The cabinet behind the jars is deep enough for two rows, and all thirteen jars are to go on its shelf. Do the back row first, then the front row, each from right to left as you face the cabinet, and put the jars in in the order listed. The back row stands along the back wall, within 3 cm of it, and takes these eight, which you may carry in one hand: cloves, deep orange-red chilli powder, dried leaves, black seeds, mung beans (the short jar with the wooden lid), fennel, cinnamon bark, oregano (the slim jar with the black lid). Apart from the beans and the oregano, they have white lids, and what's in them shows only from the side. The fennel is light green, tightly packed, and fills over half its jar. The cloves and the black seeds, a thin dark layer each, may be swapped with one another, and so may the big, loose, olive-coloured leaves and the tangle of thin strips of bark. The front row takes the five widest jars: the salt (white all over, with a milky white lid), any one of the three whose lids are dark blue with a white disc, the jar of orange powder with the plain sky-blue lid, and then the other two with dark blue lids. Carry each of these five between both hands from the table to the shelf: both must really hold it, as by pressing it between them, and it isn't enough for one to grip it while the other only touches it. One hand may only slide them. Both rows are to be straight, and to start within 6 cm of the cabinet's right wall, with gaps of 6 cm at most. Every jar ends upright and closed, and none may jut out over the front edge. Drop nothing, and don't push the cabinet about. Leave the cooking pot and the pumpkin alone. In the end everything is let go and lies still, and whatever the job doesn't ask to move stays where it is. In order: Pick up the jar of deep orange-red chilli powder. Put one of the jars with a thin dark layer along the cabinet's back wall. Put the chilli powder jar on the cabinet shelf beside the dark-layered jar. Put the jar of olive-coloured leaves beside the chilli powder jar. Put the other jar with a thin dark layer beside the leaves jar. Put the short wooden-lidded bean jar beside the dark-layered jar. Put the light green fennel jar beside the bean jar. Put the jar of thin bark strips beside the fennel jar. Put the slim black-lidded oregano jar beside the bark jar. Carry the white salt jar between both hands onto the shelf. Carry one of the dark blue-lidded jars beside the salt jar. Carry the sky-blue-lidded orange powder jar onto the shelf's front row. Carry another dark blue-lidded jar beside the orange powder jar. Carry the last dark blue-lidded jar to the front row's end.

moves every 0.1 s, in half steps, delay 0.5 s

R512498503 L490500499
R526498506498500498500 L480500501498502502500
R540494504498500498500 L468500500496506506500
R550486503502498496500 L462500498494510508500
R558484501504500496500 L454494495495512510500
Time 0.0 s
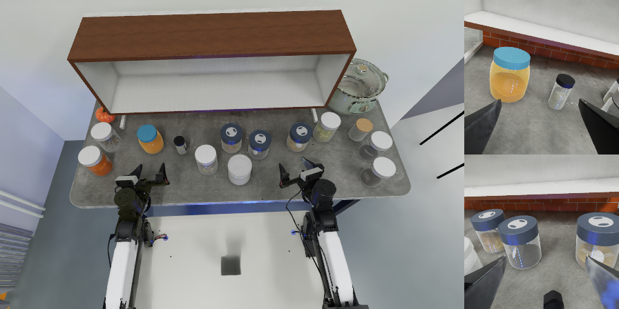C562 R554708351465520591593512534089 L424707348514518597596474490089

R558484497504502496500 L450494493497514510500
R560486494506508494500 L444492491499514512500
R563490490506512494500 L440492491499514514500
R563492486506516494500 L439492488499512514500
R563494482506522494500 L439496486499512514500
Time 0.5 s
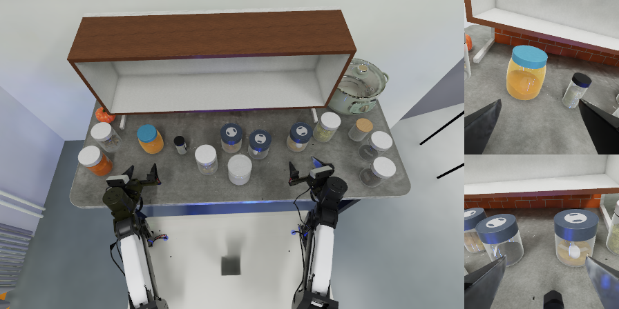C562 R565708353471523593596512527089 L415708348512522597597475494089

R562496476504526494500 L439500484499512512500
R562500472502530496500 L439502484499512512500
R560504467500532498500 L441504485499512512500
R560506465498534498500 L443502485499510510500
R558508465496534500500 L447502485502510508500
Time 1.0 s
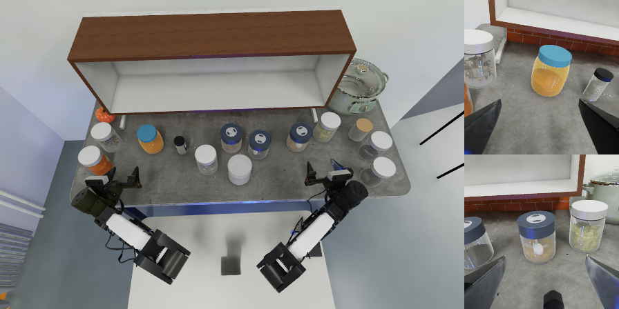C562 R582707350486522597599508513089 L398708345514527595598480491089

R558508465494532500500 L451502487502510508500
R556506467492532500500 L457502489504510506500
R554504471492530500500 L458500492504508504500
R550504475492528502500 L462500494504508502500
R550504475492526502500 L464500496504506502500
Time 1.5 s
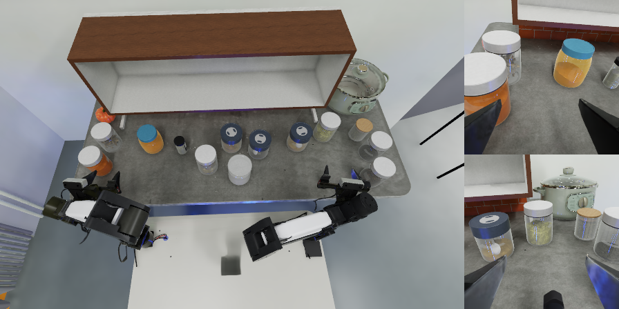C562 R599707342515521597599504484089 L382708341517532593598488486089

R545502477494522500500 L470502496502506502500
R543502480494520500500 L470504498
R539500484494518500500 L474506500502504498500
R537500484496518500500 L476508501502504498500
R535500488498514500500 L478506503500504498500
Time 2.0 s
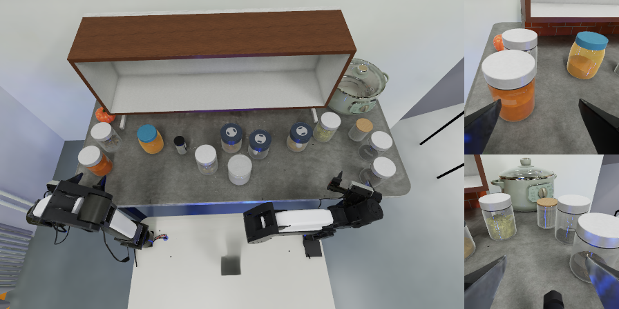C562 R612709334538527588591502460089 L370709339521533592598493481089

R533500490498512500500 L480506505500504498500
R531500492498510500500 L485508509500504498500
R528500494498510500500 L489512511
R526500500500508500500 L493512514500504498500
R522500501500506500500 L495510514
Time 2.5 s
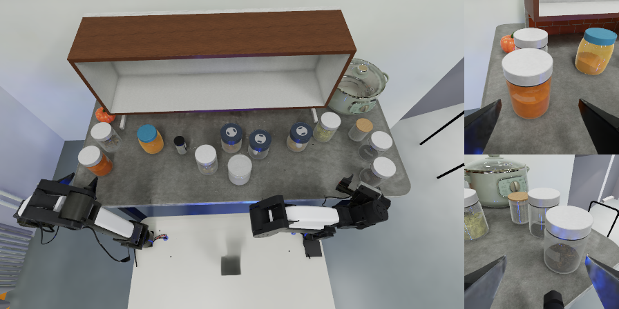C562 R620711329551532580584500446089 L362710339522532592597496478089

R516496503 L501508512
R512498505 L501508512
R514498509500502498500 L503508512500500494500
R510498507 L506508508500500492500
R510498507 L504506504500500492500
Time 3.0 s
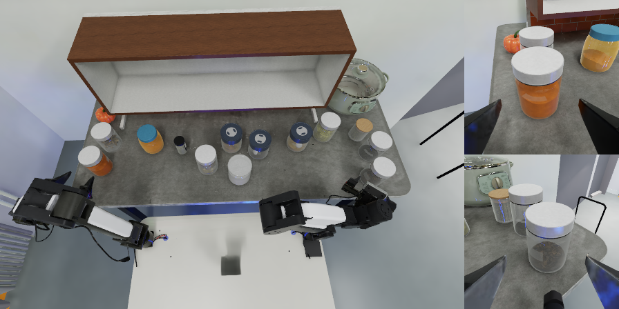C562 R627713327557534575580500440089 L358712341524533591597499475089

R510502509 L506504502500500492500
R508502506 L506504502500500494500
R504498504 L506504502500500494500
L506504502500500494500
L504504502
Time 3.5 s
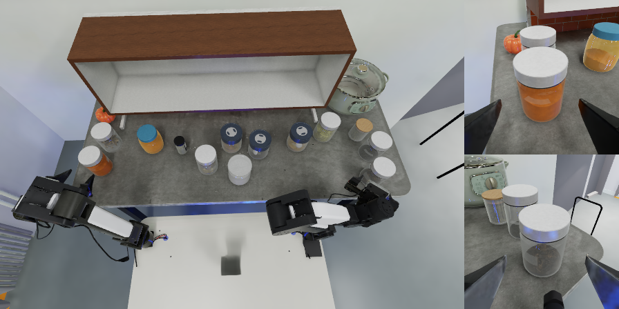C562 R629713328559534574579498438089 L358712343524533591597500475089

hold
hold
hold
hold
hold
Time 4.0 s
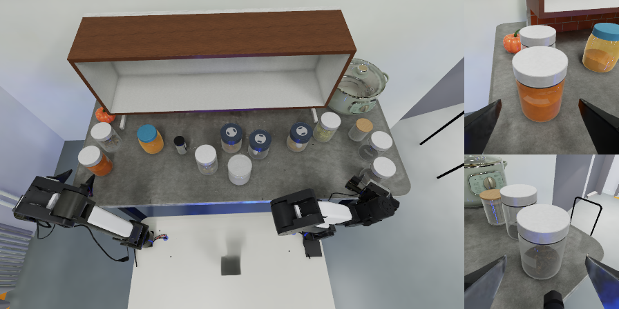C562 R630713329559534573578498438089 L358713343524533591597498475089

R508504508 L503504516
R515508519 L506510530
R524510527 L505514546
R530508534 L501516554
R534508536 L501518558
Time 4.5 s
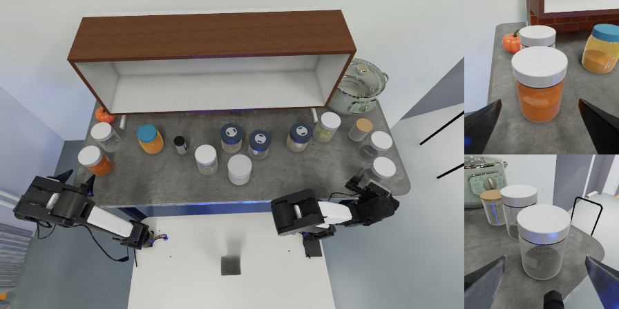C562 R630713329559534574578499438089 L358713343524533591597497475089

R536508536 L501518556
R534508534 L497516546
R532508534 L498512538
R526506528 L495508520498498502481
R521504521 L492504508498498504481
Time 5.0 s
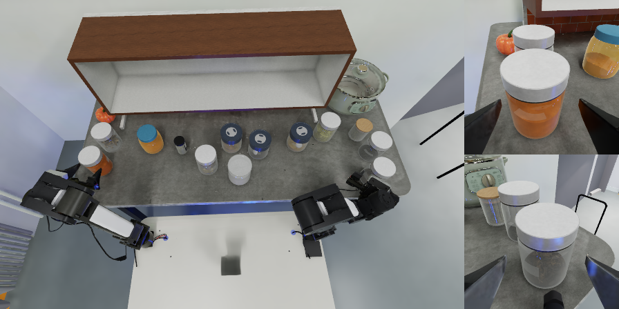C562 R634717335557535574579500439089 L362716352526532591596495474089

R512502509500502500480 L494502502498498502488
R504502502500502500480 L494500502498498502488
R500502498500502500488 L494484502500498502488
R500500498500502500488 L494466502
R500486498500502500488 L502438502500500502490
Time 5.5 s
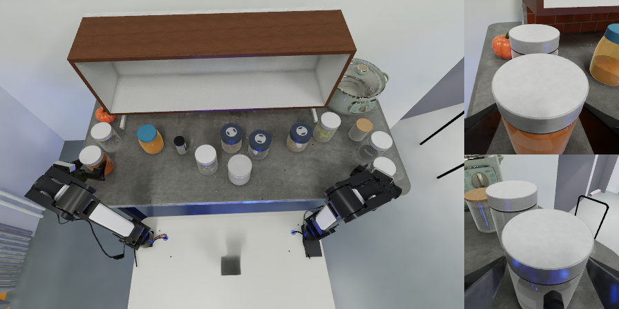C562 R641720343558535574579499439089 L363719361526532591597496474082

R500472498 L512414505506506504490
R500470500 L514418509510510505490
R498442508 L535408510512516503490
R493418512 L557390511512522503490
R475396525504498494490 L567386512514524503490
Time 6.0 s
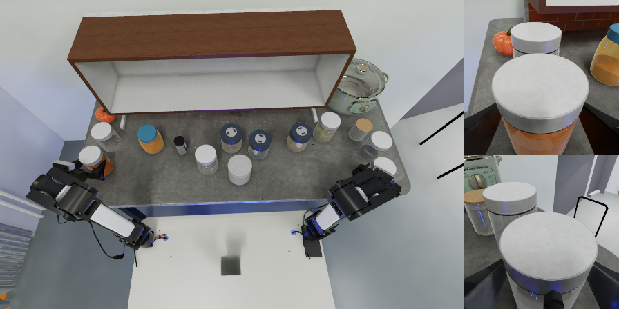C562 R642720343558535573578499438081 L363718360524536590597493477082

R460396532 L567398512514524501490
R454414533 L556424509512520499490
R460428530 L546436509514518501490
R477454517 L526450508514512503490
R487460513 L523452509516512501490
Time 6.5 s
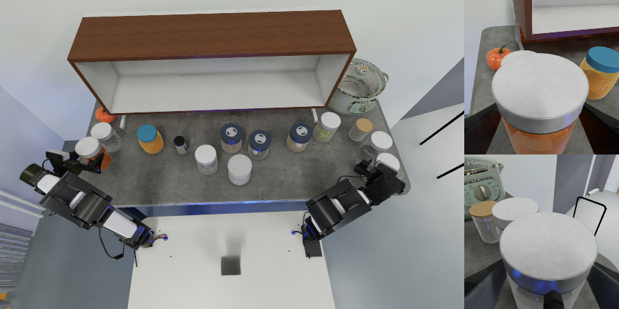C562 R639709344559536573578500437081 L369701361530538588595494470082

R487458515502502496490 L525450510516512501490
R485452521504502494490 L529448510516512501490
R487452521506500492490 L527448510516512501490
R491458518506502492490 L525452510516512501490
R491458516506502494490 L525454510516512501490
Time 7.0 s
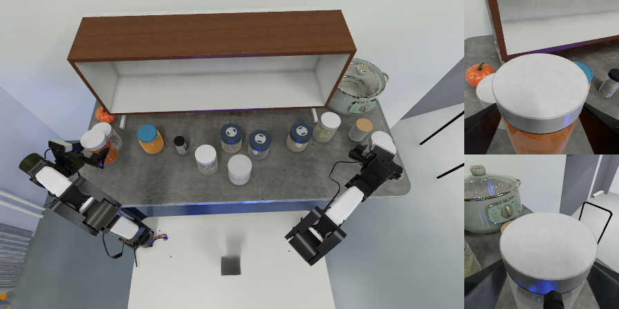C562 R630696351557538573579500438081 L379692362538538584592492461082

R491458516508502494490 L525454510518512501490
R493460514508502492490 L521454509518510501490
R499466510506502492490 L516458507518508501490
R499466510506502492490 L516458507516508501490
R497464510508500494490 L518458509516508499490
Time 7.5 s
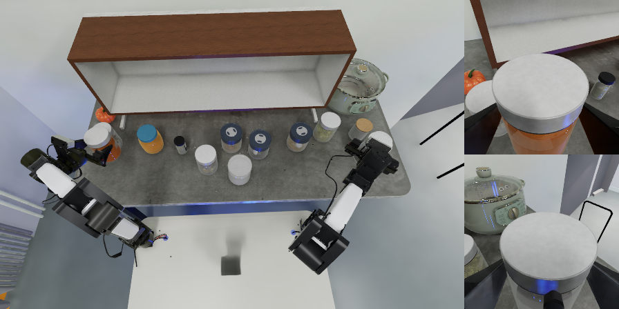C562 R626692354557539572579500438081 L383689362543539582590492457082

R497464510508500494490 L516460509516508501490
R499464510508500494490 L510462509516506501490
R497464512508500492490 L506464506516506499490
R499468510508502492490 L506466506516506499490
R504470506508502494490 L506466506516506501490
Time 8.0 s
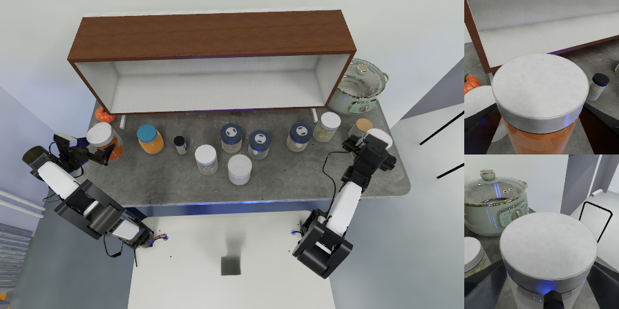C562 R623690356557539572578499438081 L386687363545539581589493454082

R506470504508502494490 L506464506518506501490
R506470504508500492490 L504470506514504501490
R506470504508500492490 L502480504510502499490
R506470504508500492490 L500492502
R504474504506500494490
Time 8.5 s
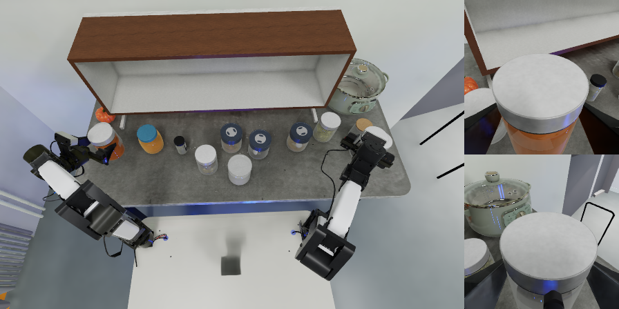C562 R622689358557539572579499438081 L387687363546538580588493453082

R502482502
R502492500
hold
hold
hold
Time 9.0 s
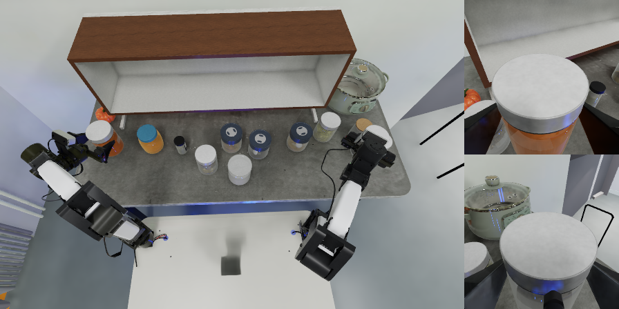C562 R622687358558537573579500438081 L388683364547533582587496451082

hold
R487498513 L518500503500506500490
R477498525 L536500506500510500490
R462498540 L561500512500516500490
R455496545 L571500516498518500490
R451496547 L573498518498520500490
R453494547502506500490 L571500518498518502490
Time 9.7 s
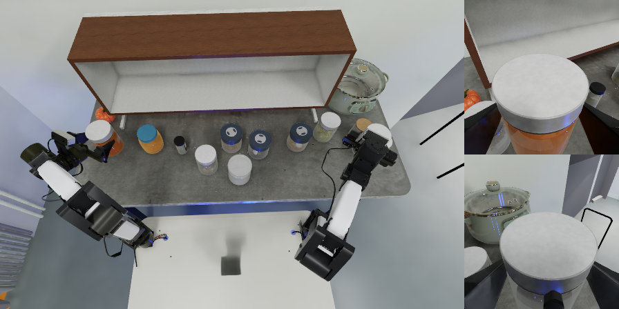C562 R622686358558535573579499438081 L388682364547533582587496451082

R455496545502506500490 L569504518498516504490
R457496546502506500490 L569504518498516504490
R457496548500506500490 L565504520498516504490
R455496547500506500490 L565506520498516506490
R455496547 L565506522498514506490
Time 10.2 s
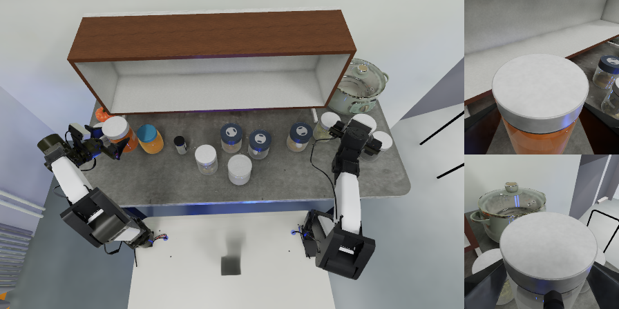C562 R611685369557535575580498440081 L403681367560531574579496438082

R457498548500506500490 L565504522498514506490
R459500548500506500490 L565502524498514506490
R459500548 L565504524500514506490
R461500550498506500490 L564500528502512508490
R461502550498506500490 L564496530504512508490
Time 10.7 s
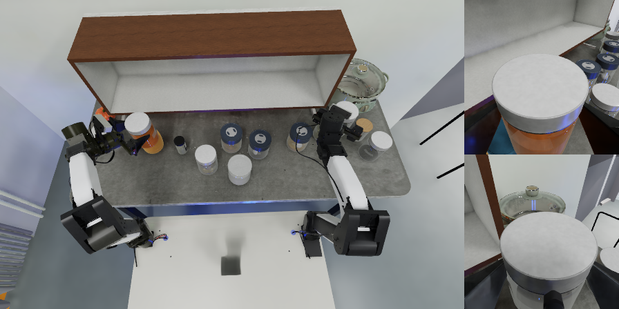C562 R599683382557535575580498440081 L422680371572530562567495426082

R465506550496506500490 L562496530504512508490
R467508550496506498490 L562496530504512508490
R471506554496506498490 L564496530504512506490
R475506555496506498490 L566494532506512506490
R479508557496506498490 L564494532506512506490
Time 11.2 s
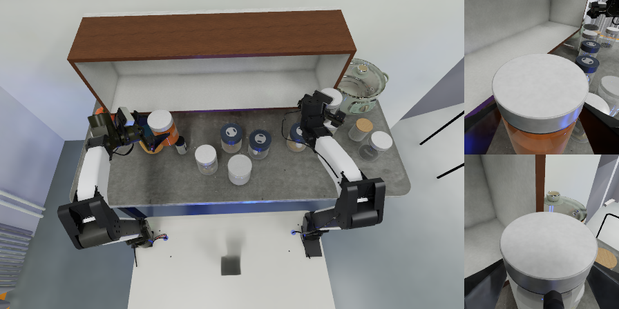C562 R588682396557534575580499440081 L440681374582531549553493416082

R481510557494506498490 L564494532506512506490
R483510559494504498490 L558496531506510506490
R485510557494504496490 L556496531506508506490
R487510553494504496490 L550496529508506506490
R489512551494504496490 L548496529508506506490
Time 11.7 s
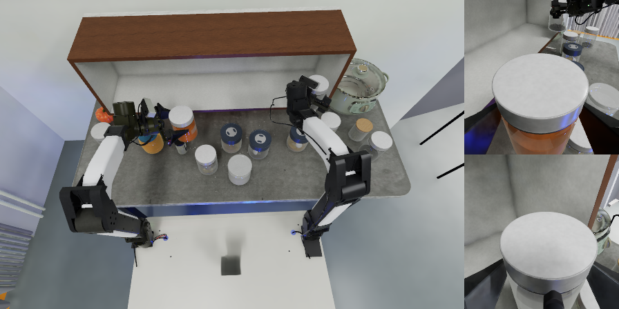C562 R579681411557534575580500440081 L458680377589531534538492408082

R495512546492504496490 L542496529508506506490
R499512544492504496490 L541498526506504506490
R504512538492504496490 L535500524506504506490
R506514536492504498490 L535500522506504506490
R510516533492504498490 L531500522508502506490
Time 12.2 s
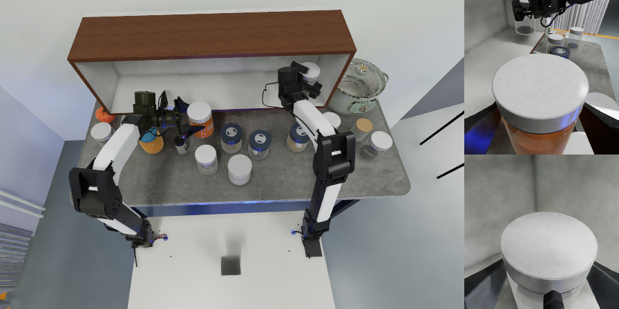C562 R574680427557533575580501440081 L473679380592531522525492404082

R510518529492502498490 L529500520508502504490
R513520525492502496490 L525500521508502504490
R513520525492502498490 L523498521508502504490
R513522523492502498490 L523498519506502504490
R511524519492502498490 L523498515506502504490
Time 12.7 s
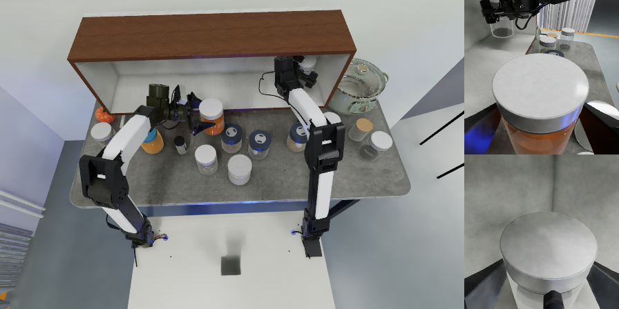C562 R573679439557533575579501439081 L482679383594532514517492402082

R509530515492502498490 L521498515506500504490
R507532512494502498490 L519498515506500504490
R506528506494502498490 L511498515508498504490
R506524502494502498490 L509500515506498504490
R504524498 L509500515506498504490
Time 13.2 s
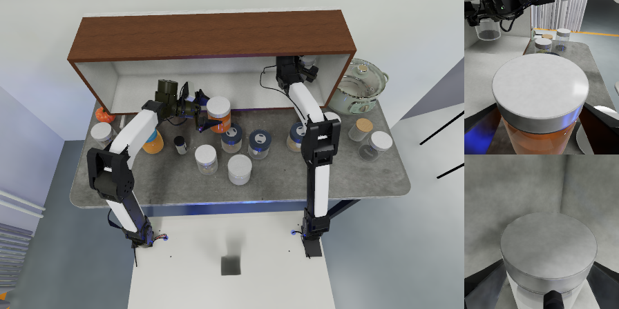C562 R575680446558534575579501439081 L488679385594532509512493401082

R504524498 L509500515508498504490
R504528498 L505502512508498504490
R504532496494502498490 L503500512508496504490
R502530496494502498490 L501500512506496502490
R502524496494502498490 L501500512506496502490
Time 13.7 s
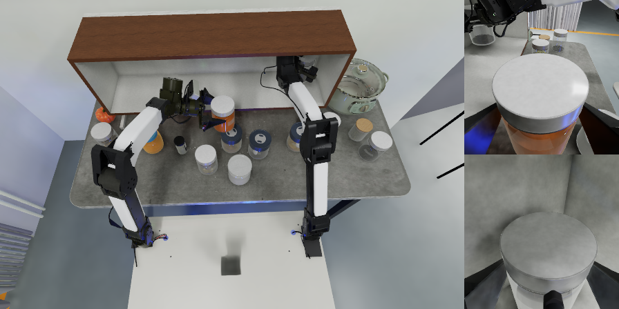C562 R576683449558534574579499439081 L492679386595532506509493401082

R502516496494502498514 L501500512506496502490
R504516496494502498508 L501500510506496504490
R504516496494502498506 L502500508504496502490
R502524494490500497500 L500500506
R502526494490500497500
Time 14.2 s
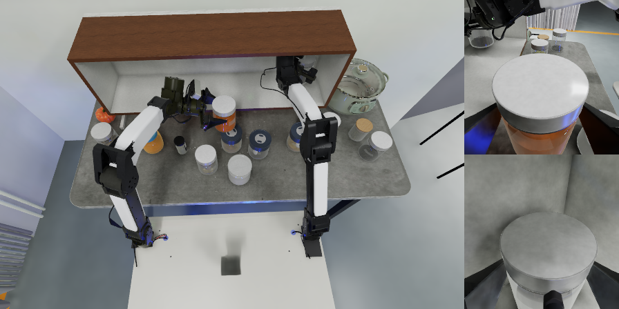C562 R576685449558534574579500439081 L492679386595532505508493401082

R502526494490500497500
R500524494490500497500
R500518496492500500500
R500512498
R500508500
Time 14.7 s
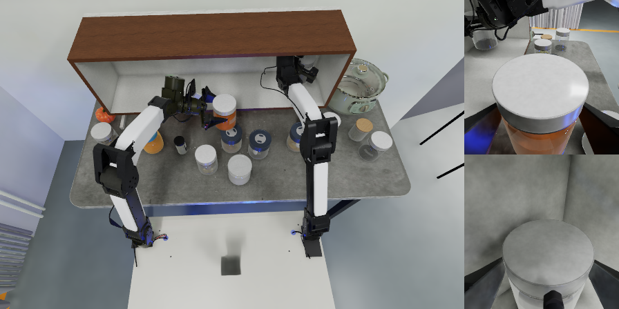C562 R576684449558532575579501438088 L493678387594533508510496401082

hold
hold
hold
hold
hold
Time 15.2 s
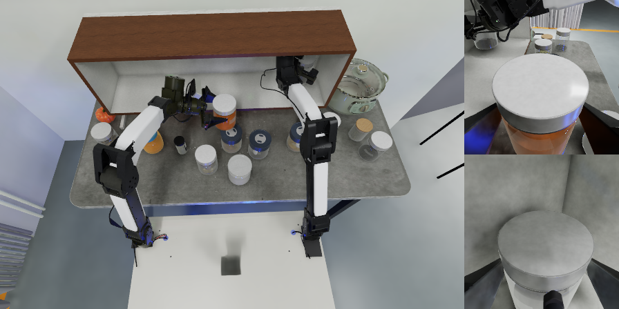C562 R576686448559535573579498438088 L493678387594533508510496401082

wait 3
R496500500
R492498500
R485494487
R476492473
R463484456
R457476445
R457476439504498498500
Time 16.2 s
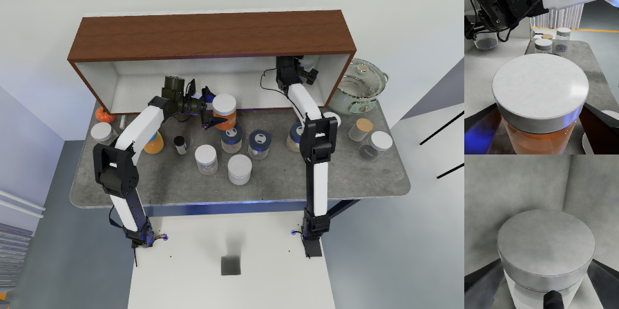C562 R576686448558535573579498438088 L493679387594533508510496401082

R458482437504492498500
R459484440504484498500
R457484439506476498500
R455486439506468498500
R451488441506462498500
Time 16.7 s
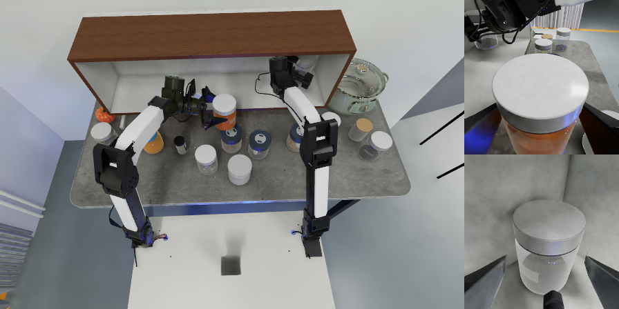C562 R569685440557536574579497439088 L493679387594533508510496401082

R451490441508458498500
R451490441508456498500
R449490441508456498500
R449490439508454498500
R449492439508454498500
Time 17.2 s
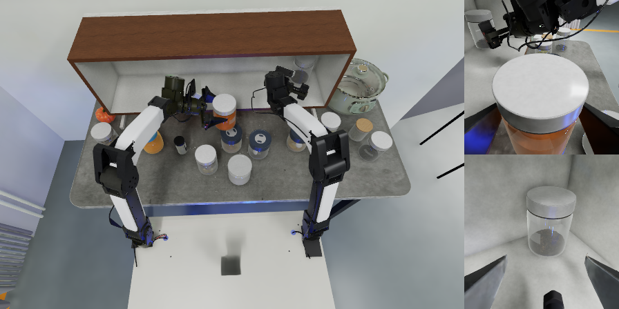C562 R559684426544534583589497454088 L493679387594533508510496401082

R449492439508454498500
R449492439510454499500
R450494437510454501500
R450494437508452500500
R450494437508452500500
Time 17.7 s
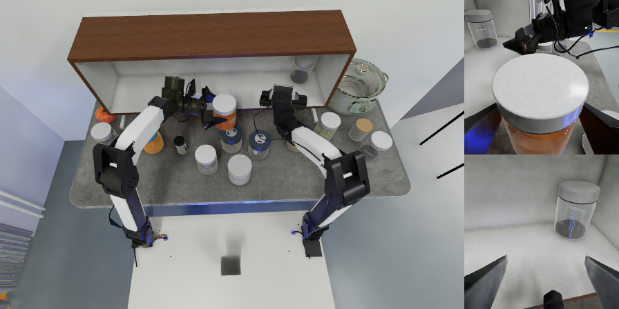C562 R549684412515531594599498485088 L493679387594533508510496401082

R450494437508454500500
R450496437508456500500
R451494441508458502500
R453494445508460502500
R455494451508462502500
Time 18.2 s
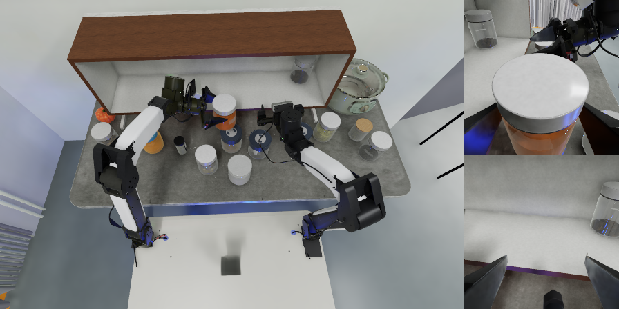C562 R538685398480528594598499521088 L493679387594533508510496401082

R456494457508466502500
R456496463508470502500
R456496467508474502500
R459494476506478502500
R461494480506480502500
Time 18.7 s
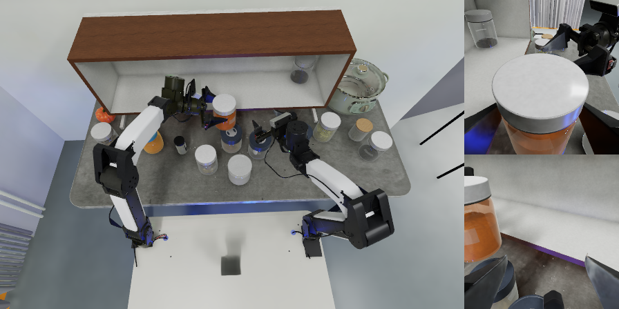C562 R527686386451524584586500551088 L493679387594533508510496401082

R463494486506484502500
R465490488506484502500
R468490492506488502500
R470488492506488502500
R472488494506490502500
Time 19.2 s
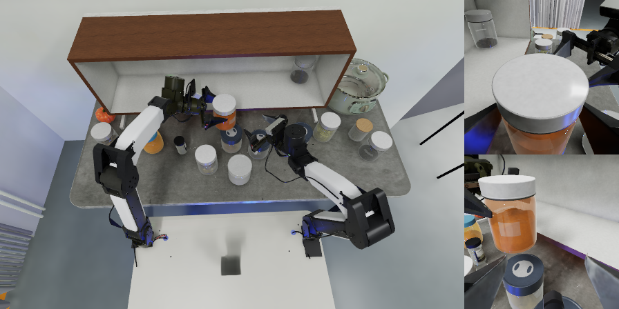C562 R518687380434522572574501567088 L493679387594533508510496401082

R476488495506490502500
R484488495506494502500
R484490495506494502500
R482488495506494502500
R486488495506494500500
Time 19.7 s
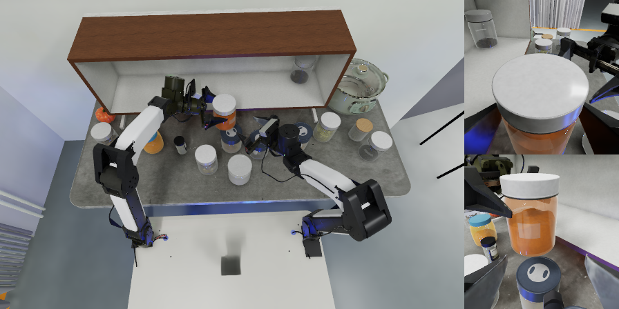C562 R510688379428521566568501574088 L493679387594533508510496401082

R486488495506494500500
R486488497504494502500
R488490495
R494488496
R496490496
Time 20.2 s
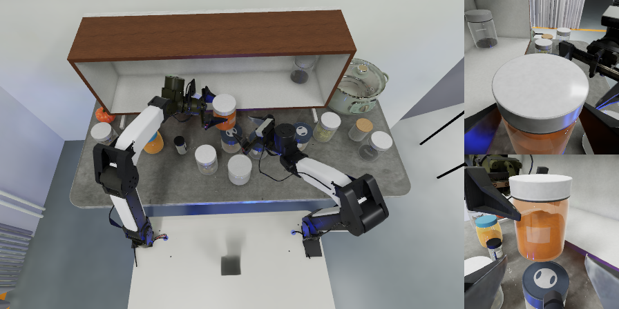C562 R506688379425520563565501576088 L493679387594533508510496401082

R498490496
R498490496
R498490496
R498492496
R498494498
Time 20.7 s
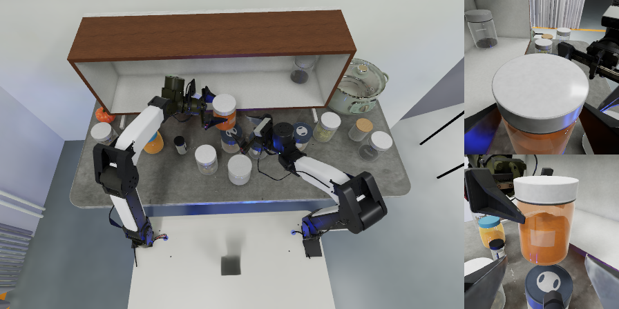C562 R505687379424519562563501578088 L493679387594533508510496401082

hold
hold
hold
R489502509
R481504519
R478508527
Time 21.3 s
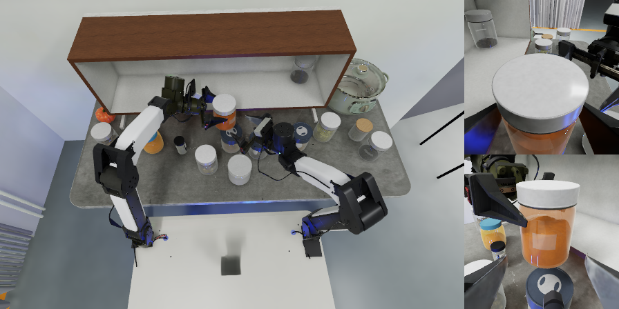C562 R504686378423518561562500578088 L493679387594533508510496401082

R478508531
R478506529
R478504527
R481504523
R483506521
R483506519
R485506519
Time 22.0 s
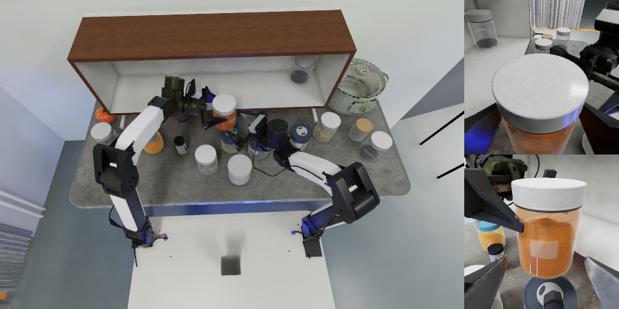C562 R499688383422518560561500579088 L493679387594533508510496401082

R491504514
R493504512
R491504514
R493504512
R493504512
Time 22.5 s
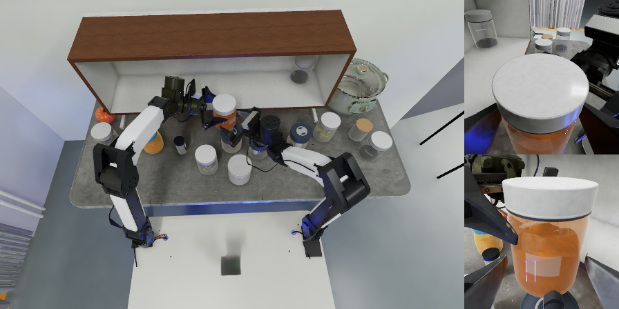C562 R494688387422518560561500579088 L493679387594533508510496401082

R493504512
R495506510500504500481
R500504506498504500481
R502502504498502500488
R502502504498502500488
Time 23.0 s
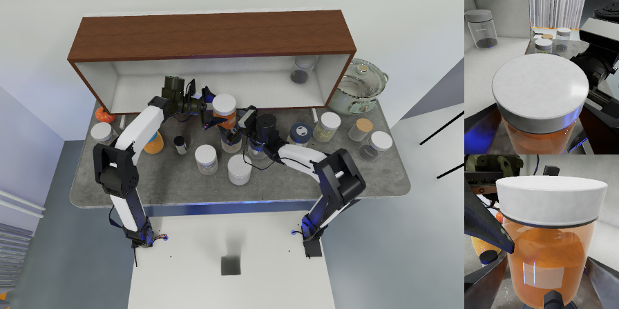C562 R492689389422518560561499579088 L493679387594533508510496401082

R502502504498502500488
R502502504
R502502504
R500502504
hold
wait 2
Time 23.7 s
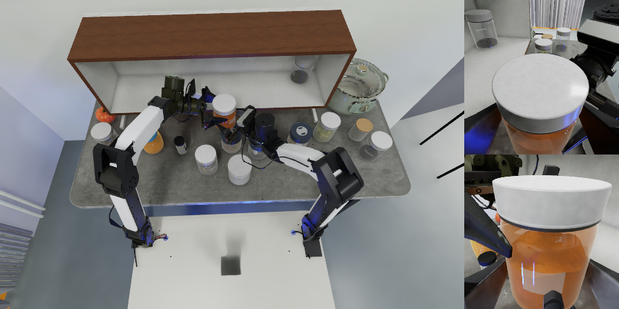C562 R491689390422518561561499579082 L493679387594533508510496401082

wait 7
L500500498500502500514
L500500498500500500508
L500498498500500500506
R500482498508498502490 L494506498
R498476498510498505490 L476506497494498504500
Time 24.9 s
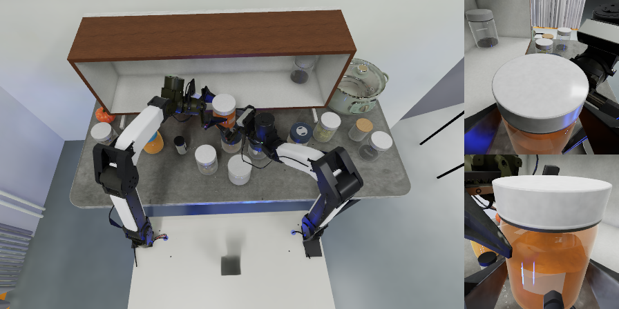C562 R491689390422518560561500579082 L492679388594533508510496401082

R498478498510498503490 L460500496494498504500
R500480502508500502490 L440492495494498504500
R500484502506500502490 L428488496496496504500
R498488498 L422490495496496504500
R494492496 L422492495498494506500
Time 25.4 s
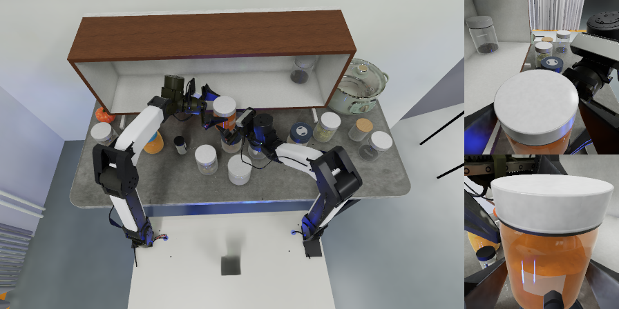C562 R491693390424522561562502578082 L493677387595531508509499400088

R508496506502504500490 L422500489496486506500
R521498517500514500490 L423506483496478504500
R542500535500530500490 L423516481496466502500
R557502547500542500490 L425524484496458502500
R565504554500546500490 L427526488498452502500
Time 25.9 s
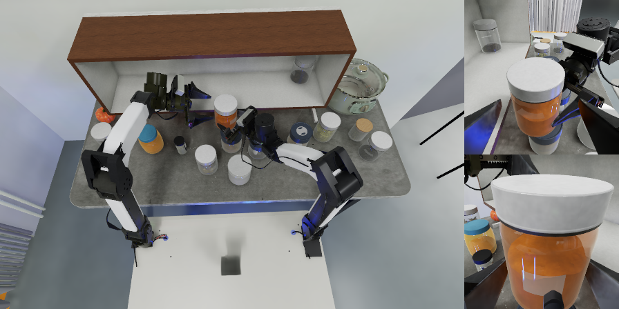C562 R492691391425520563564500577082 L479671385595530507509497400089

R565504554498546502490 L426528492498450502500
R563504552498544502490 L428528492496448502500
R563506552498546502490 L430528492496448502500
R563504552500546500490 L430528490496448500496
R565502554500546500490 L428530490496446500500
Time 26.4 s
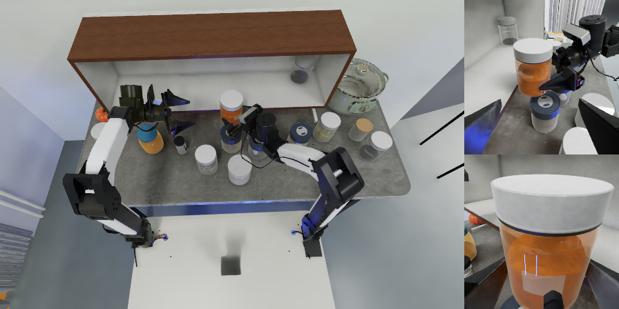C562 R500690397437519575576499565082 L463671379592529525527497404089

R565500554500544500490 L430528490498446500500
R567502552500546502490 L430528492498448500500
R565506550498546500490 L432528492496450500500
R565510550496546500490 L434526490496452500500
R565510550496546500490 L438524490498456500500
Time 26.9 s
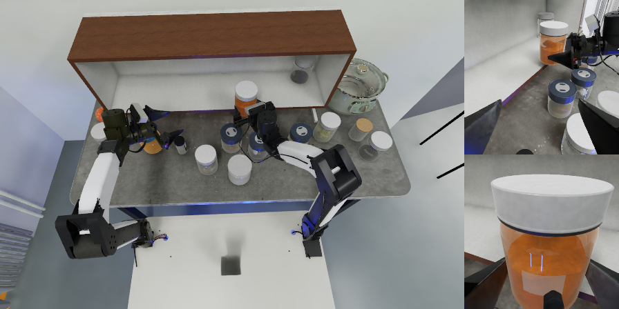C562 R514690407466519592594498535082 L449675373579527555558498418087

R567510548498546500490 L440524493498458500500
R567512548498544500490 L444522493498462500500
R565512548496542500490 L448520493498462500500
R558512543496538500490 L450518493498464500500
R552514541496534498490 L452518493498466500500
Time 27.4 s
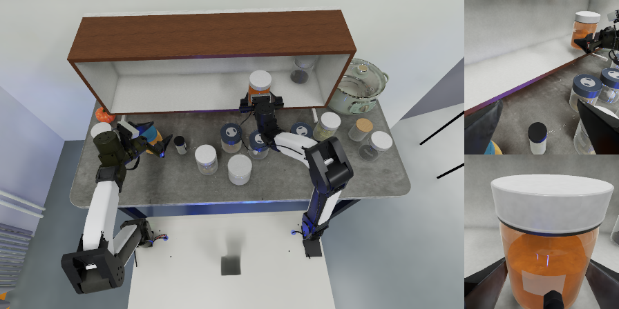C562 R528689419498518598600498502082 L437678368558525577580498440085

R546516539494530498490 L454518493498470500500
R540516536494526498490 L456518493498470500500
R534516534494520498490 L458516494498472500500
R530516534496516498490 L460516494498472500500
R524518531494512498490 L462516494498474500495
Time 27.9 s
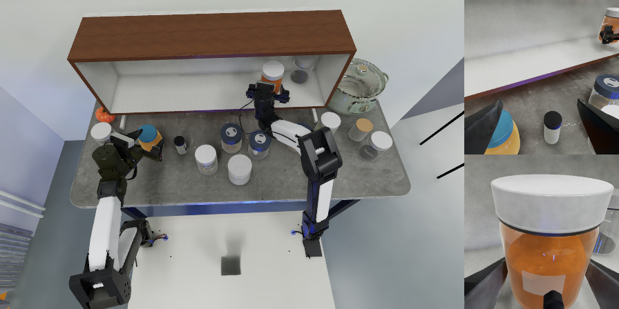C562 R541689430527517595596499473082 L429681364541524588591499459085

R520516529494510498490 L462516494496476500495
R516516527494508498490 L466514494496478500500
R514518527496506498490 L468516494496478500500
R513522525496504498490 L472516496496482500500
R511522523494502498490 L478514499496486500500
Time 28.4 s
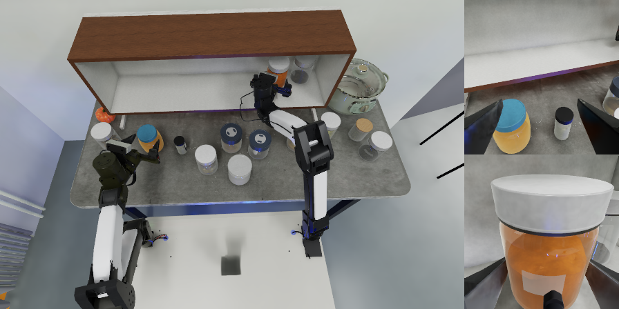C562 R548690439540517590592499460082 L424683362528523593596499471085

R509524519494502498490 L482510501496490500500
R507526516494502498490 L482510501496490500500
R506524508494502498490 L482510501496490500500
R504524504 L482510499496490500500
R506524500 L486508499498492500500
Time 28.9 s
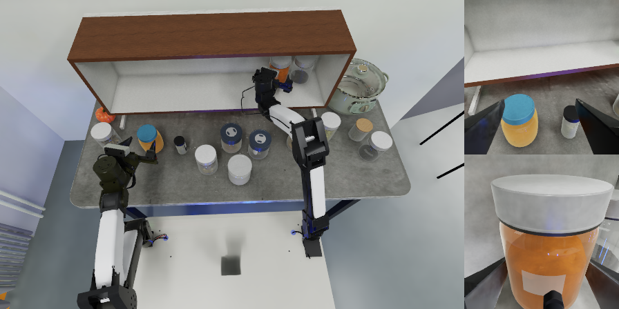C562 R550691446542517589590499457082 L421684361521523595598499479081

R504524500 L492506500498494500500
R504526500 L496502500
R504528498
R504526498
R506522498
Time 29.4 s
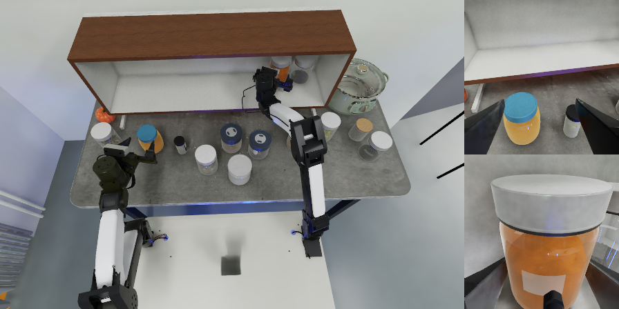C562 R551694448542518589591499458082 L420684361519524595598498481081

R506518498496504498514
R504516498496504498507
R504516498494504498506
R504536494486502495500
R504546494484502495500
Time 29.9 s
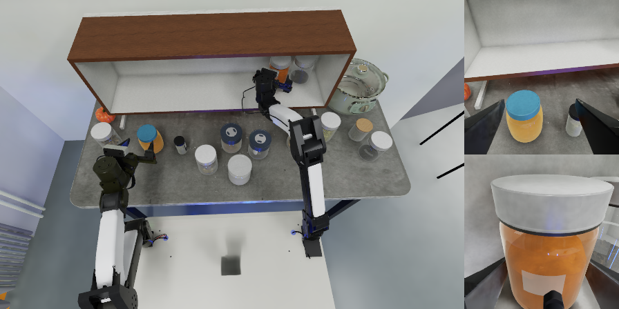C562 R551695449542517589591499458082 L419685361517524596599498483081

R504546494484502495500
R504548494484502495500
R504542494486502495500
R502530496490502495500
R502518498494500498500
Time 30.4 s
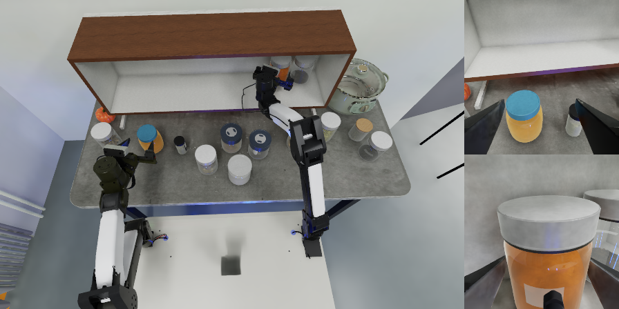C562 R551691449542513590590503457088 L419685361517524596599498483081

R500508500
hold
hold
hold
hold
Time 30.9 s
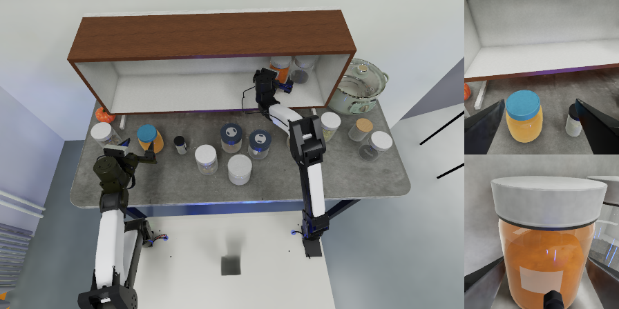C562 R552696449543517588590498456088 L419685361517524596599498483081

R493496486
R484492469
R473482450
R467470440
R464470438
R464476436
R462482436
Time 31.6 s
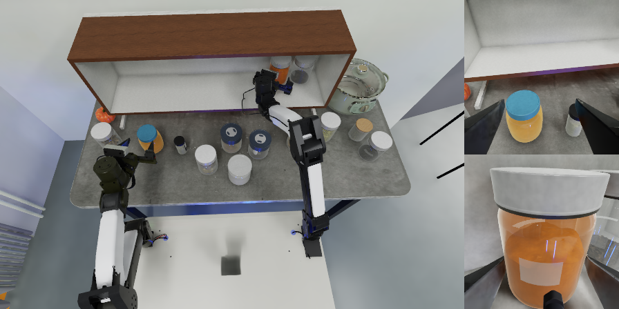C562 R551698447543519588590497457088 L419685361517524596599498483081

R460484436
R458486437502502504500
R458488437
R458490437
R458494437500502502500
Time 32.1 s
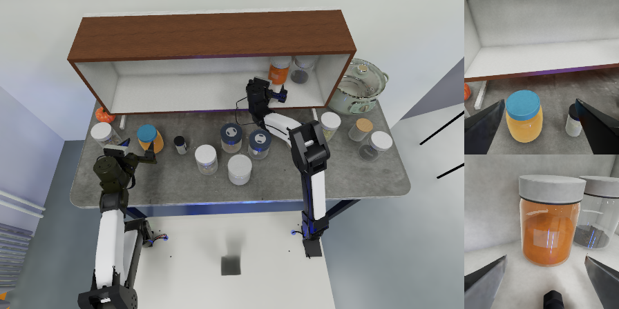C562 R543694433542519589590496458088 L419685361517524596599498483081

R458494437498500502500
R458494437
R458496437500500502500
R458498437498500502500
R458496437
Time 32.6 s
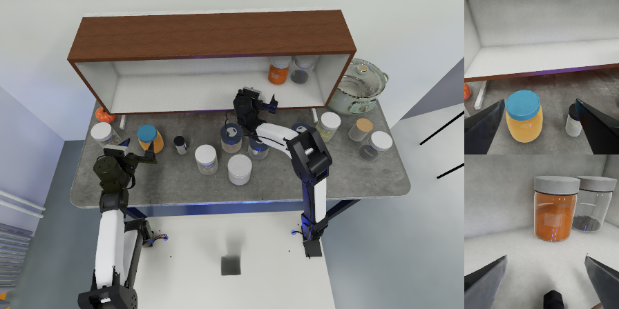C562 R531693419542519589591497458088 L419685361517524596599498483081

R458494437498500504500
R458492437498500504500
R457492439498500506500
R457494439498498504500
R458494437496496504500
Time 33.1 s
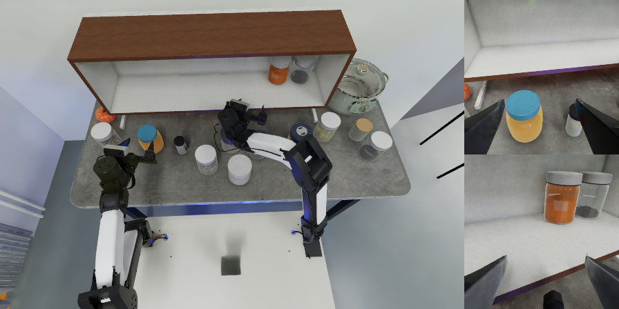C562 R520693405540522589592496460088 L419685361517524596599498483081

R458496437496496504500
R459496440496496504500
R459500440496496502500
R459498440496496502500
R459498440498496500500
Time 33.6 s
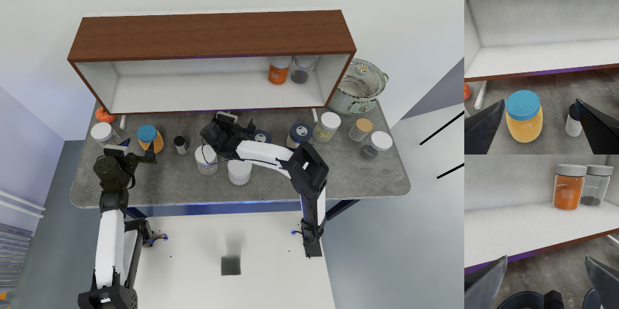C562 R508693391536526590593497464088 L419685361517524596599498483081

R459496442500496500500
R463496446500498500500
R467496450502498500500
R471496456502498500500
R472496458502496498500
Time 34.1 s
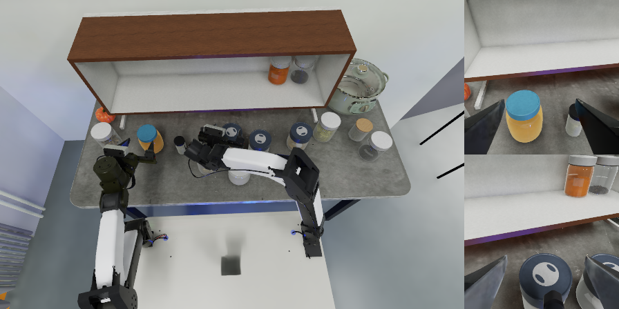C562 R496694377530532590595498469088 L419685361517524596599498483081

R474498462
R476498465504498498500
R480500471
R482498473506498498500
R483500477506496498500
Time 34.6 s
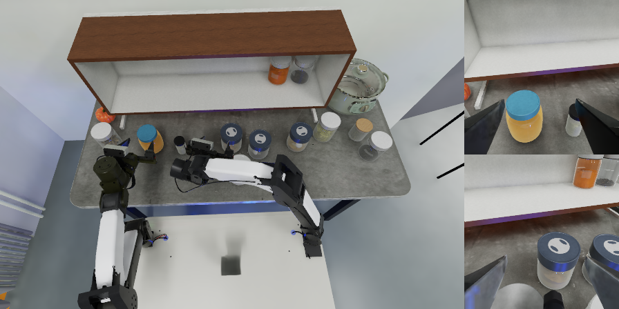C562 R486695365526534591596498473088 L419685361517524596599498483081

R483500477506496498500
R483500481508498498500
R485502483508498496500
R489504487508498496500
R492502492508498496500
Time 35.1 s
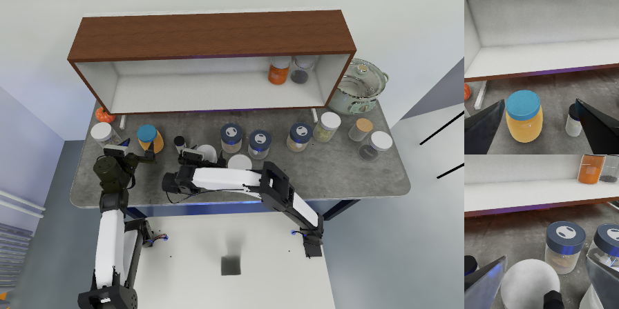C562 R479697358524533591597498475088 L419685361517524596599498483081

R496498496508498498500
R496500496506500498500
R496502498506500498500
R498502498506500496500
R498500498506498496500
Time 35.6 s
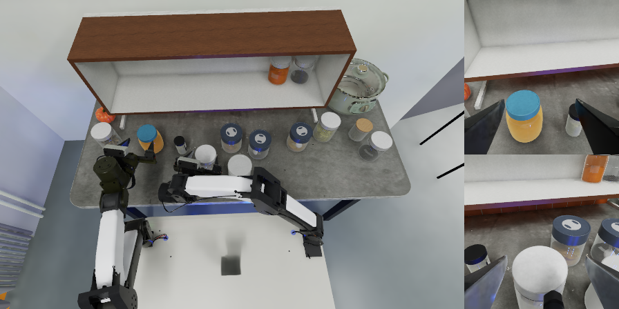C562 R475700354523530593597498477088 L419685361517524596599498483081

R498500498506498496500
R498498498506498498500
hold
R500494500
R500494500
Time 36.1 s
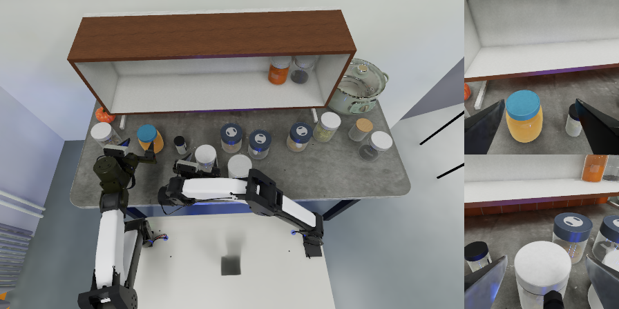C562 R474702353523528593597498476088 L419685361517524596599498483081

R500494500
R500494500
hold
hold
hold
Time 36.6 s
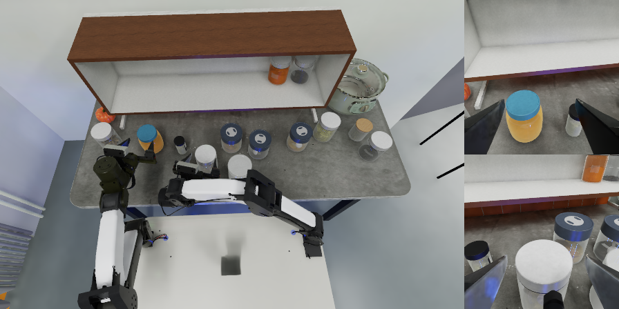C562 R474703353523527594597499476088 L419685361517524596599498483081

hold
R502514504
R504528508
R503542514
R503546520
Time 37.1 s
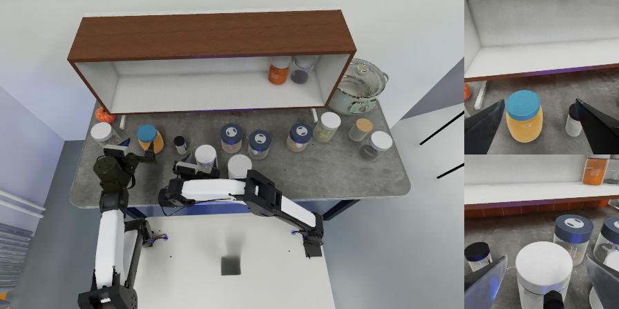C562 R474702353523525594597498477088 L419685361517524596599498483081

R503548522
R501548522
R501546522
R501548522
R501542518
R499536516
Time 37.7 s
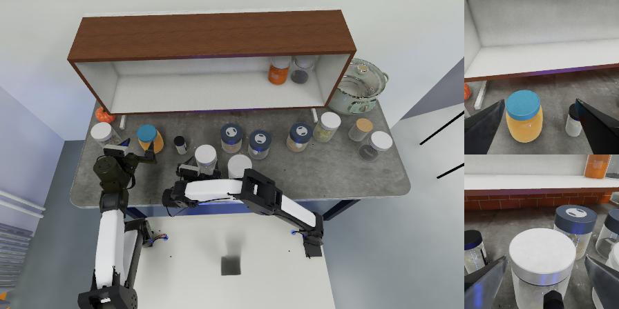C562 R475711355523525594597497477088 L419685361517524596599498483081

R498522508500500500481
R498510506500500500481
R500504502498500500488
R500504502498500500488
R500486502498502502488
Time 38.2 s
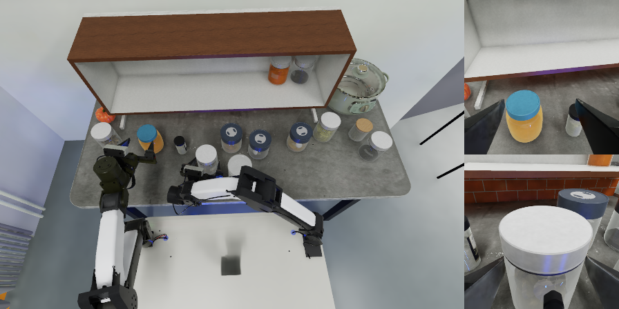C562 R476721359523525594597498477088 L419685361517524596599498483081

R500470502
R502450500500508500490
R504432498504514502490
R510416507508510500490
R515416511506502498490
R509424521506492500490
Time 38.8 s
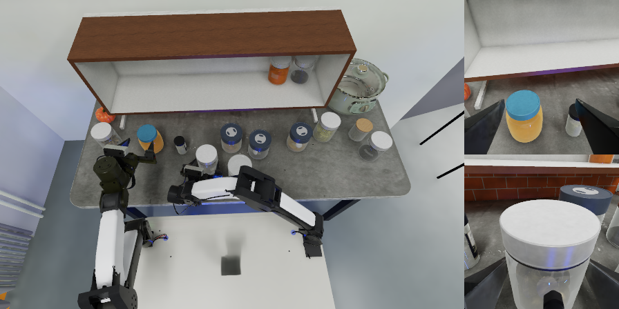C562 R476723360523526594597497477082 L419685361517524596599498483081

R504430526508484502490
R500442528510480503490
R496446530510480503490
R496436536508482502490
R500428542508484504490
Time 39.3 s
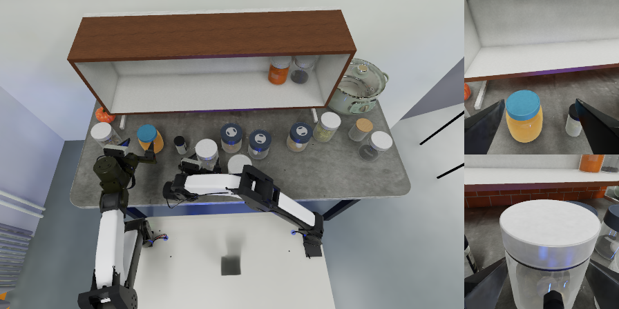C562 R478711360528529592596496472082 L419685361517524596599498483081

R506430542508488504490
R508436539508494506490
R508448533506498504490
R510454531506500506490
R512460529506502508490
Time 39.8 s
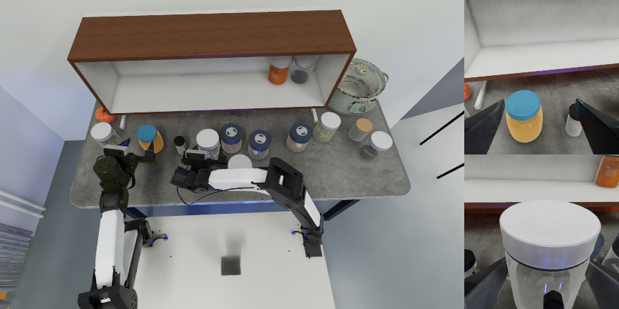C562 R479702366514529595599495487082 L419685361517524596599498483081

R512462529506504508490
R512464527506504508490
R513466525506504508490
R511464523507504510490
R509466521507504510490
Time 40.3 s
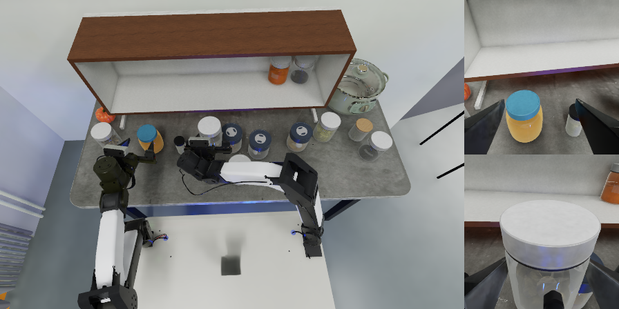C562 R482695374509528596599493492082 L419685361517524596599498483081

R505470514505504510490
R505470514505504510490
R507468514505504510490
R505468514507504512490
R505466514507504510490
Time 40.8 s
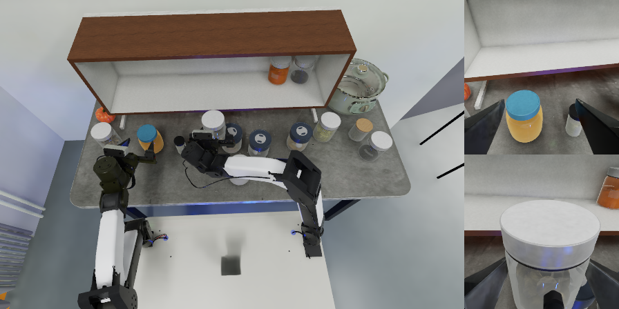C562 R485693379511528595599492491082 L419685361517524596599498483081

R505466514507504510490
R503468512507504510490
R500468508507502512490
R498468506507502512490
R498470506507502512490
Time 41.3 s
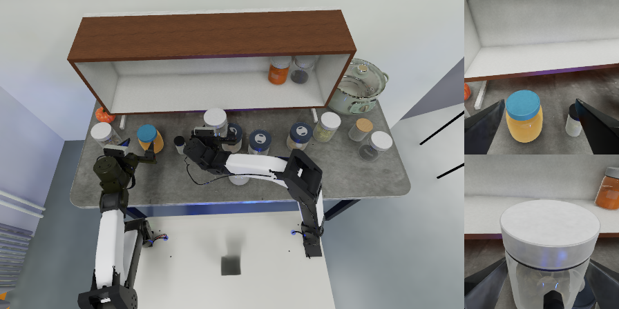C562 R487693381512528595599492490082 L419685361517524596599498483081

R500470506507502510490
R500470506507502510490
R500476504506502508490
R500486502
R502494502
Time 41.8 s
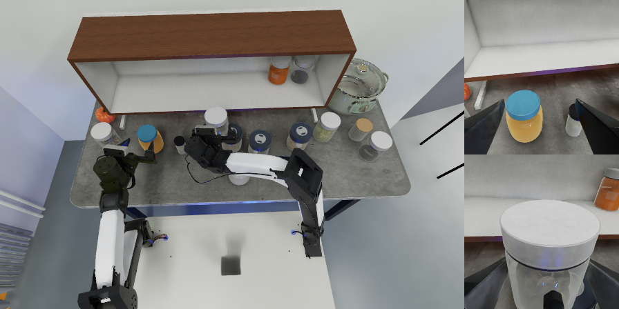C562 R487692382513528595599492489082 L419685361517524596599498483081

R502494500
R502496500
hold
hold
hold
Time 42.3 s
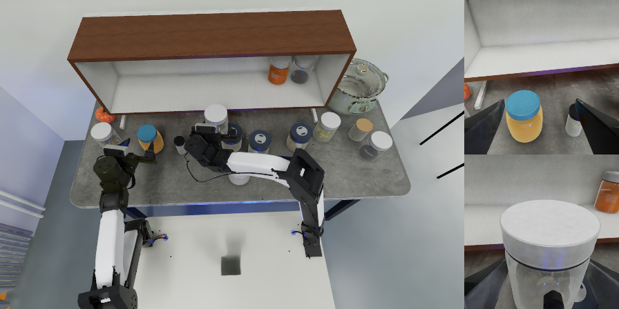C562 R487689383512526596599497489082 L419685361517524596599498483081

R509498513500504500490
R520494527
R533494546500508500490
R539496554498510498490
R537496558496508500490
R535500558496508498490
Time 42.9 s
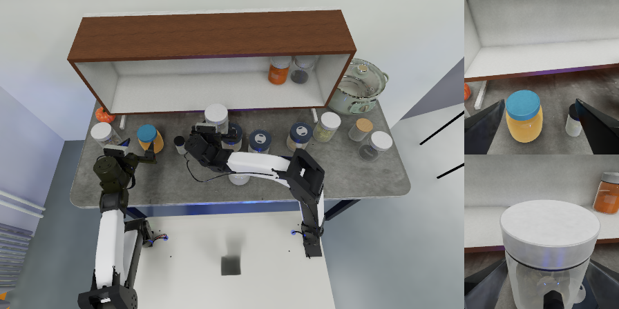C562 R487689383512526596599497488082 L419685361517524596599498483081

R535506558496506496490
R535508558496506496490
R533506560496506498490
R533504560496506500490
R533506560496506500490
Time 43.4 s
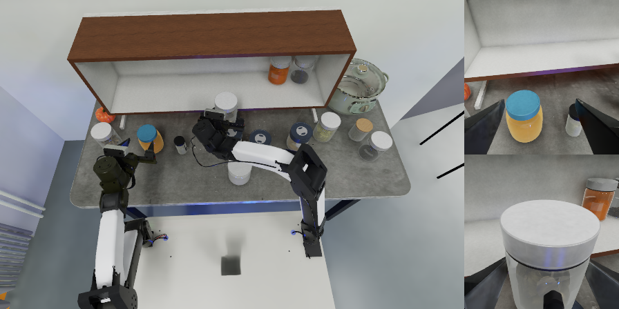C562 R497685394522524595597500478082 L419685361517524596599498483081

R533508560496504498490
R533510560496504498490
R532508562496504498490
R530508562496504500490
R528510562496504500490
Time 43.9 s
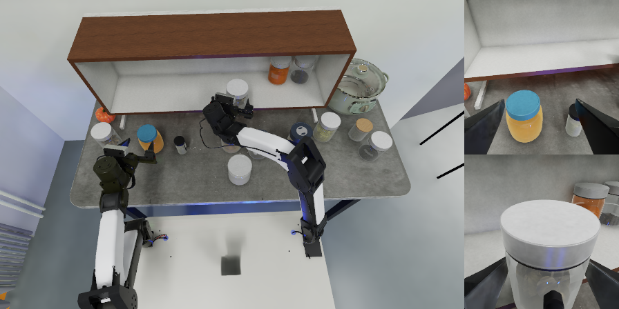C562 R507684408531525592595499469082 L419685361517524596599498483081

R525512558496504498490
R521514553494502498490
R517512549
R513512549496498500490
R509514547496498500490
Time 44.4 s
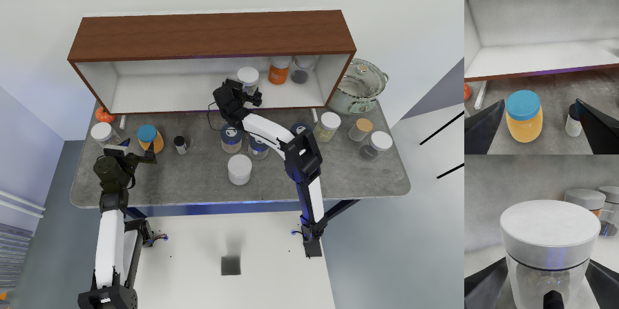C562 R517683422539525589592499460082 L419685361517524596599498483081

R506516542
R504516540494496498490
R500516538496496498490
R498518536496496500490
R496518534496494500490
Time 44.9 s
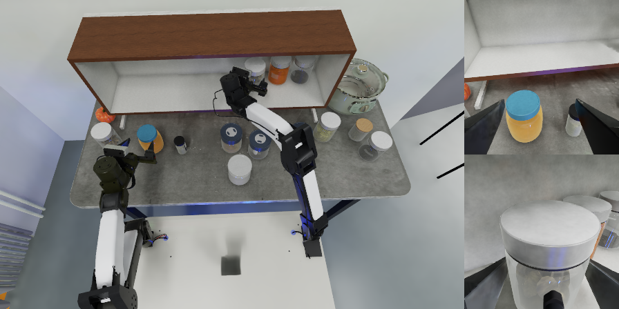C562 R524683434543525587590499455082 L419685361517524596599498483081

R496520532494494500490
R496520530496494500490
R497526524496494498490
R495528520496494498490
R491520516496494500490
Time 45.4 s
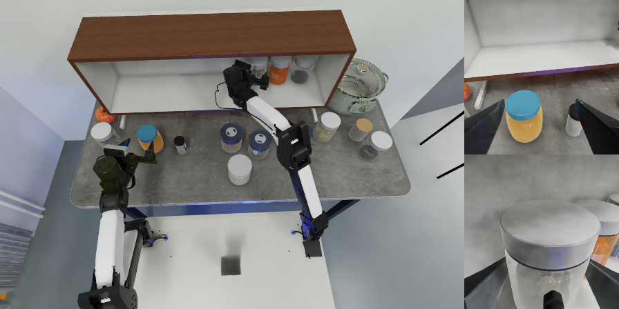C562 R526684442545525586589498454082 L419685361517524596599498483081

R489518511498494502490
R490522507498494502490
R492524506498494502490
R492528506498494502490
R492530506498494502490
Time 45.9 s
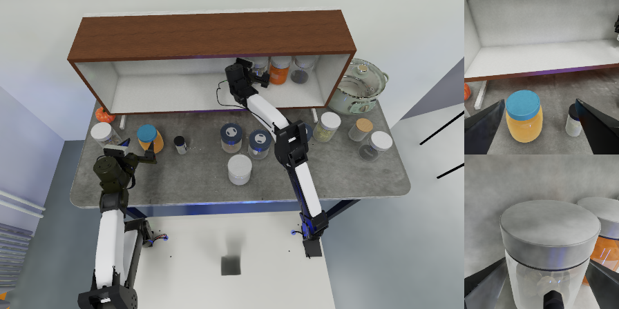C562 R528687447545526585589497454082 L419685361517524596599498483081

R492520506
R492516506498494500490
R492516506496494500514
R492514506496494500508
R492514504496494500506
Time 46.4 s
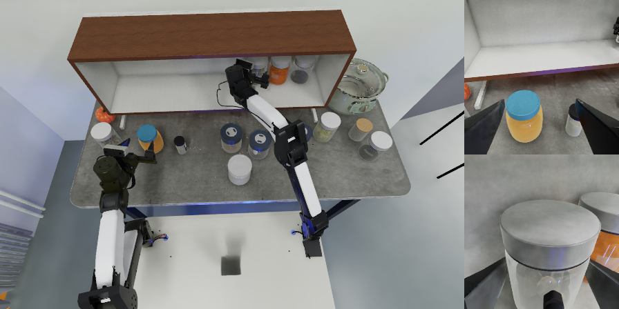C562 R528689447545526586589497454082 L419685361517524596599498483081

R492522502494494498500
R492522502492494498500
R494516502494496500500
R496512502
R498510502
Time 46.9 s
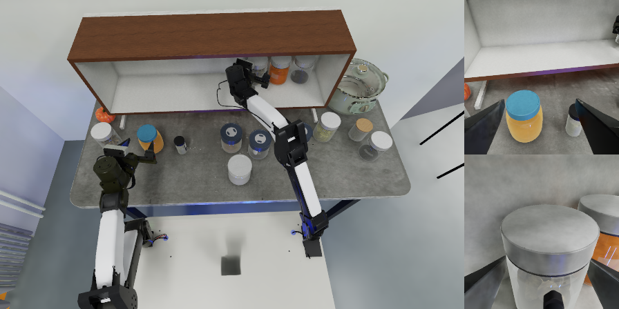C562 R528688448545524586589499454087 L419685361517524596599498483081

R498508502
R498506500
R498504500
hold
hold
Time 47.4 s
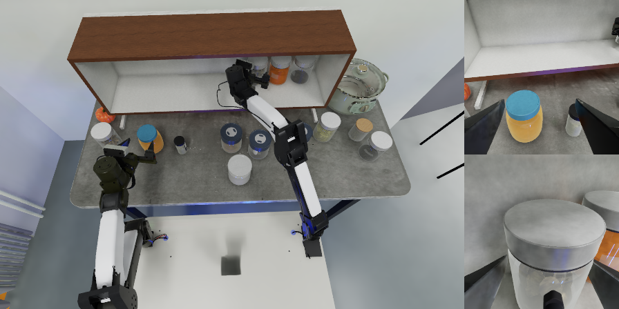C562 R527689448543526586590498456088 L419685361517524596599498483081

hold
hold
hold
R502498496
R504498492
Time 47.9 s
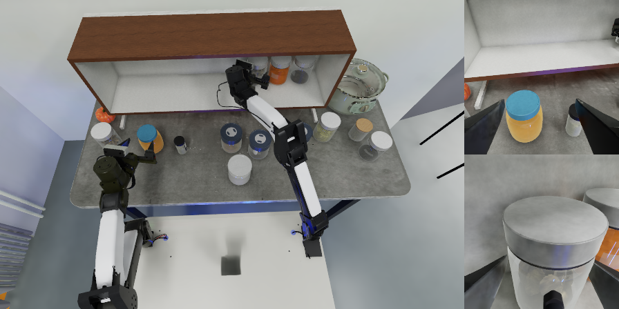C562 R527690448543526586590497456088 L419685361517524596599498483081

R495494478
R488480465
R479470449
R476470438
R490476433
R504482432504502500500
R530488436
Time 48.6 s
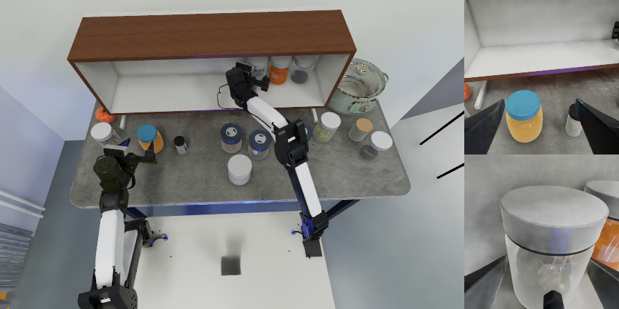C562 R526692446542528586590496457088 L419685361517524596599498483081

R546490441506500500500
R557494445508500500500
R559496451508498500500
R561498455506496500500
R561498457506496500500
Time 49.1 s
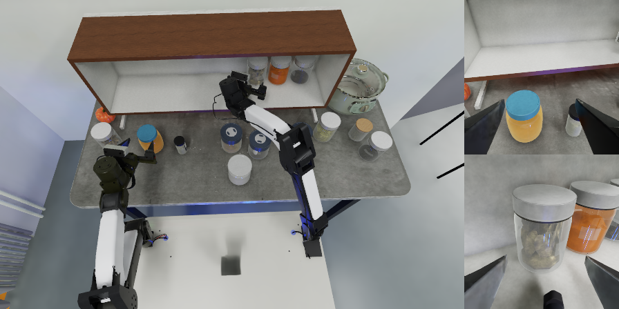C562 R523689431541528587591496459088 L419685361517524596599498483081

R561498457506496500500
R563500458504496500500
R562500460
R562500460504496500500
R562502460506496500500
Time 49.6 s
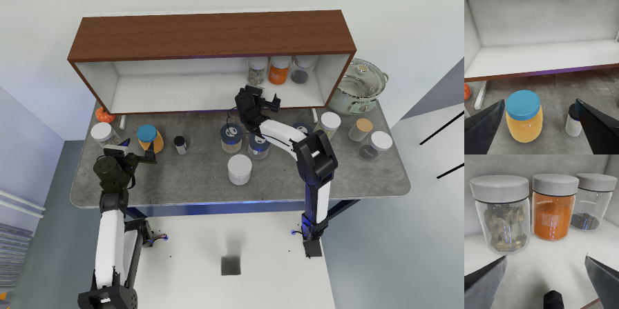C562 R535691418539526588592497461088 L419685361517524596599498483081

R562502460506494500500
R562502460506494500500
R560502459506494500500
R560502459504496498500
R560502459504496498500
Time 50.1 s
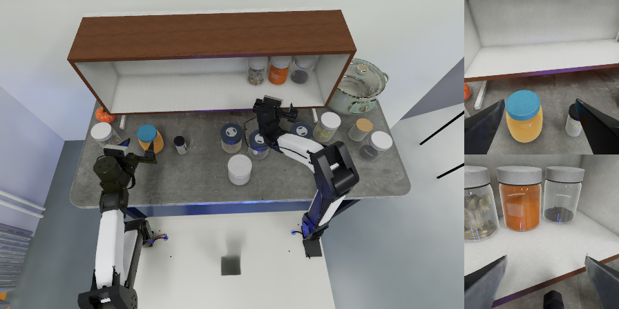C562 R550694408536526590593497463088 L419685361517524596599498483081

R560502459506496498500
R560504459506494500500
R560502459506494500500
R560502459504494498500
R558504459504494498500
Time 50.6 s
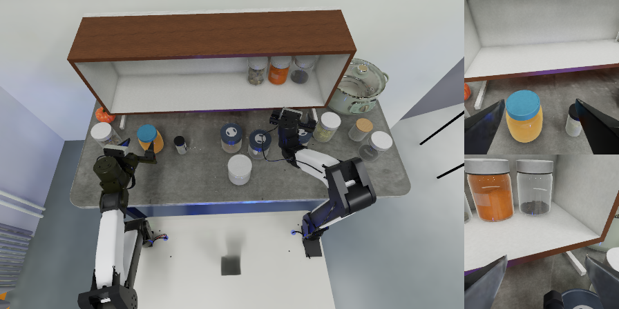C562 R565697398533525591594498466088 L419685361517524596599498483081

R556504459504494498500
R557504457506492498500
R556504459506492498500
R556504459506492496500
R556502459506492496500
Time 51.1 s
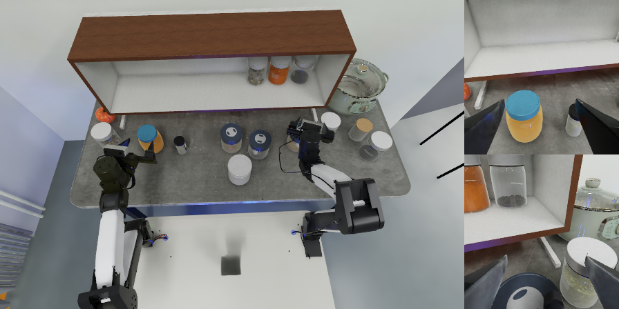C562 R580700389530524592595499469088 L419685361517524596599498483081

R554502459506492496500
R552502461506492496500
R552504461504492496500
R554504459504492496500
R552504459504492494500
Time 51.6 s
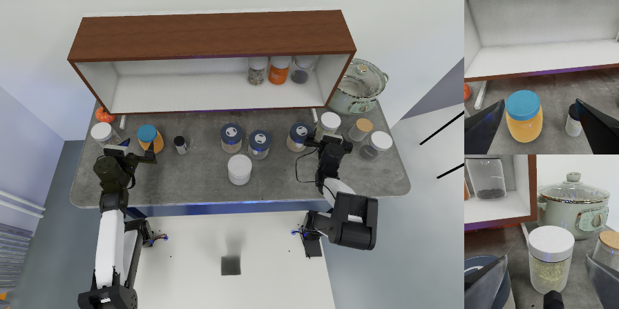C562 R595704379527523593596500472088 L419685361517524596599498483081

R552504461504490494500
R550504463506490494500
R550500465506490494500
R548496467506492492500
R546498469504492492500
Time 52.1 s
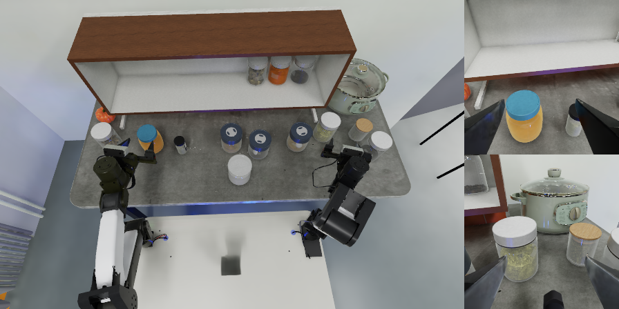C562 R610707369524522594597502475088 L419685361517524596599498483081

R542502472502494492500
R540502474502494492500
R535502478502494494500
R533500480502494494500
R529502484502496494500
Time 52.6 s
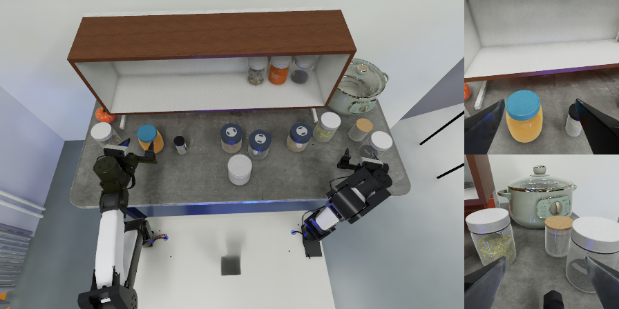C562 R623711360520520596598503479088 L419685361517524596599498483081

R527504486
R525504487502496496500
R525502489502496496500
R522502493500496496500
R520502497500496494500
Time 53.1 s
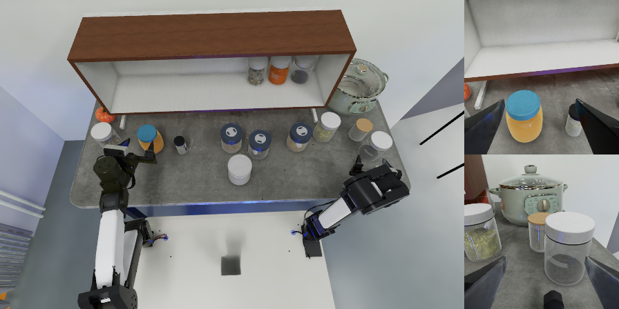C562 R633712355517519597598502482088 L419685361517524596599498483081

R516506501
R512506503
R508500502
R506498506
R505500510
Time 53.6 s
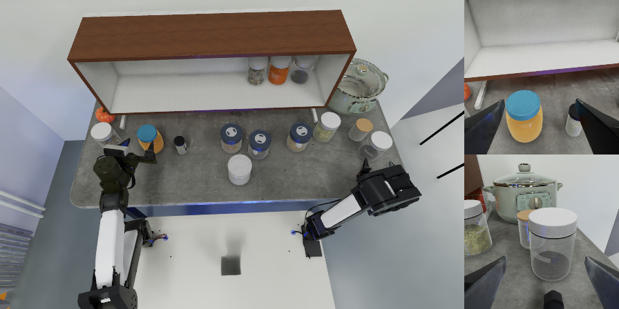C562 R640714353516518597599502484088 L419685361517524596599498483081

R504498508
R506498508
R506500508
R504500506
R502496502
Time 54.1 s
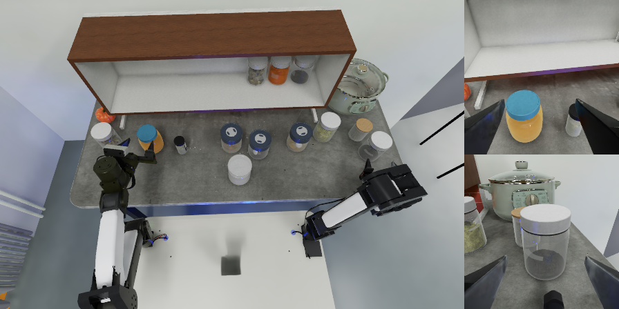C562 R643716354515518597599502485088 L419685361517524596599498483081

R502494500
R502496500
R502496500
R500496500
R500496498
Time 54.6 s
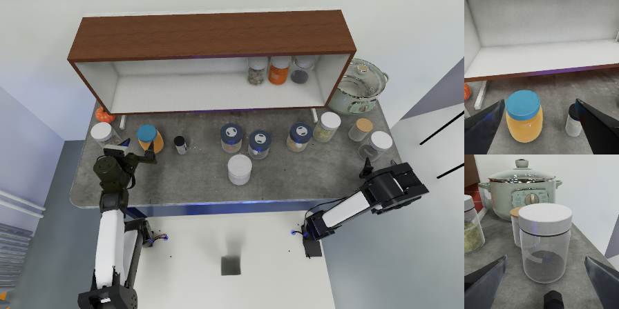C562 R644717356514518597599501485088 L419685361517524596599498483081

hold
hold
hold
hold
hold
R503504512
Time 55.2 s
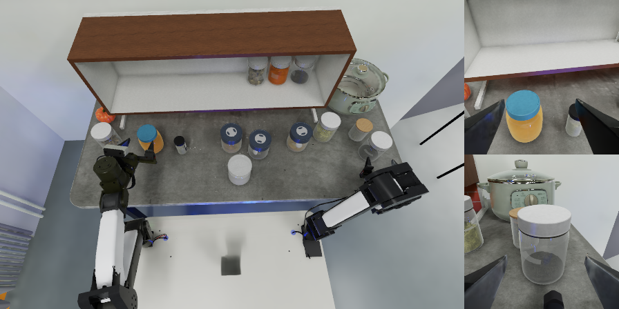C562 R644717356515517597599500485088 L419685361517524596599498483081

R505508524
R508514537
R512516543
R513516547
R513516547
R511516545
R509516545
R508514537
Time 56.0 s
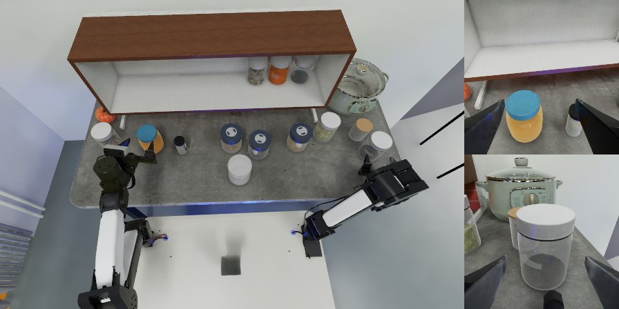C562 R644719361515518597599500485088 L419685361517524596599498483081

R506510528
R505506514502500502481
R504504504502500502481
R502502500500500502488
R502502500500500502488
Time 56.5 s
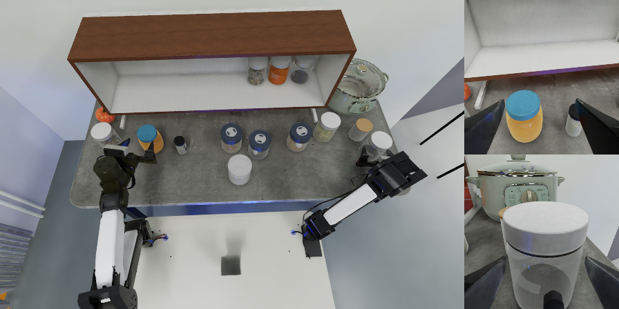C562 R646722371514518597599499485088 L419685361517524596599498483081

R502486500500500502488
R502468500
R492440494
R487414489
R467398490502500494490
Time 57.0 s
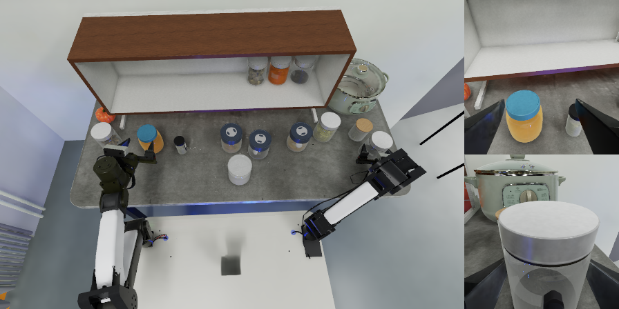C562 R647723374514517597599500485082 L419685361517524596599498483081

R446396491
R440412498
R442426505
R456448505
R466456506
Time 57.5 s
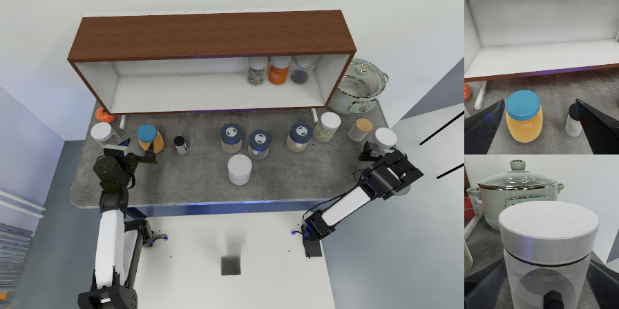C562 R645713372515519597599502484082 L419685361517524596599498483081

R476464507
R478466507
R482466507504500496490
R482468507504500494490
R484468507506500494490
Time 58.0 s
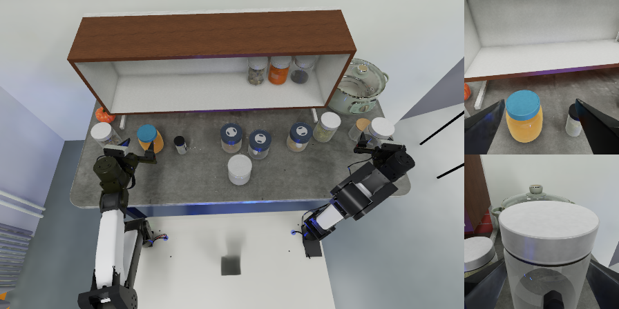C562 R632697372515520597599502485082 L419685361517524596599498483081

R484468507506500494490
R486470505504500494490
R488470505504498494490
R488472505504498494490
R490470507506500494490
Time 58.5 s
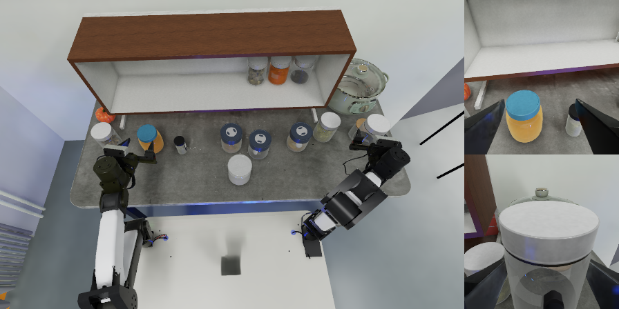C562 R627694373515520597599502484082 L419685361517524596599498483081

R494470506506500492490
R500476504506500492490
R502478502506498494490
R500478502506498494490
R500476504506498492490
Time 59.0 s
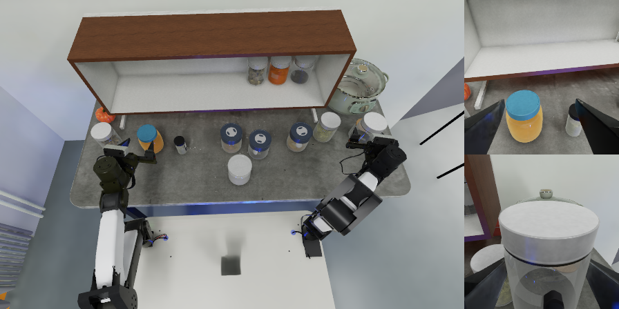C562 R624692374515521597599503484082 L419685361517524596599498483081

R500476504506498492490
R500478504506498494490
R500482502504498496490
R500488502
R500494502
hold
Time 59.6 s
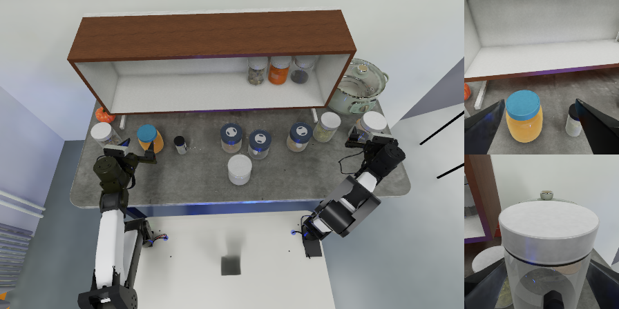C562 R623691374516521597599502483082 L419685361517524596599498483081

hold
R484500507
R469500514
R449500521
R443506523
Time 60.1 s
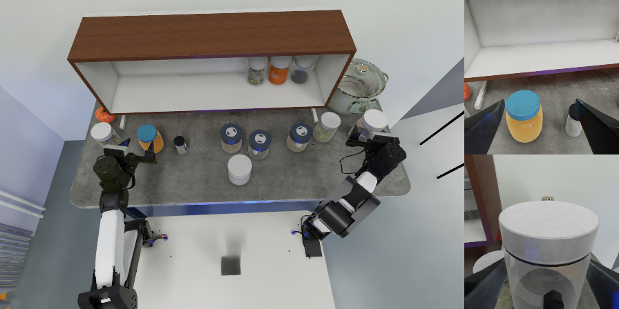C562 R623689374515518597599501484082 L419685361517524596599498483081

R438506524
R440508525498506502490
R440508525498508502490
R442506525498508500490
R444504525498508500490
R444504525498506500490
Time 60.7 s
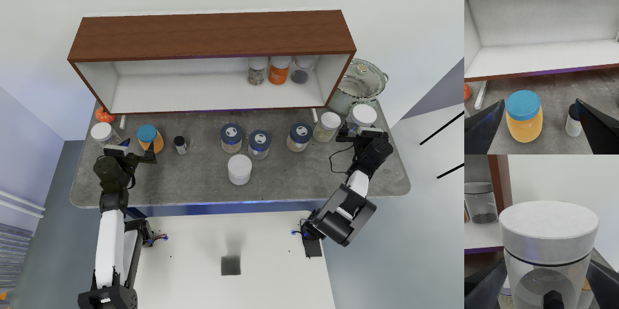C562 R612687379513517598599500487082 L419685361517524596599498483081

R442504525498506502490
R442500527498506500490
R444496529500508500490
R446496529500508500490
R446496529502508500490
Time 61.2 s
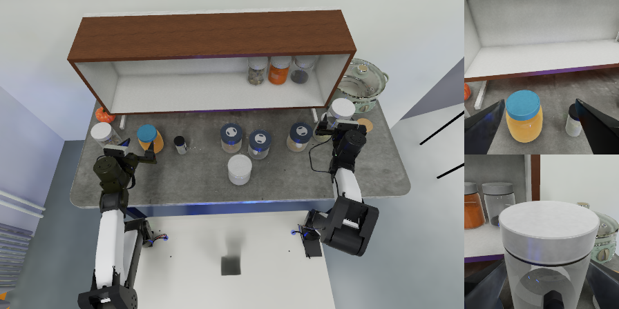C562 R596687386514518597599499486082 L419685361517524596599498483081

R444492529502508500490
R444490529502508500490
R446490529502508500490
R446494529502508498490
R444494529502506498490
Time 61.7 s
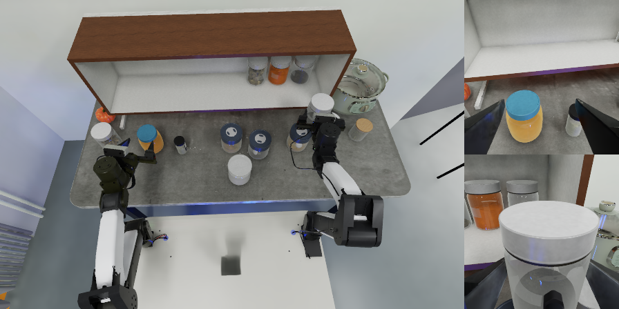C562 R579688393514520597599499486082 L419685361517524596599498483081

R444492529502506500490
R444492529502508500490
R444496529502508500490
R444498529500508500490
R446498529500506500490
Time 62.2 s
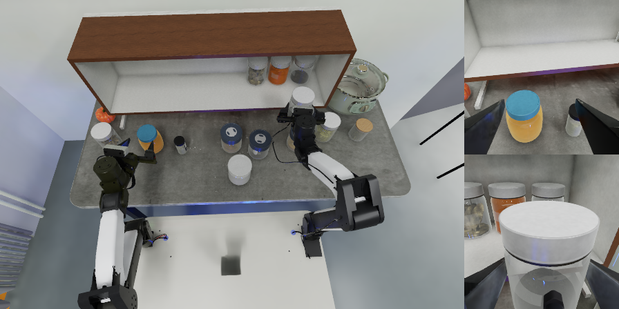C562 R564687401514519597599498486082 L419685361517524596599498483081

R446498529500506500490
R444502529500508498490
R444504529498508498490
R444504529498506498490
R446504529498506498490
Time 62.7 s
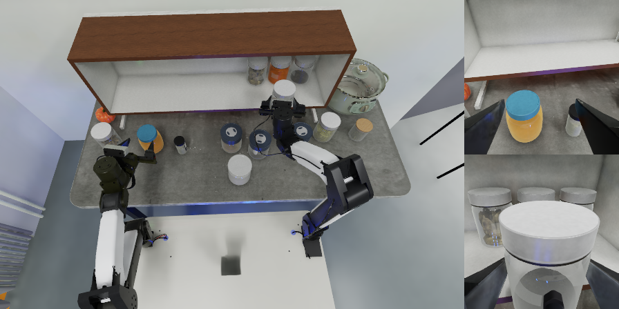C562 R547685408515518597599499485082 L419685361517524596599498483081

R444506529498508498490
R444506529496508498490
R444506529496506498490
R446506531498506496490
R448508531498508496490
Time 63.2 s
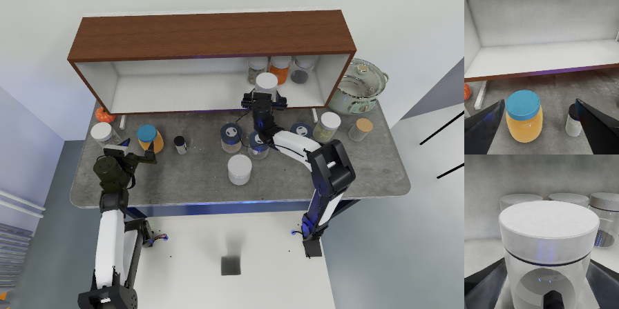C562 R532684416515517597599499485082 L419685361517524596599498483081

R450510533496508496490
R456510531496506496490
R460512532496506496490
R468512532496506496490
R472512532496506496490
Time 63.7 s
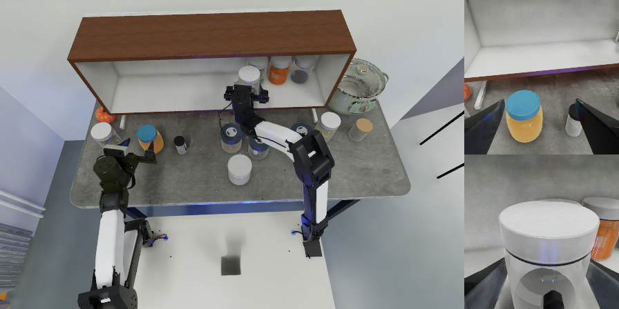C562 R516684424516517597599500484082 L419685361517524596599498483081

R480512533496506496490
R486514533496506496490
R496516532496506496490
R504516534496506496490
R508516533496506496490
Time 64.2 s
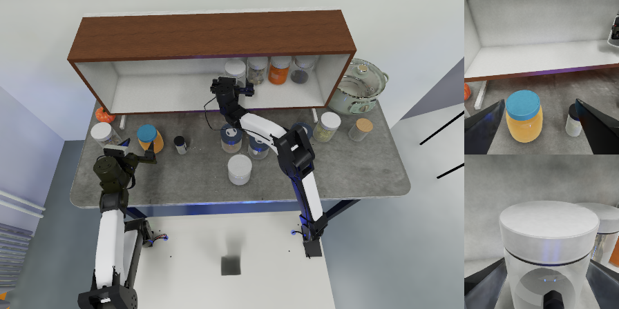C562 R504683433516517597599499484082 L419685361517524596599498483081

R510516533496506496490
R510520527496504496490
R507522524496502496490
R507524520496502496490
R507526518496504496490
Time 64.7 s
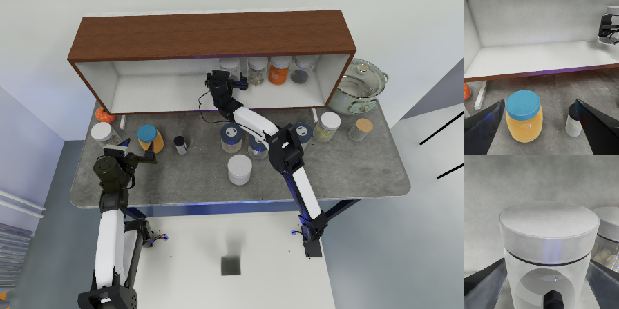C562 R500684441517517597599499483082 L419685361517524596599498483081

R507522510496504496490
R506524504496504496490
R506524502498504496490
R506524500
R508526500
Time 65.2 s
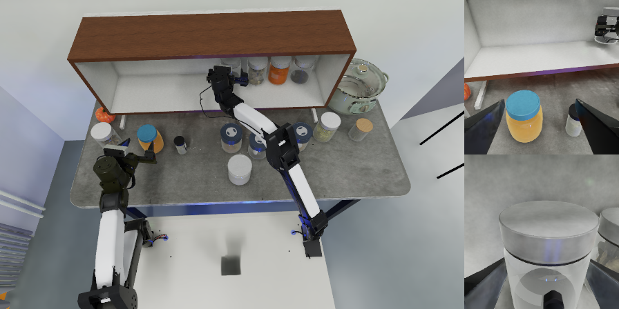C562 R501686447517517597598500483082 L419685361517524596599498483081

R508528500496504496490
R508522500496504496490
R508518500498504496490
R506516500498504496514
R506514500498504496507
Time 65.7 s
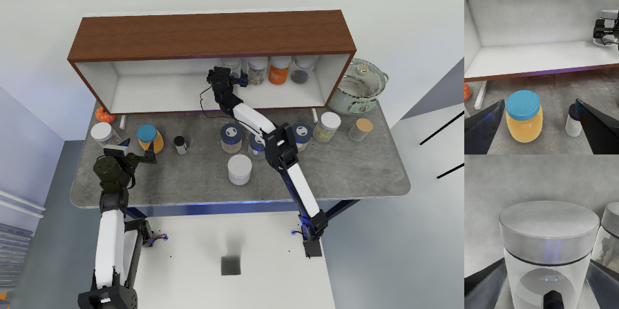C562 R501688448517518597598500482082 L419685361517524596599498483081

R508514500496504496506
R508526498492504492500
R506526498492502492500
R504520498494502494500
R502518498494500496500
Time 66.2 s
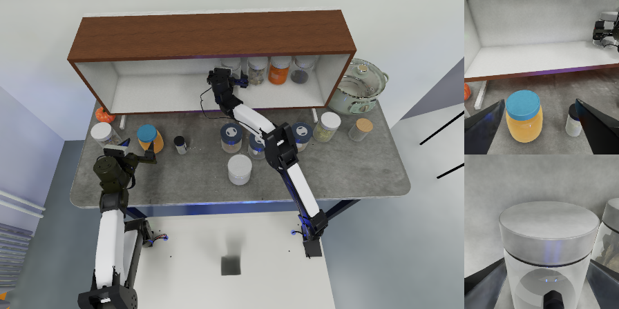C562 R500688448517516597598501482085 L419685361517524596599498483081

R502512500
R500510500
R500506500
hold
hold
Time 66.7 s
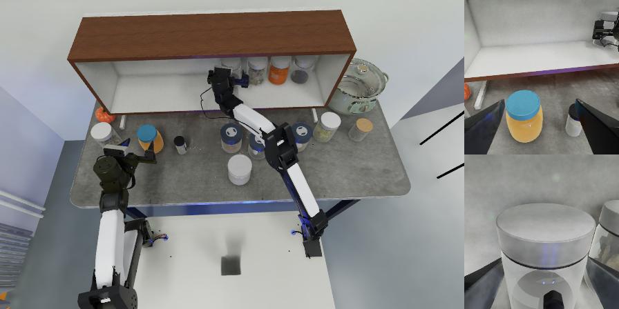C562 R501689448519517597598499481088 L419685361517524596599498483081

hold
hold
R496500498 L516500505500508500500
R494500498 L533502510500514500500
R493496482 L557500517500522500500
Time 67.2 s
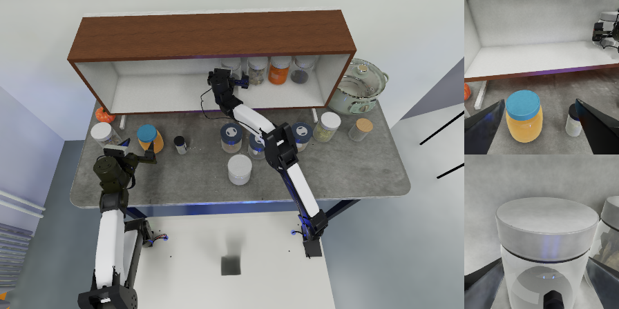C562 R501690448519518597598497481088 L419685361517524596599498483081

R490492465 L569496522500528502500
R485478445 L571494522500528502500
R484462435506500504500 L571494522500530502500
R496462432506500506500 L573496522500530502500
R512472435506498506500 L575494522500530502500
R535480444504496506500 L577494523502532500500
R547482449504496506500 L575494522502532500500
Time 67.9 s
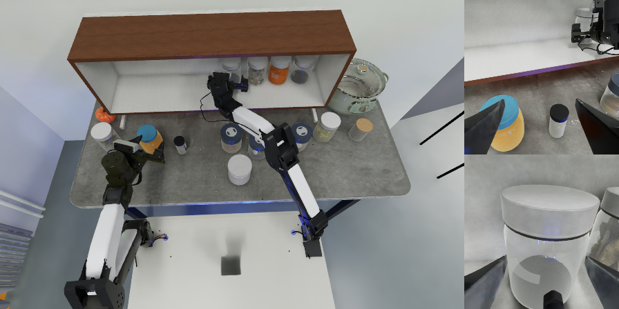C562 R501692444519520596598494482088 L430686364531526591595497468081

R553486457504492506500 L577494521500532500500
R556488463504492506500 L577494521500532502500
R560490467502490506500 L575496518502532502500
R558490469502490504500 L573498518502532502500
R558492471504490504500 L569496516502530500500
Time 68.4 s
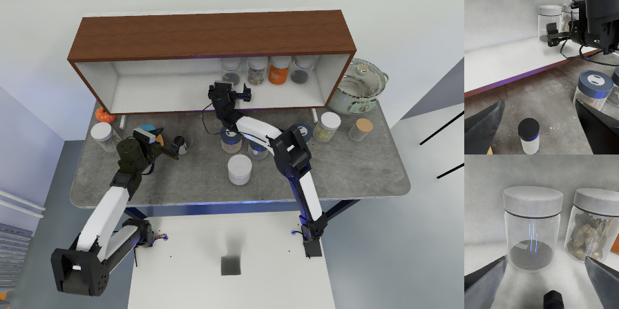C562 R504689428518520596598494483088 L447686369551529581585497447081

R558494471504490504500 L565496516500528500500
R560492471502488504500 L559496513500524502500
R560490473502488504500 L555498511500524502500
R560492473504490504500 L550502509500522502500
R558494473504490504500 L546502509500520502500
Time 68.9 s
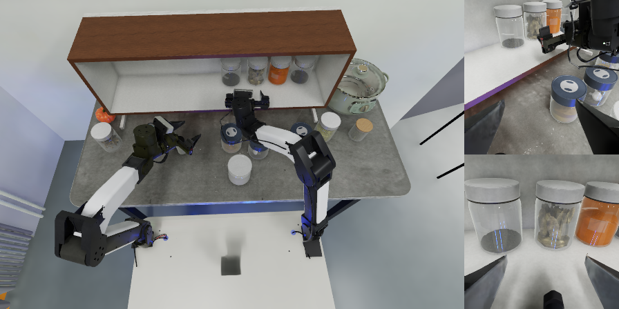C562 R519691420513522597599495488088 L464687375569530566570497428081

R558494473502488504500 L542500508500518500500
R558492473502488504500 L540502506498518500500
R558494473502488502500 L536504506498518502500
R558494473504488502500 L534504504498516502500
R558492475504488502500 L530504504498514502500
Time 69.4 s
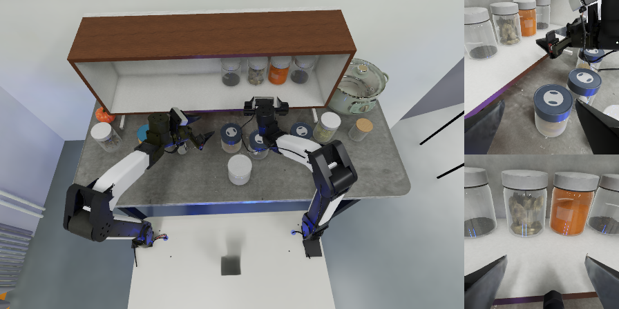C562 R536693413507524597600496493088 L477687378579532553556497417081

R558492475504488502500 L530504504498514500500
R556492475504486502500 L526504504500512500500
R558494475504486502500 L524504501500512502500
R558494475504486502500 L522504501498512502500
R556494473502486502500 L522504501498510500500
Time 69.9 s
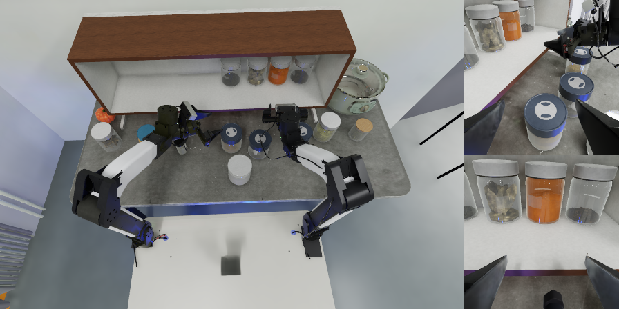C562 R552696406501526596600497499088 L485687381584532543546497411081

R554494473502486500500 L520506501498510500500
R554496473502486500500 L518504501498508500500
R556500473502486500500 L512502499500506500500
R556500475502486500500 L506504496
R556498475502486500500 L504504498
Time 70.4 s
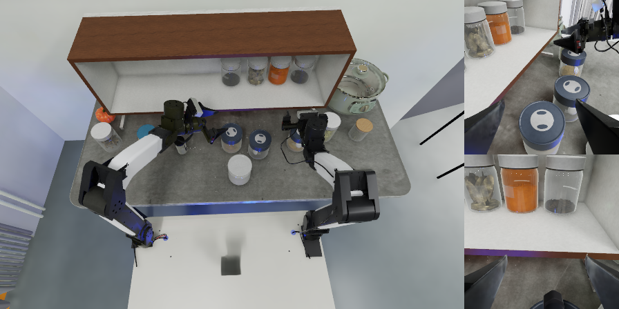C562 R568698400495528596600499506088 L490687382587533536539497408081

R556500475502486500500 L502504498
R556500475502486500500 L502504498
R555498477502486498500 L502504498
R555498477502484498500
R555500477502484498500
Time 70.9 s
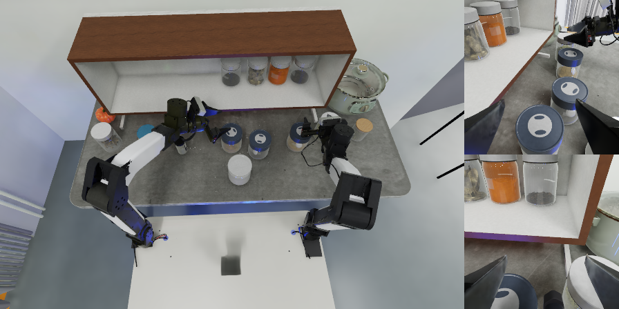C562 R585700394489529595599500512088 L493687383588533534537497407081

R557502479502486498500
R557504479502486498500
R557504479502486498500
R555506479502486498500
R553506481502488498500
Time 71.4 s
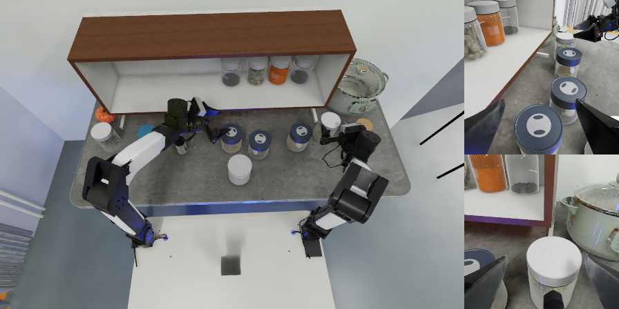C562 R601703388482531593598502518088 L493687382589533533536497407081

R553508481502488498500
R549508483502488498500
R545508485502488498500
R539506488502490498500
R537504488502490498500
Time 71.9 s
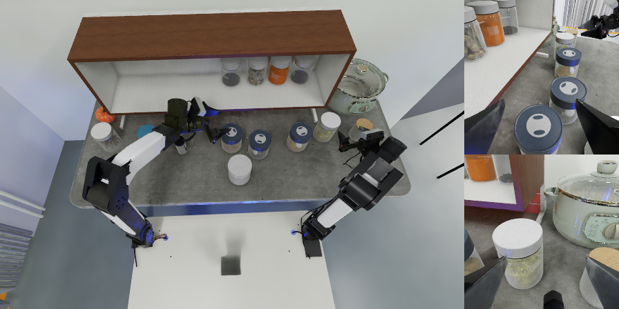C562 R617707384476532592597502524088 L493687382589533532535497406081

R533504490502490498500
R531504492502492500500
R526502496502492500500
R524500495504492500500
R520500497504492500500
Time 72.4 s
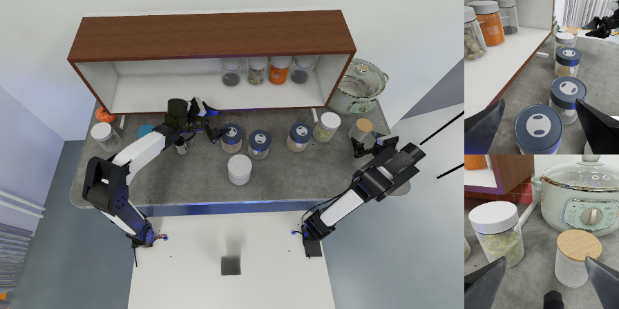C562 R630711380472534590596502529088 L493687382589533532535497406081

R520502499504494500500
R518500503504494500500
R516500503504494500500
R510498507504496502495
R505498510504496502495
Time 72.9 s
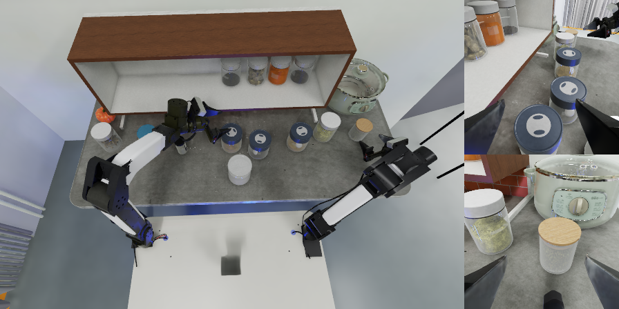C562 R639715378469535588594501533088 L493687382589533532535497406081

R503494510506496502500
R499494512506496502500
R497494514
R497490514
R497490514
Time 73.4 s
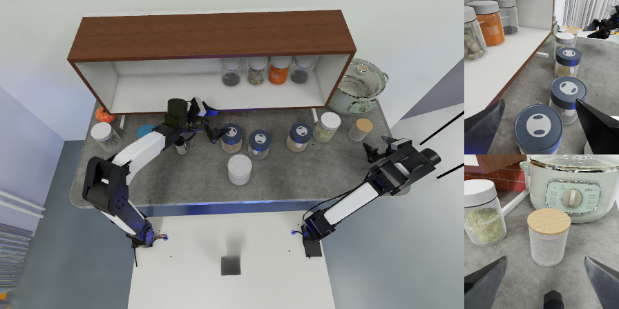C562 R643718379467536587594501535085 L493687382589533532535497407081

R497492516
R495492512
R496488508
R496488504
R496488504
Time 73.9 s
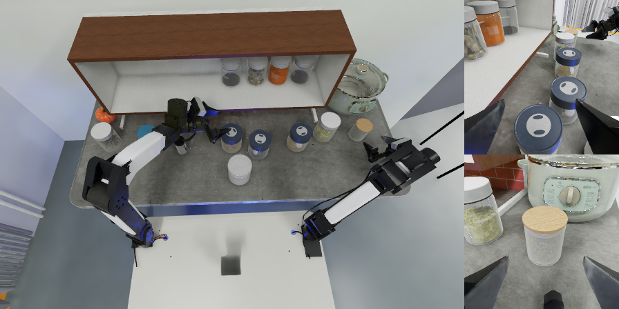C562 R644720380466535587593501536084 L493687382589533532535497407081

R496488504
R496488504
R496490504
R498492502
R500494502
R500494502
hold
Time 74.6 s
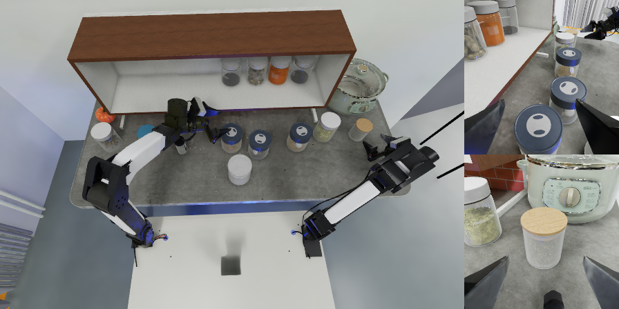C562 R644720382466535587593501536084 L493687382589533532535497407081

hold
hold
hold
R495504514
R492508528
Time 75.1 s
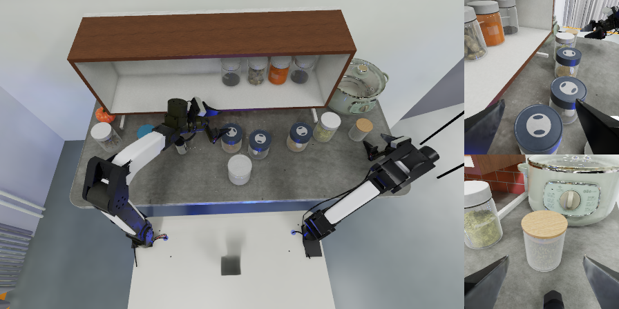C562 R644719382465534588593501537084 L493687382589533532535497407081

R486514541
R485522547
R485530549
R487532549494504500500
R492526540496504500500
R494524530
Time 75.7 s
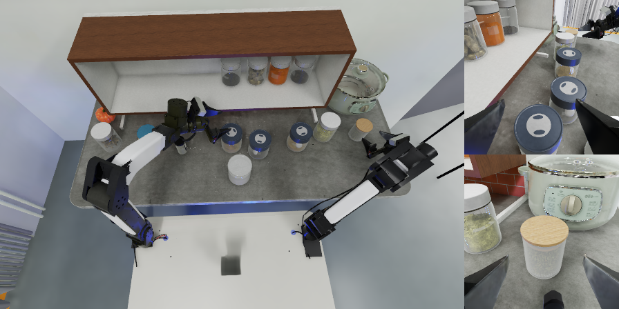C562 R642718386464532588593500538084 L493687382589533532535497407081

R501518514496504500470
R504516504496504500470
R504512498496504500482
R504512498496504500489
R504494498496502498489
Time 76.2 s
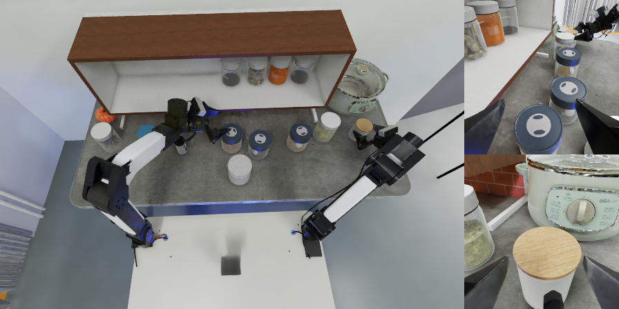C562 R638722397464533587592500538084 L493687382589533532535497407081

R504476498496502498489
R494444496498500500490
R484412497502494498490
R464386498506484496490
R446380495506478498490
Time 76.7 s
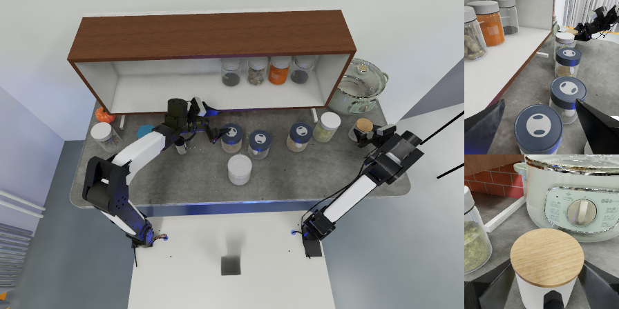C562 R638723398464533587593501538065 L493687382589533532535497407081

R432396492506476502490
R432410490506476502490
R444432491506480502490
R452446493506482502490
R460458496508486502490
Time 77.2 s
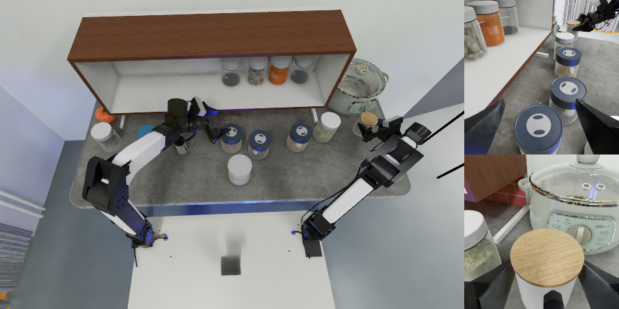C562 R635709397463537585592501539065 L493687382589533532535497407081

R464462496508488502490
R466464498508488502490
R468466498508488502490
R470468498510490503490
R472470498510492503490
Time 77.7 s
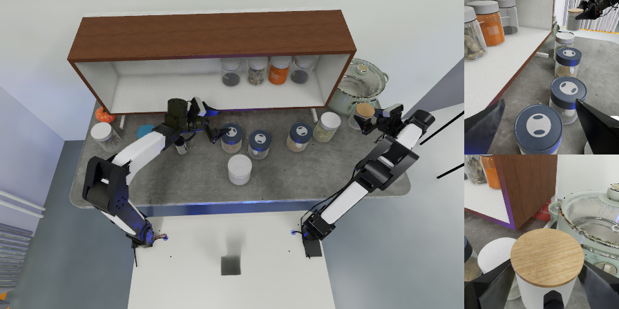C562 R623695396452538579586503551065 L493687382589533532535497407081

R478474499510492503490
R480476501510492503490
R478478499508492502490
R482476499508494502490
R480476499508494502490
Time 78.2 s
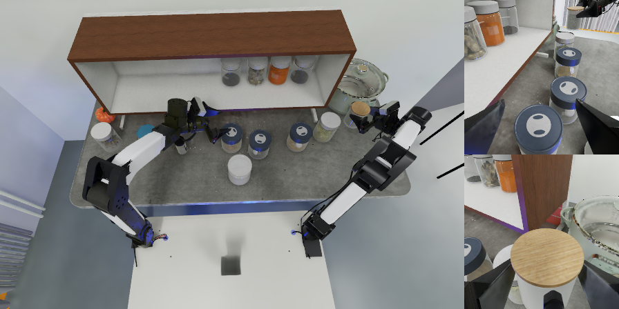C562 R618691395448538576583503555065 L493687382589533532535497407081

R480478499508494502490
R484480499508494502490
R490482499508496502490
R492482500508496502490
R492482500508496502490
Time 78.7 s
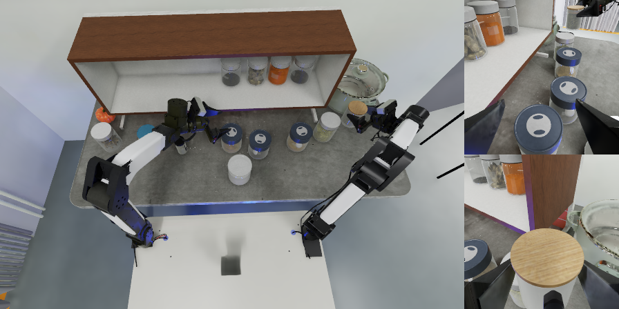C562 R615690395446538575582502558065 L493687382589533532535497407081

R494482500508496502490
R494482500508496502490
R494484502508496502490
R496488502
R498492502
R500496500
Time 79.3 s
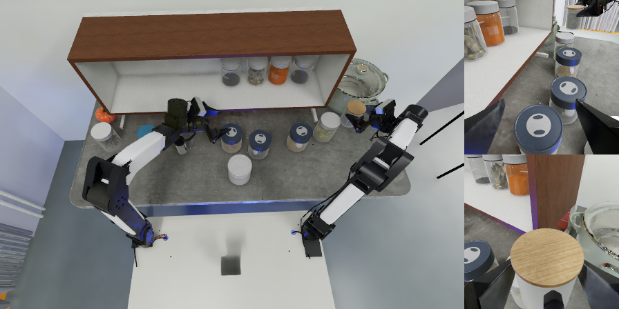C562 R613690395445537575581502559065 L493687382589533532535497407081

hold
hold
hold
hold
R482498499500496500490
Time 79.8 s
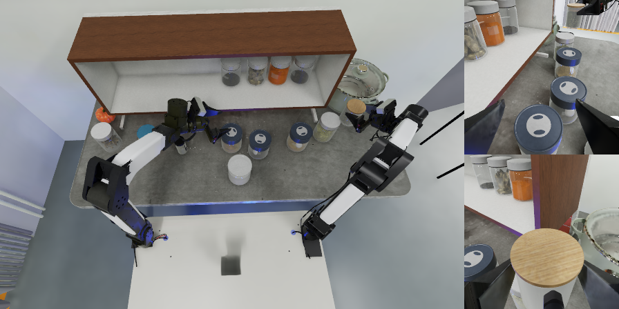C562 R612688395443534575580502560065 L493687382589533532535497407081

R464498498500494500490
R440500496498488502490
R428502496498486502490
R422504493498484502490
R422502491498484500490
R424502494498486500490
R426502494498486500490
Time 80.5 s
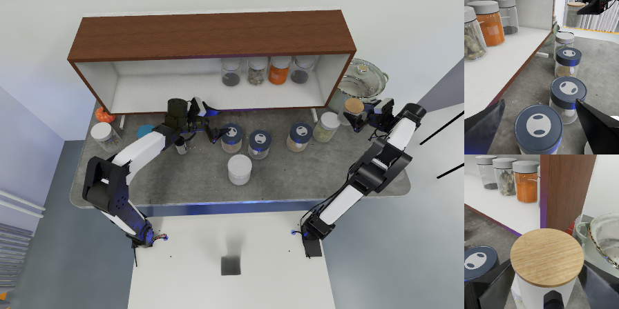C562 R608687395441534573578500563065 L493687382589533532535497407081

R426504496496486500490
R428506494496486500490
R428506494496486500490
R428506494496486498490
R428506496496488498490
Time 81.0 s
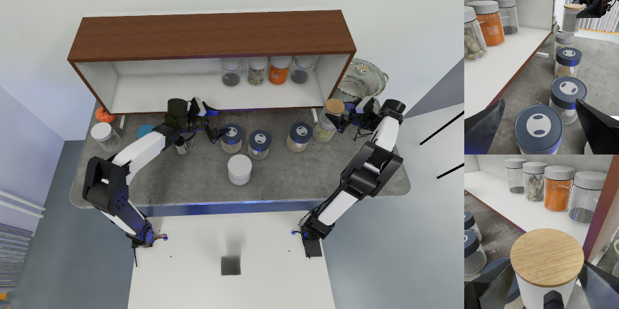C562 R589685394432533565569500573065 L493687382589533532535497407081

R428508496496488498490
R430508498496488498490
R432508498496488496490
R432508498496488496490
R430508498496490496490
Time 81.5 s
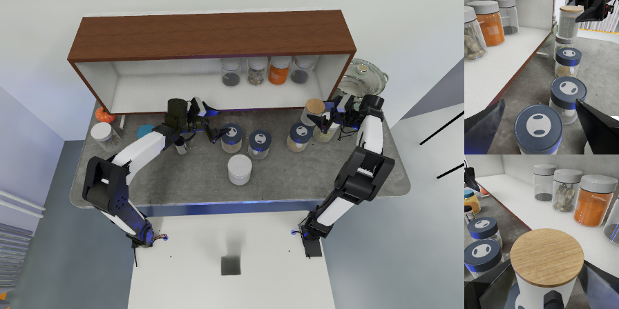C562 R570684393423532555558500582065 L493687382589533532535497407081

R430508498496490496490
R430506500496490496490
R432506500496490496490
R434506500498490496490
R440508502498490496490
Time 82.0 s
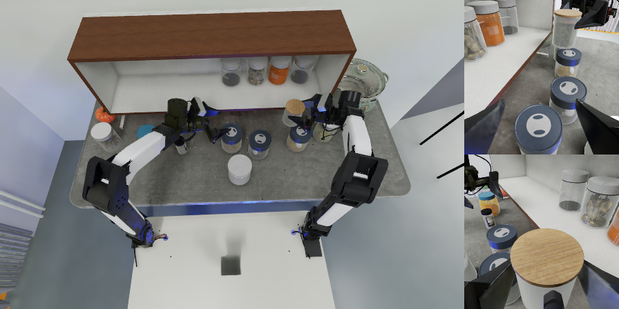C562 R551683392416532543546500589065 L493687382589533532535497407081

R444508505498492496490
R448508507498494496490
R451504507500494496490
R457504508500496496490
R459506508500496494490
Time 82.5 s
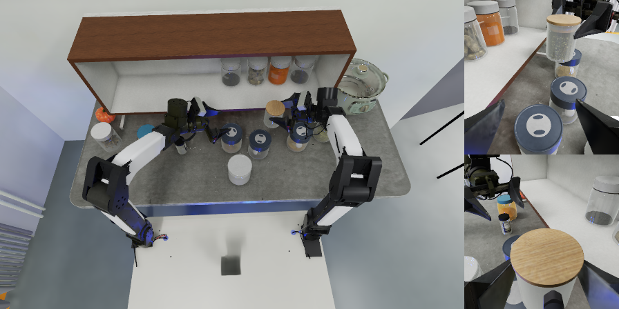C562 R533682390411532532534501594065 L493687382589533532535497407081

R463506508500498494490
R467506510500498496490
R471508510500500496490
R471508510500500496490
R473506508500500496490
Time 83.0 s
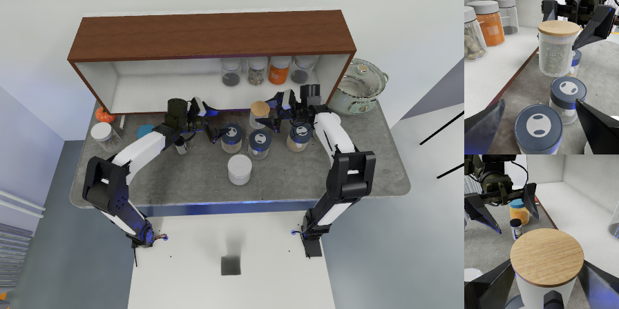C562 R520682389408532522524501597065 L493687382589533532535497407081

R477506511500500496490
R479506511500500494490
R483508511
R489510509
R491510512500504496490
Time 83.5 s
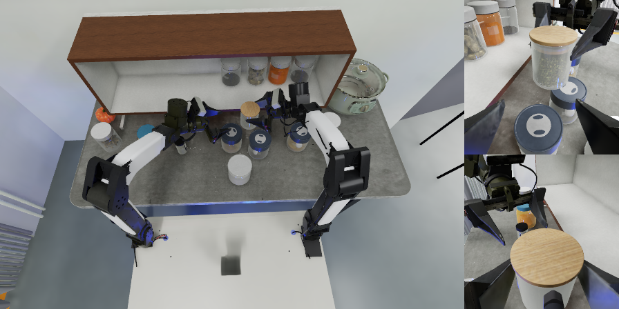C562 R511682388407532517518502598065 L493687382589533532535497407081

R489508513502502496490
R491508512
R491508510
R491508512502502496490
R493508512
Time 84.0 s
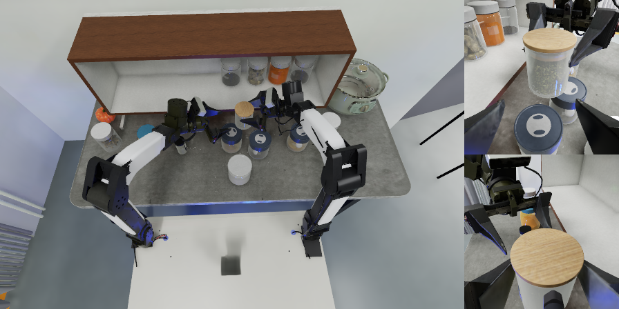C562 R506681387407533514515502599065 L493687382589533532535497407081

R499510512500504496490
R501508510500506496490
R501508510500506496490
R501508510500506496490
R503508510500506496490
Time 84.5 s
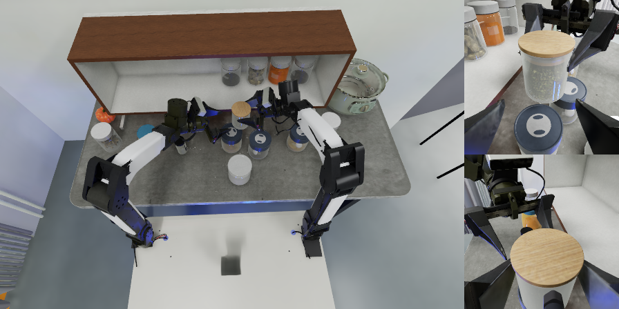C562 R504681388406533512513501599065 L493687382589533532535497407081

R502508508
R502506504
R502504502
hold
hold
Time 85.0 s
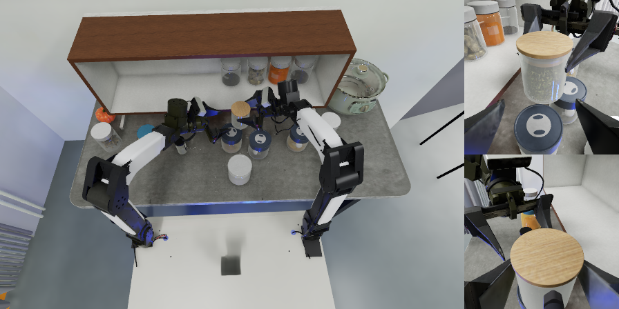C562 R504682388407533513514501599065 L493687382589533532535497407081

hold
L512504505
L524508507
L531510510
L533508512
L529506514
L527506514
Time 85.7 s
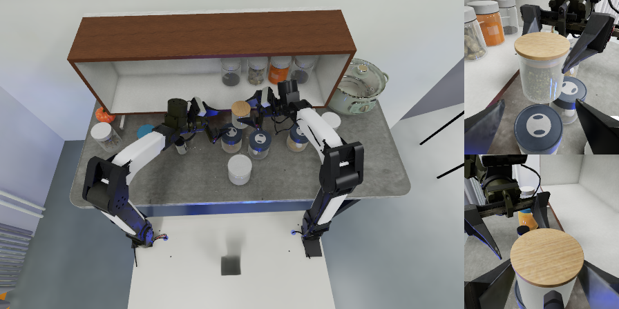C562 R504682389407534514515501599065 L493687383589533532535497406081

L525506513
L525506512
L521506509
L519504509
L512502507
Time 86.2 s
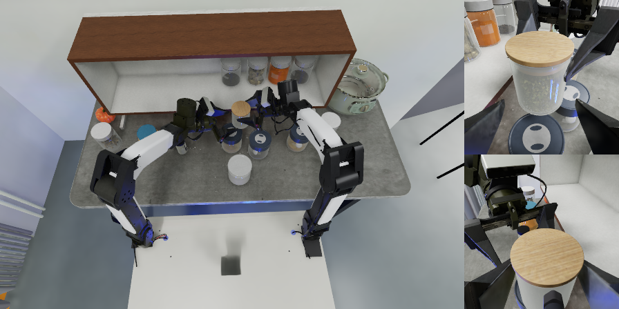C562 R504682389407534514515501599065 L500690385589533532535497406081

L512502507
L514502507
L512502505
L512502505
L512504507
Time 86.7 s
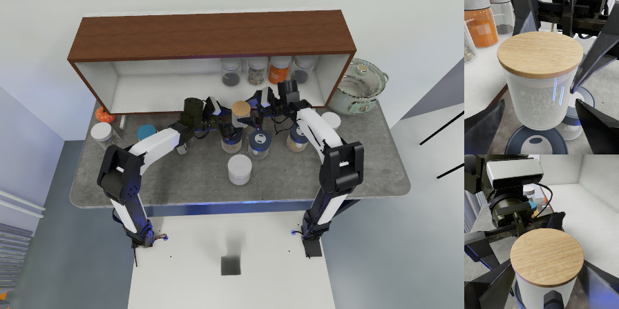C562 R504682389407534514515501599065 L505692387589533532535497406081

L510502505500498500473
L504502504500498500473
L502498502500498500484
L502498504500498500490
L500498504500498500489
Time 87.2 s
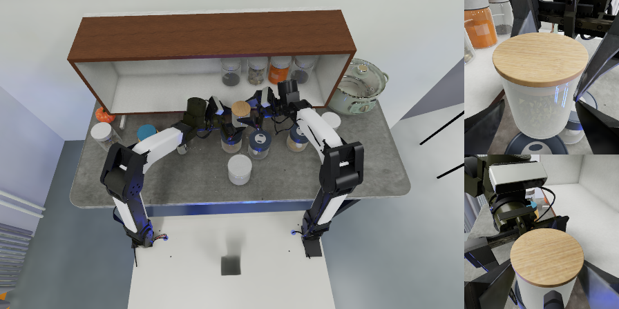C562 R504682389407534514515501599065 L507693388589533532535497406081

L500498504500498500489
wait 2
R498500500500498500514
R500500500500498500512
R502500500500500500509
R504506500 L504488496
R520500497 L504488496
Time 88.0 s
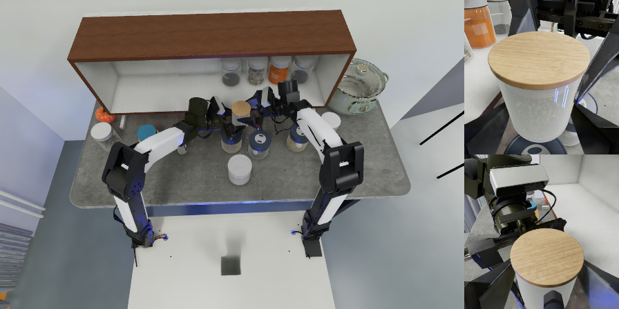C562 R504682389407534514515501599065 L508693388589534531534497406066

R536492496 L504488496
R557484491 L504490496
R565480490 L502492498
R571480486 L502496498
R573484484500502498500
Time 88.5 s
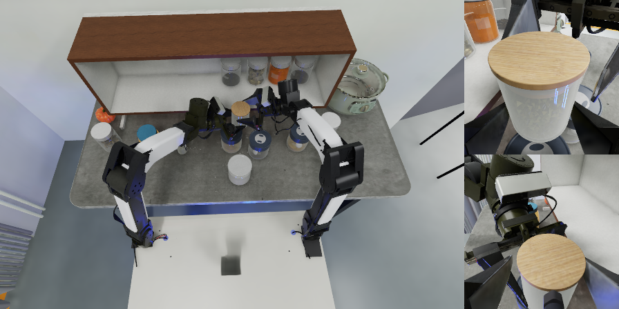C562 R504681389407533514515501599076 L507695388587535533537496407066

R575498484500508498500 L489500513500496500490
R573506484500512498500 L478500527500490500490
R573516486498516500500 L461502548500480500490
R571524486498520500500 L452506559500474502490
R571526486498522500500 L448508567500470502490
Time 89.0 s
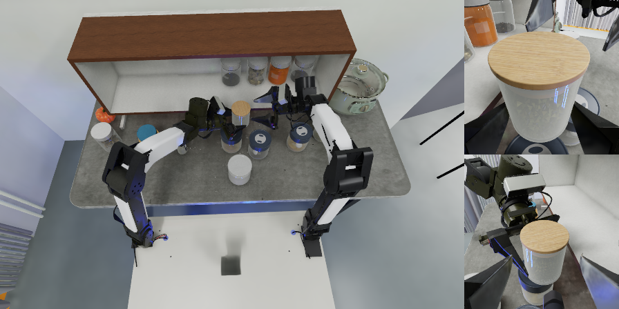C562 R518677388407534515516501599076 L508693388588534532536496407066

R571526490500522500500 L448508567500470502490
R571528492500524500505 L448508567498472500490
R571530490500524500505 L448508567498472500490
R569528490502524500500 L446508567500472502490
R569528492502524500500 L448508567500470502490
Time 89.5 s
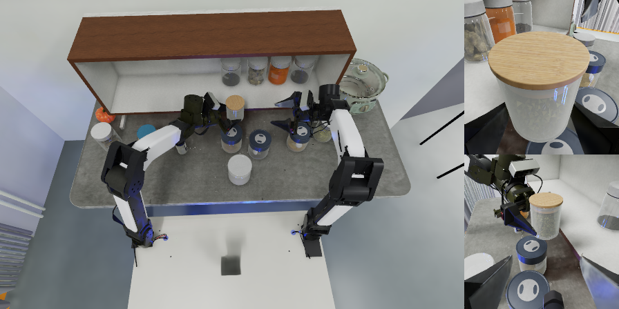C562 R536679384410534527529501596076 L501693396585533542545497411066

R569530492500524500500 L448508567500470502490
R571530492500524500500 L448508567500472500490
R569530490500526500500 L448508567500472500490
R569530490500526498500 L450508567500472502490
R569530492500526498500 L454506563500474502490
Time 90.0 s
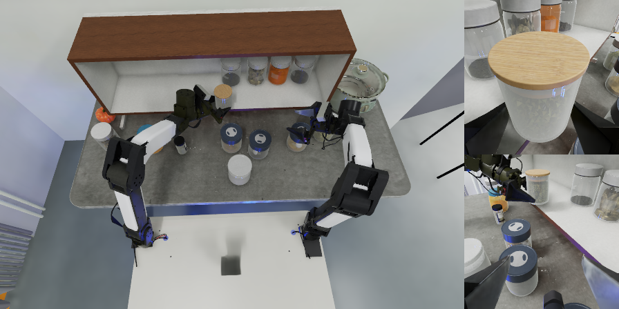C562 R553686382417534544547501588081 L490694410575534558562497422066

R571532492500526500500 L458508560498476502490
R571532492500526500500 L465512556496480502490
R569532492500524500500 L469514552496482502490
R562530494498522500505 L475516549496484502490
R558530493498522502505 L479514547498486502490
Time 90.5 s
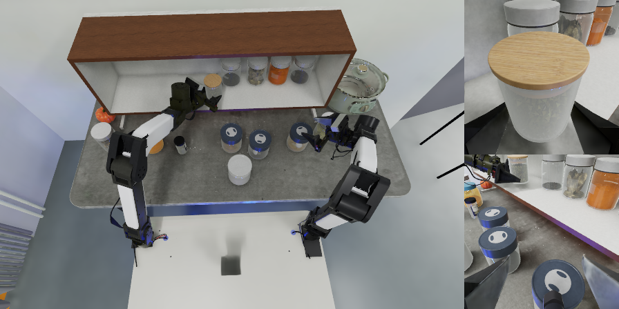C562 R570693380428534561565500576081 L480694424562533571576497435066

R554528495498522502500 L487514543498490502490
R550528497498520500500 L490514541498492502490
R546526499498518500500 L494514538498494502490
R544526499498518500500 L496516536496494502490
R542526498496518500500 L496518532496494502490
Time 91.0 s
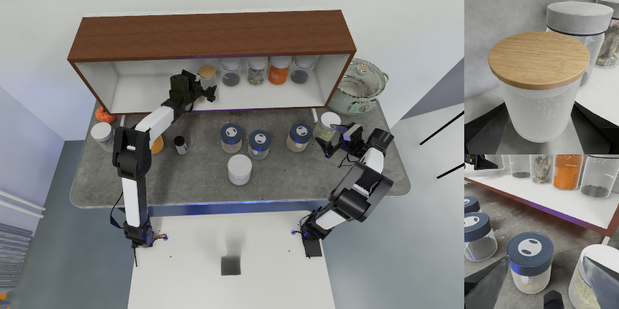C562 R587699378442534574578499562084 L475694436554533578583497444066

R540524500496516500500 L496520528496496502490
R536524502496516500500 L495524524
R532524504498514500500 L493526522
R528522506498514500500 L493528516
R526522508496512500500 L493530510
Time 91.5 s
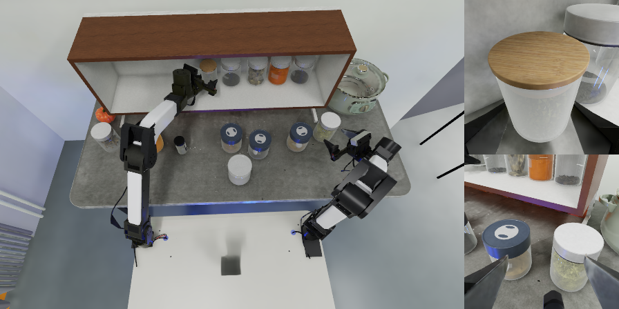C562 R597704377452533581586500551085 L476695445552533579584497445066

R521520511496512500500 L494526506
R517520511496510500500 L494522504
R512514509498508498500 L492522504
R506514508498506500500 L494520504
R503514512 L492518504
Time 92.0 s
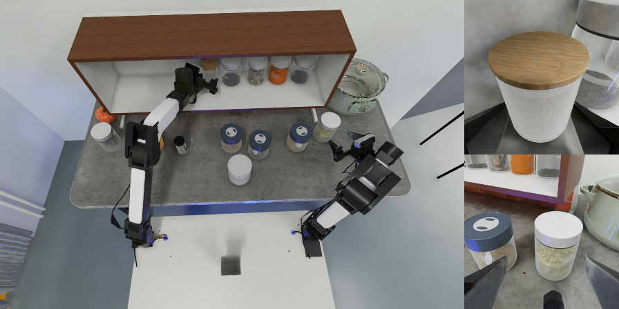C562 R604709378460533585590500543085 L476699448552534578584497446066

R504514508 L492518502
R504512508 L492518502498496502516
R503512510496504500500 L492516502498496502516
R504512508496504500500 L492516502496496502511
R504508502 L492522500494496504500
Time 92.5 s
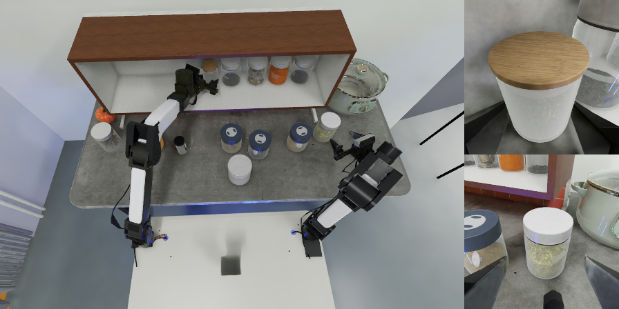C562 R607711380464533587592500539085 L476700449552533579584497446066

R504506500 L492522500494496504500
R504506500 L492524498492498504500
R504506500 L496520498494498502500
R504506500 L496516498
R502504500 L500510500
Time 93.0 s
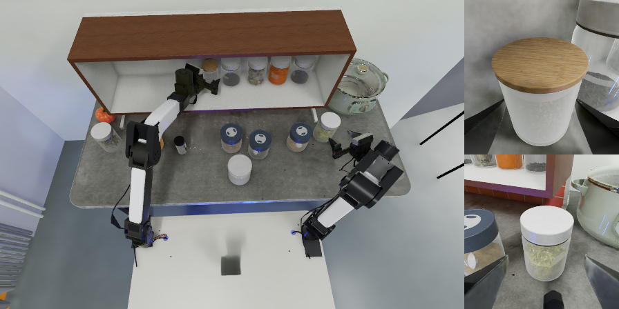C562 R606712382464533587592500538085 L476698449552531580584498446079

L500504500
hold
hold
hold
R495504510 L495494486
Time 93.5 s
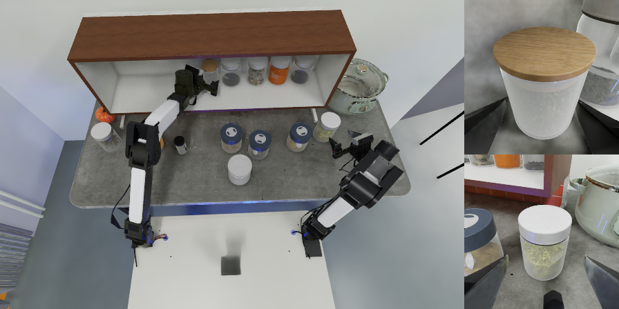C562 R607713382465534587593500537085 L475701449551534579585497447079

R493510522 L486492471
R488514535 L479484455
R487514543 L471478446
R487512547 L473474440504502500500
R489510547 L480472439504506500500
R489510545 L490476433504510498500
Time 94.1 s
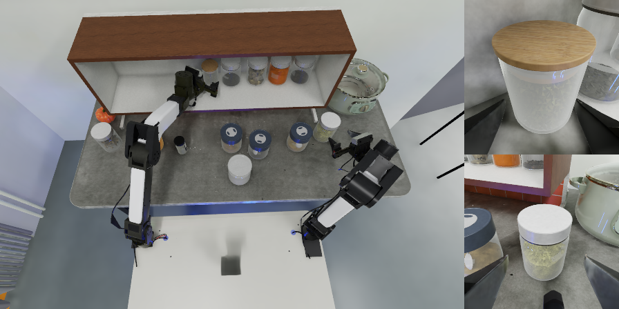C562 R606713383465534587593501537085 L475702447550534579585497447079

R489510545 L496480432506512498500
R492508538 L502480430506514498506
R494506530 L506480428508516498506
R499502516502502498483 L508480428508516498505
R504498508502502498483 L512480427508518498500
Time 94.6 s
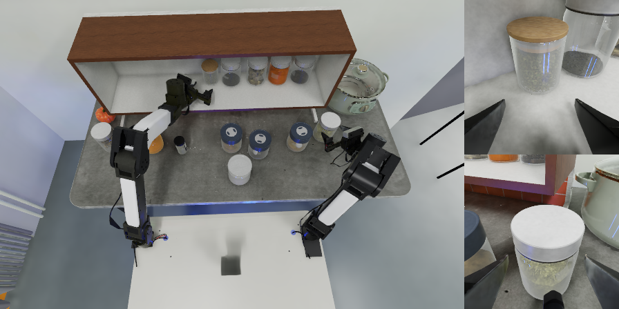C562 R602718392464535587593501537085 L469698433551535579585497447079

R504496504502500498488 L516482427508518496500
R504494504502500498488 L518482425508520496500
R504478502502500498488 L518482427508520496500
R504462502 L518480427508520496500
R502436498502496498490 L520482431508518498500
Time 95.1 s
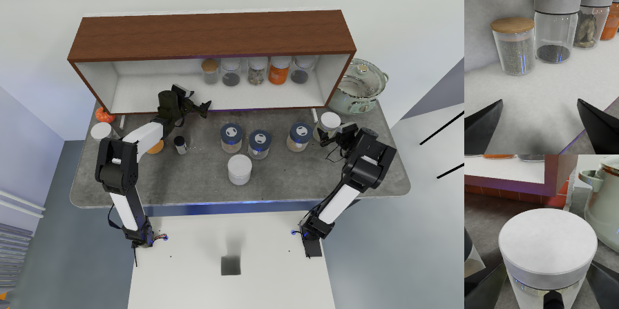C562 R600720399465535587593501537082 L468695417558532575579497439086

R500410496508492496490 L522484437506518498500
R500416498512490497490 L517488457506512498500
R488418499510484499490 L516490465504510498500
R478414499508478498490 L516490465504510498500
R474398498510474499490 L518488461504512498500
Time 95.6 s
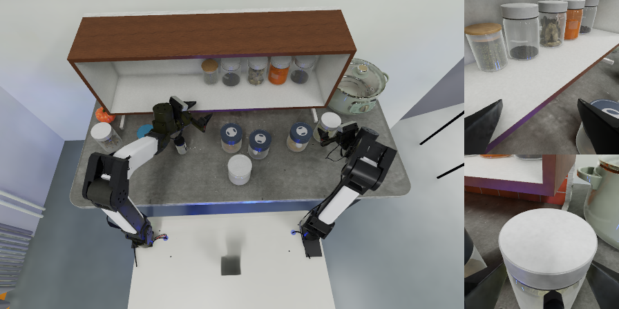C562 R600719398466538586594504535082 L471693400568527568571498430086

R464396500512470499490 L520488459504512496500
R456402497512470501490 L524488459504512496500
R464428496510476501490 L518488471504508496500
R460440498512476501490 L522488473504506496500
R456446497510478501490 L526488471502506496500
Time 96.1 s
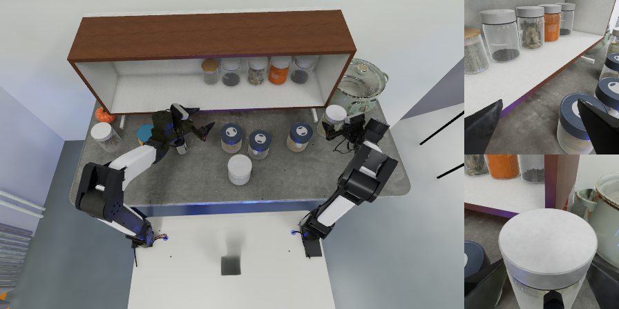C562 R600705397462539584592504540082 L475691390574524563565499424086

R450446497512476501490 L530486474502506496500
R448444497514476501490 L527486482
R452450497514478501490 L527488486502502498500
R454454495514480501490 L527490488502502496500
R458456496514482503490 L525488491
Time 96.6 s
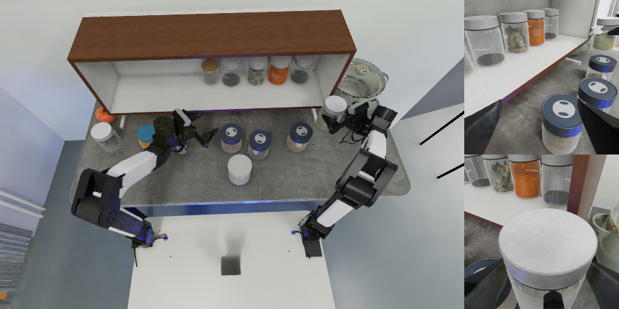C562 R594693397451539578586504552082 L479690383578521559560499420086

R460458496514482503490 L522488493
R462460498514482503490 L522488493
R464460498514484503490 L522486495502500496500
R466458498514484503490 L518488497
R468458496514484503490 L516488499
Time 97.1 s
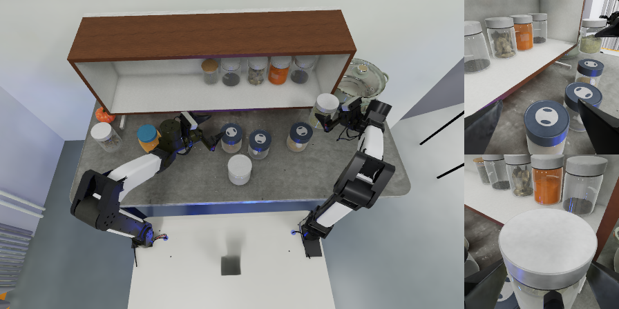C562 R585689397443539573580504560082 L486688379580519557558498419086

R474462496514486503490 L512486499
R476462497514488503490 L510486499
R476462499514488503490 L510488499
R478464499514488503490 L510488501
R478466497512488503490 L506490500
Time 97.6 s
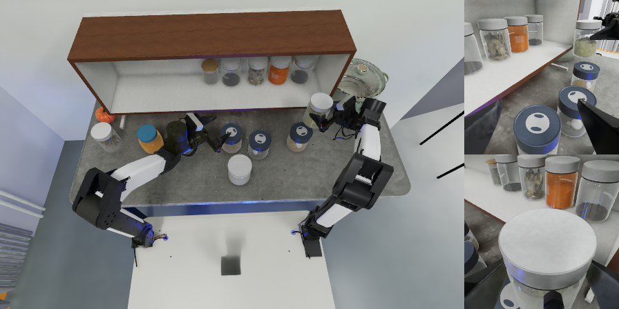C562 R579688396439539569576504565082 L491688378580519556558497418086

R478464497512488503490 L502492500
R480464497514488503490 L502492498
R486464499514490503490 L502492498
R490464499514490503490 L502492500
R490464499514490503490 L500494500
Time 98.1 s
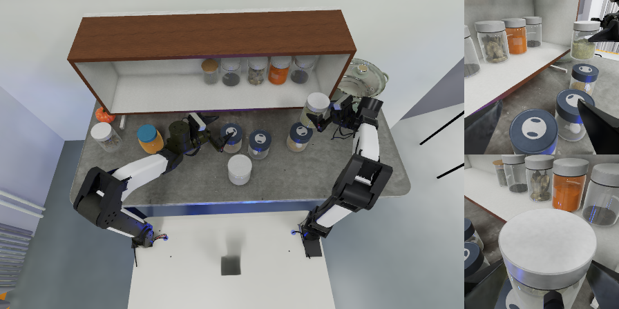C562 R576687396437539567574504567082 L493687378580518557558498419086

R490464499514492503490 L500496500
R488466499514492505490
R492472500512492503490
R494482500506496502490
R498492500
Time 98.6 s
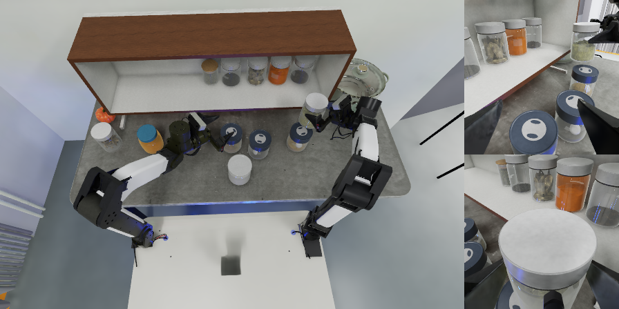C562 R575687396436539566573504568082 L493686378580518557558498419086

hold
hold
hold
R482498499500496500490
R464498496500490500490
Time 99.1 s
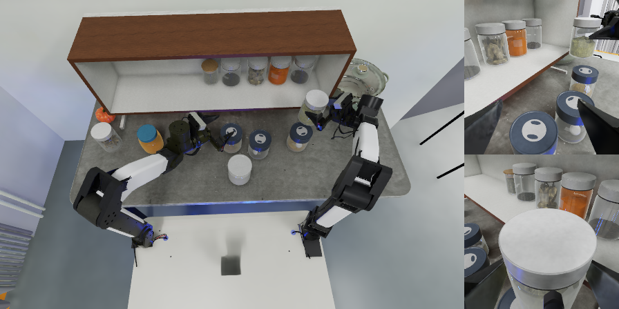C562 R573683396433535566571501571082 L493686378580517557558498419086

R442498495500484500490
R430500492500482500490
R424500490500480500490
R424500490498480500490
R428502492498482500490
R428502492498482500490
R428500494498482498490
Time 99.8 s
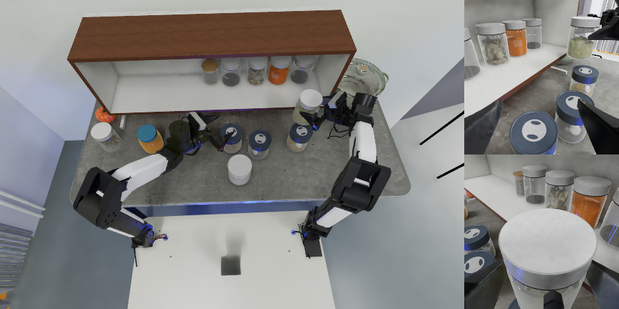C562 R566682396429534561565501576082 L493686378580517557558498419086

R428500494500482498490
R432504496498484498490
R434506498498486496490
R438504500500486496490
R442502499500486496490
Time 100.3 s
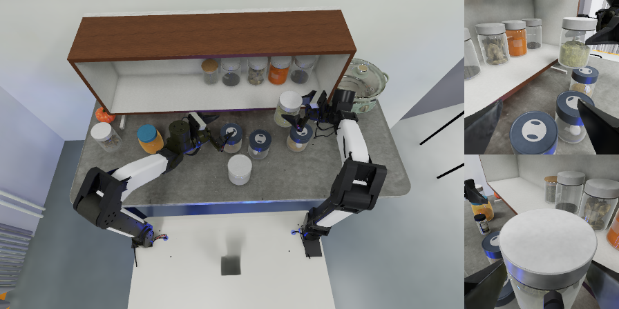C562 R547681393419533548551501586082 L493686378580517557558498419086

R450504501500488498490
R452506501498490498490
R456506501498492496490
R458504502500492496490
R464504502500494496490
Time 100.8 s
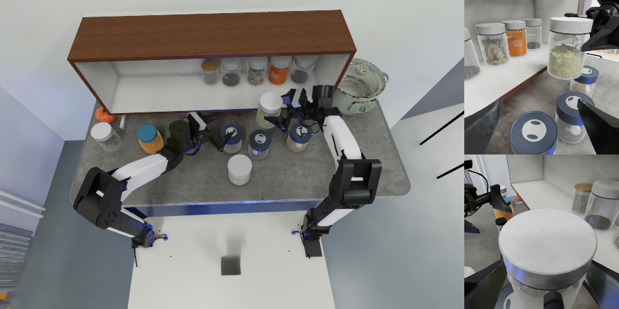C562 R529680391412533534536501593082 L493686378580517557558498419086

R466508502498494498490
R470508504498494496490
R472506504500494496490
R474506502500496496490
R476508503500496496490
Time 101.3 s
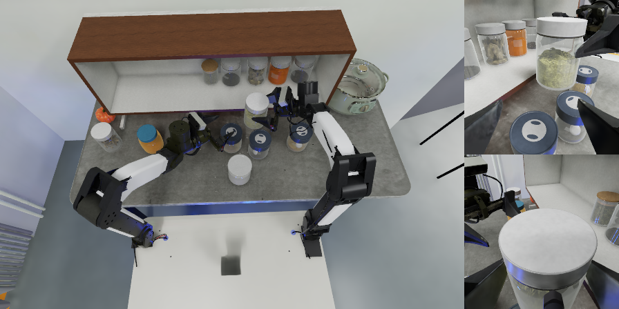C562 R518679390409533524526501597082 L493686378580517557558498419086

R478508503500496496490
R482508505
R488508503
R490508505500500496490
R488506507
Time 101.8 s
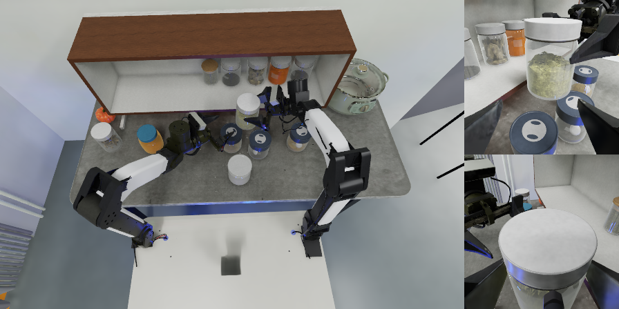C562 R510679389407533518519501598082 L493686378580517557558498419086

R490508505500500498490
R490508505500500498490
R490506507500498498490
R492506506
R496506504
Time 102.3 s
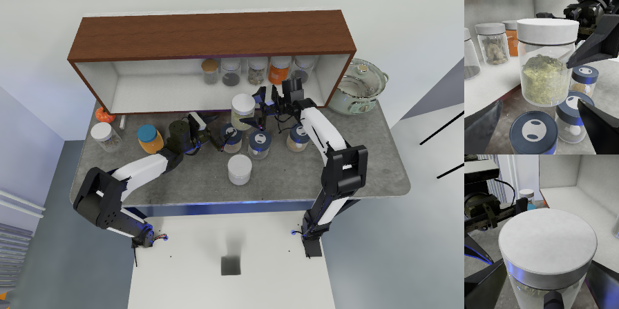C562 R506679388407533515516501599082 L493686378580517557558498419086

R500506502
R500506502
R500506502
R500506502
R500506502
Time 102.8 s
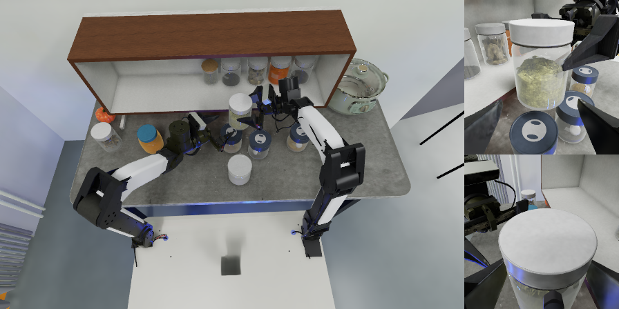C562 R504679389407533513515501599082 L493686378580517557558498419086

R500504502
hold
hold
hold
L512502507
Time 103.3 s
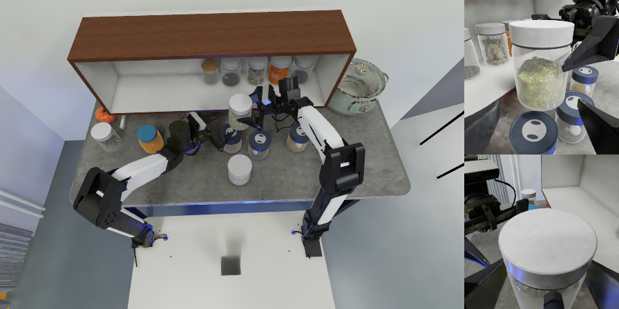C562 R504679389407534513514502599082 L493686378580517557558498419086

L523504515
L531506520
L531504522
L529502520
L527504518
L525504515
L525504515
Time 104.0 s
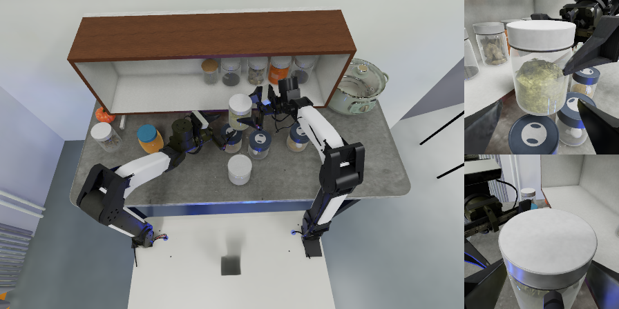C562 R504680389407534513515502599082 L495687380580518557558498418086

L523502513
L519502511
L514502509
L512502507
L514502507
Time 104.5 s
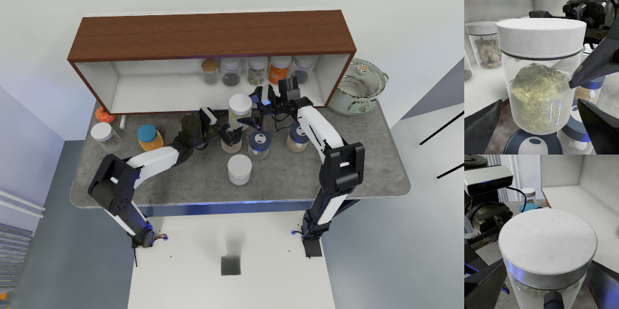C562 R504680389407534513515501599082 L501688385580518557558498418086

L512502505
L512504505
L514502507
L510502505500500498483
L506502500500500498483
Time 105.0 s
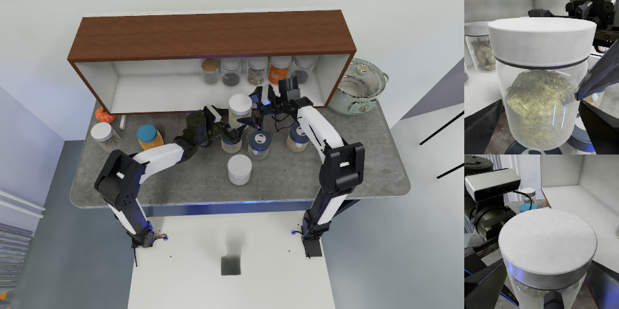C562 R504680389407534513515501599082 L505688387580518557558498419086

L502500500500500498488
L502500500500500498488
L502500500500500498488
hold
hold
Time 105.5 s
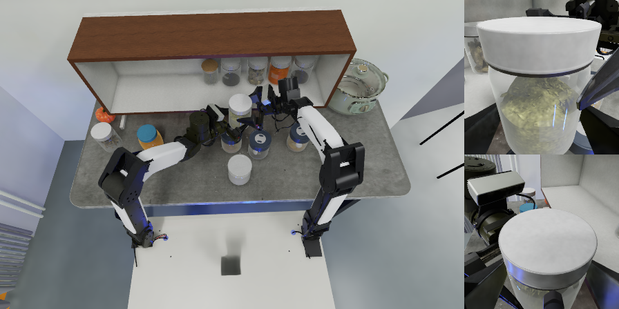C562 R504680389407534513515501599082 L507689388581518556558498418082

hold
R500500498500500500514
R500498498500500500507
R502498500500500500506
R506512500496504496500 L502484502
R522510499494504496500 L502474502508500496490
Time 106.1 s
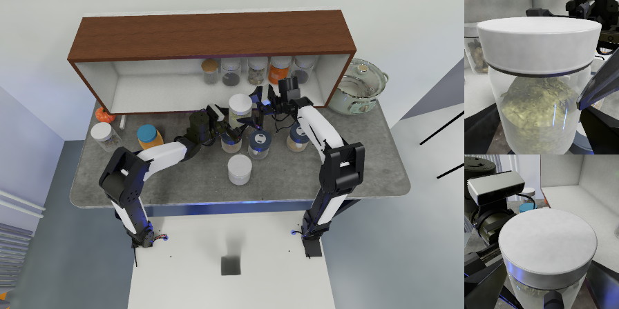C562 R504680389407534514515501599082 L507689389581517556558498418082

R538506498494504496500 L502476502508500496490
R558498493494504496500 L500480504506500496490
R569494492496504496500 L502486502
R573492488494504496500 L500492500
R573494484492504496500 L500496500
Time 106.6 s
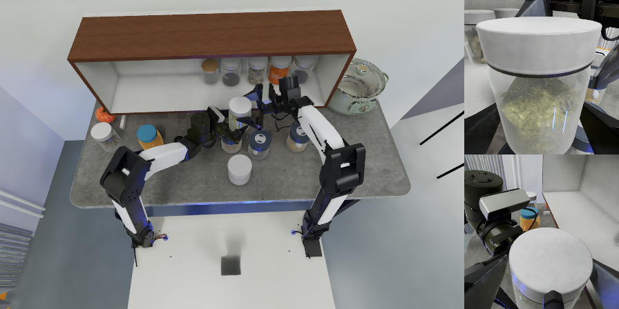C562 R504677389406532513513499599088 L507692388580521556558496419082

R559502477482514497492 L487498509500498500490
R548506473472522498492 L473500520500494500490
R530512474466528500492 L454502533500488500490
R521518479464534500500 L444504541500484500490
R515524483462536500495 L439504543500484500490
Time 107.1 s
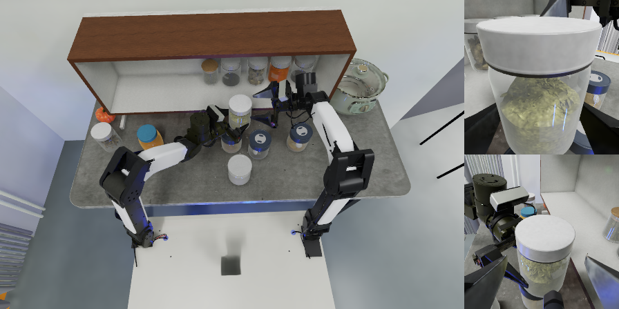C562 R517672387406532514515499599088 L507690389580518557558497419082

R511522485464538502500 L439508543498484502490
R507524486464538504495 L440510541498484502490
R507522488464538504500 L440510541498484502490
R507524488464540506495 L439510543498484502490
R507526488464540506500 L441510545498484500490
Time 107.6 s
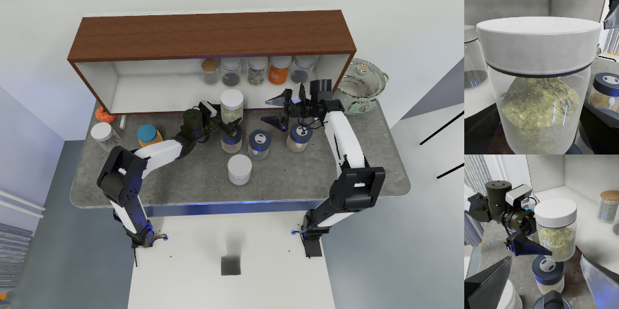C562 R525670380408532524530517594077 L498689395576517563564498423082

R507524488466540506500 L441510545498484500490
R507522490467540508500 L441508545498484500490
R509524488467540510495 L441506545498484500490
R509524490467540510495 L441506547498484500490
R509524490469542510495 L441510547496484500490
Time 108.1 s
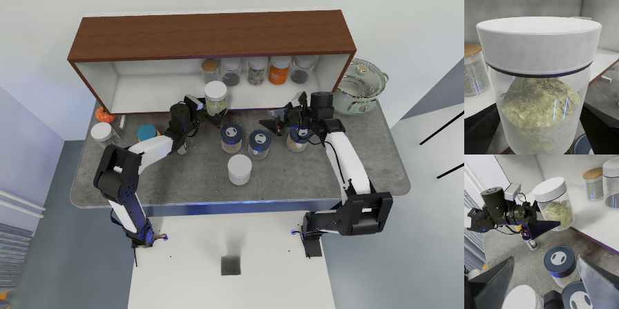C562 R525672374414534537549540577070 L484689405567517573574498433082

R509524490469542510500 L441512547496484500490
R509524490469542512500 L443514547496484500490
R509524490471542514500 L445514547496484500490
R511524491471542514495 L451514545494486500490
R511522491473542514495 L457512544494486500490
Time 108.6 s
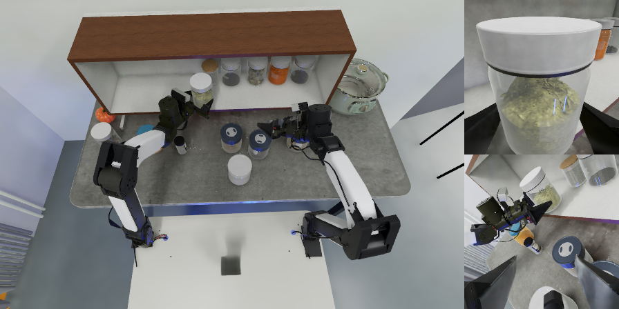C562 R524674368421536550560560552064 L470689416557516580582499442082

R513524491473542514495 L463512542496488500490
R513524491475544515500 L468514540496490498490
R513524491475544517500 L476516541494492498490
R515526491475544517500 L482514541494494500490
R517526489475544517495 L492514538496496500490
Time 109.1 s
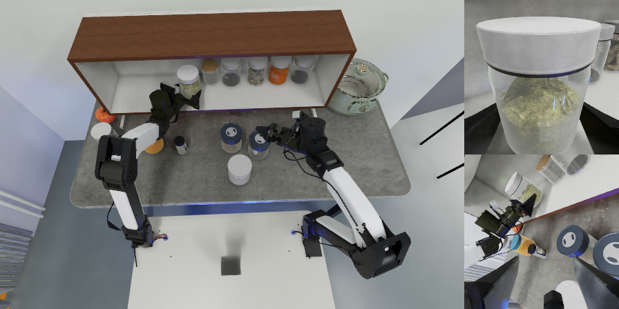C562 R523676363430537561560576523059 L457690427548516586588499452082

R517526489477544517495 L498514534
R517528489477544517495 L502516532
R517526489479546517500 L502516530
R519526489479546517500 L502518528
R521526489481546517500 L503520524
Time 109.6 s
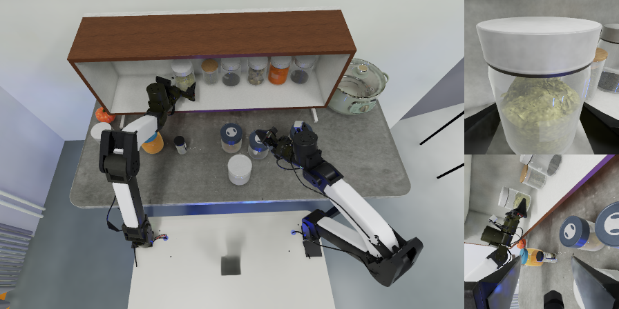C562 R521677357440538571549587495055 L451690437542516589590499457082

R521526489483546517495 L503524520
R521524489485546517495 L503526518
R521524489485544517495 L501528512
R523520491489540515500 L502528506
R522514497494530508500 L500520502
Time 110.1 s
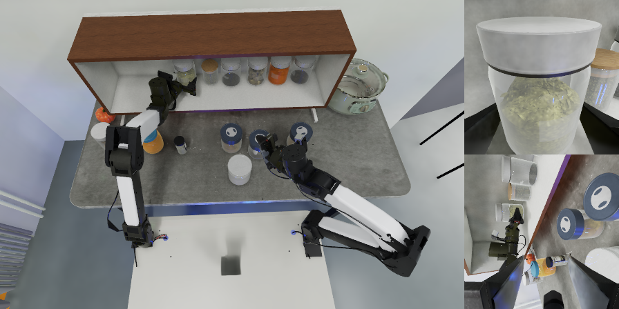C562 R519679351452540578528591470049 L452691444542516589590499457082

R522512497496528506500 L500516502
R520512495496530508500 L500520500
R520512497498526504500 L500522500
R522510499498524502500 L500522500
R522508499498524502500 L500520498
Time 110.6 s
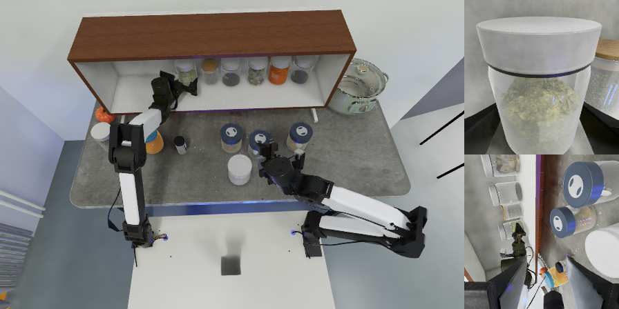C562 R518681347464543583502589455043 L452695447542517589591498458082

R522508501500520498500 L500518498494498500514
R522508505502514494500 L500516498494498500508
R522506507504510492500 L500518498494498500506
R520504507504508492500 L500532498488498501500
R520504507504508492500 L500542496486498501500
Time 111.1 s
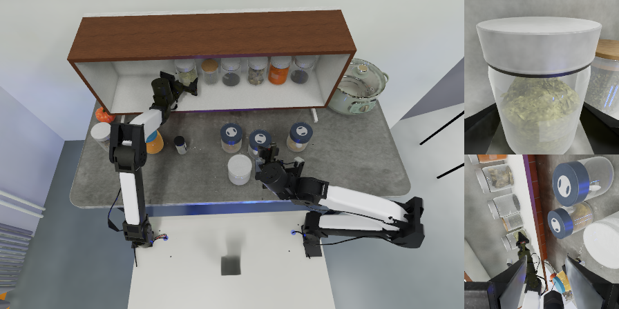C562 R517682345471544585487586451043 L452695447542516589591499458082

R520506507505508490500 L500544496486498501500
R516508505502506492500 L500544496486500501500
R510506503502504494500 L500540496486500501500
R506504500 L500530498490500499500
L500518498
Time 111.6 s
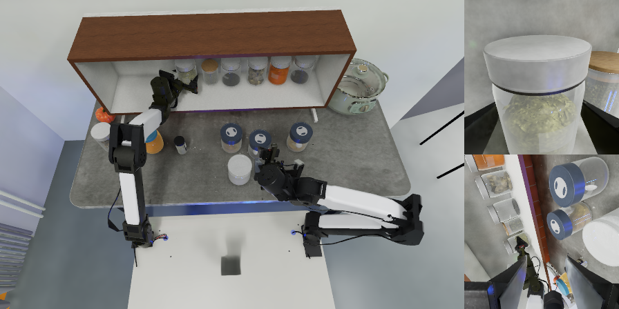C562 R518682344473544586484585451043 L452691448542512590591500458088

L500508500
hold
hold
hold
hold
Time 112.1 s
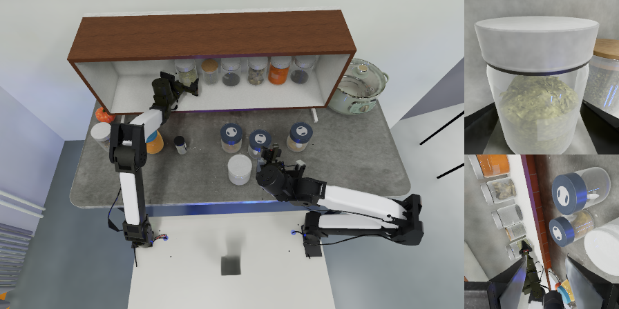C562 R520683345478544587485587453043 L452696447542517589591498458088

L493494486
L486490469
L475482452
L471472442
L468474438
L464480438
L457486441502500502500
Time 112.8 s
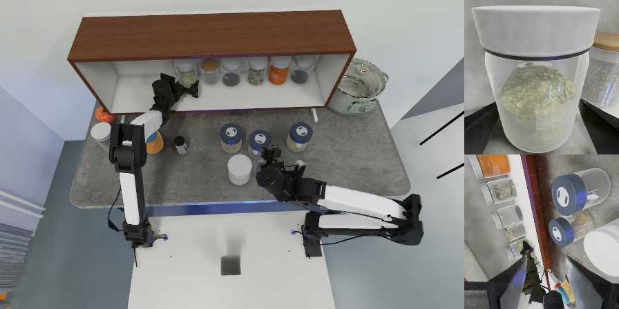C562 R520683345478544587485587453043 L452698445541518589591497458088

L453490443502498502500
L451492445
L449494447504498504500
L447496447
L449496447502498504500
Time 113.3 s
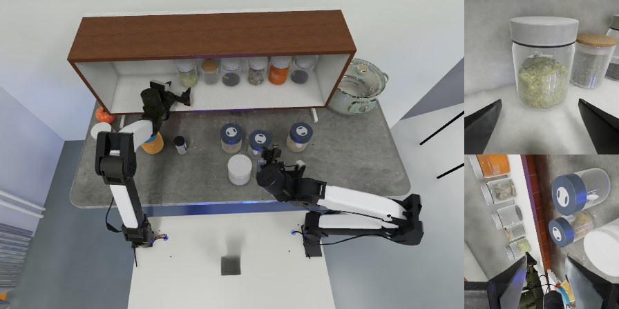C562 R520683345478544587485587453043 L444694432541518590591496459088

L447498449
L447498449502498502500
L447500449
L449498449502498504500
L449500449
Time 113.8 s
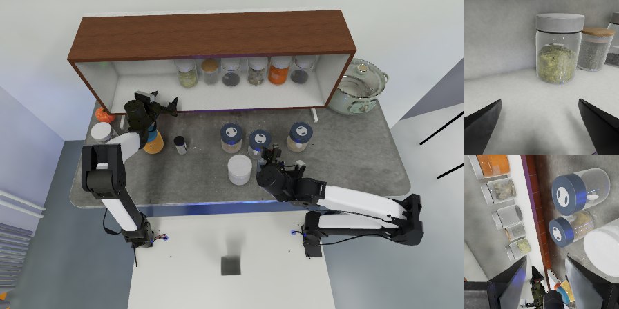C562 R520683345478544587485587453043 L431694419538519591593498462088

L447502449502498504500
L447504449
L449502449500500504500
L449502449500500504500
L449506447500500504500
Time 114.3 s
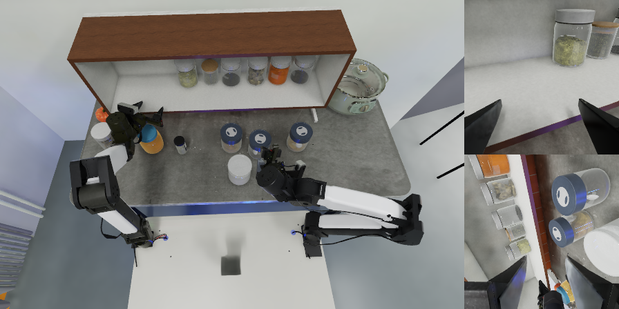C562 R520683345478544587485587453043 L418695407534519592594498465088

L449508447500500502500
L451506449500500502500
L451506449500500504500
L451506449500500504500
L451510449498500502500
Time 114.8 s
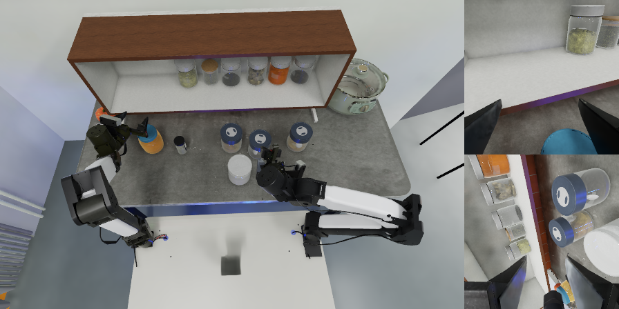C562 R520683345478544587485587453043 L404696395531520593595500469088

L451512449498500502500
L453514451
L453514453500500502500
L456516459
L460516464500500502500
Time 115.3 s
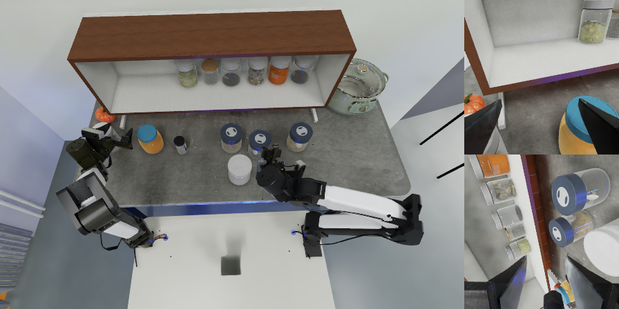C562 R520683345478544587485587453043 L390698383527521594596501472088

L464516470
L465516474500502500500
L471518480
L473520484
L477518489500502500500
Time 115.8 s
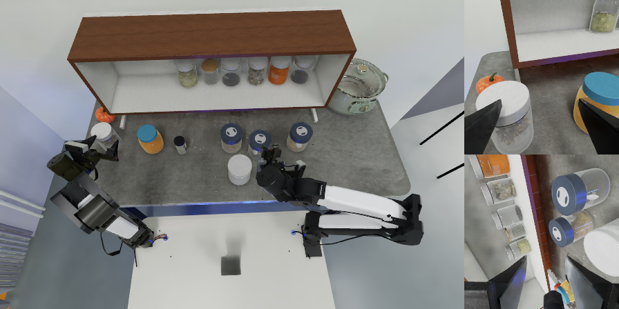C562 R520683345478544587485587453043 L378702373525523594597500475088

L479518491
L482516493
L484516495500502500500
L486514499
L490514503
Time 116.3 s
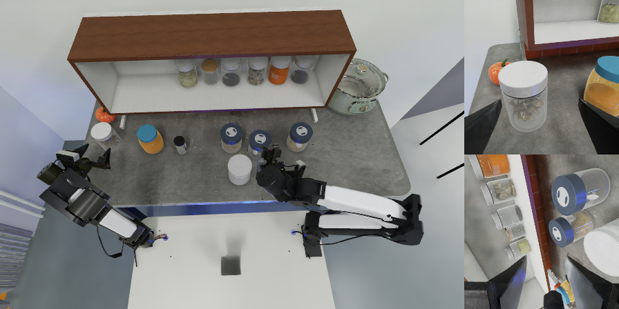C562 R520683345478544587485587453043 L369708368524524594597498476088

L492512506
L493506510502502500500
L498500508
L502500508
L499502510
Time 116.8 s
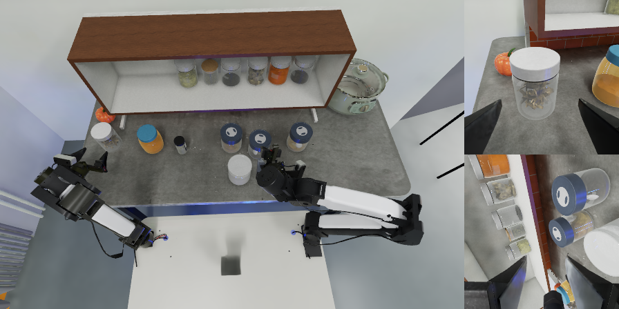C562 R520683345478544587485587453043 L364714367524525594597497476088

L499500510
L499500510
L499500512
L500500508
L500496504
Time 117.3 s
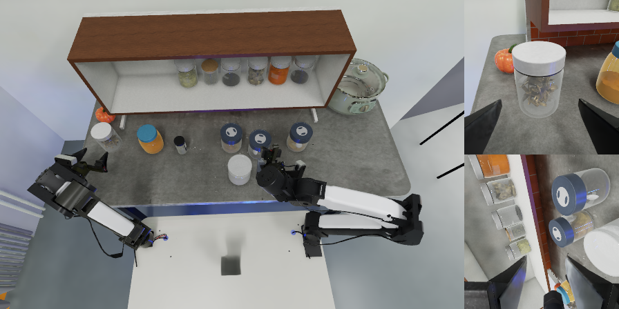C562 R520683345478544587485587453043 L363716369524525594597496476088

L500494502
L500496500
L500496500
L500496500
L500496500
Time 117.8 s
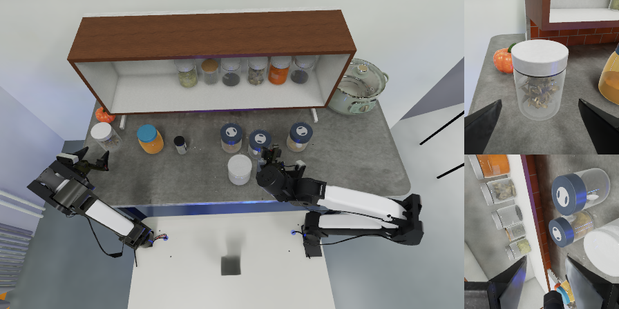C562 R520683345478544587485587453043 L363717371525525594597496476088

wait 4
L503504512
L507508524
L506512538
L505512544
L505514548
L507516549
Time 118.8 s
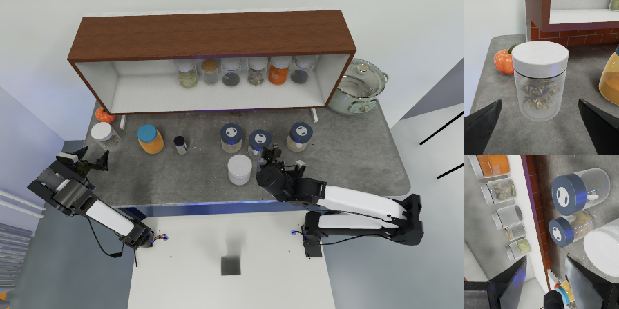C562 R520683345478544587485587453043 L363717371525524594597497475088

L505516546
L507516545
L504512536
L502510528
L499506514500498500481
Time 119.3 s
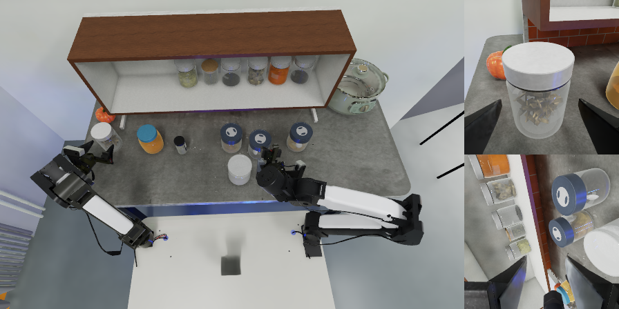C562 R520683345478544587485587453043 L366720380526525593597497474088

L500504506500498500481
L500502502500500500488
L500502502500500500488
L500486500500500500488
L500470500
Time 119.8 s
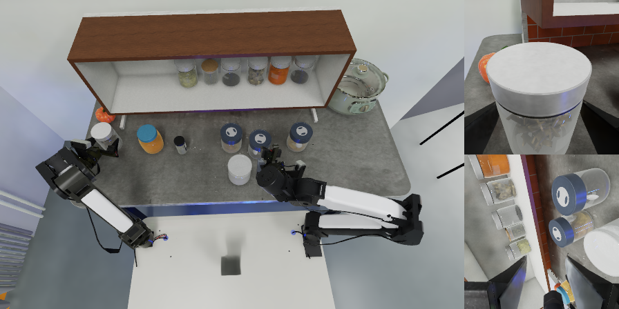C562 R520683345478544587485587453043 L367723389525525594597497475085

L510442501
L520416503504504502490
L542396506506508502490
L558392507506512500490
L564402510504512500490
L562410510504510500490
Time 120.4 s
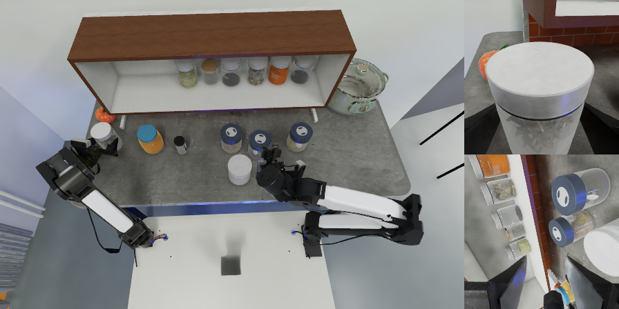C562 R520683345478544587485587453043 L367722388524527593597495476082

L551430511504508500490
L541442510504508502490
L529456510504506502490
L523460509506504502490
L519464511508504502490
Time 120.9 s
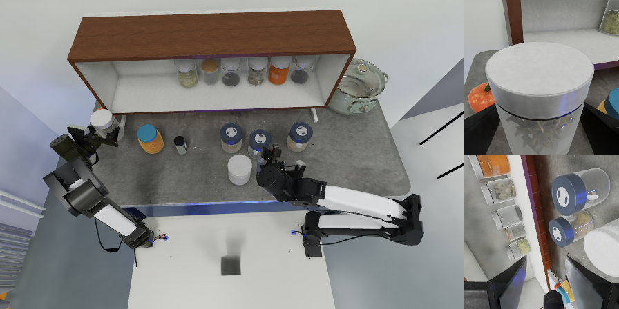C562 R520683345478544587485587453043 L378701390529527592596495471082

L517462511508504504490
L517462511508504504490
L517464511508504504490
L515468513508504502490
L513468513508504502490
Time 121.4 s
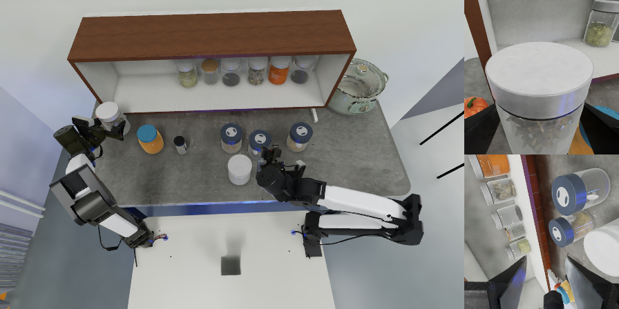C562 R520683345478544587485587453043 L386694391533528590594494468082

L508470508508504502490
L508472508508504504490
L510472509508504504490
L508472508510502505490
L504472506510502505490
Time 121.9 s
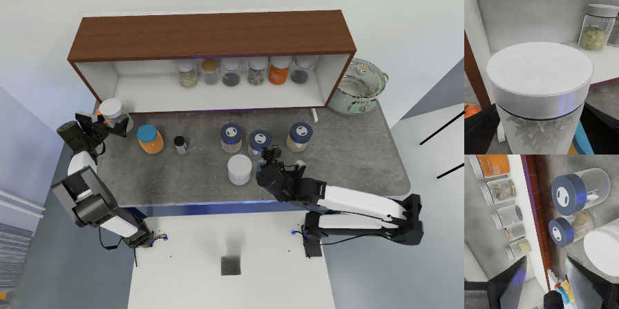C562 R520683345478544587485587453043 L390691393534528590594494466082

L500472506510502505490
L502474504510502503490
L502474504510502503490
L502474504510502505490
L502482504506504502490
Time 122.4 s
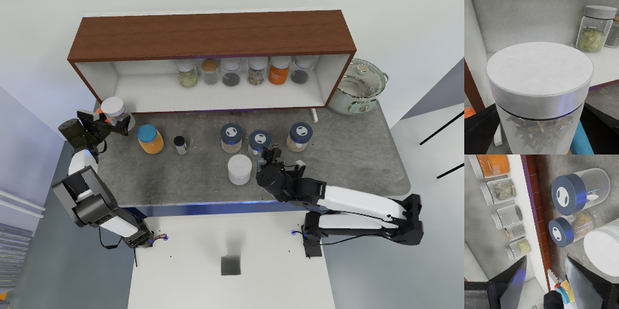C562 R520683345478544587485587453043 L392691394535528589594494466082

L502488502
L502494500
hold
hold
hold
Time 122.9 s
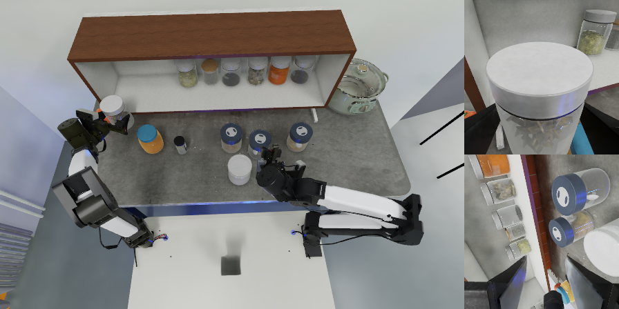C562 R520683345478544587485587453043 L391689394534526590594495466082

L511496513
L523492525500502500490
L538488542500504500490
L541488550500504500490
L543490555
L543492555500502500490
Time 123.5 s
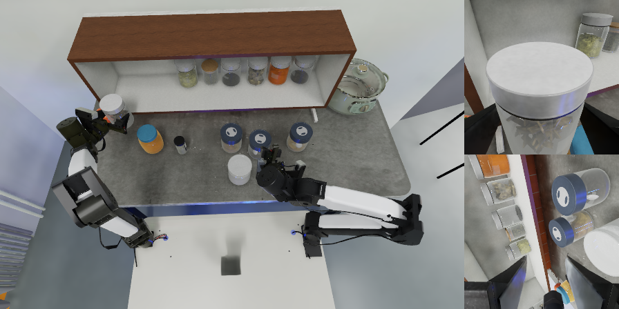C562 R520683345478544587485587453043 L392687395536525590593496464082

L543494557500502500490
L543494557500502500490
L543496559500502500490
L543496559500502500490
L541498558
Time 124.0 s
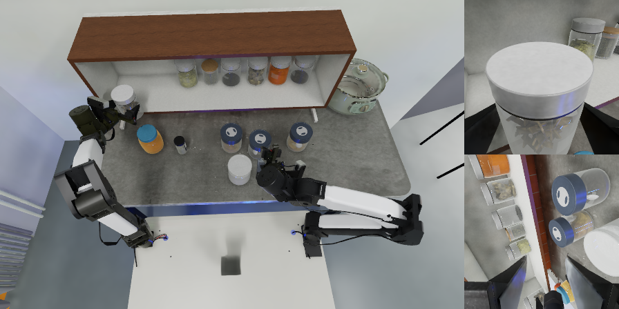C562 R520683345478544587485587453043 L402685405541525588591496459082

L541500556500500500490
L535500554498500500490
L531502552498500500490
L525502548
L523504545498500500490
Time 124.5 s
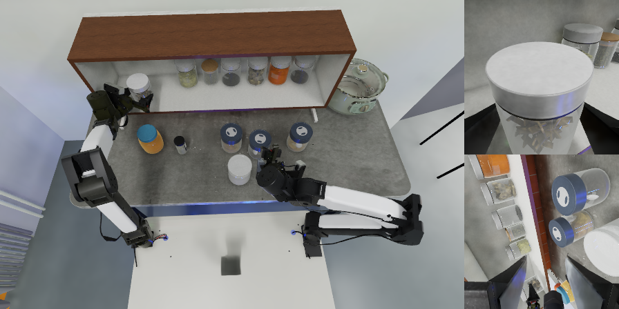C562 R520683345478544587485587453043 L414685418546525585589497454082

L520504543
L516502541
L512502539
L508504539
L504506536
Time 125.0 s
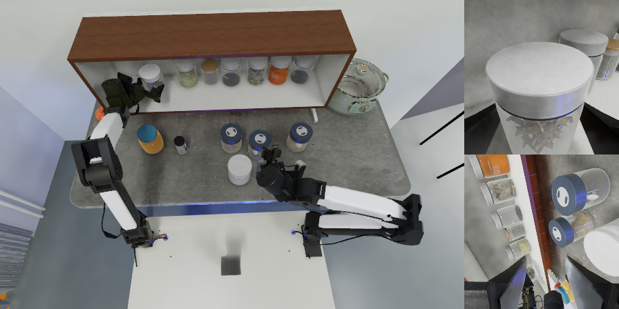C562 R520683345478544587485587453043 L422685430548525584587497451082

L504506534
L504506530
L502508528
L501512524
L501516520
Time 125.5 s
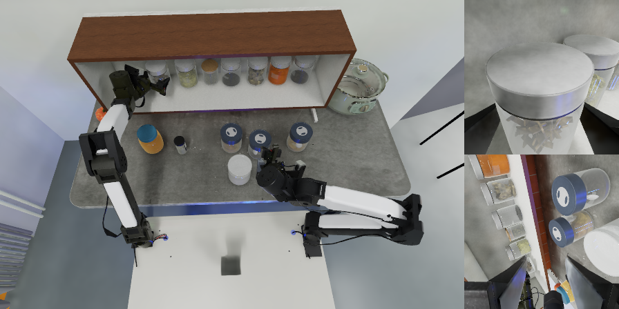C562 R520683345478544587485587453043 L426685439550526583586497450082

L499510514
L500510508
L498508506
L498508506
L498516506
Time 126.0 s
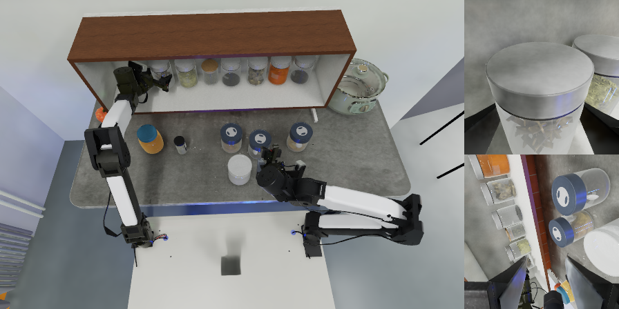C562 R520683345478544587485587453043 L428687445549526583586496450082

L498520504
L498516504
L498516504
L498514502498496500514
L498512502498496500508
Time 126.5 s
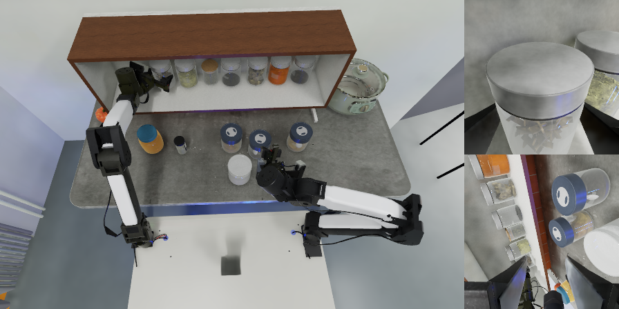C562 R520683345478544587485587453043 L428689446549526583586497450082

L498512502496496500506
L498524500492496500500
L498528500490496499500
L498528500490496499500
L498528500490496499500
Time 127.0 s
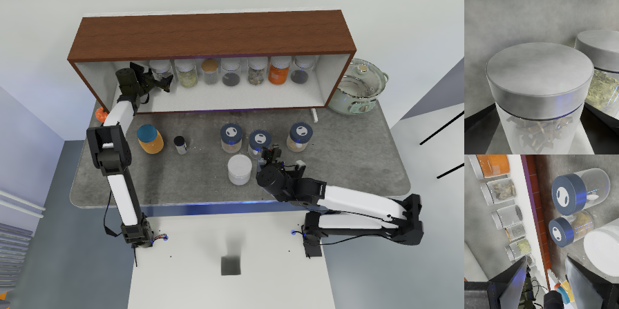C562 R520683345478544587485587453043 L428688446549523584586498450085

L496526500492496500500
L496520500494498500500
L496516500
L498510500
L498504500
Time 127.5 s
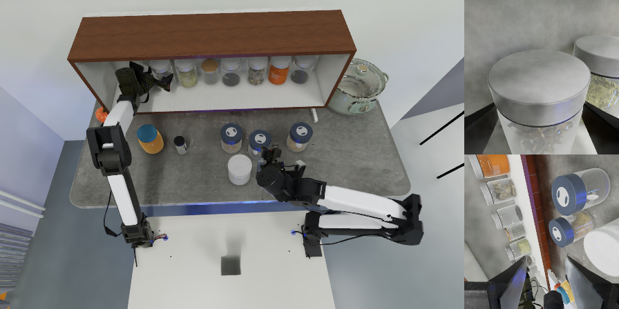C562 R520683345478544587485587453043 L428687446549523584586499450088

hold
hold
L491496483
L484492469
L475480452
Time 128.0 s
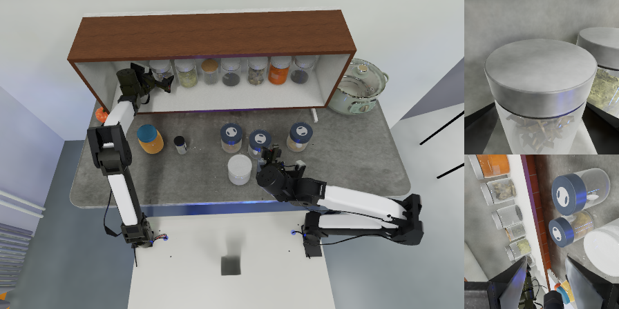C562 R520683345478544587485587453043 L428690446549525584587497451088

L475470442
L482474435504500502500
L488482431
L500492428504498502500
L506498428504494502500
L514502431504492502500
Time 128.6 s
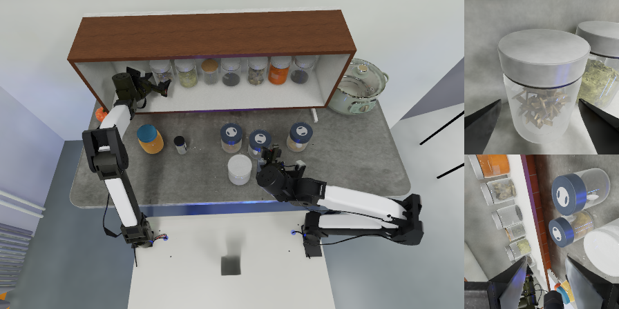C562 R520683345478544587485587453043 L424690440547527584588495452088

L518502433504490502500
L522506433504490502500
L524508435504488502500
L524508437504488502500
L524508437502488502500
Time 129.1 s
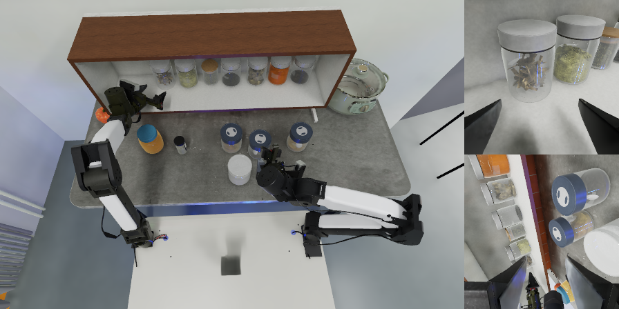C562 R520683345478544587485587453043 L422690422544528585589496455088

L522510437502488502500
L524512437502488502500
L522512437502486502500
L522512437504486502500
L522514439504486500500
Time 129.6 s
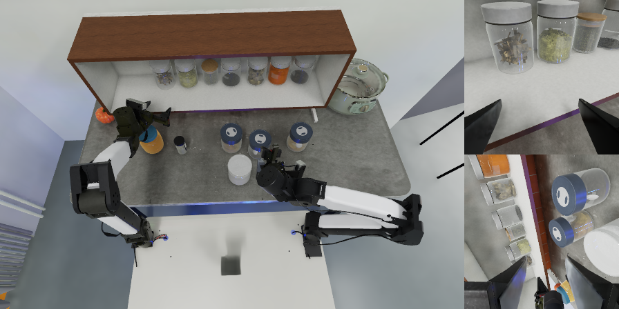C562 R520683345478544587485587453043 L428694405537529588593497462088

L519516441502486500500
L517512447502488500500
L515514451502488500500
L515514455502488500500
L512516459502488498500
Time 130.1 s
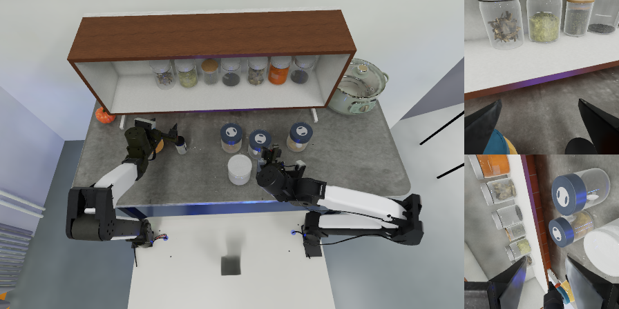C562 R520683345478544587485587453043 L434700389527531591596499471088

L508512464504490498500
L508512466504490498500
L508510472504492498500
L508510474502492496500
L507508478502492496500
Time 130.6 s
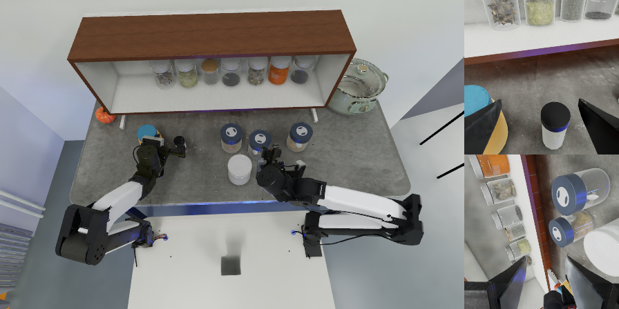C562 R520683345478544587485587453043 L438706376519533593598500479088

L507508480504492498500
L505510484504492498494
L505510488504492496494
L504508494502494496485
L504506500504494496488
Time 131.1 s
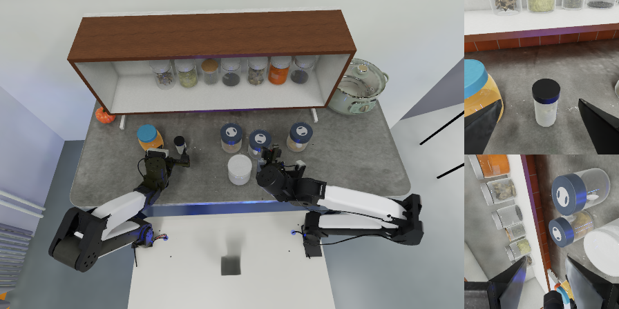C562 R520683345478544587485587453043 L441711368514534593599500485088

L504502500504496498494
L504500506504498498491
L503498510504498496492
L504496508504498496495
L503492510504498496494
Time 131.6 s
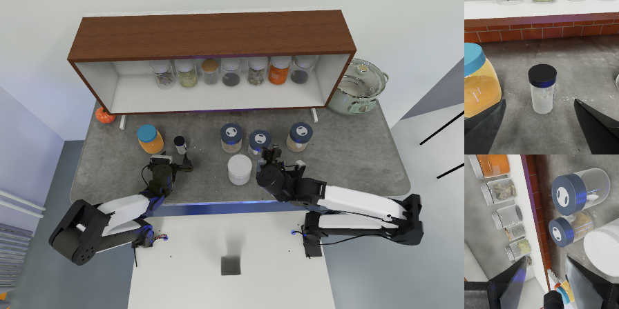C562 R520683345478544587485587453043 L442716365510534593600499490076

L501492514504498498495
L501492512
L502488508
L502486504
L502488504
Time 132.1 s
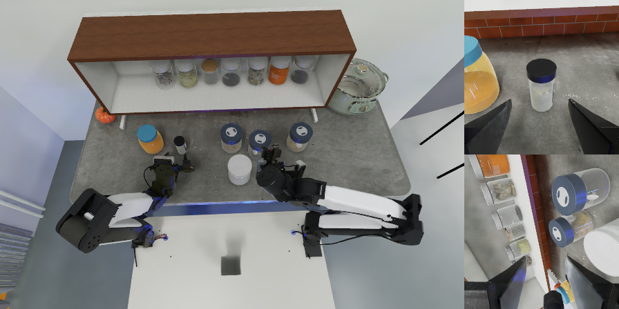C562 R520683345478544587485587453043 L443719366508535594600499492064

L502488504
L502488504
L502490502
L502496502
hold
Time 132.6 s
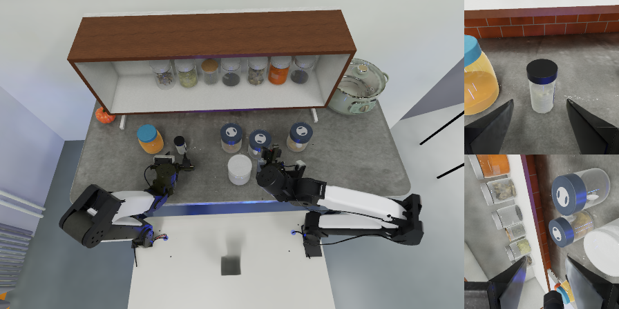C562 R520683345478544587485587453043 L442719367507534594600499492061

hold
hold
hold
L501504510
L503508522
L504512536
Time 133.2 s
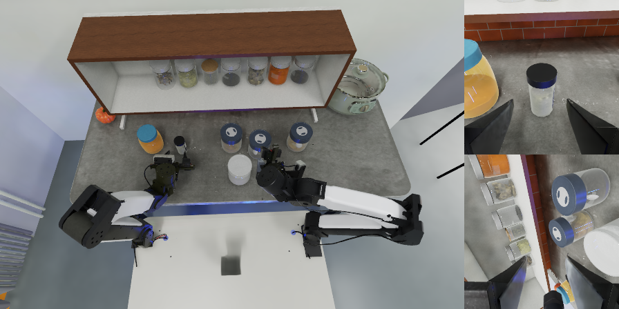C562 R520683345478544587485587453043 L443718367508533594600499492061

L508514543
L507514545
L505514544
L504512534
L502508526
L501504514500502498471
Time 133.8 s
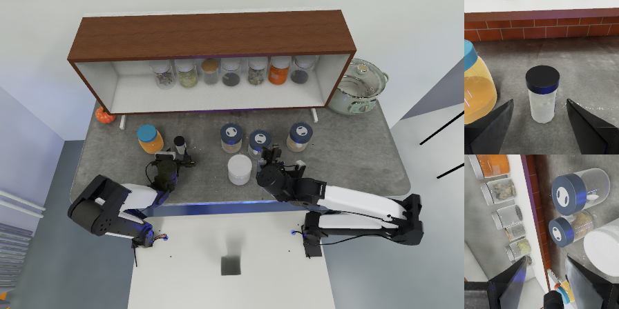C562 R520683345478544587485587453043 L443720372506533594600499493061

L502504504500502500471
L502502500500502500483
L500502498500502500491
L500486498498502500491
L500468498498500500491
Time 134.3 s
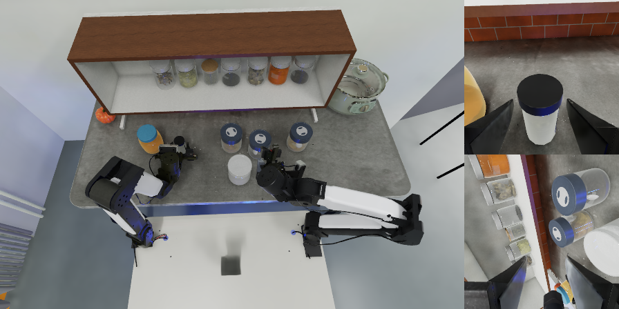C562 R520683345478544587485587453043 L444723381507533594600499493055

L494442508
L487426515
L472414530
L464412540
L459422542
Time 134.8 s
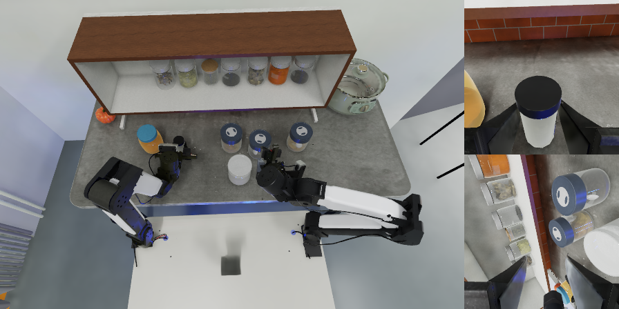C562 R520683345478544587485587453043 L444722381508533594600499492041

L464436538
L472456530
L479464525
L485472521
L487476519
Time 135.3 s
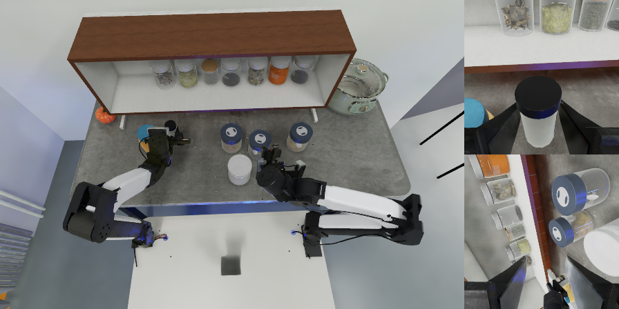C562 R520683345478544587485587453043 L438702388506533594600498494041

L487480517
L487478517
L489480515
L491480516
L491482514
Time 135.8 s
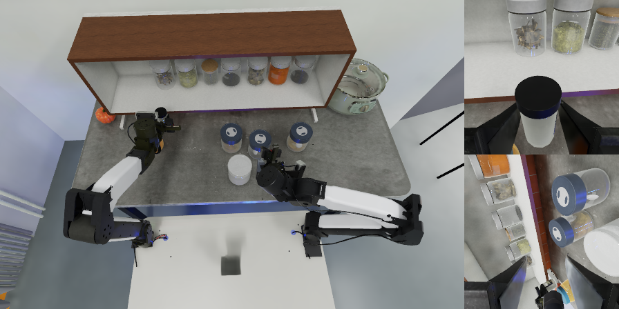C562 R520683345478544587485587453043 L431693394507535594600499493041

L491482514
L493484512
L493486512
L498488508
L500490506
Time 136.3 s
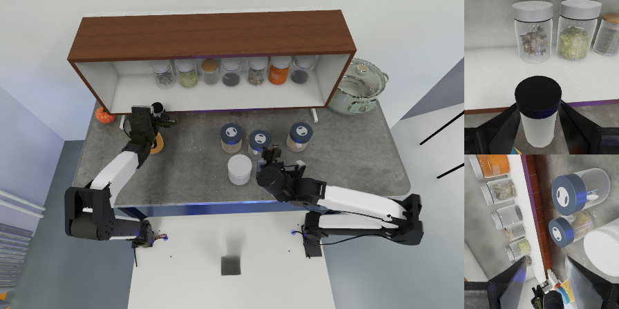C562 R520683345478544587485587453043 L428690398507535593600498493041

L502492504
L502492504
L502490504
L502490504
L500492502
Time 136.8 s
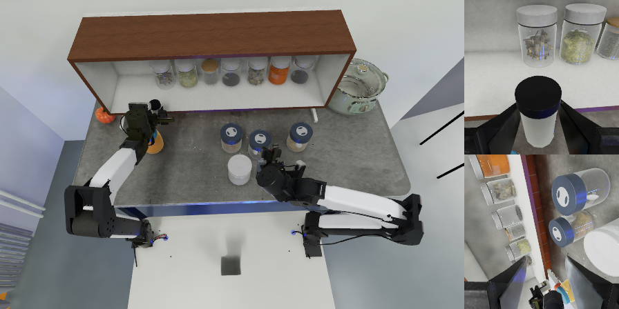C562 R520683345478544587485587453043 L426688399507535593600498493041

L500496502
L500496500
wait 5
L489496513
L480492527
L467488542
L461490550
L457496554
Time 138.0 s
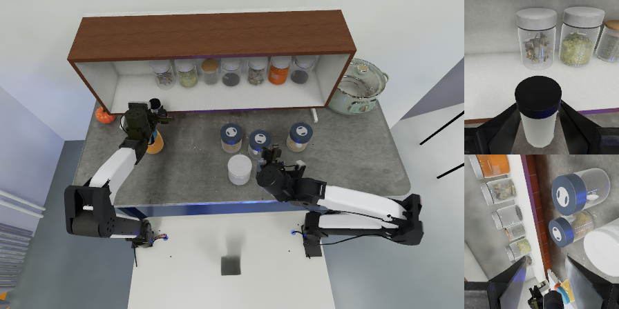C562 R520683345478544587485587453043 L427687400507534594600498493041

L459502554
L461504556
L463504558
L465504556
L465508556
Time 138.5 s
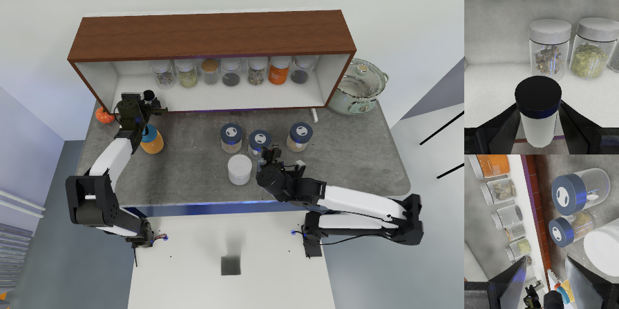C562 R520683345478544587485587453043 L420684409507533594600498493041

L469510552
L471510550
L477510547
L481510545
L486512541
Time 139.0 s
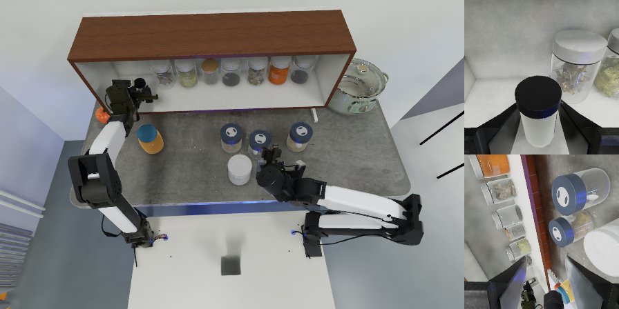C562 R520683345478544587485587453043 L410683423507533594600498493041

L490512539
L494514536
L498514534
L500516532
L502516530
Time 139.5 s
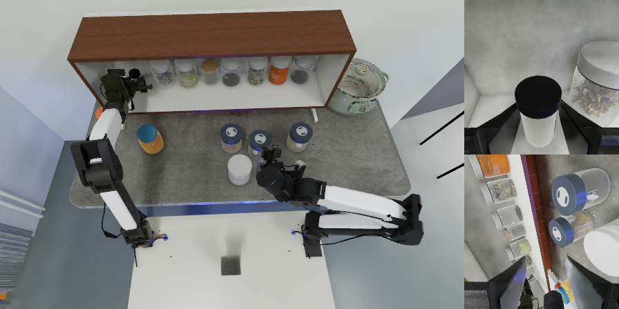C562 R520683345478544587485587453043 L403683435507533594600498493041

L502518526
L505518524
L503522520
L503526516
L501522510
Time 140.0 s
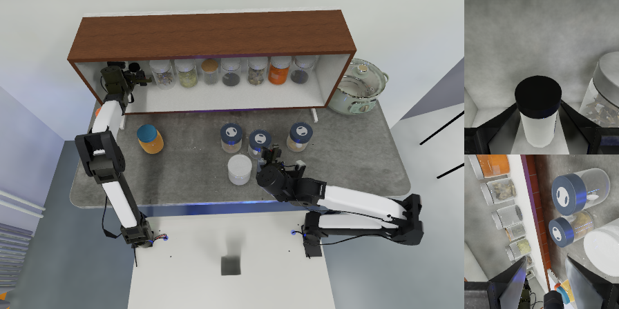C562 R520683345478544587485587453043 L401684444507533594600498493041

L502520506
L502520504
L502520502
L502524502
L502530500
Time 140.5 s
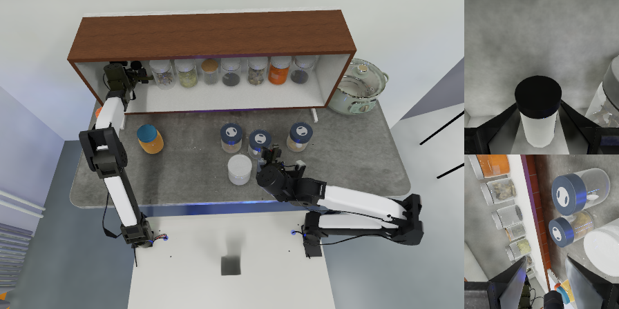C562 R520683345478544587485587453043 L402687448508534594600498492041

L502526500
L502520500
L502512500498500500520
L502512500498500500520
L502514500496500500514
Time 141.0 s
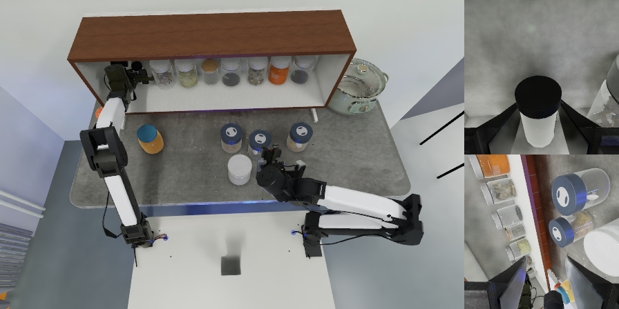C562 R520683345478544587485587453043 L402688449508533594600498492041

L502518498
L502520498494500500500
L502516498
L502514498
L502512498
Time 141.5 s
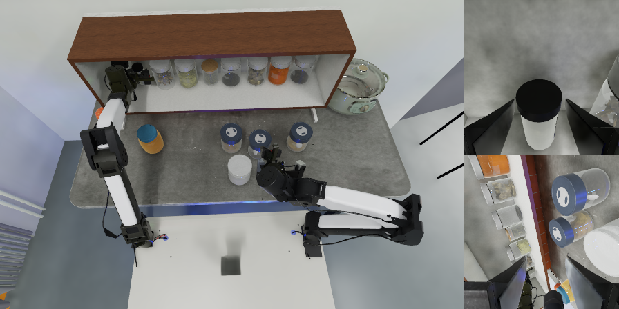C562 R520683345478544587485587453043 L402688449508532594600498492058

L500508500
L500506500
hold
hold
hold
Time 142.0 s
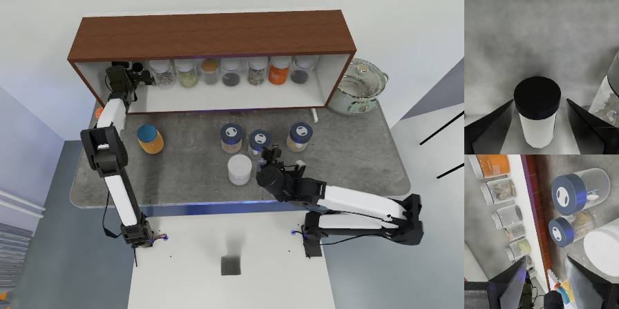C562 R520683345478544587485587453043 L402689449508533594600498492059

L499496484
L498492466
L495480448
L492468439
R500500500 L500472434504502500506
R500502500 L512478433504504498506
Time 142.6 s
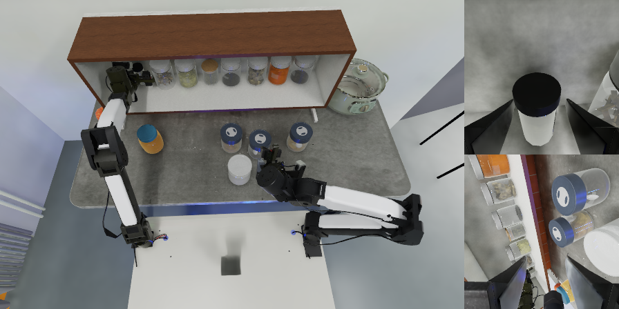C562 R520683345478544587485587453043 L402691449508535593600498492059

R500506500 L526486435504510498509
R500508500 L536488438504514500506
R498506502 L544492440504516500507
R498506502 L551494445504518500500
R498508500 L555496447504518500506
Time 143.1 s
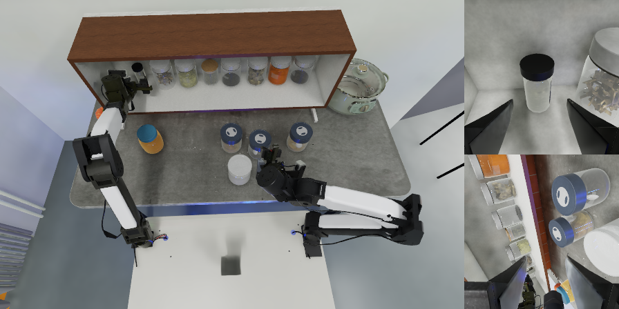C562 R520683345478544587485587453043 L402688435508535593600498492063

R500510500 L555496447504518500500
R500510500 L555496447504520498500
R498510500 L557496449504520498500
R498510502 L559498449504520500500
R500508502 L559498449504520500500
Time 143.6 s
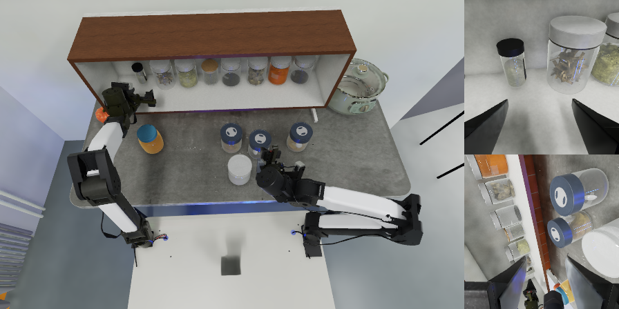C562 R520685345478544587485587453043 L411688420518535592598497482074

R498508500 L557498449504520500500
R498510500 L557498449504520498500
R498510500 L557498449504520498500
R498510500 L557500449504520498500
R498510500 L557500449504520500500
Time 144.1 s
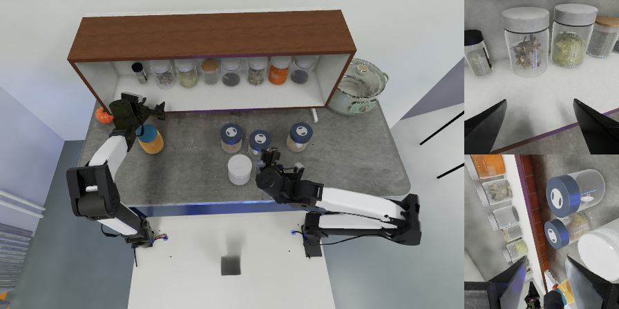C562 R520687345478544587485587453043 L424690408531534589595497468076

R500510502 L557500449504520500500
R500510502 L559498449504520498500
R498510500 L557500449502520498500
R498510500 L557500447502520498500
R498510500 L557502447502518498500
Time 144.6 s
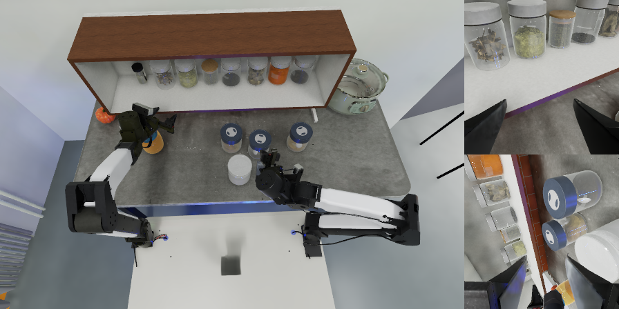C562 R520689345478544587485587453043 L438692396544533583589497454076

R498510500 L557502447502518498500
R498510500 L555500449502518498500
R498510500 L553500451504518498500
R498510500 L555500451504518498500
R498510500 L553502451502516498500
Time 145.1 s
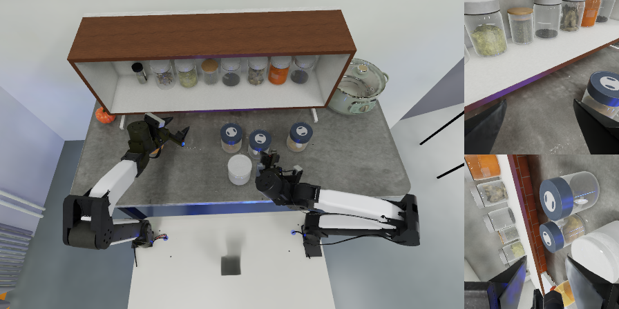C562 R520692345478544587485587453043 L451693383557532576581497441076

R498510500 L553500451502516498500
R498510500 L551502451502516498500
R498512500 L551502453502516498500
R498512502 L547500457502514498500
R498512502 L544500461502512498500
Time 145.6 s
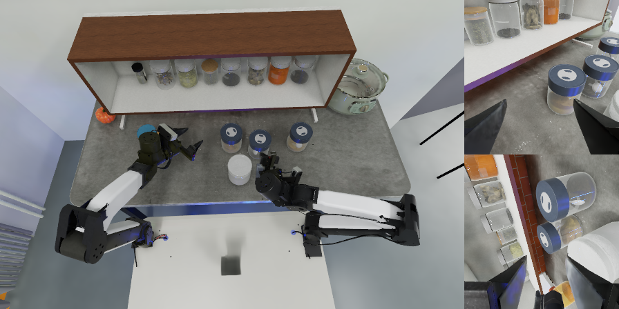C562 R520694345478543587485587453043 L465695371568531566570498429076

R498510500 L538500464502510496500
R498510500 L536500466502510496500
R498510500 L534500470502510496500
R498510500 L532500472500510498500
R498510500 L527500476500508498500
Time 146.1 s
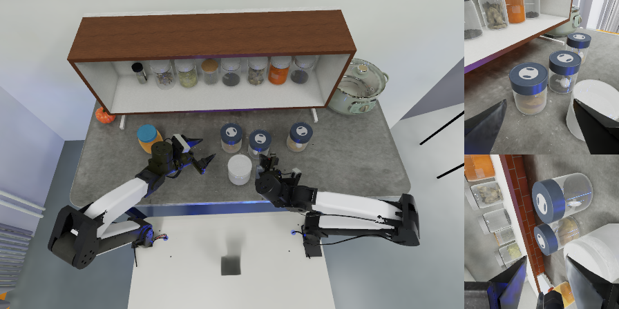C562 R520696345478543587485587453043 L478697359577531555559498419076

R498510500 L525502477500506498500
R498510500 L521502479502506496500
R498510500 L521502481502506496500
R498512502 L519502483
R498512502 L517502485500504498500
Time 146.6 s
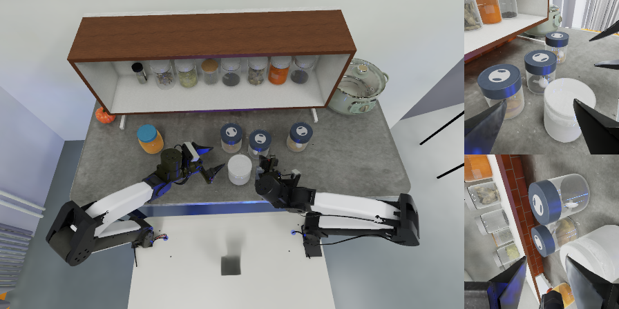C562 R520699345478543587485587453043 L487699351582531548551498414076

R498514500 L513504489
R498514500 L513504491500504498500
R498510500 L508500494
R498508500 L506500496
R498510500 L504504496
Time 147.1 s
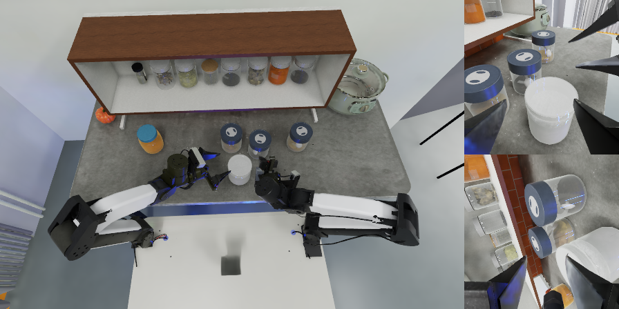C562 R520701345478543587485587453043 L492701346585530543546498411076

R498510500 L504504496
R498510500 L502502498
R498512502 L502502498502500496500
R498510502
R498504500 L502494500
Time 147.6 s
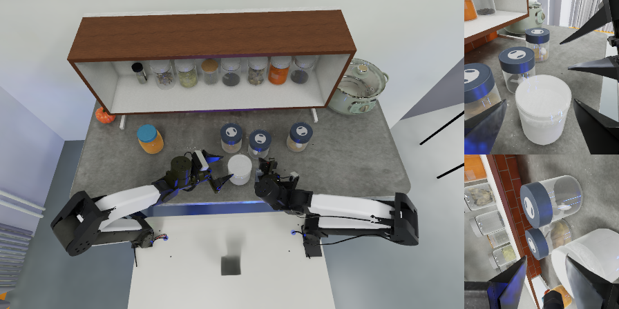C562 R520704345478543587485587453043 L494703344586531541543498410076

L502492502
L500494500
L500492500
L500492500
L500494502
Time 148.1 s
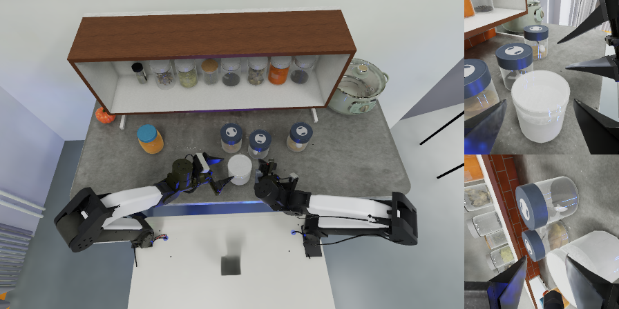C562 R520706345478543587485587453043 L495706343586531541543498410076

hold
hold
hold
hold
R500514500 L500514502
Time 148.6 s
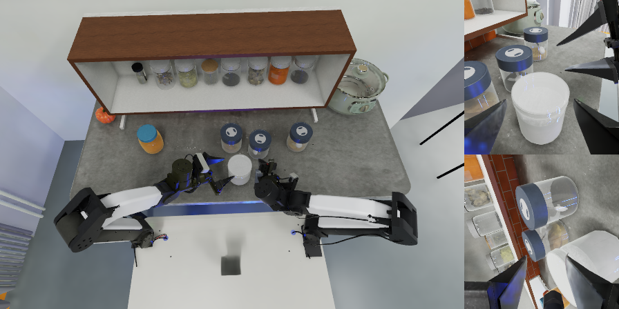C562 R520706345478543587485587453043 L495705343586530541543498410076

R498530500 L500530500
R498544500 L500546500
R498548502 L500550500
R496546502 L502548502
R494544502 L504542502
R492536504 L506534504
R492530504 L506530504
R490520503 L510522505
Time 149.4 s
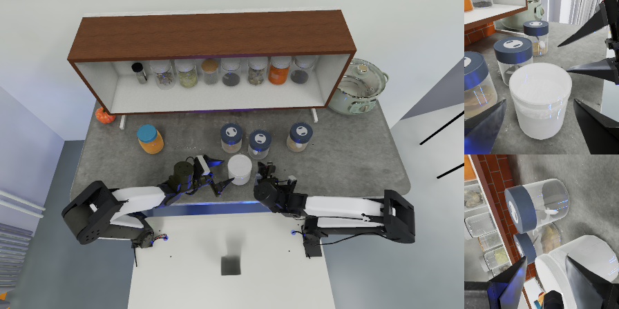C562 R520713345478544587486587452043 L495712343586531541543498410076

R488516503 L512518505
R486508503 L516510505500502498496
R488504503 L518502507
R484496501500498506500 L518496499500504498500
R478488499499496510500 L517492491500506498500
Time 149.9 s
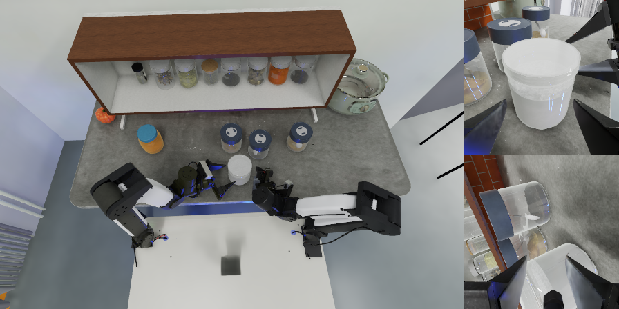C562 R519723345478544587486587452043 L496722344586531541544498410076

R476488499499496510500 L515494489500506498500
R476490499499496510500 L515492487500508496500
R478490499499496510500 L515492487502510496495
R478490497497494510500 L515492485502510496495
R478490497497494510500 L515492485500510496495
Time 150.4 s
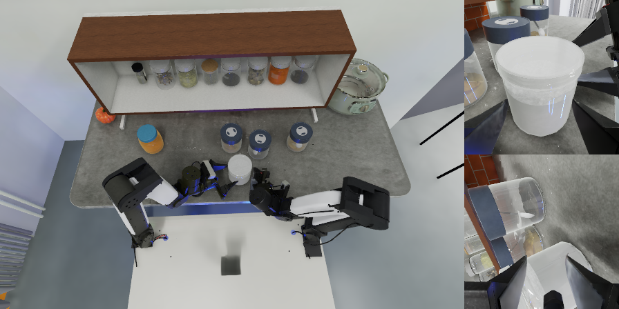C562 R517725346477544587486587452043 L499724346587529540543498410073

R476490497497494510500 L515492485500510496508
R476490497497494510500 L515492485500510496500
R476490497499494510500 L515492485500510496500
R476480497499494510500 L515478487502510494500
R476470499499494512500 L517466487504510492500
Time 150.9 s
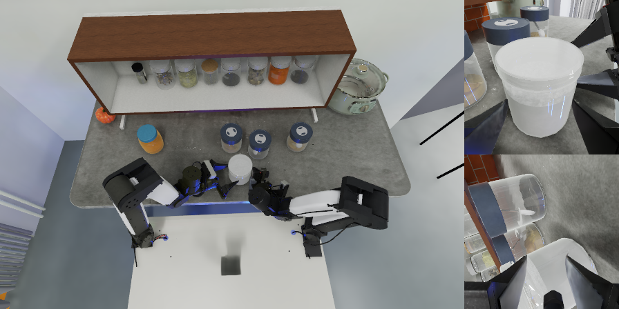C562 R516725346477544587485587452043 L499723346587529541543498410073

R476462499501496514500 L519452489507510490500
R476460499501496514500 L523446491509512488500
R478450499501494512500 L523436489507512488500
R478444499499492510500 L523430487507512490500
R484424503497490510500 L527412490505512490500
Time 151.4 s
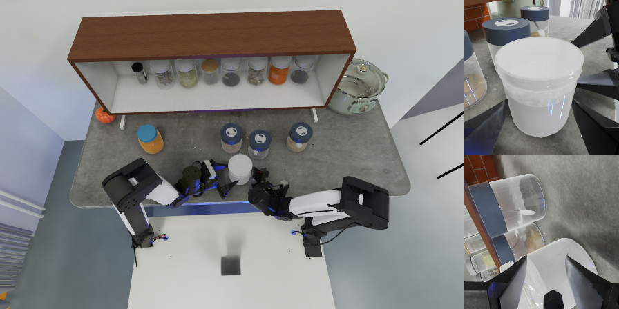C562 R516724346477544587485587452043 L499723346587529541543498410073

R490410505498490508500 L532398494505512488500
R497404512498488508500 L538392498505512488500
R501408514498484506500 L542396498505510488500
R503422516498482506500 L544414501505510488500
R503436518498482504500 L544428501503512490500
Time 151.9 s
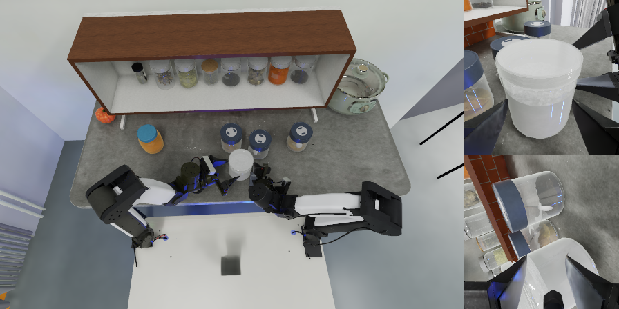C562 R516715347478541588482587455043 L500713347587526542544499410073

R499454518498484504500 L542448500502512492500
R497464516500484504500 L540458498502512492500
R495472516500486504500 L538466498505512490500
R495472516502486506500 L538468498505514490500
R495474516502486506500 L536468498507514490500
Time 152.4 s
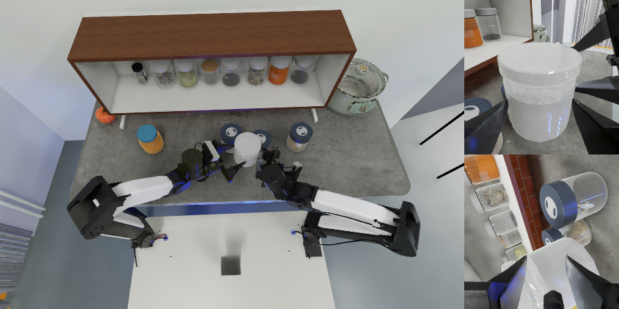C562 R522695352477540588481587455043 L506693352587519545546500411073

R493474516504486506500 L536468496506514492500
R493474516504486506500 L534468496507514490500
R491476514504486506500 L534470494507514490500
R489478511504486506500 L533470492507514490500
R487476511504488508500 L531470492506514492500
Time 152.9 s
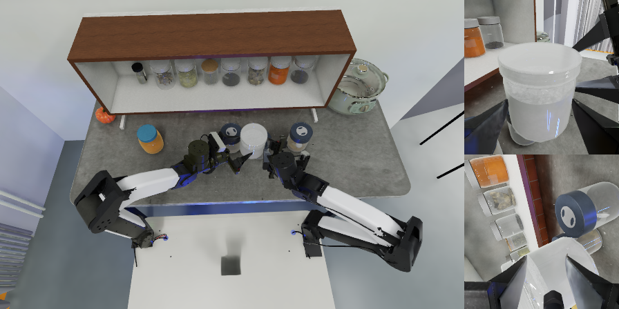C562 R527690358476542588484587454043 L511688358587517546547499412073

R484478507504488508500 L527472488504514492500
R484480505504488508500 L527474486504514492500
R484482507504486506500 L527476488504514492500
R482482505504488506500 L525476485504514492500
R482480505506488506500 L525474483506514492500
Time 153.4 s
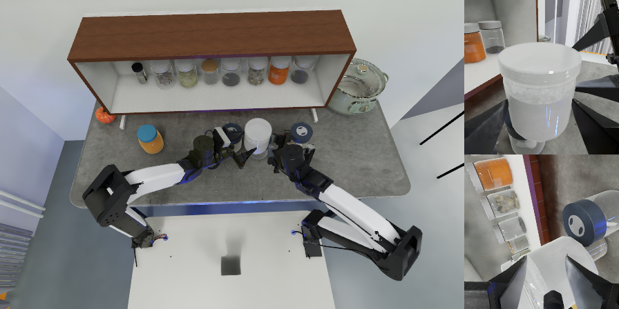C562 R531688362475542587485587454043 L515687362587516547547499412073

R484478505506488508500 L527472486506514492500
R482480503506488508500 L525474483506514492500
R478482501504488508500 L521476479506514492500
R476482499504488508500 L519476479506514492500
R476482499504488508500 L519476479504514492500
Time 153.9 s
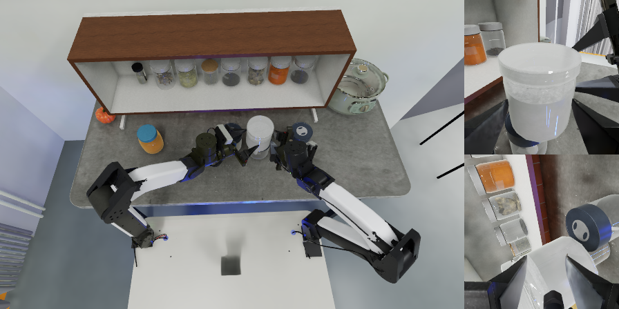C562 R532687364474542587485587453043 L516686364587515547548498412073

R476482497504488508500 L519476477504514494500
R476482497504488506500 L519476477504514494500
R476484497504488506500 L517480477504514494500
R476486497504488506500 L517480477504514494500
R476486497504488506500 L517482477504514494500
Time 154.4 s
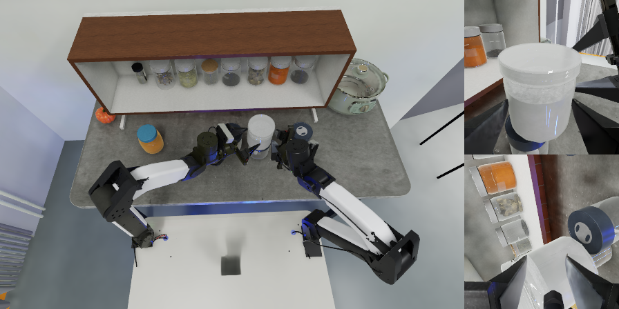C562 R533687365474542587485587454043 L517686365587514547548499412073

R476486497504488506500 L517482477504514494500
R488486507504488506500 L529480488504514492500
R497486520504488506500 L540480500504514492500
R512486535504486506500 L553482513507514490500
R520486543504484506500 L561484520507512488500
R521486547504484506500 L565484524509512488500
R521484549504484506500 L565484526507512488500
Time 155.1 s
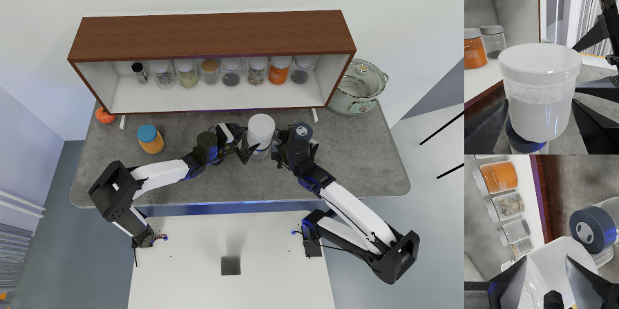C562 R534686365474541587485588454043 L518685365587514547548499412073

R521480551504484504500 L565482526507512488500
R521480551504484502500 L567480526507512488500
R519480549506484502500 L567480526507512490500
R519484549504484504500 L565480526507512490500
R517484549504482504500 L565480526506512492500
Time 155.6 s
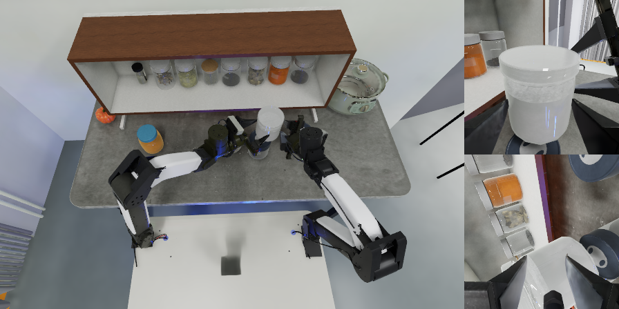C562 R543687375473542587485587453043 L527685375587509548549499413073

R515486549502482502500 L565484526506512492500
R513488547502482502500 L563486524504512494500
R511490545502484504500 L561488522504512494500
R506492542502484504500 L559490517504514494500
R504492540502484504500 L555490515504514494500
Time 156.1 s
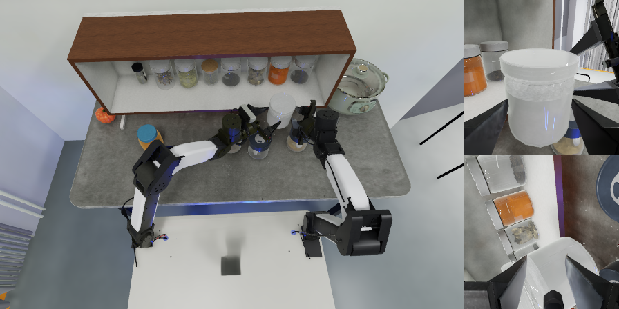C562 R554685389472542586485587453043 L538684388587502550550499413073

R498494536502484504500 L552492509504514496500
R496496534502484504500 L550494507502514498500
R494498532500486504500 L548496505502516498500
R490498531500486504500 L546496501502516498500
R486502527500486504500 L542500496502516500500
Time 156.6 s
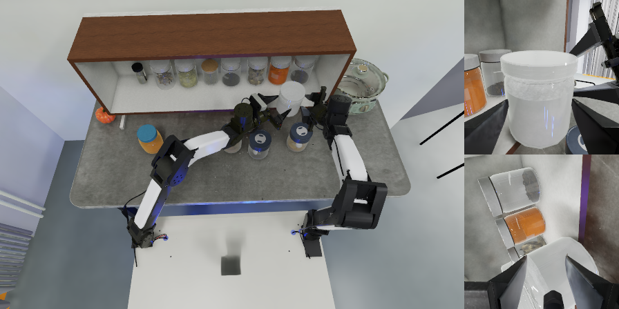C562 R564684401471542586487587453043 L548683400586497551551500414073

R485504523500486506500 L540504494500518500500
R485508521500486506500 L541508490502518500500
R483510519500486504500 L539508486502518500500
R479514513500488504500 L535514480502516500500
R477518509502488504500 L533516476502518500500
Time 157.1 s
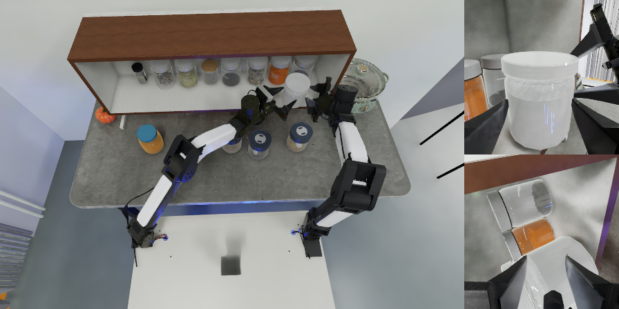C562 R570683410470542586487587453043 L554682410585495552552500415073

R476518503500488504500 L532518470502518500500
R474516498500488504500 L530522466500518502500
R472514494498488504500 L528522464500518502500
R472516494498488504500 L528524464498516504500
R472516494498488506500 L528526464498516504500
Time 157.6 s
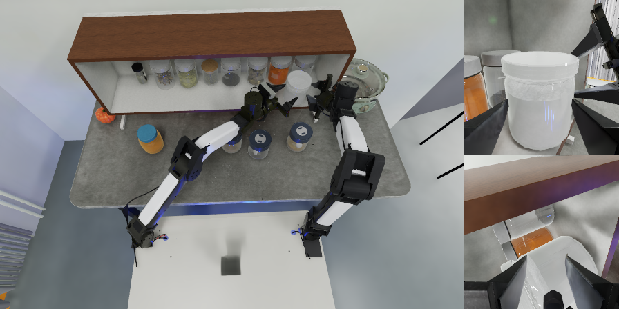C562 R572686416469542585487587452043 L556685415585495552552499415073

R472514494498488506500 L528528466498516504500
R472512494498488506500 L528526466498516504500
R472514494498488506500 L528528466498516504500
R472514494498488506500 L528528466498516504500
R470512494498488506500 L528528466498516504500
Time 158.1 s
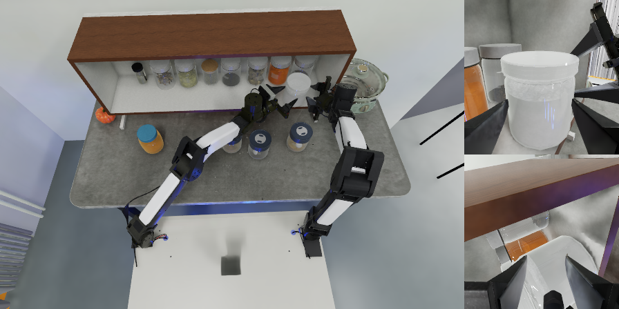C562 R572690416469543585487586451043 L557688416585497552552499415073

R488512495496496502500 L515526481496512504500
R504512498496502500500 L504524496496506506500
R520512501494506498500 L493524512494500506514
R532512504494512496500 L485524523494496506500
R532512504494512496500 L480524527494492506495
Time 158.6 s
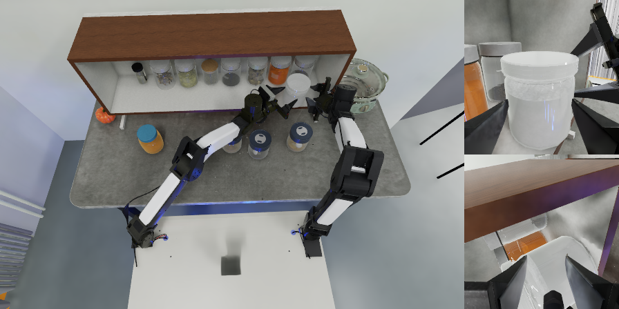C562 R572690416469543585487587452043 L557689416585496552552499415072

R526514496494510498500 L477526521494490508495
R521514487494508498500 L475526509494492508495
R519512479494506498500 L476520501494494506500
R519510477494504500500 L476514503496494504495
R519512483494504500500 L480514507498494504500
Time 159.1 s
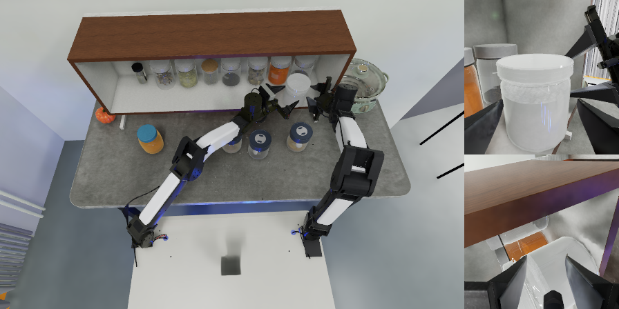C562 R573690416469543585487587452043 L557688415587496549549499413083

R517516485494504500500 L481518509496494504495
R515516483494504498500 L481520509496494504495
R517514483494504498500 L481520509496494504495
R517512485494504498500 L481518511496494504495
R517514485494504500500 L481518513496492504495
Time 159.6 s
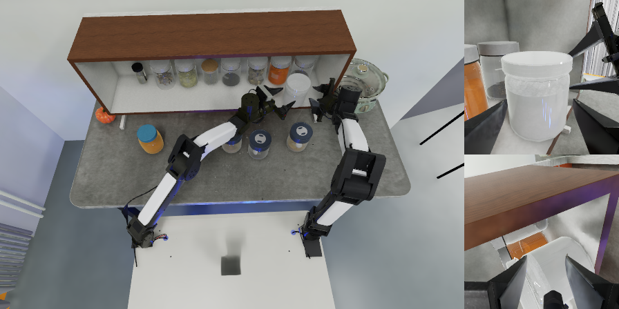C562 R575689414469543585487587452043 L554688413587498549549499413074

R515516489494506500500 L483520517496492504495
R514516495494506498500 L485520519496492504495
R514516497494506498500 L485522519496492504495
R514514497494506498500 L485522519496492504495
R514514499494508498500 L487522517496492506495
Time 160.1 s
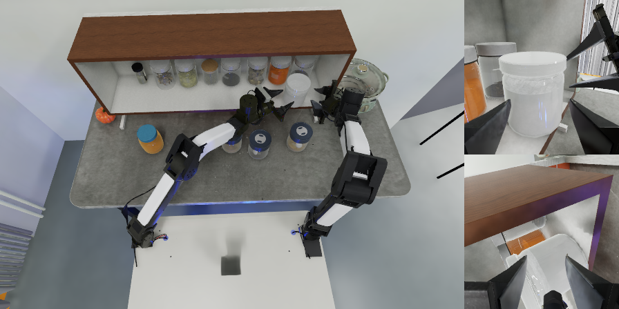C562 R576689411467542584487587452043 L553688411588498548548499412066

R512514499494508498500 L489520515496494504495
R512510499496506498500 L493516510496496504495
R508508498 L498512506498496502495
R504506500 L500510502498498502495
R502504500 L500506500498500502495
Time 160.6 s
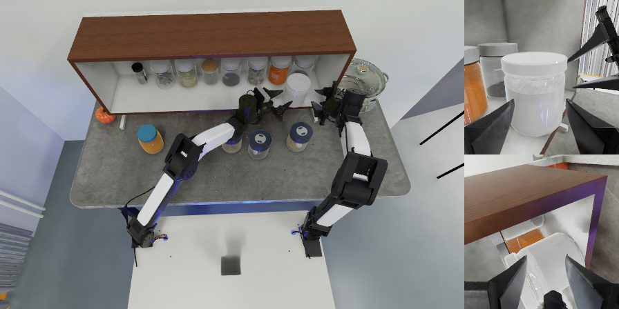C562 R576689410467543584487586451043 L552688412588498548548499412058

L500502498500500500495
L502500498500500500495
L502496500500500500495
L500494500500500498495
L500496500500500498495
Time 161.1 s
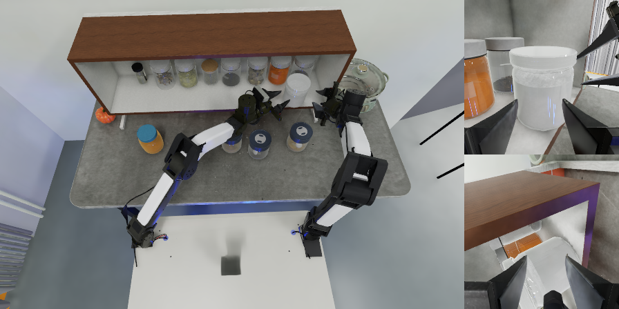C562 R578690409469545584487586450043 L551690413586500551551498414050

L502498498500500500495
L502498498500500500495
hold
hold
hold
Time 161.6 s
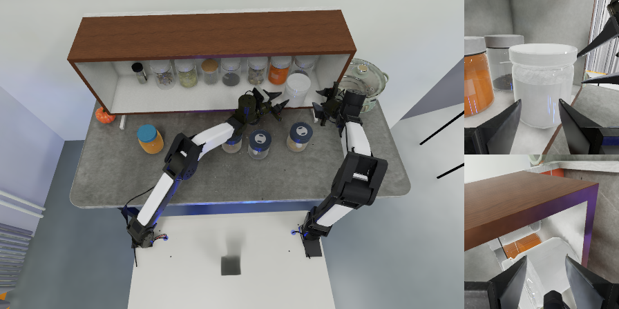C562 R578690409470545584487585450043 L551691413586500551551498414042

hold
R503500490 L506506500500494500500
R507498480 L510514501500488500500
R510494475 L516518499500486500500
R508490472 L518520501502486500500
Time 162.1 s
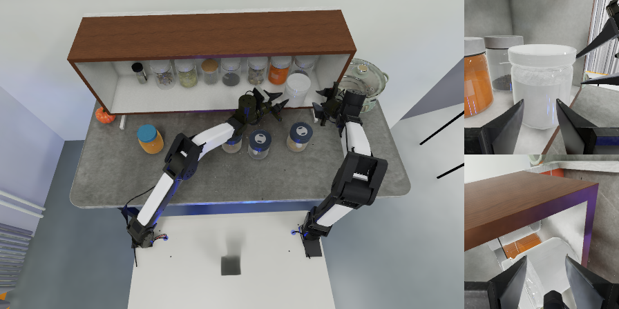C562 R578690409470545584487585450043 L551691413586500551551498414037

R506492474 L518510509502490498500
R506494474 L519502513
R505494476 L519504513
R503492478 L517506513
R503492482 L517508511
R501492484 L516508509
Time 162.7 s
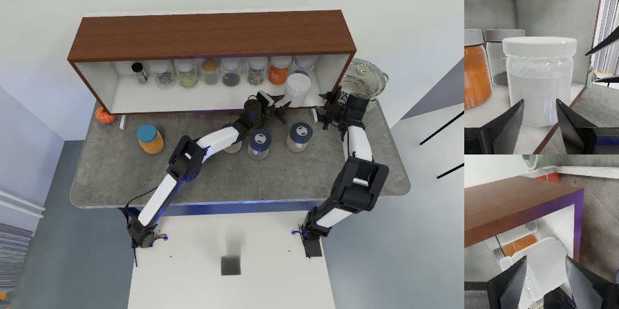C562 R580691405471545584487585449043 L554693413582500558558498418037

R501494488 L510510507
R499494488 L512512507
R499494488 L514510507
R499494490 L510512505
R498494496 L508514502
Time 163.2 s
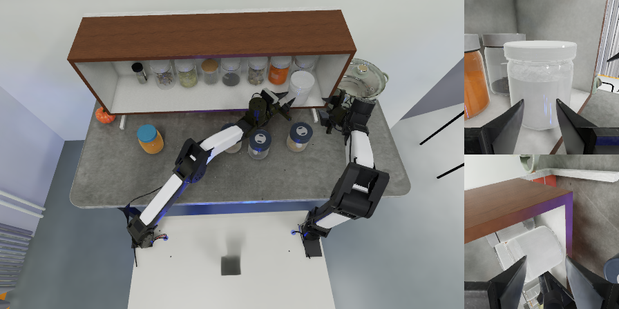C562 R582690400471545584487585449043 L558692417581498559559499419037

R498494498 L508512504
R496494498 L508512502
R496494498 L504514500
R496494498 L502512498
R498496500 L502512498
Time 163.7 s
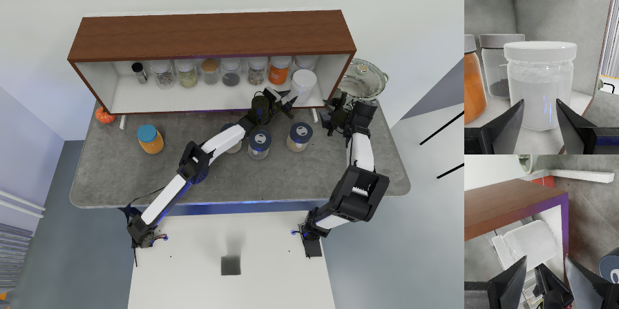C562 R582690398471545584487585449043 L560692418581498559559499419037

L502512498
L502512498
L502510498
L502506498
L502504500
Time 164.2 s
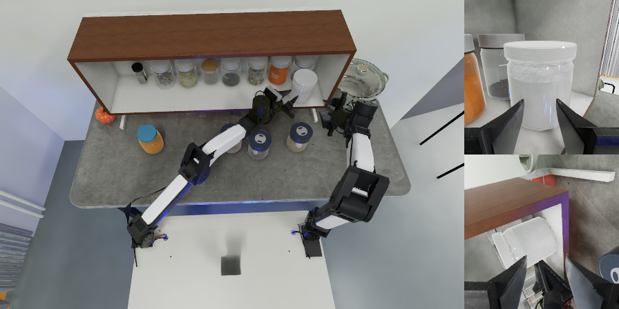C562 R582690398470545584487585450043 L561692419581499559559499419037

L502504500
hold
L500496500
L500492500
L500494500
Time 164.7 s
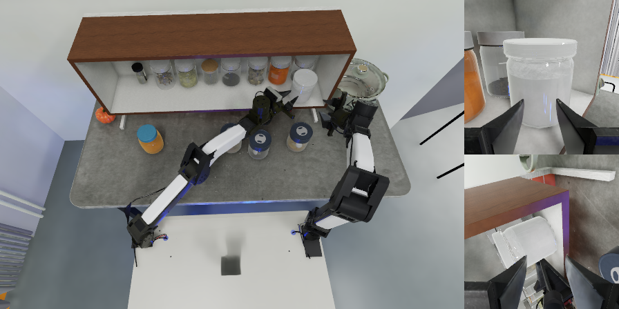C562 R582689398470545584487585450043 L561693419581499559559498419037

L500494500
L500494500
L500494500
L500494498
L500494498
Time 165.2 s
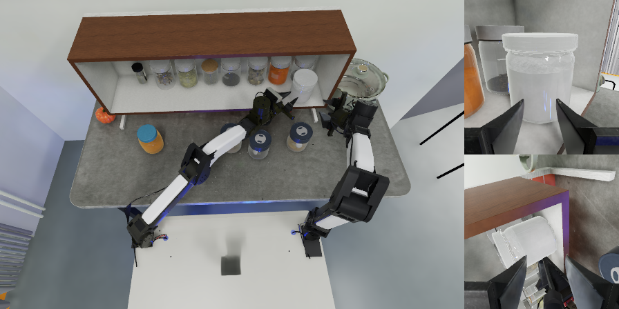C562 R582689398470545584487585450043 L561695419580501559559498420037

L500496500
L500496500
L500496500
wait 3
L490494491
L481494485
L464488472500496500514
R498500498500496500500 L454490461500494500514
R498506496500486500500 L465496450500486502531
R496514494500476500500 L479502441498478502524
R492522492498468500500 L500514434496470504518
R491522489500464500500 L508518434494466506506
R489520489500462500500 L509522446494464506500
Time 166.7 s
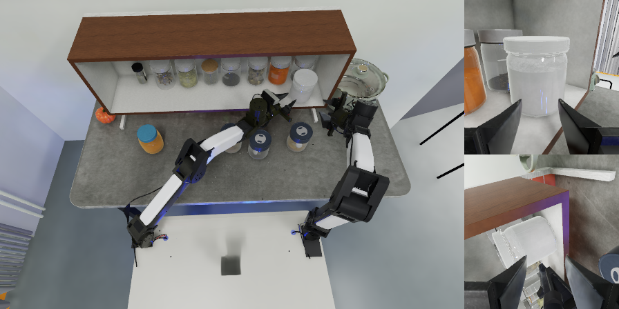C562 R582689398470545584487586450043 L557693414581501558558498419045

R489520487500464500500 L507522452494464504500
R489520487500466500500 L504524460494466504500
R491520487498468500500 L506528462494468504500
R491520487498472500500 L506532468492472506500
R491520487500474502500 L506532470492474506500
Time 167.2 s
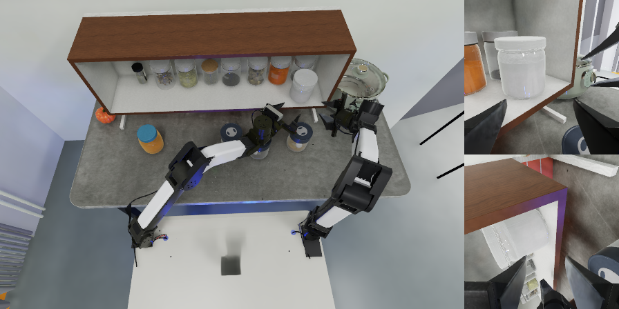C562 R582692397453544576497586449043 L557693398571502570571500429076

R493518488500476502500 L504528474494474506500
R493516490500478502500 L504528474494476506500
R493516490498480502500 L501530476494478506500
R493516490498482502500 L501530480494480504500
R493518490498484502500 L499530484496482504500
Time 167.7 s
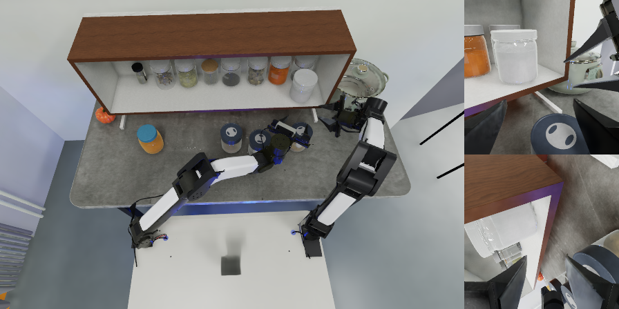C562 R581696395437545563510586449043 L561695387555505583583499445076

R493516490500486502500 L499530486496484504500
R494516492500488502500 L499530488496486504500
R494514494500490504500 L497528490496488504500
R494510494498494504500 L494524494496490506500
R496510494498496504500 L494524498498490504500
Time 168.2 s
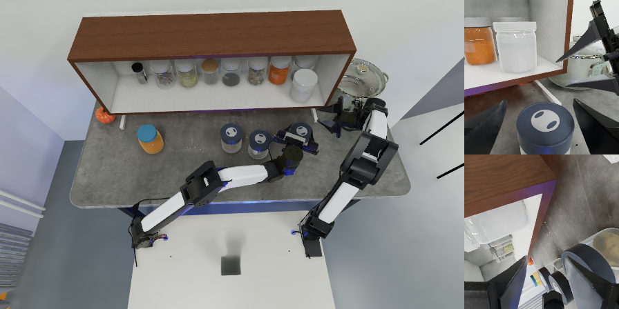C562 R581700394428545553518586451043 L564698380543507590590499457076

R496510496498496504500 L494526498498492504500
R496512496 L494526498498492504500
R496512496 L494522498498494504500
R496510496498496504500 L494522498498494504500
R496510496 L492520500498494502500
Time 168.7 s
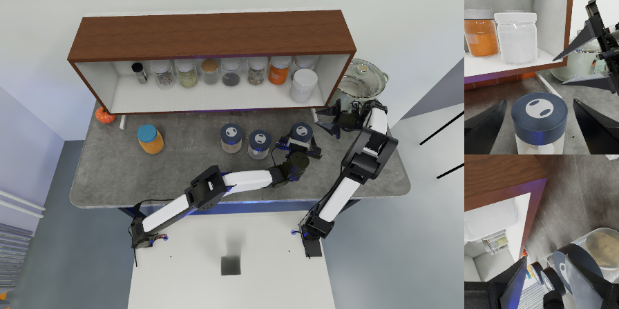C562 R581703393424545547522586453043 L565701377538508592593499462076

R494506496 L492518502498494502500
R496500496 L492512502498494502500
R496500496 L492512502498496504500
R496498496 L492512502
R496500496 L494514502
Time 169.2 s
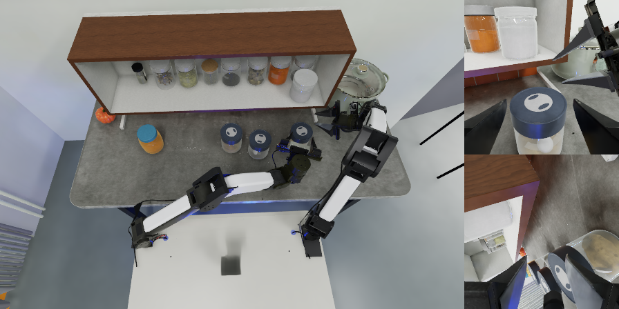C562 R581706393423545546523586454043 L566704376536509593593500464076

R496500498 L494512502
L496508502
L498506500
L498506500
L498504500
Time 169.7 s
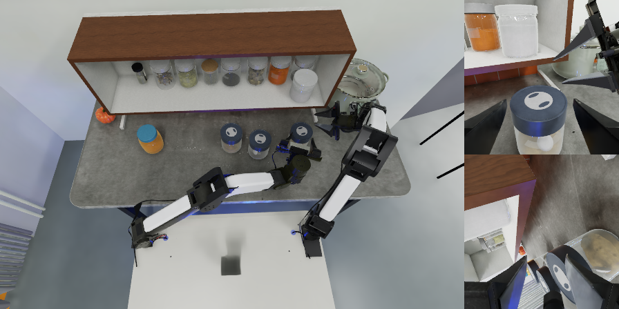C562 R580706393423545545523586454043 L565704376535509593594500465076

hold
hold
hold
R500516500 L500514500
R500530498 L500528500
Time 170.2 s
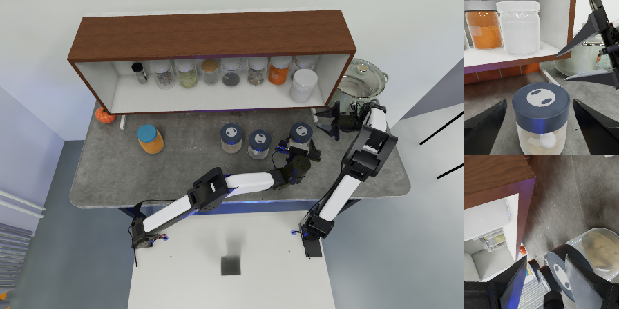C562 R580706393422544545522586454043 L565706376534510594594501466076

R500546500 L502544502
R500552502 L502552502
R502552502 L500552502
R502550502 L500546504
R500542502 L502538508
R498536500 L503532510
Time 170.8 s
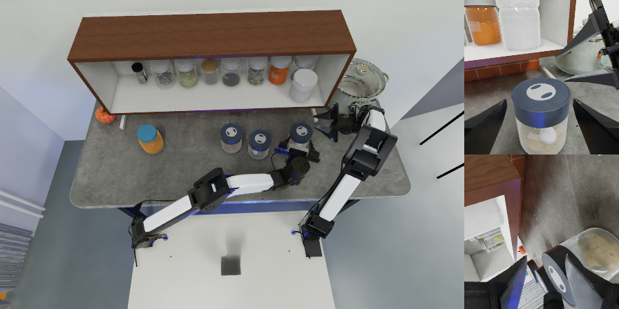C562 R580710392422544544521585453043 L565709376534510594594501466076

R494526498 L505520514
R492520498 L507512516
R490512495 L507502518502500496495
R490506495 L507498520502500498495
R488500493500500500500 L511494513500504498500
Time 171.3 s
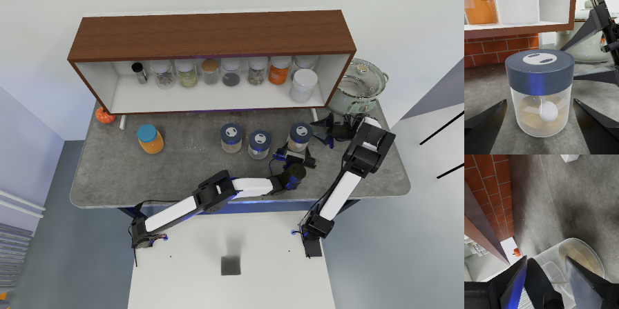C562 R580721392422544544521585452043 L565722376534511594594502466076

R486496493498500502500 L514492507500506498500
R486498491496498504500 L514492505500506498500
R483498489494498506500 L516492503500508498500
R481498487494498506500 L516492501500510498495
R481498487492498506500 L516492499500510496495
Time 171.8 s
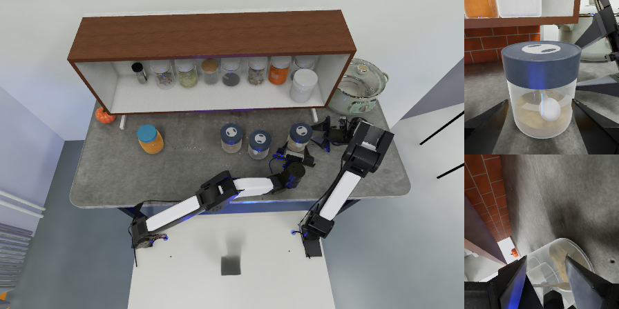C562 R578726390422544544521585452043 L565725380533510594594500467072

R481498487492498506500 L516492501500510496495
R481500487492498508500 L516492501500510496508
R481500487492498508500 L516492499500510496500
R481498489492498508500 L516492501500510496500
R481488489492498508500 L516478501500510496500
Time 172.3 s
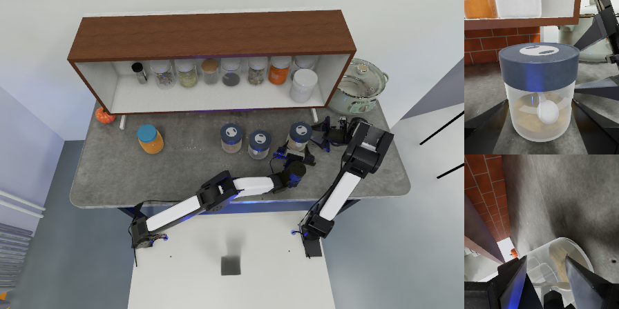C562 R577725390422544545522586453043 L566724380532510594595501468072

R481478489494498508500 L518466501500510494500
R481464489494498508500 L518452501500510494500
R481452491493498510500 L516442499502510494500
R481436489493500510500 L516426497500512494500
R481424487495502510500 L514414497498516494500
R471406486495508510500 L504400498498524496500
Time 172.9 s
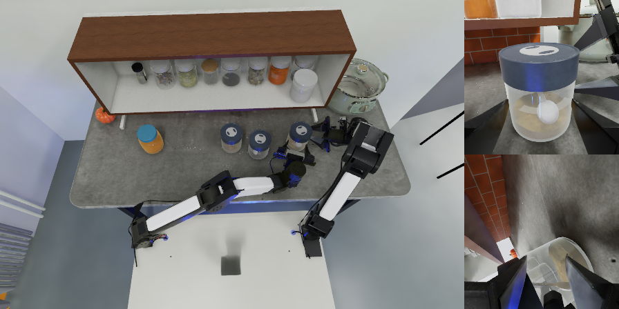C562 R577725390423545545522586453042 L566724380532510594595501468072

R465398488497516512500 L496392500498532496500
R452408495499520510500 L486404505500540494500
R444426499497522510500 L479420509502544494500
R446446501497520510500 L483438509504542492500
R450454501497516510500 L490448505506538494500
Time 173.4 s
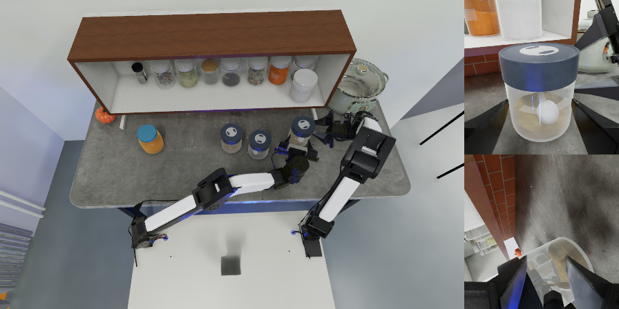C562 R577713390424545547521585452042 L565712380534511594594501466072

R450462499499510510500 L492454502506534492500
R452466499499508510500 L494456498506532492500
R452468497501506510500 L496458496506530492500
R454468497501504510500 L498458494506530492500
R454470497502504508500 L500460492506530492500
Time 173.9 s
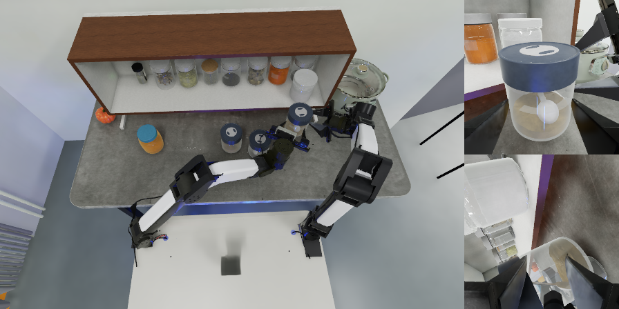C562 R571697390435545561512586450042 L557696384552512585585499448072

R456470497502502508500 L502462492506528492500
R458472498504502506500 L505464490506528492500
R458474496504498508500 L507466486506526492500
R462478496504494508500 L511468483506522494500
R464478496504494506500 L513470483506522494500
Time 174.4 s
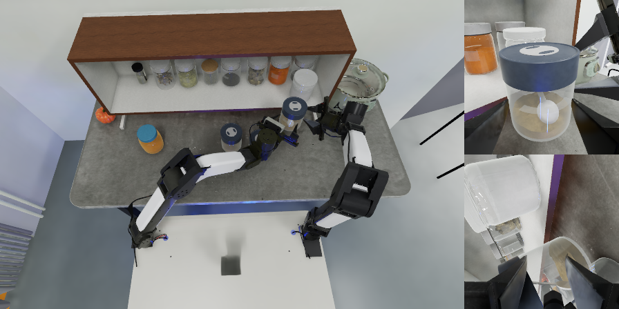C562 R565693392443545569505585448042 L551692387563511577578499437072

R464478496504496506500 L511470483506522494500
R464478494506494506500 L513470481506522494500
R466478496506494506500 L515470481506522494500
R464480496506494504500 L513472481506522494500
R466480496506492504500 L515472479506520492500
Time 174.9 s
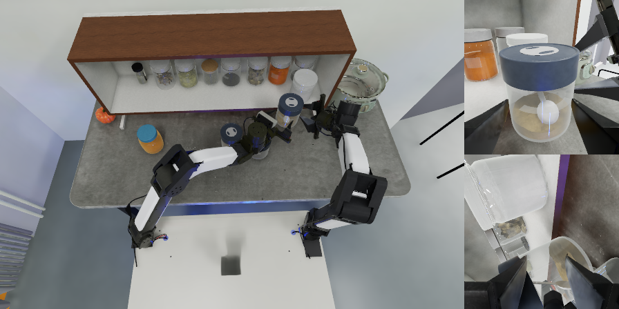C562 R562691393449546573500585447042 L547690389569509572573499431072

R470480494506490506500 L519472477506518492500
R472482492506488506500 L523474475504516494500
R474482492506488504500 L524474473504516494500
R472482492506488504500 L524474473504516494500
R472482492506488504500 L523474475504516494500
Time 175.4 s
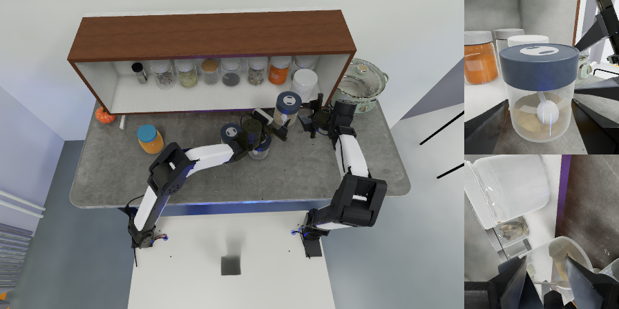C562 R560690394453546575498585447042 L545689391572509569569499428072

R474486492504490506500 L523478475504516494500
R474488492504488506500 L523480475504516494500
R474488492504488504500 L523478475504516494500
R464480500504496504500 L511474483504524494500
R452474505504504504500 L498468492506532494500
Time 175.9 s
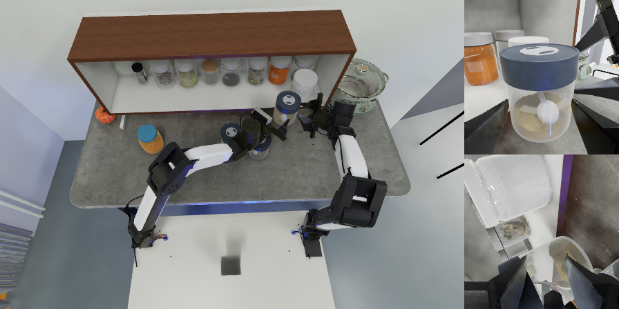C562 R560689394453545576498585448042 L545688391572508569569499428072

R437468514506514504500 L482464501508544492500
R429466520506520506500 L474464506508550492500
R426470526504522506500 L475468509509552490500
R430474528504524508500 L479472509508550492500
R440476533506520506500 L489474509508546492500
R446480535506516508500 L496480508506544492500
R456484537506512506500 L506484504506540494500
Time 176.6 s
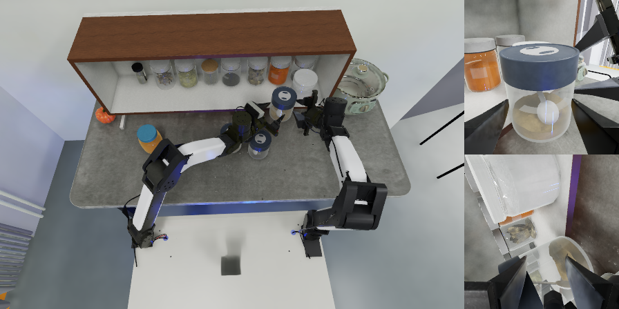C562 R555686397462545581493586449042 L539686396580506560560498420072

R462484538506508506500 L514484503504536494500
R474484539506504504500 L526486500504530496500
R482486537504500504500 L532488496502528496500
R486488535504494504500 L539490492502524498500
R488490531504492504500 L543492486502522498500
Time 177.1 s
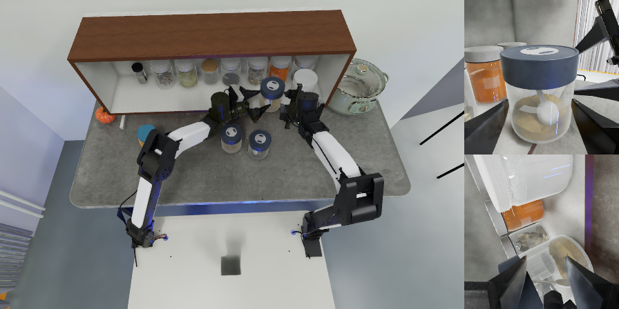C562 R545684404481544588482586452042 L530684407592501540540498408072

R488494527506490504500 L543496482502520498500
R487494525506488504500 L541496480502520498500
R483496523506488504500 L537500476502520498500
R481498519506488504500 L536502474502520498500
R479502513506488504500 L534506468502520498500
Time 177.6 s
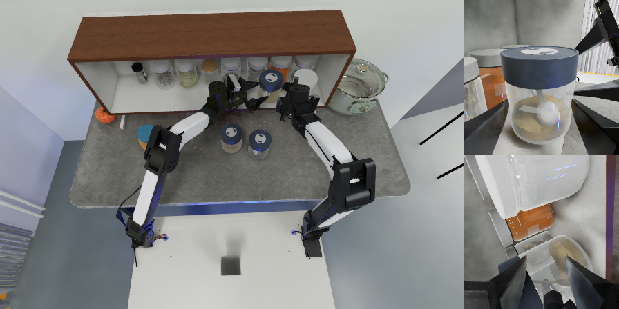C562 R545685413488544589478586454042 L530684417594499534534498406072

R475502509506488504500 L530506462502520498500
R476502505506488504500 L530506460502520498500
R476502503506488504500 L529508458502520498500
R476502503506488504500 L529508458502520498500
R474500502504488502500 L529506458502520498500
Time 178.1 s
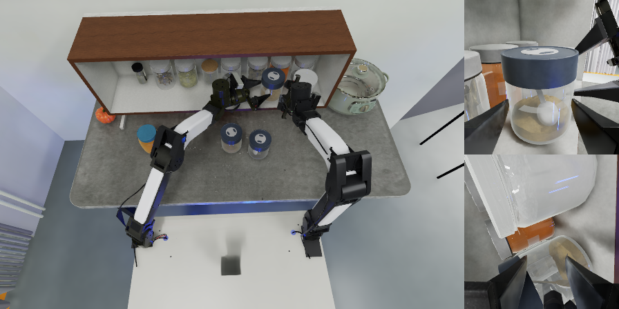C562 R547688417489545589477586454042 L532687421594500534534498406072

R474494502504488502500 L528502460502520498500
R476494501504488502500 L529500458500520500500
R492496502504494500500 L516500473500514500500
R508498502502500498500 L503500490500508500500
R522500503500506496500 L492500504500504500518
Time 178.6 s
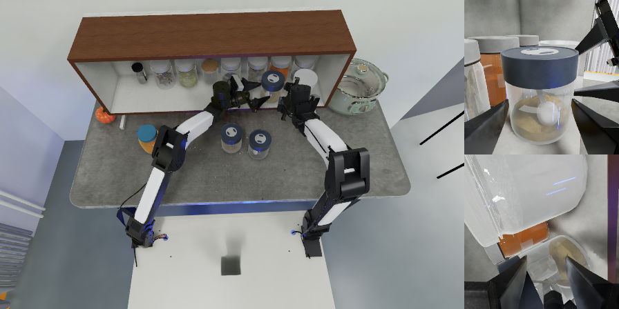C562 R547691418488545588477585453042 L532691422594500534533497406072

R534504504498512494500 L483500515498498500518
R534502504498512494500 L481500521498494500511
R526498496500510496500 L477502517498494502500
R521494489502508496500 L480502503
R519492483502506496500 L480502497498500502500
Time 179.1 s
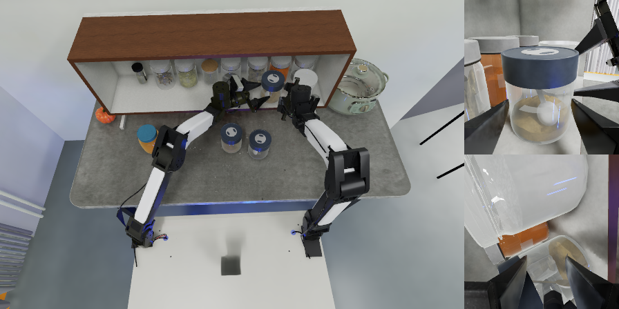C562 R548691418488545589477586453042 L532691421595499532532498405074

R521492483502504496500 L480498497
R521494487502504496500 L480496499
R519496489502506496500 L482498501
R519496489502506496500 L484496499
R519494489502506498500 L482496501502498500500
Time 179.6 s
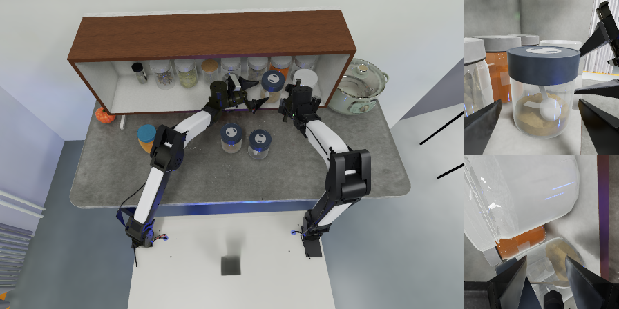C562 R549692416488546588477585452042 L530691421595500532532497405088

R521492489502506498500 L482496501
R521494489502506496500 L480498501
R520496495502506496500 L486498503
R518498501502508496500 L490496505
R518498503502508496500 L492498508
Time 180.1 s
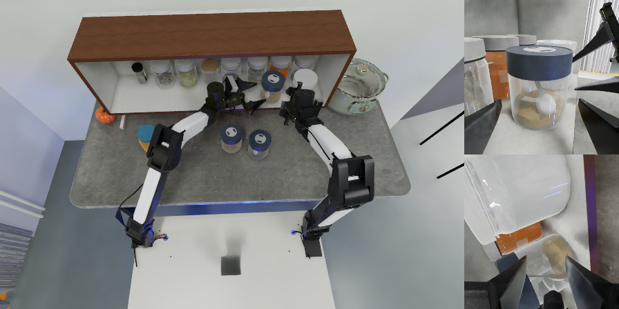C562 R549691412487546588478585452042 L528690419595500530530497405088

R520496503502508496500 L492498508
R520496503502508496500 L492498508
R520496503502508496500 L492498508
R516496503502506496500 L494498506
R510496503 L498500504
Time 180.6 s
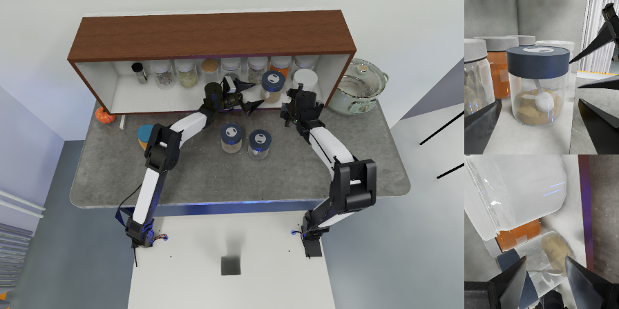C562 R549691410486546588478585452042 L526690419595499530530497405088

R506498502
hold
hold
hold
hold
R499498486 L482500495
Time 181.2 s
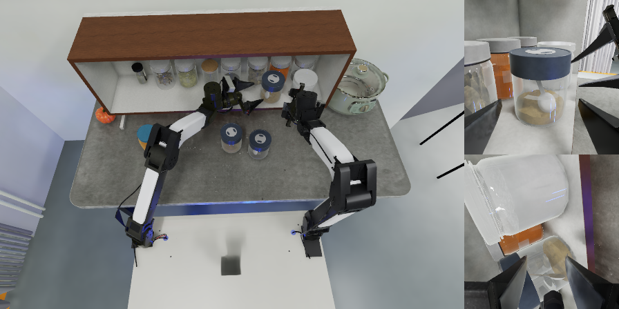C562 R551691410488545588478586453042 L525690419595499531531498405088

R498498472 L467500488
R480500465500496500500 L447494483500498500500
R462504464500494500500 L437492476502496498500
R444506471498490500500 L432494472504494498500
R435504478500490500500 L432496472504494500500
R429506484498490500500 L432496472502492500500
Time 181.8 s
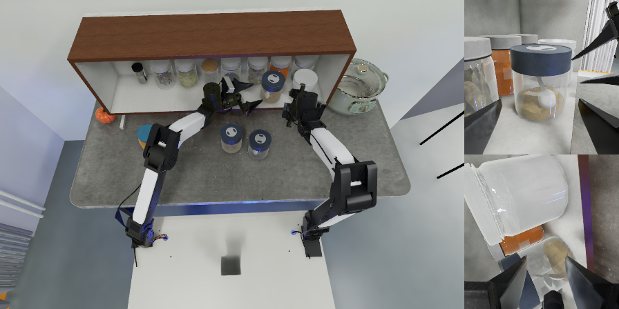C562 R552690409489545589478586454042 L523691419595501532532497405088

R427508486498490502500 L434496472502492500500
R425508488498490502500 L434498472502490500500
R424506492500490500500 L433500474502490500500
R424502494502490500500 L433498476504490500500
R424502494500490500500 L435500476504490500500
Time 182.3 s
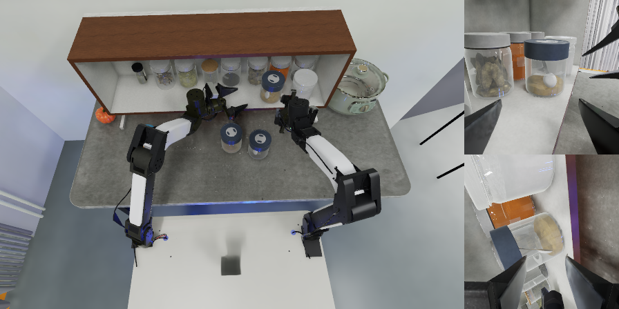C562 R541690402483545588482586453042 L507691413593502538538496407088

R424502494500490502500 L435500474502490500500
R424504492500490502500 L435498474502492500500
R424506492500490500500 L435498474502492500500
R422504493500490500500 L436500472502492500500
R422504493500490500500 L438500472502492502500
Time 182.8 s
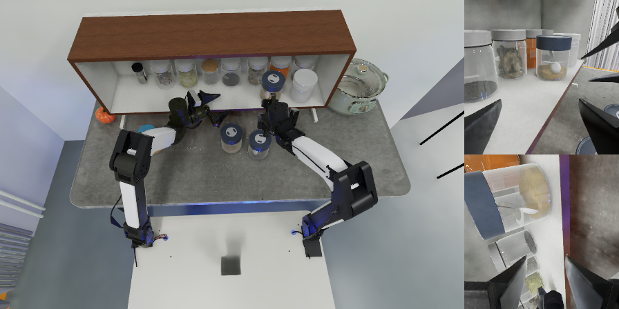C562 R523692399476545586488586451042 L491692407589503546546496411088

R424506494500488502500 L438500472502492502500
R424506492500488502500 L438500472502490500500
R422506491500490500500 L438502472502492500500
R420504491500490500500 L438500472502492500500
R422506491498490500500 L438500472502492502500
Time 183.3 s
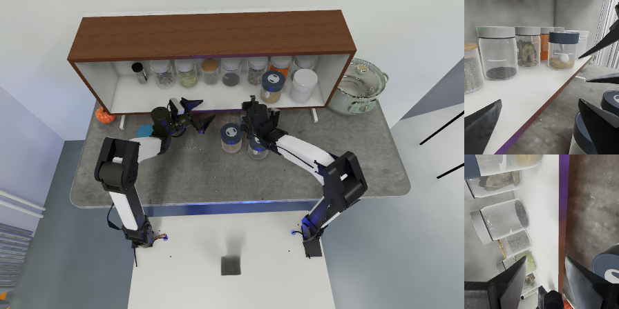C562 R505693398468545583493586450042 L474693401584504554554496416088

R426510492498488500500 L440500472502492502500
R424512492498488500500 L438502472502492502500
R422512491498488498500 L438504472500492500500
R420510489498488498500 L440502472500492500500
R425512488498488498500 L440500470502492502500
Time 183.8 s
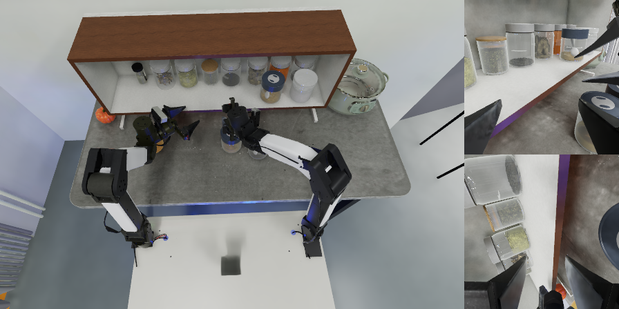C562 R486694396460544580497587451042 L458694396578505562562496422088

R424514490498488498500 L440502470502492502500
R424516490498488496500 L440506472500492502500
R425516488498488496500 L440506472500494500500
R429516488498488496500 L443504473500494500500
R432516490498488496500 L449504473500494500500
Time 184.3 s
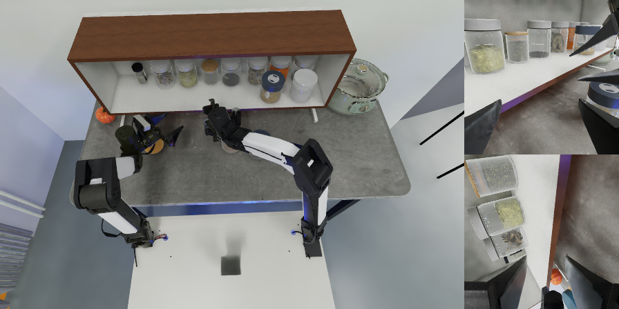C562 R468695394453544576502587451042 L442695390572506569569497428088

R438516490498488498500 L455504475500496502500
R441518489498488498500 L457506477500496502500
R445518487498490498500 L463506480500496500500
R449518487498490496500 L465506482500496500500
R455520489496492496500 L469504482
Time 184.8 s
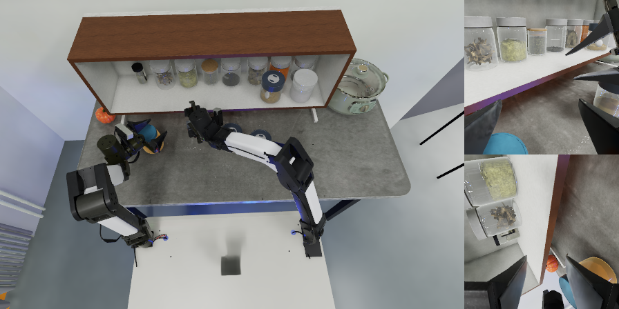C562 R451696393447544572507587452042 L427697384565507575576497435088

R458520492496492496500 L471504484500498502500
R463522490496492498500 L477508485
R463524488498492498500 L479508485498498500500
R467524490498492498500 L481510487
R469524490498492496500 L483510487500498500500
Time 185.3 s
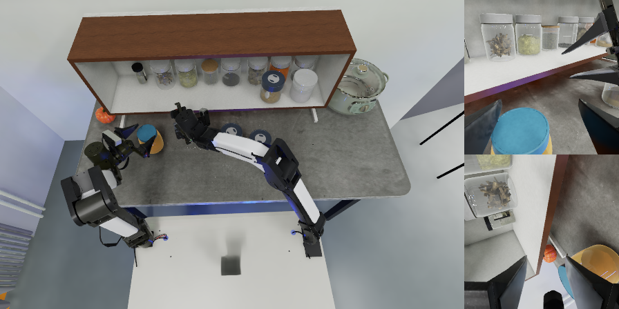C562 R439697392442544569510588453042 L416698380560508579580497440088

R474524492498494498500 L487512489
R478526493496494498500 L490510491
R482522493496496498500 L496504494
R486522493 L498504494502502500496
R488524491 L498508494
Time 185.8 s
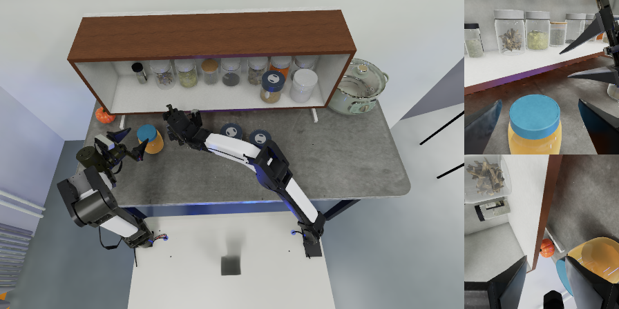C562 R432700391440544567512588453042 L409700377557509581582497443088

R488524493 L500508496
R490524495498496500500 L500506496
R492522496 L500508496
R492520496 L502504496
R494518496 L504500496
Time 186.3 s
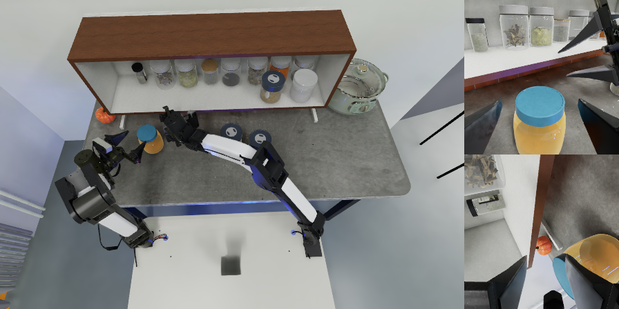C562 R428702390439545565514587453042 L406703376556509582583497444086

R496518496 L504496496
R496514496 L504496496
R496514496 L504498496
R496514496 L504498496
R496512496 L502498498
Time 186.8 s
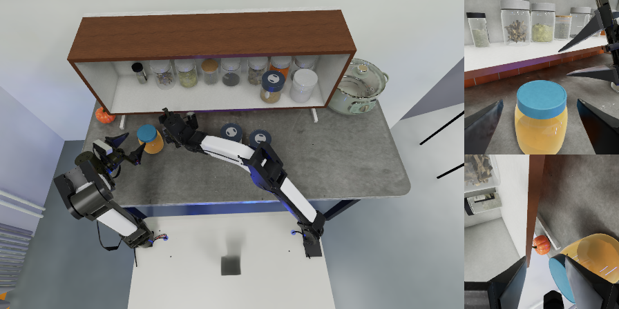C562 R427704390438544565514587453042 L406705376556509582583496444085

R498508498
R498504498
hold
hold
hold
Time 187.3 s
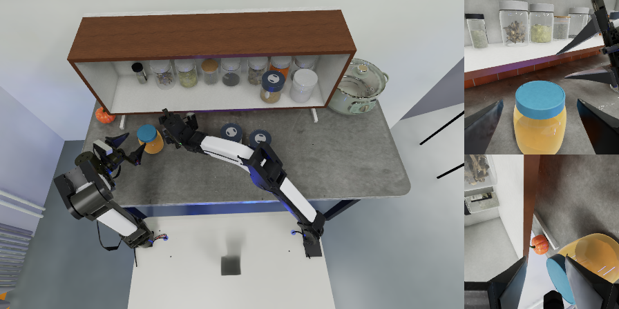C562 R427705390438545564514587453042 L406705376557509582582497443085

hold
hold
R500514500 L500514500
R500528500 L500530500
R500546500 L502544500
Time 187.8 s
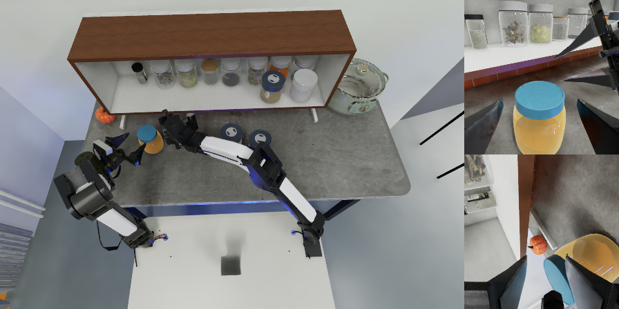C562 R427706390438545564515587453042 L406705376557509582582497443085

R500556500 L502550500
R498552502 L502550502502498502495
R498548502 L504548504502498502495
R498538502 L504540506
R496534500 L504534508
R494526500 L505526510
R490520497 L507520514
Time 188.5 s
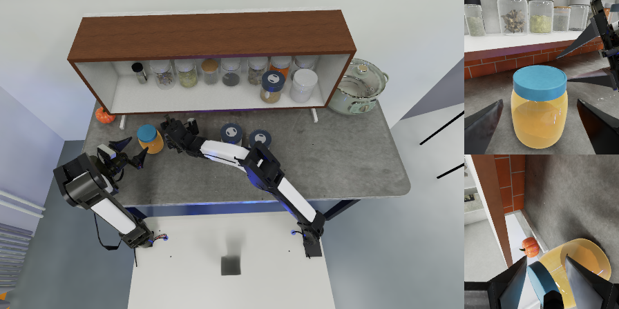C562 R427715389438546563515586452042 L406714376557509581582496443084

R490512495 L507510516500498500495
R488502497 L509504517498498500495
R482490491502500504500 L511502511498500498500
R479488485502496504500 L514502503498504496500
R479490481500494504500 L516502499498506496500
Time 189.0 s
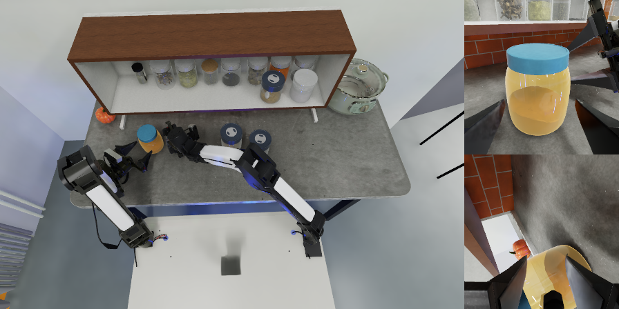C562 R426724389437546563516586452042 L407723377557509581582498443081

R475490477500490506500 L520502495498508496500
R475488477500490506500 L522502495498510496495
R473488474500490508500 L522502493498510496495
R475488475500490508500 L525502491498510496495
R475488475500490508500 L525502491498512496495
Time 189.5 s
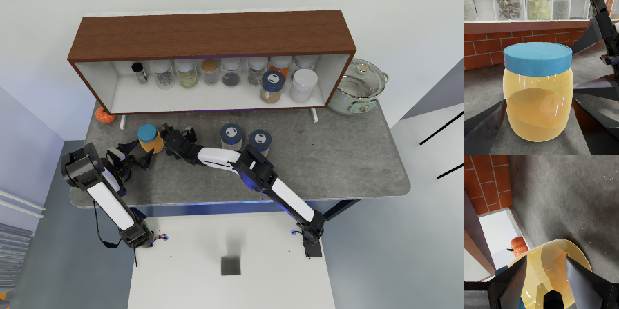C562 R423725387437545563515587453042 L409723379557508582582498443076

R475488475500490508500 L525502491498512496495
R475488475500490508500 L527502492498512496495
R473474476500490508500 L525492491498512496508
R473460476501490510500 L525482491500512498500
R473448476501490510500 L525472491502514498500
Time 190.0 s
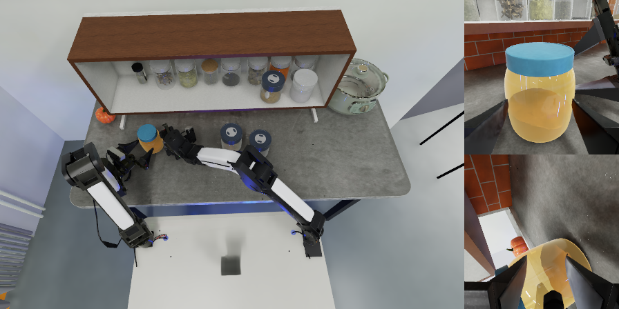C562 R423725387437545563516587453042 L408723380556508582583499444073

R473440476501488512500 L527466492502514498500
R479432477501490510500 L531456492502516498500
R483426477499490510500 L533450492500516498500
R497412478500492508500 L549434493500518498500
R511398479500496508500 L560420494500522498500
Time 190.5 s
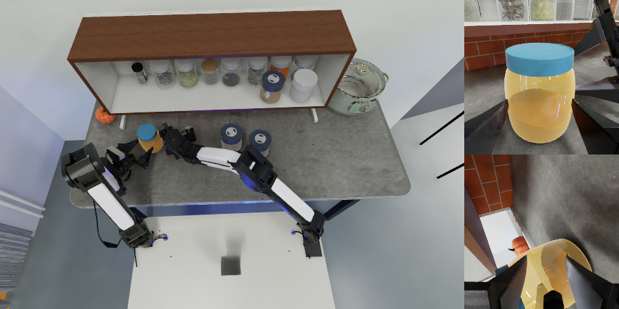C562 R423724388437545563515587453042 L408722380556509583583498444072

R525396479500500508500 L572416496500526498500
R533404480500502508500 L580424495498530496500
R529422480500500508500 L576442494496528496500
R523434479500498508500 L569454492498526496500
R513446481499496510500 L561466492498524496500
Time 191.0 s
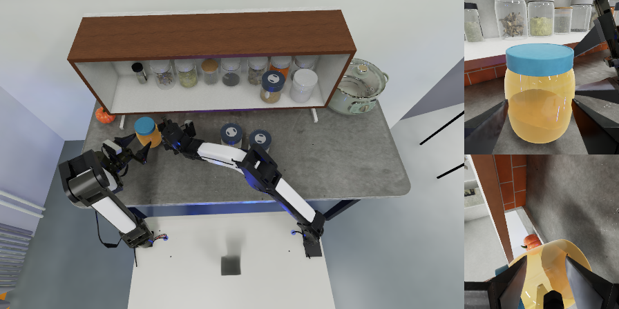C562 R425711388438544565513588453042 L410709381556508582583500444072

R507452482499496510500 L555470491498524496500
R503456482499496510500 L551474491500522498500
R503458482499494510500 L551476489500522498500
R501460482499494510500 L549478489500520498500
R499460484501494510500 L547476491502520498500
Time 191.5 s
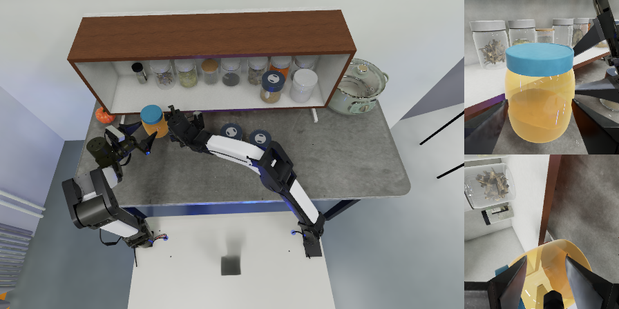C562 R436696389444544570509588453042 L421695382564508577577500436072

R497462484501494510500 L545478491502520498500
R497462484501494512500 L545480489502520498500
R495464484501494512500 L543482488500520498500
R493466484501492512500 L541482488500520498500
R487468483501492510500 L537486488502518498500
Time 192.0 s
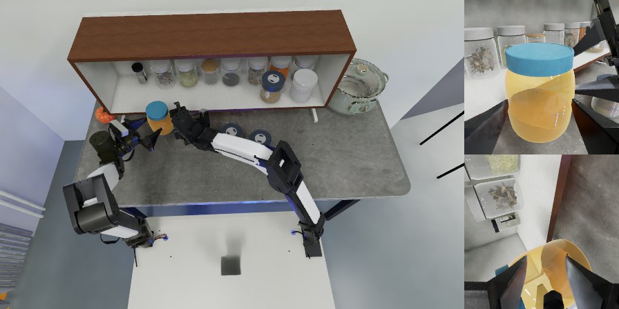C562 R442692389448545573507587452042 L426690383567509573574499433072

R487468485501492510500 L535486488502518498500
R489468485501492510500 L537484488502518498500
R485468483501490512500 L535486486502518498500
R481472483499490512500 L531488486502516498500
R479474485499490512500 L527490486502516498500
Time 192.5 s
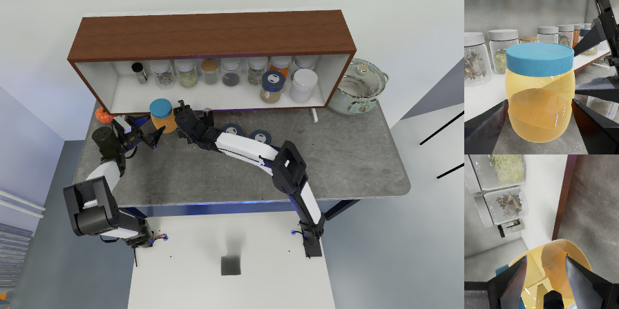C562 R446690389451544575506587452042 L430688384570509571571499430072

R477474485501488512500 L527490486502516498500
R477474485501488510500 L527490486504516498500
R477472485501488512500 L527490486504516498500
R477472485501488512500 L527490486504516498500
R477474483501488512500 L527490486502516498500
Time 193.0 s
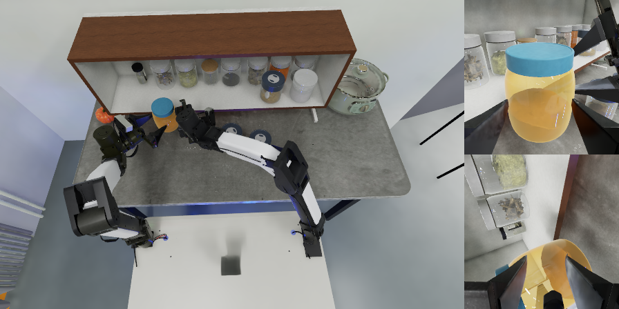C562 R447689389452545575505587452042 L432687384571509570571499429072

R477474483501488512500 L527490486502516498500
R493472488501492512500 L541488488502520498500
R509470490501496512500 L556484493504522498500
R530466494501502512500 L578478497504528498500
R542464496501504512500 L590476497504530498500
R548464499501506512500 L594474498504532496500
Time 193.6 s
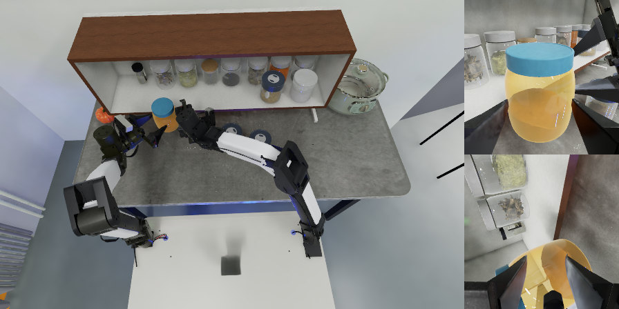C562 R447689389452545575505587452042 L432687384571509570571499429072

R548468501501506512500 L594476498502532496500
R550470505503506512500 L596478498502532498500
R550470507503506512500 L596478500502532498500
R550472509503508510500 L596480502502534496500
R550474509503508510500 L596482500502534496500
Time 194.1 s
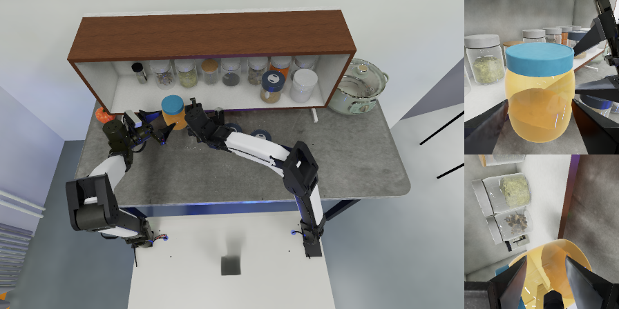C562 R458687390458545579502587451042 L442686387576509564565499424072

R549474511503508510500 L596482500502534496500
R549474513503508512500 L596482500502532496500
R549476515503508512500 L594484501502532498500
R549478517503506510500 L594484499502532498500
R547478519503506510500 L594484501502532496500
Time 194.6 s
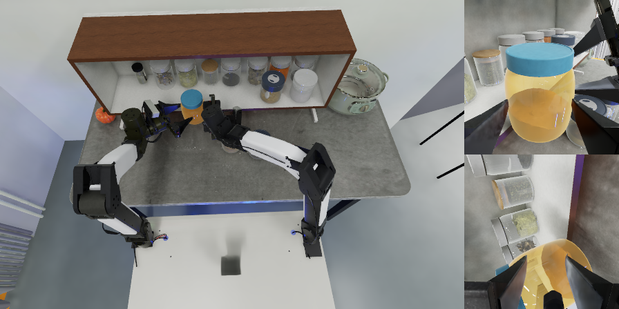C562 R475685393468544584495588452042 L458684392584509554554499416072

R547478521503506510500 L594484501502532496500
R545478521503506510500 L592486501502532496500
R541478520503504510500 L588486499502532498500
R535480522503502510500 L582488497500530498500
R529482524504500508500 L578488497500528498500
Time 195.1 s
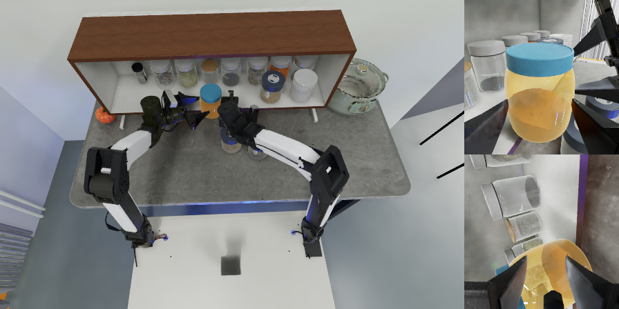C562 R491684398479544587489588453042 L475683399590509543543499410072

R521482525504498508500 L570490496500526496500
R516482527504496508500 L566490498500526496500
R508482529506494508500 L560490498500524496500
R502482530506492508500 L554490499500522498500
R496482532506490508500 L548492497502520498500
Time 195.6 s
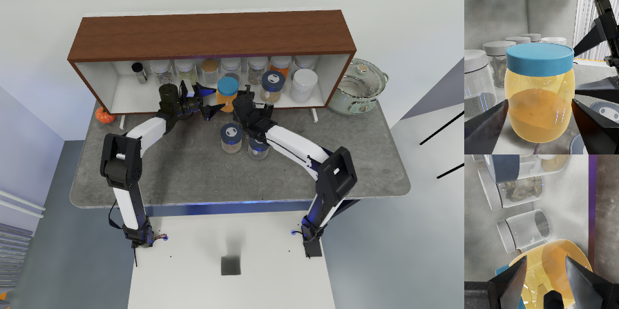C562 R506684404489544589483588455042 L489682406594509533533499406072

R494484532506488508500 L546492497502518498500
R492486528506488508500 L545496493502518496500
R490488525506490506500 L545500491502518496500
R489492521506490506500 L543502486502518496500
R485494517506490506500 L541506484502518496500
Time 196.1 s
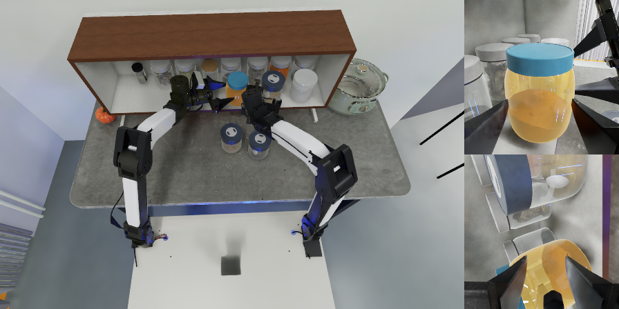C562 R514684411493544590481588456042 L498682414595509529529499404072

R483496511506488508500 L537508476500518498500
R480498505506488508500 L534510472500516498500
R478498501504488508500 L532510468500516498500
R478498499504490506500 L532512468500516498500
R478498499504490506500 L532512468500518498500
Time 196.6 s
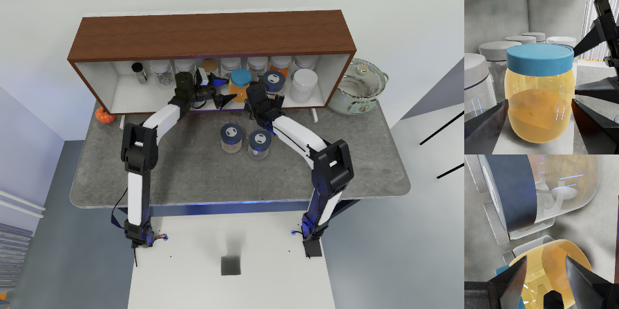C562 R517687416493544590481588455042 L500685420596509528528499404072

R478498499504490506500 L532512468500518498500
R478492499504490506500 L532506468500516498500
R478488499504490506500 L532502468500516498500
R494492500502496502500 L519502481500512498500
R510496499500500500500 L506504492498506500500
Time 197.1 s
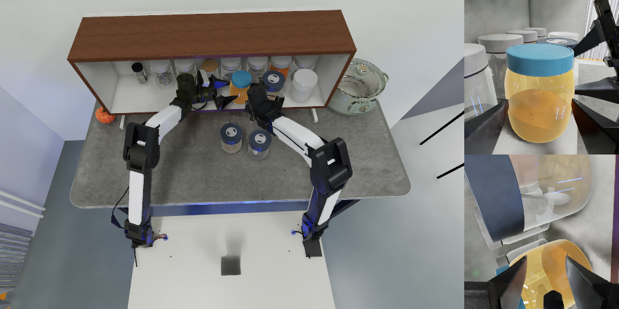C562 R517690417493545589481587455042 L501688420596510528528498404072

R524502499498506496500 L494506504498500500517
R538506500496510494500 L483508515498496500517
R536506500498510494500 L483508519498494500511
R529502492498508496500 L479506515498494502500
R517496485500506496500 L480502505
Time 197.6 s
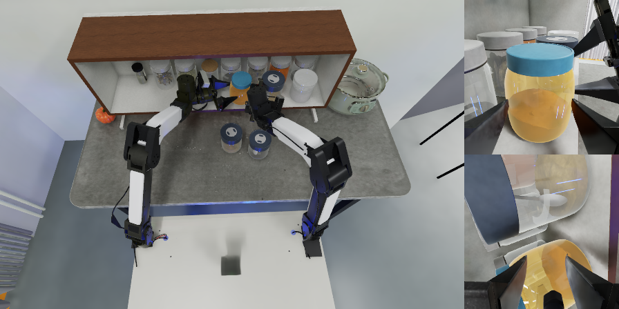C562 R517691417493545589481587455042 L501689420596509528528498404072

R515492477502504498500 L480500499500498500500
R515494475 L478500501
R517494483502504500500 L482500505
R517492487 L482498505
R517492485 L484498503
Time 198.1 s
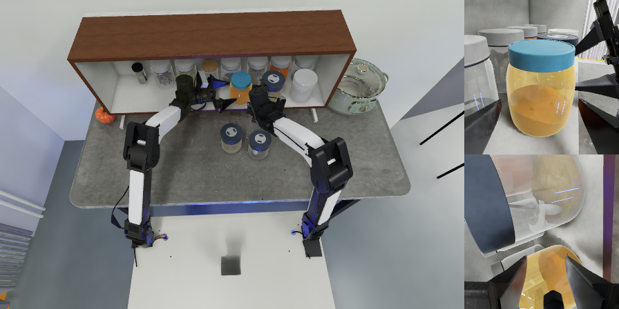C562 R519692416494546589482587454042 L499690420596510527527497404088

R515492485500502500500 L482498503502498500500
R515494485 L482498505
R517498485 L480498505
R517498489 L486500507
R514498495 L489500509
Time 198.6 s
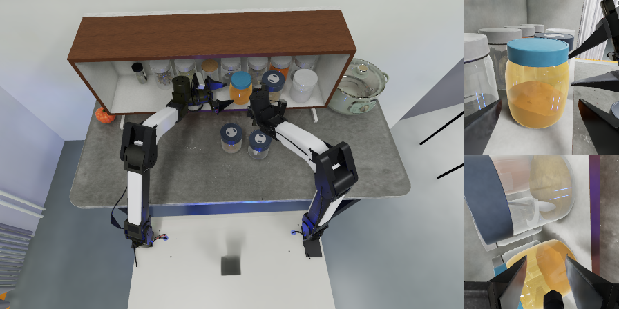C562 R519691412493545589482587454042 L497690418596509526526496404088

R514498497 L491500510
R514500499 L493500510
R516500499 L493500510
R516500499 L493500510
R514500499 L496500508
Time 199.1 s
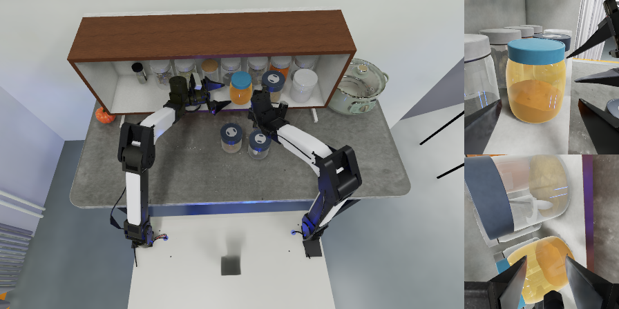C562 R519690409491545589482587454042 L494690417597509524525496403088

R510500501 L498500504
R506500500
R504500500
hold
hold
hold
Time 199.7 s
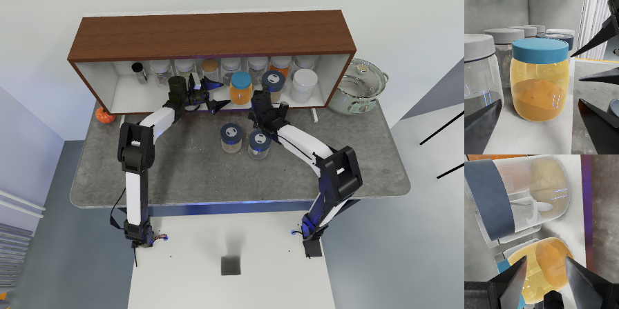C562 R520690409492545589482587454042 L493690418596509526527497404088

R503500484 L488500493
R506500470502498500500 L479500485500498500500
R512500459502490500500 L484502467500490502500
R513500455502482502500 L497502452500484502500
R512504461502476502500 L519504443500480502500
R514506467502474502500 L531506442500476502500
R514508471502472502500 L537508442498474502500
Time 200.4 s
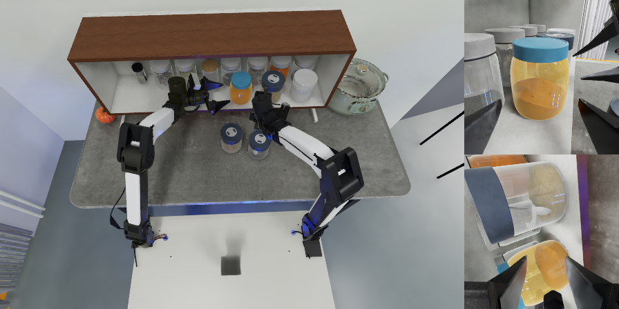C562 R522691407493546589482587454042 L492690418596510527528497404088

R512506473502470502500 L537508444498472502500
R512506475502470502500 L539508446498472502500
R512506475502470502500 L539508446498472502500
R512506475502470502500 L537510448498474502500
R510506475502470502500 L535510450498474502500
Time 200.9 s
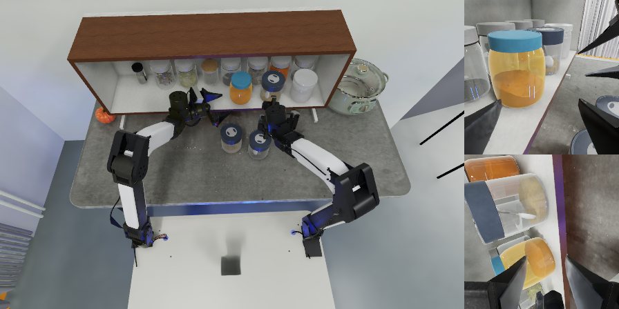C562 R527693397482546587487586452042 L494692405591513540540497409088

R507504476502472502500 L533510454498474500500
R507504478504474502500 L531508456498476500500
R507506480502476502500 L526508461498478500500
R507506482502478502500 L524506463498480500500
R505504482504480502500 L522508465498482500500
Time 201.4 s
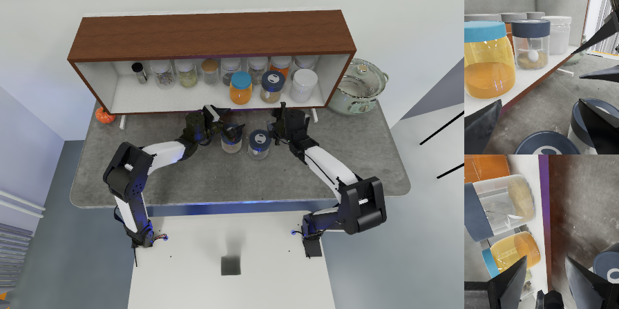C562 R532696391464546581494586449042 L504695391581516557558498418088

R505506482502480500500 L520508467498482500500
R503504484502482500500 L518508471498484498500
R503504486502482500500 L515510475498484498500
R503506488502484502500 L513514477498486500500
R503508488502486502500 L513512479498488500500
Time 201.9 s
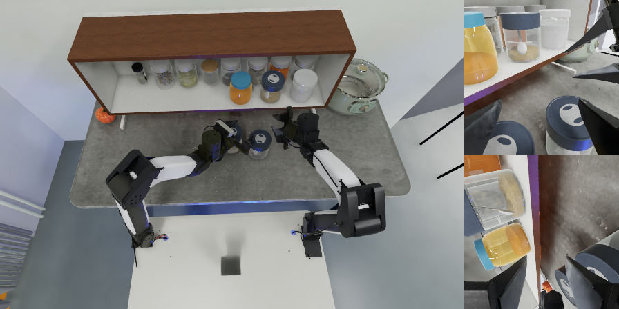C562 R536698386451546574501585448042 L512697380570518569570499429088

R501508488502486502500 L513512481498490500500
R501508490504488500500 L511512483498490498500
R498510492504490500500 L511510485498492498500
R498508494504490500500 L509508488498494498500
R498500498504492500500 L506504494
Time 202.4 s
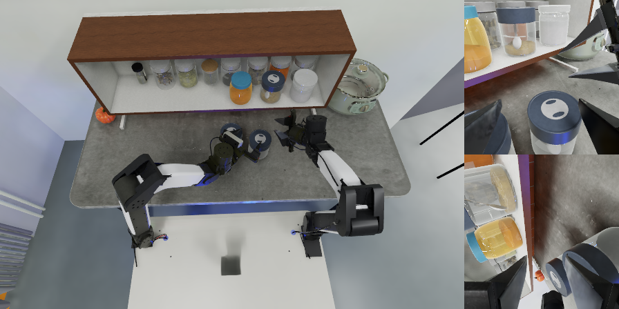C562 R539701383444546569506585448042 L516699373562519576577500437088

R496502498504492502500 L506504496500496496495
R496506498504494502500 L506506494500496496495
R496504498504494500500 L506506494500496498495
R496500500504494500500 L504506496500498498495
R498504500504494500500 L502510498500498498495
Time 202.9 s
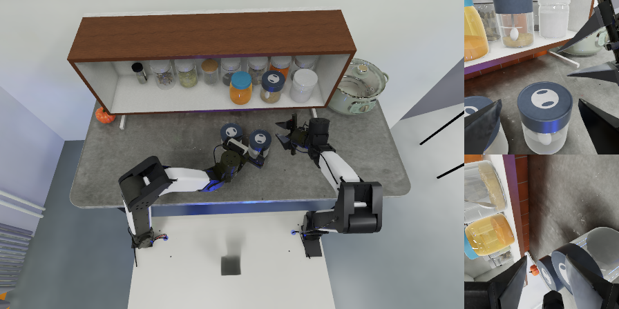C562 R540704381440546565508585448042 L519703369558521579581500441088

L502506498
R496496500
R494492500
R494494500
R496492500
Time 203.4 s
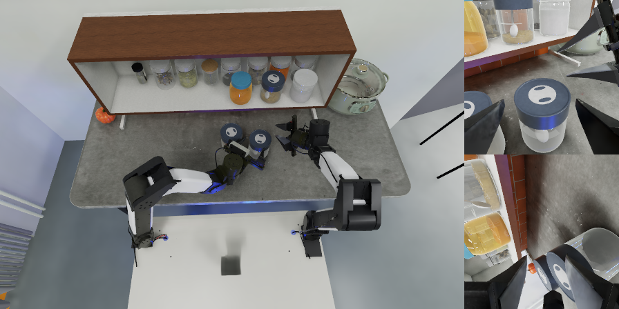C562 R540706381438546564509585448042 L519705369556520580582500443081

R496492500
R496494500
R498496502
hold
hold
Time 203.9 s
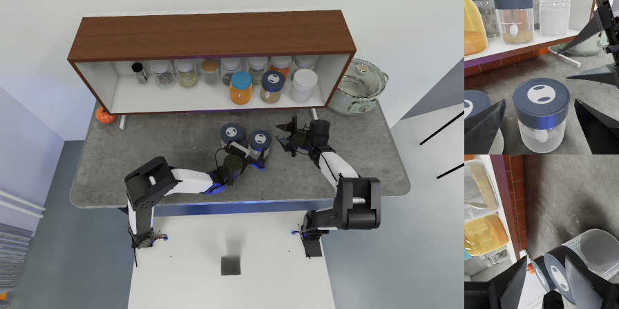C562 R540707381438546564510585448042 L520705369556520581582500443079

hold
hold
R500514500 L500514500
R500528500 L500530500
R498546498 L500544500
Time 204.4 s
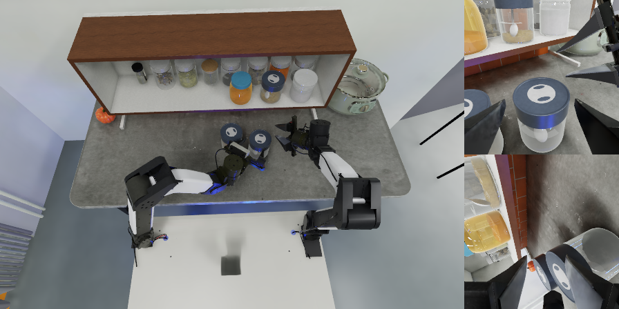C562 R540706381437545564510586449042 L520705368556520581582499443079

R498554498 L502548502
R498552500 L502548502
R498546502 L502544504
R498538502 L504536506
R496536500 L504532508
R492528498 L505522512500500498495
R490522495 L509514517500500498495
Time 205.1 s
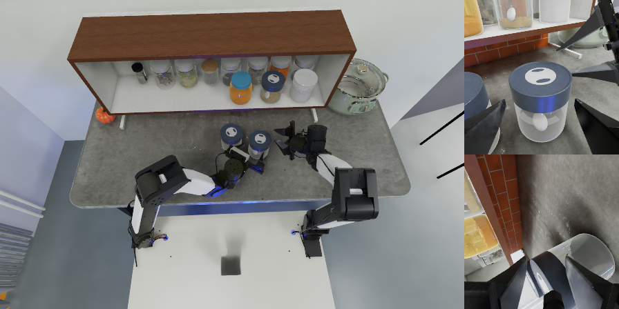C562 R540715381437545563510585449042 L520715368556521580582500443079

R490512497 L513504517500502498495
R490508495 L513500517
R488506491498500502500 L516494509500504498500
R487506487496498504500 L518492501500506498500
R485504487496496504500 L518492497500508496500
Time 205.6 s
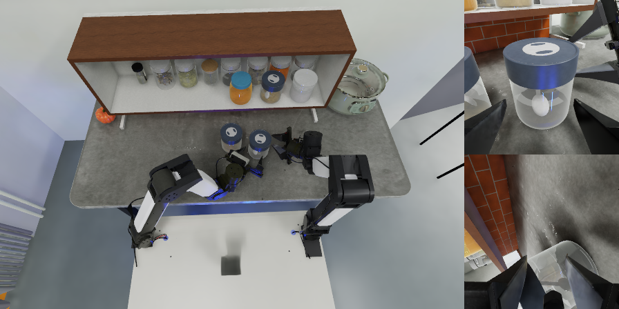C562 R538723380436545563510586450042 L520724370555521581583500444076

R481504485494492506500 L520492493500510496500
R481504483494492506500 L522492493500510496495
R481504483494492506500 L523492491500510496495
R479504481494490506500 L523490491500510496495
R479504481494490506500 L521492491500510496508
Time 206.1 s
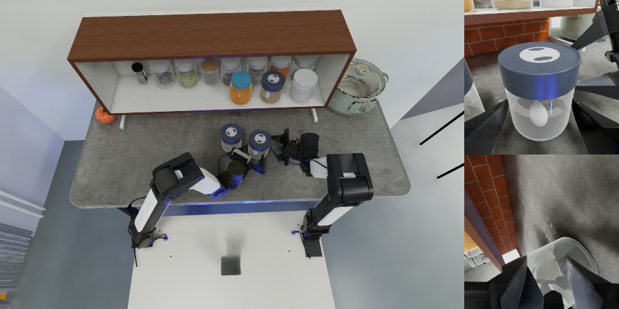C562 R536724379436544563510586450042 L522723372556520581583499444073

R479504481494490506500 L521492491500510496500
R479504481494490506500 L521490491500510496500
R479492483496490506500 L523478491502510494500
R479482483496490506500 L522466493502510494500
R479468483498490508500 L523454491502510494500
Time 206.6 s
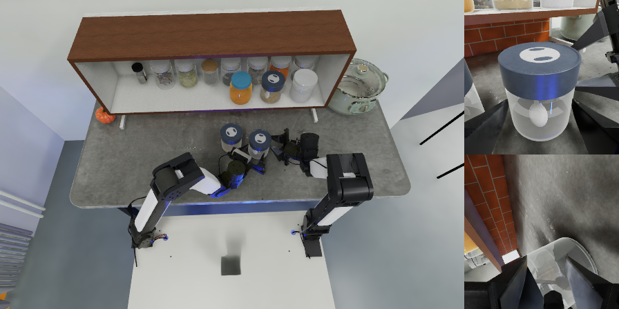C562 R536724380437544564510586450042 L522723372555520581583499444073

R479460485500488508500 L523444491502510492500
R481446483498488508500 L523432487502510494500
R483434479498490508500 L525420485502512494500
R483416483498494508500 L523404489502518494500
R481408487498500506500 L520396495502524496500
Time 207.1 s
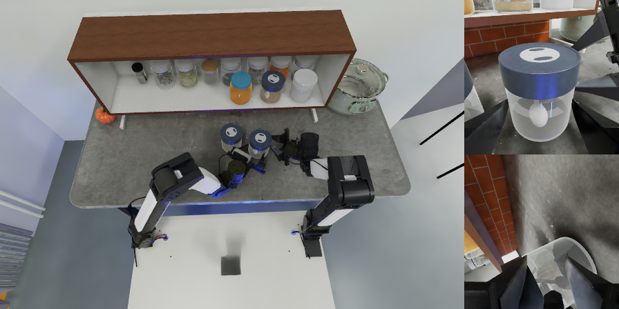C562 R536723379437545564510586450042 L522722372555520581583499444073

R472410496496506506500 L510400503502530496500
R464418500496508506500 L502410506502532498500
R456440501496506506500 L496432506502532498500
R454454501498504506500 L494448504502530498500
R452468501498502506500 L494462502502528498500
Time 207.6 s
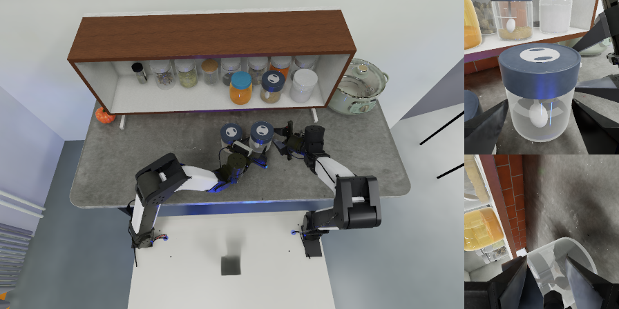C562 R537708379438543566509587451042 L523707373557518580582498443073

R450472499498500508500 L494466498502526498500
R450476499498498508500 L494472496502524498500
R450478499500496506500 L494474496504524498500
R450480497500496506500 L494478494504524496500
R450482497500496506500 L496478492504524496500
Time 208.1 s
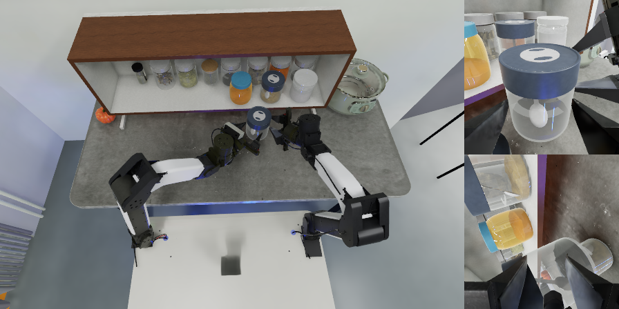C562 R532693383448544573503587450042 L517692378566518573574498433073

R452484497500494508500 L499480490504522498500
R454482497500494508500 L501482490504520498500
R454482495502494506500 L503482488504520498500
R456484495502492506500 L505482486504520496500
R462486494502490506500 L509486484502520496500
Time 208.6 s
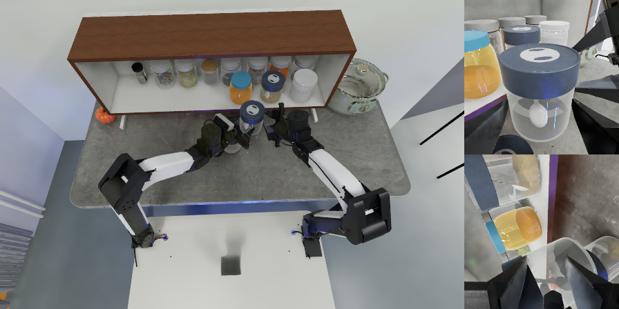C562 R526690385454544577499587450042 L511688382572519567569498427073

R462486494502490508500 L509486484502518496500
R460482494502490506500 L509482484504518498500
R464484494502490506500 L511482483504518496500
R464484494502490506500 L513484483504518496500
R464486494502490506500 L511486483502518496500
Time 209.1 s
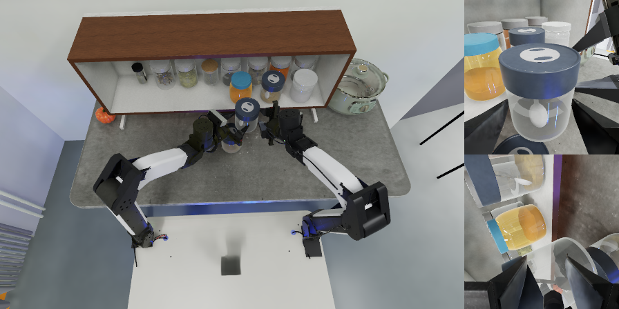C562 R522689387457544579496586450042 L507687384574519564566498424073

R466486492502490508500 L515486481502518498500
R471486490502488508500 L517486479502516498500
R472486492502488506500 L519486479504514496500
R472486492502488506500 L521486479504516496500
R472486492502488506500 L521486479504516496500
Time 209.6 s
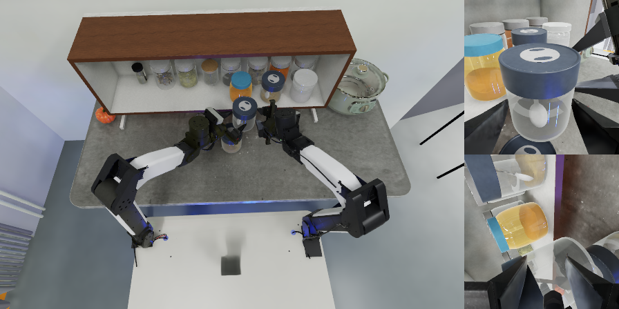C562 R520688388459544580495586450042 L504687385576519562564498423073

R475486490502488506500 L521486479504516496500
R475486490502488506500 L521486479504516496500
R475486490502488506500 L521486477504516496500
R458484496504492506500 L507484484504520496500
R444480501504496506500 L490482491504524498500
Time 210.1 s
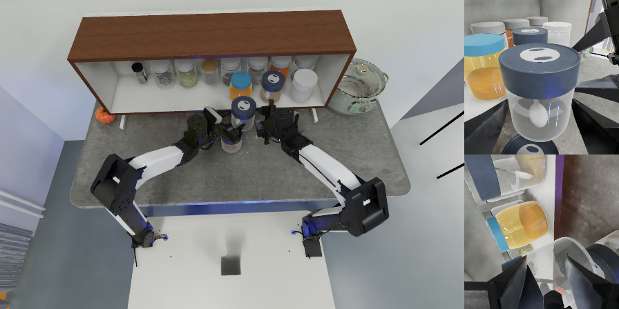C562 R519688388459544580495586449042 L504687385576519562563498423073

R424476506502502508500 L470484496502528498500
R413476507502504508500 L458484498502530498500
R409476511502508508500 L454486499502534500500
R409476511502508508500 L456488499500534500500
R411476515502508508500 L458488502500534500500
R413480517500508508500 L462492504500534500500
R417484519500508508500 L464496506498536500500
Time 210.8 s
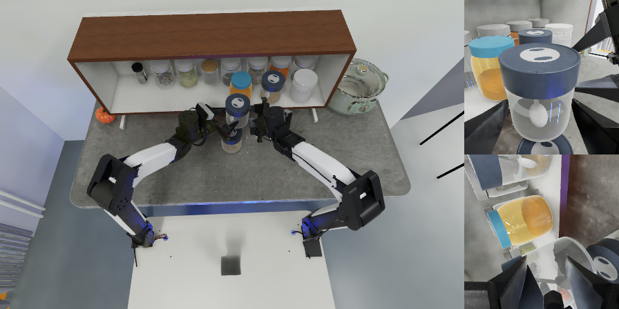C562 R512686390463544582493587450042 L496685388580518558559498419073

R419486519500508508500 L466498506498536498500
R423486522502508508500 L470498506498534498500
R426488524502508508500 L476498507498532498500
R436488526502506508500 L486498507496530498500
R442490527502504508500 L492500508496528496500
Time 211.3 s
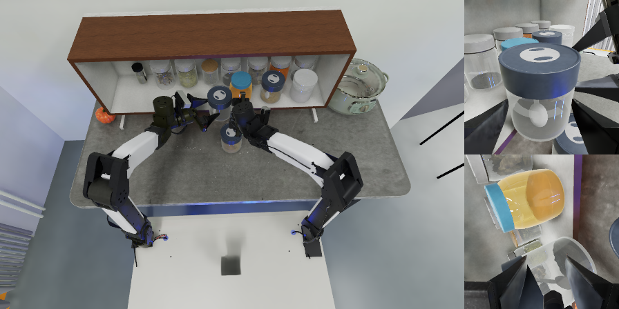C562 R496684396475544586486587452042 L480683396586518547548499412073

R456492529502502508500 L506500506496526496500
R464492532502500508500 L514500509496524496500
R476492533502496508500 L528500508496520496500
R484492531501492510500 L536500504496518494500
R488494529501490510500 L540502500496516494500
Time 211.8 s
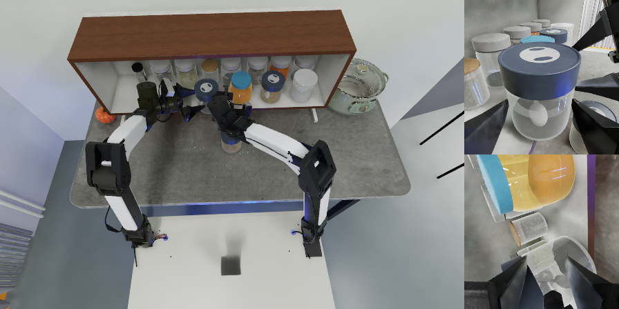C562 R485683403485544589481587454042 L469682405591519536537499407073

R488496529504492508500 L542504500496516496500
R488498525504492508500 L540506498496514496500
R487502523504492508500 L538510494494514496500
R483506517504492508500 L537514488494514496500
R481510511504492508500 L533518482494514496500
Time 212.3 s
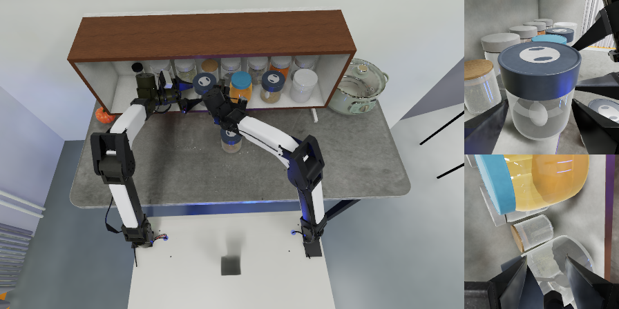C562 R483684410488545589479586454042 L468683414593519531532500405073

R480510507504492508500 L531520478494514496500
R480510503504492508500 L531520476494514496500
R478510503502492506500 L530520474492514496500
R478510501502492506500 L530518474492512496500
R478504501502492506500 L530512474492514496500
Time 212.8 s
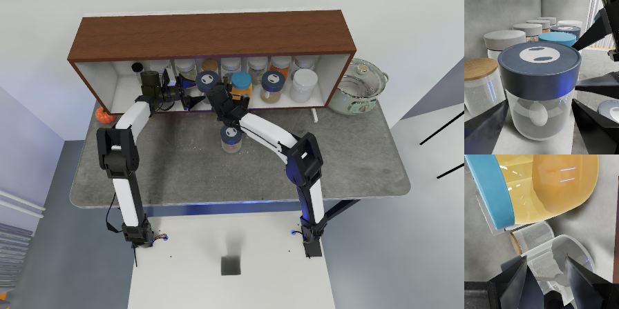C562 R485687415488545589479586454042 L470686418593519531532500405073

R478498501504492508500 L530508474494514496500
R494502504502496504500 L517508483494508498500
R510504509500502500500 L504508494494504500500
R525508510498506494500 L494510504492498502517
R539512512496512492500 L485512513494494504517
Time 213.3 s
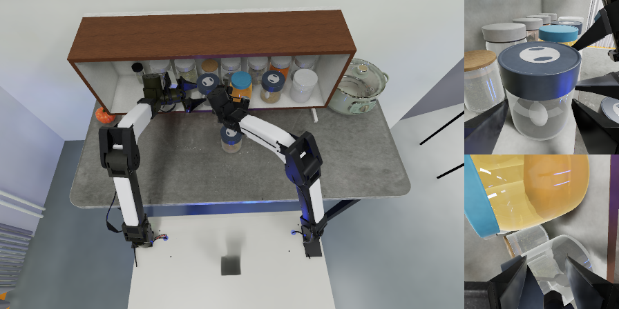C562 R485690415488545589479586454042 L470689419593518531532499405073

R536510504498512492500 L479510509496494502510
R530506496500510494500 L472508504496494502500
R529500488502508496500 L472508500496496502500
R525498485502508496500 L474506496
R525500491502508496500 L478506499
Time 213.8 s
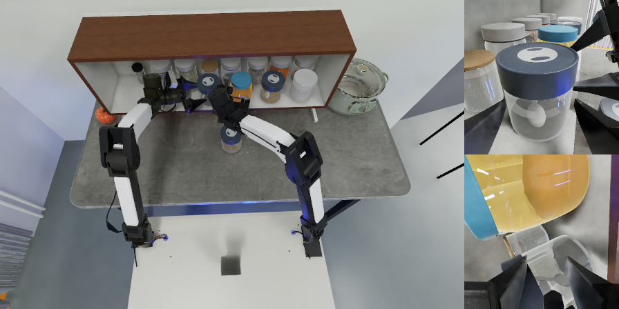C562 R486691416487545588479586453042 L470690419594518530531498405083

R524502493502510496500 L478508499496496504500
R526504494500510496500 L478508499496496502500
R524500493502510496500 L478508499496496502500
R526500494502510496500 L478506499
R528502496502510496500 L478508499496496504500
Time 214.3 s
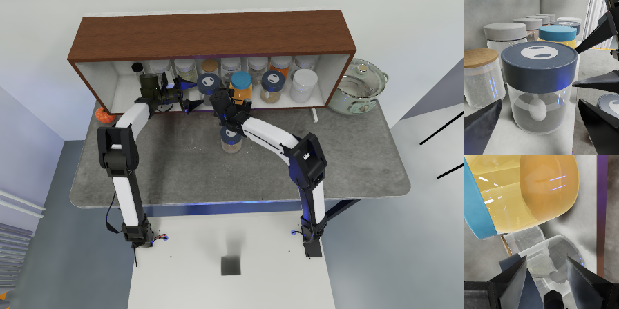C562 R487690412486546588480586452042 L467689418594518529530498405088

R528502502502510496500 L482508501496496504500
R526502506502512496500 L486510503496496502500
R526504508500512496500 L488506505498494502500
R526504508500512494500 L488506507498494502500
R526504508500510494500 L488508507496494502500
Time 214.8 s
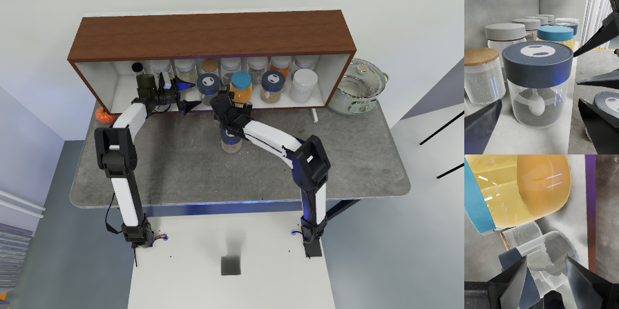C562 R487690409485545588480586452042 L465689417594518528529498404088

R525504510502510494500 L488508507496494504500
R522502507502508496500 L492508506496494504500
R516502505500506496500 L494504506
R508500502 L496500504
hold
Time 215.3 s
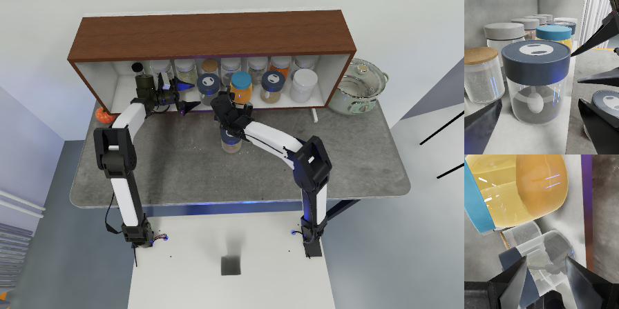C562 R487690408485545588479585452042 L464689416594518528529498404088

hold
hold
R503498486 L490498491
R508500470 L481498485
R517504455 L488506465498502502500
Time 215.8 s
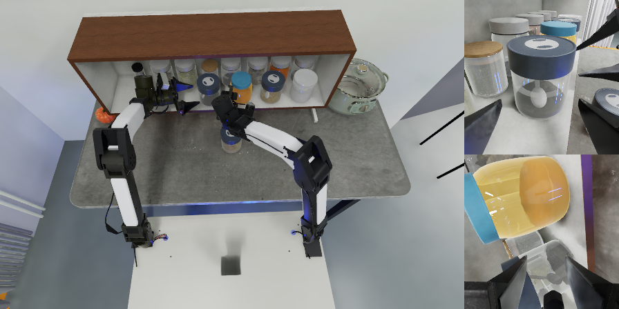C562 R490691409490545589480586454042 L463690417593520530531496405088

R521510447 L503514450496504504500
R529514448502504502500 L524516439496504506500
R531514452 L538518436498504508500
R533516458 L546520441497502510500
R530514462500502504500 L545520447497502510500
R528514466 L543518452498502508500
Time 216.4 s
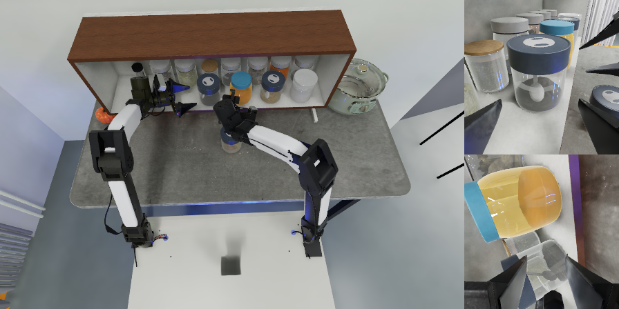C562 R492691403490546588481586453042 L460690413593521531532497405088

R526514467500504504500 L541520456498502508500
R522514471 L538518462498502508500
R520514473 L536516466498502506500
R519514475 L532516468498500506500
R519514477 L530516470498500506500
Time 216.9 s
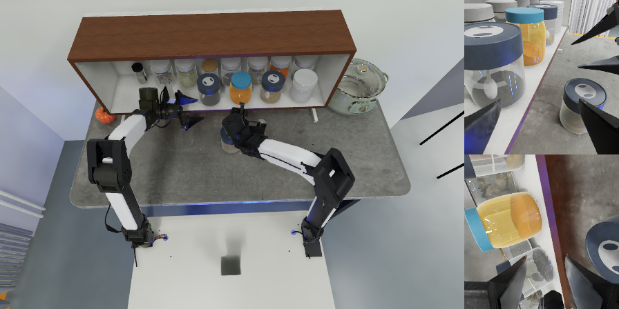C562 R500694392491545589479586454042 L469693399592528528530496405088

R517514481 L530516474
R515512483502502502500 L527516476498502504500
R511512483 L525516479
R511512485 L521514479498500504500
R511514487 L519516481
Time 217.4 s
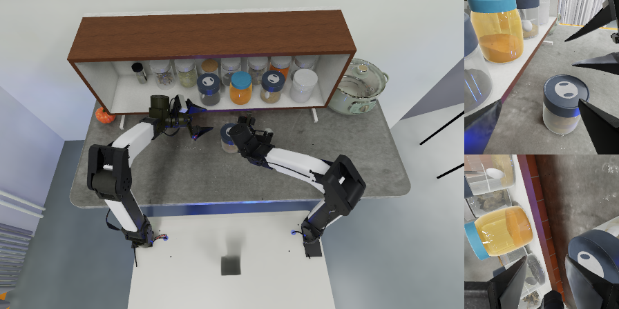C562 R506698386492545589478586454042 L477697391590534526529497404088

R511514487 L519514483498500502500
R509514488 L517516487
R505512490 L513514489498502502500
R502508494 L509510490
R502508494 L506514492498500502495
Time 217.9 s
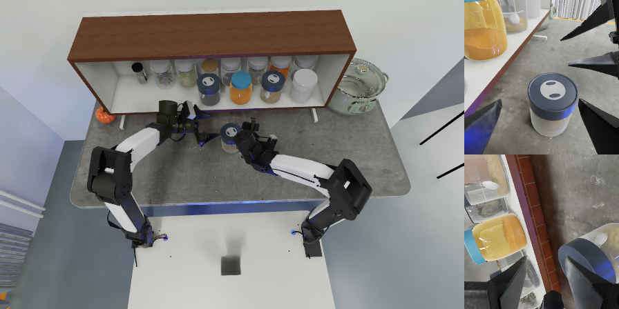C562 R509701382493545589478586455042 L483700385589538525528497404088

R502512494500502502500 L509518490498500502495
R502510496 L506514492500500500495
R502512496 L506514494500500500495
R502514496 L504514496498500500495
R502512496 L504512496
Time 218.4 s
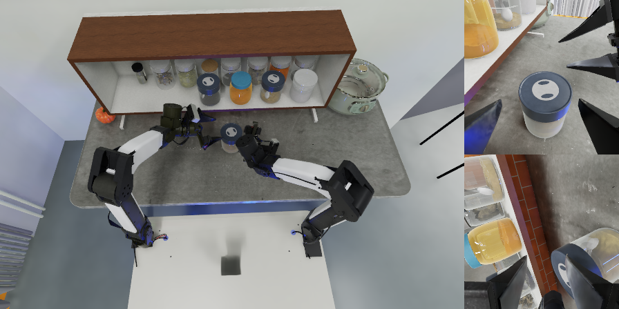C562 R511703380493545589478586455042 L485702383589539524527497404087

R500506498 L504508496
L504504496
R500504498 L502504496
R500504498 L502504496
R500504498 L502504496
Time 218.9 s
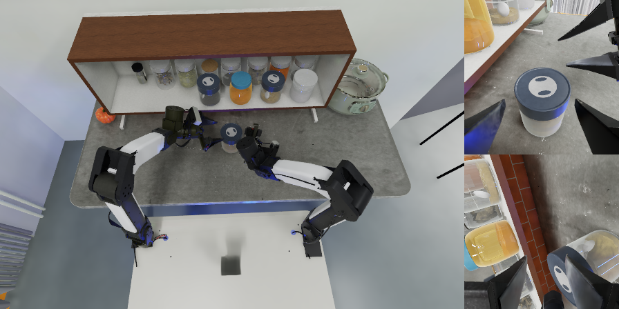C562 R512705380493545589477586455042 L486705382588540524528497404079

L502504498
hold
hold
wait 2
R500514500 L500514500
R500530500 L500530500
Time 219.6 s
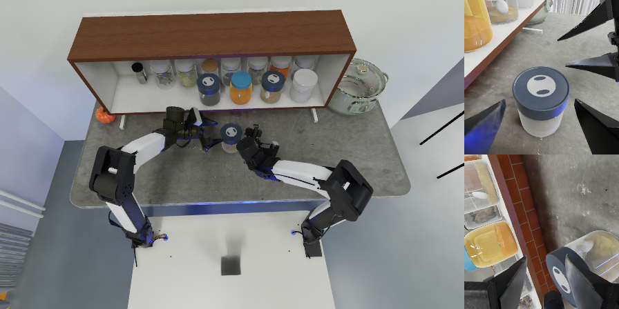C562 R512706379493545589477586455042 L487705382589540524527497404079

R500544500 L502544500
R498548502 L502548500
R498548502 L502548502
R498544504 L504546502
R496536504 L506538504
R494532506 L508532504
R492524506 L510524507502500500495
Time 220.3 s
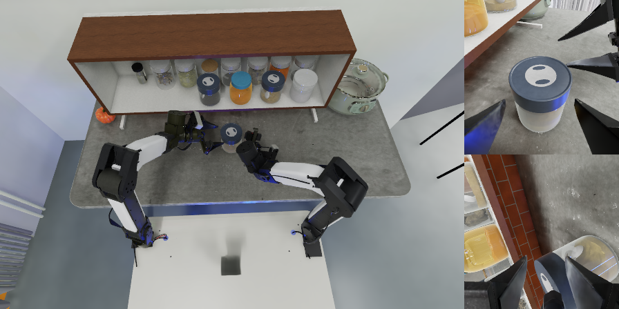C562 R512713379494545589477586455042 L487712382588540523527496404079

R490518505 L514518505502500500495
R490508505 L516510507502500500495
R488502505 L518502509
R482492505502498504500 L516496503502502498500
R478490505502496508500 L516492495500506496500
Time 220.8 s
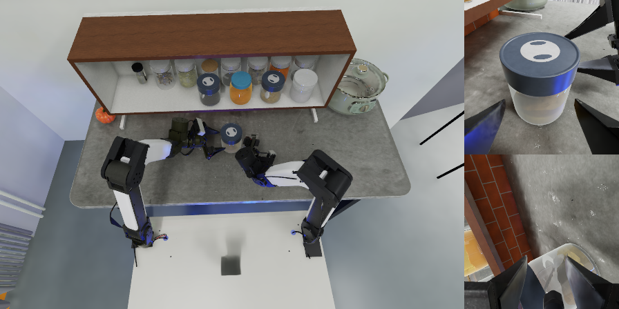C562 R511723379494545589477586455042 L488722382589540523527496404078

R476488505502494508500 L517492489500508496500
R472488502501492510500 L519490483500510494500
R472488502501492510500 L519490483500510494495
R472486502501492510500 L519490481498510494495
R474486502501492510500 L517492479498512496495
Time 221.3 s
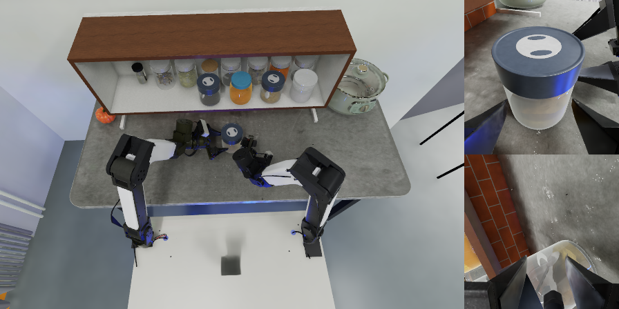C562 R508724380493545589476586455042 L491724382589540523527496404073

R474488502501490510500 L517494477498512494495
R472488500501490510500 L519494477498512494495
R472486502501490510500 L519492477498512494508
R472474502503492510500 L519480479498512494500
R472464502503492510500 L519468481500512494500
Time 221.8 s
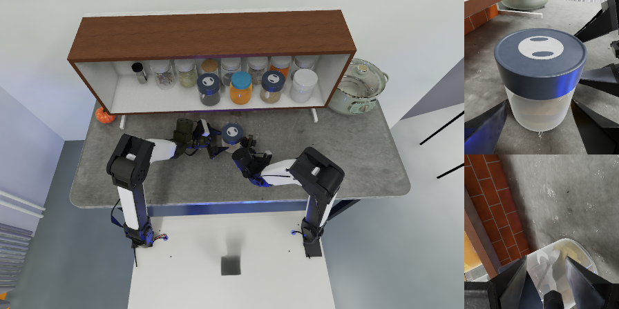C562 R508724380493544589476586455042 L491724383588540524528497404071

R472452502503492512500 L517454481500512494500
R472444502503492512500 L517448481500514492500
R464434502503490510500 L509438481500514492500
R456426501501488510500 L501428480498512494500
R438412500501486510500 L483416481498512494500
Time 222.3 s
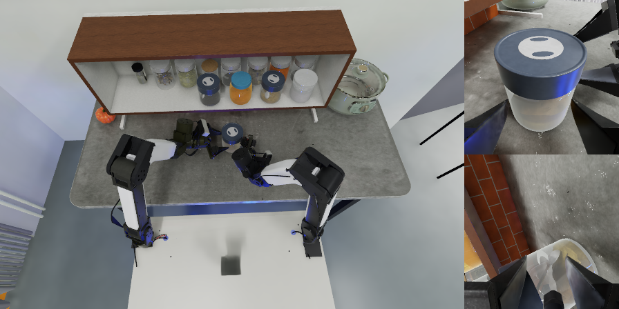C562 R508724380493544589476586455042 L491723383588540524528497404071

R426406500501486510500 L469410480496514492500
R414410499499484510500 L459414482496514492500
R412416499499484512500 L457420481494514492500
R418434497499484512500 L463436480496512494500
R426448498499484512500 L471448480496512494500
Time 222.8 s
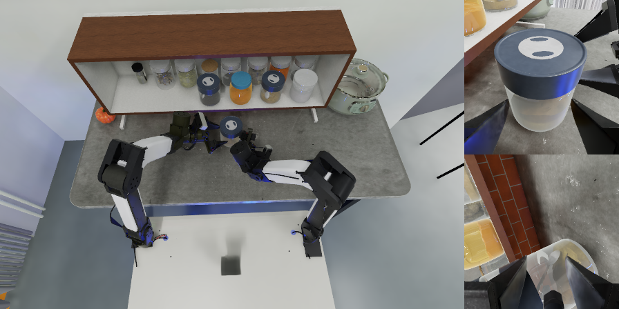C562 R506712382494543590475587457042 L489712384588540526529499404071

R438460496499486512500 L483462479496512492500
R444466497499486510500 L491468479496514492500
R448470497499488512500 L495470480496514492500
R450470497499488512500 L497470480496512492500
R452472495499488512500 L497474480497512490500
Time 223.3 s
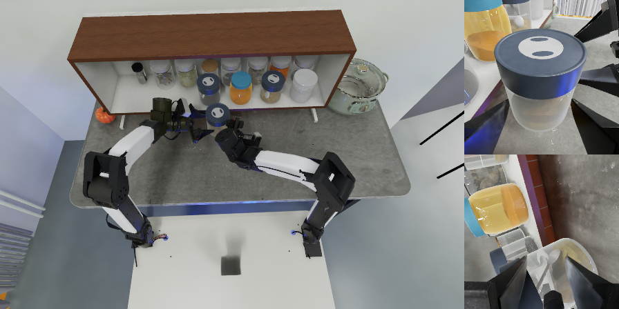C562 R494695383490542590476587457042 L477695386588539526529499404071

R452472495501488512500 L499474480499512490500
R454474497501488512500 L501474480499512490500
R456474497501488512500 L501474482498512492500
R456476495501488512500 L503474480499512490500
R458478496501488512500 L503478480497512490500
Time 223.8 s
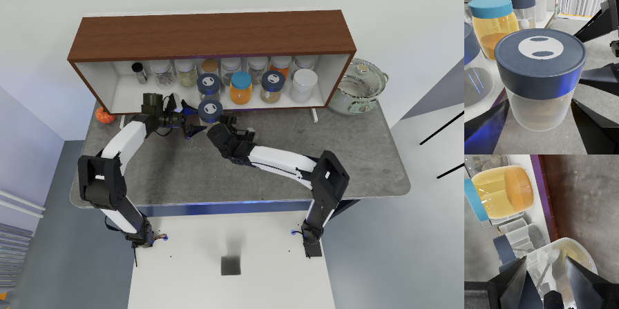C562 R488691384489543589477586455042 L471691386588540526530498404071

R462482496499490510500 L509482481497512490500
R466482496499490510500 L513482479497512490500
R470486494499490510500 L515484479497512490500
R470486494501490512500 L517486479497512490500
R470486494501490512500 L517486479499512490500
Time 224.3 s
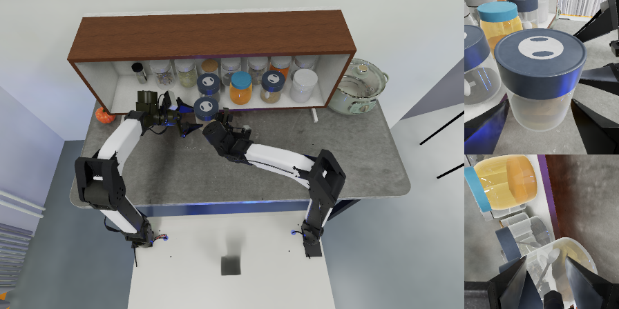C562 R485689385487543590477587455042 L468688387588540527530498405071

R470486494501490512500 L517486479499512490500
R470486494501490512500 L517486479499512490500
R470486494501490512500 L517484479499512490500
R454482501501488512500 L501482486499512490500
R437480508501486512500 L484480493497512490500
R417480515501484510500 L464476500497512488500
R407480517501482510500 L454474501497510488500
R401484518501480510500 L448474505497508488500
R401486520499480510500 L450474507497508490500
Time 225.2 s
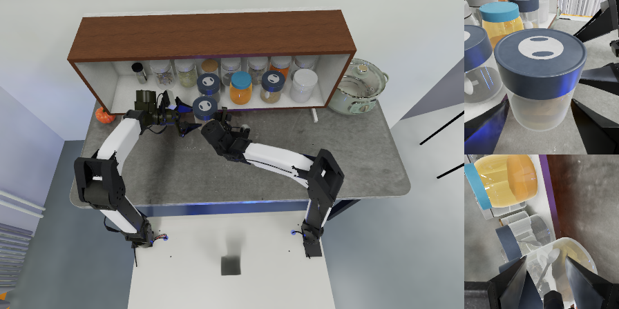C562 R483688385488543589477586455042 L467688387587540527530498405071

R404488524500482508500 L451476511497510488500
R406490525500482508500 L455478513495508488500
R414492525500482508500 L461480516495508488500
R418492527498482508500 L467482516495506488500
R426494528498480508500 L477482519495506486500
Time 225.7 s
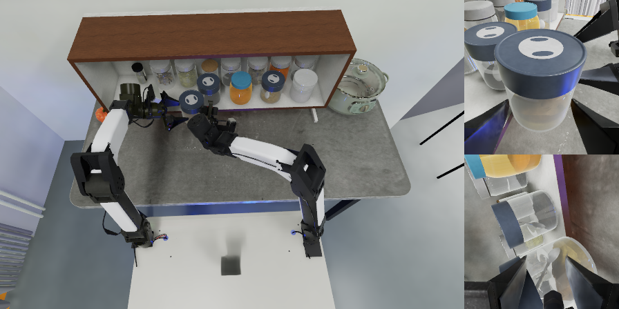C562 R470686391484541590477587456042 L453685393587540528531499405071

R432496528498482508500 L483484521495506488500
R446496531498482508500 L497484524497508488500
R454498531498482508500 L505486522497506488500
R466500528498482508500 L519488521495506488500
R474502527500484508500 L529488518495506488500
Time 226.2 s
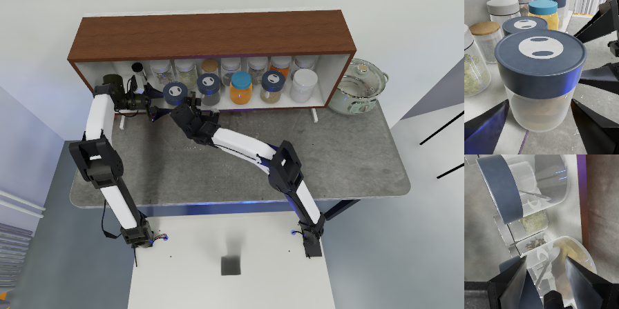C562 R456685400480540589478587456042 L439684402587541528531499405071

R483504523500486506500 L535490516495506488500
R483504521500486506500 L537492514495506488500
R481508517500486506500 L537494510495508488500
R479510515500486506500 L536498506495508490500
R476516507500486506500 L532504500495506490500
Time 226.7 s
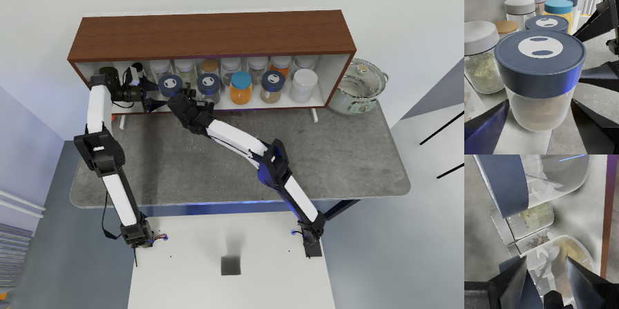C562 R451685409477541588478586455042 L435684411587540528531499405071

R474518502500486508500 L528508494497506490500
R470520496500486508500 L527508490496506492500
R468516492500486508500 L525504487496506492500
R468514492500486508500 L523502487494506492500
R470512492500486506500 L523502485494508492500
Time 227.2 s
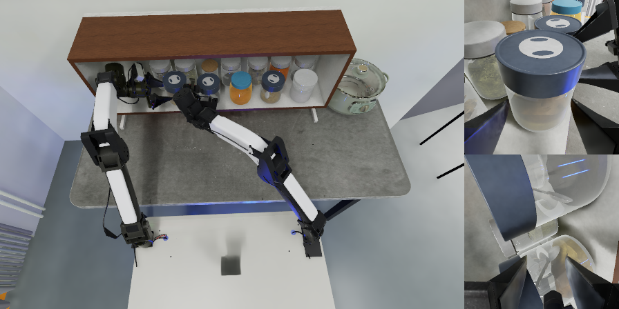C562 R454687415477541588479587455042 L438686417588539528531498405071

R471512490498486506500 L525500483494508492500
R471510490498486506500 L525500483494508492500
R484512495498490502500 L513502491494504496500
R500512502496496498500 L502504496496500498500
R514514507494500496500 L492508502496498500519
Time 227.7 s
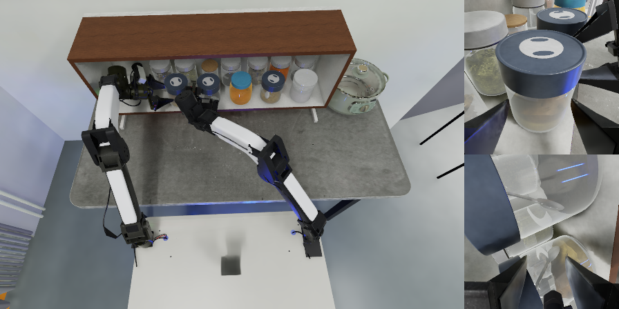C562 R455690416477541588479587455042 L438690418588539528531498405070

R527516512494504492500 L481510509496496504519
R526512502496506492500 L476508505496496504512
R521506489498504494500 L468506498498496504500
R515500481 L466506494
R511496479500500500500 L468506496
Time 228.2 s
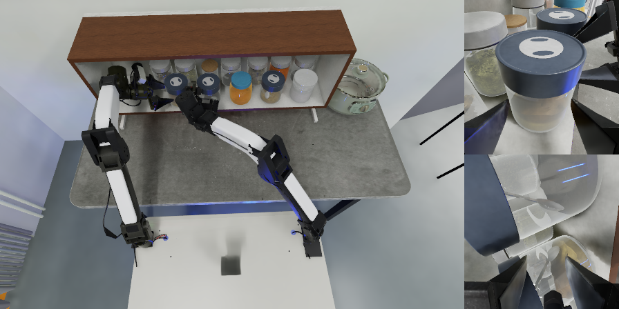C562 R455691416476541588479587455042 L438690418588539528531498405074

R513498485 L472508496
R513500489 L472508496
R511502489 L472506496498498504500
R509502486500500498500 L472506496
R508502492 L476508499
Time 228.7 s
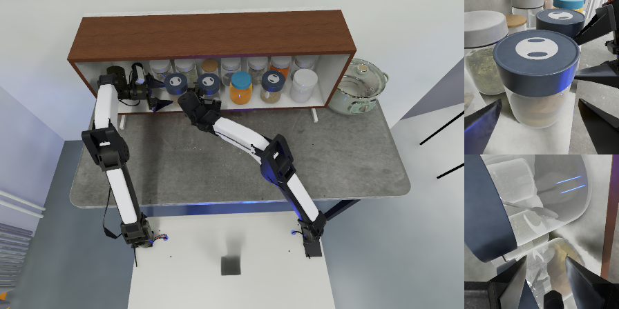C562 R457691414477543587481586453042 L437689417588538527530497405088

R510500493 L476508499496496504500
R511502491 L472508496496496504500
R508502492 L474508498498496504500
R506502498 L478508499
R508506502 L482508501
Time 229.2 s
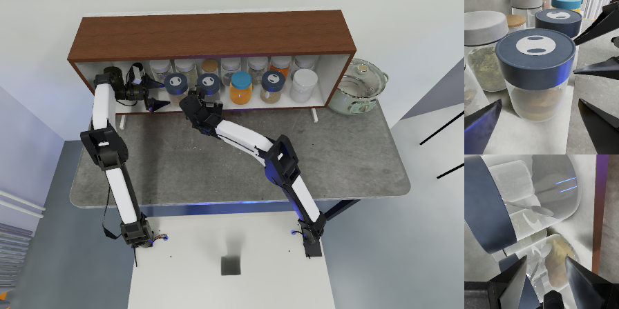C562 R458690410475542587480586453042 L435689416589538526530497405088

R510506503 L482508501
R510506503 L482510501498496504500
R510506503 L482508501498496504500
R508504502 L486508501
R506502502 L492508500
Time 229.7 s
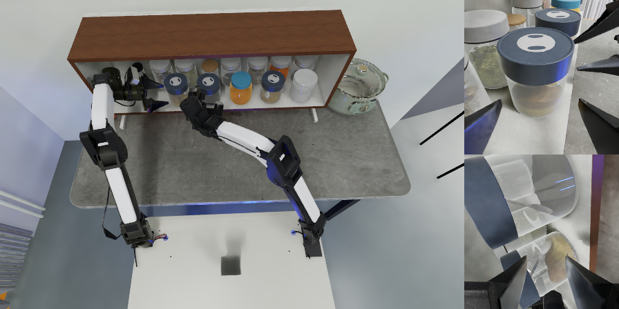C562 R458690408475542587480586453042 L433689416589538526530497405088

R504502502 L496506500
L496504500
hold
hold
hold
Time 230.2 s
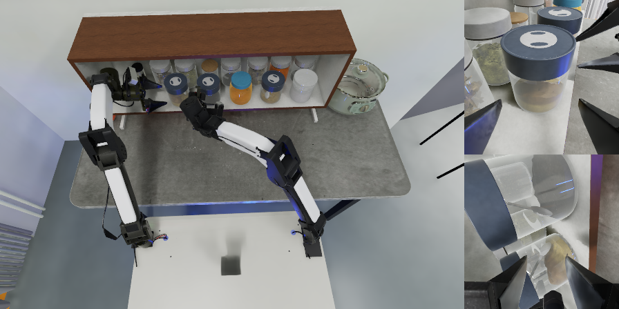C562 R459690408476542587480586453042 L432689416588538527531496405088

hold
R505498486500500500510 L496500496498496500500
R510498475500500500510 L491498489498494502500
R516492459500500502530 L491490481500486502500
R521488451502498504525 L495484476502478502500
R525488451502500502524 L493482476506474500500
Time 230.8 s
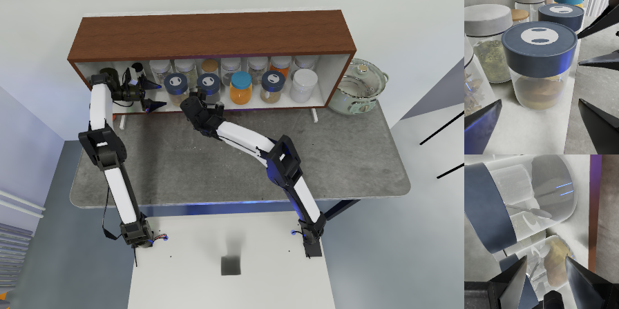C562 R460691409477542587481586453042 L431690416588539527531497405088

R527488457502500502512 L489480477508474498500
R524490461500500502508 L483484477506474494500
R524490463 L481484477506476492500
R522492467 L481482479508480492500
R522494469 L481482479508482492500
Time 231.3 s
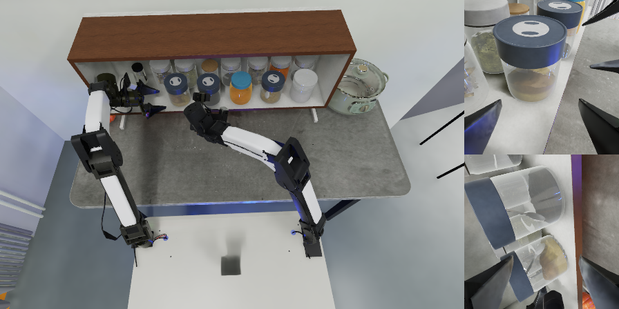C562 R464690401477543587482586453077 L430690410584541534540494409088

R520494471 L483482481508482492500
R518494473 L483482481508484494500
R515494475 L483482483510486495500
R515494477 L483484485508486494500
R513494481 L487486485508488494500
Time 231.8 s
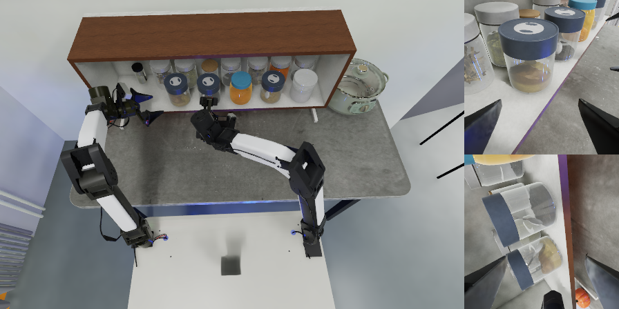C562 R470688393477543587482586453088 L427688403578536550556495417088

R511494483 L489484487508490496500
R507498488 L492486494506492498500
R507498488 L492486496506494498500
R507498486 L490488491506492498500
R507496488 L492488494506494498500
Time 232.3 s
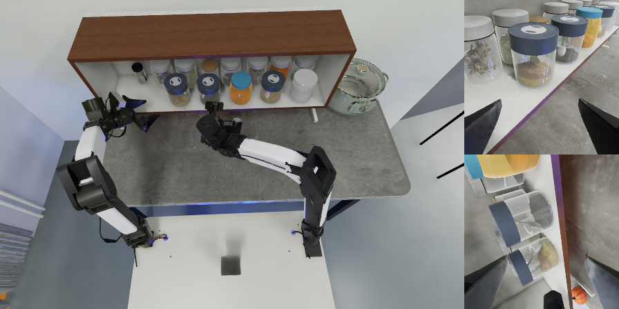C562 R475686387477543587481586453088 L423687397573530561565495424088

R507496488 L492488494506494498500
R507498488 L492490494504494498500
R505500490 L494490496504496498500
R500500494 L498490500
R498500496 L500490502
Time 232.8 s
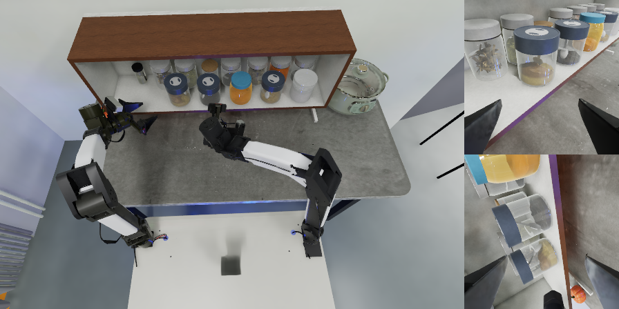C562 R477686385477543587481586453088 L421686394570527566569496428088

R498500496 L500490502
R498500496 L500490500
L500490500
L500492502
hold
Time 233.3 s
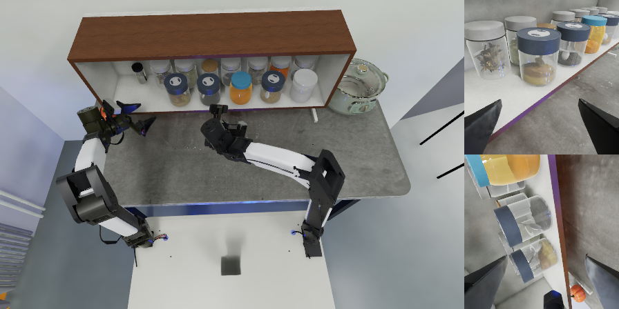C562 R478685383477542587481586453088 L420685393569525568571495430088

hold
hold
hold
hold
hold
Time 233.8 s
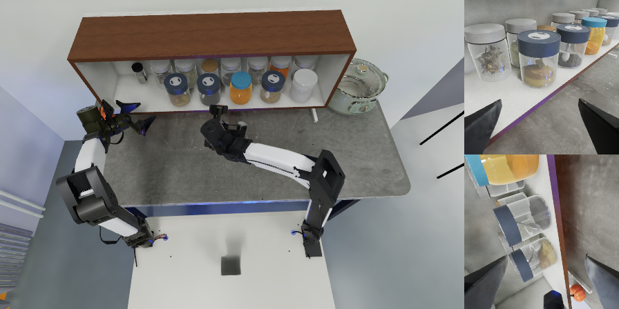C562 R478685383476543587481586453088 L420684393569525568571496430088

hold
hold
hold
hold
hold
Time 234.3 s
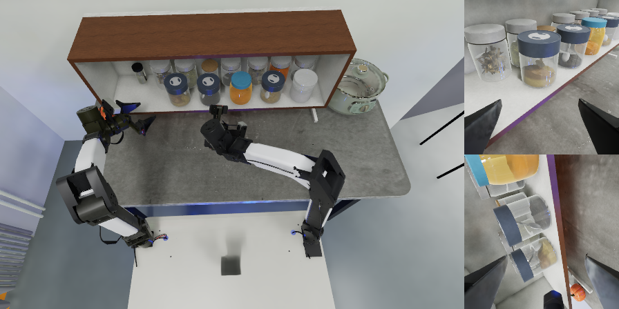C562 R478685383476542587481586453088 L420684393569525568571496430088

hold
hold
hold
hold
hold
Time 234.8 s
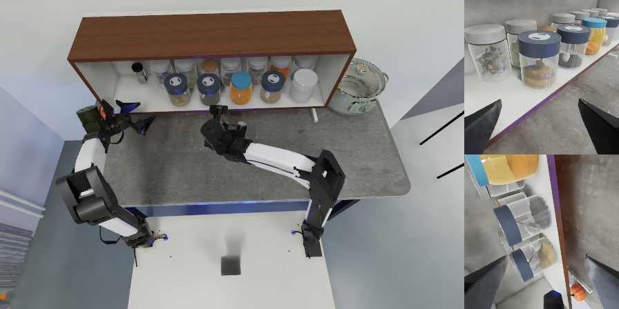C562 R478685383476542587481586453088 L420684393569524568571496430088

done
